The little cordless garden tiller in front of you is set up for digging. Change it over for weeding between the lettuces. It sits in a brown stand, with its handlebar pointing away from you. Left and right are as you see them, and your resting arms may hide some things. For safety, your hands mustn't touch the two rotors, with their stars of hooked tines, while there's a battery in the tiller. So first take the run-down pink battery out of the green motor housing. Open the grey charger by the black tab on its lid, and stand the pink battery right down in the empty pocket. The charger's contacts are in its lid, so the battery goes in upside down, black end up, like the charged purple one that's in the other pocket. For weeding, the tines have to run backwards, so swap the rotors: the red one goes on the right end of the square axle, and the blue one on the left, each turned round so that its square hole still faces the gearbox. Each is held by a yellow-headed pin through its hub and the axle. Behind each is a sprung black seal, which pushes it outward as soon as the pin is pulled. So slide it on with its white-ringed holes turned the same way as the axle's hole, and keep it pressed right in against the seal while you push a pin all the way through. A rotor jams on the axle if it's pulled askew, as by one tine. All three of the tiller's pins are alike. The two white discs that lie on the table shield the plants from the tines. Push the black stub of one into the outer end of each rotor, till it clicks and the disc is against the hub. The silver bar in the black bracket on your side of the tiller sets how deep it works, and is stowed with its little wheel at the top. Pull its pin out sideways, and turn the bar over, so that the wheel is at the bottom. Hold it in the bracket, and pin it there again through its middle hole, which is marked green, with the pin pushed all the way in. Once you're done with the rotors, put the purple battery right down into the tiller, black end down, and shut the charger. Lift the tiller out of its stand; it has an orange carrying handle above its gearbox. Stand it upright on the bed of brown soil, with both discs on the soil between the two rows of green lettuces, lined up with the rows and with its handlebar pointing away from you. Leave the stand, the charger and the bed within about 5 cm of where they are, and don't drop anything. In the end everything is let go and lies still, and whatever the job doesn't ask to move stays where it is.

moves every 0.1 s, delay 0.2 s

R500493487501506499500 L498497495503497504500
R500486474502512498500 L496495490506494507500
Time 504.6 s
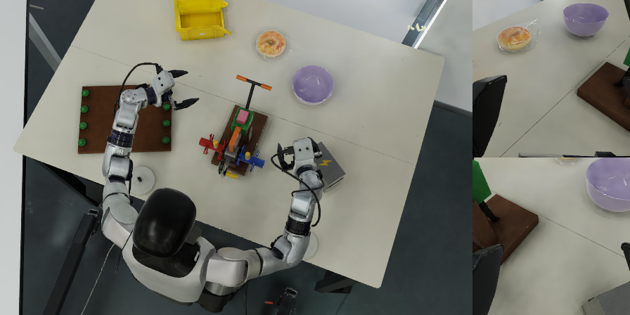C572 R540831367480543588598501522082e533825288 L466823405587528540540505409083e415822344

R499480467503514498500 L495493486508493509500
R498480466504516498460 L499488480510490509464
R498484465504520497460 L501484475511486510464
R498492468504521497460 L508483468510484509477
R496498471503518497460 L511485466508483507494
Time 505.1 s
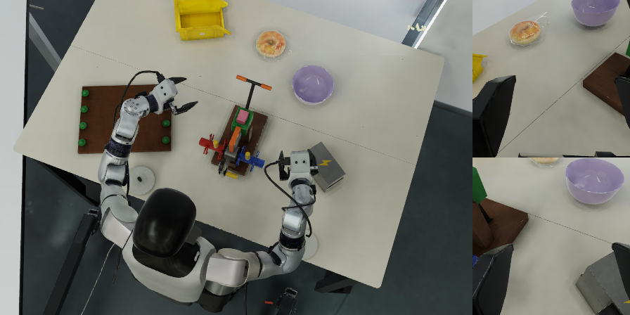C572 R540824354503539592600497499050e530830284 L466820398578533553549521415052e413826341

R493501479503512499461 L509492472505486505500
R491503483504511499477 L511494474502485503500
R494507485504513498500 L515496474500483501500
R495509486503512498500e487514483 L519500473498486501500
R497513488504514497500e482516477 L524504468494487499500
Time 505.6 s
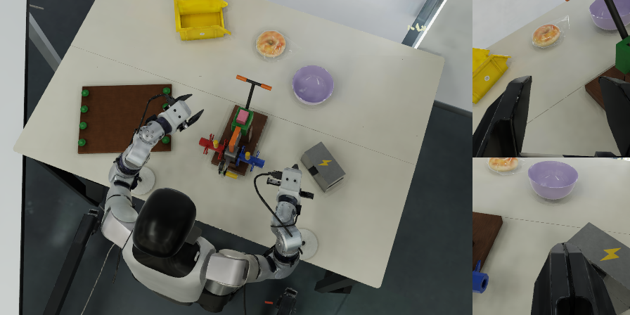C572 R540824344528532591596493473000e525835279 L473813387561529573566532432047e421828341

R497517490506516497500 L529503464492484495500
R499513494506514498500 L526503469492487495500e521493505
R503516496507515497500 L525510478490486495500e510486507
R505525498507517497500e476508469 L526517487488483495500
R508534500508519497500e473507471 L533523492487484492500
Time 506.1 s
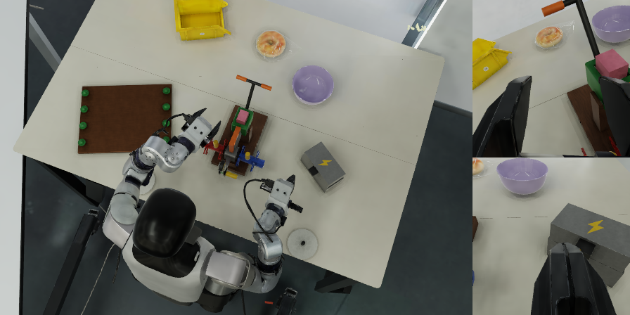C572 R540831339548525584587494451000e515843271 L483812377548529583579527445047e430824345

R508532505509517496500 L527527500487484492500
R507528505507513497500 L522525502489488493500
R506524505504509498500 L515516508493490495500
R506521504503507499500 L511512510495492496500
R505519504502506499500 L510510510495493496500
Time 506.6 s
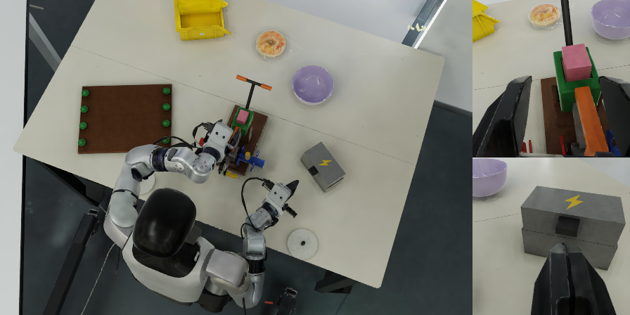C572 R544844340567517572574497432000e507845264 L495820375537538585589512456047e434817347

R503515503502505499500 L508507509497494496500
R501512503501503499500 L507505508498495496500
R500511503501502500500 L505503507498496497500
R500509503501502500500 L505504506498497498500
R500509502501502500500 L504503506498497498500
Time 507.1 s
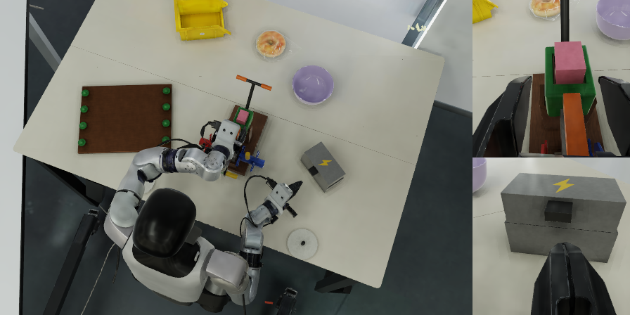C572 R547851341574514566567499426000e504847266 L499824377532542585593505463047e438818346

R499508502501502499500 L505502506499497498500
R499508502 L505502505499497497500
R497505503 L503500504
R496503502 L501499503
R495501502 L500499502
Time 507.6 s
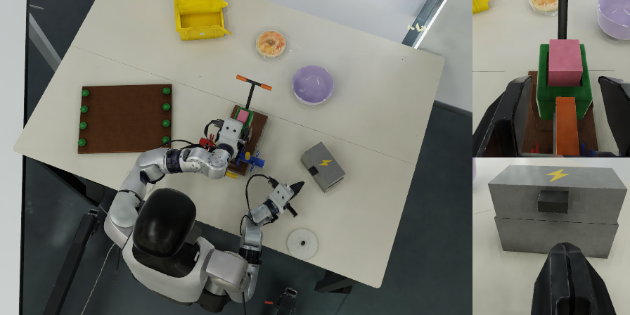C572 R549854341576512563564500423000e503847267 L501826379530544585594502465047e440819345

R495500502 L500499502
R495501502 L500499502
R495500502 L500499502
R496500501
R497500500
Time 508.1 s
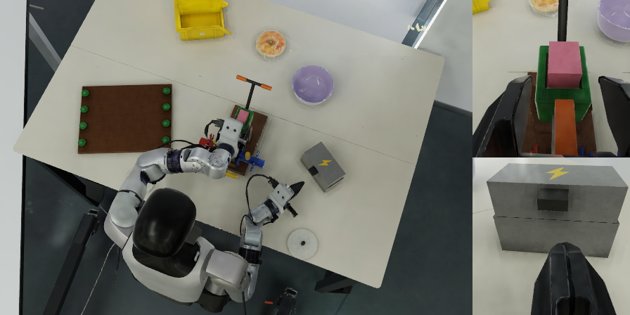C572 R549854341576512563564500423000e503847268 L501826379530543585594502466047e440819345

hold
hold
hold
hold
R505501504500503501500 L503503507
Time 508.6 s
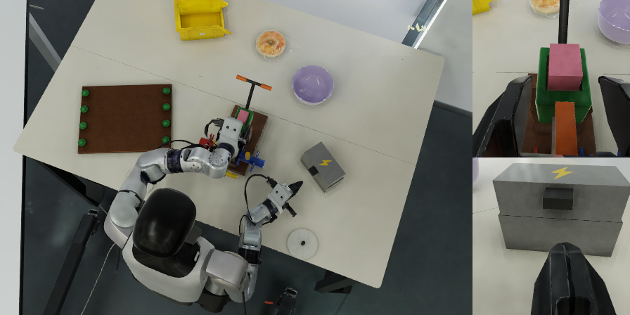C572 R548854342576512564565500424000e503847268 L501826379530543585594501466047e441819345

R509502509501505501500 L506505513499499501500
R514503511500506501500 L507507517
R516504509500507500500 L507507518
R516503509500507500500 L505506514
R515504510500507500500 L504503509
R512503505500505500500 L502500504
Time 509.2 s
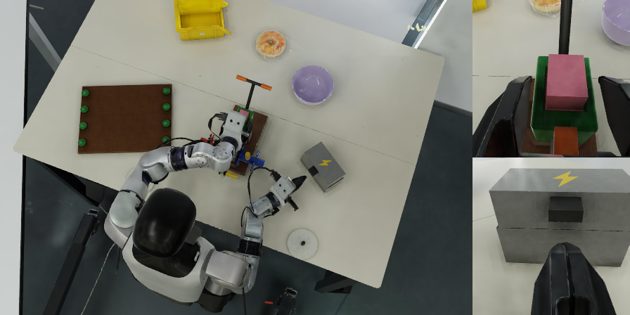C572 R551855346579512560560501420000e503847274 L503829385529545585595501468047e442818345

R507502501 L501499501
R505494499498501502500 L501498500501501500460
R504486501497501504500 L501498500501501500460
R507478504496500507500 L501500500500501501467
R510474506495500509500 L501500499500501501477
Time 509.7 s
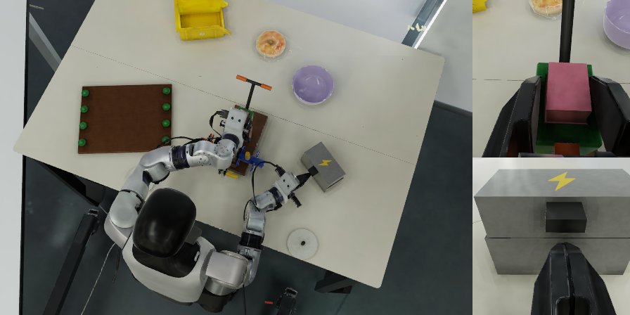C572 R555854348582514556556500417000e505847280 L504830387529544585595501468025e443817345

R515472509495500510500 L500500500500500500477
R518475510495500511500 L500500500500500500476
R521481511494500511500 L501498500
R522485512493500511500 L501497501
R524489513493500511500 L501491501
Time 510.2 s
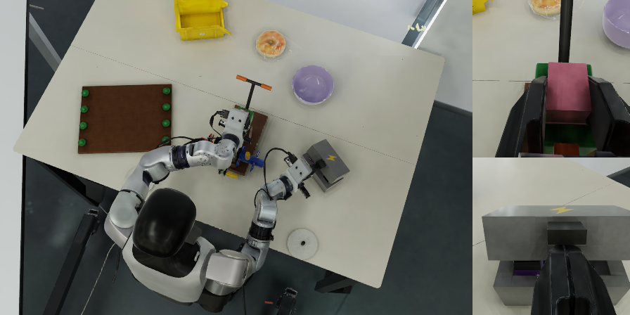C572 R560842352579529554556501417000e511842289 L504830387529544585594502467025e443817345

R525494513493500512500 L500486501
R526498514493500513500 L500482501
R526502516493500513500 L500482501
R517503510495500509500 L500481502
R508504504498500505500 L500482502
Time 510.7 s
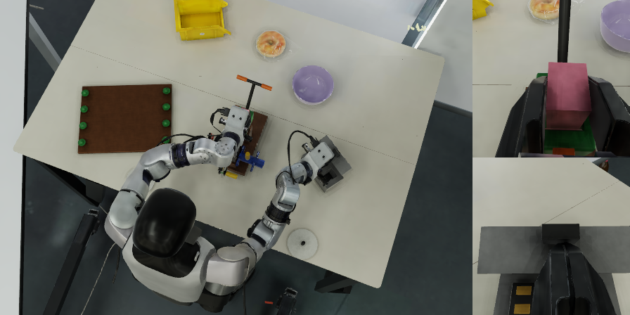C572 R570838357575544550555500417000e518833300 L504825387529544585594502467025e444815346

R496497498 L500482502
R491492496 L499484502
R489489495 L499486502
R492490499 L498492502e503501498
R494491499 L499495502e504504498
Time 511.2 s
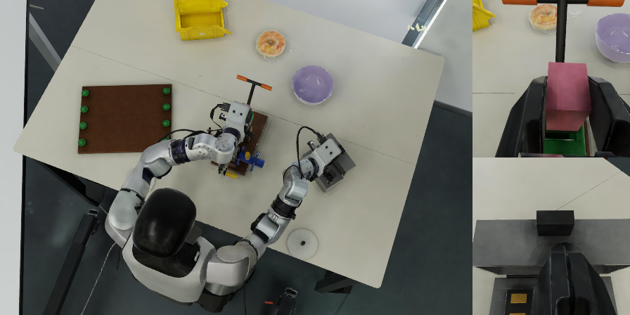C572 R571839357573550547555499416000e520829303 L505818387529544585594502466025e445811346

R494493499 L498497503
R492492499 L497498503
R492492499 L498500502
R492492499
R493492499
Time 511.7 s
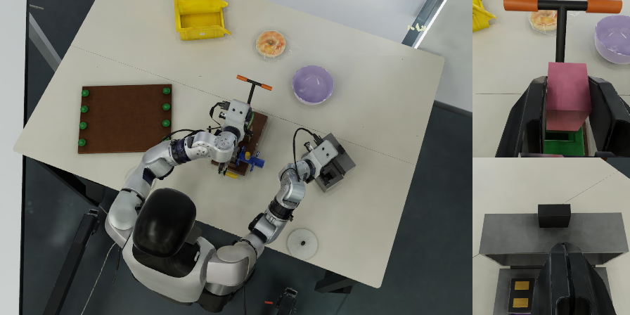C572 R569837356573550547555500416000e519830303 L505817387530544585594501466025e446811346

R495494501
R497495502
R498496503
R498496503
R498497504
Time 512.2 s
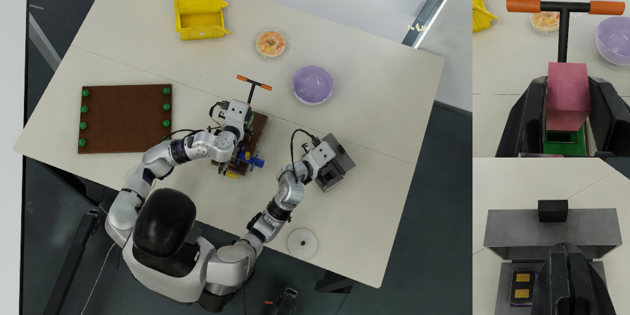C572 R567836354573550547554500416000e518831304 L504817388529544585594501467025e446811346

R498497504
R499497503
R499497503
R500498501
hold
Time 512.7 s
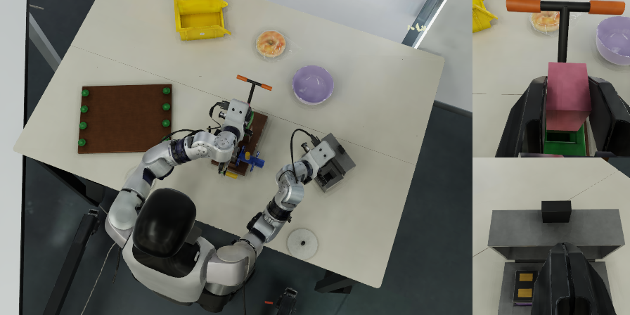C572 R567835355572550548555501417000e518831304 L504817388529544585594501467025e445811346

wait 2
L498498497504506504490
L495496495507512509490
L494495492510516512490
L496497489509518514490
L496498488510519513490
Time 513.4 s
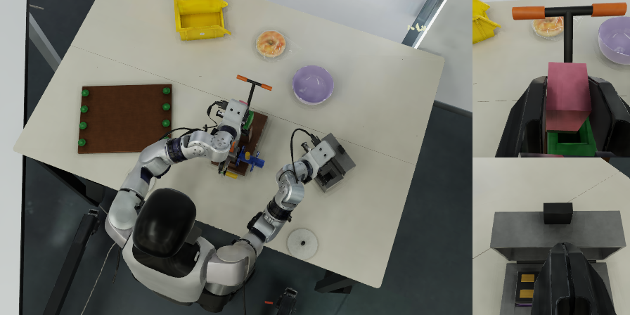C572 R567835355572550549555501417000e518831304 L502816388532541585592509461025e443811347

L495498489511518513490
L496497488511518512490
L494497490512517513490
L493496491513517513490e483497502
Re505499496 L494496491513517512490e483497502
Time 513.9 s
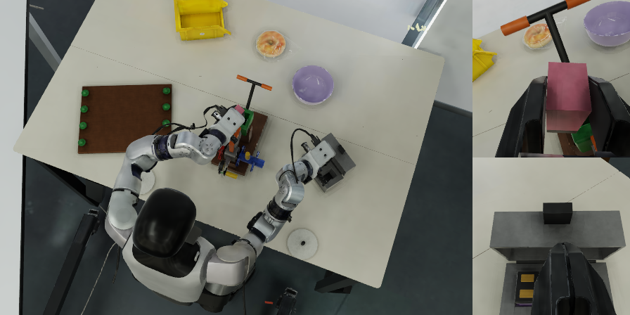C572 R567835355572550549555501417000e518830304 L499815383548536580573534441025e433808349

Re506499496 L494495491514516511490
R499501502 L492495493515515510490
R486500503502492501500 L493497492515515510490
R478495502504485501500 L494497491514516510490
R470489503506479501500 L494498491515516510490
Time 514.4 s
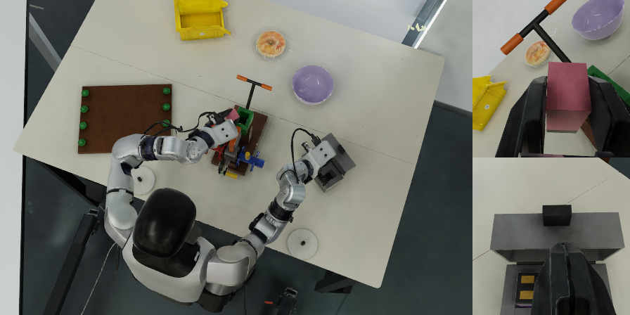C572 R567834355572550549556502417000e519831303 L497814379561530574552556435025e426806350

R468488503507478501500 L494496492516515508490
R468489502508477501500e510505481 L494495492517515507490
R468489502508477502500e513503479 L495495490517516507490
R466488504507476503540 L495496490517516507490
R463488506507476505540 L496496490517516506490
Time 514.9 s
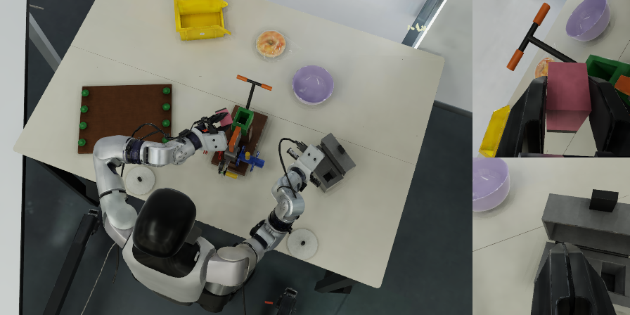C572 R556831356553545571577509437000e520833298 L492814376572525565527575440025e415802349

R466490502506477504537 L495496491518515505490
R469490500506478505518e515496479 L494497491518515505490
R469490500506478505506e517494477 L493498491519514505490
R467489501506478506500 L493498491519514505490
R464490503505477508500 L494499490519515505490
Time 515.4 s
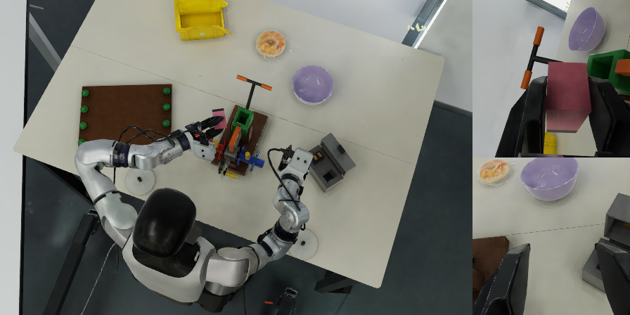C572 R542827358523540589593518467046e525833292 L489813373583518553508590458025e405799344

R468490501504478507500 L493500491519514504490
R470491500503479507500e513489487 L492501493519513503490
R471491500503479507500e514487487 L491501493519513503490
R472490500503479509500 L490501493520513502490
R469491501502478510500 L490502493520513502490
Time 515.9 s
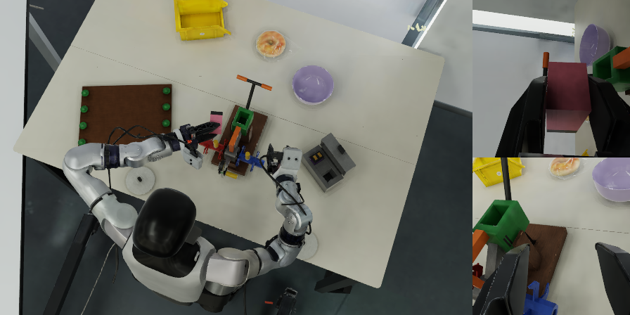C572 R526822360486534593596527505046e530829288 L485813368593509536495599487025e398797340

R474490501501480509500 L490502493519512501490
R476491500501481508500 L490502493519512501490
R476493500500481508500e508486502 L489503494519511500490
R476493500499481507500e507484504 L489503494520511499490
R477490501499481508500 L488503495520511498490
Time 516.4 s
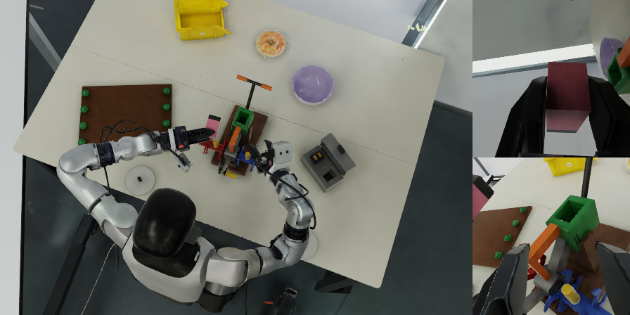C572 R512819361453528584585539535046e532825289 L482814364598503519494599516025e396797338

R475491501499480509500 L488503494520511498490
R478492501498481508500 L488504495519510497490
R478491502498481507500 L488504495519509496490
R477491502497481508500 L488504495519509496490
R477492502496481508500 L489504495519509495490
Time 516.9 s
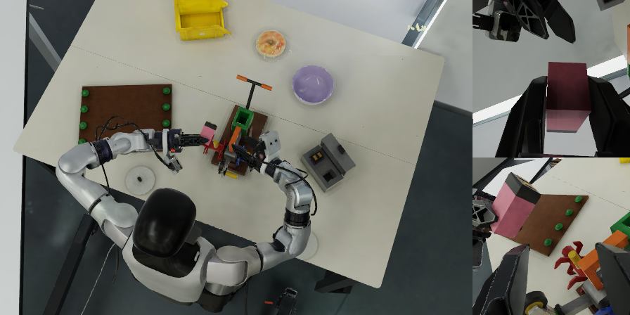C572 R499815361425523562565547560046e534818294 L478815361600497500503589545025e395797337

R488496502497489505500 L492502498513506496490
R490495502497490504500 L493502499511505496490
R490494502498490505500 L492501499511504495490
R488492503498490505500 L492502499511504495490
R495496503499495504500 L494501501507502496490
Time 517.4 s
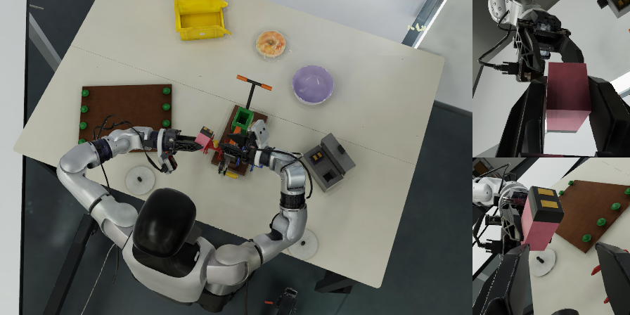C572 R489812361410519540544555571046e532813302 L475816358599493485515576563025e395799337

R496495503499496503500 L495501501506501496490
R496494503500495503500 L495501502506501497490
R495493503500495503500 L495501502506501497490
R496494503499496503500 L496500502505501497490
R496494503499496503500 L496500501505501496490
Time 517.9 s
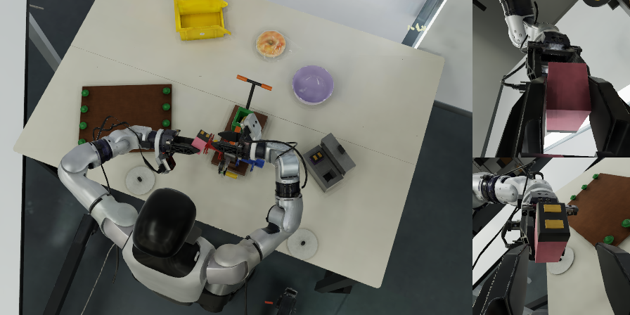C572 R484811361405517527532559575046e529810307 L473817356597490478523567571025e395800338

R496493503500496503500 L495501501505501497490
R498494503500497503500 L496501502504500497490
R501495503 L497500503
R502495503 L498500504
R503495503 L498499504
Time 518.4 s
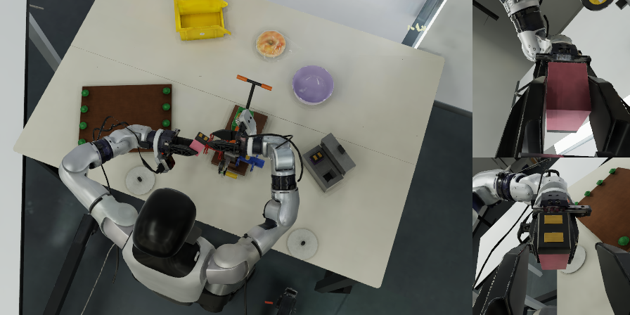C572 R480810361403515519524561575046e527808310 L472818355596489474528560575025e396801338

R503494503502502502500 L498499504
R503494503502502502500 L498499504
R502495503 L498499504
R502496502 L498499503
R501497501 L499499502
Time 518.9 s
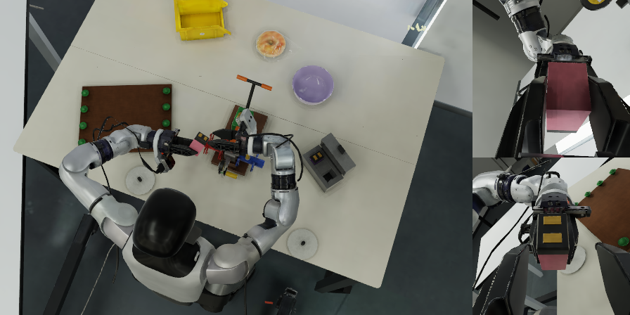C572 R481810361403514520524561575046e527807310 L472818356596488474528560575025e396801338

R500498500
hold
hold
hold
hold
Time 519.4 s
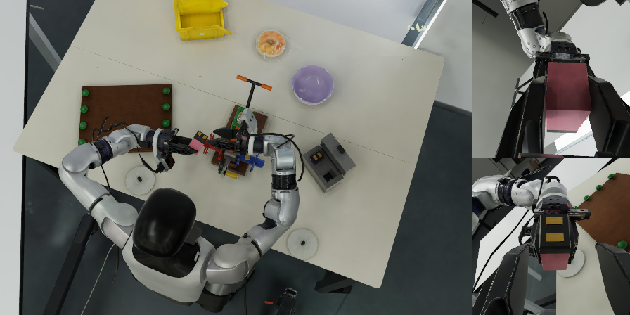C572 R481809362403513521524561576046e527807310 L472818356596488475527560575025e396801338

R492501499
R486502498
R485502497
R487502498
R488502499
R488502499
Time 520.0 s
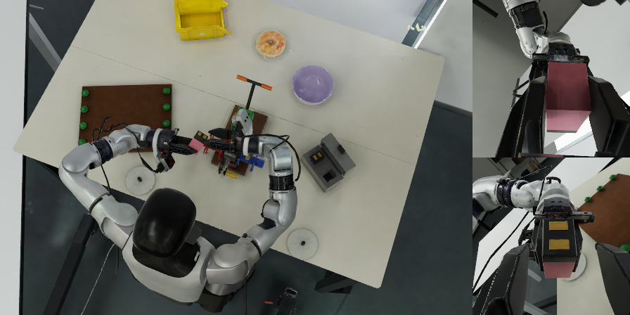C572 R477809362403513521525560576046e526809311 L472818356596488475527560575025e396801338

R490502500500499500500
R491502500
R492503500
R491502500
R494502500
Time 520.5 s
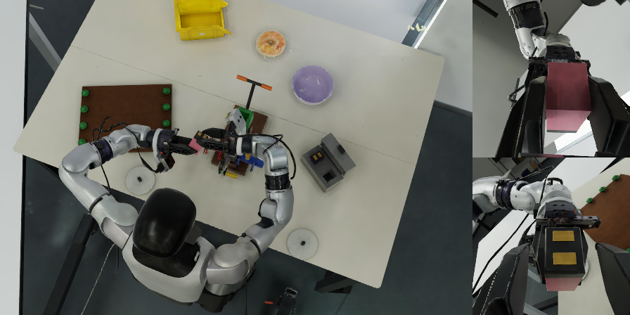C572 R473810362403513521524560576046e524810312 L472818356596488475527560575025e396801338

R496501499
R499502499500499500460
R499502499500499500460
R499501499500499500466
R498502499499499500476
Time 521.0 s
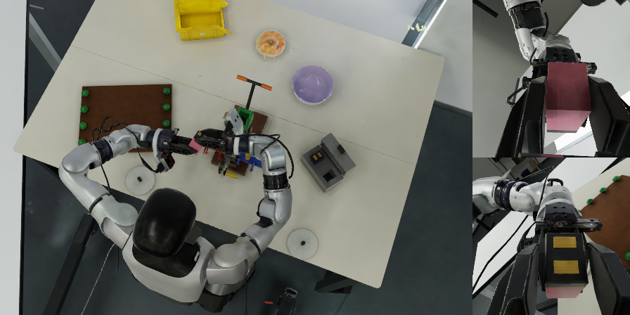C572 R472810362403513521525560576029e524811312 L472818356596487475527560575025e396801338

R498502499499499500476
R499502499500499500475
R499501499
R499501499
hold
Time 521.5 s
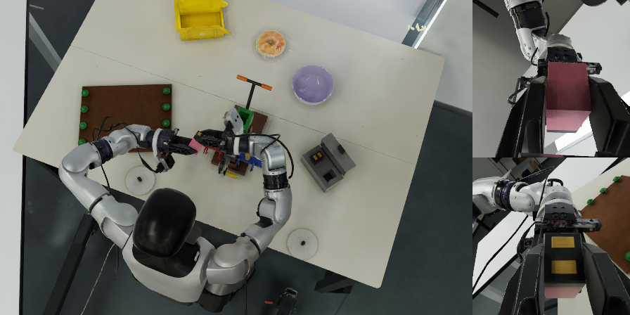C572 R472810362403513521524559577024e523811312 L472818356596488475527560575025e396801338

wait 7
L500500500500500500522
L500500500500500500522
L500499500500500500519
R504498504501503500490
R504498504501503500490
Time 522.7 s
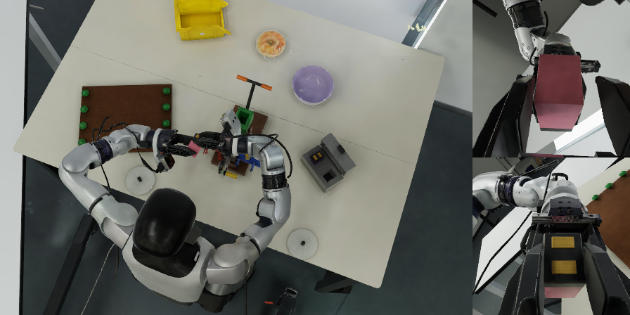C572 R471811361402513518522561576024e523811312 L472818357596488476527560575044e396801338

R503497503
R501497501
hold
hold
L488502503
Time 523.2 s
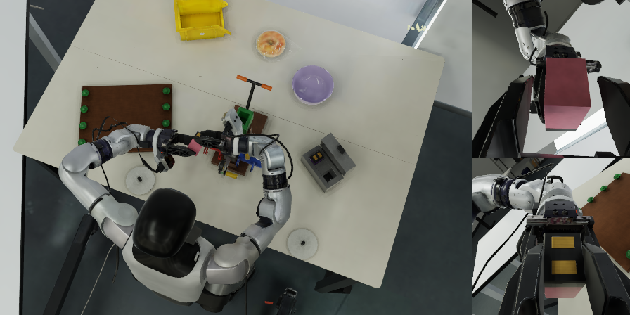C572 R471811362403513520524560576024e523811312 L472817357596488475527560575045e395801338

L475503506
L475507506495501503500
L481510504489502507500
R512503499501508499490 L493511500483503510500
R523505499503515497490 L500510499480502511500
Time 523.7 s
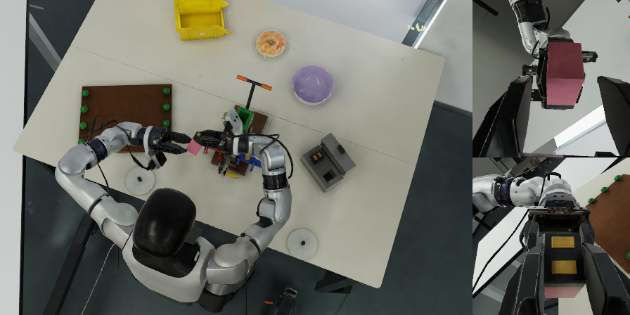C572 R471810362403513520524560577024e524812311 L465818358596489474527564572045e394800336

R530503497505520495490 L504510497478502512500
R529500496506520494490 L506511497477502512500
R529501496505521494490 L506511497477501512493
R530501496505521494490 L506511497477501512493
R530503496504521494490 L505510497477501512495
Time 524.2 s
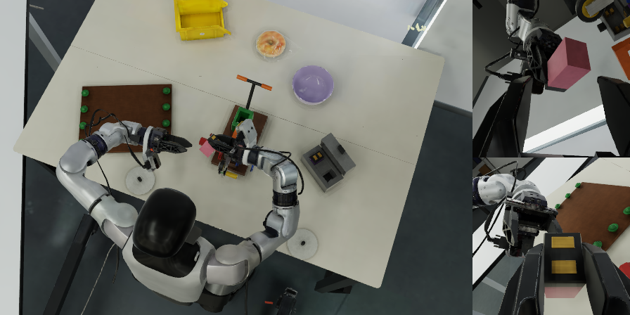C572 R483814361412518544546555569024e529818303 L465821357596496474518583553045e395798337

R532502497504521493490 L506511497477500513500
R532504497503521493490e509506473 L506511497477500513500
R533504497503521493490e509505473 L506510497477499512500
R532505498502522494490 L506510497478499512500
R531505498502522494490 L505509497478499512500
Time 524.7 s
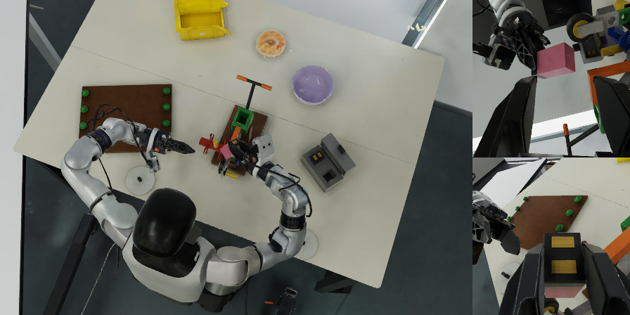C572 R498817359434524571572546552024e532823293 L468824356596505473502597524040e398798340

R533506498502522493490 L506509497478499513500
R535506497501522493490 L505509497478498513500
R535507498500522493490 L506509497477497512500
R536509497499523493490 L505509497477497512500
R536510497499523493490 L506509497478496512500
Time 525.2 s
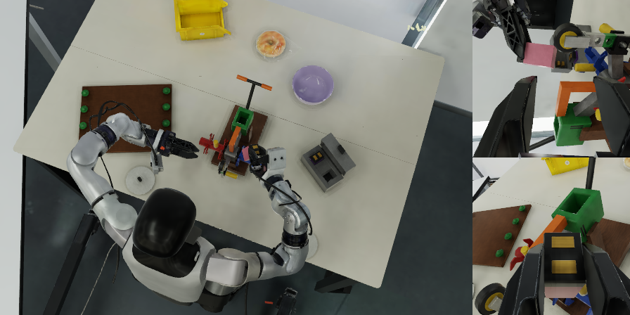C572 R512820358463529588589536526024e533826283 L470827354595514473484598493040e402797342

R537510496498523494490 L505509498478496513500
R537511496498523494490 L506510497478495513500
R538513496497523494490 L506510496477496513500e504499502
R537514496496523494490 L506510497478494513500e502499501
R540515496496524493490e493509501 L507509497479494512500
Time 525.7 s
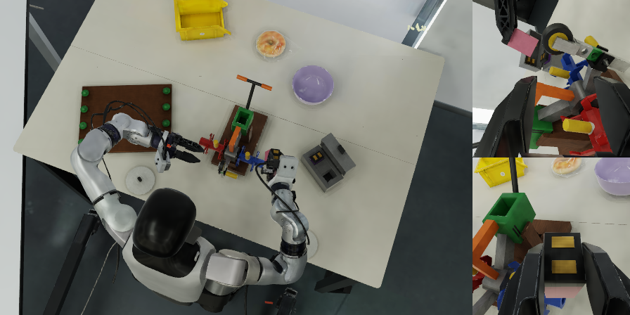C572 R528825355498534594596527492024e532829278 L473830353593524472466585460040e405795344

R539517495495524494490e492509503 L507510497479494513500
R539519494494524494490 L506511497479493513500
R540519493492524494490 L506511497478493514500
R539521494492524495490 L506511497479493514500
R539521494492524496490 L506512497479492514500
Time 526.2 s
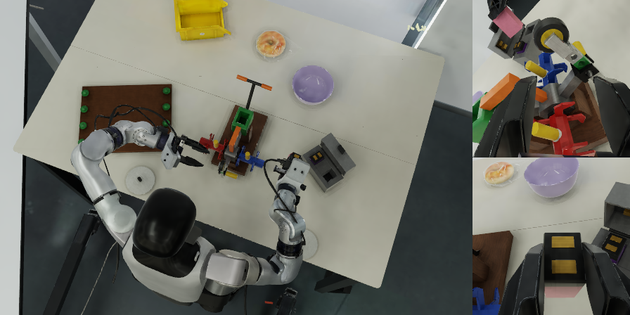C572 R542829353529537588591519462024e529832278 L476831352591531472458566437040e406793344

R539521493492524496490 L506512496479492514500
R537520493492523496490 L505512496480492514500
R533518493492520497490 L505511496482493513500
R526515495494516497490 L503510497486495511500
R522513495495513497490 L502509497488496509500
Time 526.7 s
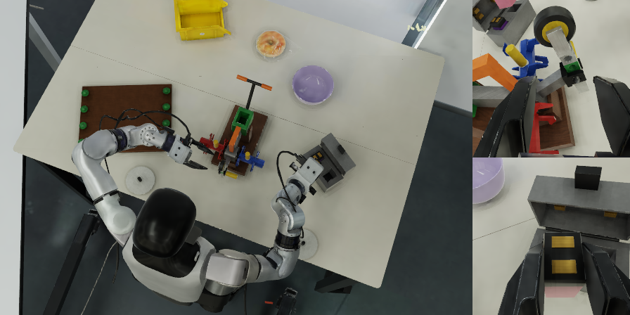C572 R559837350559544567572509431024e527833282 L479834351587540473458534416040e408790345

R518511496495511497490 L502507497491496507500
R516508496496510498490 L502506497492497506500
R513507497496508498490 L501506497493498506500
R511507497497507498490 L501506498494498505500
R510506498497506497490 L500505498495498505500
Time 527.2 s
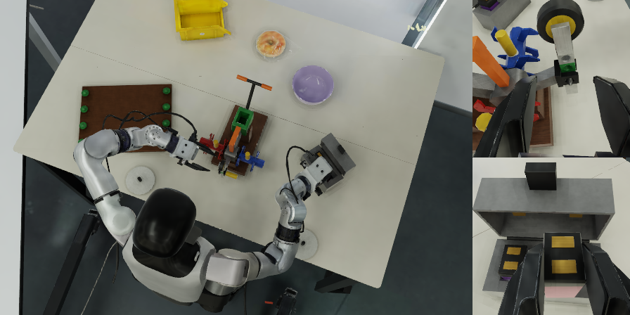C572 R566841348569547555560505420024e527833285 L480835350585544472461519410040e409788345

R508504498497505497490 L500505497496499504500
R505502499498503497490 L502506496492497507500
R502501499 L504508496488495510500
L503508497488495509500e504500502
L500507498493497506500e501503501
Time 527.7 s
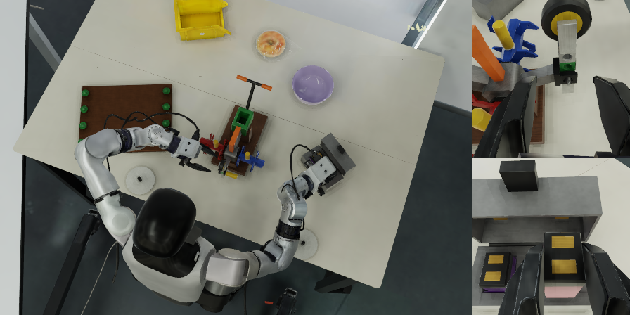C572 R568843348572548550556503417024e526833286 L481836350584547473464510407040e410788345

L500503499497499502500
L500501498
L500502498
L499502498
L500502499
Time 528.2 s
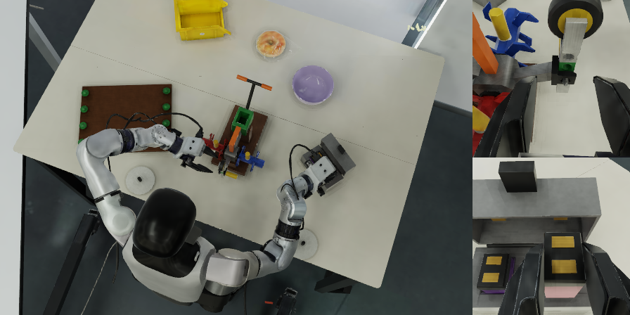C572 R568843348573547550555502417024e526833286 L482837350582549472468501405040e411788346

hold
hold
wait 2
R504502502
R508504503500499499490
R507504502
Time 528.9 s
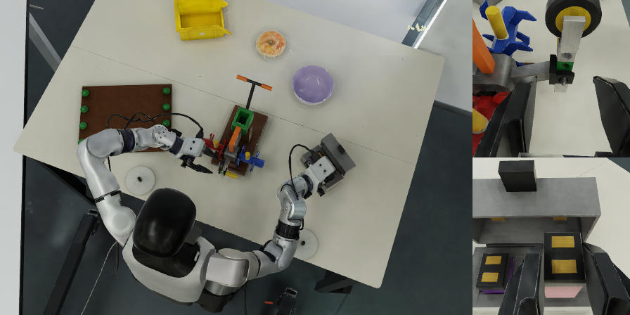C572 R568843348573546550555501417024e526833286 L482838350582550471467500406040e411788346

R505500501
R502503500
R502506499
R502510499
R501514500
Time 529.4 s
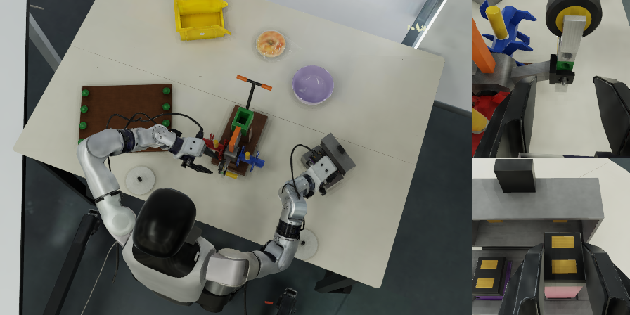C572 R570844348573546550556501417024e527833286 L482838350582550472467500406040e411788346

R501517501
R501517500
R501515500
R501509500
R501508500
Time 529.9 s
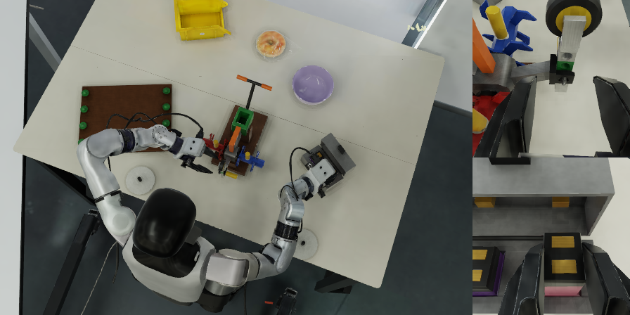C572 R570851348573546550556501417024e525835285 L482838350582550471467500406040e411788346

R501508500
R501510500
R501507500
R501507499
R501508499
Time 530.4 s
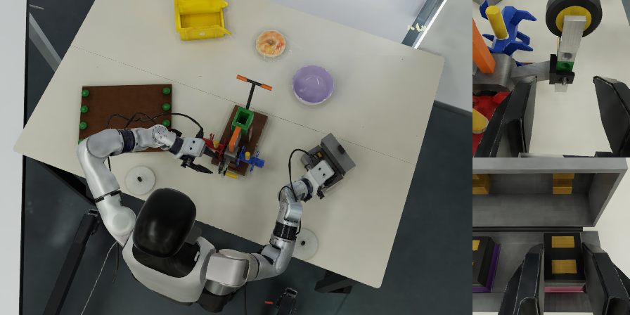C572 R570854349573546550556501417024e524836284 L482838350582550471467500406040e411788346

R501506500
R501503500
R500504499
R500504499
R500503499
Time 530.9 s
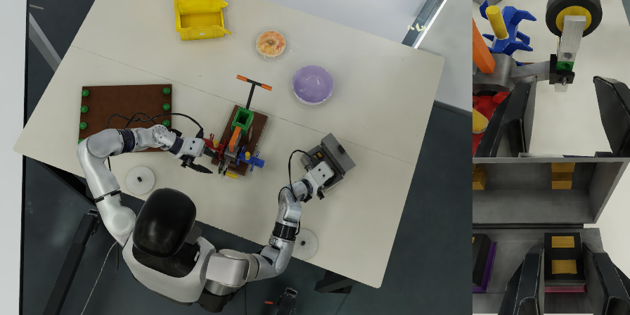C572 R570855349574545550556501417024e524836284 L482838350582550471467500406040e411788346

R500504499
R499504499
R500503499
R499503499
R499503499
R499503499
R499503499
R499503499
R499503499499500501519
R499503499499500501519
R499502500499500501517
R499499502
hold
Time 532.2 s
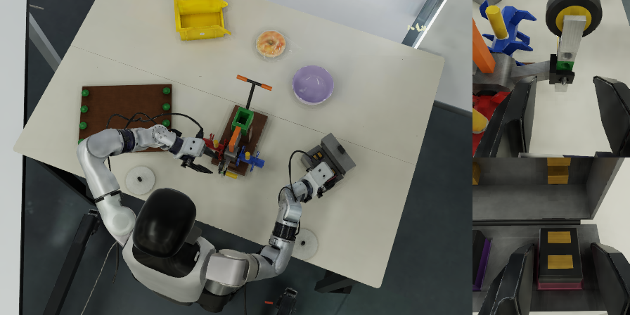C572 R571856348574546549555500417042e524837284 L482838350582550471467500406040e411788346

hold
hold
hold
hold
R490493494500499499500
R480486488500497499500
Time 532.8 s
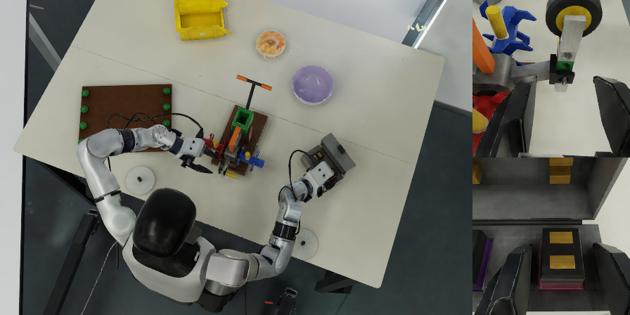C572 R570856348574546549556500417042e524836283 L482838350582550471467500406040e411788346

R475480489497491496500
R476474495496485493500
R479473499496482491500
R479477499495481491500
R479480499496481491500
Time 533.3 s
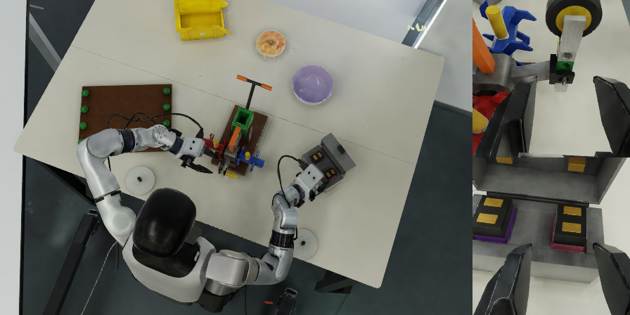C572 R562851345568547556566493425043e525836278 L482838350582550471467500406040e411788346

R478481499496481491500
R478484499496481491492
R477485499496480490492
R478488498497480490495
R478489498497481490500
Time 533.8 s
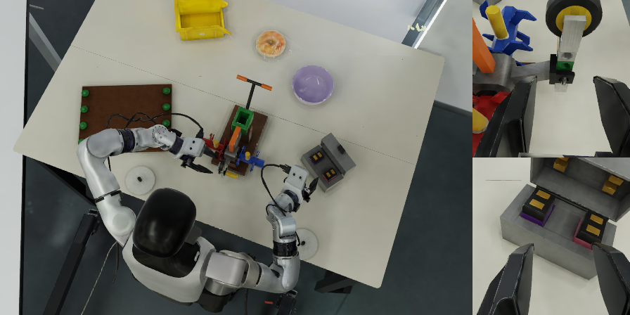C572 R553845345554546570584478450038e530831272 L482838350582550471467500406040e411788346

R479489499498481489500
R480488500499481488500
R480490499500481488500
R480489500501481488500
R479491500501481487500
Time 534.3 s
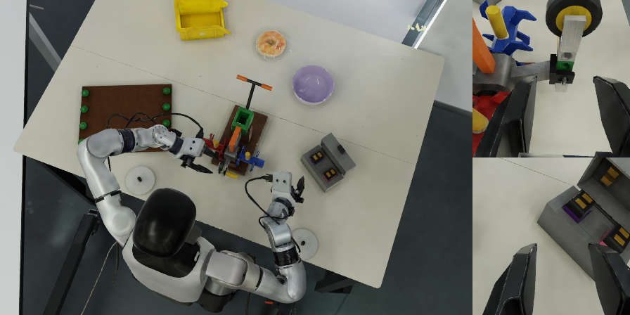C572 R542843343536546581591464480036e533825266 L482838350582550471467500406040e411788346

R479490501502481487500
R478492501502481487500
R479492502503481487500
R478493501504480487500
R477494501504480488500
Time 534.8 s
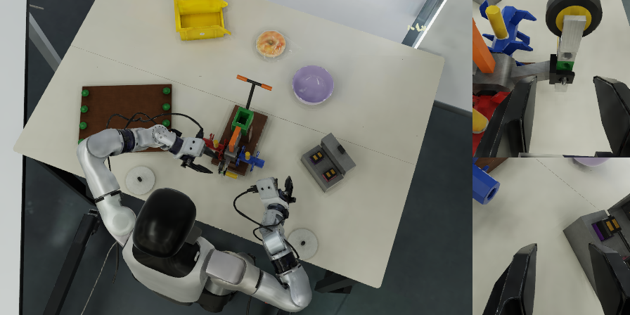C572 R532842343518545588586450508036e535818261 L482838350582550471467500406040e411788346

R476493501504479487500
R476494501505479487500
R475496500505479487500
R475497499505479488500
R476498499505479488500
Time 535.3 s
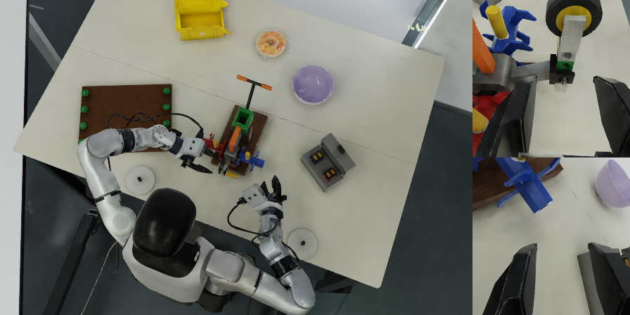C572 R521842342496542591569436532036e537811258 L482838350582550471467500406040e411788346

R476498498505479488500
R475499498506479488500
R474499498506479487500
R482499498505485491500
R485499497504487492500
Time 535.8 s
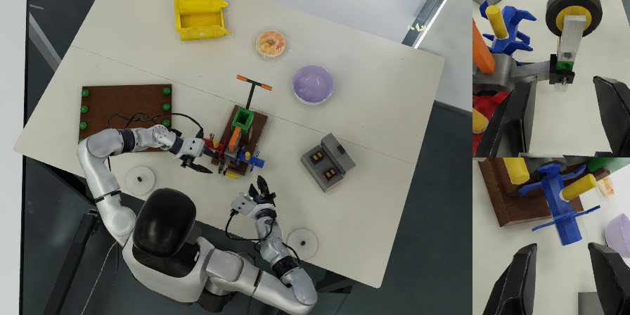C572 R511842342476539589546424546036e537808259 L482838350582550471467500406040e411788346

R485499497504487493500
R484498498505486493500
R489498498504490495500
R490499498503492495500
R490498498503492495500
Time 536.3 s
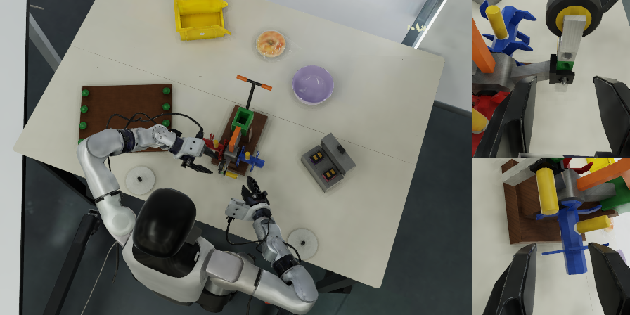C572 R506842342466538586533419549036e538808260 L482838350582550471467500406040e411788346

R489498498503491495500
R489498498504491496500
R490499498504491495500
R491499498503493496500
R494499499502495498500
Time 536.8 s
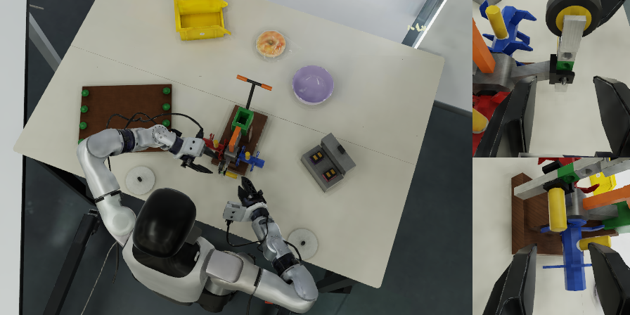C572 R502842341459537583523416549036e538809261 L482838350582550471467500406040e411788346

R496499499501497499500
R497498499
R498498499
R498498499
R498498499
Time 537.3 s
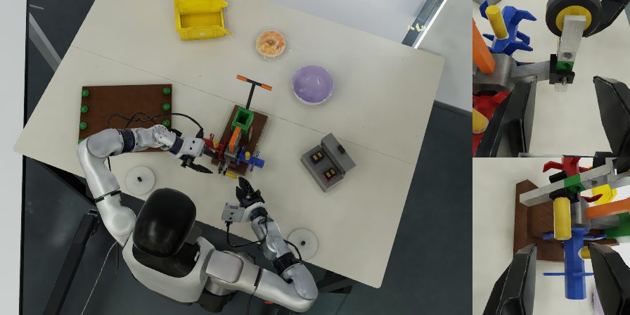C572 R500842341456537582519415549036e538809261 L482838350582550471467500406040e411788346

R499498500
hold
hold
hold
hold
hold
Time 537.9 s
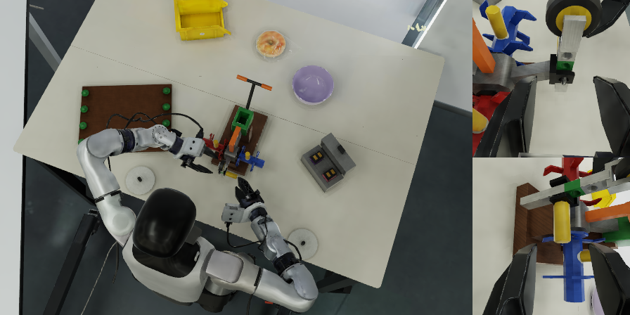C572 R500842341455537582518415549036e538809261 L482838350582550471467500406040e411788346

hold
L500491499500501501500
L501483498500502502500
L501485498
L501493498
L500498499
L501498500
L501498500
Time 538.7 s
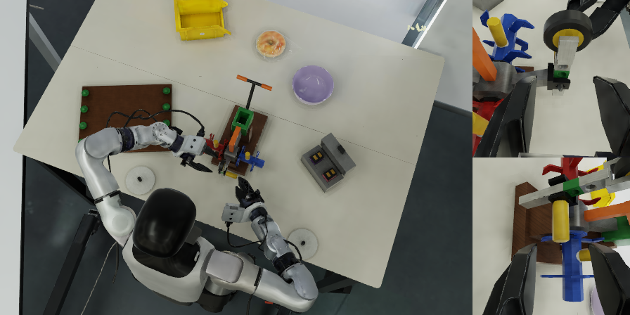C572 R500842341455537582518414548036e538809261 L482834349580552470466499406040e411785345

L501498500
L501498500
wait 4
R497503506 L506504497
R494506513501501499500 L512507495
R491510517 L516510493
R492513515 L517511493
R495512510 L512508496
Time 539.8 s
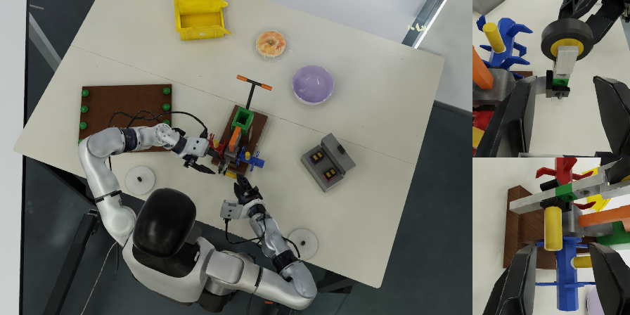C572 R498841344455535583518413546036e537813263 L485835348580552469465499406040e413786346

R496509506 L508505498
R498506502 L504502501
R498503501 L503501500
R499502500499500500463 L501501501501499500461
R498501500499500500463 L501501501501499500461
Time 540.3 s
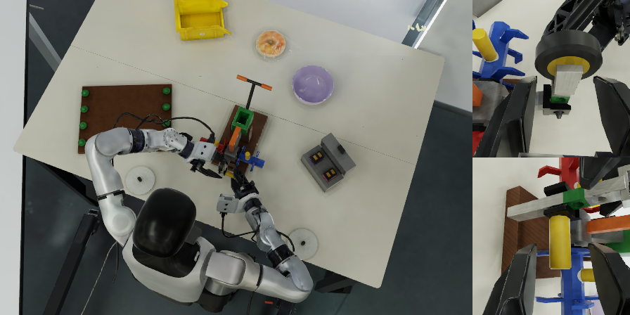C572 R497844348457536583518414547036e536819267 L489838346580552470465499406040e417787347

R498501500500500500478 L500501500500500500476
R498501500500500501487 L499501499500501500487
R498501499500499500487 L500501500500500500487
R499501499499499500487 L500501499500500500487
hold
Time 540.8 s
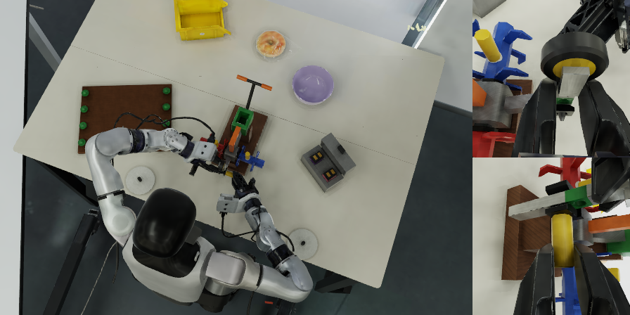C572 R497845348457536583518414547013e536819267 L489838347581552471466500406014e417787347

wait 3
R505500497
R512500495
R517500493
R519500493
R513500495
R507500498
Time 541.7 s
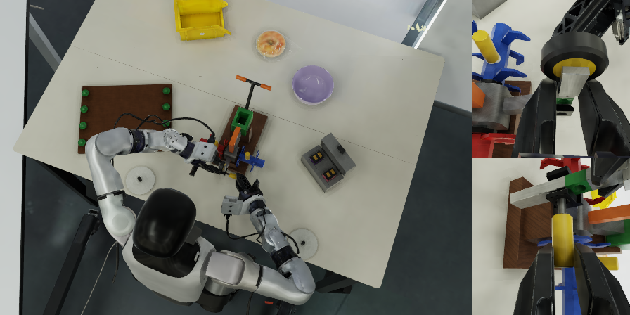C572 R500844346456537582516414547013e537816265 L489838346581551470466499406014e417787347

R502500500 L497500494
L495500488
L493499483
R502500500 L493499482
L495499488
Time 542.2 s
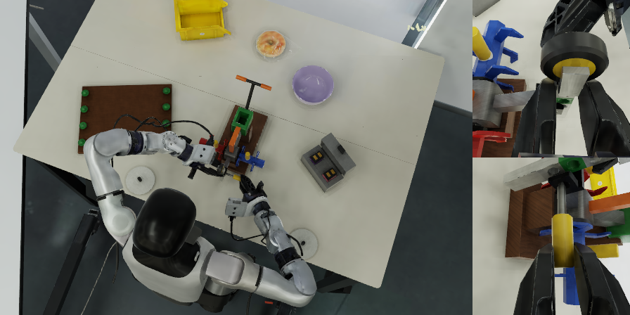C572 R502845346456537582517414548013e538813264 L488838344581551470466499406014e415787347

L497499493
L499499499
R497499502
R493499504
R490499505
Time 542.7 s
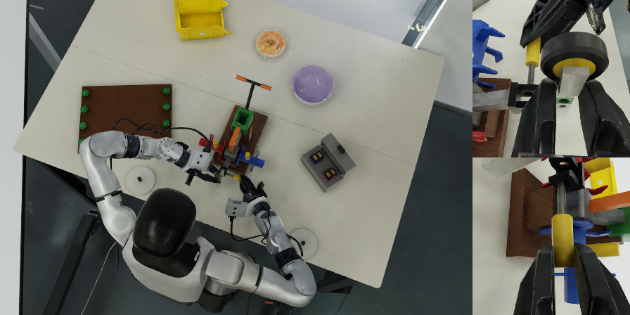C572 R502845345456537582517414548013e538814264 L486838340580551470466499406014e413786346

R489500504
R491500503
R492500503
R491500503
R491500504
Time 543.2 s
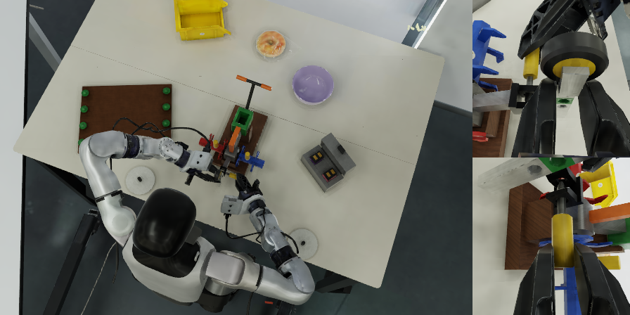C572 R499845347456537582519414548013e537817266 L486838340581551471466499406014e413786346

R494500503
R497500501
hold
hold
hold
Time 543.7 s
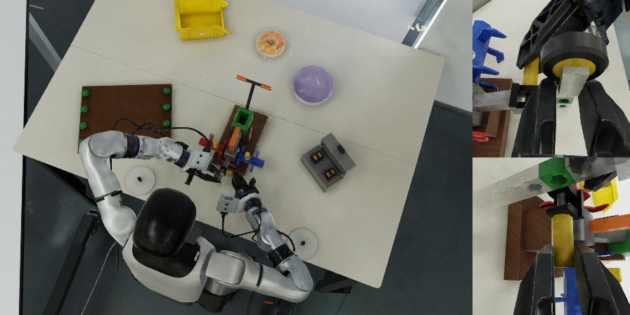C572 R497845348456537582518414548013e537819267 L486838340581551471466499406014e412786346

R499500500501500499527 L495489499500502493490
R499500500501500500527 L489479498500503485490
R498499500501500500521 L485472496501504480490
R498499501501500500505 L485470493501505478490
R503495492 L485469492501504478490
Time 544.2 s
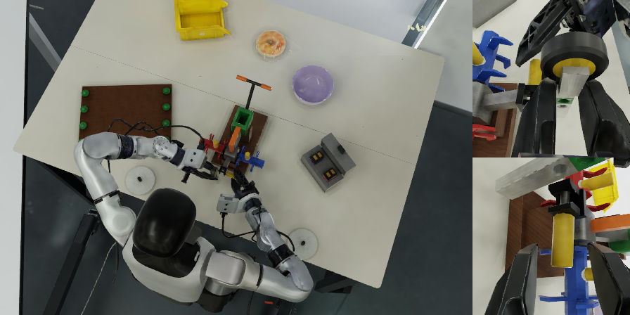C572 R497845348457537582518414548036e537818267 L484834341585543471467503406014e409787344

R508492484 L485468493501504478490
R509485478500499502500 L485467493502503478490
R506479479499498504500 L484467493502503478490
R494471487493496509500 L484468494502501477490
R482463495488495513500 L484468494502501477490
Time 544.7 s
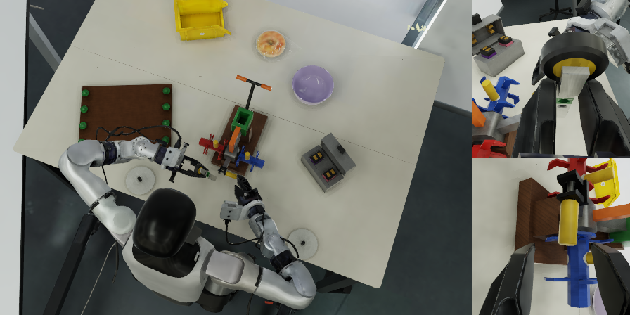C572 R500844342457539581516415550039e538812263 L476821339594516469466516407014e399790339

R475460499484495515500 L483468495502500477490
R476463497480495514500 L482467496503499478490
R477465496478496513500 L488478497502500485490
R478467496477497512500 L494489498501500492490
R486481496482499508500 L499498499
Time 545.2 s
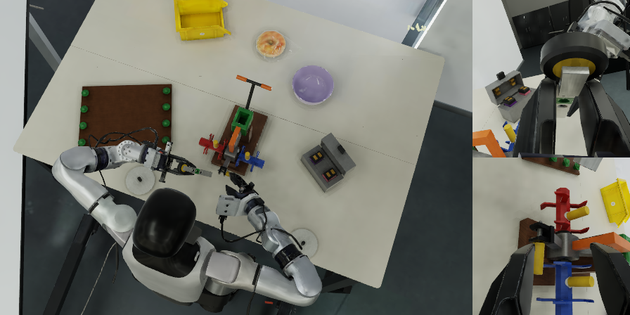C572 R492828340444546569523429566039e539800265 L469809338594487469474529408014e395792336

R487485495482500507500
R489485496482500506500
R488481497482500506500
R496493498485502504500
R498495499487503503500
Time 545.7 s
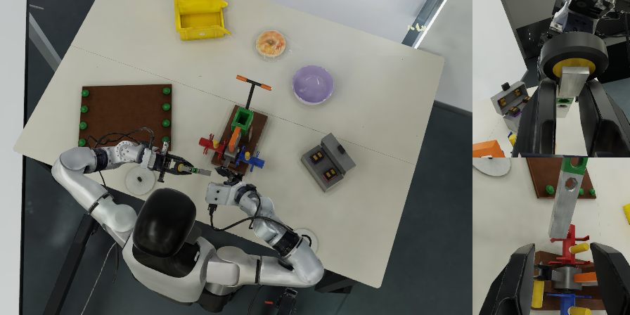C572 R483816339436554555524446581039e541797276 L468807337594483469475531408014e395793336

R497493500489502503500
R496489501490502503500
R498491502491502503500
R498492502492502503500
R498492502493502503500
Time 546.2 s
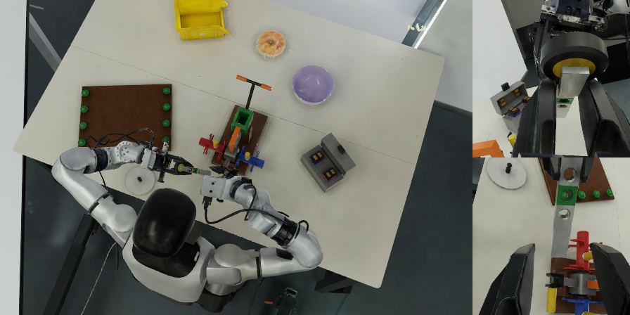C572 R480812338435560547525459588039e540795284 L468807337593482469475530408014e395793336

R497492501494502503500
R497492501494501503500
R498492502495501503500
R500494503496502502500
R501496503497502502500
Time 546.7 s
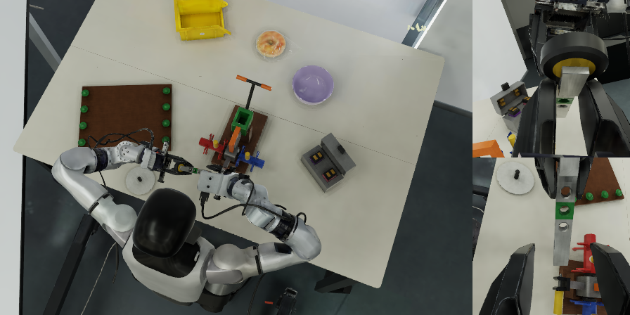C572 R478810337434563542525466591039e539792289 L468807337593482469475530408014e395793336

R501496502
R500496503
R500496502
R500496503
R501497502
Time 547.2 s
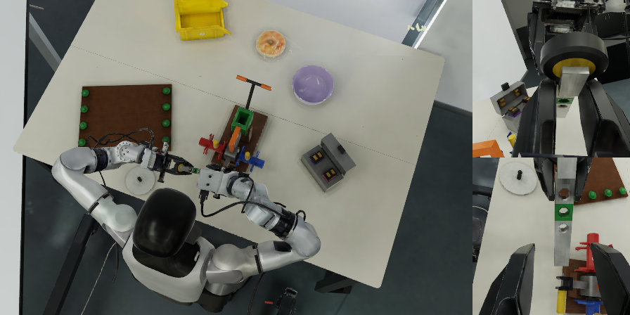C572 R478810337434564541526469591039e538792290 L468807337593482469475530408014e395793336

R501498502
R500498501
hold
hold
hold
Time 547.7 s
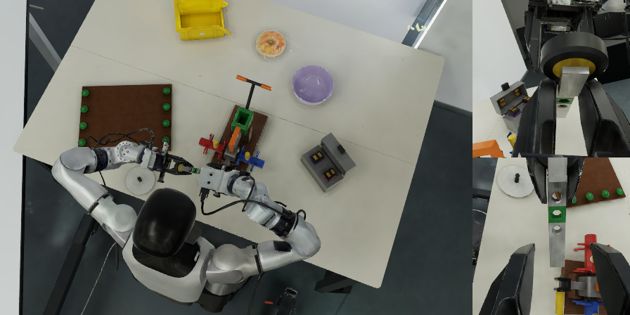C572 R479809338434563541528469591039e538792290 L468807337593482469475530408014e395793336

hold
R494505501
R489509503
R488509504500499499500
R491508504
R493507504
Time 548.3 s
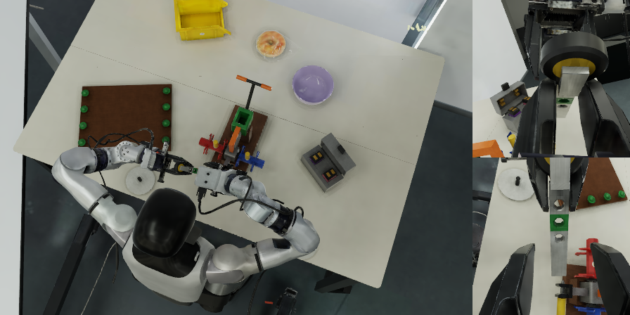C572 R475811339433563540527470591039e537792293 L468807337593482469475530408014e395793336

R495507505
R495506504
R495505503
R495505503
R495505503
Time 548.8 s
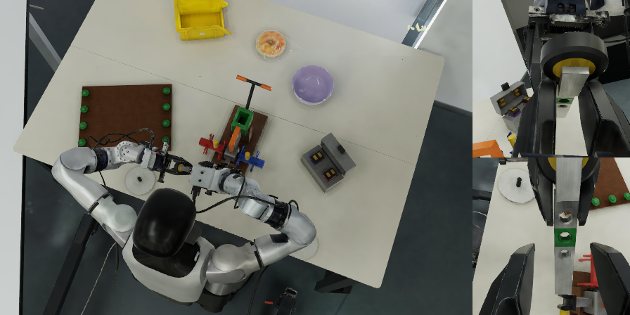C572 R473813340433563540527470592039e536794297 L468807337593482469475530408014e395793336

R497503502
hold
R500499501501500499460
R500499501501500499460
R500499501501500499474
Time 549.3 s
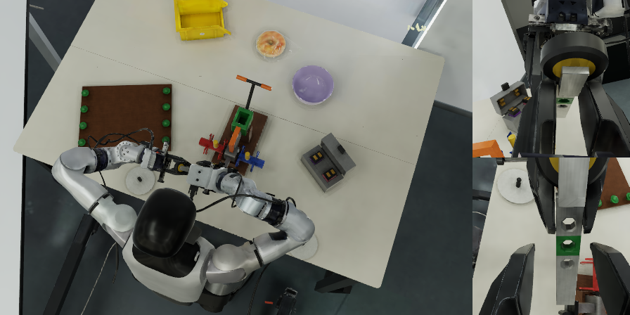C572 R471815341434563540526470592032e535794299 L468807337593482469475530408014e395793336

R500500500500500500486
R500499500500500500486
R500500500500500500486
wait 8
L500500501500500500527
L500499501500500500527
L500500500500500501521
L500500498500501501505
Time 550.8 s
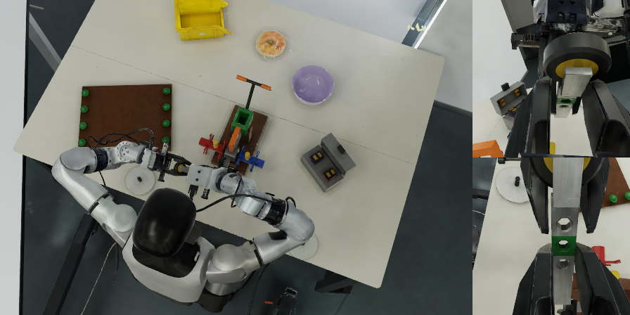C572 R472815341434564540526470592013e535794299 L468807337594482469476530408027e395793336

L500500498
hold
hold
hold
hold
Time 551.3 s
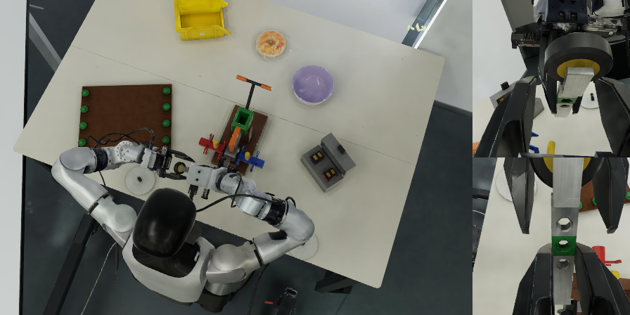C572 R472815341434564540526470592013e535794299 L468807337594483469475530408040e395793336

L491502503
L485503506
L485503507
L486503507
L487503506
L488503506
L490503505
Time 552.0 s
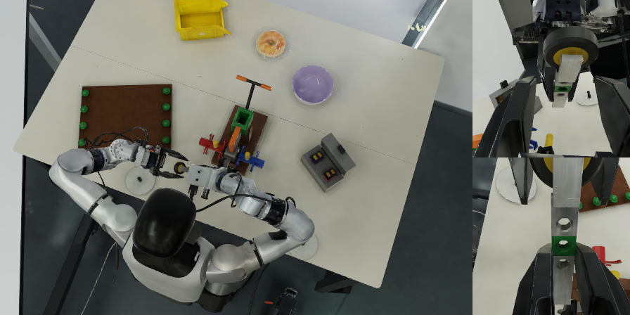C572 R472815341434564540526470592014e535794299 L463808339593483468474530408040e393793334

L491503505
R501498500500508500490 L494502504
R503497499500516500490 L496502502
R502499496511500490490 L498501501
R501502495522481480490 L498502501
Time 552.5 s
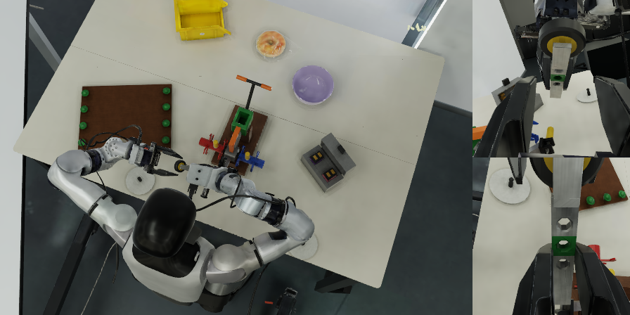C572 R472814342437563545532468589014e535794299 L460808340593482468474530408040e393793334

R503499502534469473490 L499502501
R503495505538466471490 L499502501
R501499502536464469490
R498501500536462468490
R499503500535462468490
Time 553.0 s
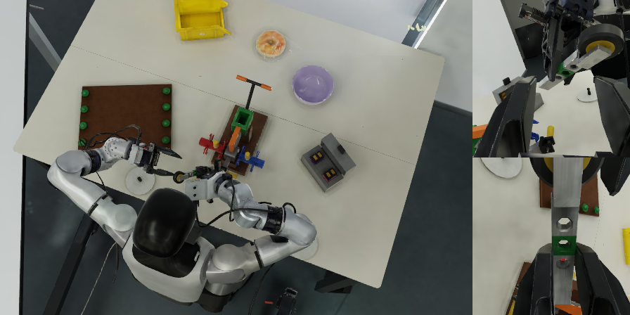C572 R472812341440563549485431571013e537794296 L460809340593482469475530408040e392793333

R500502501535463469490
R502503501534464469490
R502504500534465469490
R503504501533465469490
R501503501534464470490
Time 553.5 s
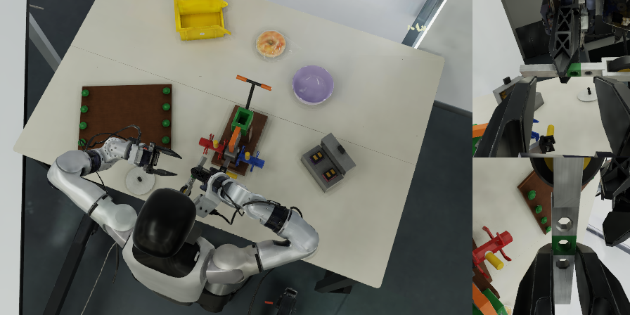C572 R470811340440564549433427513013e538794293 L459809340593483469475530408040e392793333

R502502501534464470490
R502501501534465470490
R503500502534466470490
R503500503534466470490
R504500504535466470490
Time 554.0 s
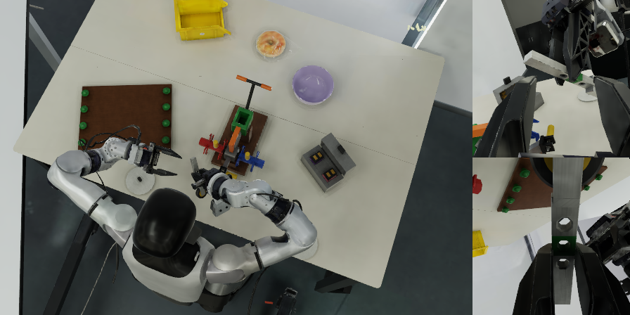C572 R469813338441565548423473442013e536794297 L459809340593483469475530408040e392793333

R504498505536466470490
R503499506525471481490
R504498509515478492490
R504496510507489498490e504505493
R501495507506495499490e505496493
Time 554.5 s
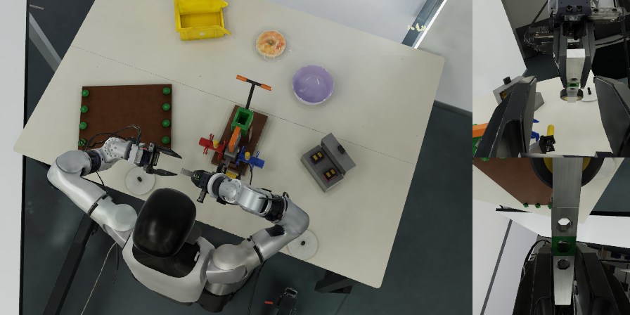C572 R468815336438566543465525410013e533798303 L459809340593483469475530408040e392793333

R499498502502498499490
R497499501
R499498502
R499498502
R499498501
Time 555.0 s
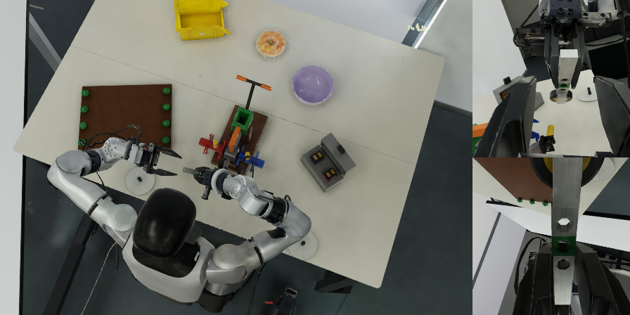C572 R469815337436565541471529409014e534800302 L459809340593483469475530408040e392793333

hold
hold
hold
hold
L507500497498500499500
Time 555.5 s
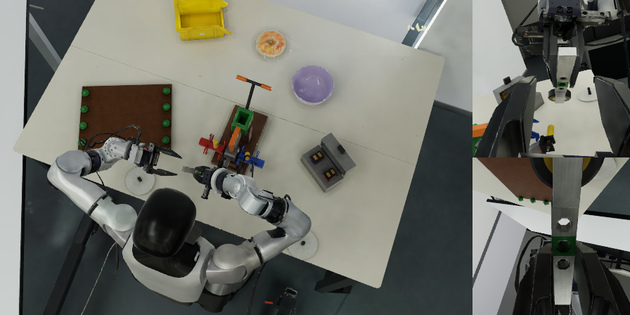C572 R469814338436565541471530409014e534799302 L459809340593483469475530408040e393793334

L512501494497500498500
L513501492497501497500
L512499493
L510497495
L509497495
L509497495
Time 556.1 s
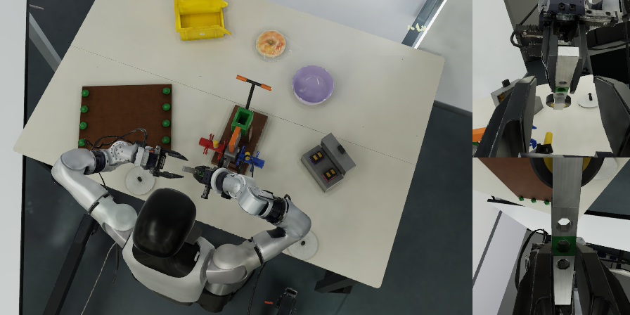C572 R469814338436565542471530409014e534799302 L464809339593479470476527407040e394795336

L508497496
L508497496
L508497496
L506497496
L503498497
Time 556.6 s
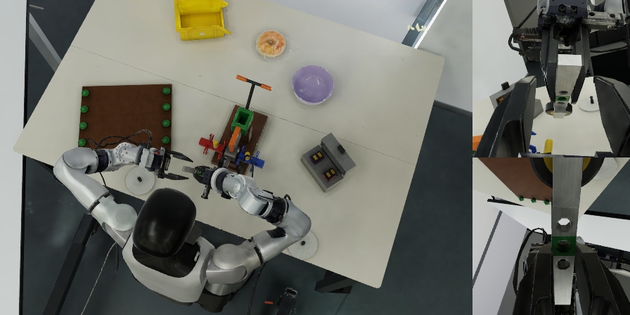C572 R469814338436565542471530409014e534799302 L467809338593479471477527407040e395795337

L501498498500501500461
L501498499500501500461
L501498499500501500475
L501498499500500500488
L501498499500500499488
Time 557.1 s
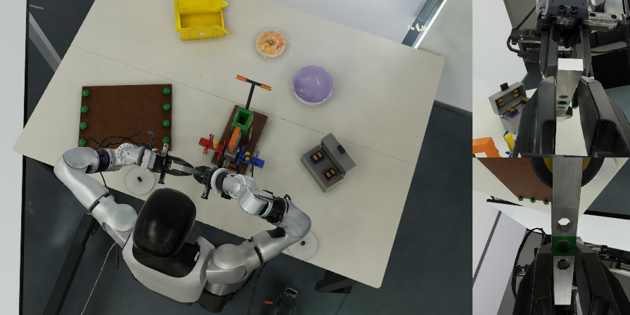C572 R469814338436565541471530409014e534799302 L468809337593479470476527407014e396795337

L501498498500501499488
L501498499
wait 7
R499500500501500501528
R499500500501500501528
R500501500500500500522
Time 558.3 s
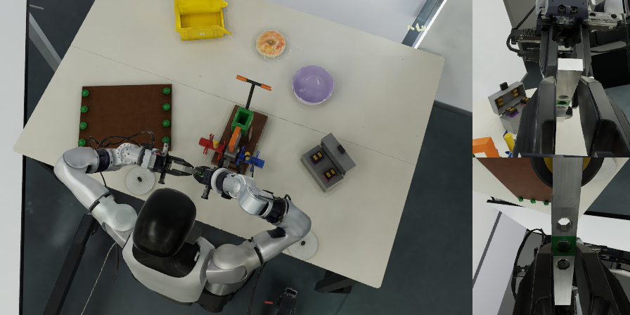C572 R469814338436565542471530409016e534799302 L468808337593479470476527407014e396794337

R500501499499500500505 L499502503
L499502503
L499502502
L499502502
L499501502
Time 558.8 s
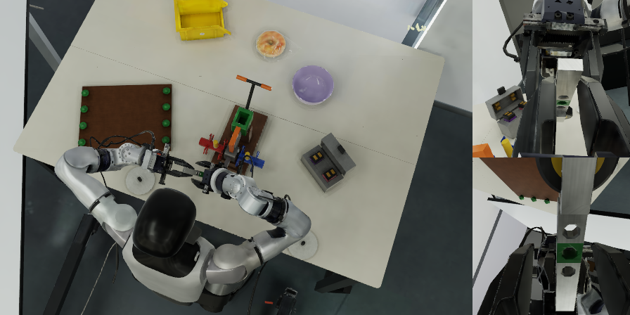C572 R469814338436564542471531409040e534799302 L469808336592478468475528407014e396795338

hold
R509492495
R517484490
R520484489498504503500
R515489490495507506500e510490473
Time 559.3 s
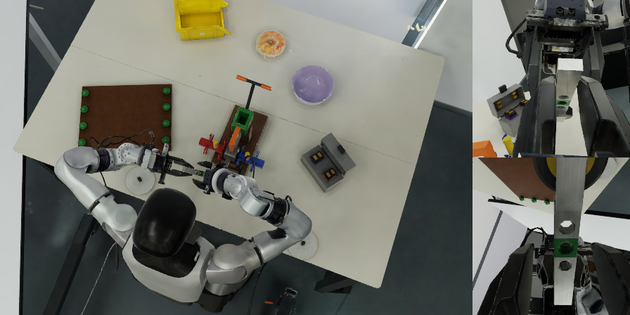C572 R471813337436565542470530409040e535799300 L468808337593479469475527407014e396794337

R511499494491511509500e508496479 L506510500500500508490
R507505497489514511500 L512520500500501516490
R503511498488514513500 L516527500499502521490
R505510500488516512500 L517529499498502523490
R506509500488516513500 L517530499498502523490
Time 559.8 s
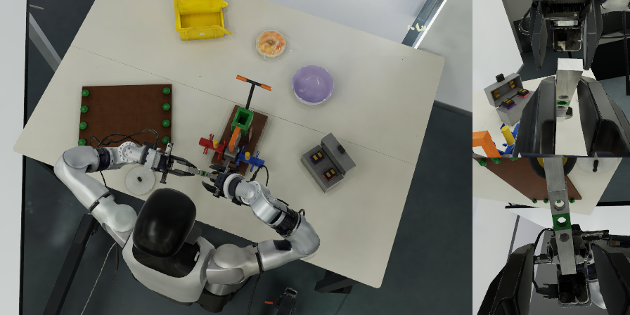C572 R477811335437563546454517413040e539797291 L471811337595489469473525407014e396793338

R505508501489516513500 L517529500498501523490
R505510500488516513495 L517530500498500523490
R504509500489516514495 L517530500499499523490
R504509500488515514500 L516530500499498523490
R504509500489515514500 L516530501499498523490
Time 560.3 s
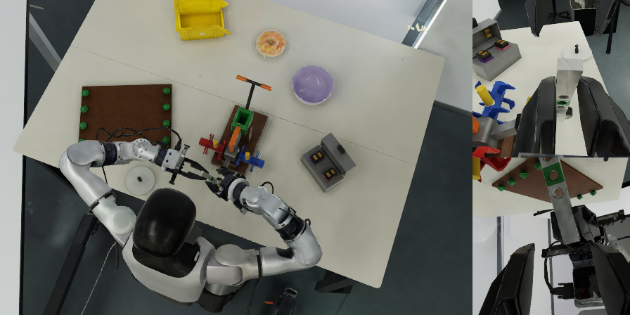C572 R480815336438560552432494427038e540799285 L478823338592520467465513407014e401789340

R503508500489515514500 L515529502500497523490
R504510499489515515500 L515528503501497522490
R503508500490515515500 L509519504501497515490e515498506
R504507501490515515500 L504509504501498507490e505501503
R504506501491515515500 L502499504
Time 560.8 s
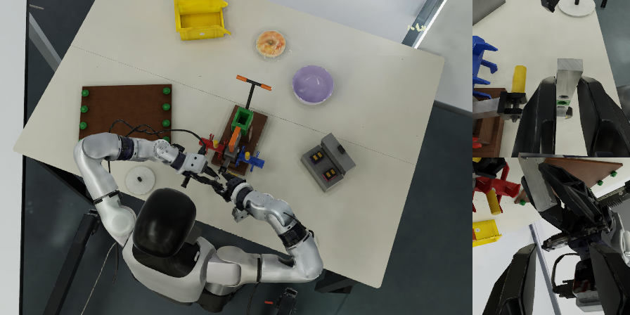C572 R483820337440557556421467449036e541801277 L485835337581549469464500407014e410785344

R504507501491515516500 L503497502
R504507501491514516500 L503497502
R504506501491514515500 L503497502
R505507501491514515500 L502498501
R504507500491514516500 L501498500
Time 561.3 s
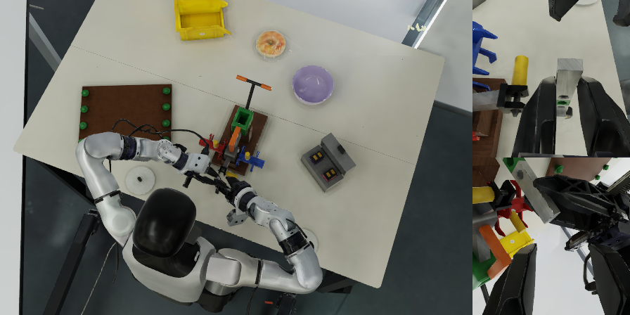C572 R486824338442553562421443475036e540804271 L485837338580552470466499406014e411786345

R505507501491515516500
R504506501492514517500
R504507501492514517500
R504507500492514517500e496516490
R503507500492513518500e495517490
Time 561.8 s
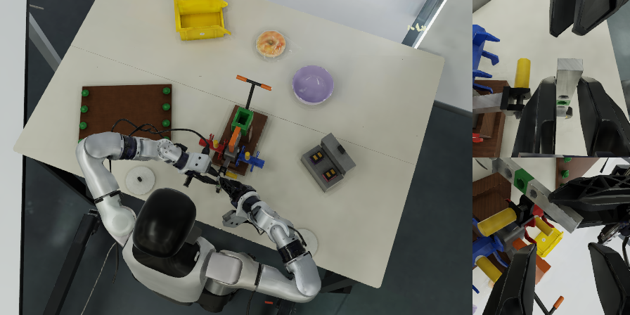C572 R490829339445549568434425501036e539806266 L486836338580552470465500406014e411786345

R503507500492513518500
R504508500491513517500
R505509500491513518500
R503510499492512518500
R503510499492512519500
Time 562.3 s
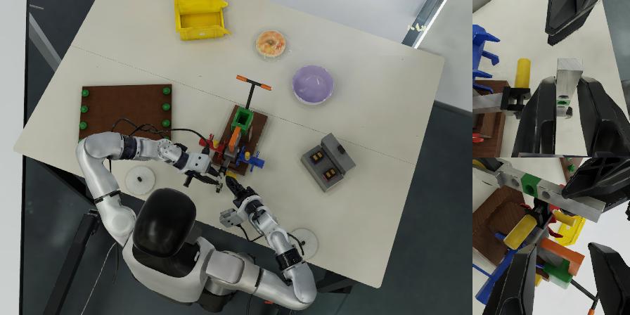C572 R494833340450544574460412525036e537813261 L486836338580552470465500406014e411786345

R504511499492512519500
R503511499492512520500
R502510498492511518500
R501509498493510517500
R500508498494508514500
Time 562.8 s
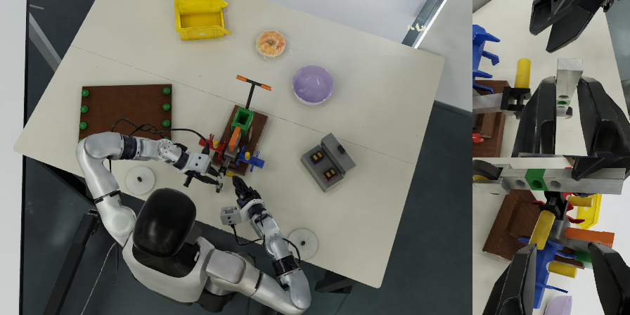C572 R497837341453540579488409539036e534818258 L486836338580552470465500406014e411786345

R500507498495507514500
R500507498495507513500
R500507498495507514500
R498505498497504510500
R496503497498501506500e495506497
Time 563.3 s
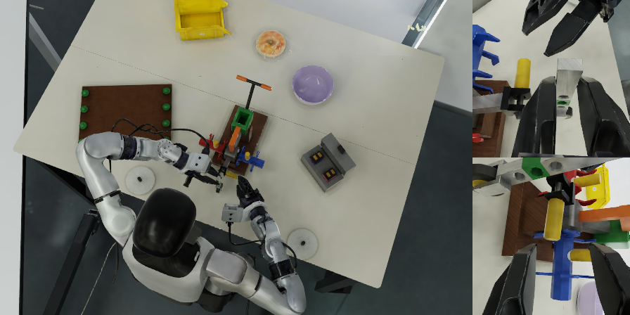C572 R500841341457537582511412546036e532821256 L486836338580552470465500406014e411786345

R495501497499499503500e496504497
R494499497
R496499497
R495499497
R495498497
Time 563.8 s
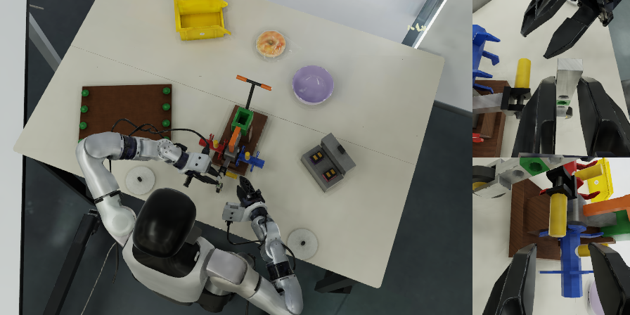C572 R501842342458536583518414547036e530823255 L486836338580552470466500406014e411786345

R496498498
R498499499
hold
hold
R497503506500500501500
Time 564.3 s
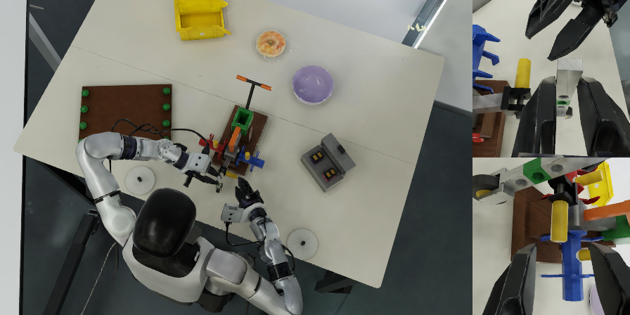C572 R500842341457536583518414547036e530824256 L486836338580552470466500406014e411786345

R494507513501501502500
R492511517
R493515516
R495512511
R497510507
R498506503
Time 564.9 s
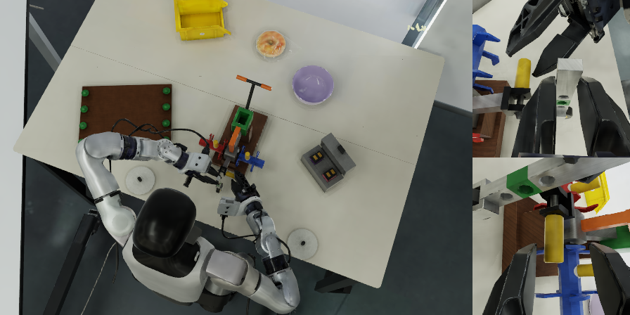C572 R497843347456533584521413545036e529828260 L486836338580552470466500406014e411786345

R499504502
R500502501500500499463
R500502501500500500463
R499501501500500500477
R499501501500500500487
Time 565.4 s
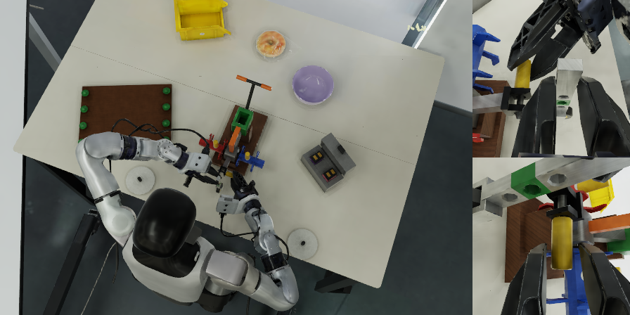C572 R496845348456534583521414546018e529830262 L486836338580552470466500406014e411786345

R500501500500500499487
R500501500500500499487
hold
hold
hold
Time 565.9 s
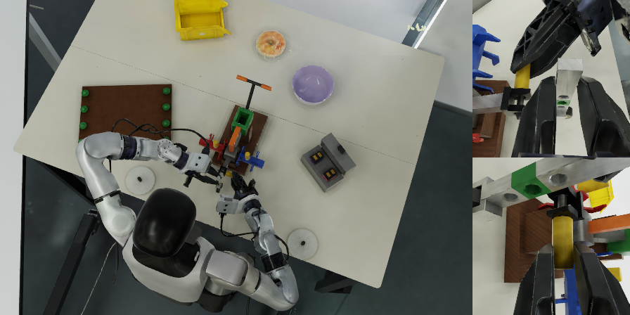C572 R496845348457534583521414546013e529830262 L486836338580552470466500406014e411786345

hold
R506501497 L501501504
R512501495 L502501508
R518501493 L502502512
R518501493 L503501511
R514501494 L502500508
R508501496 L502499504
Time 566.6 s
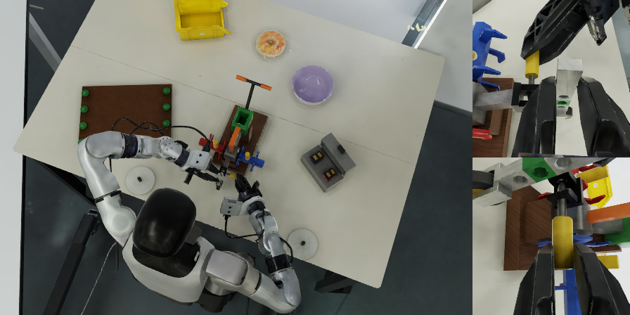C572 R501845346457534583519413546013e530827260 L486837341580553471465500406014e412786346

R504500498 L501499501
R502499500 L503500504
R502499500 L504500506
R501498500 L505499509
R501498500 L504498509
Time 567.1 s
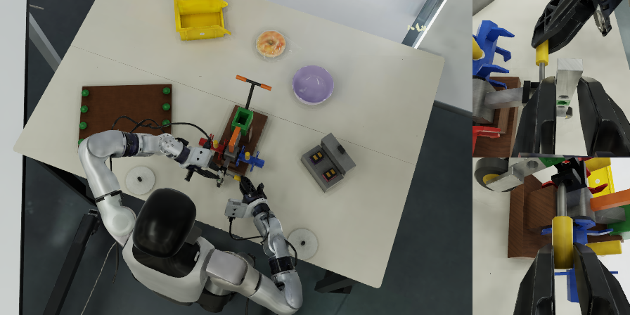C572 R502846345457535583519414546013e531826259 L486837343580553470465500406014e413787346

L503499506
L504499507
L504499507
L504499507
L502499504
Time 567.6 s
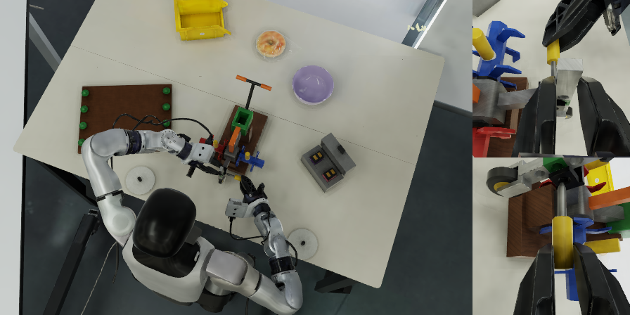C572 R503845345457535583520414546013e531826259 L487837345580553470465500406014e414787347

L501499502
hold
hold
hold
R500499500 L501498501
L501498501
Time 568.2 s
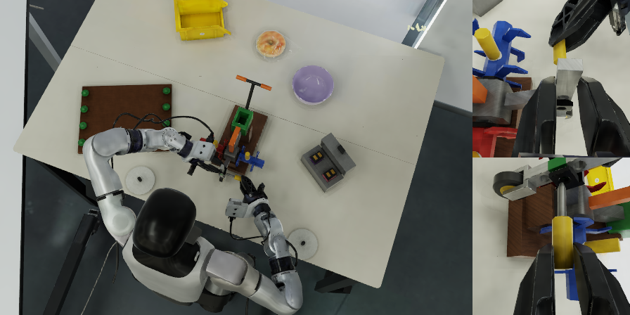C572 R503845345457535583520414546013e531826259 L488837347580552470465500406014e415787347

L501498501
hold
R497500502
R494500503
R492500504
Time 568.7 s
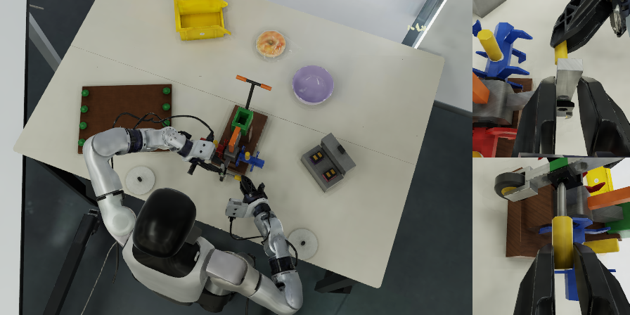C572 R503845345457535583520414546013e531826259 L488837347580552470466499406014e415787347

R490501503
R490501503500499500490
R490500502
R491500502
R491500502
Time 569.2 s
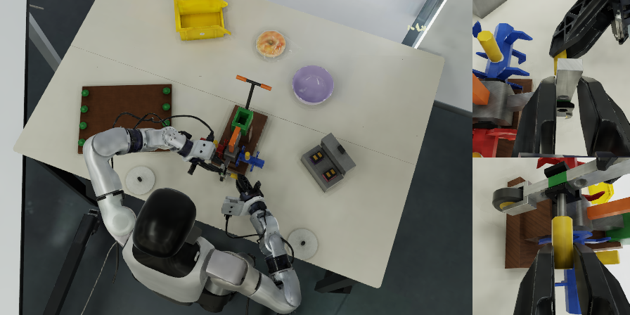C572 R500845346456534583522414547013e530828260 L488836347580552470465499406014e415787347

R490500503
R490500502501498499490
R492500501
R495500500
R495500500
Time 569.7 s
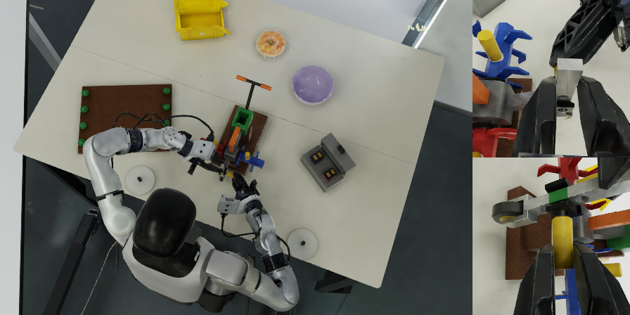C572 R497845347456534583521414547013e529829262 L488837347580552470465499406014e415787347

R496500500
R496500500
R496500500
R496500500
R497500500
R498500499
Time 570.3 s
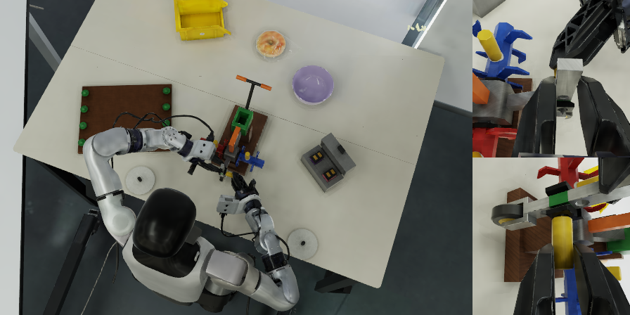C572 R496845348456534583520414546013e529830262 L488837347580552470465499406014e415787347

R498500499
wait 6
R499500499500500501527 L500500500500500500527
R499500500500500501527 L500500500501500500527
R502500501500501500521 L499501499500500501521
R508501503499503499505 L498503499500500502505
R507501503 L498503499
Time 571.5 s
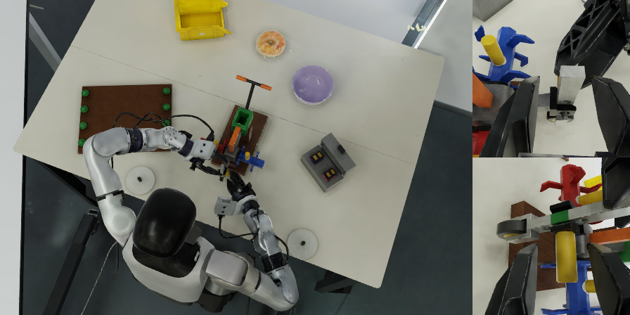C572 R494844347453533582520414546038e529830262 L489836347581551471465501406039e415787347

R506500502 L499502500
R504500502 L499502500
R502499501
hold
R504496492 L489495504
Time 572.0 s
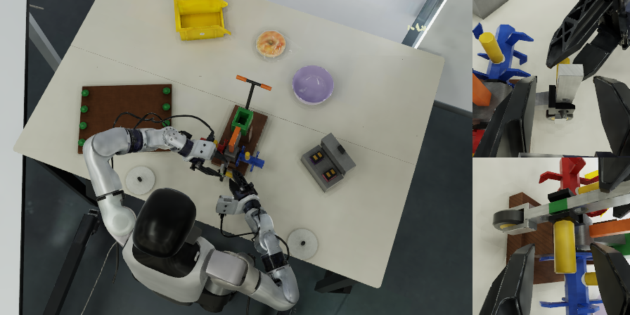C572 R496845347455534583520414546039e529829261 L488836347580552471466500406040e414786346

R508494484 L479488508
R510489478 L484479510502501505500
R511486479 L495474510503502510500
R519490496497499503507 L507479510504502514494
R526496512493498504507 L513484511504500514494
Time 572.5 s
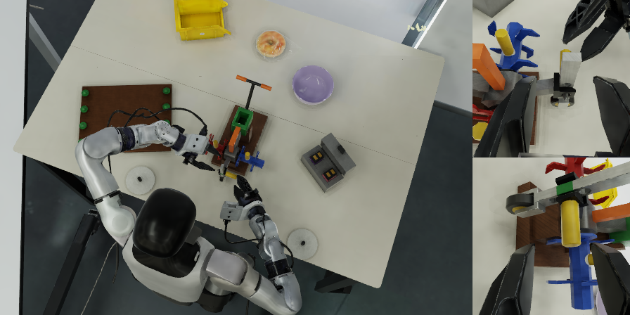C572 R500844341456536582520415548039e531825258 L484829350577557471464502407040e413783344

R533504522489499506505 L517487509504500514495
R524507513491500505500 L511490509503498509500
R523510512489499505500 L511495509503498508500
R526511515488498504500 L513498510504499509500
R534510521486499505500 L518498510505500512500
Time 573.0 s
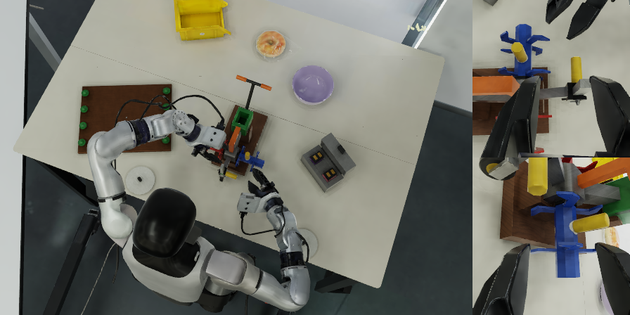C572 R510843347453541578523420556046e534821262 L489825353565571474462501408034e423775343

R524510512489500505500 L513497510504499508500
R512508504494500503500 L515504512505499510500
R503505499 L518510513507500512500
L517511512507500512500
L510511515506498509500
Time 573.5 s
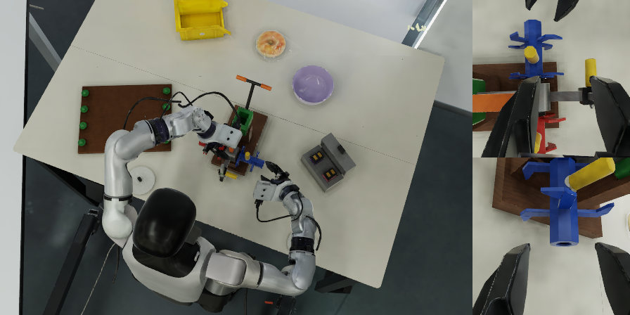C572 R519847352449550571525430567046e536821271 L498827354549584477457499410034e436774343

R501498501 L506511514505498507500
L506512513505498506500
L504509512504498505500
L503508511504498504500
L502506511504498504500
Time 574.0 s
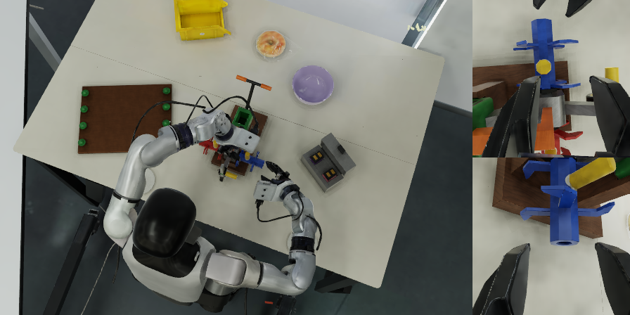C572 R519847352449549571525430567046e536821272 L502832356539590481457500410034e447778341

L502506510504499504500
L502506510504499504500
L501506511504498503500
L500503510503498502500
L498501510503498501500
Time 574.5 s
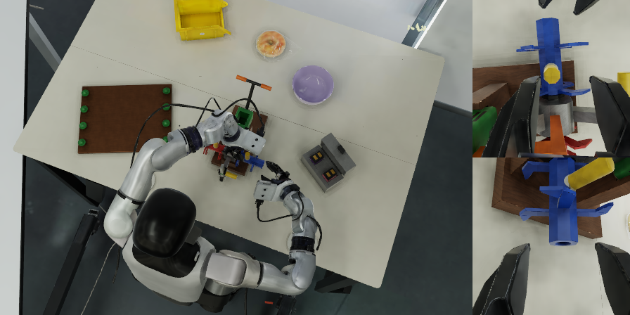C572 R519847353449549571525430567046e536821272 L505836357534593483456500410034e453781340

L498500508502498501500
L497500508
L497499508
L497499508
L498500506
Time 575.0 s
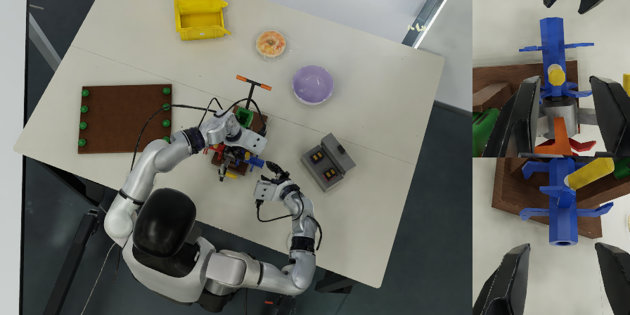C572 R519847353449549571525430567046e536821272 L505836358533593484457500410034e454782339

L499500503
hold
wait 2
R496503506 L501507500
R493507512500501501500 L502514499
R491512516 L504519499
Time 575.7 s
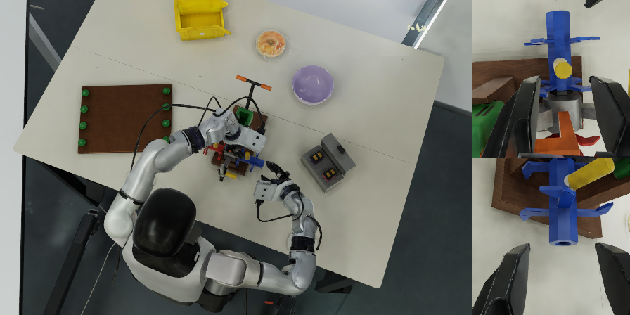C572 R519846353449549571525430567046e536821272 L504836359533593485458501409034e454783339

R492516514 L506518497
R494513510 L506513497
R496510506 L505507498
R499506503 L503503499
R499504501 L502502499
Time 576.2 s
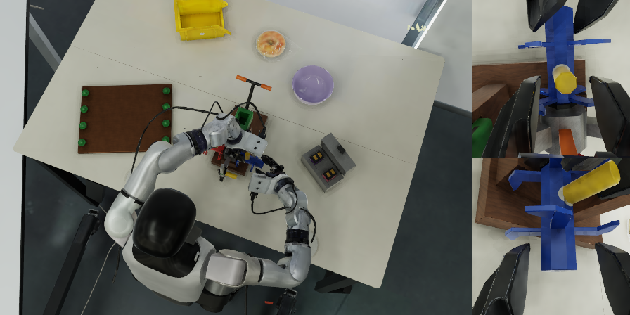C572 R515849359449548571527430566046e535825277 L505843359532593485458500409034e455786340

R500503500500500499460 L502501499500501500466
R499503500500500499460 L502500499500501500466
R499503500500499499467 L502500499501500500481
R499502500500500499477 L501500498500500500489
R499502500500500499477 L501500498500501500489
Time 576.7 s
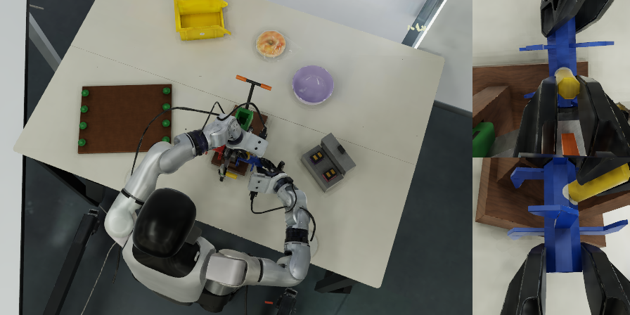C572 R515850359449548571527430567023e534825277 L506844359533594486458501409013e456787340

R499501500500500499477 L501500498500501500489
hold
hold
hold
hold
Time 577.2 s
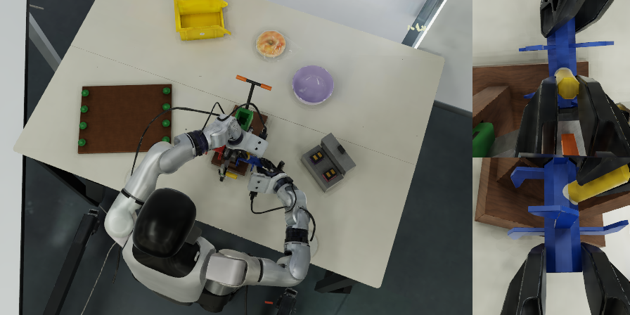C572 R515850359450549571526430566022e534825277 L506844359532594487458502409013e456787340

L501494499
L500488499
L500483499
L500482500
L500482500
L500481500
L500487501
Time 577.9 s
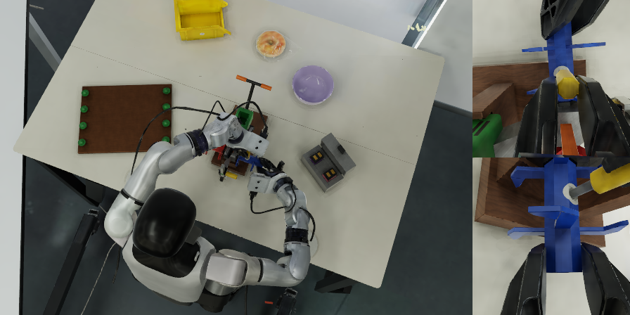C572 R515850359450549571526430566022e534825277 L506838359532594487457502410013e456784339

L500493504
R505501498 L499497504
R511501496 L499498503
R516501493 L499499503
R520501492 L499498503
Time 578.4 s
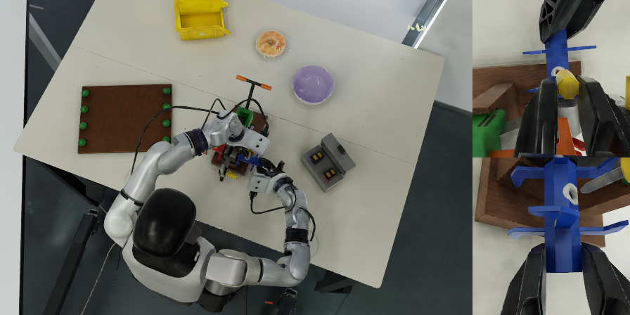C572 R516850359449548571526429566022e534825277 L506835358532594486456501410013e456783338

R520500492 L499498503
R518500493 L500499502
R516500494
R511500496
R511500496
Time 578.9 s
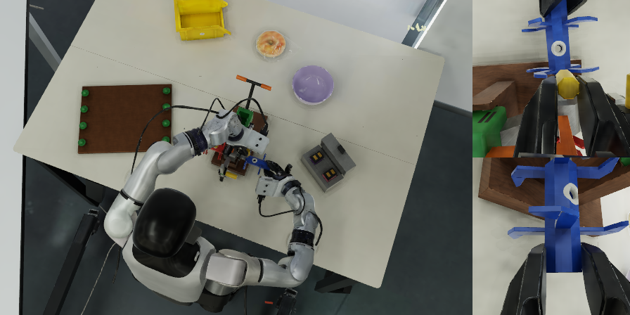C572 R521850357449548571525429566022e535824277 L506835358532594486457501410013e456783338

R512499496
R514499495
R514499495
R510498497
R507496499
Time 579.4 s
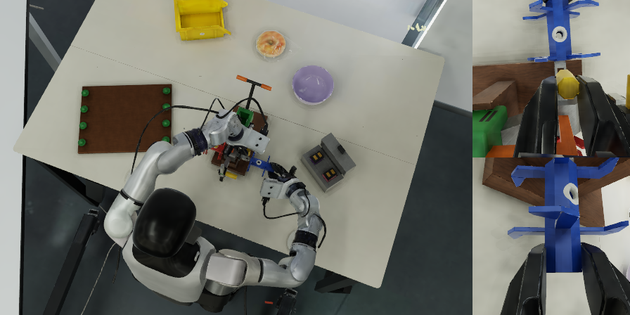C572 R524851355449549571525430567022e535823277 L506835359532594487457502410013e456783338

R505494501
R505495501
R504494501
R504494501
R503495501
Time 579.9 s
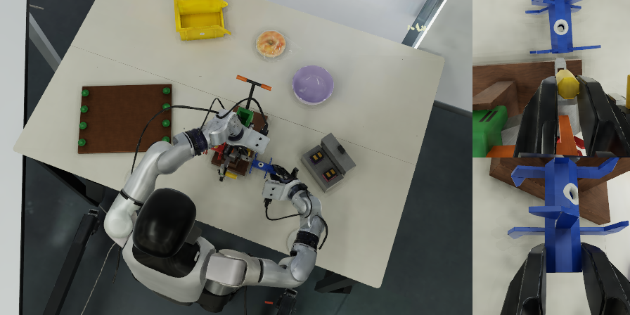C572 R525852354449550570525431568022e535823277 L506835359532594487457502410013e456783338

R502497501
R502498500
R501499500
hold
hold
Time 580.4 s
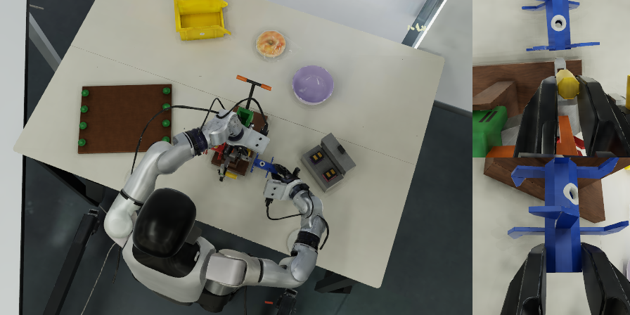C572 R526851354449549571526430567022e536822276 L506835358532594486457502410013e456783338

hold
R501496493503497493490 L500504500
R502493486506493487490 L500507500
R502491481508490481490 L500507500
R501491481508490480490 L499506498
R500491482508490480490 L499506498
R499490483508489480490 L499508499
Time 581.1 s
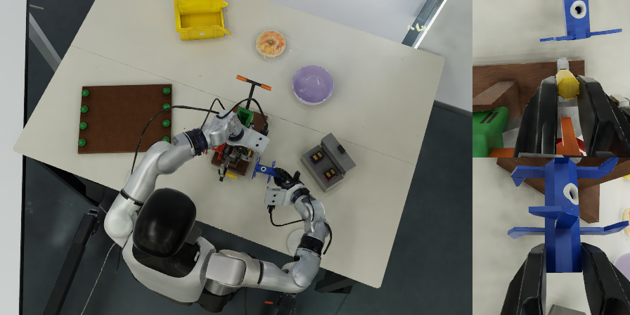C572 R527848350452552571511423563022e537819272 L506836359532594487458502409013e456783338

R499490485508489480490 L499509499
R498492485507489480490 L499510499
R498493487507489480490 L499512498
R498493488507489480490 L499515499
R498493489507488480490 L499517498
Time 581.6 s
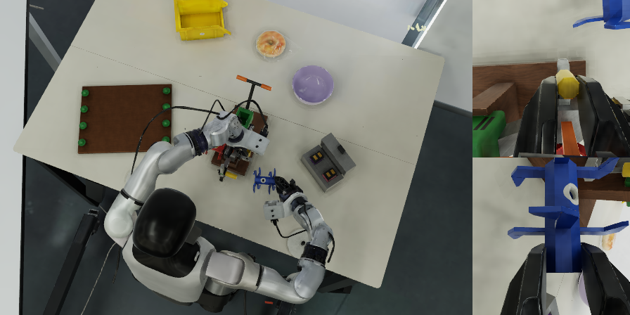C572 R527843342456557569478418554022e538813266 L506839359532594488458502409013e456784339

R497494489506488480490 L500518499
R497495490506488480490 L500512499
R497497490506489480490 L500507499
R497498492506488480490 L500503499
R497498493505488479490 L500502499
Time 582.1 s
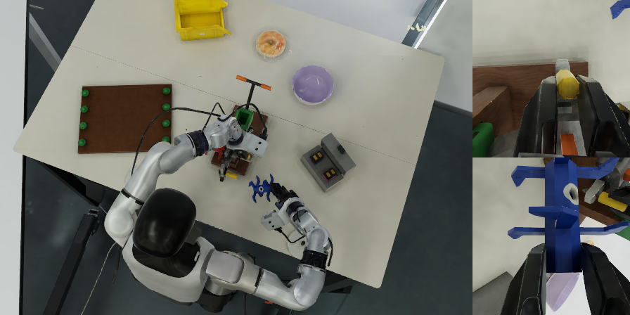C572 R524840337460562567448424539022e538810262 L506844359532594487458502409013e456787340

R496499494505488480490 L500502499
R496501494504488480490 L500502499
R495503495505487481490 L500502499
R495504495504487481490 L500502499
R495505497504487481490
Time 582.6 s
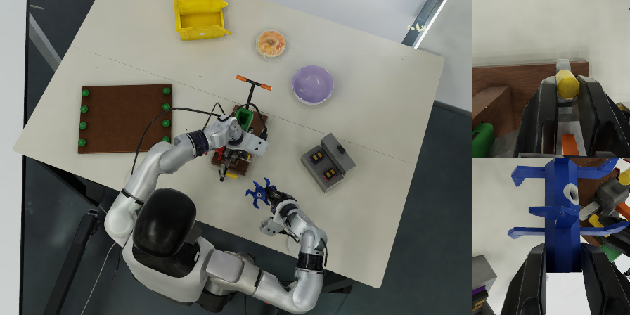C572 R520839335465567566422440519022e538809260 L506844359532594487458502409013e456787340

R495506498503487481490
R495508499503487481490
R494511499503487481490
R494513499502487481490
R493513500502487482490
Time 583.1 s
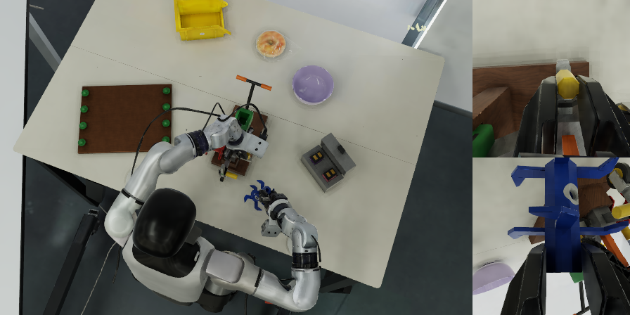C572 R516839334469571564407462497022e538809261 L506844359532594487458502409013e456787340

R493516501501486482490
R493518502501486482490
R496520501500489486490
R498520499499493491490
R501517499499497495490
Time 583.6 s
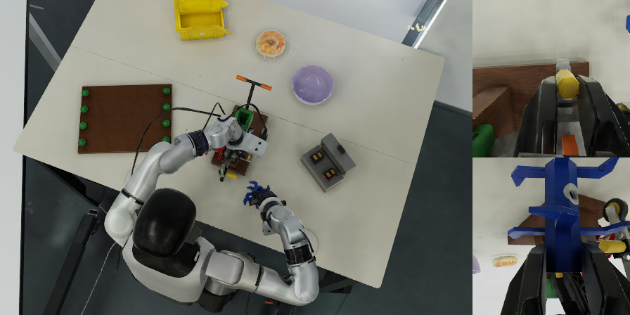C572 R511844334475575561404490473022e539810265 L506844359532594487457502410013e456787340

R502514500500499497490
R502512501
R502512500
R502510500
R502509500
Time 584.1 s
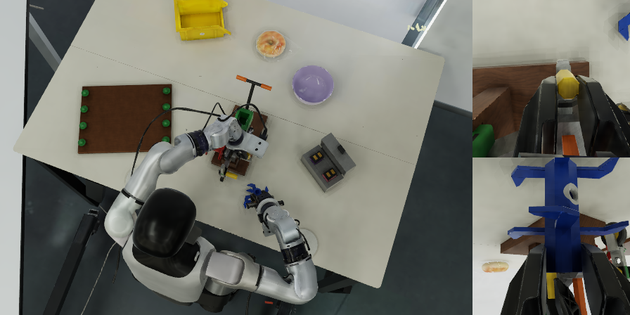C572 R511849334476576560405493470022e538813265 L506844359532594487457502410013e456787340

R502510500
R502508499
R502506500e500497499
R502504500e501496499
R502504500
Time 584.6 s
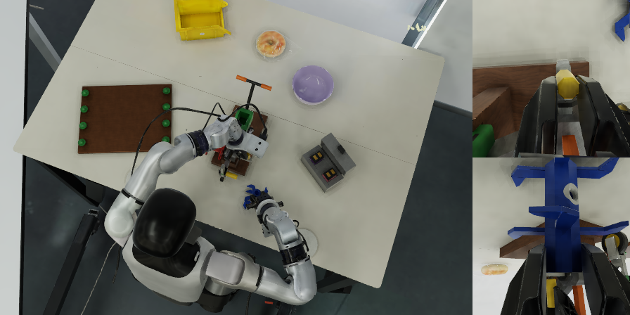C572 R510851334476576560405493470022e538814265 L506844359532594487457502410013e456787340

R502503500
R502504499
R502503500
R502502500
R502501500
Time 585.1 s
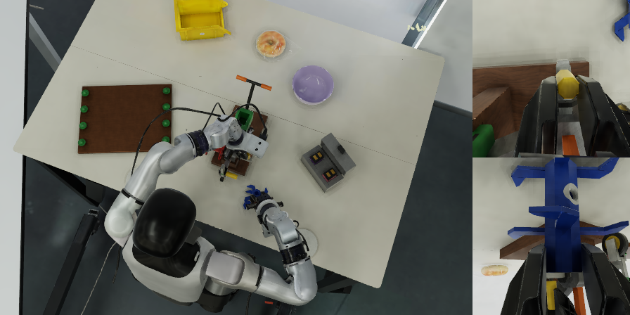C572 R510852334476576560405493470022e538813265 L506844359532594487457502410013e456787340

hold
hold
hold
R500500500500500500535 L500500500499500500522
R500500500500500500535 L500500500499500500522
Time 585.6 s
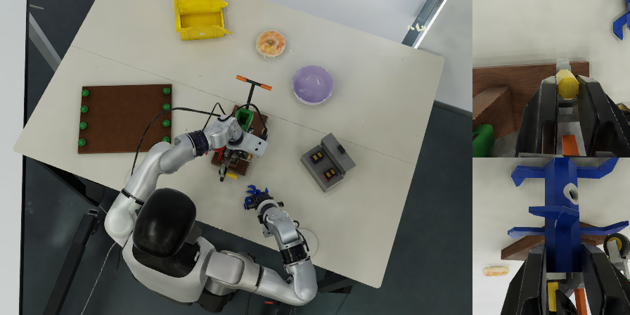C572 R511852334476577560405494470022e538813265 L506844359532594487457502410012e456787340

R500500500500500500529 L499500500500499500517
R500500500500500500510
L498501500
hold
hold
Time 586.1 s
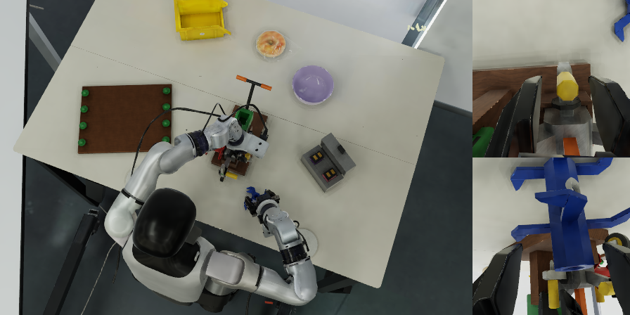C572 R511852334476577560405494470056e538813265 L506844359533594487457503410032e456787340

hold
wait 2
R502489495 L495488503
R504478489 L491476505
R500467492498504503500 L486459508501501495500
R494463499496508506500 L483446511503502490500
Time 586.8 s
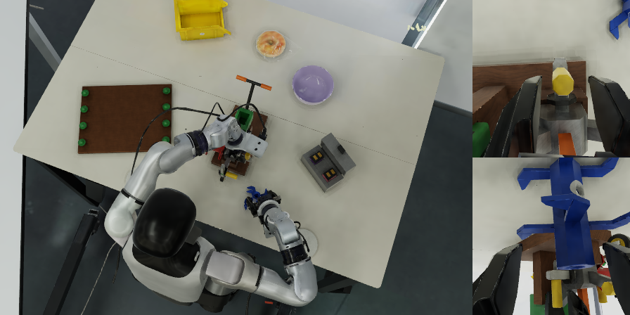C572 R513851333478577559404495471056e538811265 L505843358531594485458500409032e454786340

R490469505494511508500 L480450509504504486515
R489479504492513509500 L480458506505505485515
R488488503491513510500 L484465501505507484508
R488488506489516510500 L481470504509506481500
R488488507487518511500 L477475506512506479500
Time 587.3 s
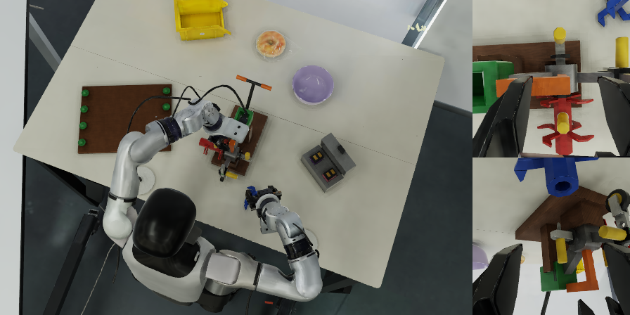C572 R511837335482578559402490483056e540800268 L494825363545588486459506409046e438774342

R487489508486520513476 L475487506515505478500
R488494505484521513476 L477500502516506480500e446515498
R489492507486520512485 L481513501517506482500e453522498
R490492507487518511500 L483519503518504483500
R493494505489514508500 L493512500517505486500
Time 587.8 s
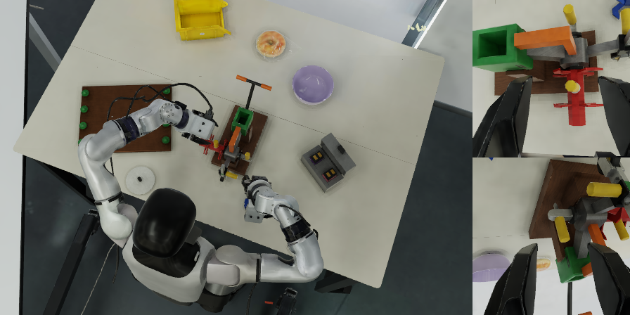C572 R507829341488584553403479512034e541797279 L480823367567574497463530412046e415775341

R493495506491513507500 L493515501516504487500
R493494507492512507500 L492521501515503488500
R491493508492513507500 L489525503515502488500
R494495505495509505500e497490509 L496512500512503491500
R494496505495509505500e497488508 L497512501512503492500
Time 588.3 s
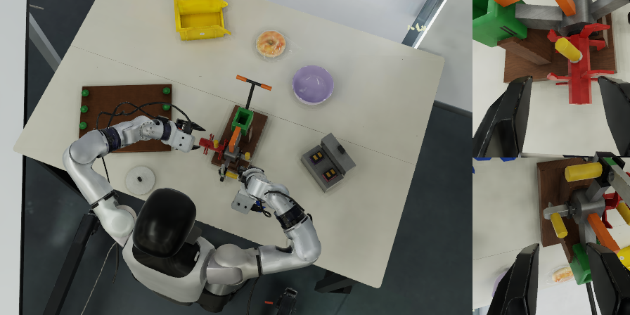C572 R504826345490589545410473535033e539797288 L472836369578562510470551420046e404784341

R494497505494510506500 L495518504512501491500
R489496507492511508500 L491528504513500491500
R494497506494509505500 L497516502511501492500
R493495508493512506500e494488512 L502501502508502494500
R491494511492515507500e491484515 L506492501504502496500
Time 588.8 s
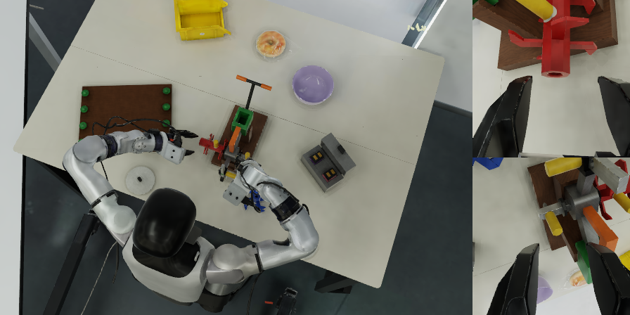C572 R502824348491592538420470551033e537794294 L466851369583553519475566429046e402792342

R487495513490518509500 L506492500502502497500
R488500513489520510500 L506492499502502497500
R490499513489521510500 L505492499502502497500
R489498514490521510500e486487518 L505492499502502497500
R489499514490520509500e485485517 L505493499501501497500
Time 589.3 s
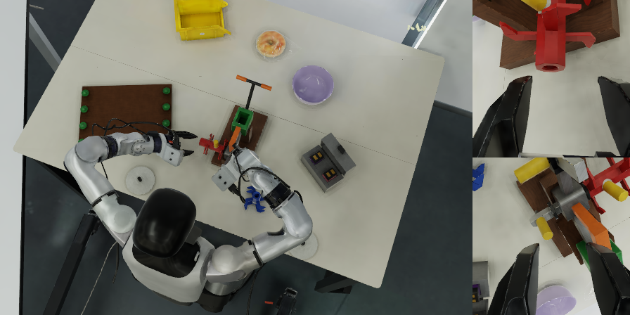C572 R498824353489595529438471573033e533790302 L466850370584551520475568431046e402793342

R489501514490520509500 L504494500
R488505514489520509500 L502496500
R489503515490521509500 L501498500
R489503515490521509500
R489504516491521509500e481492514
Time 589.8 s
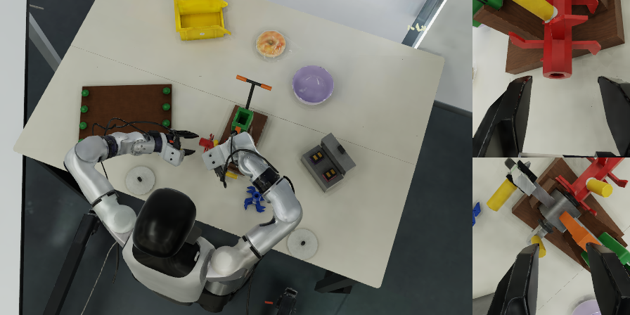C572 R495825359485597519463477590033e527788309 L467849370585549520476569432046e402793342

R489505516491521509500e480492514
R489508516491521509500
R489510514491519508500
R492507514493517507500
R493506511494514506500
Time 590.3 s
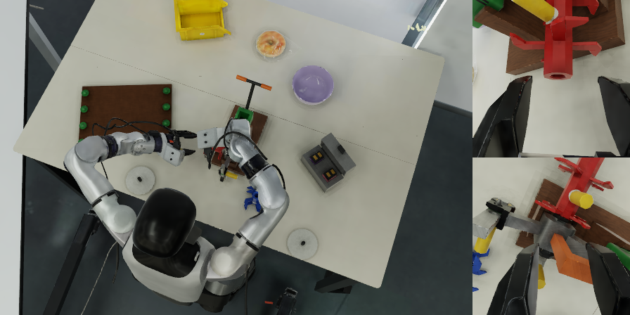C572 R490831365477597508497491600033e518788316 L467849370585549520476569432046e402793342

R495505509496511505500
R494503507497508504500
R494502506498507504500e489495504
R494501506498507503500e489495504
R494502506497507503500
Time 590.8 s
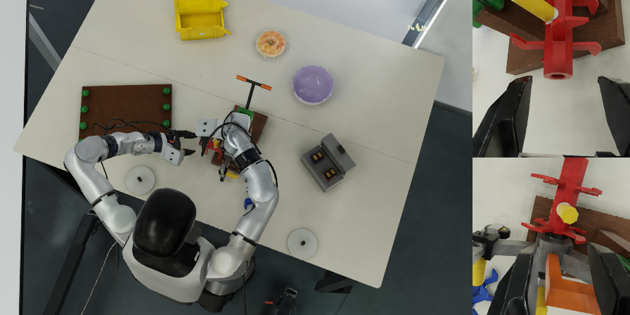C572 R489835368473596505513498599033e513790320 L467849370585549520476569432046e402793342

R494501507498506503500
R497498505499504502500
R499497503
R498496501
R497496501
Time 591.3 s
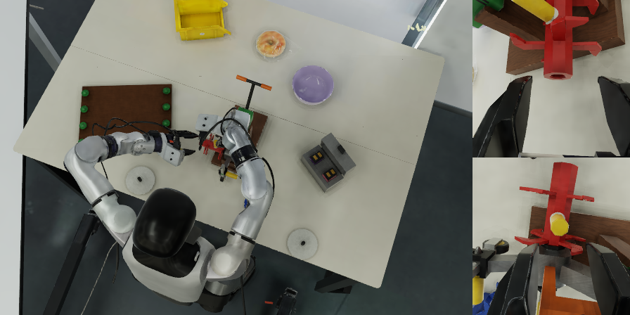C572 R487837370470595504522502598033e510791321 L467849370585549520476569432046e402793342

R497496501
R497496501
R498496501
R498497501
R499498501
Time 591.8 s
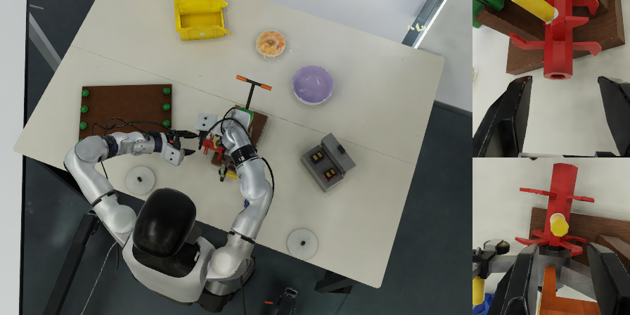C572 R487837370470595504522503598033e509791321 L467849370585549520476569432046e402793342

hold
hold
hold
hold
R497507499499499500500 L507503502
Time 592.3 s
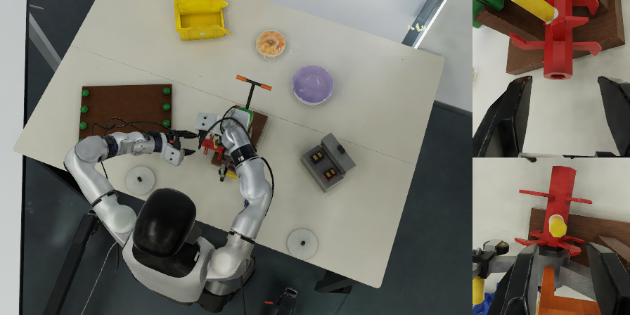C572 R487836370469595505521502598033e509790321 L467849370585549520476569432046e403793343

R494514498497499500500 L514505505
R492520499 L518508508
R495521500 L517508511
R498516501 L513506508
R499511500 L508503507
R500506500 L502501506
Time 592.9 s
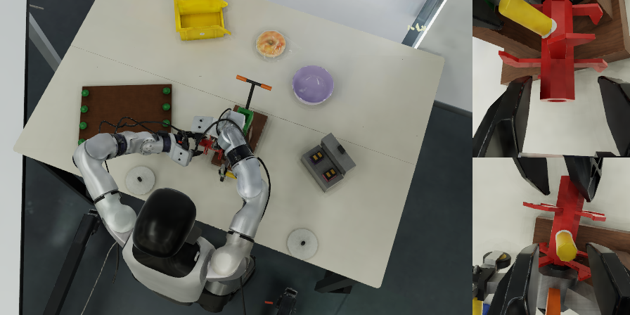C572 R484842370469595501520505598033e507793322 L474852370585549518475569432046e407795345

R501504500 L501500503
R500503499500500500467 L500499503499499500460
R501503499500499500467 L501499502499499500460
R501503499499500500481 L501499502500499500468
R501503499499500500487 L500501500500500501479
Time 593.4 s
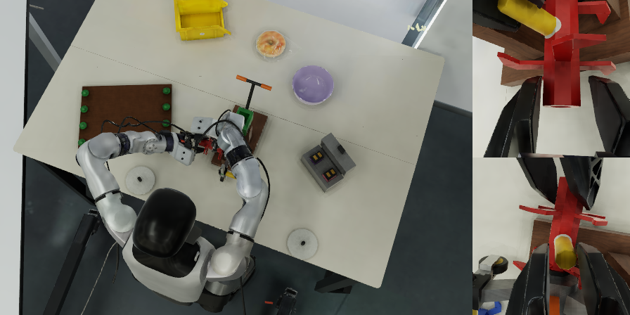C572 R483843370469595503520504598013e507794323 L475852372585549519476569432023e409796346

R501502499499500500487 L500501500500500501479
R500502499499500500487 L500501500500500501479
R500502499
R500502499
R500502499
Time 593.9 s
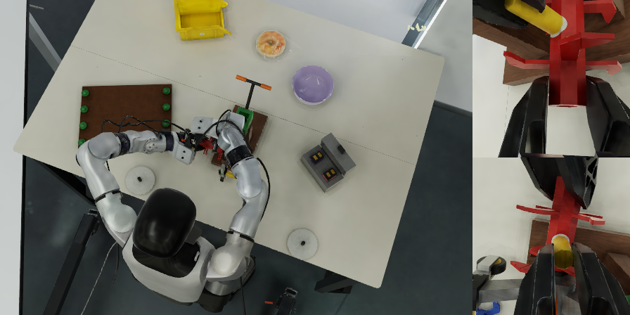C572 R484843370469595502520504598013e507794323 L475852372585549520476569432023e409796346

R500502499
R500496499
R500490499
R500485499
R500480500
R500477500
R499477500
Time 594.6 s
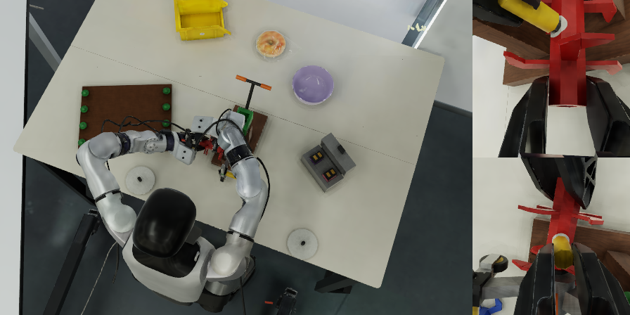C572 R484842370469595502521505598013e507793323 L475852372585549519476569432023e409796346

R499483500
R499489500e499489498
R499493501e499491498 L493500502
R500494502 L488500505
R501494504 L484500506
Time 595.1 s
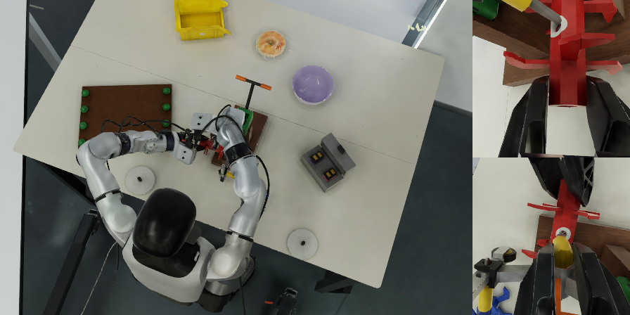C572 R483837369469595499520507598013e505790323 L475852372585549520476569431023e409796346

R500493504503500500490 L483500506
R500494504 L484500506
R500496502 L486500506
L488500505
L491500504
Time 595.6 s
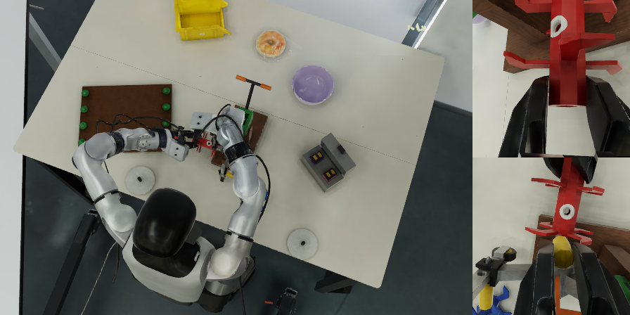C572 R484835370469595501520506598013e505789322 L470852374585549519476568431023e406796345

L491500503
L491500503
L490500504
L491498504
L494496503
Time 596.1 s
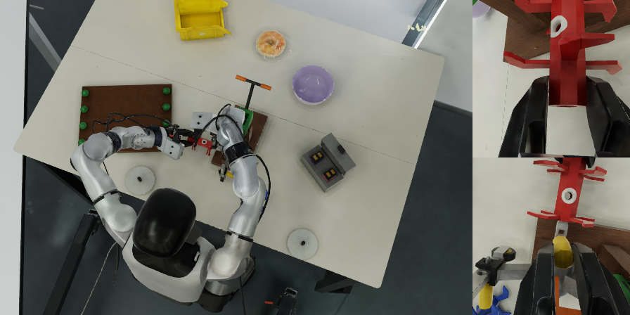C572 R484835370469595501520505598013e505788322 L466853375584550519475568431023e405797345

L497496502
Re499495499 L499496501
Re499495499 L500496501
L500497501
R501502500 L500496501
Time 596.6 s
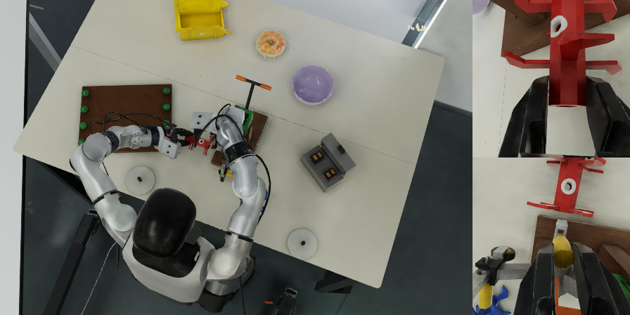C572 R483835370469595501519505598013e505788322 L464853376584551519475568431023e405797344

L500497501
L500498501
hold
hold
hold
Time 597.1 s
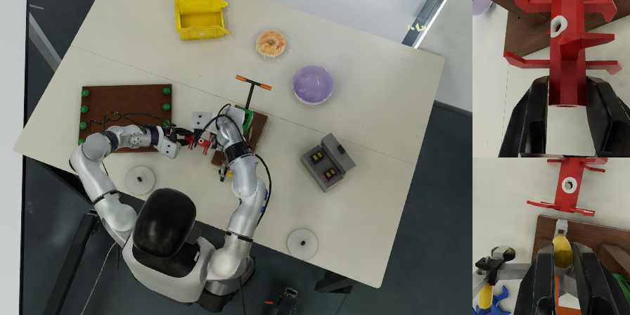C572 R484835370469595501520505598013e505787322 L464853376585550519475568431023e404797344

hold
hold
L489495492505500502490
L477490484510500504490
L481493482509501504490
L489500480510505506490
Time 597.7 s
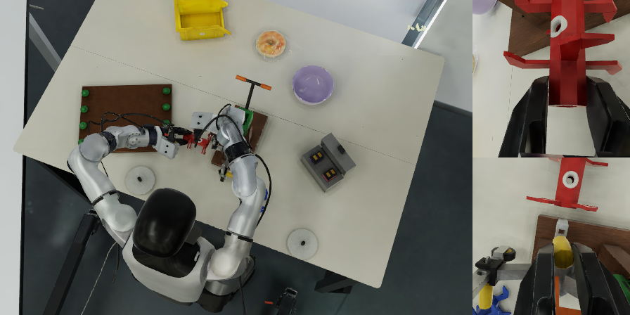C572 R484835370469595501520505598013e505787322 L461850376584549523477571434023e403796343

L492499484514507508490
L491495485519508510490
L493496483519509510490
L495497483519509511490
L496497483519509511490
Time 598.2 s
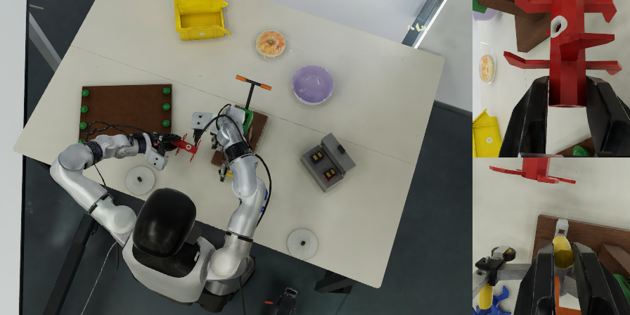C572 R484835370469595501520505598013e505787322 L454847369581551529464582455023e394790334

L499497483518510512490
L500497483518511512490
L502497484518512512490
L503497485518512512490
L505497486517513512490
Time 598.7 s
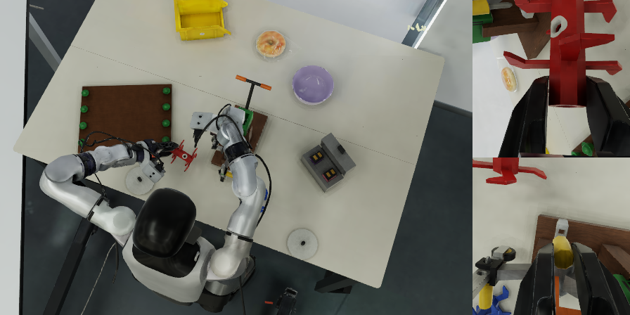C572 R484835370469595501520505598013e505787322 L453844364577555533448584481023e389789327

L505496486517513511490
L505497487517513511490
L507497487517513511490
L508498488517514512490
L508498489516514512490
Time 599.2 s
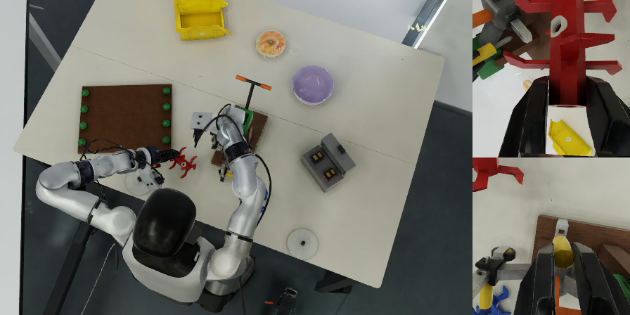C572 R484835370469595501520505598013e505787322 L454843359573559534434574512023e387789323

L508499489516515511490
L509500489516515511490
L510502489515516511490
L510502490515516511490
L510502491515516511490
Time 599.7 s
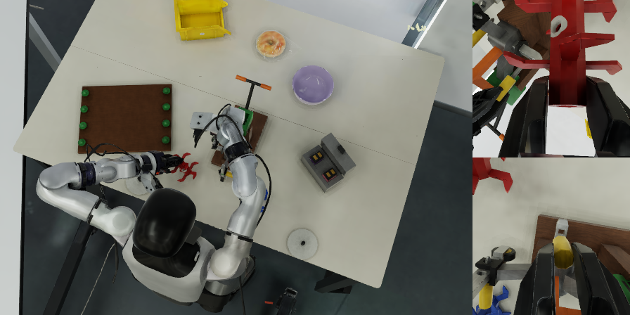C572 R484835370469595501520505598013e505787322 L457842356569564533429554545023e388788325

L509504490514517511490
L509505490513517510490
L509507491513517510490
L509508492514518510490
L509509493514518510490
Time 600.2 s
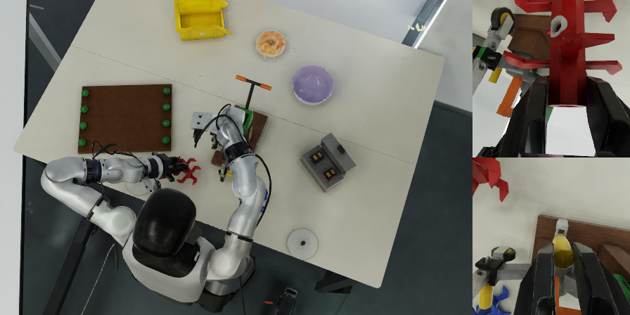C572 R484835370469595501520505598013e505787322 L460844354567568531434533568023e391788329

L508511495513518510490
L507512496513517510490e511506514
L505514498510513508490e509508512
L505511499508510505490
L506506501506506502490
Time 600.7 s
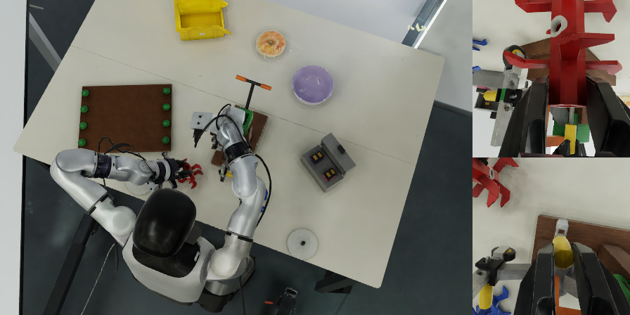C572 R484835370469595501520505598013e505787322 L463849351563573526452509587023e396788336

L503507499503503501490
L502508498
L502508498
L501507498
L501506498
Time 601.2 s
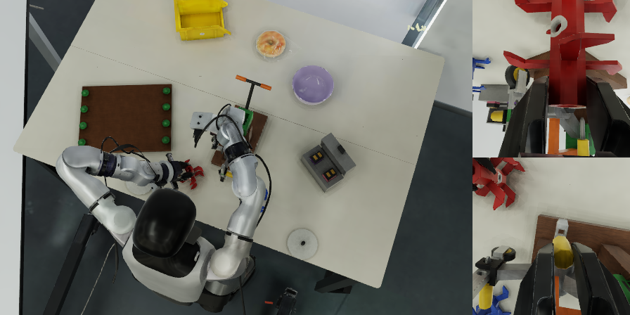C572 R484835370469595501520505598013e505787322 L464852352562574526457504590023e398790338

L501506498
L501505497
L501503497
L500502497
L500503497
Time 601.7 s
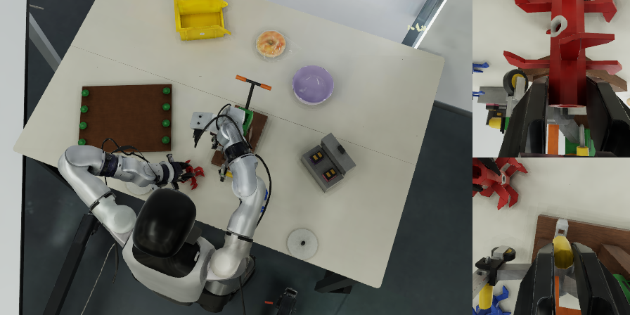C572 R484835370469595501520505598013e505787322 L464854352563573527457503590023e399791339

L500503496
L500502496
L500502496
L500502496
L499502497
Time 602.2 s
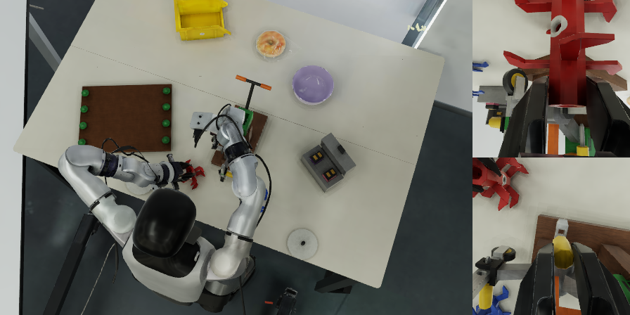C572 R484835370469595501520505598013e505787322 L464854352563573527457503590023e399791339

L499502497
L499502498
L499502498
L499502498
L499502498
L499502498
L500502498
L500502498
L499501498
L499501499
L499501498
L500502498499501500527
L500501498499501500527
L500499501500500500521
L500497504
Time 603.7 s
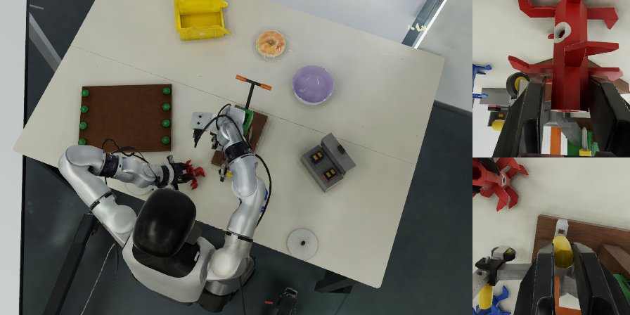C572 R484835370469595501520505598013e505787322 L464855350563574525459505591044e399792339

L501497504
L501497504
L501497503
L502497503
L502498502
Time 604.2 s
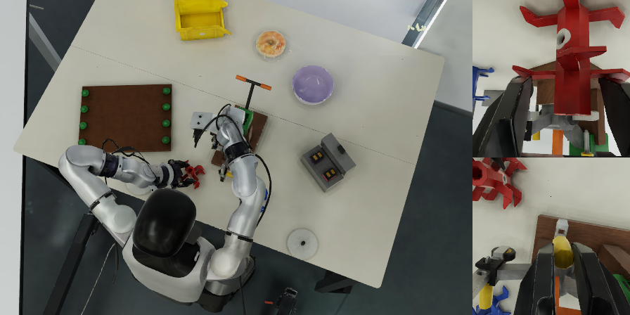C572 R484835370469595501520505598013e505787322 L464855351562574525459504591047e398791339

L496488499
L491477496
L499472485
L512474473498504501500
L524483470498505501500
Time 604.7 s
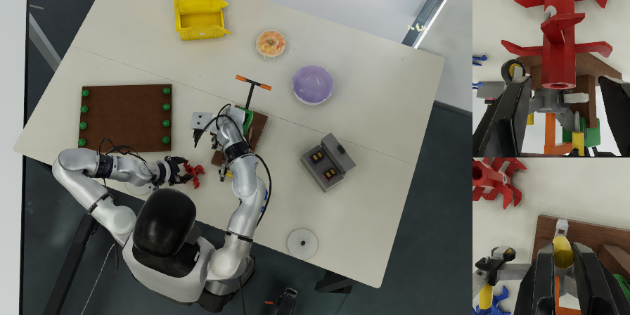C572 R484835370469595501520505598013e505787322 L462849352563572529457502590047e397789337

L529490474498504501500
L534494476498503500500
L536495483
L538497485499500499500
L539498489499500499500
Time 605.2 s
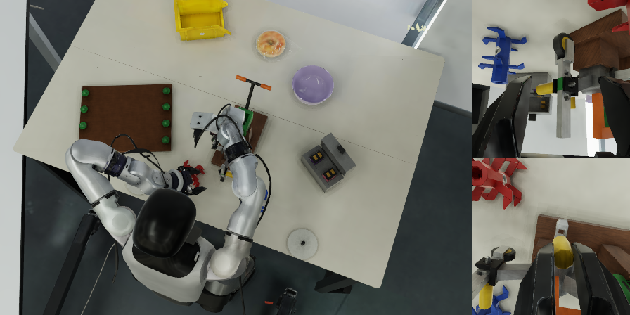C572 R484835370469595501520505598013e505787322 L476843339564573522465503594047e408786343

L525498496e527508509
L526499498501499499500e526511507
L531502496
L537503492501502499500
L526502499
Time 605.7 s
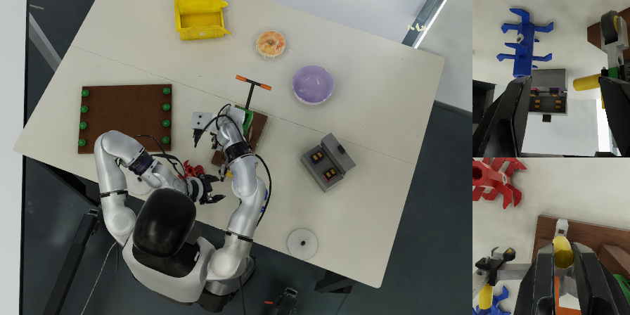C572 R484835370469595501520505598013e505787322 L490844334565574519468503595047e425789349

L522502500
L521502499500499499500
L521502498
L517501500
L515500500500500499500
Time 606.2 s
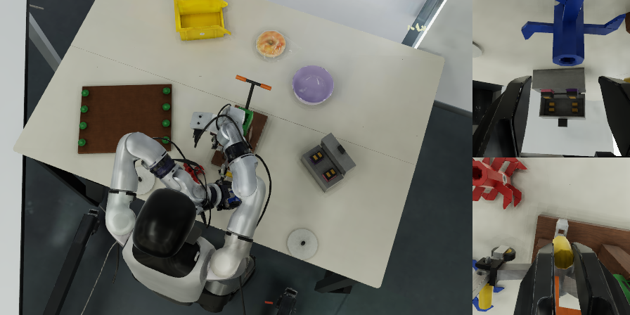C572 R484835370469595501520505598013e505787322 L499846332565574519468503595047e436791349

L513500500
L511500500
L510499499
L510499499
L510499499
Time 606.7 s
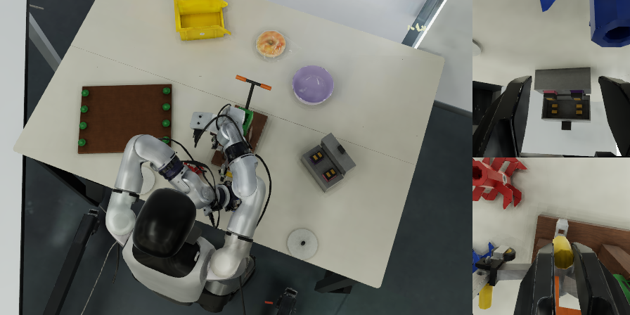C572 R484835370469595501520505598013e505787322 L504847332565574519468503595047e442793348

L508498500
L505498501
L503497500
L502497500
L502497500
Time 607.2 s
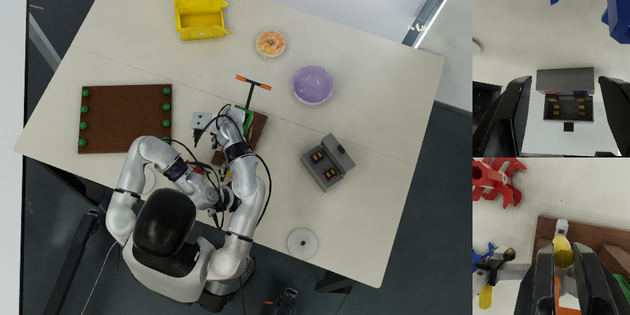C572 R484835370469595501520505598013e505787322 L506848331565574519468503595047e444793347

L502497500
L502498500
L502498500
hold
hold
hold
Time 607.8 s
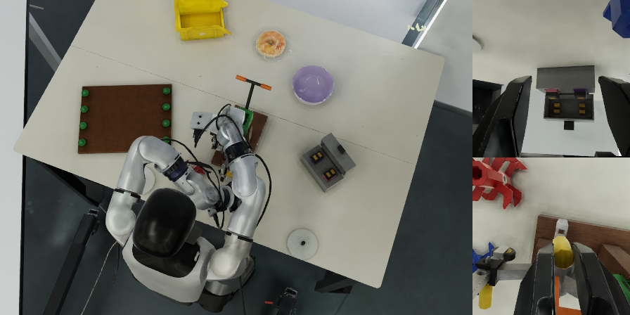C572 R484835370469595501520505598013e505787322 L507847331565573519468503595047e443793347

hold
L486494500499499503500
L474488500498497506500
L468486498497497508500
L478492496497498506500
L482502497498498506500
L483508498498498505500
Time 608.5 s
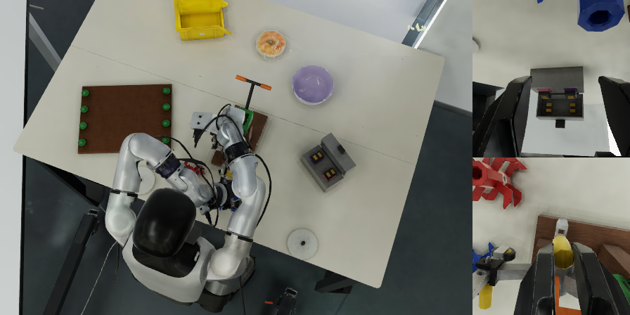C572 R484835370469595501520505598013e505787322 L500843332561577520465503594047e439789348

L482509499498498505500
L483510500498498504500
L486509500499498504500
L489508500499498503500
L490507500499498503500
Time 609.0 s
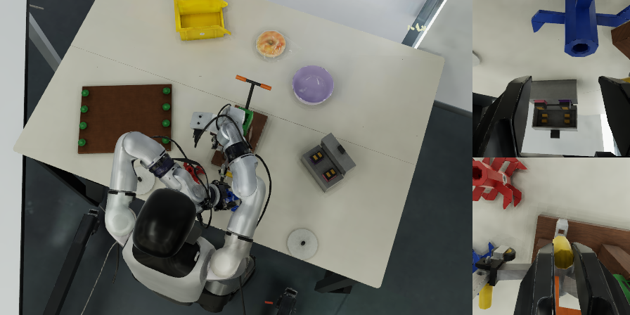C572 R484835370469595501520505598013e505787322 L494844331556581519463503593047e435788349

L489507501499498503500
L489507501499498503500
L491507501499498502500
L494505500
L496504500
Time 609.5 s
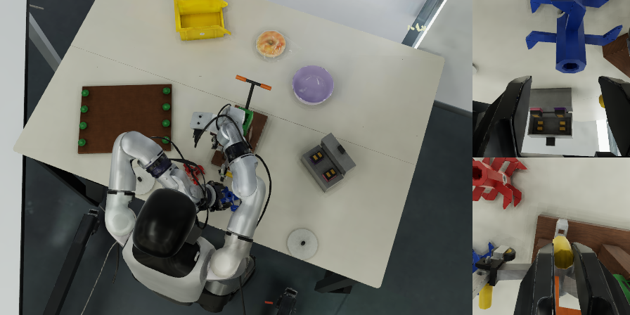C572 R484835370469595501520505598013e505787322 L490846331553583519461503592047e434789349

L497503501
L497503501
L497503501
L499502501
hold
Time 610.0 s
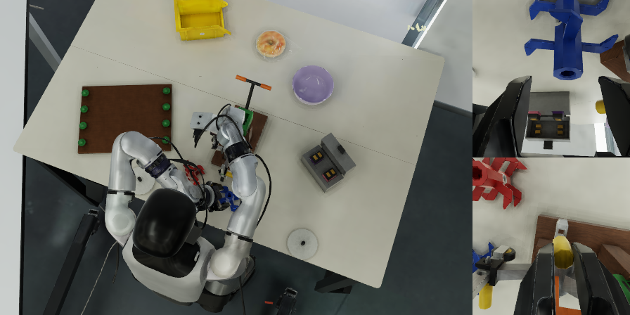C572 R484835370469595501520505598013e505787322 L489847331552583519460503592047e434789349

hold
hold
L504507503
L507513505501501501500
L510517506
L511517506
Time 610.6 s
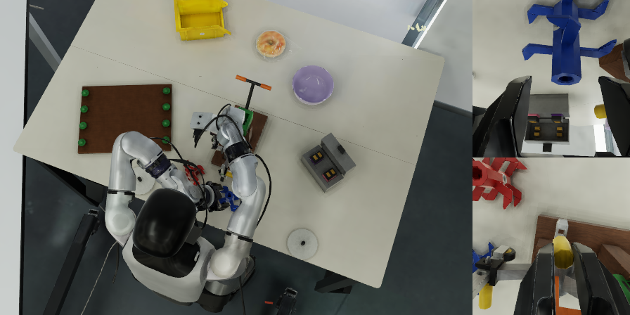C572 R484835370469595501520505598013e505787322 L489849331551583520460503592047e434790349

L508513505
L506508504
L503503502
L502501500
L501500499500501500460
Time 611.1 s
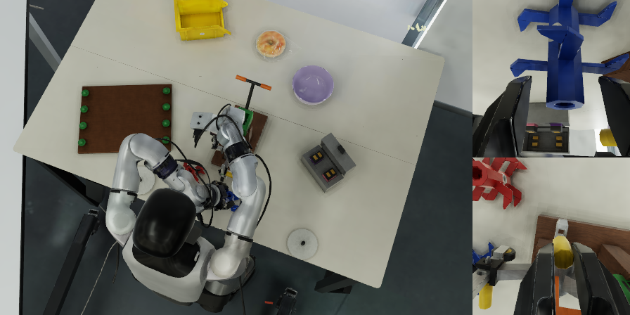C572 R484835370469595501520505598013e505787322 L493854334551584520460502592047e437794349

L501500499500501500460
L501500499500501500467
L501500499500501500478
L501500499500501500478
L500500499500501500478
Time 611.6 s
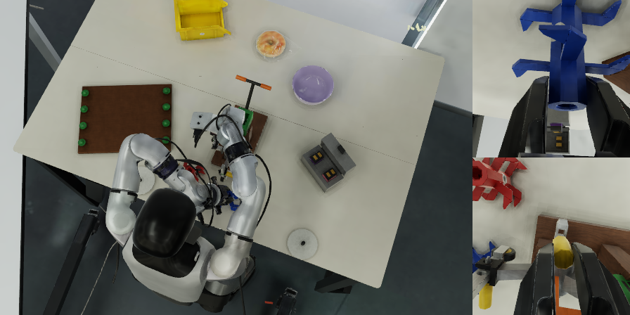C572 R484835370469595501520505598013e505787322 L493854334551583520460502592023e437794349

hold
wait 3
L496487499497500500490
L492473499495501499490
L482458498487501498490
L473453497481503497490
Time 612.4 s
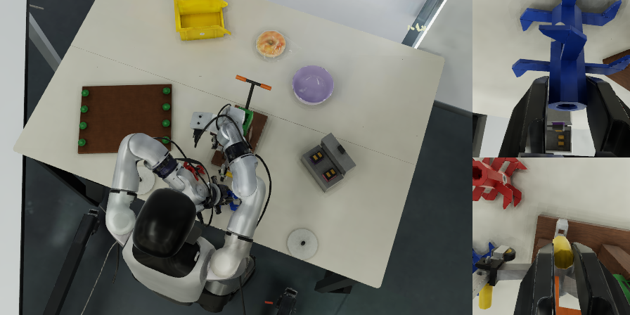C572 R484835370469595501520505598013e505787322 L492851335552583519461503592023e432791348

L468457499477501497490
L469464499476500496490
L475475503477494496490
L480481508479489495490
L483486508480488495490
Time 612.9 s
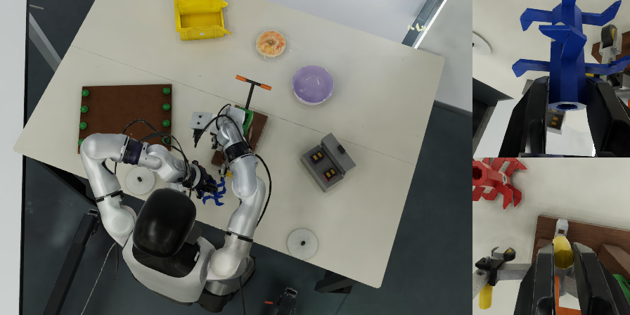C572 R484835370469595501520505598013e505787322 L481835336557582497461529587023e414782344

L484486511480486494490
L483489513480486495490
L483491515480485496490
L483493516480485496490
L483493517480485496490
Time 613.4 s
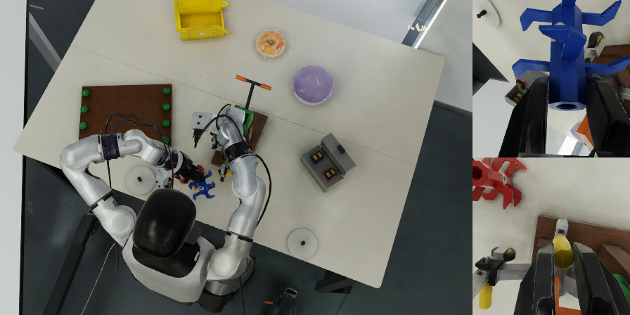C572 R484835370469595501520505598013e505787322 L471829341565575485449557565023e401783338

L484494519480484496490
L484496520480484496490
L484497522480483495490
L484498523481483495490
L485499524481483495490
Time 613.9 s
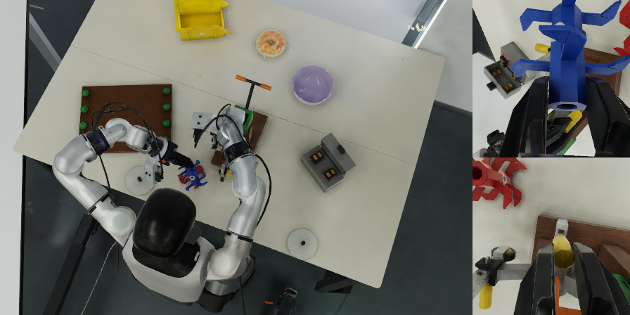C572 R484835370469595501520505598013e505787322 L464828348571568481441571538023e397785336

L486501525482482496490
L488503527482482495490
L489505527482482495490
L490507528483482495490
L491507529484481494490e503515507
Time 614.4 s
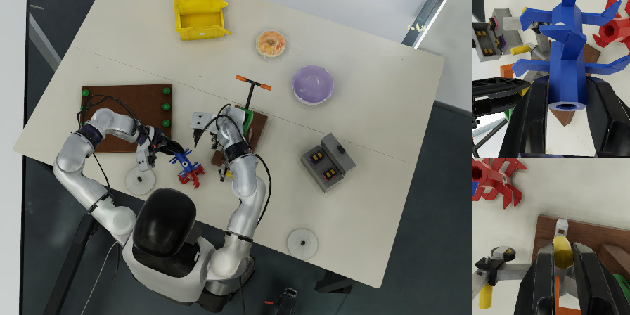C572 R484835370469595501520505598013e505787322 L457831358578560483439579499023e397788337

L494510528484480494490e504516507
L499508528486481493490
L504509527487481492490
L502516526486480493490
L507519524486480492490
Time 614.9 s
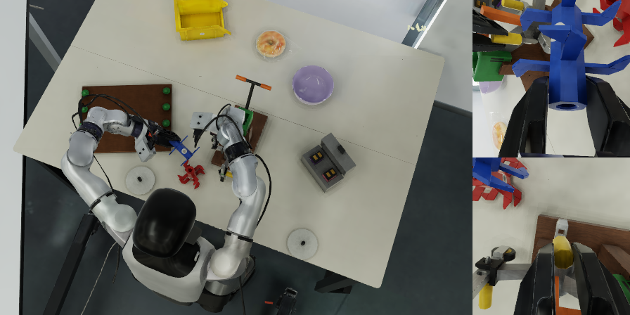C572 R484835370469595501520505598013e505787322 L455838368585552490448578465023e400795341

L509519523488482492490
L508514519491485494490
L507510516494488495490
L507508512496490496490
L508509509496492496490
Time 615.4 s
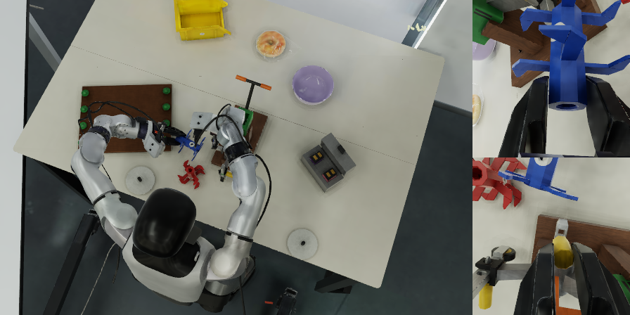C572 R484835370469595501520505598013e505787322 L459846373590544499463574443023e404802344

L506507509497493497490
L505505507497494497490
L503504509498493498490
L503504508498494498490
L504504506497495498490
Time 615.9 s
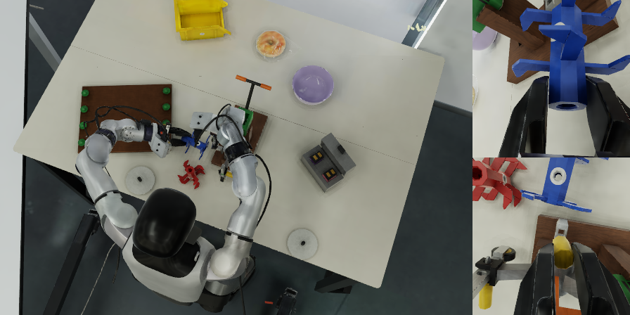C572 R484835370469595501520505598013e505787322 L462851374591540503471571437023e406805345

L503503506497495498490
L500501508499495499490
L499500507500496499490
L499499505
L498499505
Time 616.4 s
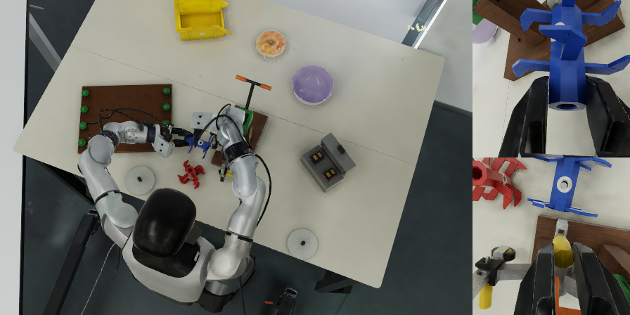C572 R484835370469595501520505598013e505787322 L464853375592539506475570433023e407807345

L498498505
L498499504
L498499504
L499498503
L499499502
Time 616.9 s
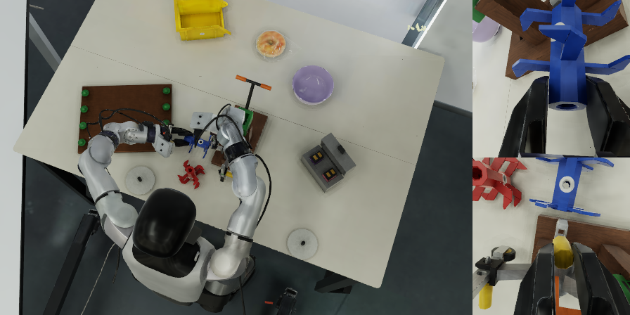C572 R484835370469595501520505598013e505787322 L464853375592538507476570433023e407807345

hold
hold
hold
L504499498501500499490
L506498497502499499490
L505499497
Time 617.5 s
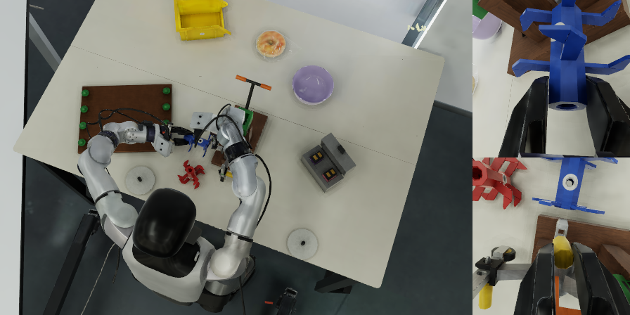C572 R484835370469595501520505598013e505787322 L464852376592538508477570433023e406807345

L503501497
L501502498
L502501498
L503501498
L504501498
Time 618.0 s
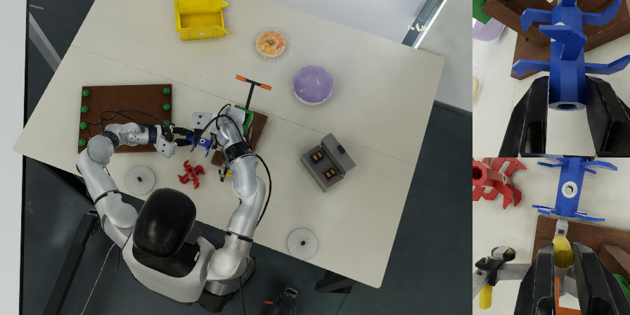C572 R484835370469595501520505598013e505787322 L465852375592537510479571433023e406806345

L504501498
L505501497
L506501497
L504501497
L502501498
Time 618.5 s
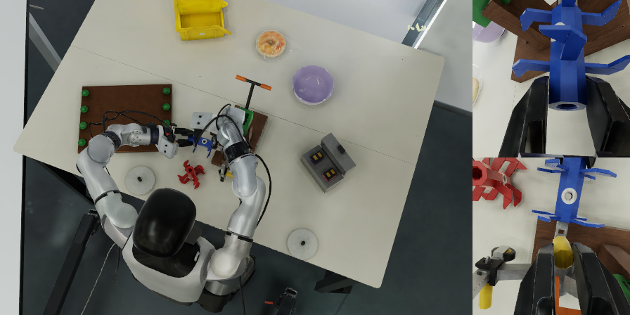C572 R484835370469595501520505598013e505787322 L467852375592537510479571433023e406805345

L502501498
hold
hold
hold
hold
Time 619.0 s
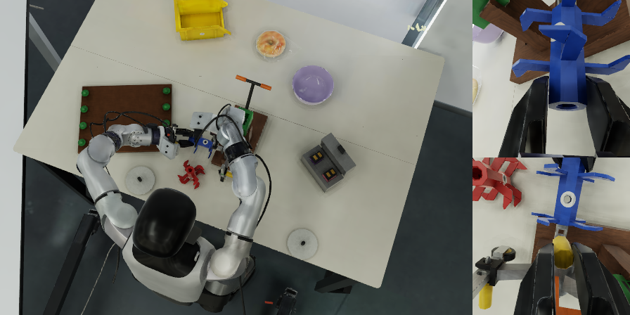C572 R484835370469595501520505598013e505787322 L468852374592537510479571433023e406805345

L506500497
L512500495
L515501494
L514501494
L510501496
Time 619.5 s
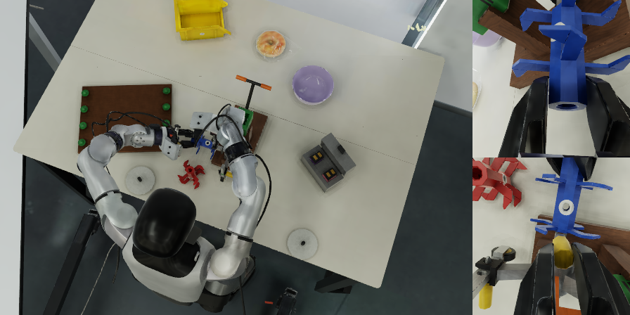C572 R484835370469595501520505598013e505787322 L471852373592537510478572434023e407805345

L509501497
L508501497
L508500497
L507501497
R500502501 L506500497
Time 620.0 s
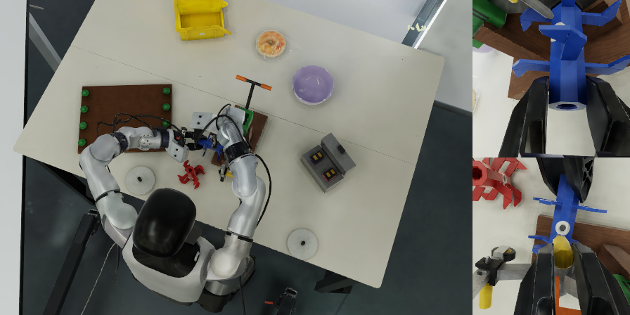C572 R484835370469595501520505598013e505787322 L475852372592537510478572434023e408804346

R501504502 L504500498
R501504502 L502500499
R501503501
R502502500
R502502500 L502500499
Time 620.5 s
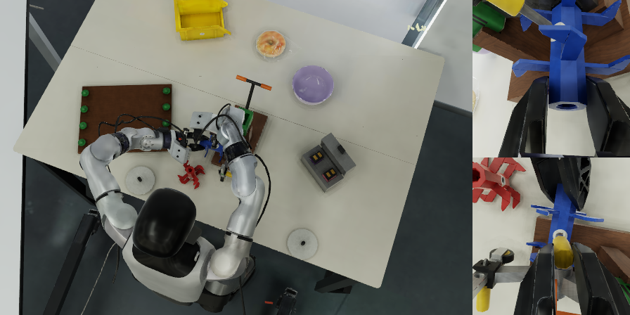C572 R483836370469595501520505598013e504788322 L476852371592537510478572434023e408804346

R502502500 L502500499
R502502500
R502502500
hold
hold
hold
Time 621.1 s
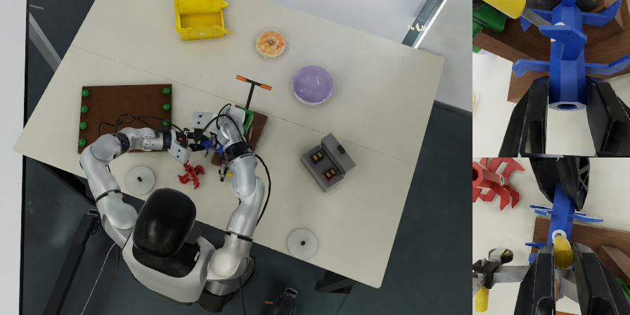C572 R484836370469595501520505598013e504788322 L476852371592537510478572434023e409804346

hold
hold
R501500500
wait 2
R501503500
R501506501
R500507500
R500507501
R499510500
R499511500
R499511500
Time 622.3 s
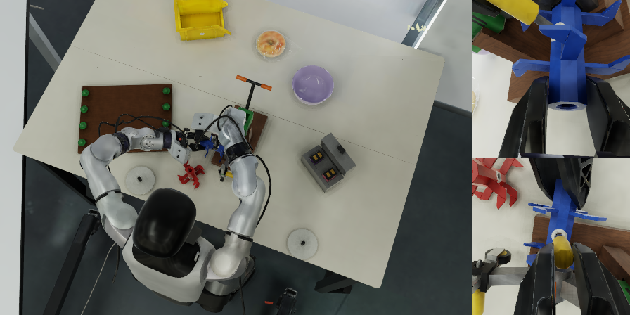C572 R484839370469595501520505598013e505790323 L476852371592537510478572434023e409804346

R499507500
R500506500
R500506501
R500508500
R500509500
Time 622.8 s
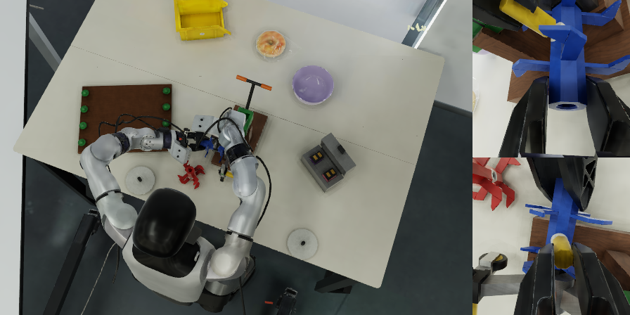C572 R484842370469595501520505598013e505791323 L476852371592537510478572434023e409804346

R500507500
R500506500
R500506500
R500506500
R500506500
R500506500
R500506500
R500506500
R500506500
R500506500
R500506500
R500506500
R500506500
R500507500
R500509500
R500509500
R500509500
R500509500
R500509500
R500509500
R500509500
R500508500
R500508500
R500509500
R500509500
R500508500
R500509500
R500509500
R500508500500500500520 L500500500500499499526
R500509500500500500520 L500500500500499499526
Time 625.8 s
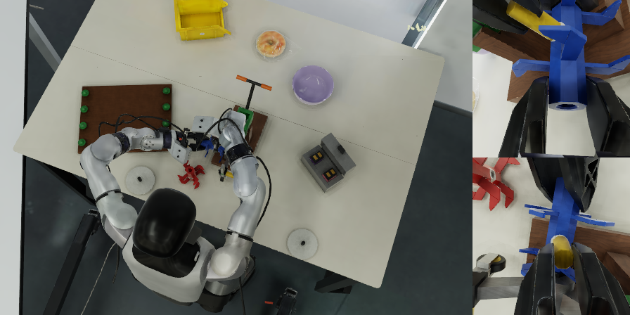C572 R484843370469595501519505598012e505792323 L476852371592538510478572434023e409804346

R499507499499500500516 L499501500500500500522
R498499500 L498501500500500501505
R499498500 L498500500
R499498500
R499498500
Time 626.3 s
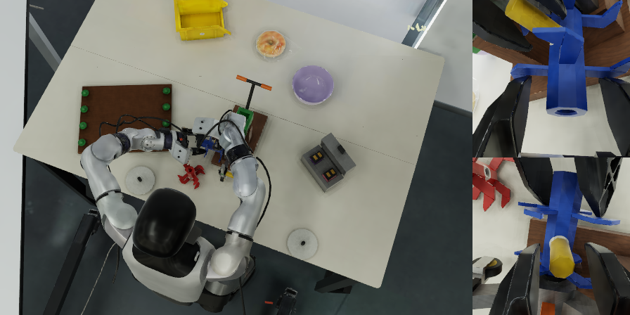C572 R484846370469595501520505598031e505794323 L476852371592537510479572434047e409804346

R500498501
R500498501
R504486500 L488495500
R507474499 L477491499
R507467496503494501500 L473481497498500504500
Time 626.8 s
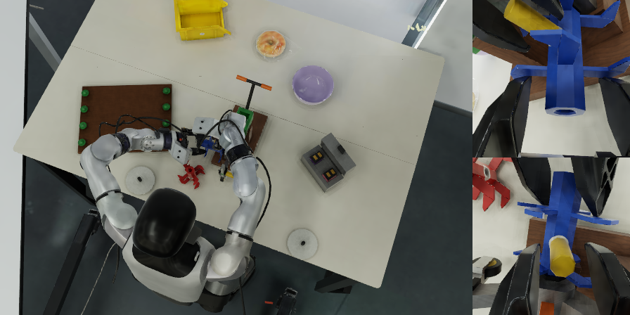C572 R484845371469595501520505598031e506793323 L476852371592537510479572434047e408803346

R505468493505489502500 L475475496496499508500
R498471490508482503500 L486483496495499507500
R494474490509479503500 L494498496496499504500
R494477490511478503500 L498506498497499502500
R494479490512477502500 L498504501
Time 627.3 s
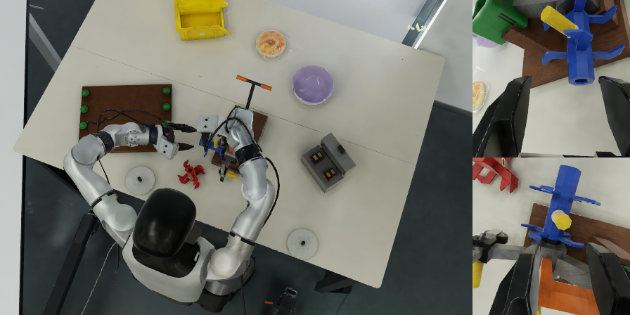C572 R488832369467594505507498600031e511786319 L467842371590542510475570433047e401795341

R494480489512477502515 L498503502
R493481490513478501515 L498503502
R493484490513478501508 L499503501
R491485489514478501500 L499502501
R491487489514478501500
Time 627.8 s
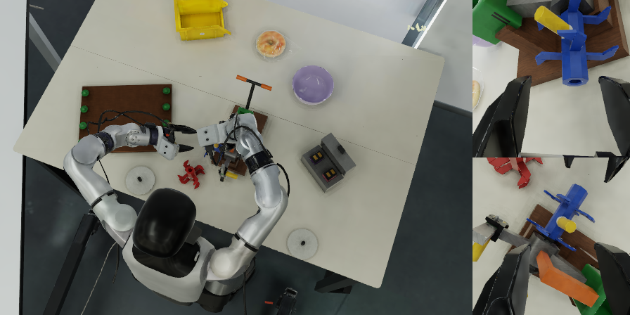C572 R486823365463593508476482595045e519782314 L467843370589543510474569432047e401795341

R492489489515479500500
R491492490515479500500
R492494489515479500500
R491496489514479499500
R491498489515479498500
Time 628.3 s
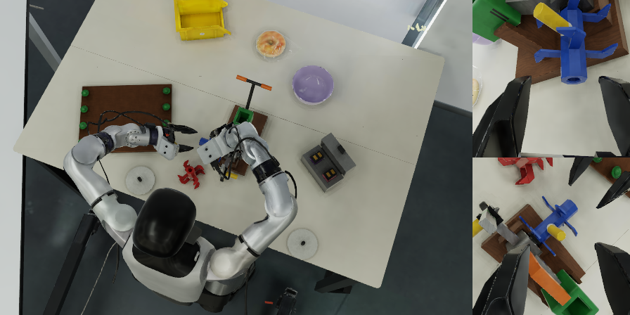C572 R483819360460590516449464578045e524781309 L467843370589544510475568431047e401795341

R491500489515479498500
R491501489515480498500
R491503490516480497500
R490505491516481496500
R491507491516481496500
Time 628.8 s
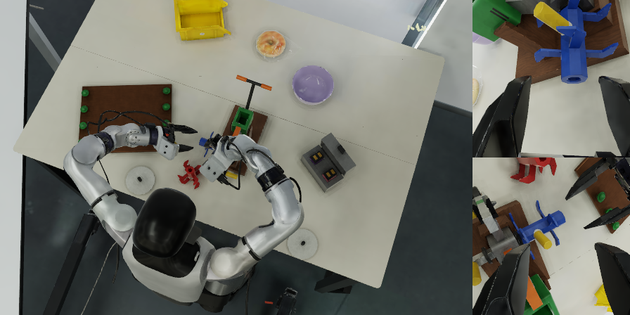C572 R481818356458588523428452551045e528781305 L467843371589544511475568431047e401796341

R491507491516481496500
R491509491516481495500
R490511492516482494500
R489513493516482493500 L504486497497498507486
R490514493516483493500 L507473495494497514486
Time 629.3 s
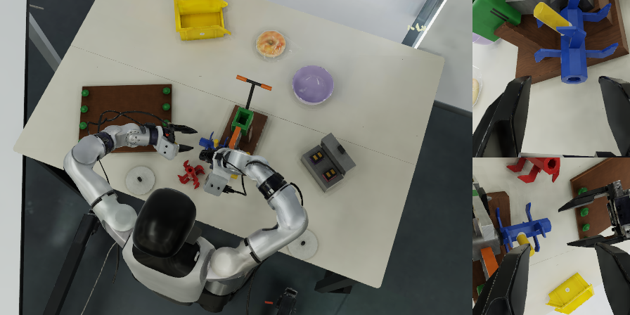C572 R477822351457585531415451517045e530783303 L467843371589544510475568431047e401795341

R493509496511489496500 L506478495494497512491
R493509497511490496500 L511487490491496513500
R492510498512489495500 L519486488491495515500
R493510497510490496500 L519484490493496513500
R492511498510489495500 L521489489493496514500
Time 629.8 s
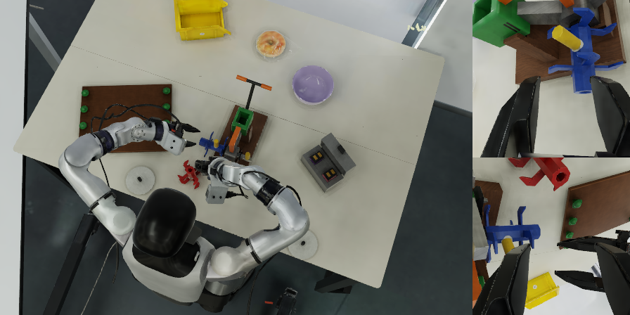C572 R474827349458582538409459491045e532785302 L470834369581558510467559426035e401787339

R491513498511489494500 L526489489493495514500
R491513498511490495500 L527487489494495513500
R492515498511490494500 L527491490493494513500
R492517498511489493500 L529492492493493514500e541489508
R492515498510490494500 L528492494495494511500e538492506
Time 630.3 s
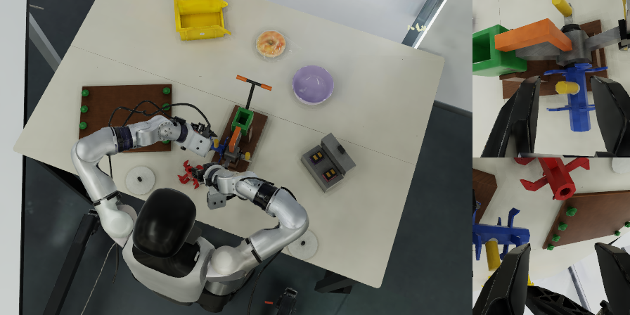C572 R471833347459580544409470470045e532789304 L482828363567574506460543419035e412779342

R491518499511489493500 L530494496494492511500
R490521500512489492500 L530498498493491513500
R492517500510491493500 L525497499495493510500
R493517500510491493500 L519500505495492509500
R492517500510491493500 L516504506495493509500
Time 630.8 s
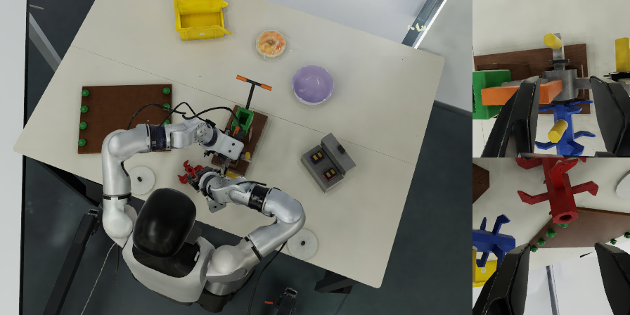C572 R467841346461577550413487452045e530794307 L496829357549587500458524413034e432776344

R491519499509491493500 L517507506495493510500
R495511500506495496500 L507502510498493506500
R497505500503498498500 L503503511499495505500
R499501500 L500505512499495505500
R498500499 L501507511499496506500
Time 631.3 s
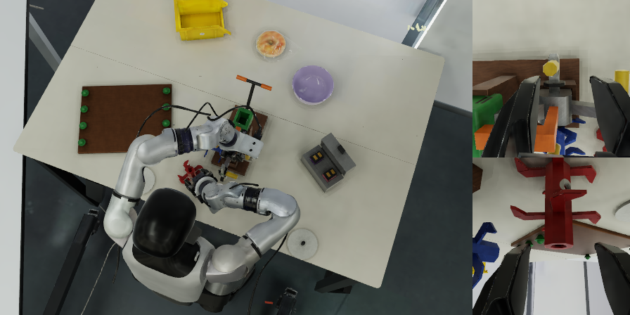C572 R465847346462575555419501442045e528798310 L504832356538592494461510408034e447779342

R498500499 L499505514501496505500
L499505512501497504500
R498500499 L499504512501496504500
R498499499 L499504512501497504500
R499499499 L499502513502497504500
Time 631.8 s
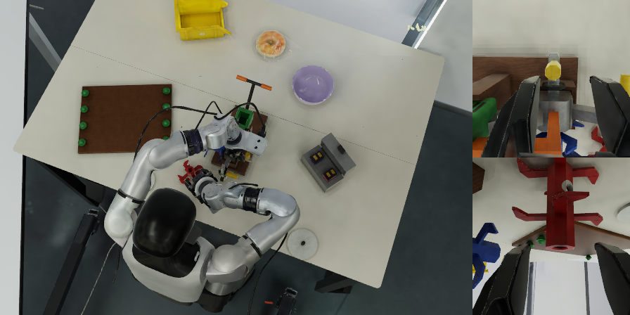C572 R465848346463575555418502442045e527798310 L505836357531594489464501407034e453783340

L498500511503498502500
L497497511504498501500
L496497510504498501500
L497497508503499501500
L497497508504499501500
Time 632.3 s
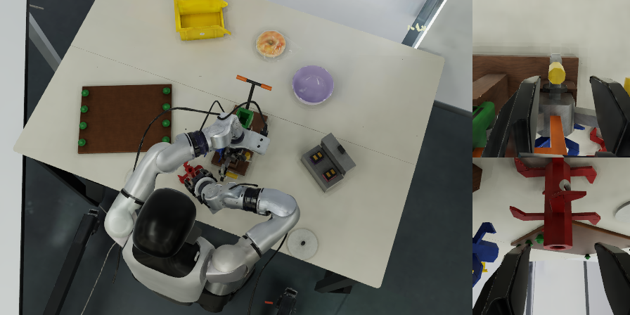C572 R465848346462574555419502442045e528799310 L505838358529595488465499406034e456785339

L498497507503499500500
L499498504
L499498503
hold
hold
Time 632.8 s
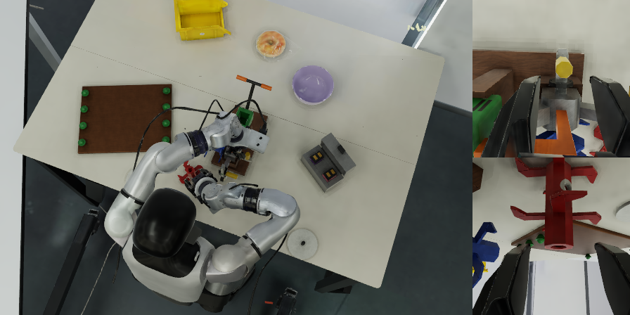C572 R465848346462574555418502442045e528799310 L505837360528595491466501406034e455785339

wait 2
R497504505500500501500 L501506499498500501500
R495507509500500502500 L502512498497500502500
R495508511 L502514498496500501500
R497508509 L502512498
R497508507 L502510499
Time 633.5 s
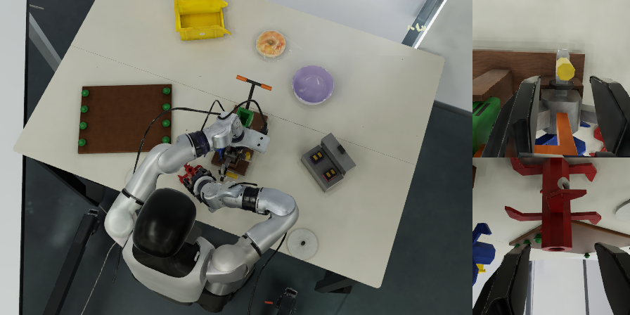C572 R463849348461574555419500442045e527800311 L505839360527596489466499406034e457787339

R497508506 L502510498
R498508505 L502510498
R498507504 L502509498
R498506504 L503508497
R498505504 L503507498
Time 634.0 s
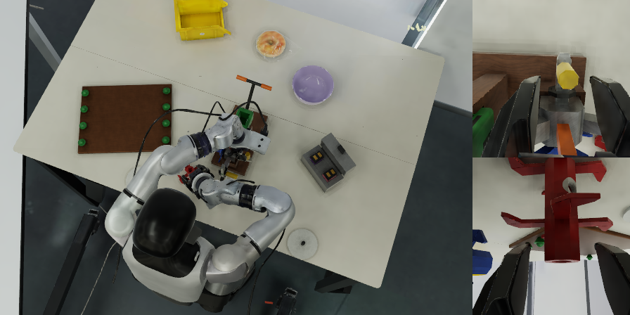C572 R462852351461573556418500442045e525802313 L506843359527596488467498406034e458790339

R499504502 L502505498
R500503501 L500504498
R500502500 L500503499
L500503498
L500502498
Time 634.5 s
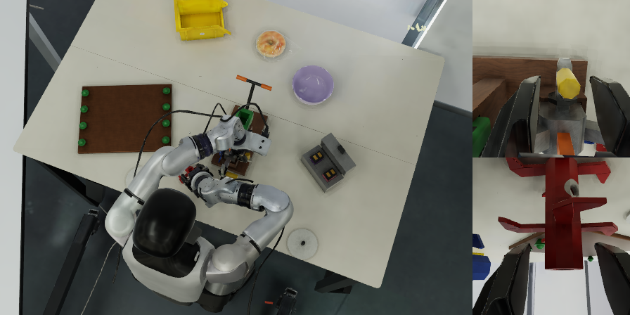C572 R461852352461573556418500442045e524803313 L506844359527595488467498406034e458791339

L500503498
L500502498
hold
hold
hold
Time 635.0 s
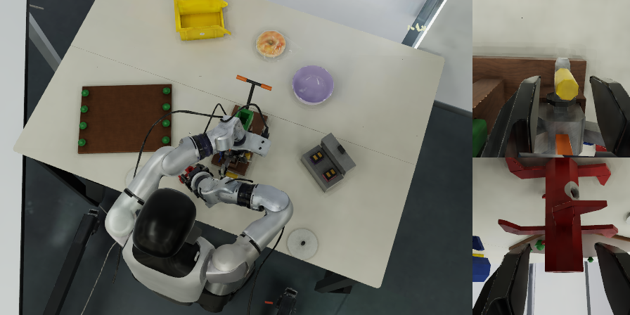C572 R461853351461574555418500442045e524803314 L506845359527595488466498406034e458791339

hold
R500500500501500501460 L500501499500500501466
R500500500501500501460 L500500500500500501466
R500500500501500500468 L500500500500500500480
R501500499500499500478 L499500500500500500489
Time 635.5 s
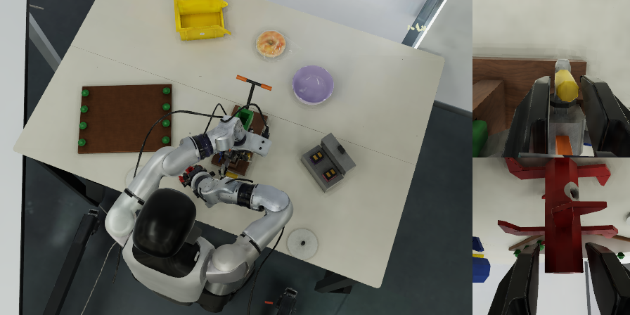C572 R461853352461573556418500442027e524803314 L506845359527596488466498406017e458791339

R501500499500500500478 L500500500500501500489
R500500499500499500478 L500500500500500500489
hold
hold
hold
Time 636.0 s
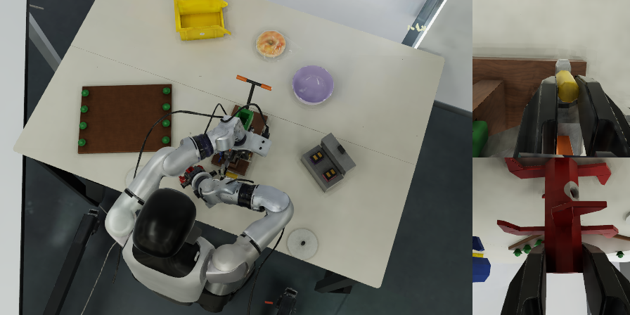C572 R461853351460573556419500442022e524802313 L506845359527596488466497406012e459791339

hold
R498488495497501500490 L500493500
R496476490494501500490 L500487500
R497468480488502501490 L500483500
R500469473484502502490 L500483501
R502473471483502502490 L500486501
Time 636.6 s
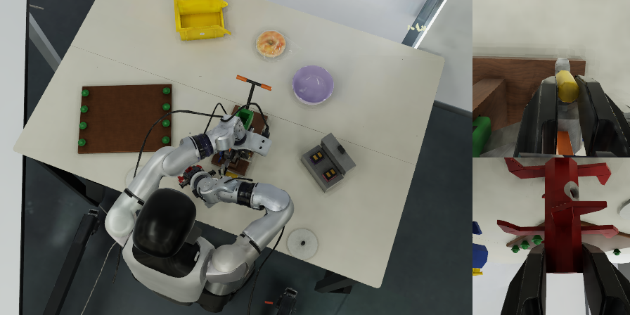C572 R461848350461575553419499442022e524799313 L506843359527596488466498406012e458790338

R510477472483505504490 L500485501
R520479475483508505490 L501484501
R519485481486508505490 L501487502
R517487483487509507490 L500492503
R520488485487513508490 L500496503
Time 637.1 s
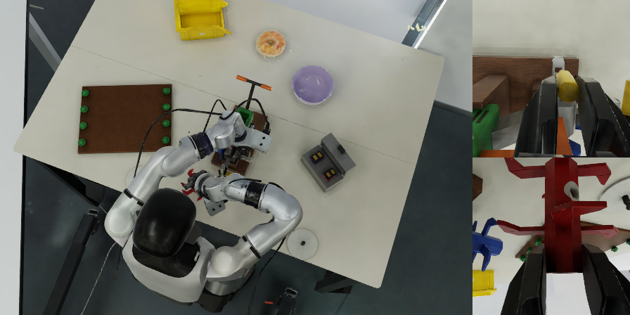C572 R467837341463584540414486450022e529788307 L506837358527595487466496406012e459788337

R525488489488517509490 L500497502
R520491488488517511490 L500497503
R520493490488518511490 L500498502
R521493491488519511490 L500499502
R524494492488518511490
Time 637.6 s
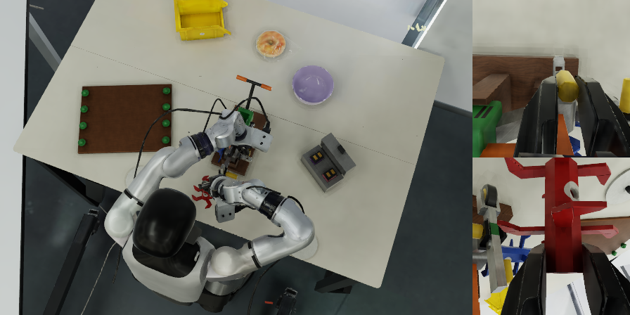C572 R478832336461586535408468477022e535785294 L506835359527595487466497406012e459788337

R527496494489519512490
R529497495489520512490
R528497495489520512490
R529498497490520512490
R529500498490520513490
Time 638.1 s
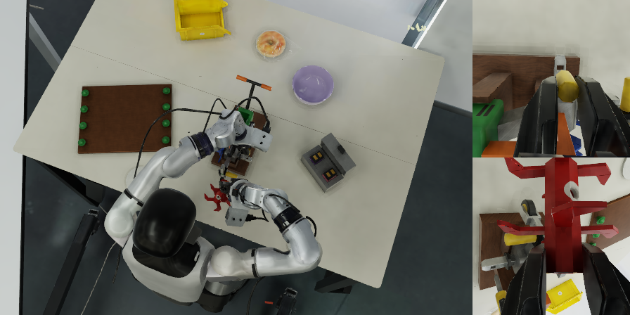C572 R491829334460585535411455508022e538785281 L506835359527596488466497406012e459788337

R530500500491520513490
R529500500492521513490
R530501502493521514490
R529502504494521515490
R530504506494520515490
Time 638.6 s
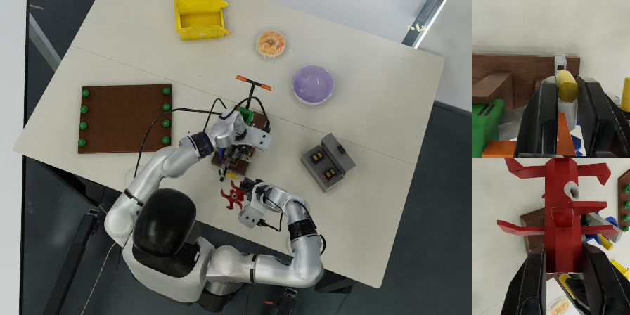C572 R504830334458583537424446535022e538785274 L506835359527596488466497406012e459788337

R531504506495521515490
R528505508496520515490
R525506510497520516490
R523507512497520517490
R523508512497521517490
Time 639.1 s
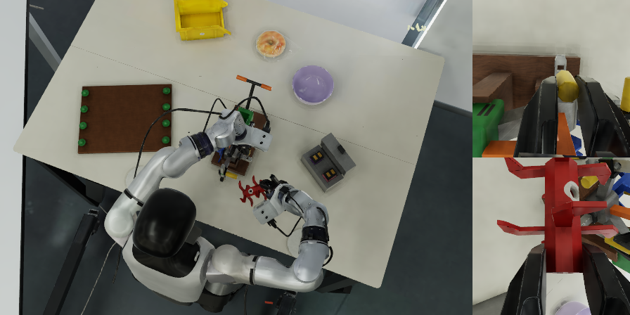C572 R517832336455578543448437558022e538787272 L506835359527595488466497406012e459788337

R520510515498520517490
R517512518499520518490
R515514521500520518490
R516515521500520518490
R510515522500518517490e503521512
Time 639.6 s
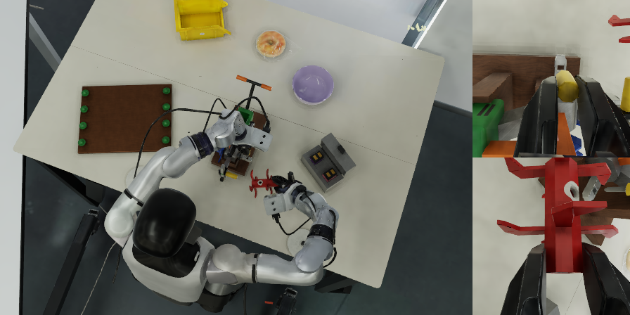C572 R525840342450568553484432572022e540791277 L506835359527595488466497406012e459788337

R506513521501515516490e502520510
R503506521502513513490
R504498517503509508490
R505500512502508507490
R504503510501507507490
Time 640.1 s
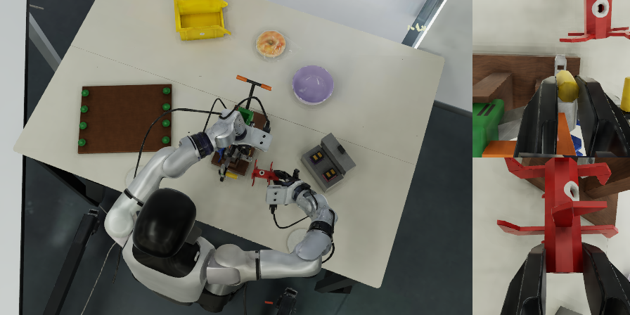C572 R526847349447559561510433574022e540798282 L506835359527595488466497406012e459788337

R503504510501507507490
R503502509501507506490
R504502509501507506490
R504503508501507506490
R505504508501507506490
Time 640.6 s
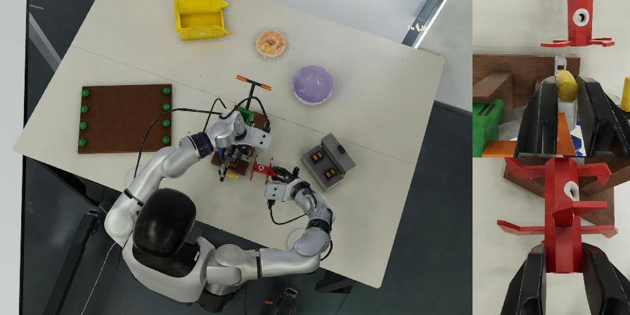C572 R525849352446556563518434573022e540801284 L506835359527595488466497406012e459788337

R505501506501506504490
R505499505501504503490
R506498503500504501490
R505497502500503501490
R505498501
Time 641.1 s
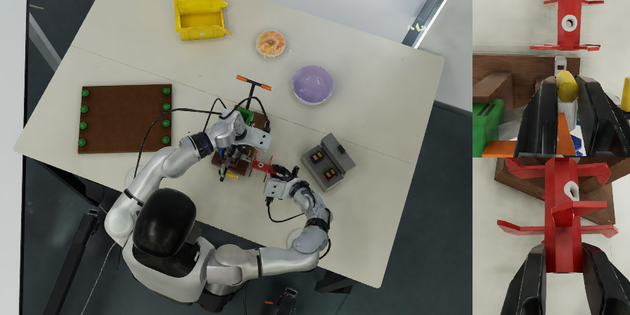C572 R525851354446553566525435572022e540803285 L506835359527595488466497406012e459788337

R504497501
R504498501
R502499501
R501499500
hold
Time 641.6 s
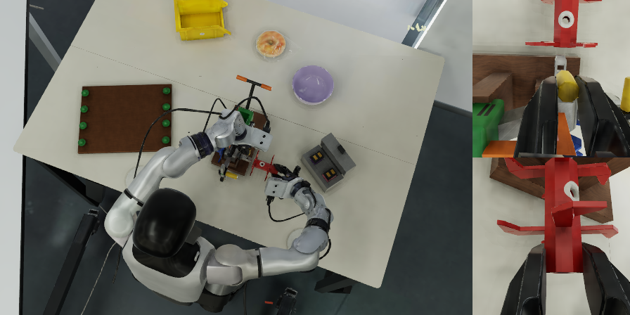C572 R526851354447553567527435572022e540803285 L506835359527595488466497406012e459788337

hold
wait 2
R498500502501501500490
R496501504
R496501504
R498502502
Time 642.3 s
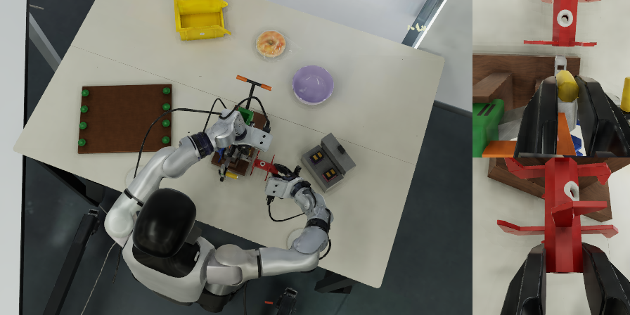C572 R526851355448552568528435571022e540803285 L506835359527595488466497406012e459788337

R498502500
R497501500
R495501501
R494501501
R494501502
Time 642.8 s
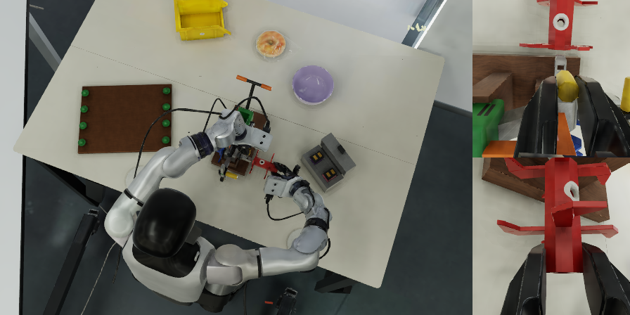C572 R526851355449552568528435570022e540803285 L506835359527596488466497406012e459788337

R494501502
R495501502
R496501501
R498501500
hold
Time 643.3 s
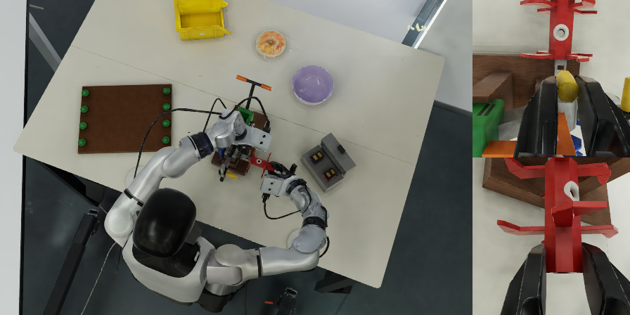C572 R524851356448552568528435571022e540803286 L506835359527596488466497406012e459788337

hold
R494500503
R488500505
R484500506
R485500506
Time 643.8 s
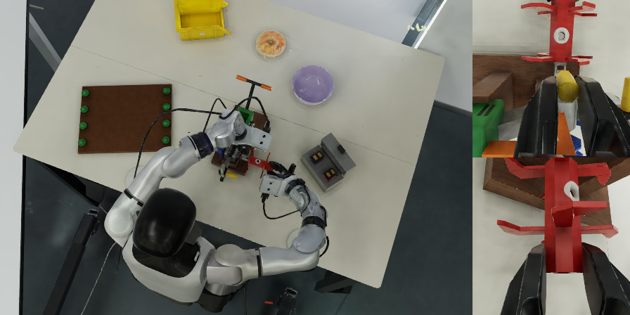C572 R523851357448552568528435571022e540803286 L506835359527596488466497406012e459788337

R489501504
R491501503
R492500503
R491500504
R491500504
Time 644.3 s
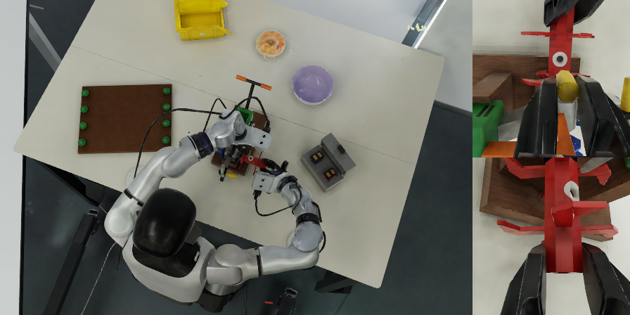C572 R518851359449552568528435571022e540802287 L506835359527596488466497406012e459788337

R493500503
R495500502 L500501500
R496500501 L500502500
R497500501 L500502500
R498500501 L500502500
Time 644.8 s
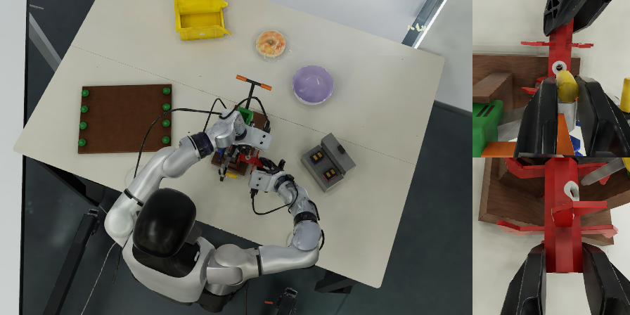C572 R516851359449552568528435571023e540802287 L506835359527596488466497406012e459788337

L500502500
L500502500
hold
hold
hold
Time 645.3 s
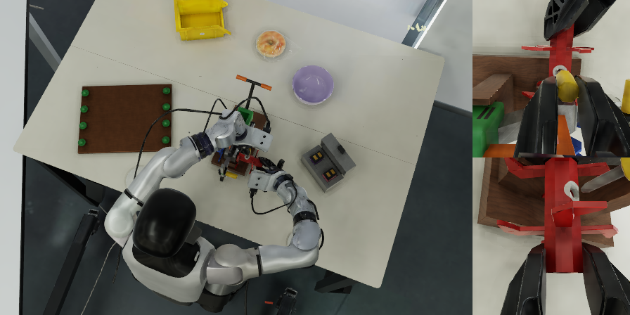C572 R515851360449552568528435571023e540802288 L507835359527595488466498406012e459788337

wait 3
L499500501
hold
hold
L499503500
L499506500
L500508499
L501508498
L501509498
L500511498
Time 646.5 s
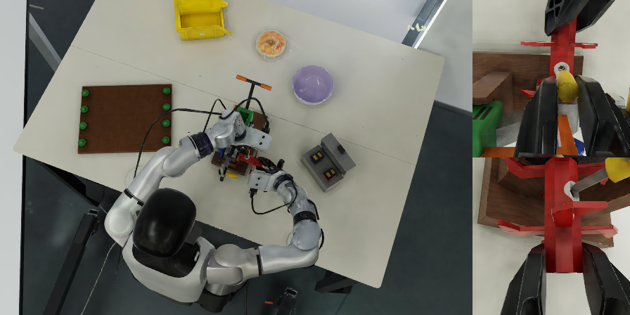C572 R515851360449552568527435571023e540802288 L506838360527596488466498406012e459789338

L499511498
L499507498
L499506499
L499508499
L499509499
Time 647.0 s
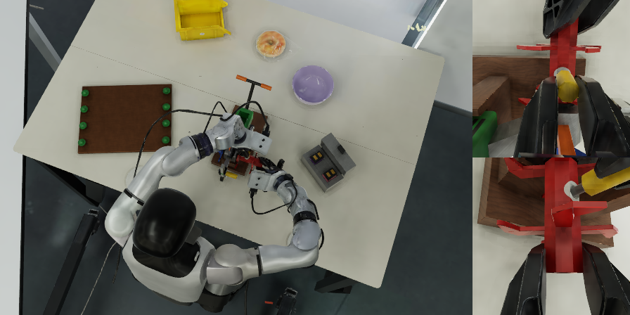C572 R515851360449552568527435571023e540802288 L506841359527596489465499406012e458790338

L499509498
L499506498
L499503498
L499503498
L499503498
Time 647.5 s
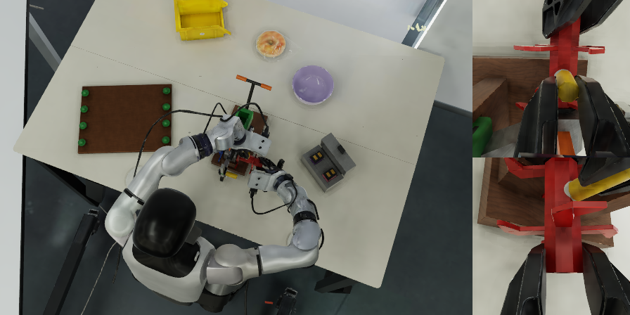C572 R515851360449552568527435571023e540802288 L506844359527596488465499406012e458791339

L499503498
L499503498
L499503499
L499503499
L499503499
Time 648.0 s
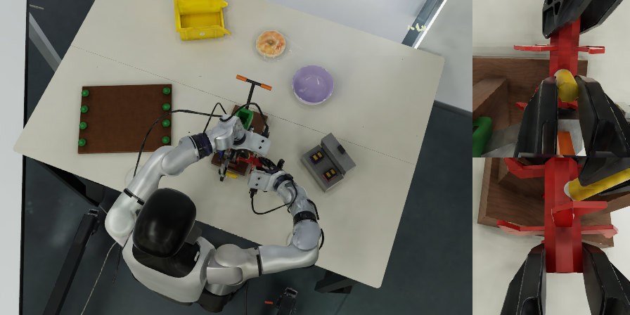C572 R515851360449552568527435571023e540802288 L506844359527595488465499406012e458791339

L499503499
L499503499
L499503499
L499503499
R500500500501500499525 L499503499499500501522
R500500500501500499525 L499503499499500501522
R500500500500500500521 L500501499499500500517
R502501499499501500505 L501498500
R502501499 L501498500
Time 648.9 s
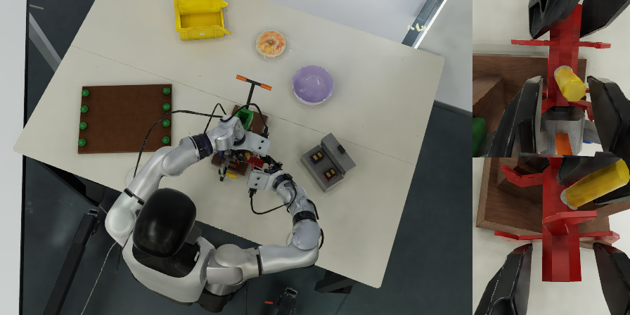C572 R514851360448551568527434570044e539802288 L506845359526596488467497406032e458791339

R502500499 L501498500
L501498500
L501498500
L501498500
R507494491 L499490502
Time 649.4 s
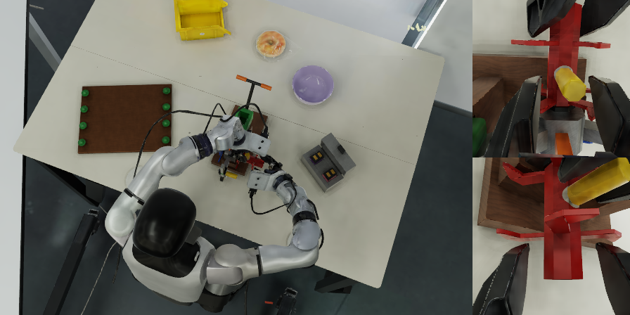C572 R515851360449552568527434570047e540801286 L506845359526596488466497406033e458791339

R513488482 L496481503
R517488472497503501500 L494474504
R513493467493505504500 L494474503
R515501465488511505500 L496483502
R512506465485513507500 L499492501
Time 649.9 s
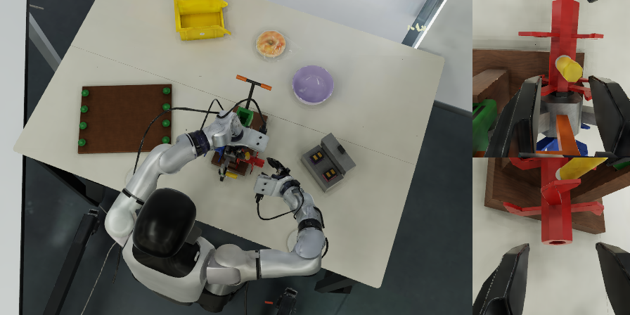C572 R521847354452553570530435570047e540798281 L504839360527595487466497406033e457788339

R514510465484516507487 L499496501
R514512465484516508487 L500497502
R515512465484517508491 L500497502
R515512465484518508500 L501497502
R515511464485518508500 L501497502
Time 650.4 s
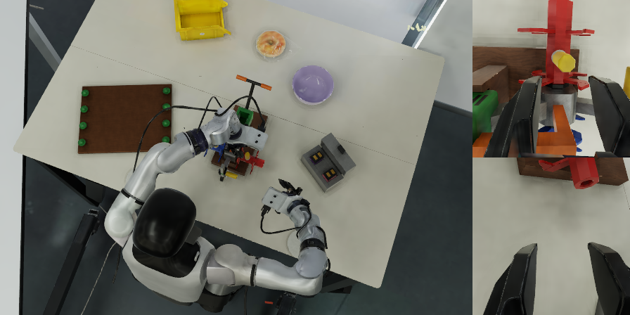C572 R530848337463564568552454572034e538790268 L503837360527595486466496406033e456786339

R515512464485518508500 L500498502
R515512464485518508500
R515512464485519508500
R515511463486519508500
R515512463486520507500
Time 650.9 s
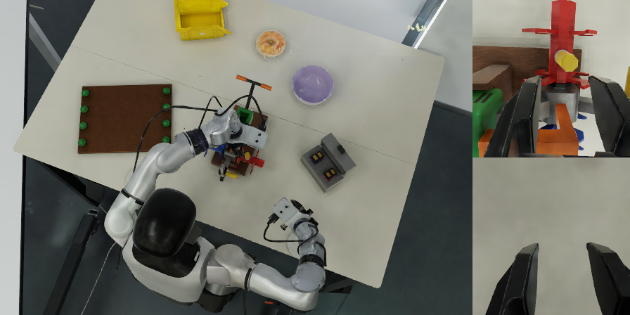C572 R538851323475574563575474561034e535785261 L504836360527595487466497406033e456786339

R516512463486520507500
R516512462486520508500
R510509474491513506500
R510508475491512505500
R510508476491512504500
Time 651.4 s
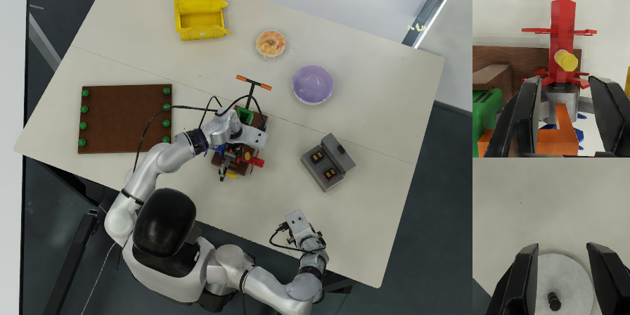C572 R544854309483581556591490541034e531781256 L503836360527595487466497406033e456786339

R511509473491514504500
R507508480493510503500
R507507482494508502500
R507506483494507502500
R507506482494508502500
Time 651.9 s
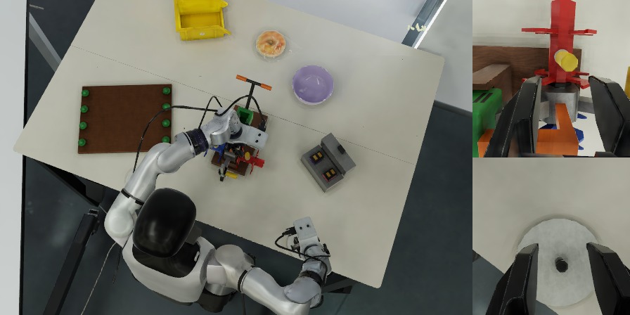C572 R547856303487585552596497529034e530780255 L503836360527595487466497406033e456786339

R506506483494507502500
R506506484495507502500e500495504
R506506484495506502500e500496504
R507502489497506501500
R505500495499503500500
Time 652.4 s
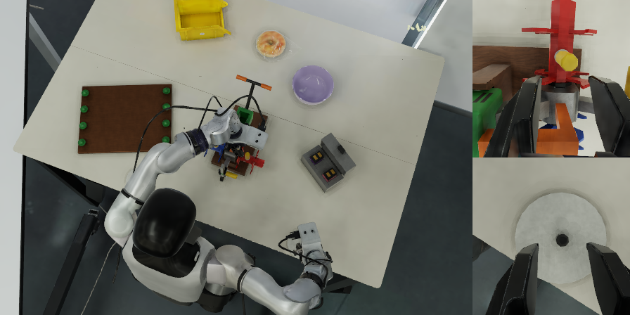C572 R549858296489588546598502519034e529779255 L503836360527595487466497406033e456786339

R503502492497503500500
R503503493497502500500
R502503493
R501502494
R501502494
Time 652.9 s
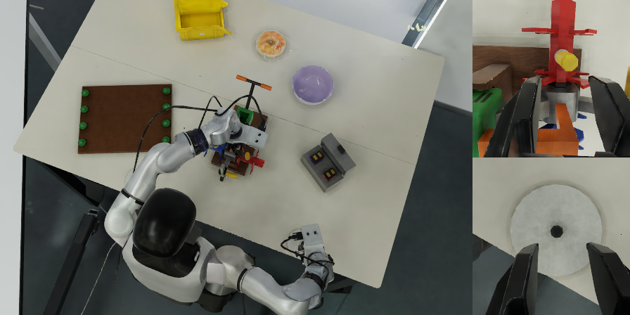C572 R550857297491588547599502517034e529779256 L503836360527595487466497406033e456786339

R501502495
R502502496
R501501497
R500501498
hold
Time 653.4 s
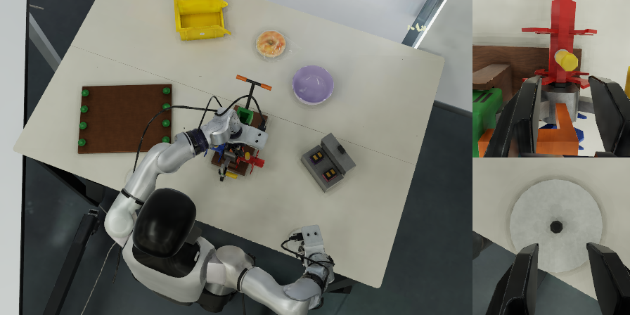C572 R550858296491588546599502516034e529779256 L503836360527595487466497406033e455786339

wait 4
R497506504 L494486501498497495500
R495512507 L488473502496493490500
R495512507 L490474497494494490500
R497513507 L492477491493495489490
R498516509 L489474495493492486490
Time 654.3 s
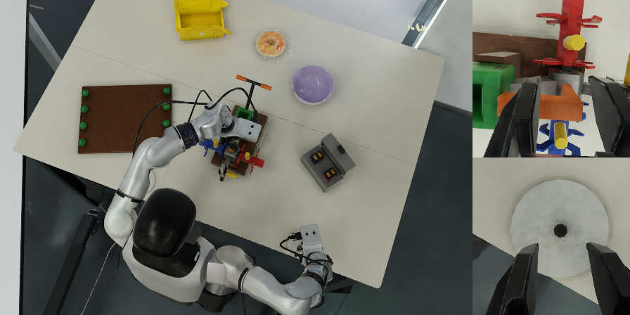C572 R549860296490589545599502517034e531780257 L500830364534593489473499404033e449781342

R498515508 L484470499493489483493
R501509505 L486473495494491482500
R502503503 L489477493495492482500
R501501503 L489479494496492481500
R501500502501501499466 L488481495497491481500
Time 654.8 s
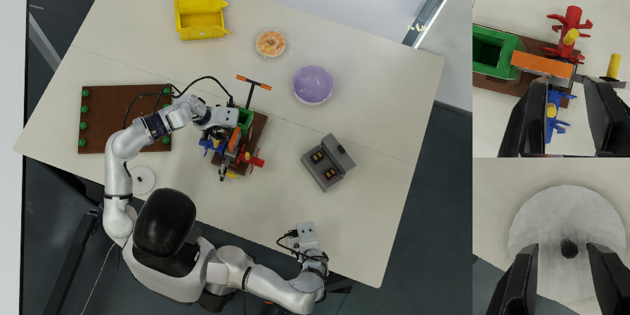C572 R548865299490589545599503517034e534783259 L491818366555583491489497401023e431776344

R501500502501500499466 L488483495498492481500
R500500502501500500480 L489485494500492481500
R499500501501500501490 L490485495501492481500
R500500501501500500490 L490486496502491481500e464518490
R500500501501500500490 L490486497502491481500e467519488
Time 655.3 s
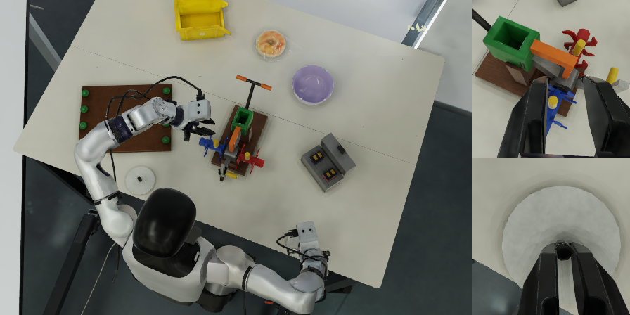C572 R548866299491589545599501517010e534783259 L482812368576565503507497400023e411778341

R498488502 L489485498504491481500
R497476503501498500490 L491480496507492480500
R488470514507493499490 L491482496507492481500
R481473524513488498490 L490483498507492482500
R483482521511489498490 L496486497505495487500
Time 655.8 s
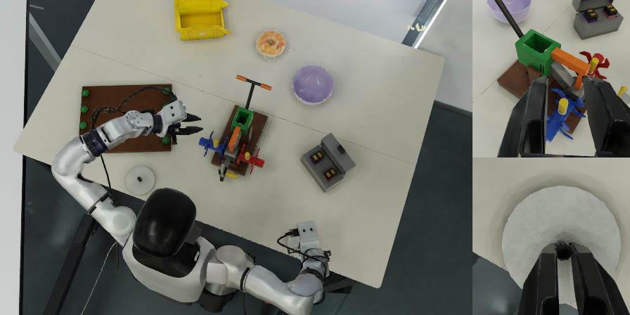C572 R548861300492588547599501517010e532781258 L474808370587543522525499403023e396785334

R482482523512488497490 L495486498505494487500
R480480525514487496490 L491487500505492486500
R483483521512488497490 L492490499504494489500
R483483522513488497490 L499493497503499494500
R481481525515487496490 L504497496
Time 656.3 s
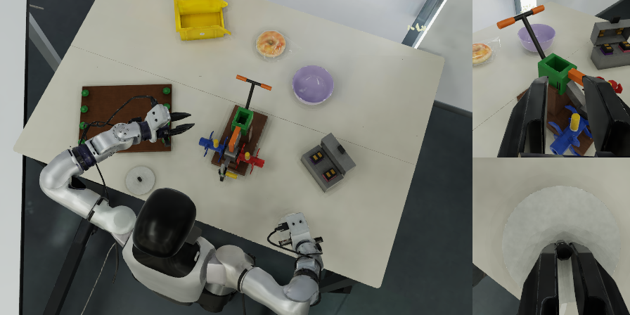C572 R540853309484579559595495531010e530779256 L468803371590523537538501408023e389787327

R483484521512489497490 L503500497
R480483521512489497490 L503500497
R478481525515488497490 L503501497
R481482522513489497490 L502499498
R480482523514489497490 L502499499
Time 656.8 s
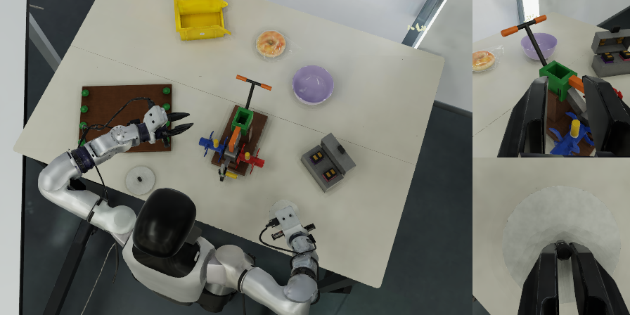C572 R533847318477568569589486543010e530780256 L468802370590520538539501408023e389787325

R479479525516488497490 L501499499
R481482522514490497490
R480481522514490497490
R478479525516489497490
R479481522514490497490
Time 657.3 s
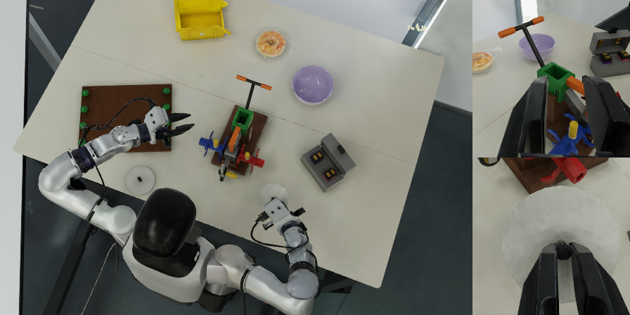C572 R525840328468554578582473551010e533783258 L468802370591519537538501407023e389787326

R480480522515491497490
R479477525517490497490
R479480521515490498490
R481478522516492497490
R479476525518492496490
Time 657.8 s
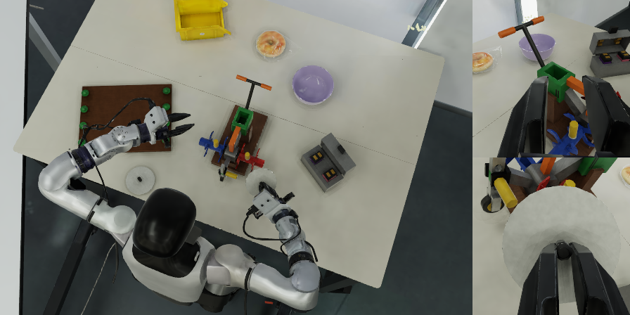C572 R515833339457538582573461556010e536786263 L468802370591519538538501408023e389787326

R480478522516492497490
R481478522516492497490
R480475524518492497490
R480477521517493498490
R481475522518493498490
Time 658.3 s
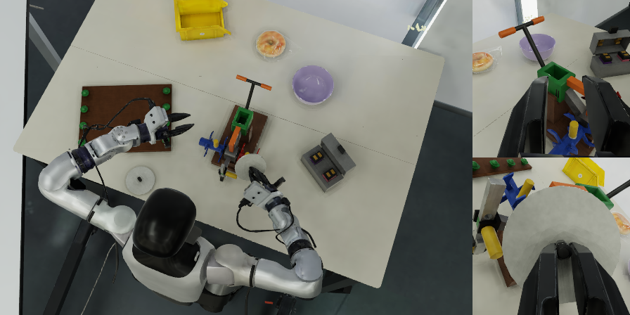C572 R508827347451524584568450554010e539791270 L468802370591519538538501408023e389787326

R479473525520493498490
R480474522518494498490e502517520
R481473522518495499490e500518520
R480471525520495499490
R480470523519495498490
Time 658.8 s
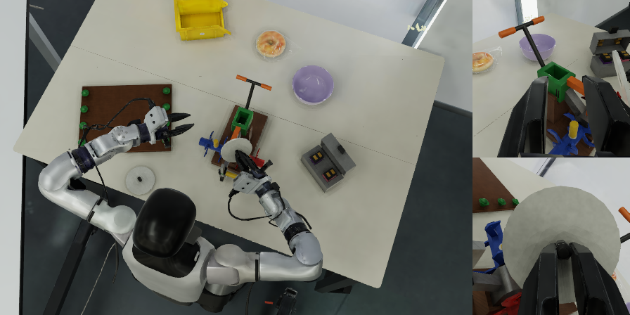C572 R500821357443506582563439548010e540797280 L468802370591519538538501408023e389787326

R483471523519496498490
R482471522519496499490
R480472522519495500490
R492477514514499500490
R493478511512499500490
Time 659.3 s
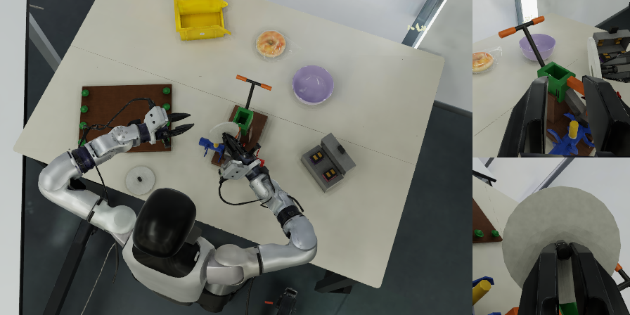C572 R490813368437487576560429537010e538805291 L468802370591519538538501408023e389787326

R491477510512498500490
R488477510512497500490
R492478509511499500490
R493479507510499501490
R493480506510499501490
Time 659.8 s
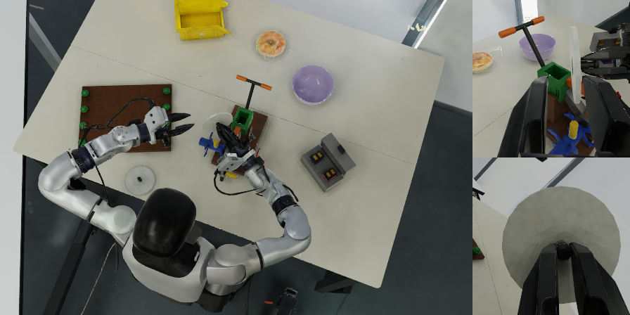C572 R487810372435479573559426531010e535808297 L468802370591519538538501408023e389787326

R493480505509498501490
R494480505509499500490
R493480505509498500490
R494481503508499500490
R497482501506499501490
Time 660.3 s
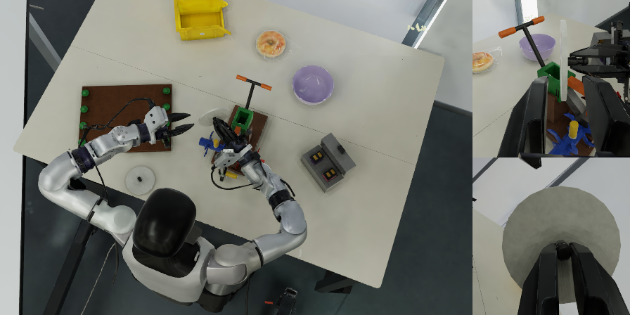C572 R485808375435474571560424527010e533810301 L468802370591519538538501408023e389787326

R498483499505499501490
R498484499505499500490
R498484499505499500490
R498485499505499500490
R498489499504499500490
R499493499
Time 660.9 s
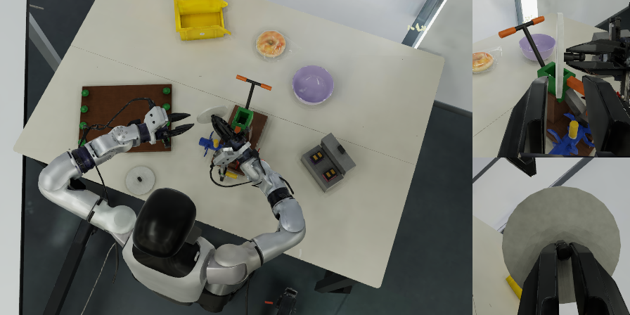C572 R484806376435471570560424525010e533810302 L468802370591519538538501408023e389787326

R499496500
hold
hold
hold
hold
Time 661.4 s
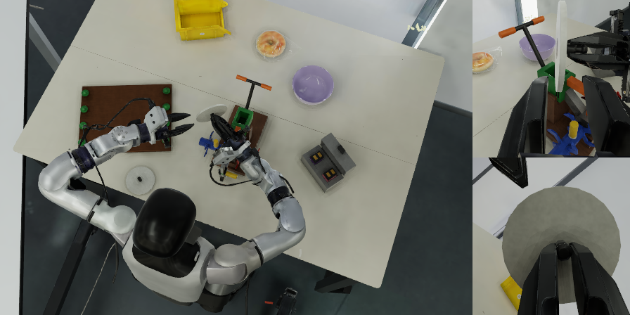C572 R483804375434470569559423523010e532810302 L468802370591519538538501408023e389787326

L506502503
L512503505
L512503507500498500500
L509502508
L507502507
L508501506
L507501505
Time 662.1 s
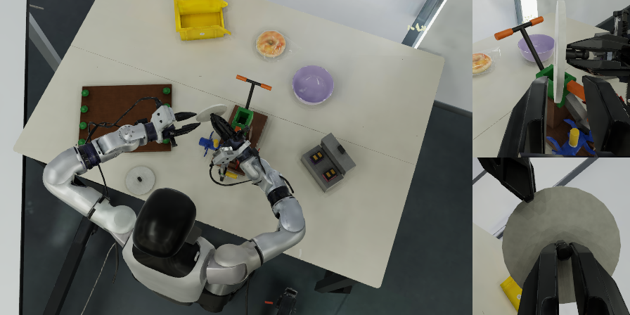C572 R483803375434469569559423523010e532810302 L473803371590520538538502408023e391787330

L506501505
L505501504
L505501504
L504500503
L502500503
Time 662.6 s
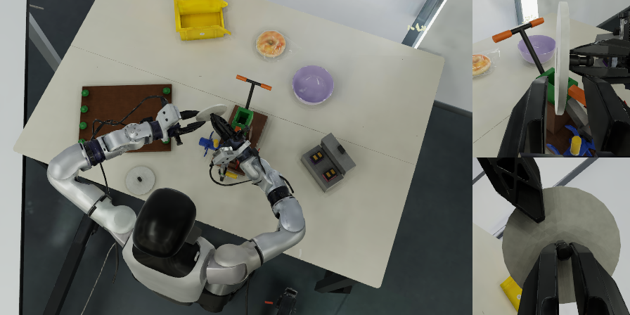C572 R483803375434469569559423523010e532810302 L476804373590520538539502408023e393788333

L500500502500500499477
L500500501500500500477
L500499501500500500490
hold
hold
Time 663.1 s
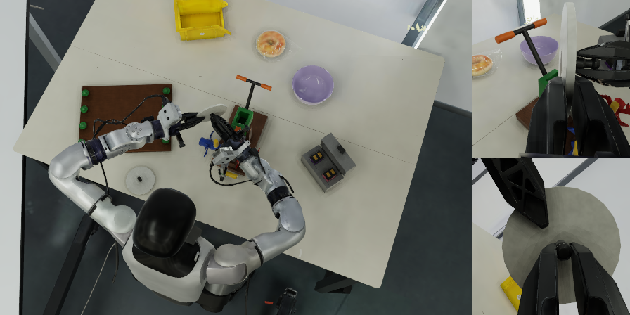C572 R483803375434469569559423523010e532810302 L476804374590519539540501408005e394788333

hold
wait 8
R500501500499500500514
R500501500500500500514
R500500500500500500511
L499499502
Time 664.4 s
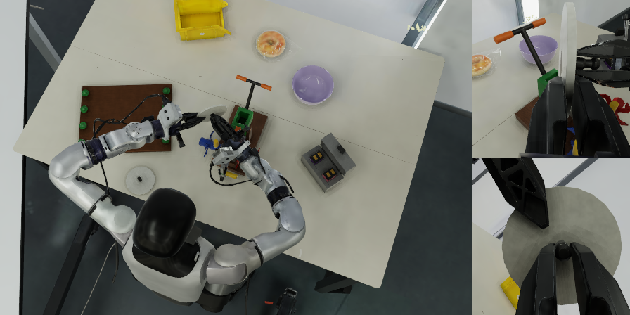C572 R483803375434470569559423523016e532810302 L476804373590520538539502408005e394788333

hold
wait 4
R506503493
R513506486
R516509481
R514510480
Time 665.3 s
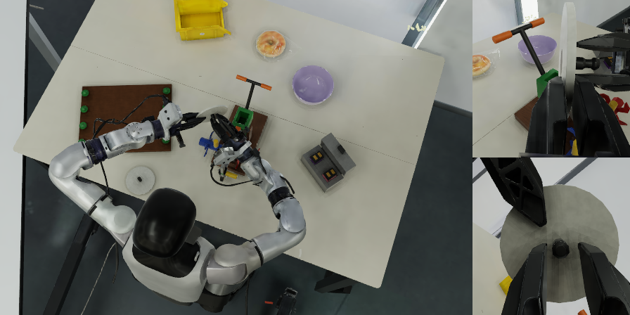C572 R485804374435469569560423522022e533809301 L477804373590520538539502408005e394788333

R508506486 L494510499500492499496
R502503493 L489521498500484498496
R499502498 L486531496500480498496
R500503499 L487533493501480498496
R500503499 L486534495501479498496
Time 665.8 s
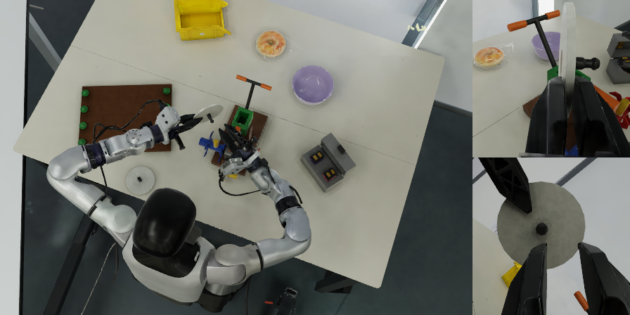C572 R490806369434469569560423522022e536809296 L474809374585519550551501414005e393789333

R500503499 L487535493502480497496
R500502500 L492523494502487498496
L492523494502488498496
L490528496502486498496
L492530494501488499496
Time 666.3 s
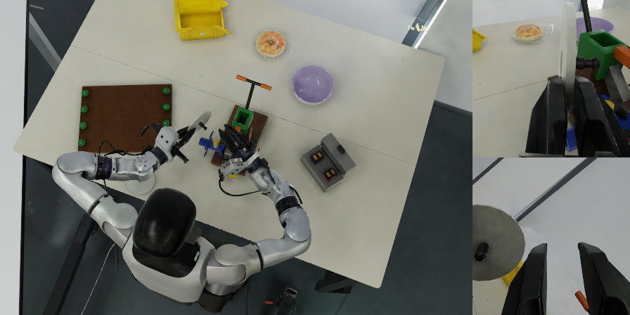C572 R490806369434469569560423522022e536810296 L467823374565516575576501435005e395798336

L490527496502487498496
L489529497502486499496
L489532496502487499496
L493518497502492500496e505524498
L494515498502494500496e502520496
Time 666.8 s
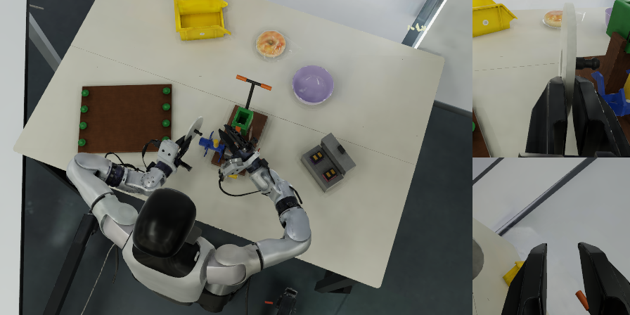C572 R490806369434469569560423523022e536810296 L464837372550515585587499450005e399809340

L496514497502494500496
L498515497502495499496
L497512497502496499496
L498510497501497499496
L499509496501497500496
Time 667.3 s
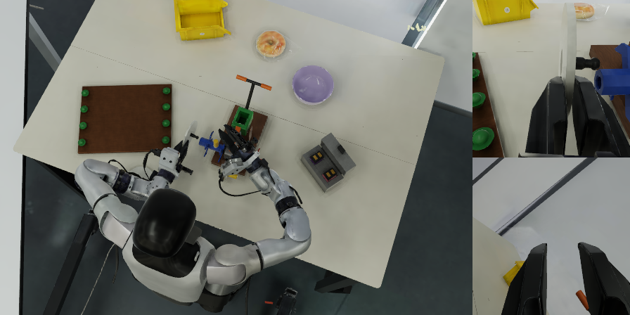C572 R489806369434469569559423523022e536810296 L461845372539513591592500461005e401818339

L499508496
L499509495500498500496e498513491
L499509496e497514490
L501507496500499500496
L503501498
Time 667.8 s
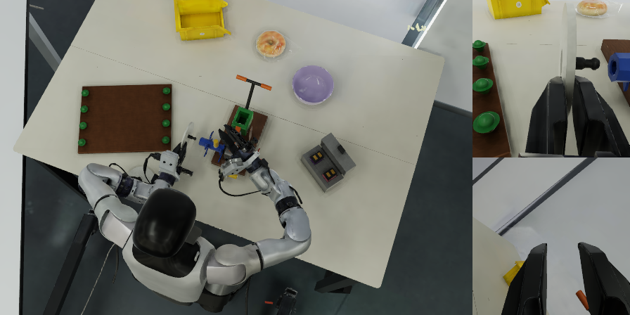C572 R489806369434469569559423523022e536810296 L459850371532513594595500467005e402823337

L503501496
L502501495
L502501495
L502501495
L502501495
L502501495
L501501497
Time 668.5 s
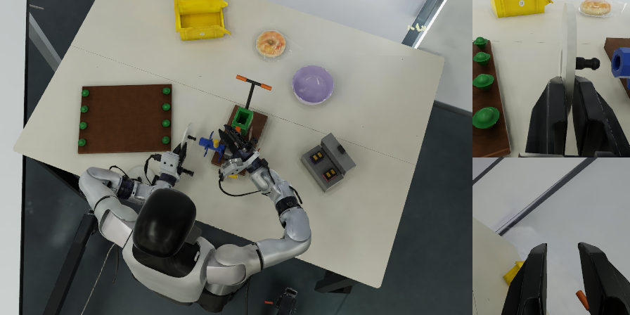C572 R489806369434469569559423523022e536810296 L460850372532512594595500468005e402825336

L501501498
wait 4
L503499501
L506498501500500499496
L506498501
L503499502
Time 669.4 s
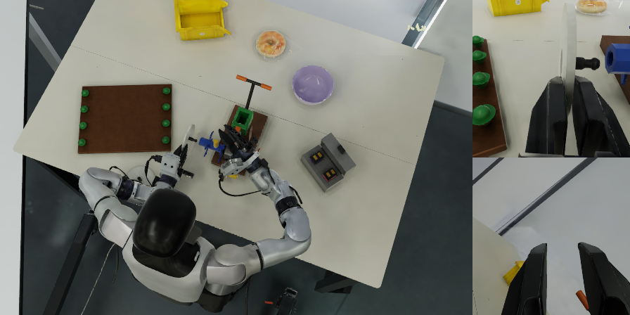C572 R489806369434469569559423523022e536810296 L461850371534512593594500466005e402825336

L500499503
L500499503
L500499503
L501499502
L503499500
L504500499e499507495
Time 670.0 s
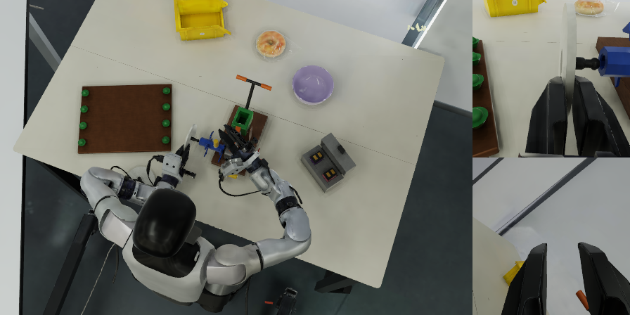C572 R489806369434469569559423523022e536810296 L462850371534512593594499466005e403826336

L505500499e499508494
L505499498
L507495498
L505498497
L504499498
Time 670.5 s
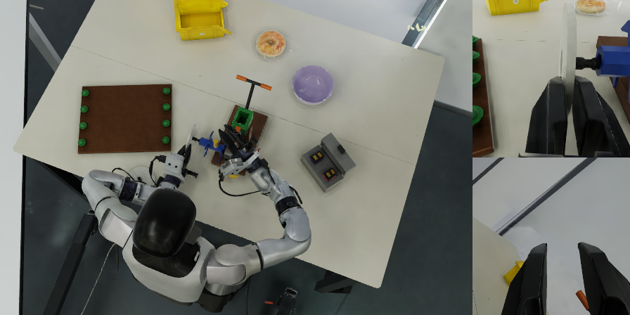C572 R489806369434469569559423523022e536810296 L463850371532513594595499468005e404828335

L503499498
L502499499
L502499499
L502499498
L502499499
L502499499
hold
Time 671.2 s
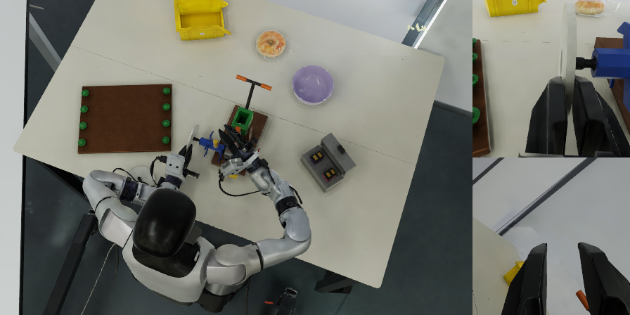C572 R489806369434469569559423523022e536810296 L464850370533512594595499467005e404828335

hold
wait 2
L503500498
L507500497
L508500496500501499496
L508500497
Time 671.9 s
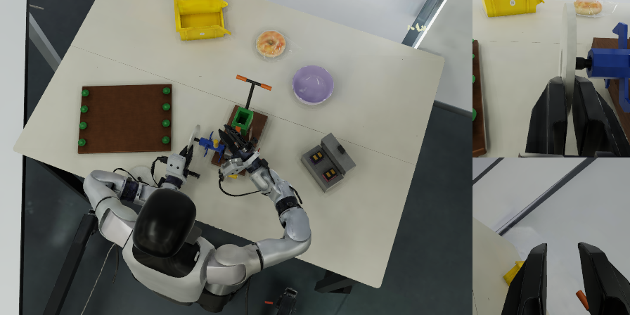C572 R489806369434469569559423523022e536810296 L465850370533512594594499467005e405829335

L508499497501502499496e501508494
L510498496501503499496e500509493
L508497497501503499496
L510497496501504499496
L511497494500505498496
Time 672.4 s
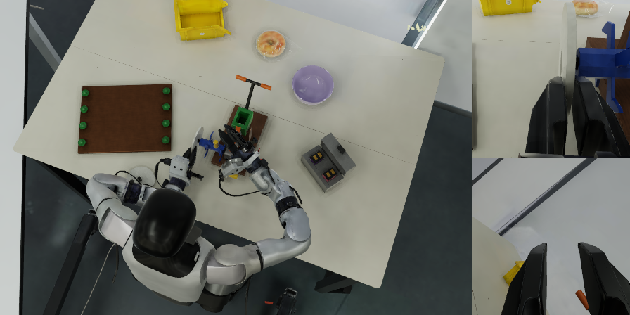C572 R489806369434469569559423523022e536810296 L468850369533512594594498467005e406831333

L510497494500505498496
L509497495500504498496
L509497495500504498496e500504496
L508497496500504498496e500504496
L508497496500504498496
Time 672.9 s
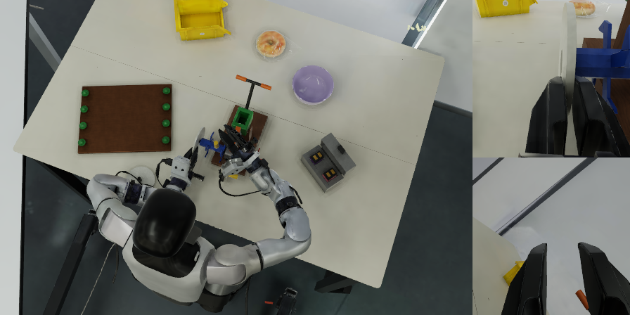C572 R489806369434469569559423523022e536810296 L468850368534512593594499466005e406832333

L508497496500504498496
L507498496500504498496
L507498496500504498496
L507498496500503498496
L506498496500503498496
L506498496500503498496
L506498496500503498496
L506498496500503498496
L506498497500503498496
L506499497499503498496
L506499496499503498496
L506499497499503498496
L506499497499503498496
L508498495500504498496
L509498494500504498496
L511498493500504498496
L512497492500505498496
L513497491500506498496
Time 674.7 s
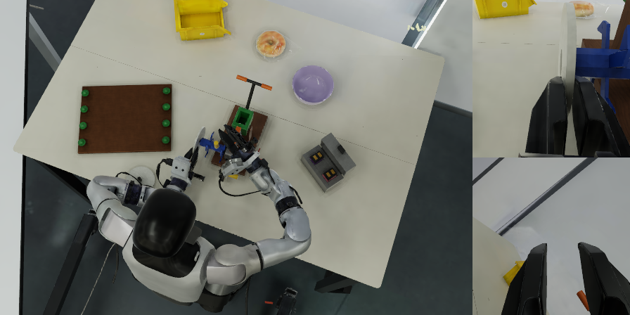C572 R489806369434469569559423523022e536810296 L469849368534511593594499466005e406833332

L514497490500506498496e502507494
L513497491500506498496e502507494
L511498492500505498496
L511498493500506498496
L511498493499506497496
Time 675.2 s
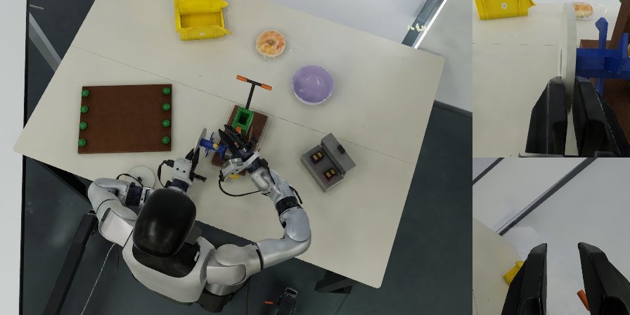C572 R489806369434469569559423523022e536810296 L469849367534510594594499466005e406834331

L511498493499506497496
L511498493499506497496
L511498493499506497496
L511498493499506497496
L511498493499506497496
L511498493499506497496
L511498493499506497496
L511498493499506497496
L511498493499506497496
L506499495500502499514
L500500497501498501514
L499501498501497502510
L496502501500496502500
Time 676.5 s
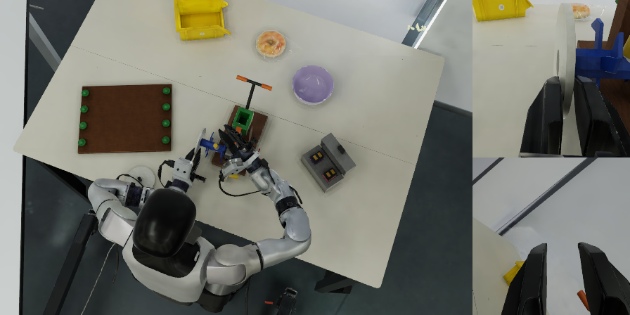C572 R489806369434469569559423523022e536810296 L470849367535509593593499464013e406834331

L494493497499497502500
L492483492
L491476489e490499494
L490476489e491502491
L491484494
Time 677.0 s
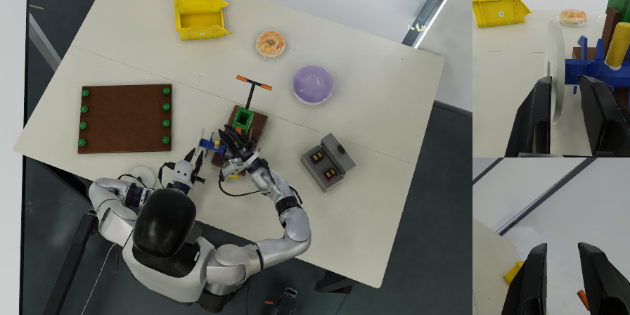C572 R489806369434469569559423523022e536810296 L471844364535509593594500465018e407834331

L493492499
L478509498494501505500
L465517494488507508500
L469514496489505506500
L473511492488507504516
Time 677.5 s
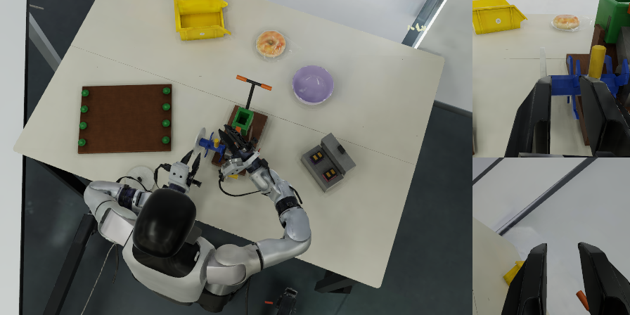C572 R489806369434469569559423523022e536810296 L465840360541515590591502459019e400830328

L469514491487509506516
L469513495490505507509
L472511494489506505500
L468515492488508507500
L468514496491504508500
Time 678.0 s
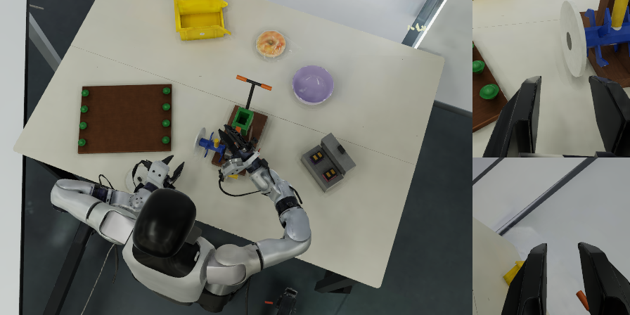C572 R489806369434469569559423523022e536810296 L456844356552529580584501446033e387813324

L470513494490505507500
L464517493489508509500
L464515497492504510500
L466515496492505509500
L461517494490507512500
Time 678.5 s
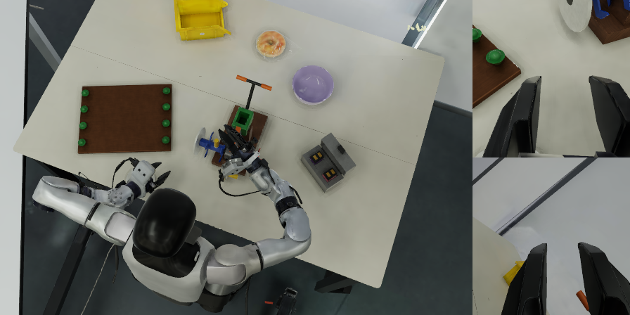C572 R489806369434469569559423523022e536810296 L445848351561545565573500432033e385794321

L462516498493503512500
L464515498493503511500
L464515497494504511500
L460515498494504514500
L469511501497500510500
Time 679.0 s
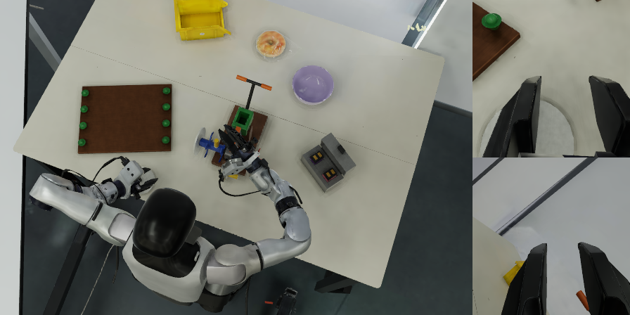C572 R489806369434469569559423523022e536810296 L435852346565559548561498420033e387784320

L472510502498499510500
L473510502498499510500
L472510502498500510500
L472510503498499510500
L473509504499498510500
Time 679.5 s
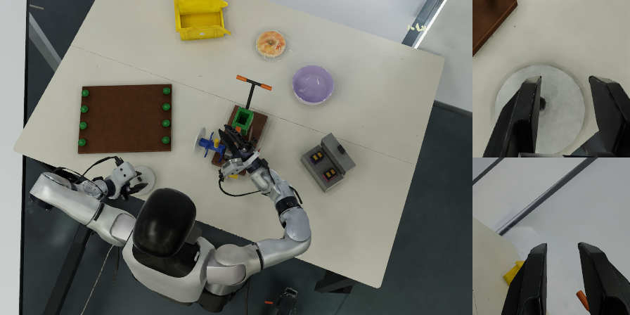C572 R489806369434469569559423523022e536810296 L430854344565565540554497416033e389781319

L474508504499498509500
L474508504499498509500
L474508504499498510500
L477507505500497509500
L479506506501496508500
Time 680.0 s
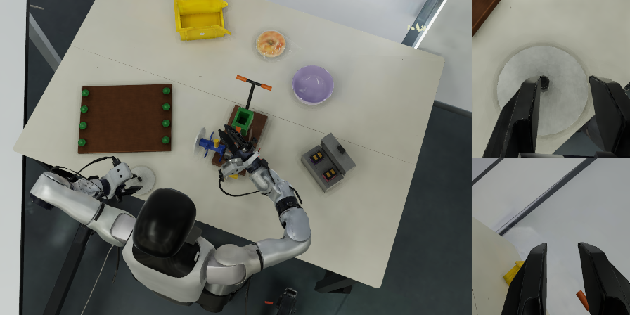C572 R489806369434469569559423523022e536810296 L426856343564569534549497413033e389781319

L481505507501495507500
L483505506501495506500
L483504506501495506500
L483504506501495506500
L487503506501496505500
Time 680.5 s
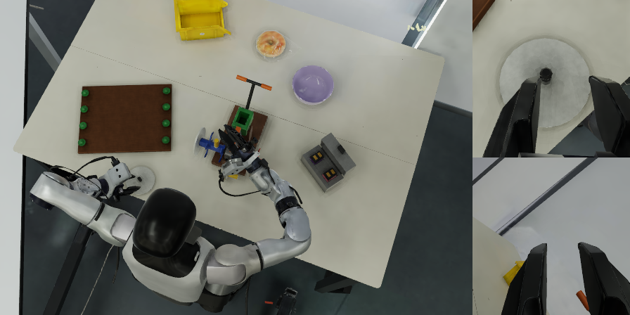C572 R489806369434469569559423523022e536810296 L424857342562571533549498413033e389780319

L492502504501497503500
L495501502
L497501501
hold
hold
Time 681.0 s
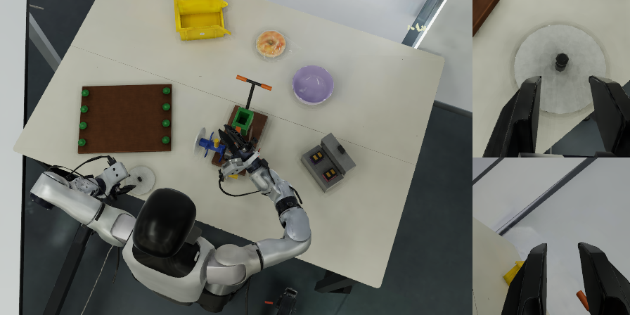C572 R489806369434469569559423523022e536809296 L421857344558573536552500415033e390780319

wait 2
R501499500493500504500 L505507502
R501498500487499508500 L510514505
R502497501482499512500 L514517508
R501497501482498513500 L514517509
R501497501481499513500 L511512507
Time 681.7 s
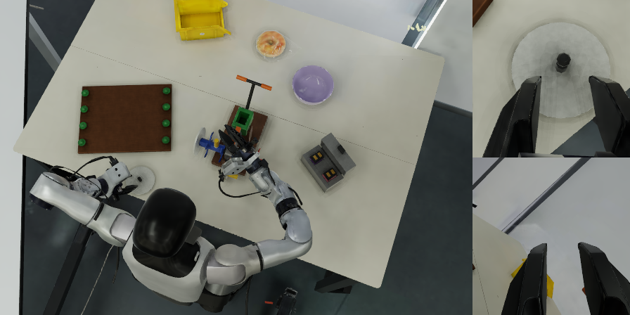C572 R490806369435473571564430532022e537808294 L423861345558573536553500415033e388783320

R501497501481499513500 L509508505
R501497501481499513500 L505503504
R501498501482500513500 L504500503
R501498501482500513500 L503500501501501499467
R501498500482500514500 L503500500500501499467
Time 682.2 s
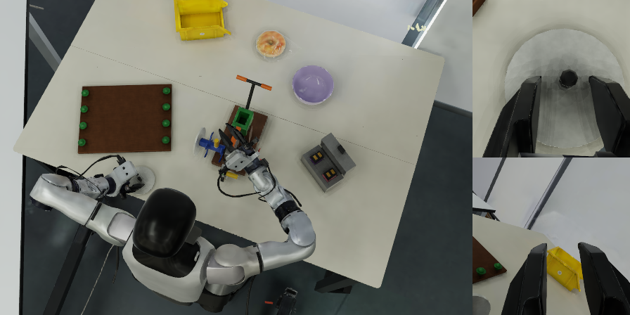C572 R490805369439482577575454548022e538804292 L425865347557574536553500415033e386788320

R501498500482501514500 L503500500500501499481
R501498500482502514500 L502500500500501500491
R501497500483502514500 L501500500500501500491
R501496501483502514500 L501500500500501500491
R501495501484502515500 L502487500501502499491
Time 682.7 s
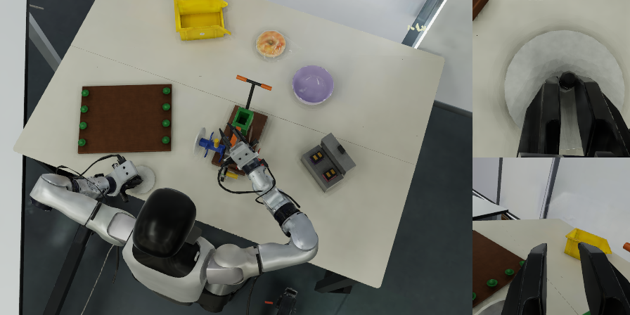C572 R491806369443490582582481555022e539800290 L426865347558573536553500415010e386788320

R501496500484502515500e501497496 L503475501
R502496500484503515500 L514466506507507495491
R502495500484504515500 L525466510511511490491
R502496501490503509500 L530467513514515488491
R501497500496501505500 L530467515516516489491
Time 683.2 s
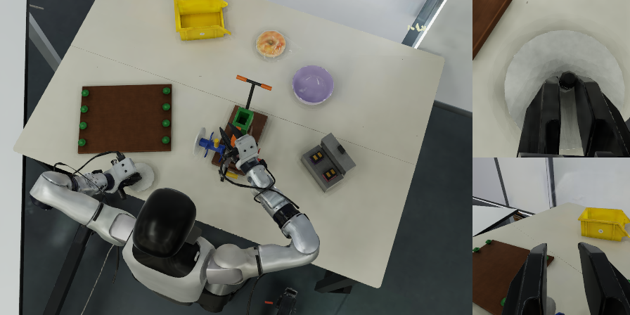C572 R491805369447499585584513552022e539798289 L427858348560571536549503413010e388783320

R501497501 L529468516517516489491
R501497501 L530468515517515489491
R501497501 L530467515517515488491
R501497501 L530466515517515488491
R501498500 L530465516518515487491
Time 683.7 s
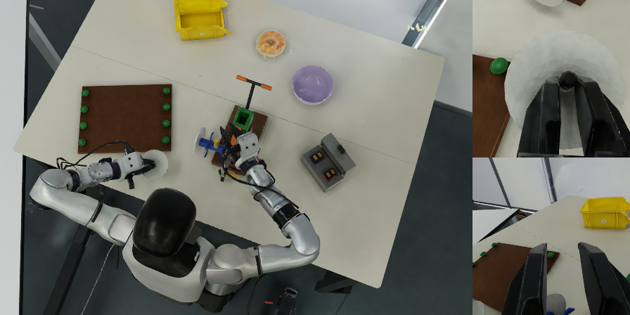C572 R491805369449502586584522549022e539797289 L439846354578553534530517406010e387784320

L529465516519514488491
Re500506499 L529465516518513487491
Re500507499 L529464516518513487491
L529463516518512486491
R500498501 L528463516519511486491
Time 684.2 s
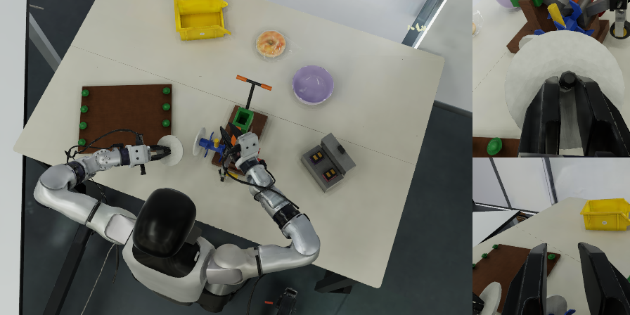C572 R491805369449501586584523550022e539797288 L451834360592530526515535407010e386792323

L518473511513507491491
L518473512513506491491
L521468513515507488491
L518472511513506489491
L517471512513506489491
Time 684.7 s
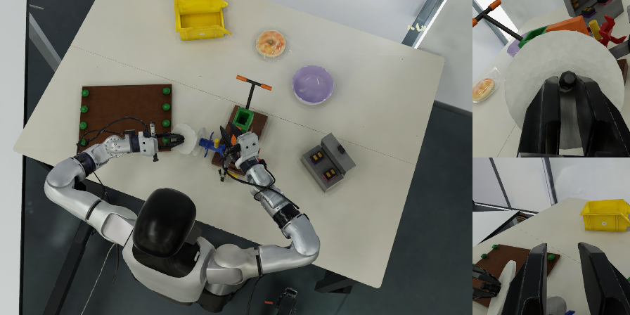C572 R491804369449501586584521550022e539798288 L463824366598508516509552415010e388804329

L520466512515507487491
L518468510513505487491
L514470511513503488491
L515469510512504488491
L518466510512505486491
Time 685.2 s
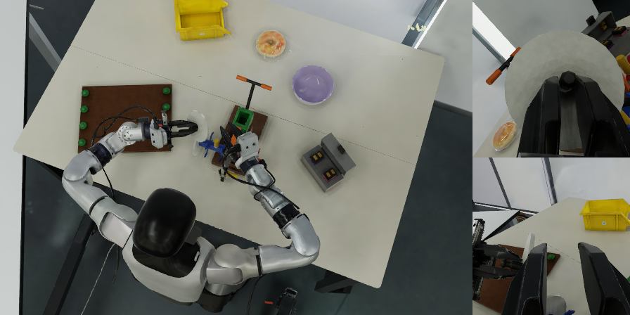C572 R491805369449501586584522550022e539799288 L470817371599494509510561422010e395813335

Re500507500 L508475507509503491491
Re500507500 L506478505508502492491
R500498500 L506477504508502491491
R500497500 L508474504508502490491
L506477503507501491491
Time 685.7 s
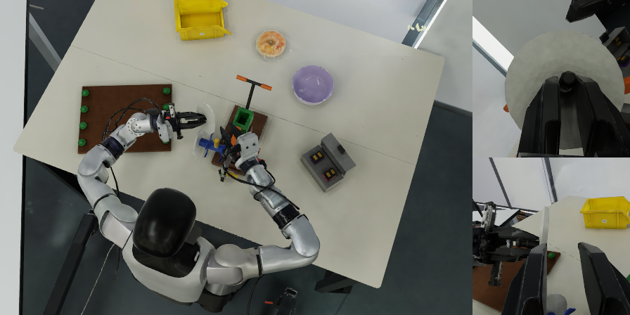C572 R491805369449501586584522549022e539800288 L477811374598483503514567427010e403817340

L504478503506501493491
L504479502506502493491
L504479502506502493491
L503478502506501492491
L502479501505501492491
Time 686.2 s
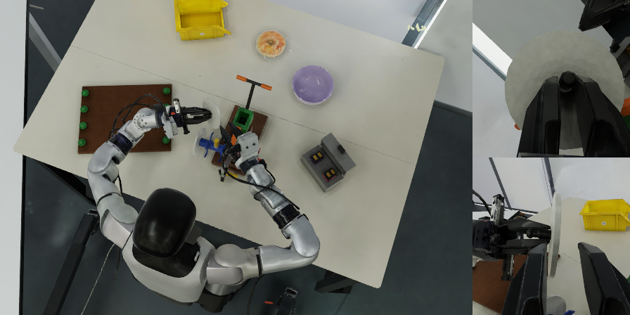C572 R491805369449501586584521549022e539800288 L480808376597476499517570431010e409819343

L501482499505501494491
L499484498504501495491
L499484498504501496491
L499484498504501496491
L499484498503501496491
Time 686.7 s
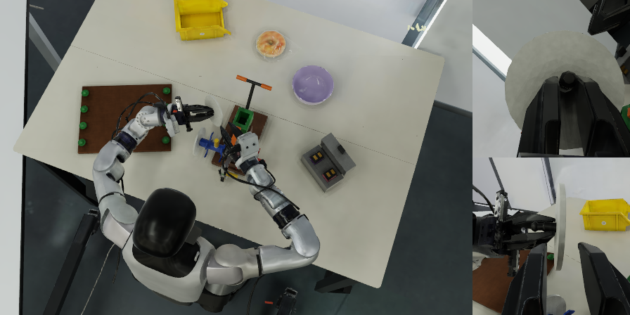C572 R491805369449501586584522550022e539800288 L481807377596474499519571432010e411819344

L499488498502501496491
L499492499501501497491
L499494499
L500498500
hold
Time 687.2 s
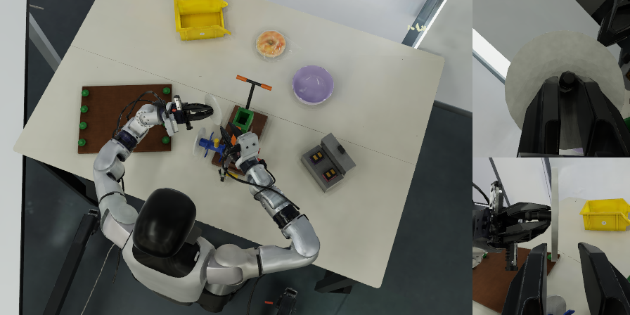C572 R491805369449501586584522550022e539800288 L481803377595470497520572434010e412819344

hold
R495499504
R491498507
R490498507
R494500508
R495501508
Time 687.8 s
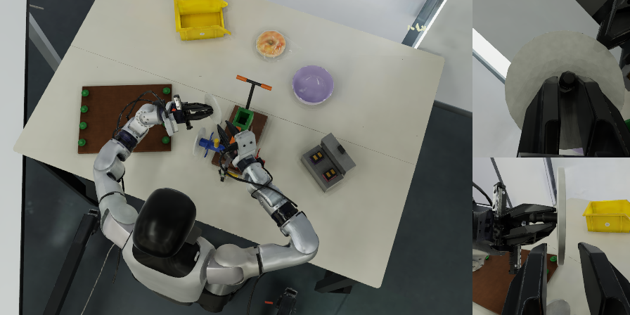C572 R489804370449500586584522550022e539801291 L481803377595470497521572434010e412819344

R496501508
R497501508
R498501506
R498501505e497507505
R498500504e498507505
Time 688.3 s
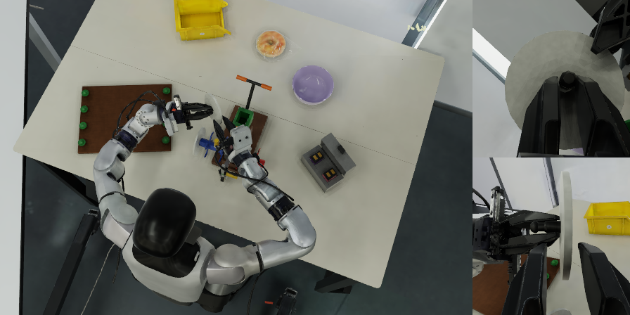C572 R487804373449500586584522550022e537802294 L481803377595470497521572434010e412819344

R499498503
R501496502
R500498501500501500477
R500499500500500500477
R500498500500500500489
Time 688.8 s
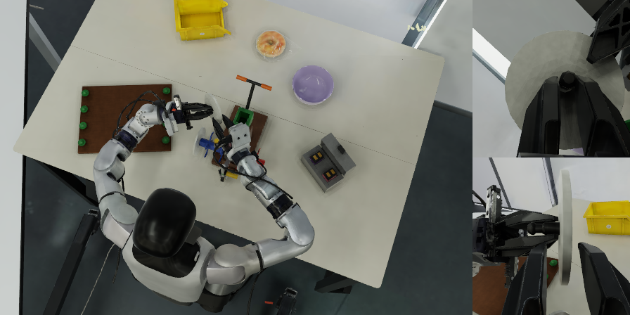C572 R486805375449501586584522549016e537804296 L481803377595470497521572434010e412819344

R499498500500500500495
R499498500500500500495
R499498500500500501495
hold
hold
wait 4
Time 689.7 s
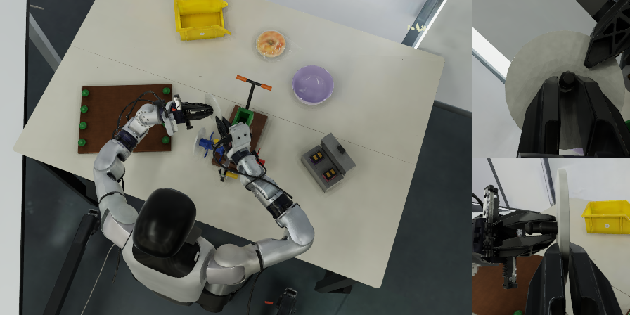C572 R486805375450502587585522549005e537804296 L481803377595470497521572434010e412819344

hold
hold
L500500500500500500515
L500500500500500500515
L500500500500500500512
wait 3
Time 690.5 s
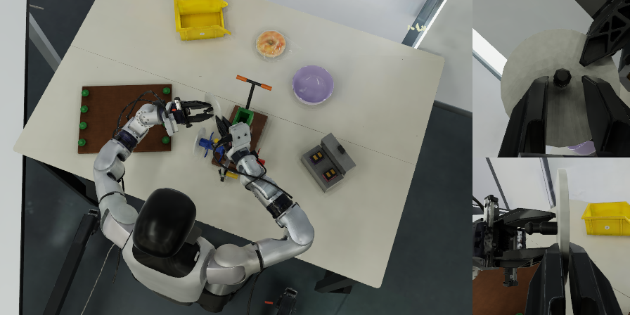C572 R486804375450501587585522548004e537804296 L481803377595470497521572434023e412819344

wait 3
L491503501
L482506502
L474508503
R503501501 L471505504
R514498494500508498495 L480502502
R525496486501516496495 L488499502
R531497480501520495495 L495499502
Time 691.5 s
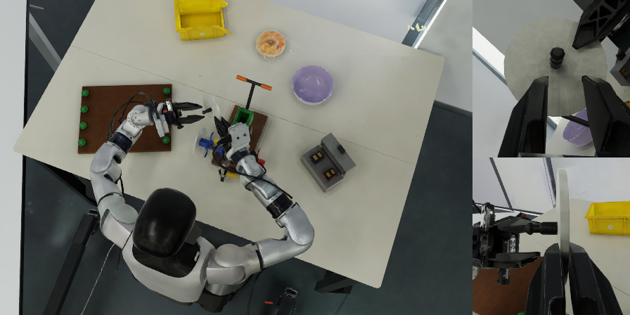C572 R486804374450501586584522549005e537803295 L474806377595470496520572434023e409820343

R528500478501519496495 L496499502
R529509478500519496495e505504475 L496499502
R530515478500520496495e504507476 L496499502
R519507486502513496495 L497499501
R518508488503512496495
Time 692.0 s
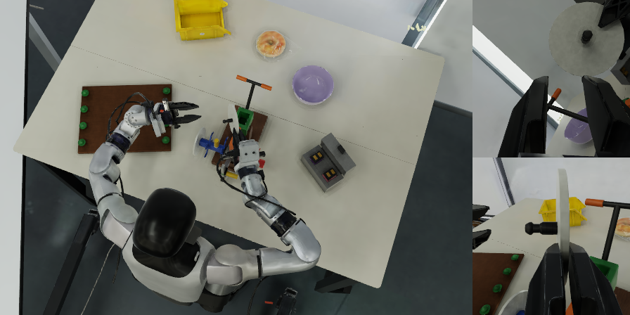C572 R501808364480507598597515519005e540802284 L472805377595470497521572434023e409820342

R521519487501513496495
R522523486500513496495
R519525486500512496495
R520528486500513496495
R520531485500513496495
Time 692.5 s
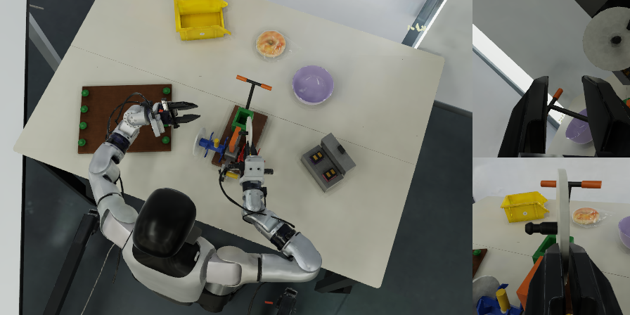C572 R509814359496506600599510503005e540805279 L472805377595470497521572434023e409820342

R517532486500511496495
R518534486500511496495
R517535487499511496495
R516535487499510496495
R514536488499509497495
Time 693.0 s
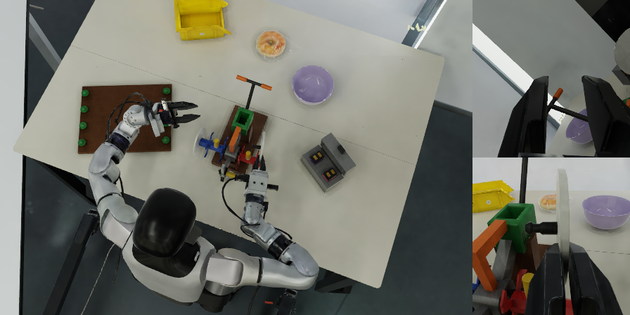C572 R517827353515507599599506485005e539812274 L472805377595470497521572434023e409820342

R513535488499509497495
R508524491499506498495
R506521492499504498495
R506520492498503498495
R505522492498503499495
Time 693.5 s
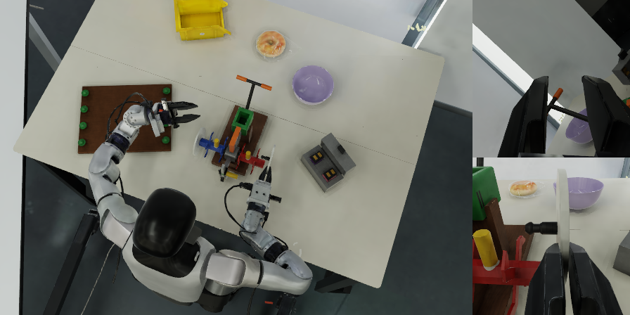C572 R523839349528506596596503472005e536820272 L472805377595470497521572434023e409820342

R503518493498503499495
R501516493
R501514493498501499495
R501513494498501499495
R500513494e494508494
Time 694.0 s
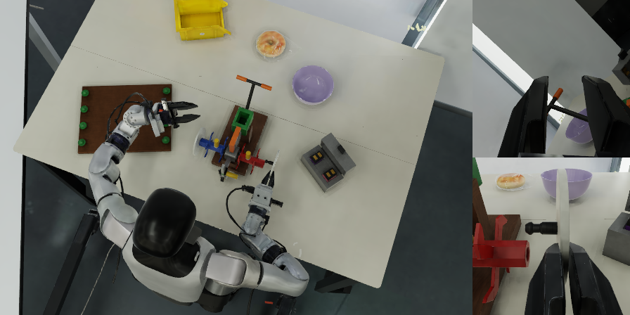C572 R526846348533507594594501467005e535824271 L472805377595470497521572434023e408820342

R499513494498501500495e494508493
R500510495
R499505497
R498505496
R497504496
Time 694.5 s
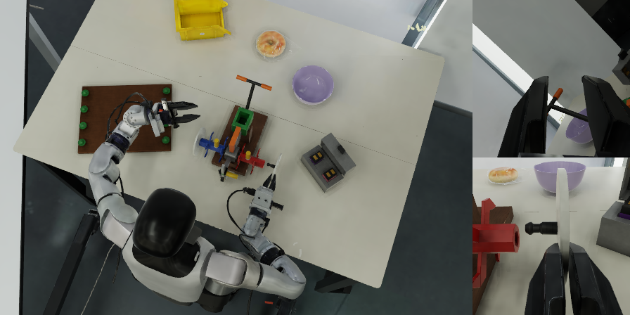C572 R527849347536508593593501464005e533826269 L472805377595470497521572434023e408820342

R497504496
R497504497
R497503497
R497503498
R497502498
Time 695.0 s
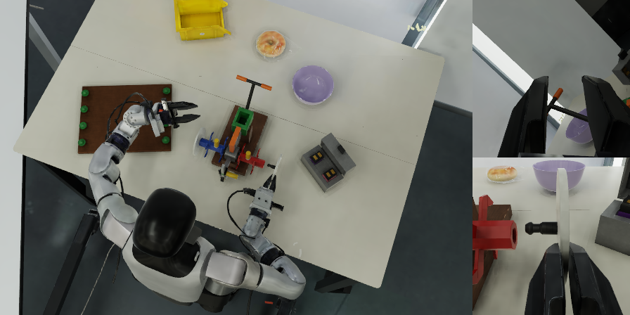C572 R527850346536508593593500464005e533826269 L472805377595470497521572434023e408820342

R498502498
R499501499
hold
hold
hold
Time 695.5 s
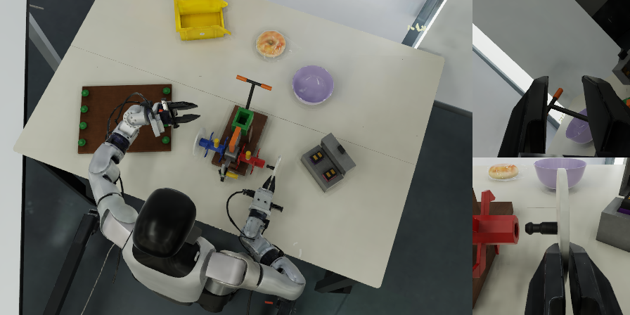C572 R527850346535508593594500465005e533826269 L472805377595470497521572434023e408820342

R499501502
R497503503501499501495
R498503503
R500502502
R499500502
R497500502
R495500503
R494500503
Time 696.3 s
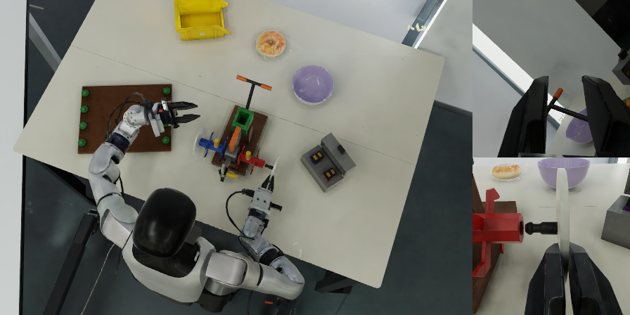C572 R526851346534508594594502466005e532827269 L472805377595470497521572434023e408820342

R495500503
R495499502
R496499502
R497499501
R498500501
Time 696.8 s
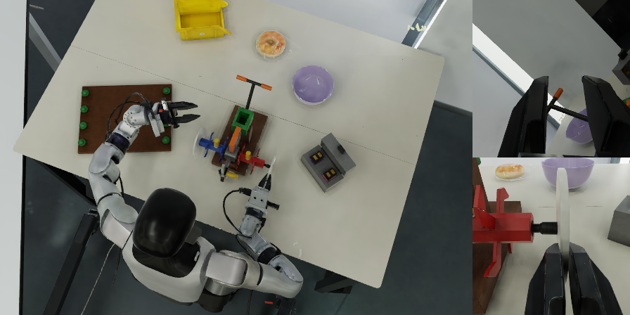C572 R524851347534508594594502466005e532828270 L472805377595470497521572434023e408820342

hold
hold
hold
hold
hold
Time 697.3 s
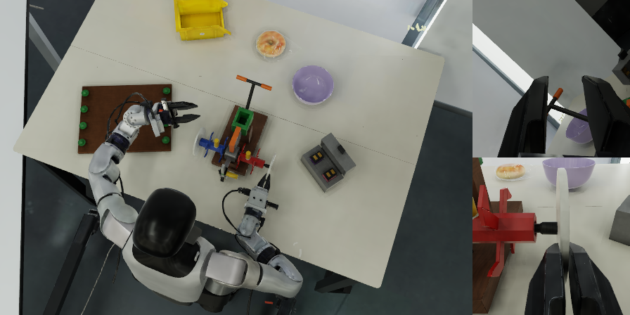C572 R523851347534508594594502466005e531829270 L472805377595470497521572434023e408820342

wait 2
R498499501
R495500502500501499495
R492499502
R491499502
R492499502500499500495
R491498503501498501495
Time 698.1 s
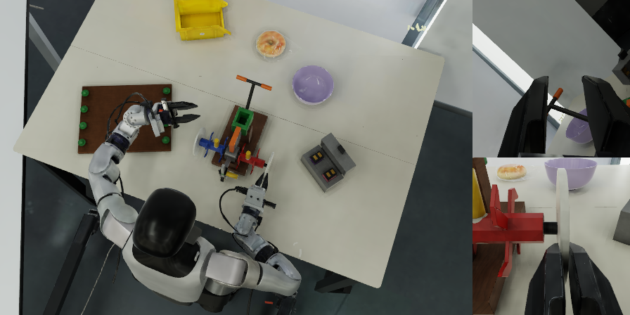C572 R521851348534508594594501465005e531830272 L472805377595470497521572434023e408820342

R493498502
R491498503501497501495
R489498503501496501495
R487497504501496501495
R488497503501496501495
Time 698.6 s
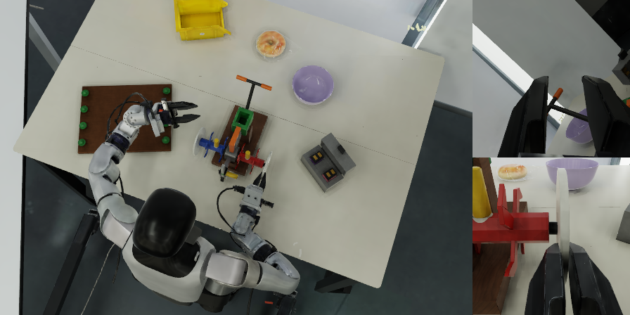C572 R520851349534507594594501466005e530831272 L472805377595470497521572434023e408820342

R490497503501496501495
R491498502501496502495
R491498502501497502495
R492498502501497502495
R491498502501496502495
R492498502501496501495
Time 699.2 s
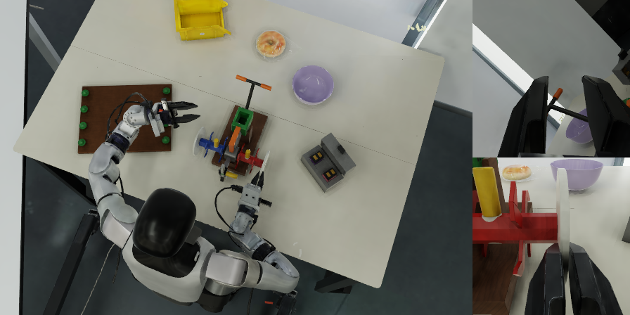C572 R518851349534507594594501466005e530832273 L472805377595470497521572434023e408820342

R492498502501496501495
R492498502501497501495
R493498502501497501495
R493498502501497501495
R493498502501497501495
R493498502501497501495
R493498502501497501495
R493498502501497501495
R493498502501497501495
R493498502501497501495
R493498502501497501495
R493498501501497501495
R496499500500499500514
R499500499500501500513
R500500499500501500510
R503501499
R500500490
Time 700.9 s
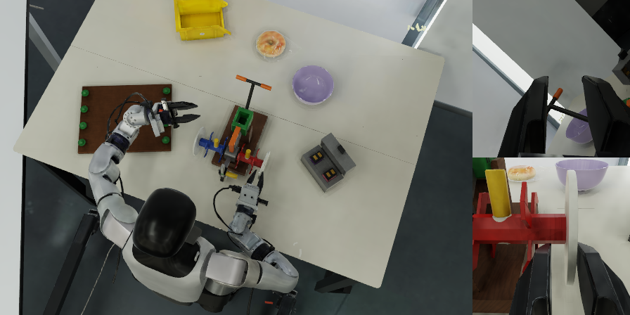C572 R517851349532507594595502468017e529832273 L472805377595470497521572434023e408820342

R497500481
R495499474
R494500473
R498500481
R503501490499503499500
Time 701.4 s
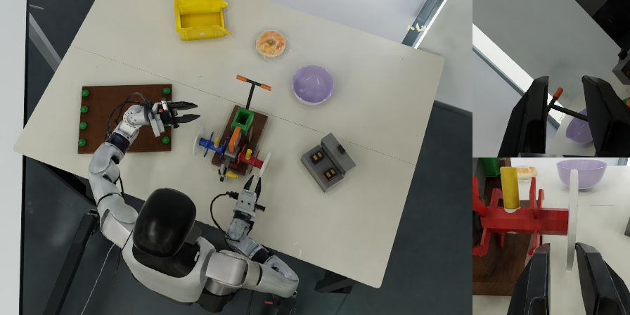C572 R514850344531507595595502469018e529831270 L472805377595470497521572434023e408820342

R517484499496508500500
R527467504493512501500
R536458508490516503526
R538459509489518504526e515477519
R543467510487520506515e512478521
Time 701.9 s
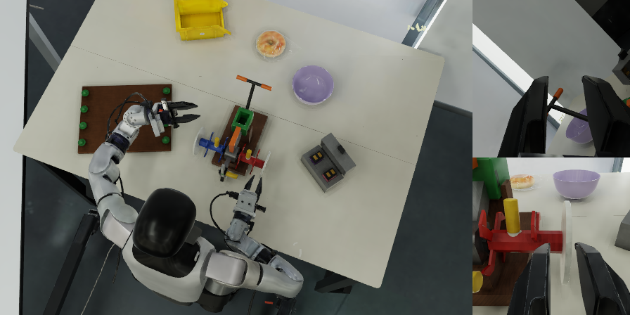C572 R518838344537508593593502463028e533826272 L472805377595470497521572434023e408820342

R547473511487521506500
R550486512487521506500
R551500511487522507500
R540507505490518506500
R538515504491517505500
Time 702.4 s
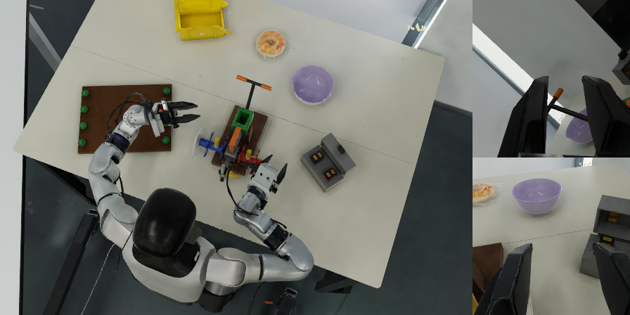C572 R531826351553523582583503445042e537818281 L472805377595470497521572434023e408820342

R538522506492517505500
R538522507493517505500
R536526505493516505500
R534530503494515504500
R532530503494515504500
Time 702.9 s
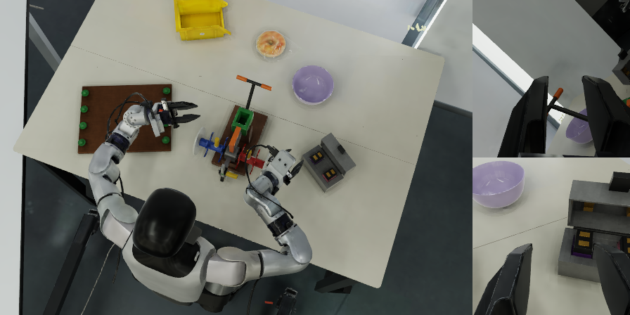C572 R543833355564536568572503430042e536818286 L472805377595470497521572434023e408820342

R527519500496512501500
R524515498497510500500
R521514498498509500500
R520515498498509501500
R519512497498509500500
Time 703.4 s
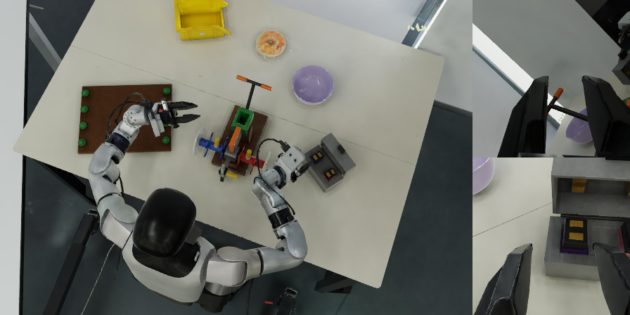C572 R550845358569543558564502423042e534821290 L472805377595470497521572434023e408820342

R517509496498508500500
R516507496498507500500
R515505496499507500500
R515505496499507499500
R514504496499507499500
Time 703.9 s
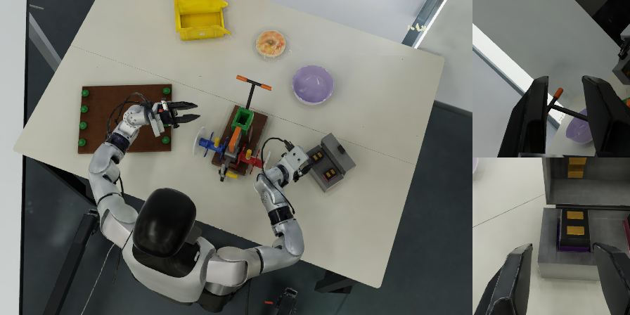C572 R552850359570546554560502420042e532823291 L472805377595470497521572434023e408820342

R514504495499507499500
R513501495499506499500
R511498495499506499500
R511498495499505499500
R510497494499505499500
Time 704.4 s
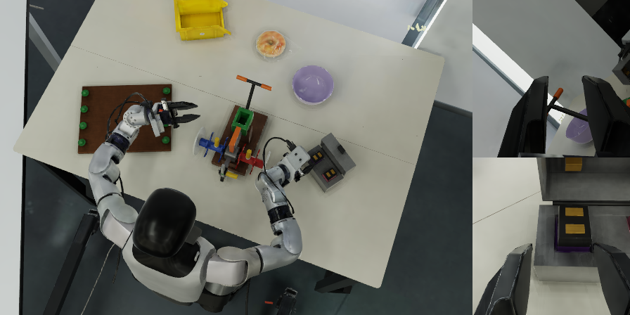C572 R554853359571547553559502419042e531824292 L472805377595470497521572434023e408820342

R510498494499505499500
R510498494499505499500
R509498495499504499500
R506498497
R503498498
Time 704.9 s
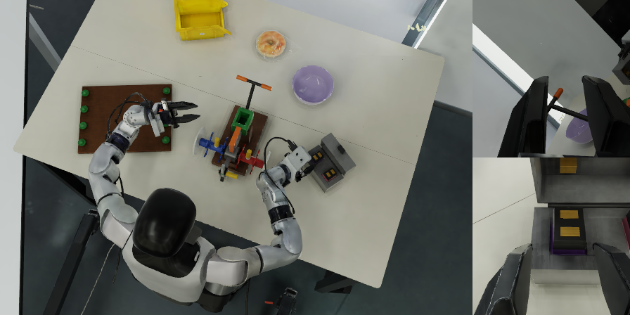C572 R555853359572546551557502418042e532824292 L472805377595470497521572434023e408820342

hold
hold
hold
hold
R505504504
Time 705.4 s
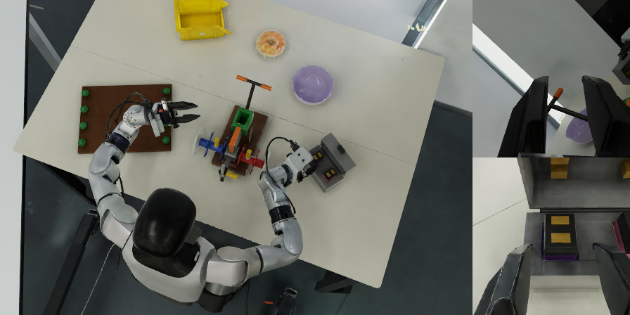C572 R556852358574546550556501417042e532824292 L472805377595470497521572434023e408820342

R510507508499500500500
R513510510
R513511509
R510510505
R507506503
R503503502
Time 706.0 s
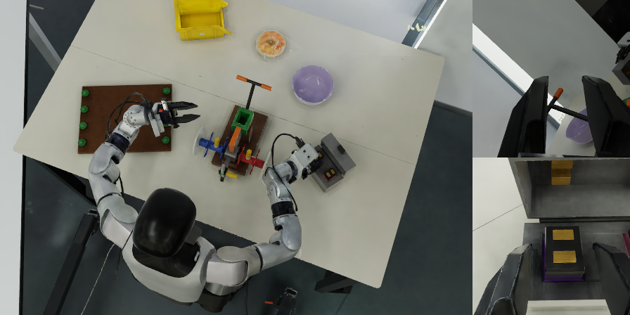C572 R560854361573547549555501416042e531823295 L472805377595470497521572434023e408820342

R500502502
R499501501499499498460
R499501501499499499460
R499501501499499499470
R499501501499500499475
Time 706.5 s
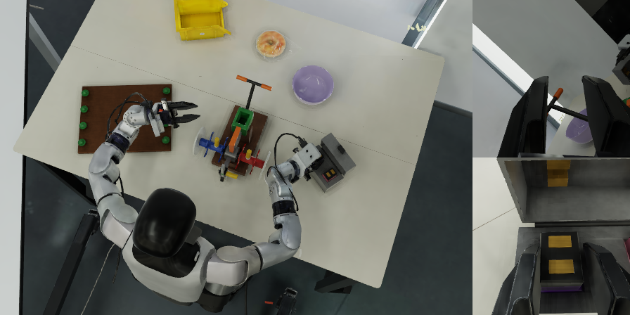C572 R562855362573547549555501417024e530823295 L472805377595470497521572434023e408820342

R499501501499500499475
R499501500499500499475
hold
hold
hold
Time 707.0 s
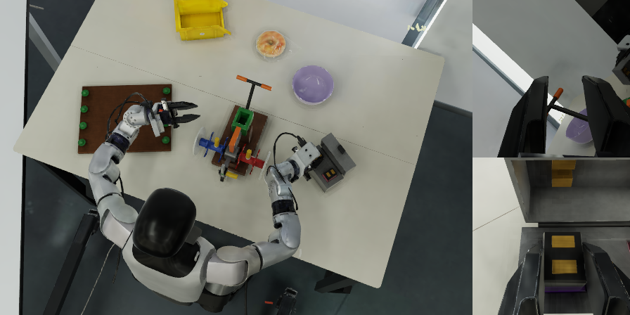C572 R562855362574547549555500417025e530823296 L472805377595470497521572434023e408820342

hold
R499499500
R499498499
R499492499
R499486500
R499483501
R500480501
R500480501
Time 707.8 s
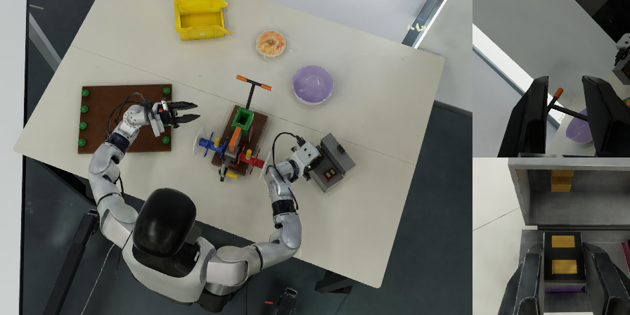C572 R561853362574547548555497417025e531822296 L472805377595470497521572434023e408820342

R500479500
R500480500
R500480501
R500486501
R501491501
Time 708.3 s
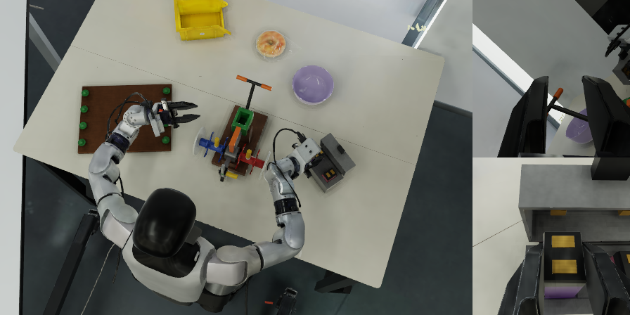C572 R561846361574547548555497417025e532819296 L472805377595470497521572434023e408820342

R502495500
R502495501
R502495501
R502495501
R501496500
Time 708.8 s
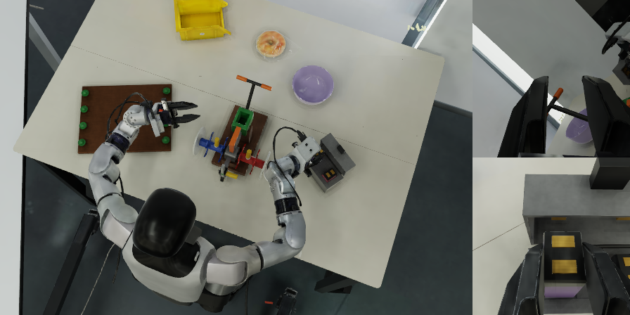C572 R561844362574547548556498417025e533818296 L472805377595470497521572434023e408820342

R501498500
hold
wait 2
R488493495502496500490 L502502495508499501500
R476487489503492500490 L503504490515498501500
R470482490505485500490 L505506486521498501500
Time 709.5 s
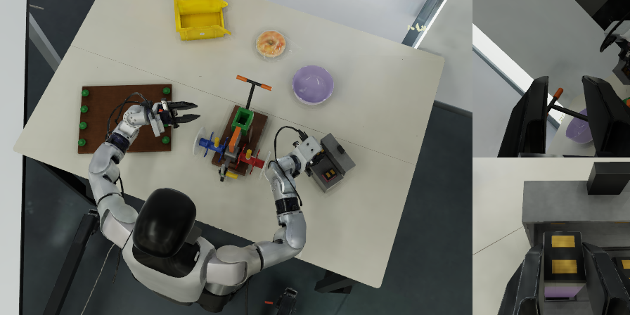C572 R560843361574547549556499417025e534818294 L472805377595469497522573435023e409820342

R468482495505480500490 L505506485523498501500
R470480497506477500490 L505507485523499501525
R469482497506476501490 L505506485523499500525
R468484498506476503490e505496475 L505506485523499500514
R469483498507476503490e504496476 L505506485524499500500
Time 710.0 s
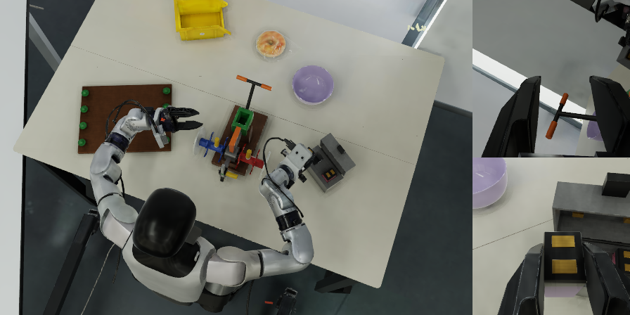C572 R551835358560542568573504432025e538815285 L473808372596473491522589460040e409821342

R471482498507476503490 L504507485523499500500
R473481497507476502490 L505506484523499499500
R471484497506476504490 L504506485523499499500
R471485496506477504490 L504505485524500498500
R472485496505477505490 L504505486524500498500
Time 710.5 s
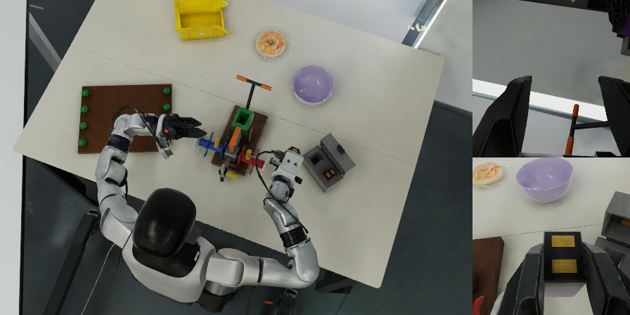C572 R539828358531536588592512463025e540811275 L476811366596476484523597491047e412825341

R472485496505477506490e499496486 L504507486523500499500
R473485496505477506490e498500489 L504508486523499499500
R474488495504477506490 L504508485523500499500
R477487495504478505490 L505509486524500499500
R479489495503479506490 L504510487524500499500e493505494
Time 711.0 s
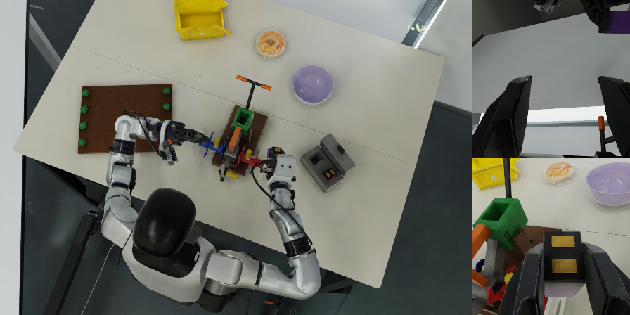C572 R525822356494530595598521500025e540807268 L477813361595478476528593524047e417830340

R478491494502478506490 L505510486523500498500e485503493
R479492494502479506490 L507509484523501498500
R480493494501479506490e500508508 L509506482523503496500
R479494494500479506490e500511512 L508507483523503496500
R479497494499478507490 L507508484523502496500e486499495
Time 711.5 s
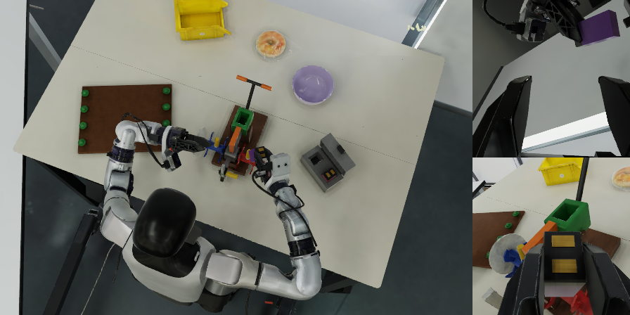C572 R514816355459522588589528535025e540806269 L478816356594483470531579554047e414832337

R480496494499478506490 L507507484523502496500e484497496
R480501494497478507490 L507506483523503495500
R480503494496479507490 L508505482522504493500
R488505496496487505490 L504505488515502496500
R490506496495488504490 L502503493508501498500
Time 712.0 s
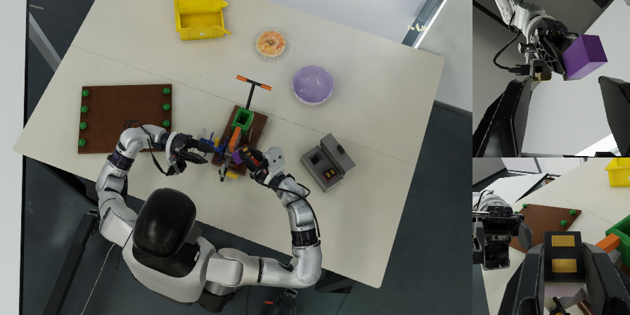C572 R502810353429515569569534564025e540808276 L481818350592489463537555575047e409832335

R489504496496488504490 L501501496e490491502
R487501497497487505490 L501501497e489489503
R493504498496492504490 L501499497
R495505498496493503490 L503498497499502498500
R495504498497493503490
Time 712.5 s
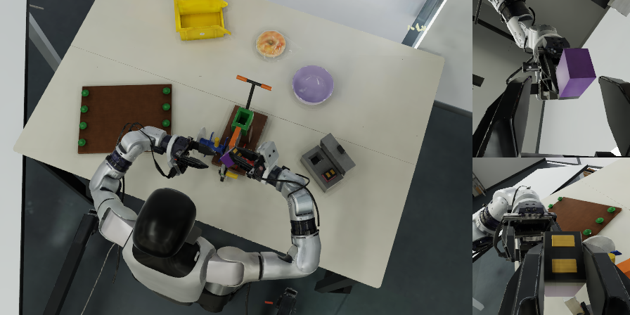C572 R496810352416512552553539576025e540809282 L481819348592492461538546580047e406830335

R493503498497493503490 Le491488503
R493503498497493503490 Le489487503
R493502498497492503490
R494502499497493503490
R497504499497496502490
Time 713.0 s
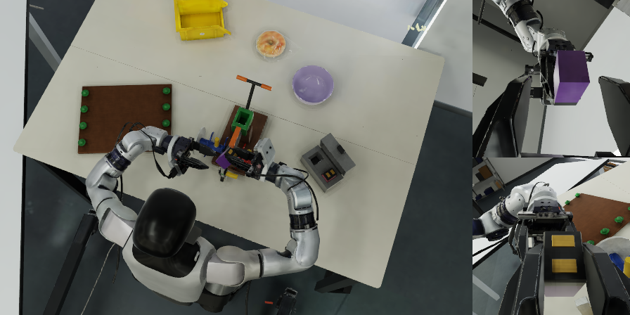C572 R492809351410510543543542580025e539809286 L482819348591491460540545580047e405828336

R500504500497499501490
R500503500
R501503500
R501503500
R501503500
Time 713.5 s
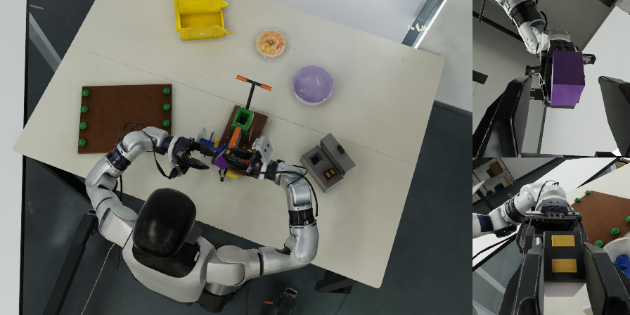C572 R491809350408510538539543582025e539809288 L482819348591490460540546580047e405827336

R501503500
hold
hold
hold
hold
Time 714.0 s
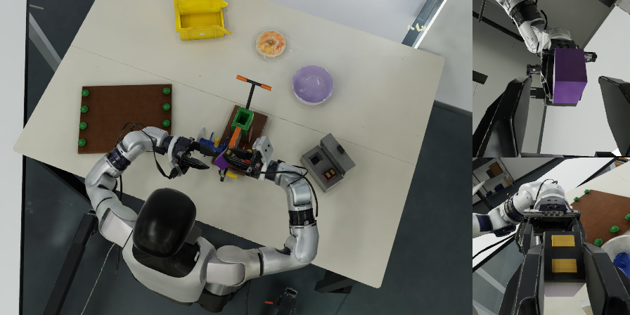C572 R491810350408510539539544581025e539810288 L482819348591490460540546580047e405827336

hold
L507499499
L513498498499500500500
L515498498
L513500497
L511501496e502494505
L509501495e500493505
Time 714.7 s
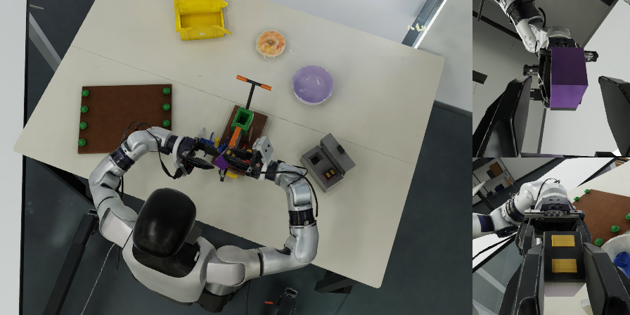C572 R491810350408510538539544581025e539810288 L486818348591490460540545580047e407827337

L508500496
L508499495
L508498495
L508498495
L505498496
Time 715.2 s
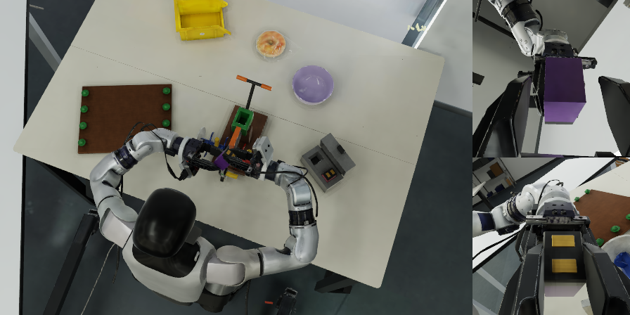C572 R491810350408510538538544581025e539810288 L489818347592491461539547580047e408826339

L503499497e500496502
L501499497500501499460e499496502
L501499498500501499460
L501499498499501499467
L501500500500500499476
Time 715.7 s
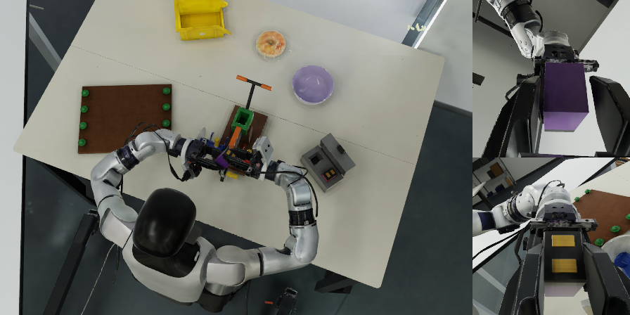C572 R491810350408510538538545581025e539810288 L491818346591490460539546579029e409825340

L501499500500500500476
L501499500500500500476
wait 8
R499500500500500500521
R499500500500500500521
R499500500500500500518
L498501499
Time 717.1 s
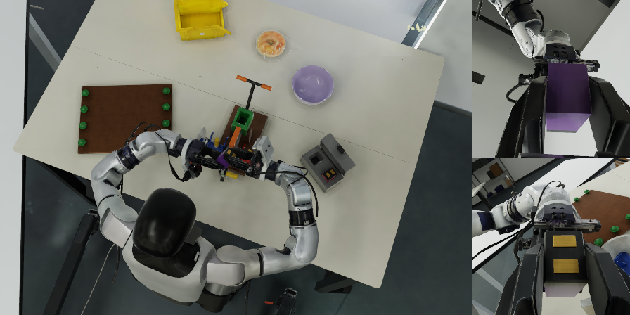C572 R491810350408509538538545581034e539810288 L491818346591490460540547579025e409825340

L498501499
hold
hold
hold
hold
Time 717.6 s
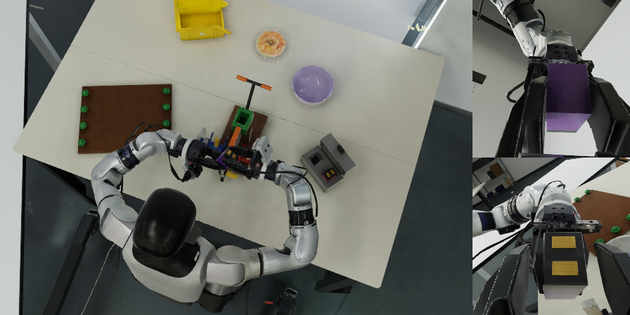C572 R491810350408510538538545581044e539809287 L491818346591490460540547579025e409825340

R512498495
R524497490
R533499492500505498500
R536502497501511495500
R533504503502517493500 L501498503492499501490
R531505507502520491500 L501495505484499503490
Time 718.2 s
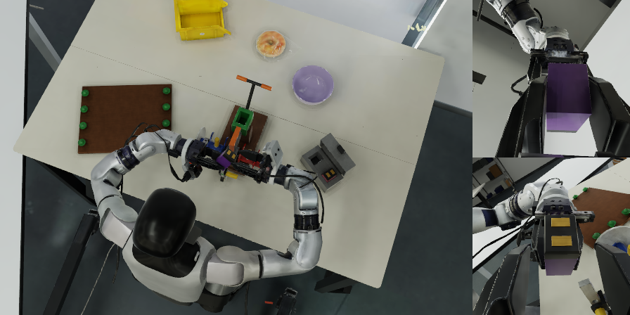C572 R499810348409511541541546579044e540808283 L491818346591490460540547579025e409825340

R527505509501521491500 L501494507477499505490e500494503
R527503509501521491500 L501493506475500506490e501494504
R528503509500521492460 L502493506475500506490
R528503509500521492460 L502494505474500505490
R529503509499521491468 L502493505475501505490
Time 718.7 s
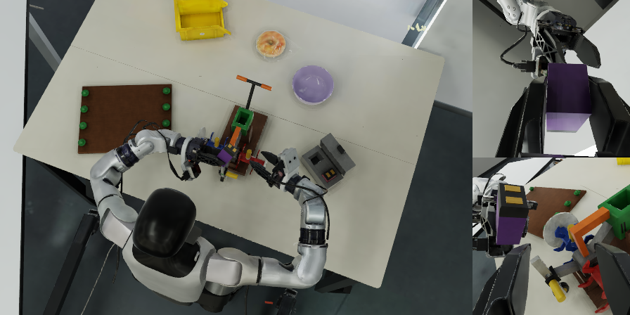C572 R513814350428523566568539562038e541804274 L491816348592486465535566566025e409824340

R529504508499522491488 L502493505475501505490
R530504508498522492500 L502494505475501506490
R529504508497522492500e500503497 L502494504475502506490
R531504509496522492500e500505502 L502494505475502506490
R531507507494522493500 L501494505476502506490
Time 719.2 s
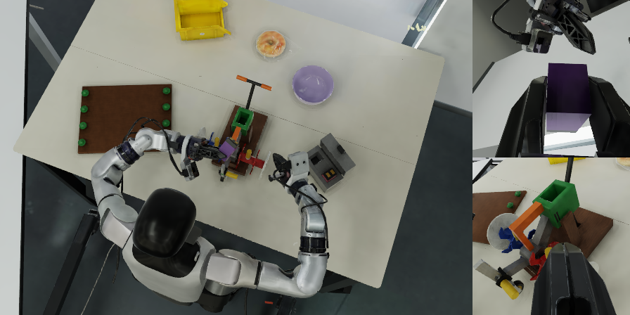C572 R525818353456533583589531534000e540802269 L492814350594482472528588538025e409823341

R532508507493522493500 L501495505476501506490
R531507507494522494500 L501495506476501506490
R532511506492522495500 L501495506476501507490
R533514505491523496500e501510516 L501494508476501507490
R534513505490523496500e500512520 L501495507476501507490
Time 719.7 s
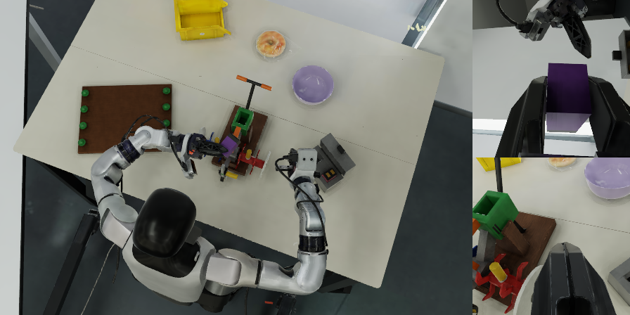C572 R538819356488543590598522502000e540803271 L492813352596483477519598505025e409822342

R534515504489523497500 L502495507475501507490
R536511504490523496500 L502496507475501507490
R535516503489523498500 L502495506476501507490
R535515503489523499500 L502496506477500508490
R534516503488523499500e494508531 L502496507477500509490
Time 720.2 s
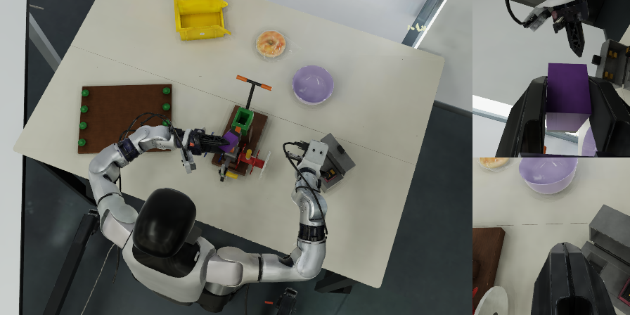C572 R551823359519553583594515468000e540806280 L493812355598487483507595470025e409819343

R534515503488523500500e491507534 L502497507477500509490
R535515502488523500500 L502497507477500509490
R541509499489525499500 L503498507477498509490
R538512501489524500500 L503498507478497509490
R538514500489523501500 L503498507479497510490
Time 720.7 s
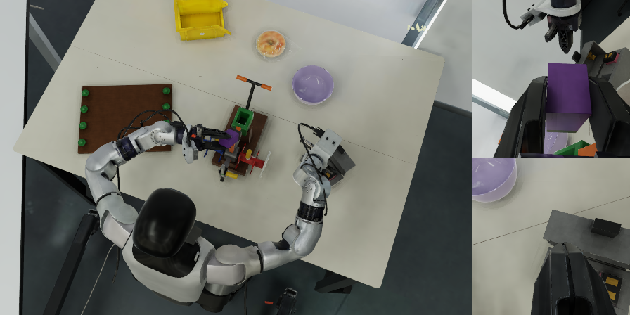C572 R563827361542564564578510439000e537807294 L493811358599496488495580440025e407816343

R535514499489521501500 L502498508481497510490
R530512495490517499500 L502499506486498507490
R519509493493510498500 L502500506485497507490
R514505491495505496500 L502499507484495509490
R507500495498501496500 L503499509482493511490
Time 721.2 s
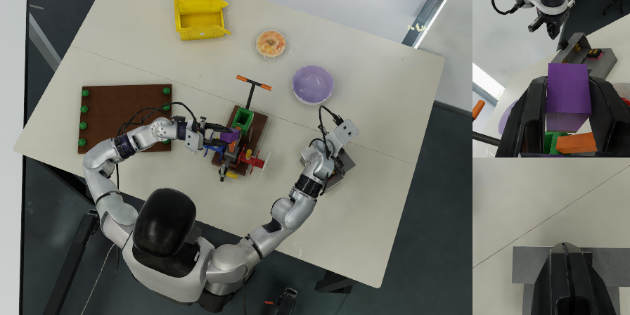C572 R574831363554573541557505418000e530798307 L494811361599509493489557419025e407811345

R505498497498501496500 L503501511482491512490
R503496500499500496500 L503502511483490512490
R502495501 L502501511484490511490
R503497500 L501501508488493508490
R502497500 L502501508490491507490
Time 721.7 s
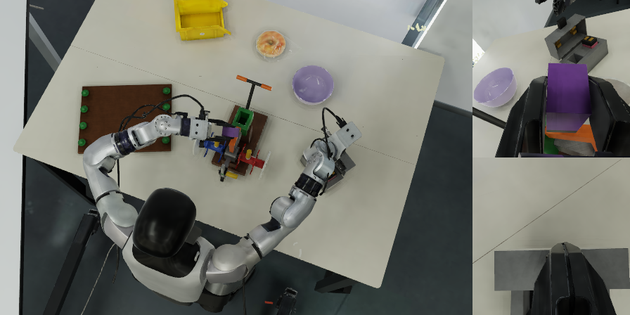C572 R576832362555573540556503417000e530797308 L496811365597526501493533406025e409805346

R502499499 L503500510491489507490
L503500510492489507490
L502500506495493504490
L501498505498496501490
L501496503
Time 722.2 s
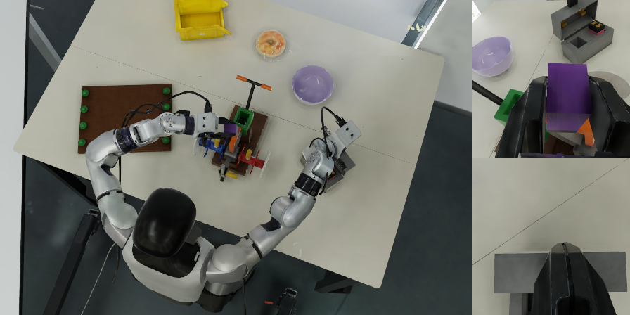C572 R576831362557572540556502417000e530797308 L496812368593536509501521402025e411802347

L502494502
L502494502
L502494502
L502494502
L501495501
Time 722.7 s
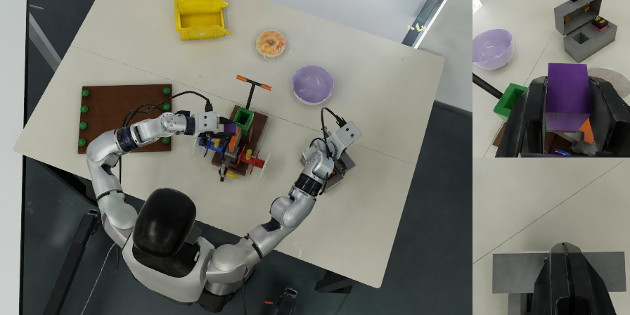C572 R576831362557572539556501417000e530797308 L496813368592538510503519402025e412802348

L501496501
L500498500
hold
hold
L501502505495494504490
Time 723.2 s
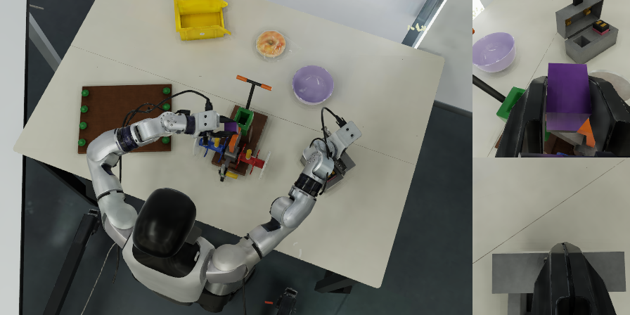C572 R576831362557572539556501417000e530798308 L497812368593536511504519402025e412801348

L502503509491488508490
L503505511489483510490
L502509511489480510490
L502510511490478509490
L501509511491478508490
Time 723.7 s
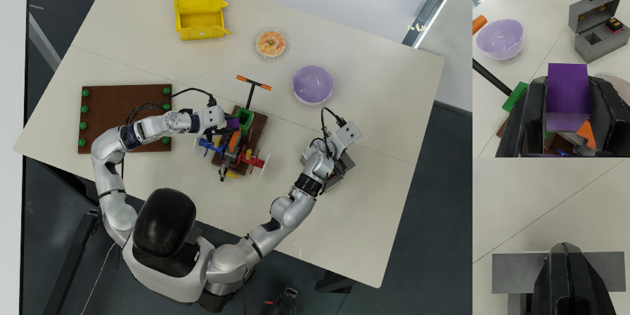C572 R576831362557572539556501417000e530798308 L499811372586545523519512403025e417799349

L501508511492478507490
L502507511493477506490
L502507510495477505490
L502506510497476503490
L502505510498476502490e526516499
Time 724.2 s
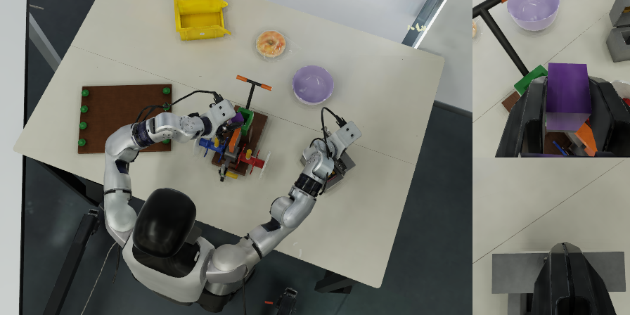C572 R576831362557572539556501417000e530798308 L501814377570555545550506414025e427799350

L503505510498476501490e530519497
L503505509499477500490
L500502514502476499490
L500502509502484498490
L501504506502486498490e517516494
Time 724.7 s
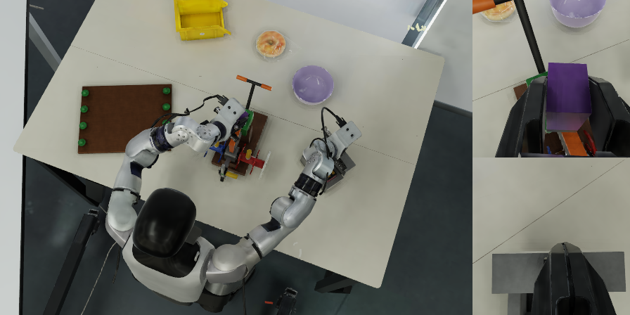C572 R576831362557572539556501417000e530798308 L503815381552556564575505434025e437804350

L500504508504485499490e519517492
L503501506504486498490
L498498512505483498490
L501501509504483498490
L503503507504485498490
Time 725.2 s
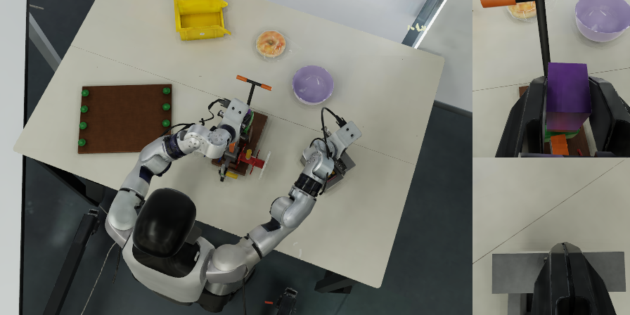C572 R576831362557572539556501417000e530798308 L505816384539552576588502453025e444809347

L501502504504491500490
L500499502504497501490
L501498500503500502490
L502499499503501502490
L501499499503501502490
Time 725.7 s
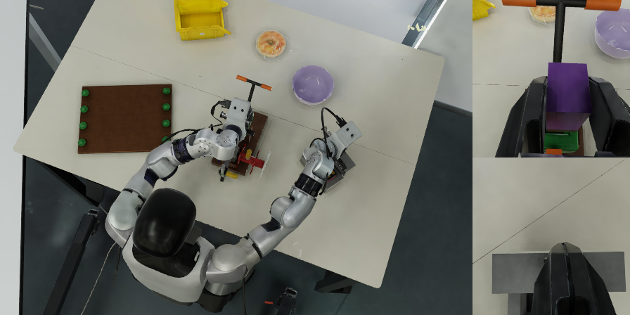C572 R576831362557572539556501417000e530798308 L505816386528550582595500468025e448810345

L502499498503501502490
L502498498
L501499499
hold
hold
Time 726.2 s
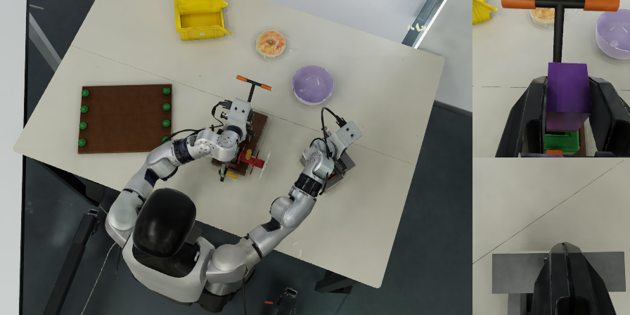C572 R576831362557572539556501417000e530798308 L505816386527549583595502468025e448810345

hold
R501505502 L498504500500500499490
R502511503 L495508502500500498490
R504515502 L496507502
R504515504 L497503502
R503511502 L499505501
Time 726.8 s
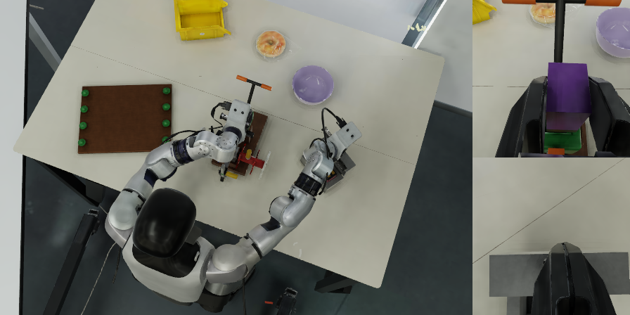C572 R576834362557572539556502417000e529798308 L505818386528548583595502468025e448811345

R501506500 L499509501
R493503493500499497500 L499513501
R485500488502499494500 L499515501
R471498491505496493500 L499520501
R468499491504496493500 L500525500
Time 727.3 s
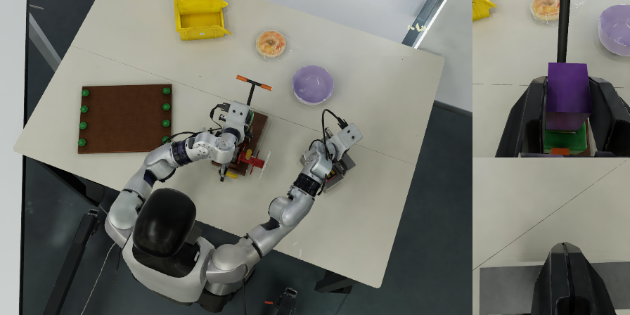C572 R579835362561568540554502416000e530801307 L504821386528548583595501468025e446814345

R469503491505497494500 L500523499
R470504492507497494500 L501517499
R472508491507497494500 L501512499
R474507491507498493500e493531482 L501511499
R479504491509500491500e490529484 L501508499
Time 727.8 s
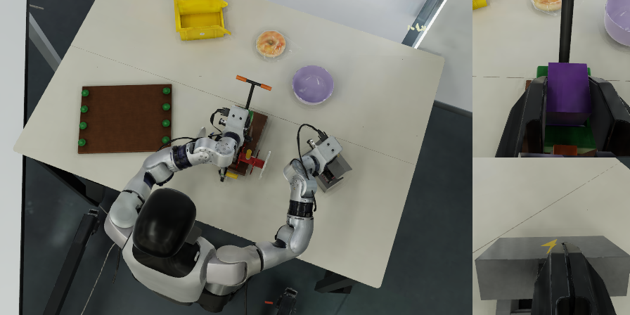C572 R568836356568557545556499417000e534817294 L504829387527548584595502468025e445818344

R485502490510501489500 L501505499
R488504490510502489500 L500505499
R487507491509501489500 L500505499
R487512493508500489500 L500505499
R489514493508500489500 L501505499
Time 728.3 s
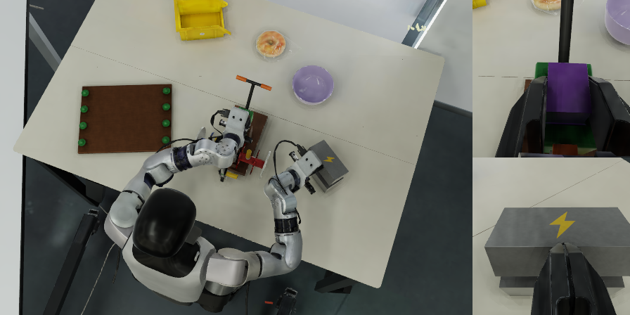C572 R559842351574544552557501418000e531828285 L504830387527547584595501468025e445819343

R490516495508500489500 L500505499
R491517495508500489500 L500505499
R495510497505500492500 L500504499
R497508498501500496500 L500504499
R493503495 L500504499
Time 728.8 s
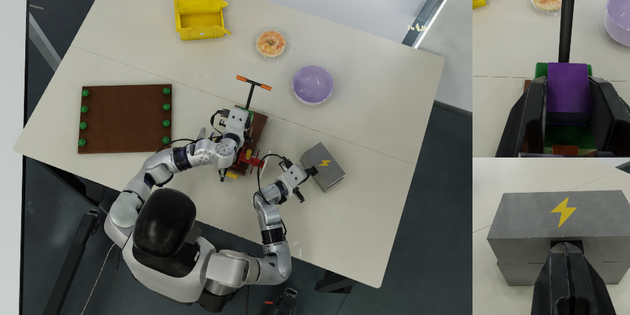C572 R555848349579525555557503418000e526836279 L504830387527547584595501469025e445819343

R490498492 L500504500
R488495491 L499504500
R492495494e495504496 L499503500
R494496494e494505497 L500503499
R496495494 L500504499e502505497
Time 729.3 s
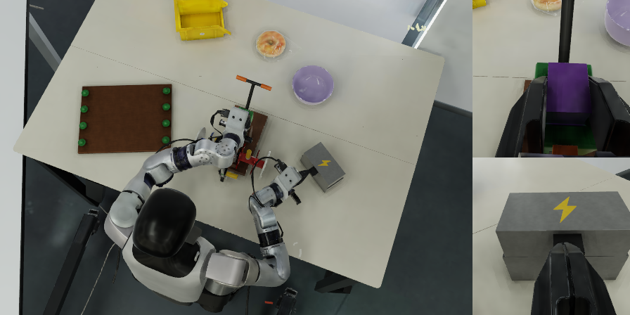C572 R552846347579524556558502418000e525837278 L504830387527547584595501469025e445819343

R497491494 L499504500e501505497
R496493494 L499503500
R496495494 L500503499
R496496494 L499504500
R497497495e492506498 L499504500
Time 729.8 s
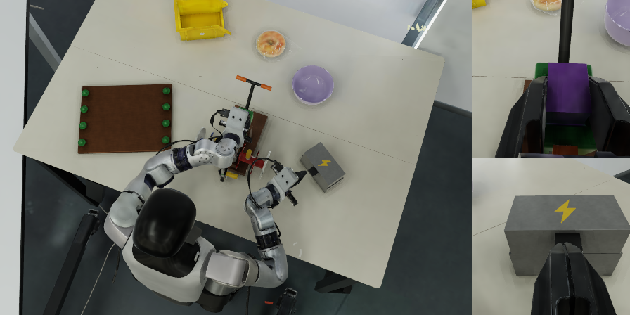C572 R549843346579523556558502418000e523838277 L504830387528547584595501469025e445820343

R499499496e492506498 L499504500
R501500497 L499504499
R503499498 L499504499
R501501498 L499504499
R501501498 L499503500
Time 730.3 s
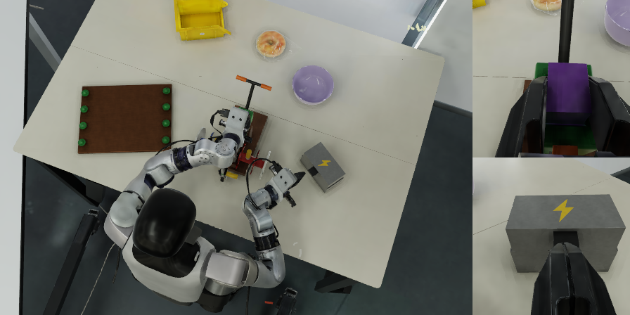C572 R548842345579524556557502418000e522839277 L504830387528547584595501468025e445820343

L499503500
L499504500
L499504500
L499503500
L499503500
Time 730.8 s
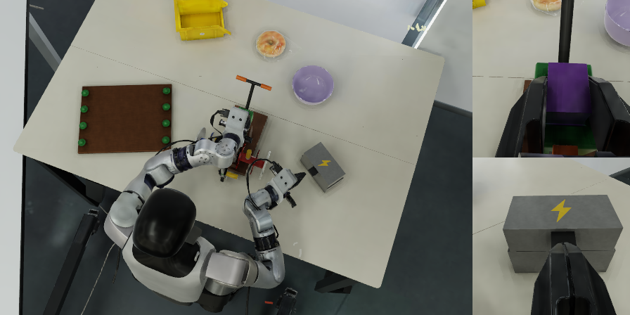C572 R548842344580524555557501418000e522839277 L504830387528547584595501468025e445820343

L499504500
L499503500
L499503500
L499503500499500501520
L499503500499500501520
L499504500499500501517
L495504502
L495504502
L495504502
L495504502
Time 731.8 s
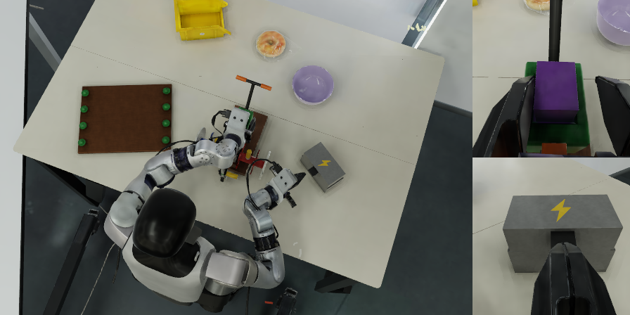C572 R548842344580524555557501418000e522839277 L506830386530547583594499466043e445821343

L495504502
L495504502
L493499494
L490496488
L492495488
L496495487501501499495
L497493487502501498495
L497493487503501498500
L499495491
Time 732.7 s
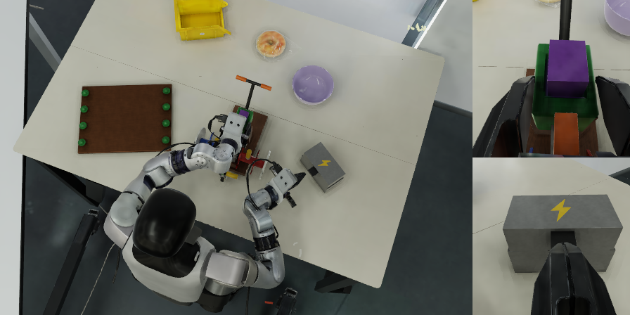C572 R548842344580524555557501418000e522839277 L502830382527548583595501468042e444822342

L499495492
L499496493503501499500
L499497491503501499500
L499497491503501499500
L499498491503501499500
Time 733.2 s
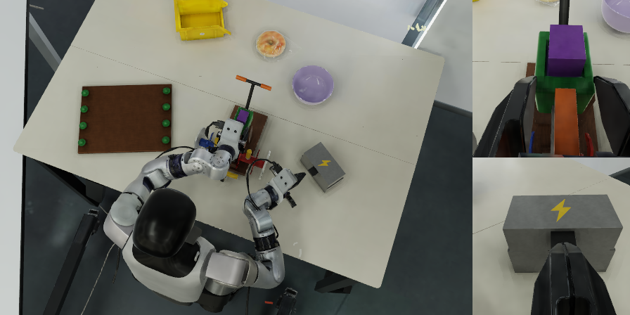C572 R548842344580524555557501418000e522839277 L501830378528546584595501467040e443825341

L500498494
L501493497503500498500
L502491500503500497500
L502492500502500497500
L503492500502500497500
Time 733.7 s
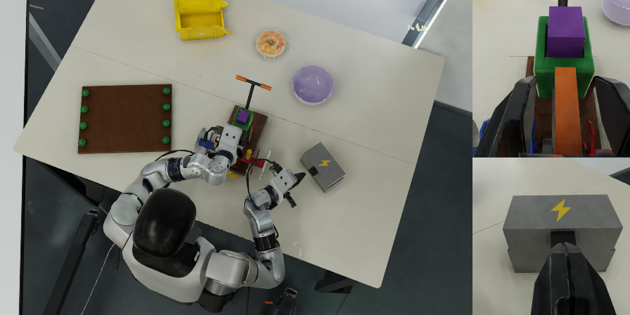C572 R548842344580524555557501418000e522839277 L500832375528546584594503467040e442827340

L502491500502500498500
L502492500
L502495500
L501498500
hold
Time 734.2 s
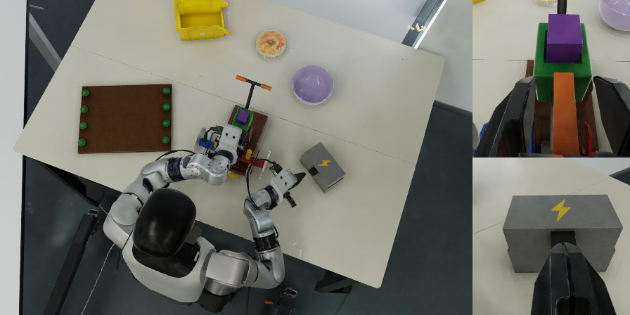C572 R548842344580524555557501418000e522839277 L500830375529544585594502467040e442827340

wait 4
L500503499
L499506499
L499509498
L499510497
L499507498
L499504499
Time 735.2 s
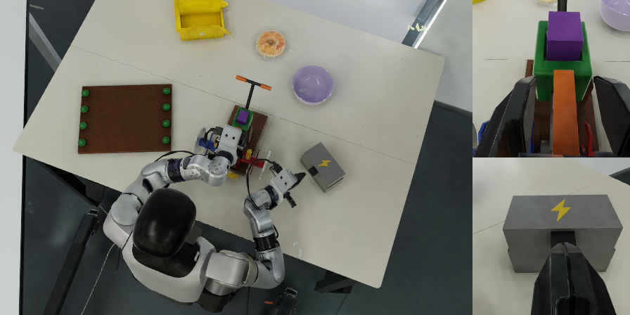C572 R548842344580524555557501418000e522839277 L500831375529544585594502467040e442827340

L500503499500500500461
L500503499499500500461
L499503500499500500476
L500503499499501500487
L500503499499501500487
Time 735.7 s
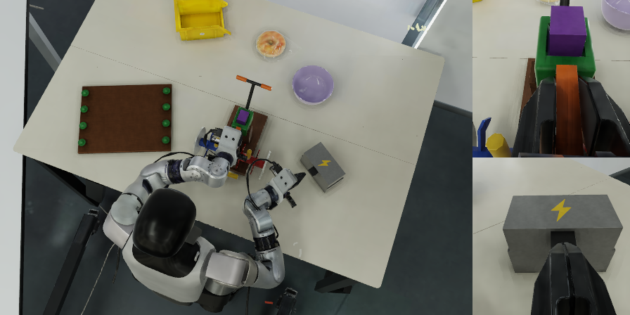C572 R548842344580524555557501418000e522839277 L500832375528543586595502468014e441828340

L500503499499500500487
L500503499
L500502499
L500502499
L500502499
L500497500
L500491500
L501485502501501500490
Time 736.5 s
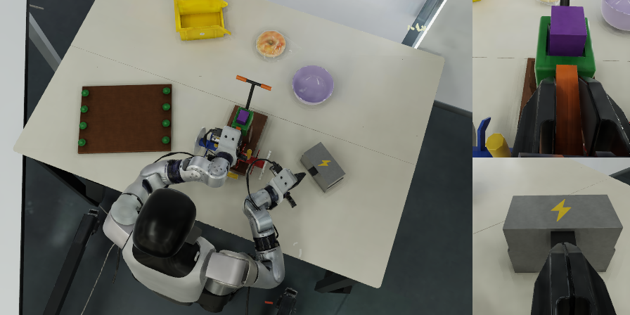C572 R548842344580524555557501418000e522839277 L500832375528543586595501468014e441828340

L502479503503502499490
L502473505505502498490
L503467506506502497490
L504462507507502496490
L505457508509502495490
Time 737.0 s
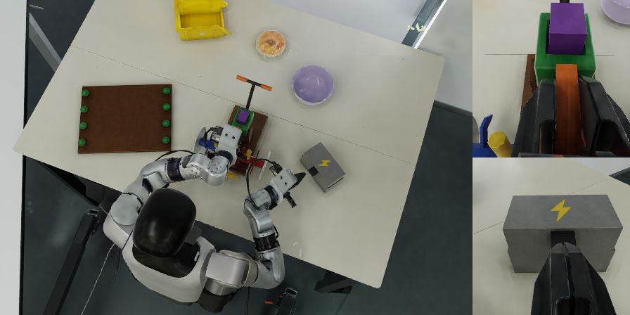C572 R548842344580524555557501418000e522839277 L499832375529547584594503466014e442827341

L504463507508502495490
L502473505506501495490
L501482503504500497490e503497500
L500482503504499496490e504498500
L500482504504498496490
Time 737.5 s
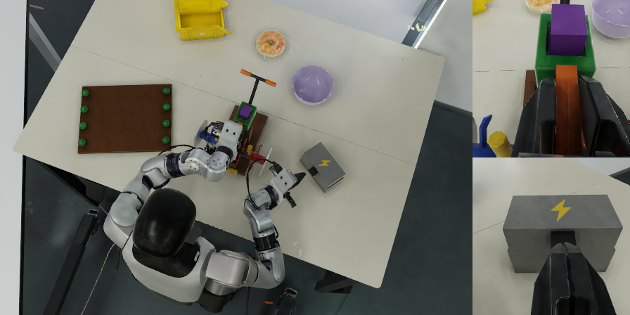C572 R548842344580524555557501418000e522839277 L501825376532543584593503463014e442823342

L498483506505498497490
L499485504504498497490
L501491501502500498490
L501494500
L501497500
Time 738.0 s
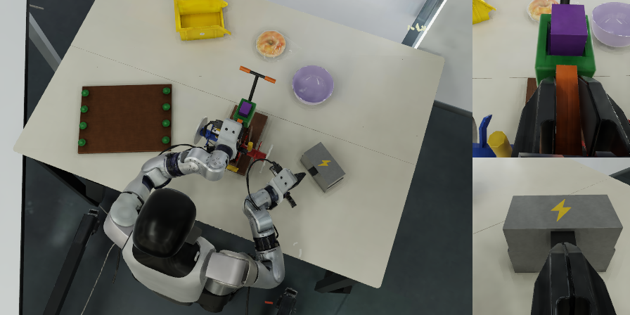C572 R548842344580524555557501418000e522839277 L501822377532540586593502464014e443823342

hold
hold
hold
L486499504499501499490
L472498508
L468498509499501499490
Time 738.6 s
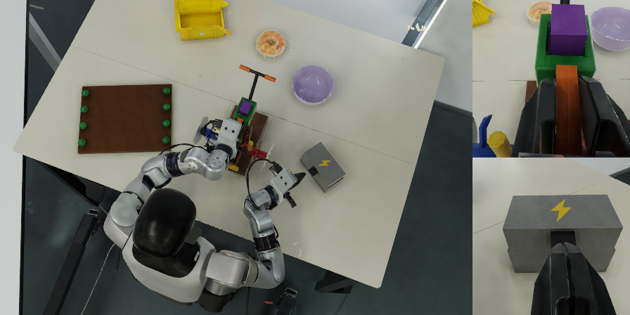C572 R548842344580524555557501418000e522839277 L500820378534539586593501463014e441823343

L468500507498503499490
L467500507497504498490
L468500507498503498490
L467500508497499498490
L467500507496497498490
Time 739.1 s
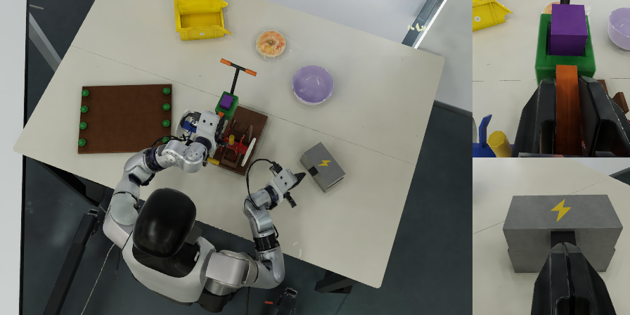C572 R548842344580524555557501418000e522839277 L486819382535540585593500462014e430824344

L468501507496496499490
L465502509497494499490
L463503509496494499490
L466504509497494500490
L465503509497494500490
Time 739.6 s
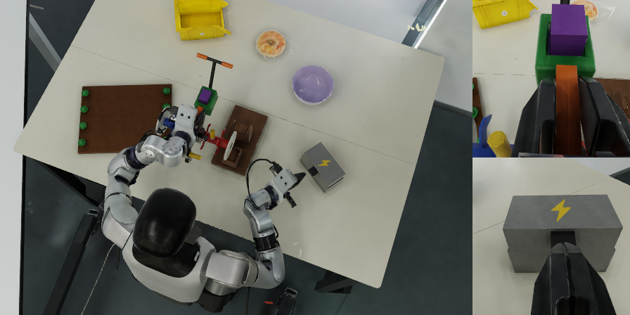C572 R548842344580524555557501418000e522839277 L470819386530542586595497468014e417824343

L464504509497494499490e468492491
L465505509497494500490e469490491
L464504510497492499490
L466505509497493498490
L464504510497491499490
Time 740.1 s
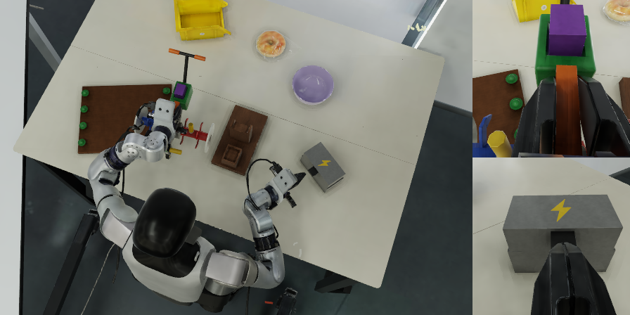C572 R548842344580524555557501418000e522839277 L455820390522544587597498477014e405822340

L461503511498490500490
L461504512498490500490
L461506511498490501490
L459504513499489501490
L458503514500489501490
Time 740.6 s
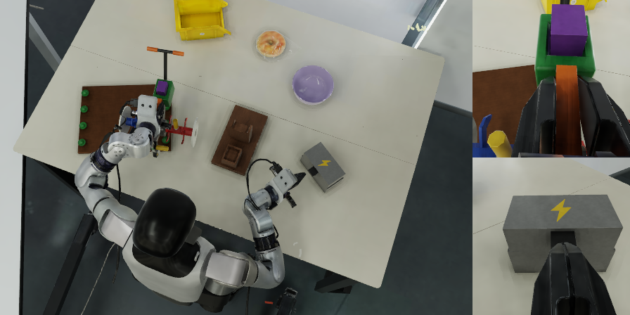C572 R548842344580524555557501418000e522839277 L441823394511547588599499489014e398820335

L459503513500489501490
L457503514501489502490
L460503513501490501490
L459502513501490502490
L470500509501492501490e498504496
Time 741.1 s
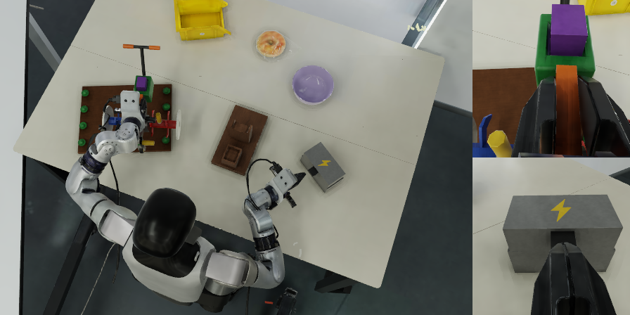C572 R548842344580524555557501418000e522839277 L427825398501548588600500499014e394820331

L475499508501495501490e500505497
L477500507501496501490
L473499507501496502490
L476501505500496501490
L481500505501497501490
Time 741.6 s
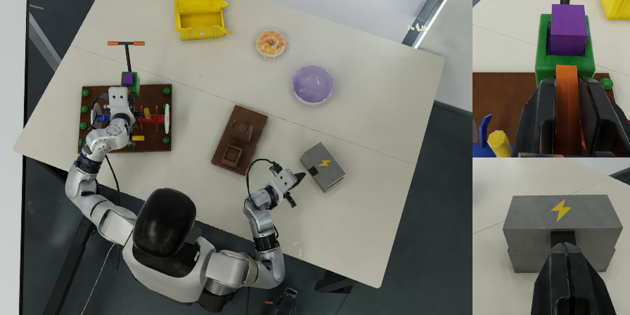C572 R548842344580524555557501418000e522839277 L419826401496547588600501504014e393821330

L482498504501496501490
L482498504501496501490
L482498504501497501490
L482498504501497501490e498500497
L485497503501497501490e499501498
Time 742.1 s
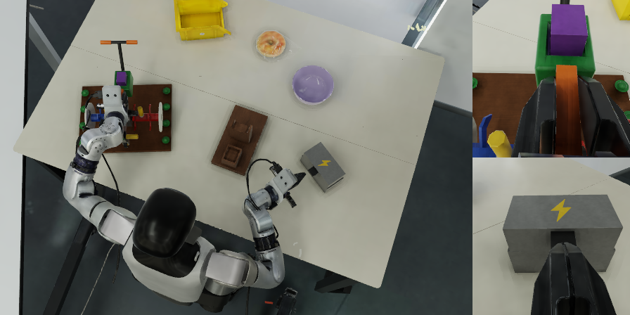C572 R548842344580524555557501418000e522839277 L414828403495547588600502505014e392821329

L487496502501496501490
L491496501
L493497501
L493497501
L493497501
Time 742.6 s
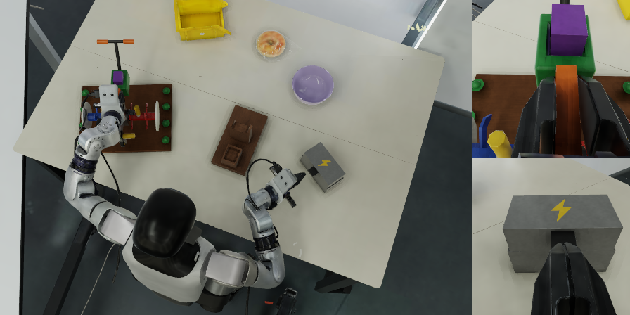C572 R548842344580524555557501418000e522839277 L413828403494547588600502506014e392822328

L493497501
L495498501
L497499500
hold
hold
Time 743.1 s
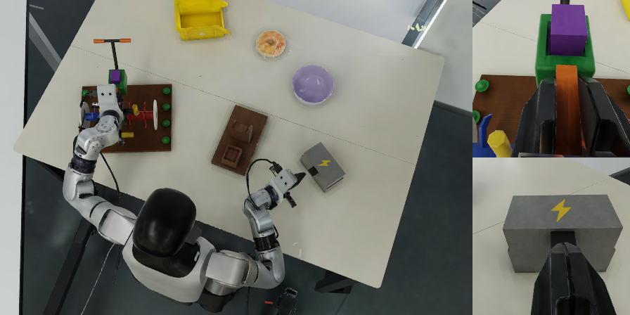C572 R548842344580524555557501418000e522839277 L411827404492546588600502508014e392821328

hold
hold
L501505502500501500490
L501510504500502500490
L500515504
L500519502
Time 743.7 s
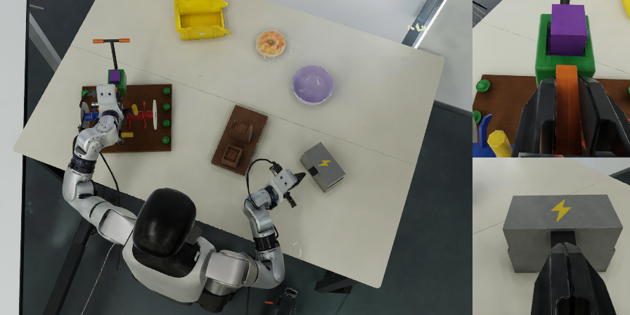C572 R548842344580524555557501418000e522839277 L411828404492546589600502507014e392822328

L501514501
L501511501
L501509501
L501512500
L501508500
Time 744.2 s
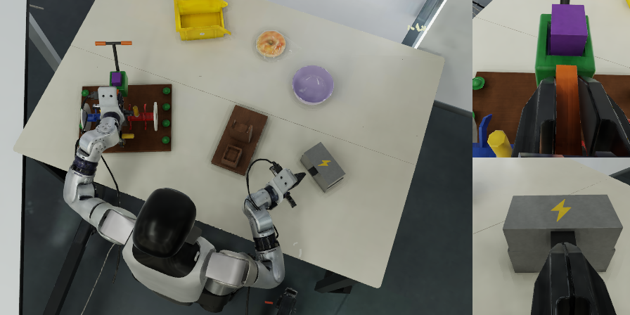C572 R548842344580524555557501418000e522839277 L410833405493546588600502507014e392823327

L501506500
L501506500
L502509500
L502509500
L502508500
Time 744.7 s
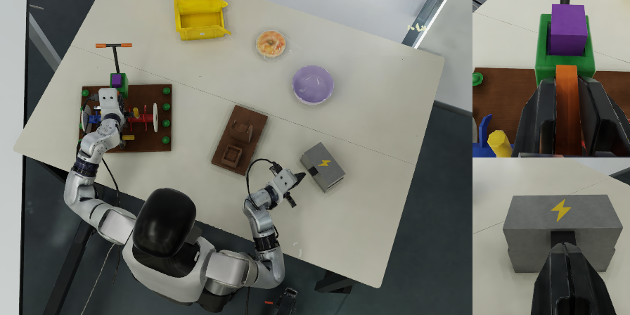C572 R548842344580524555557501418000e522839277 L410835405492546588600502507014e392825326

L502507499
L502506499
L502506498
L502506498
L502506499
L502506499
L501505499
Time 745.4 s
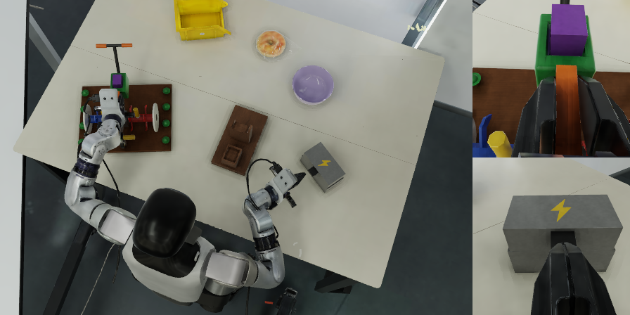C572 R548842344580524555557501418000e522839277 L410836405492545589600502508014e392825325

L501505498
L501504498
L501504499
L501504499
L501504499
L501504499
L501504499
L500504499
L500503499
L500503499
L500503499
L500503499
L500503499
L500503499
L500503499
L500502499
L500502499
L500502499
L500502499500500500535
L500502499500500500535
L498498501501499500527
L498490503503499500508
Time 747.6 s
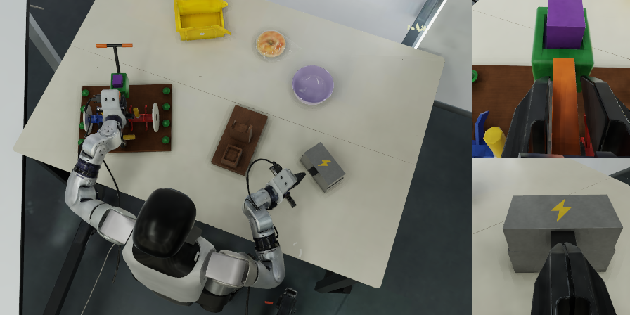C572 R548842344580524555557501418000e522839277 L411839404494548587600503506040e392826325

L498491503503499499500
L498494502
L499495502
L500498501
hold
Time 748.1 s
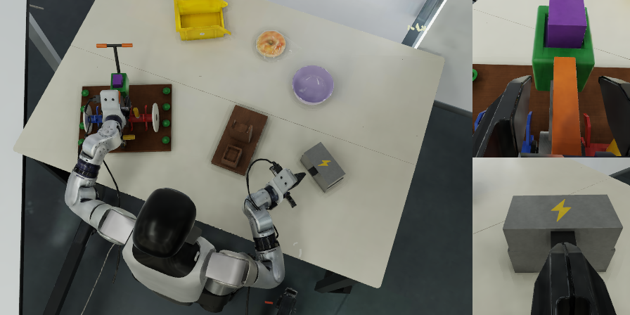C572 R548842344580524555557501418000e522839277 L411837405493546588600502507047e392826325

hold
hold
L500494488
L500489477
L504484467500507500500
L505483466501514500500
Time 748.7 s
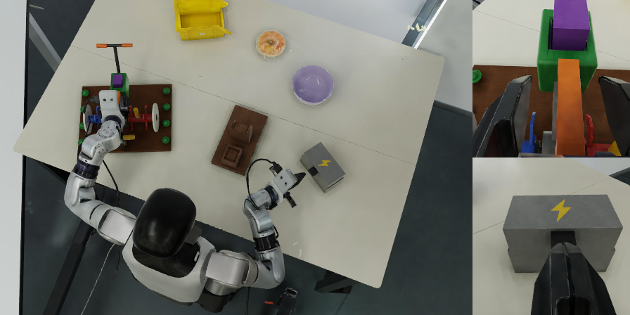C572 R548842344580524555557501418000e522839277 L410836403492546589600502508047e391825323

L506482468502520499500
L506482470502523498500
L505483473502522498500
L503484477502519499500
L501488482502515500500
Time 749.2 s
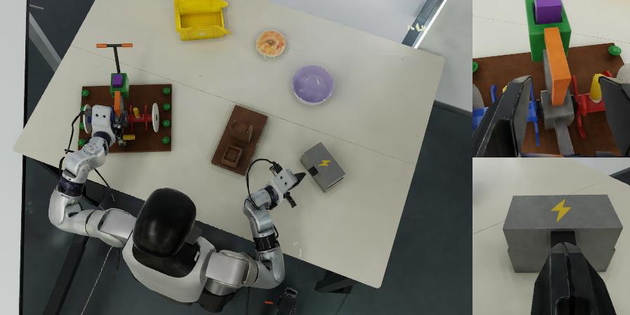C572 R548842344580524555557501418000e522839277 L411831389513546588599501485047e384822312

L499494489501509500500
L498496491501507500500
L498499491500506500500
L497500490499506500500
L498499490499506500500
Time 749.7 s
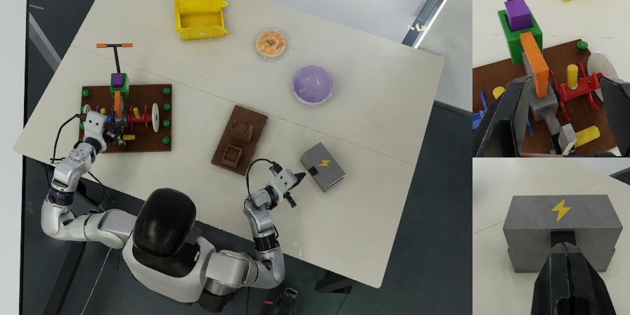C572 R548842344580524555557501418000e522839277 L412826382531543585594500465047e381820306

L497499491499505500500
L497499491499505500500
L497500492499504500500
L497502495
L497502497
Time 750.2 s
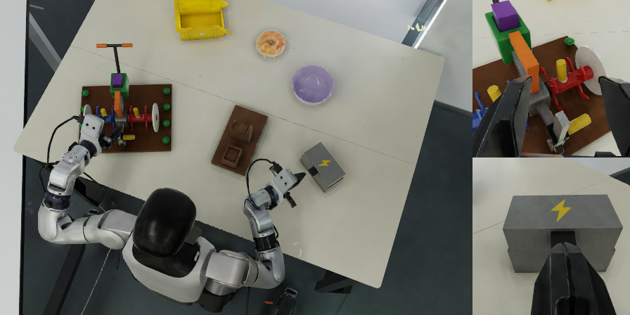C572 R548842344580524555557501418000e522839277 L413824378540543581590500455047e381818303

L497503499
L496503499
L497504499
L496504499
L497503499
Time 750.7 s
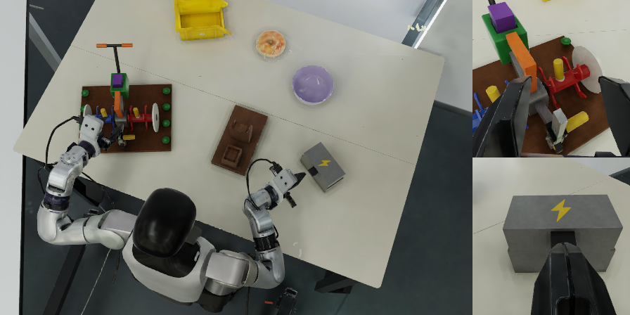C572 R548842344580524555557501418000e522839277 L413824378541543581589500455047e380818302

L498502499
hold
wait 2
R498499499500500500540
R495498497500500500540
R493498496500499500535
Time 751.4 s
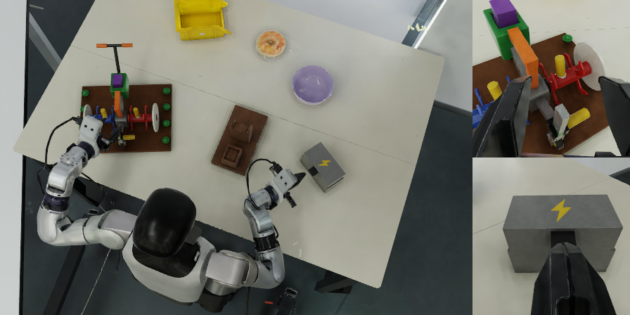C572 R548842344580524555557501418005e522839277 L412824377541543581589499455047e380818301

R491499495499499500516
R491499496499499500505e489507499
R494499497e488508500
R499498498
R503496499
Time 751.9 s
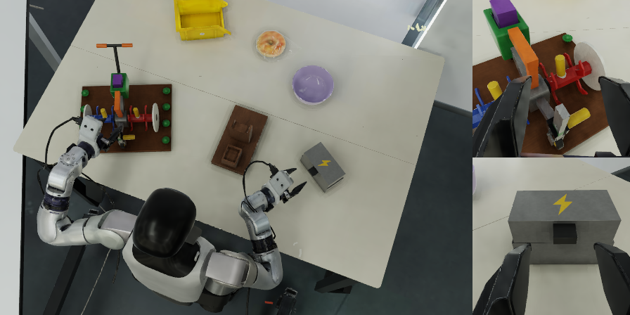C572 R545843342579526556558502418044e520840276 L412824377540543581589499455047e380818301

R501498500
hold
hold
hold
hold
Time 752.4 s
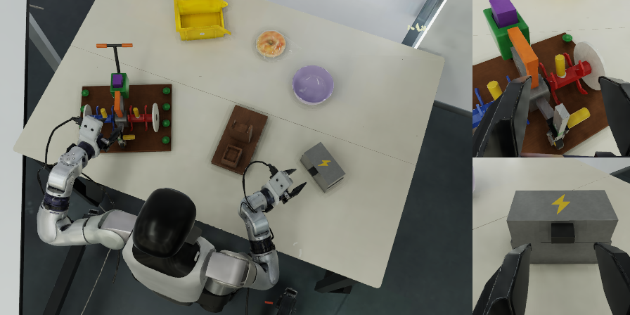C572 R545842342579525556557501418044e518841276 L412824377540543581589499455047e380818301

hold
hold
hold
hold
hold
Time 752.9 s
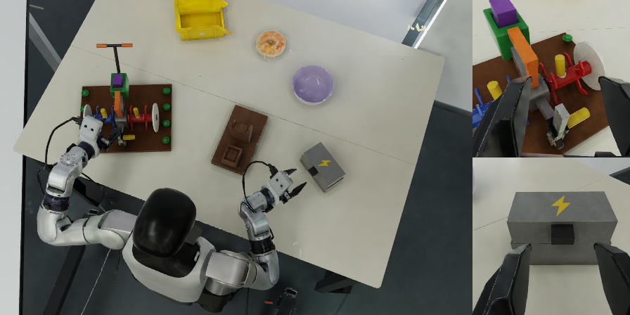C572 R545842342579524556557501418044e518841276 L412824377541543581589499455047e380818301

hold
hold
hold
hold
hold
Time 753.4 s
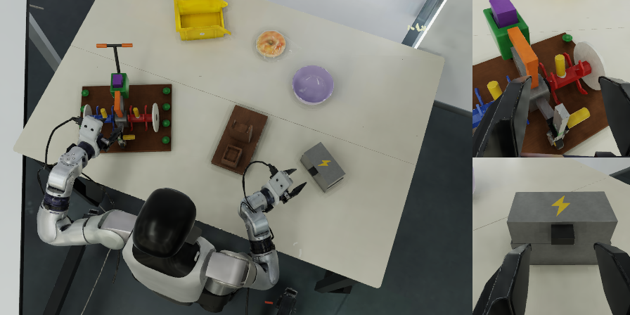C572 R545842342579524556557501418044e518841276 L412824377541543581589499455047e380818301

hold
hold
hold
hold
hold
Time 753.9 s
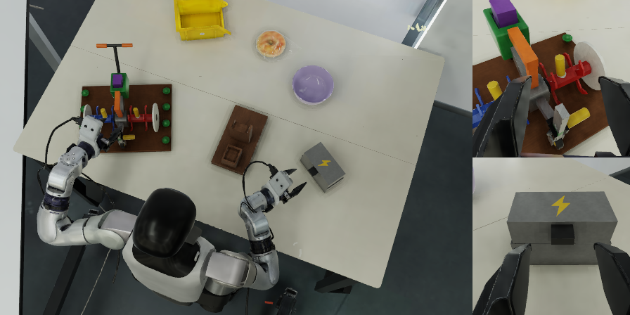C572 R545842342579524556557501418044e518841276 L412824377541543581589499455047e380818301

done
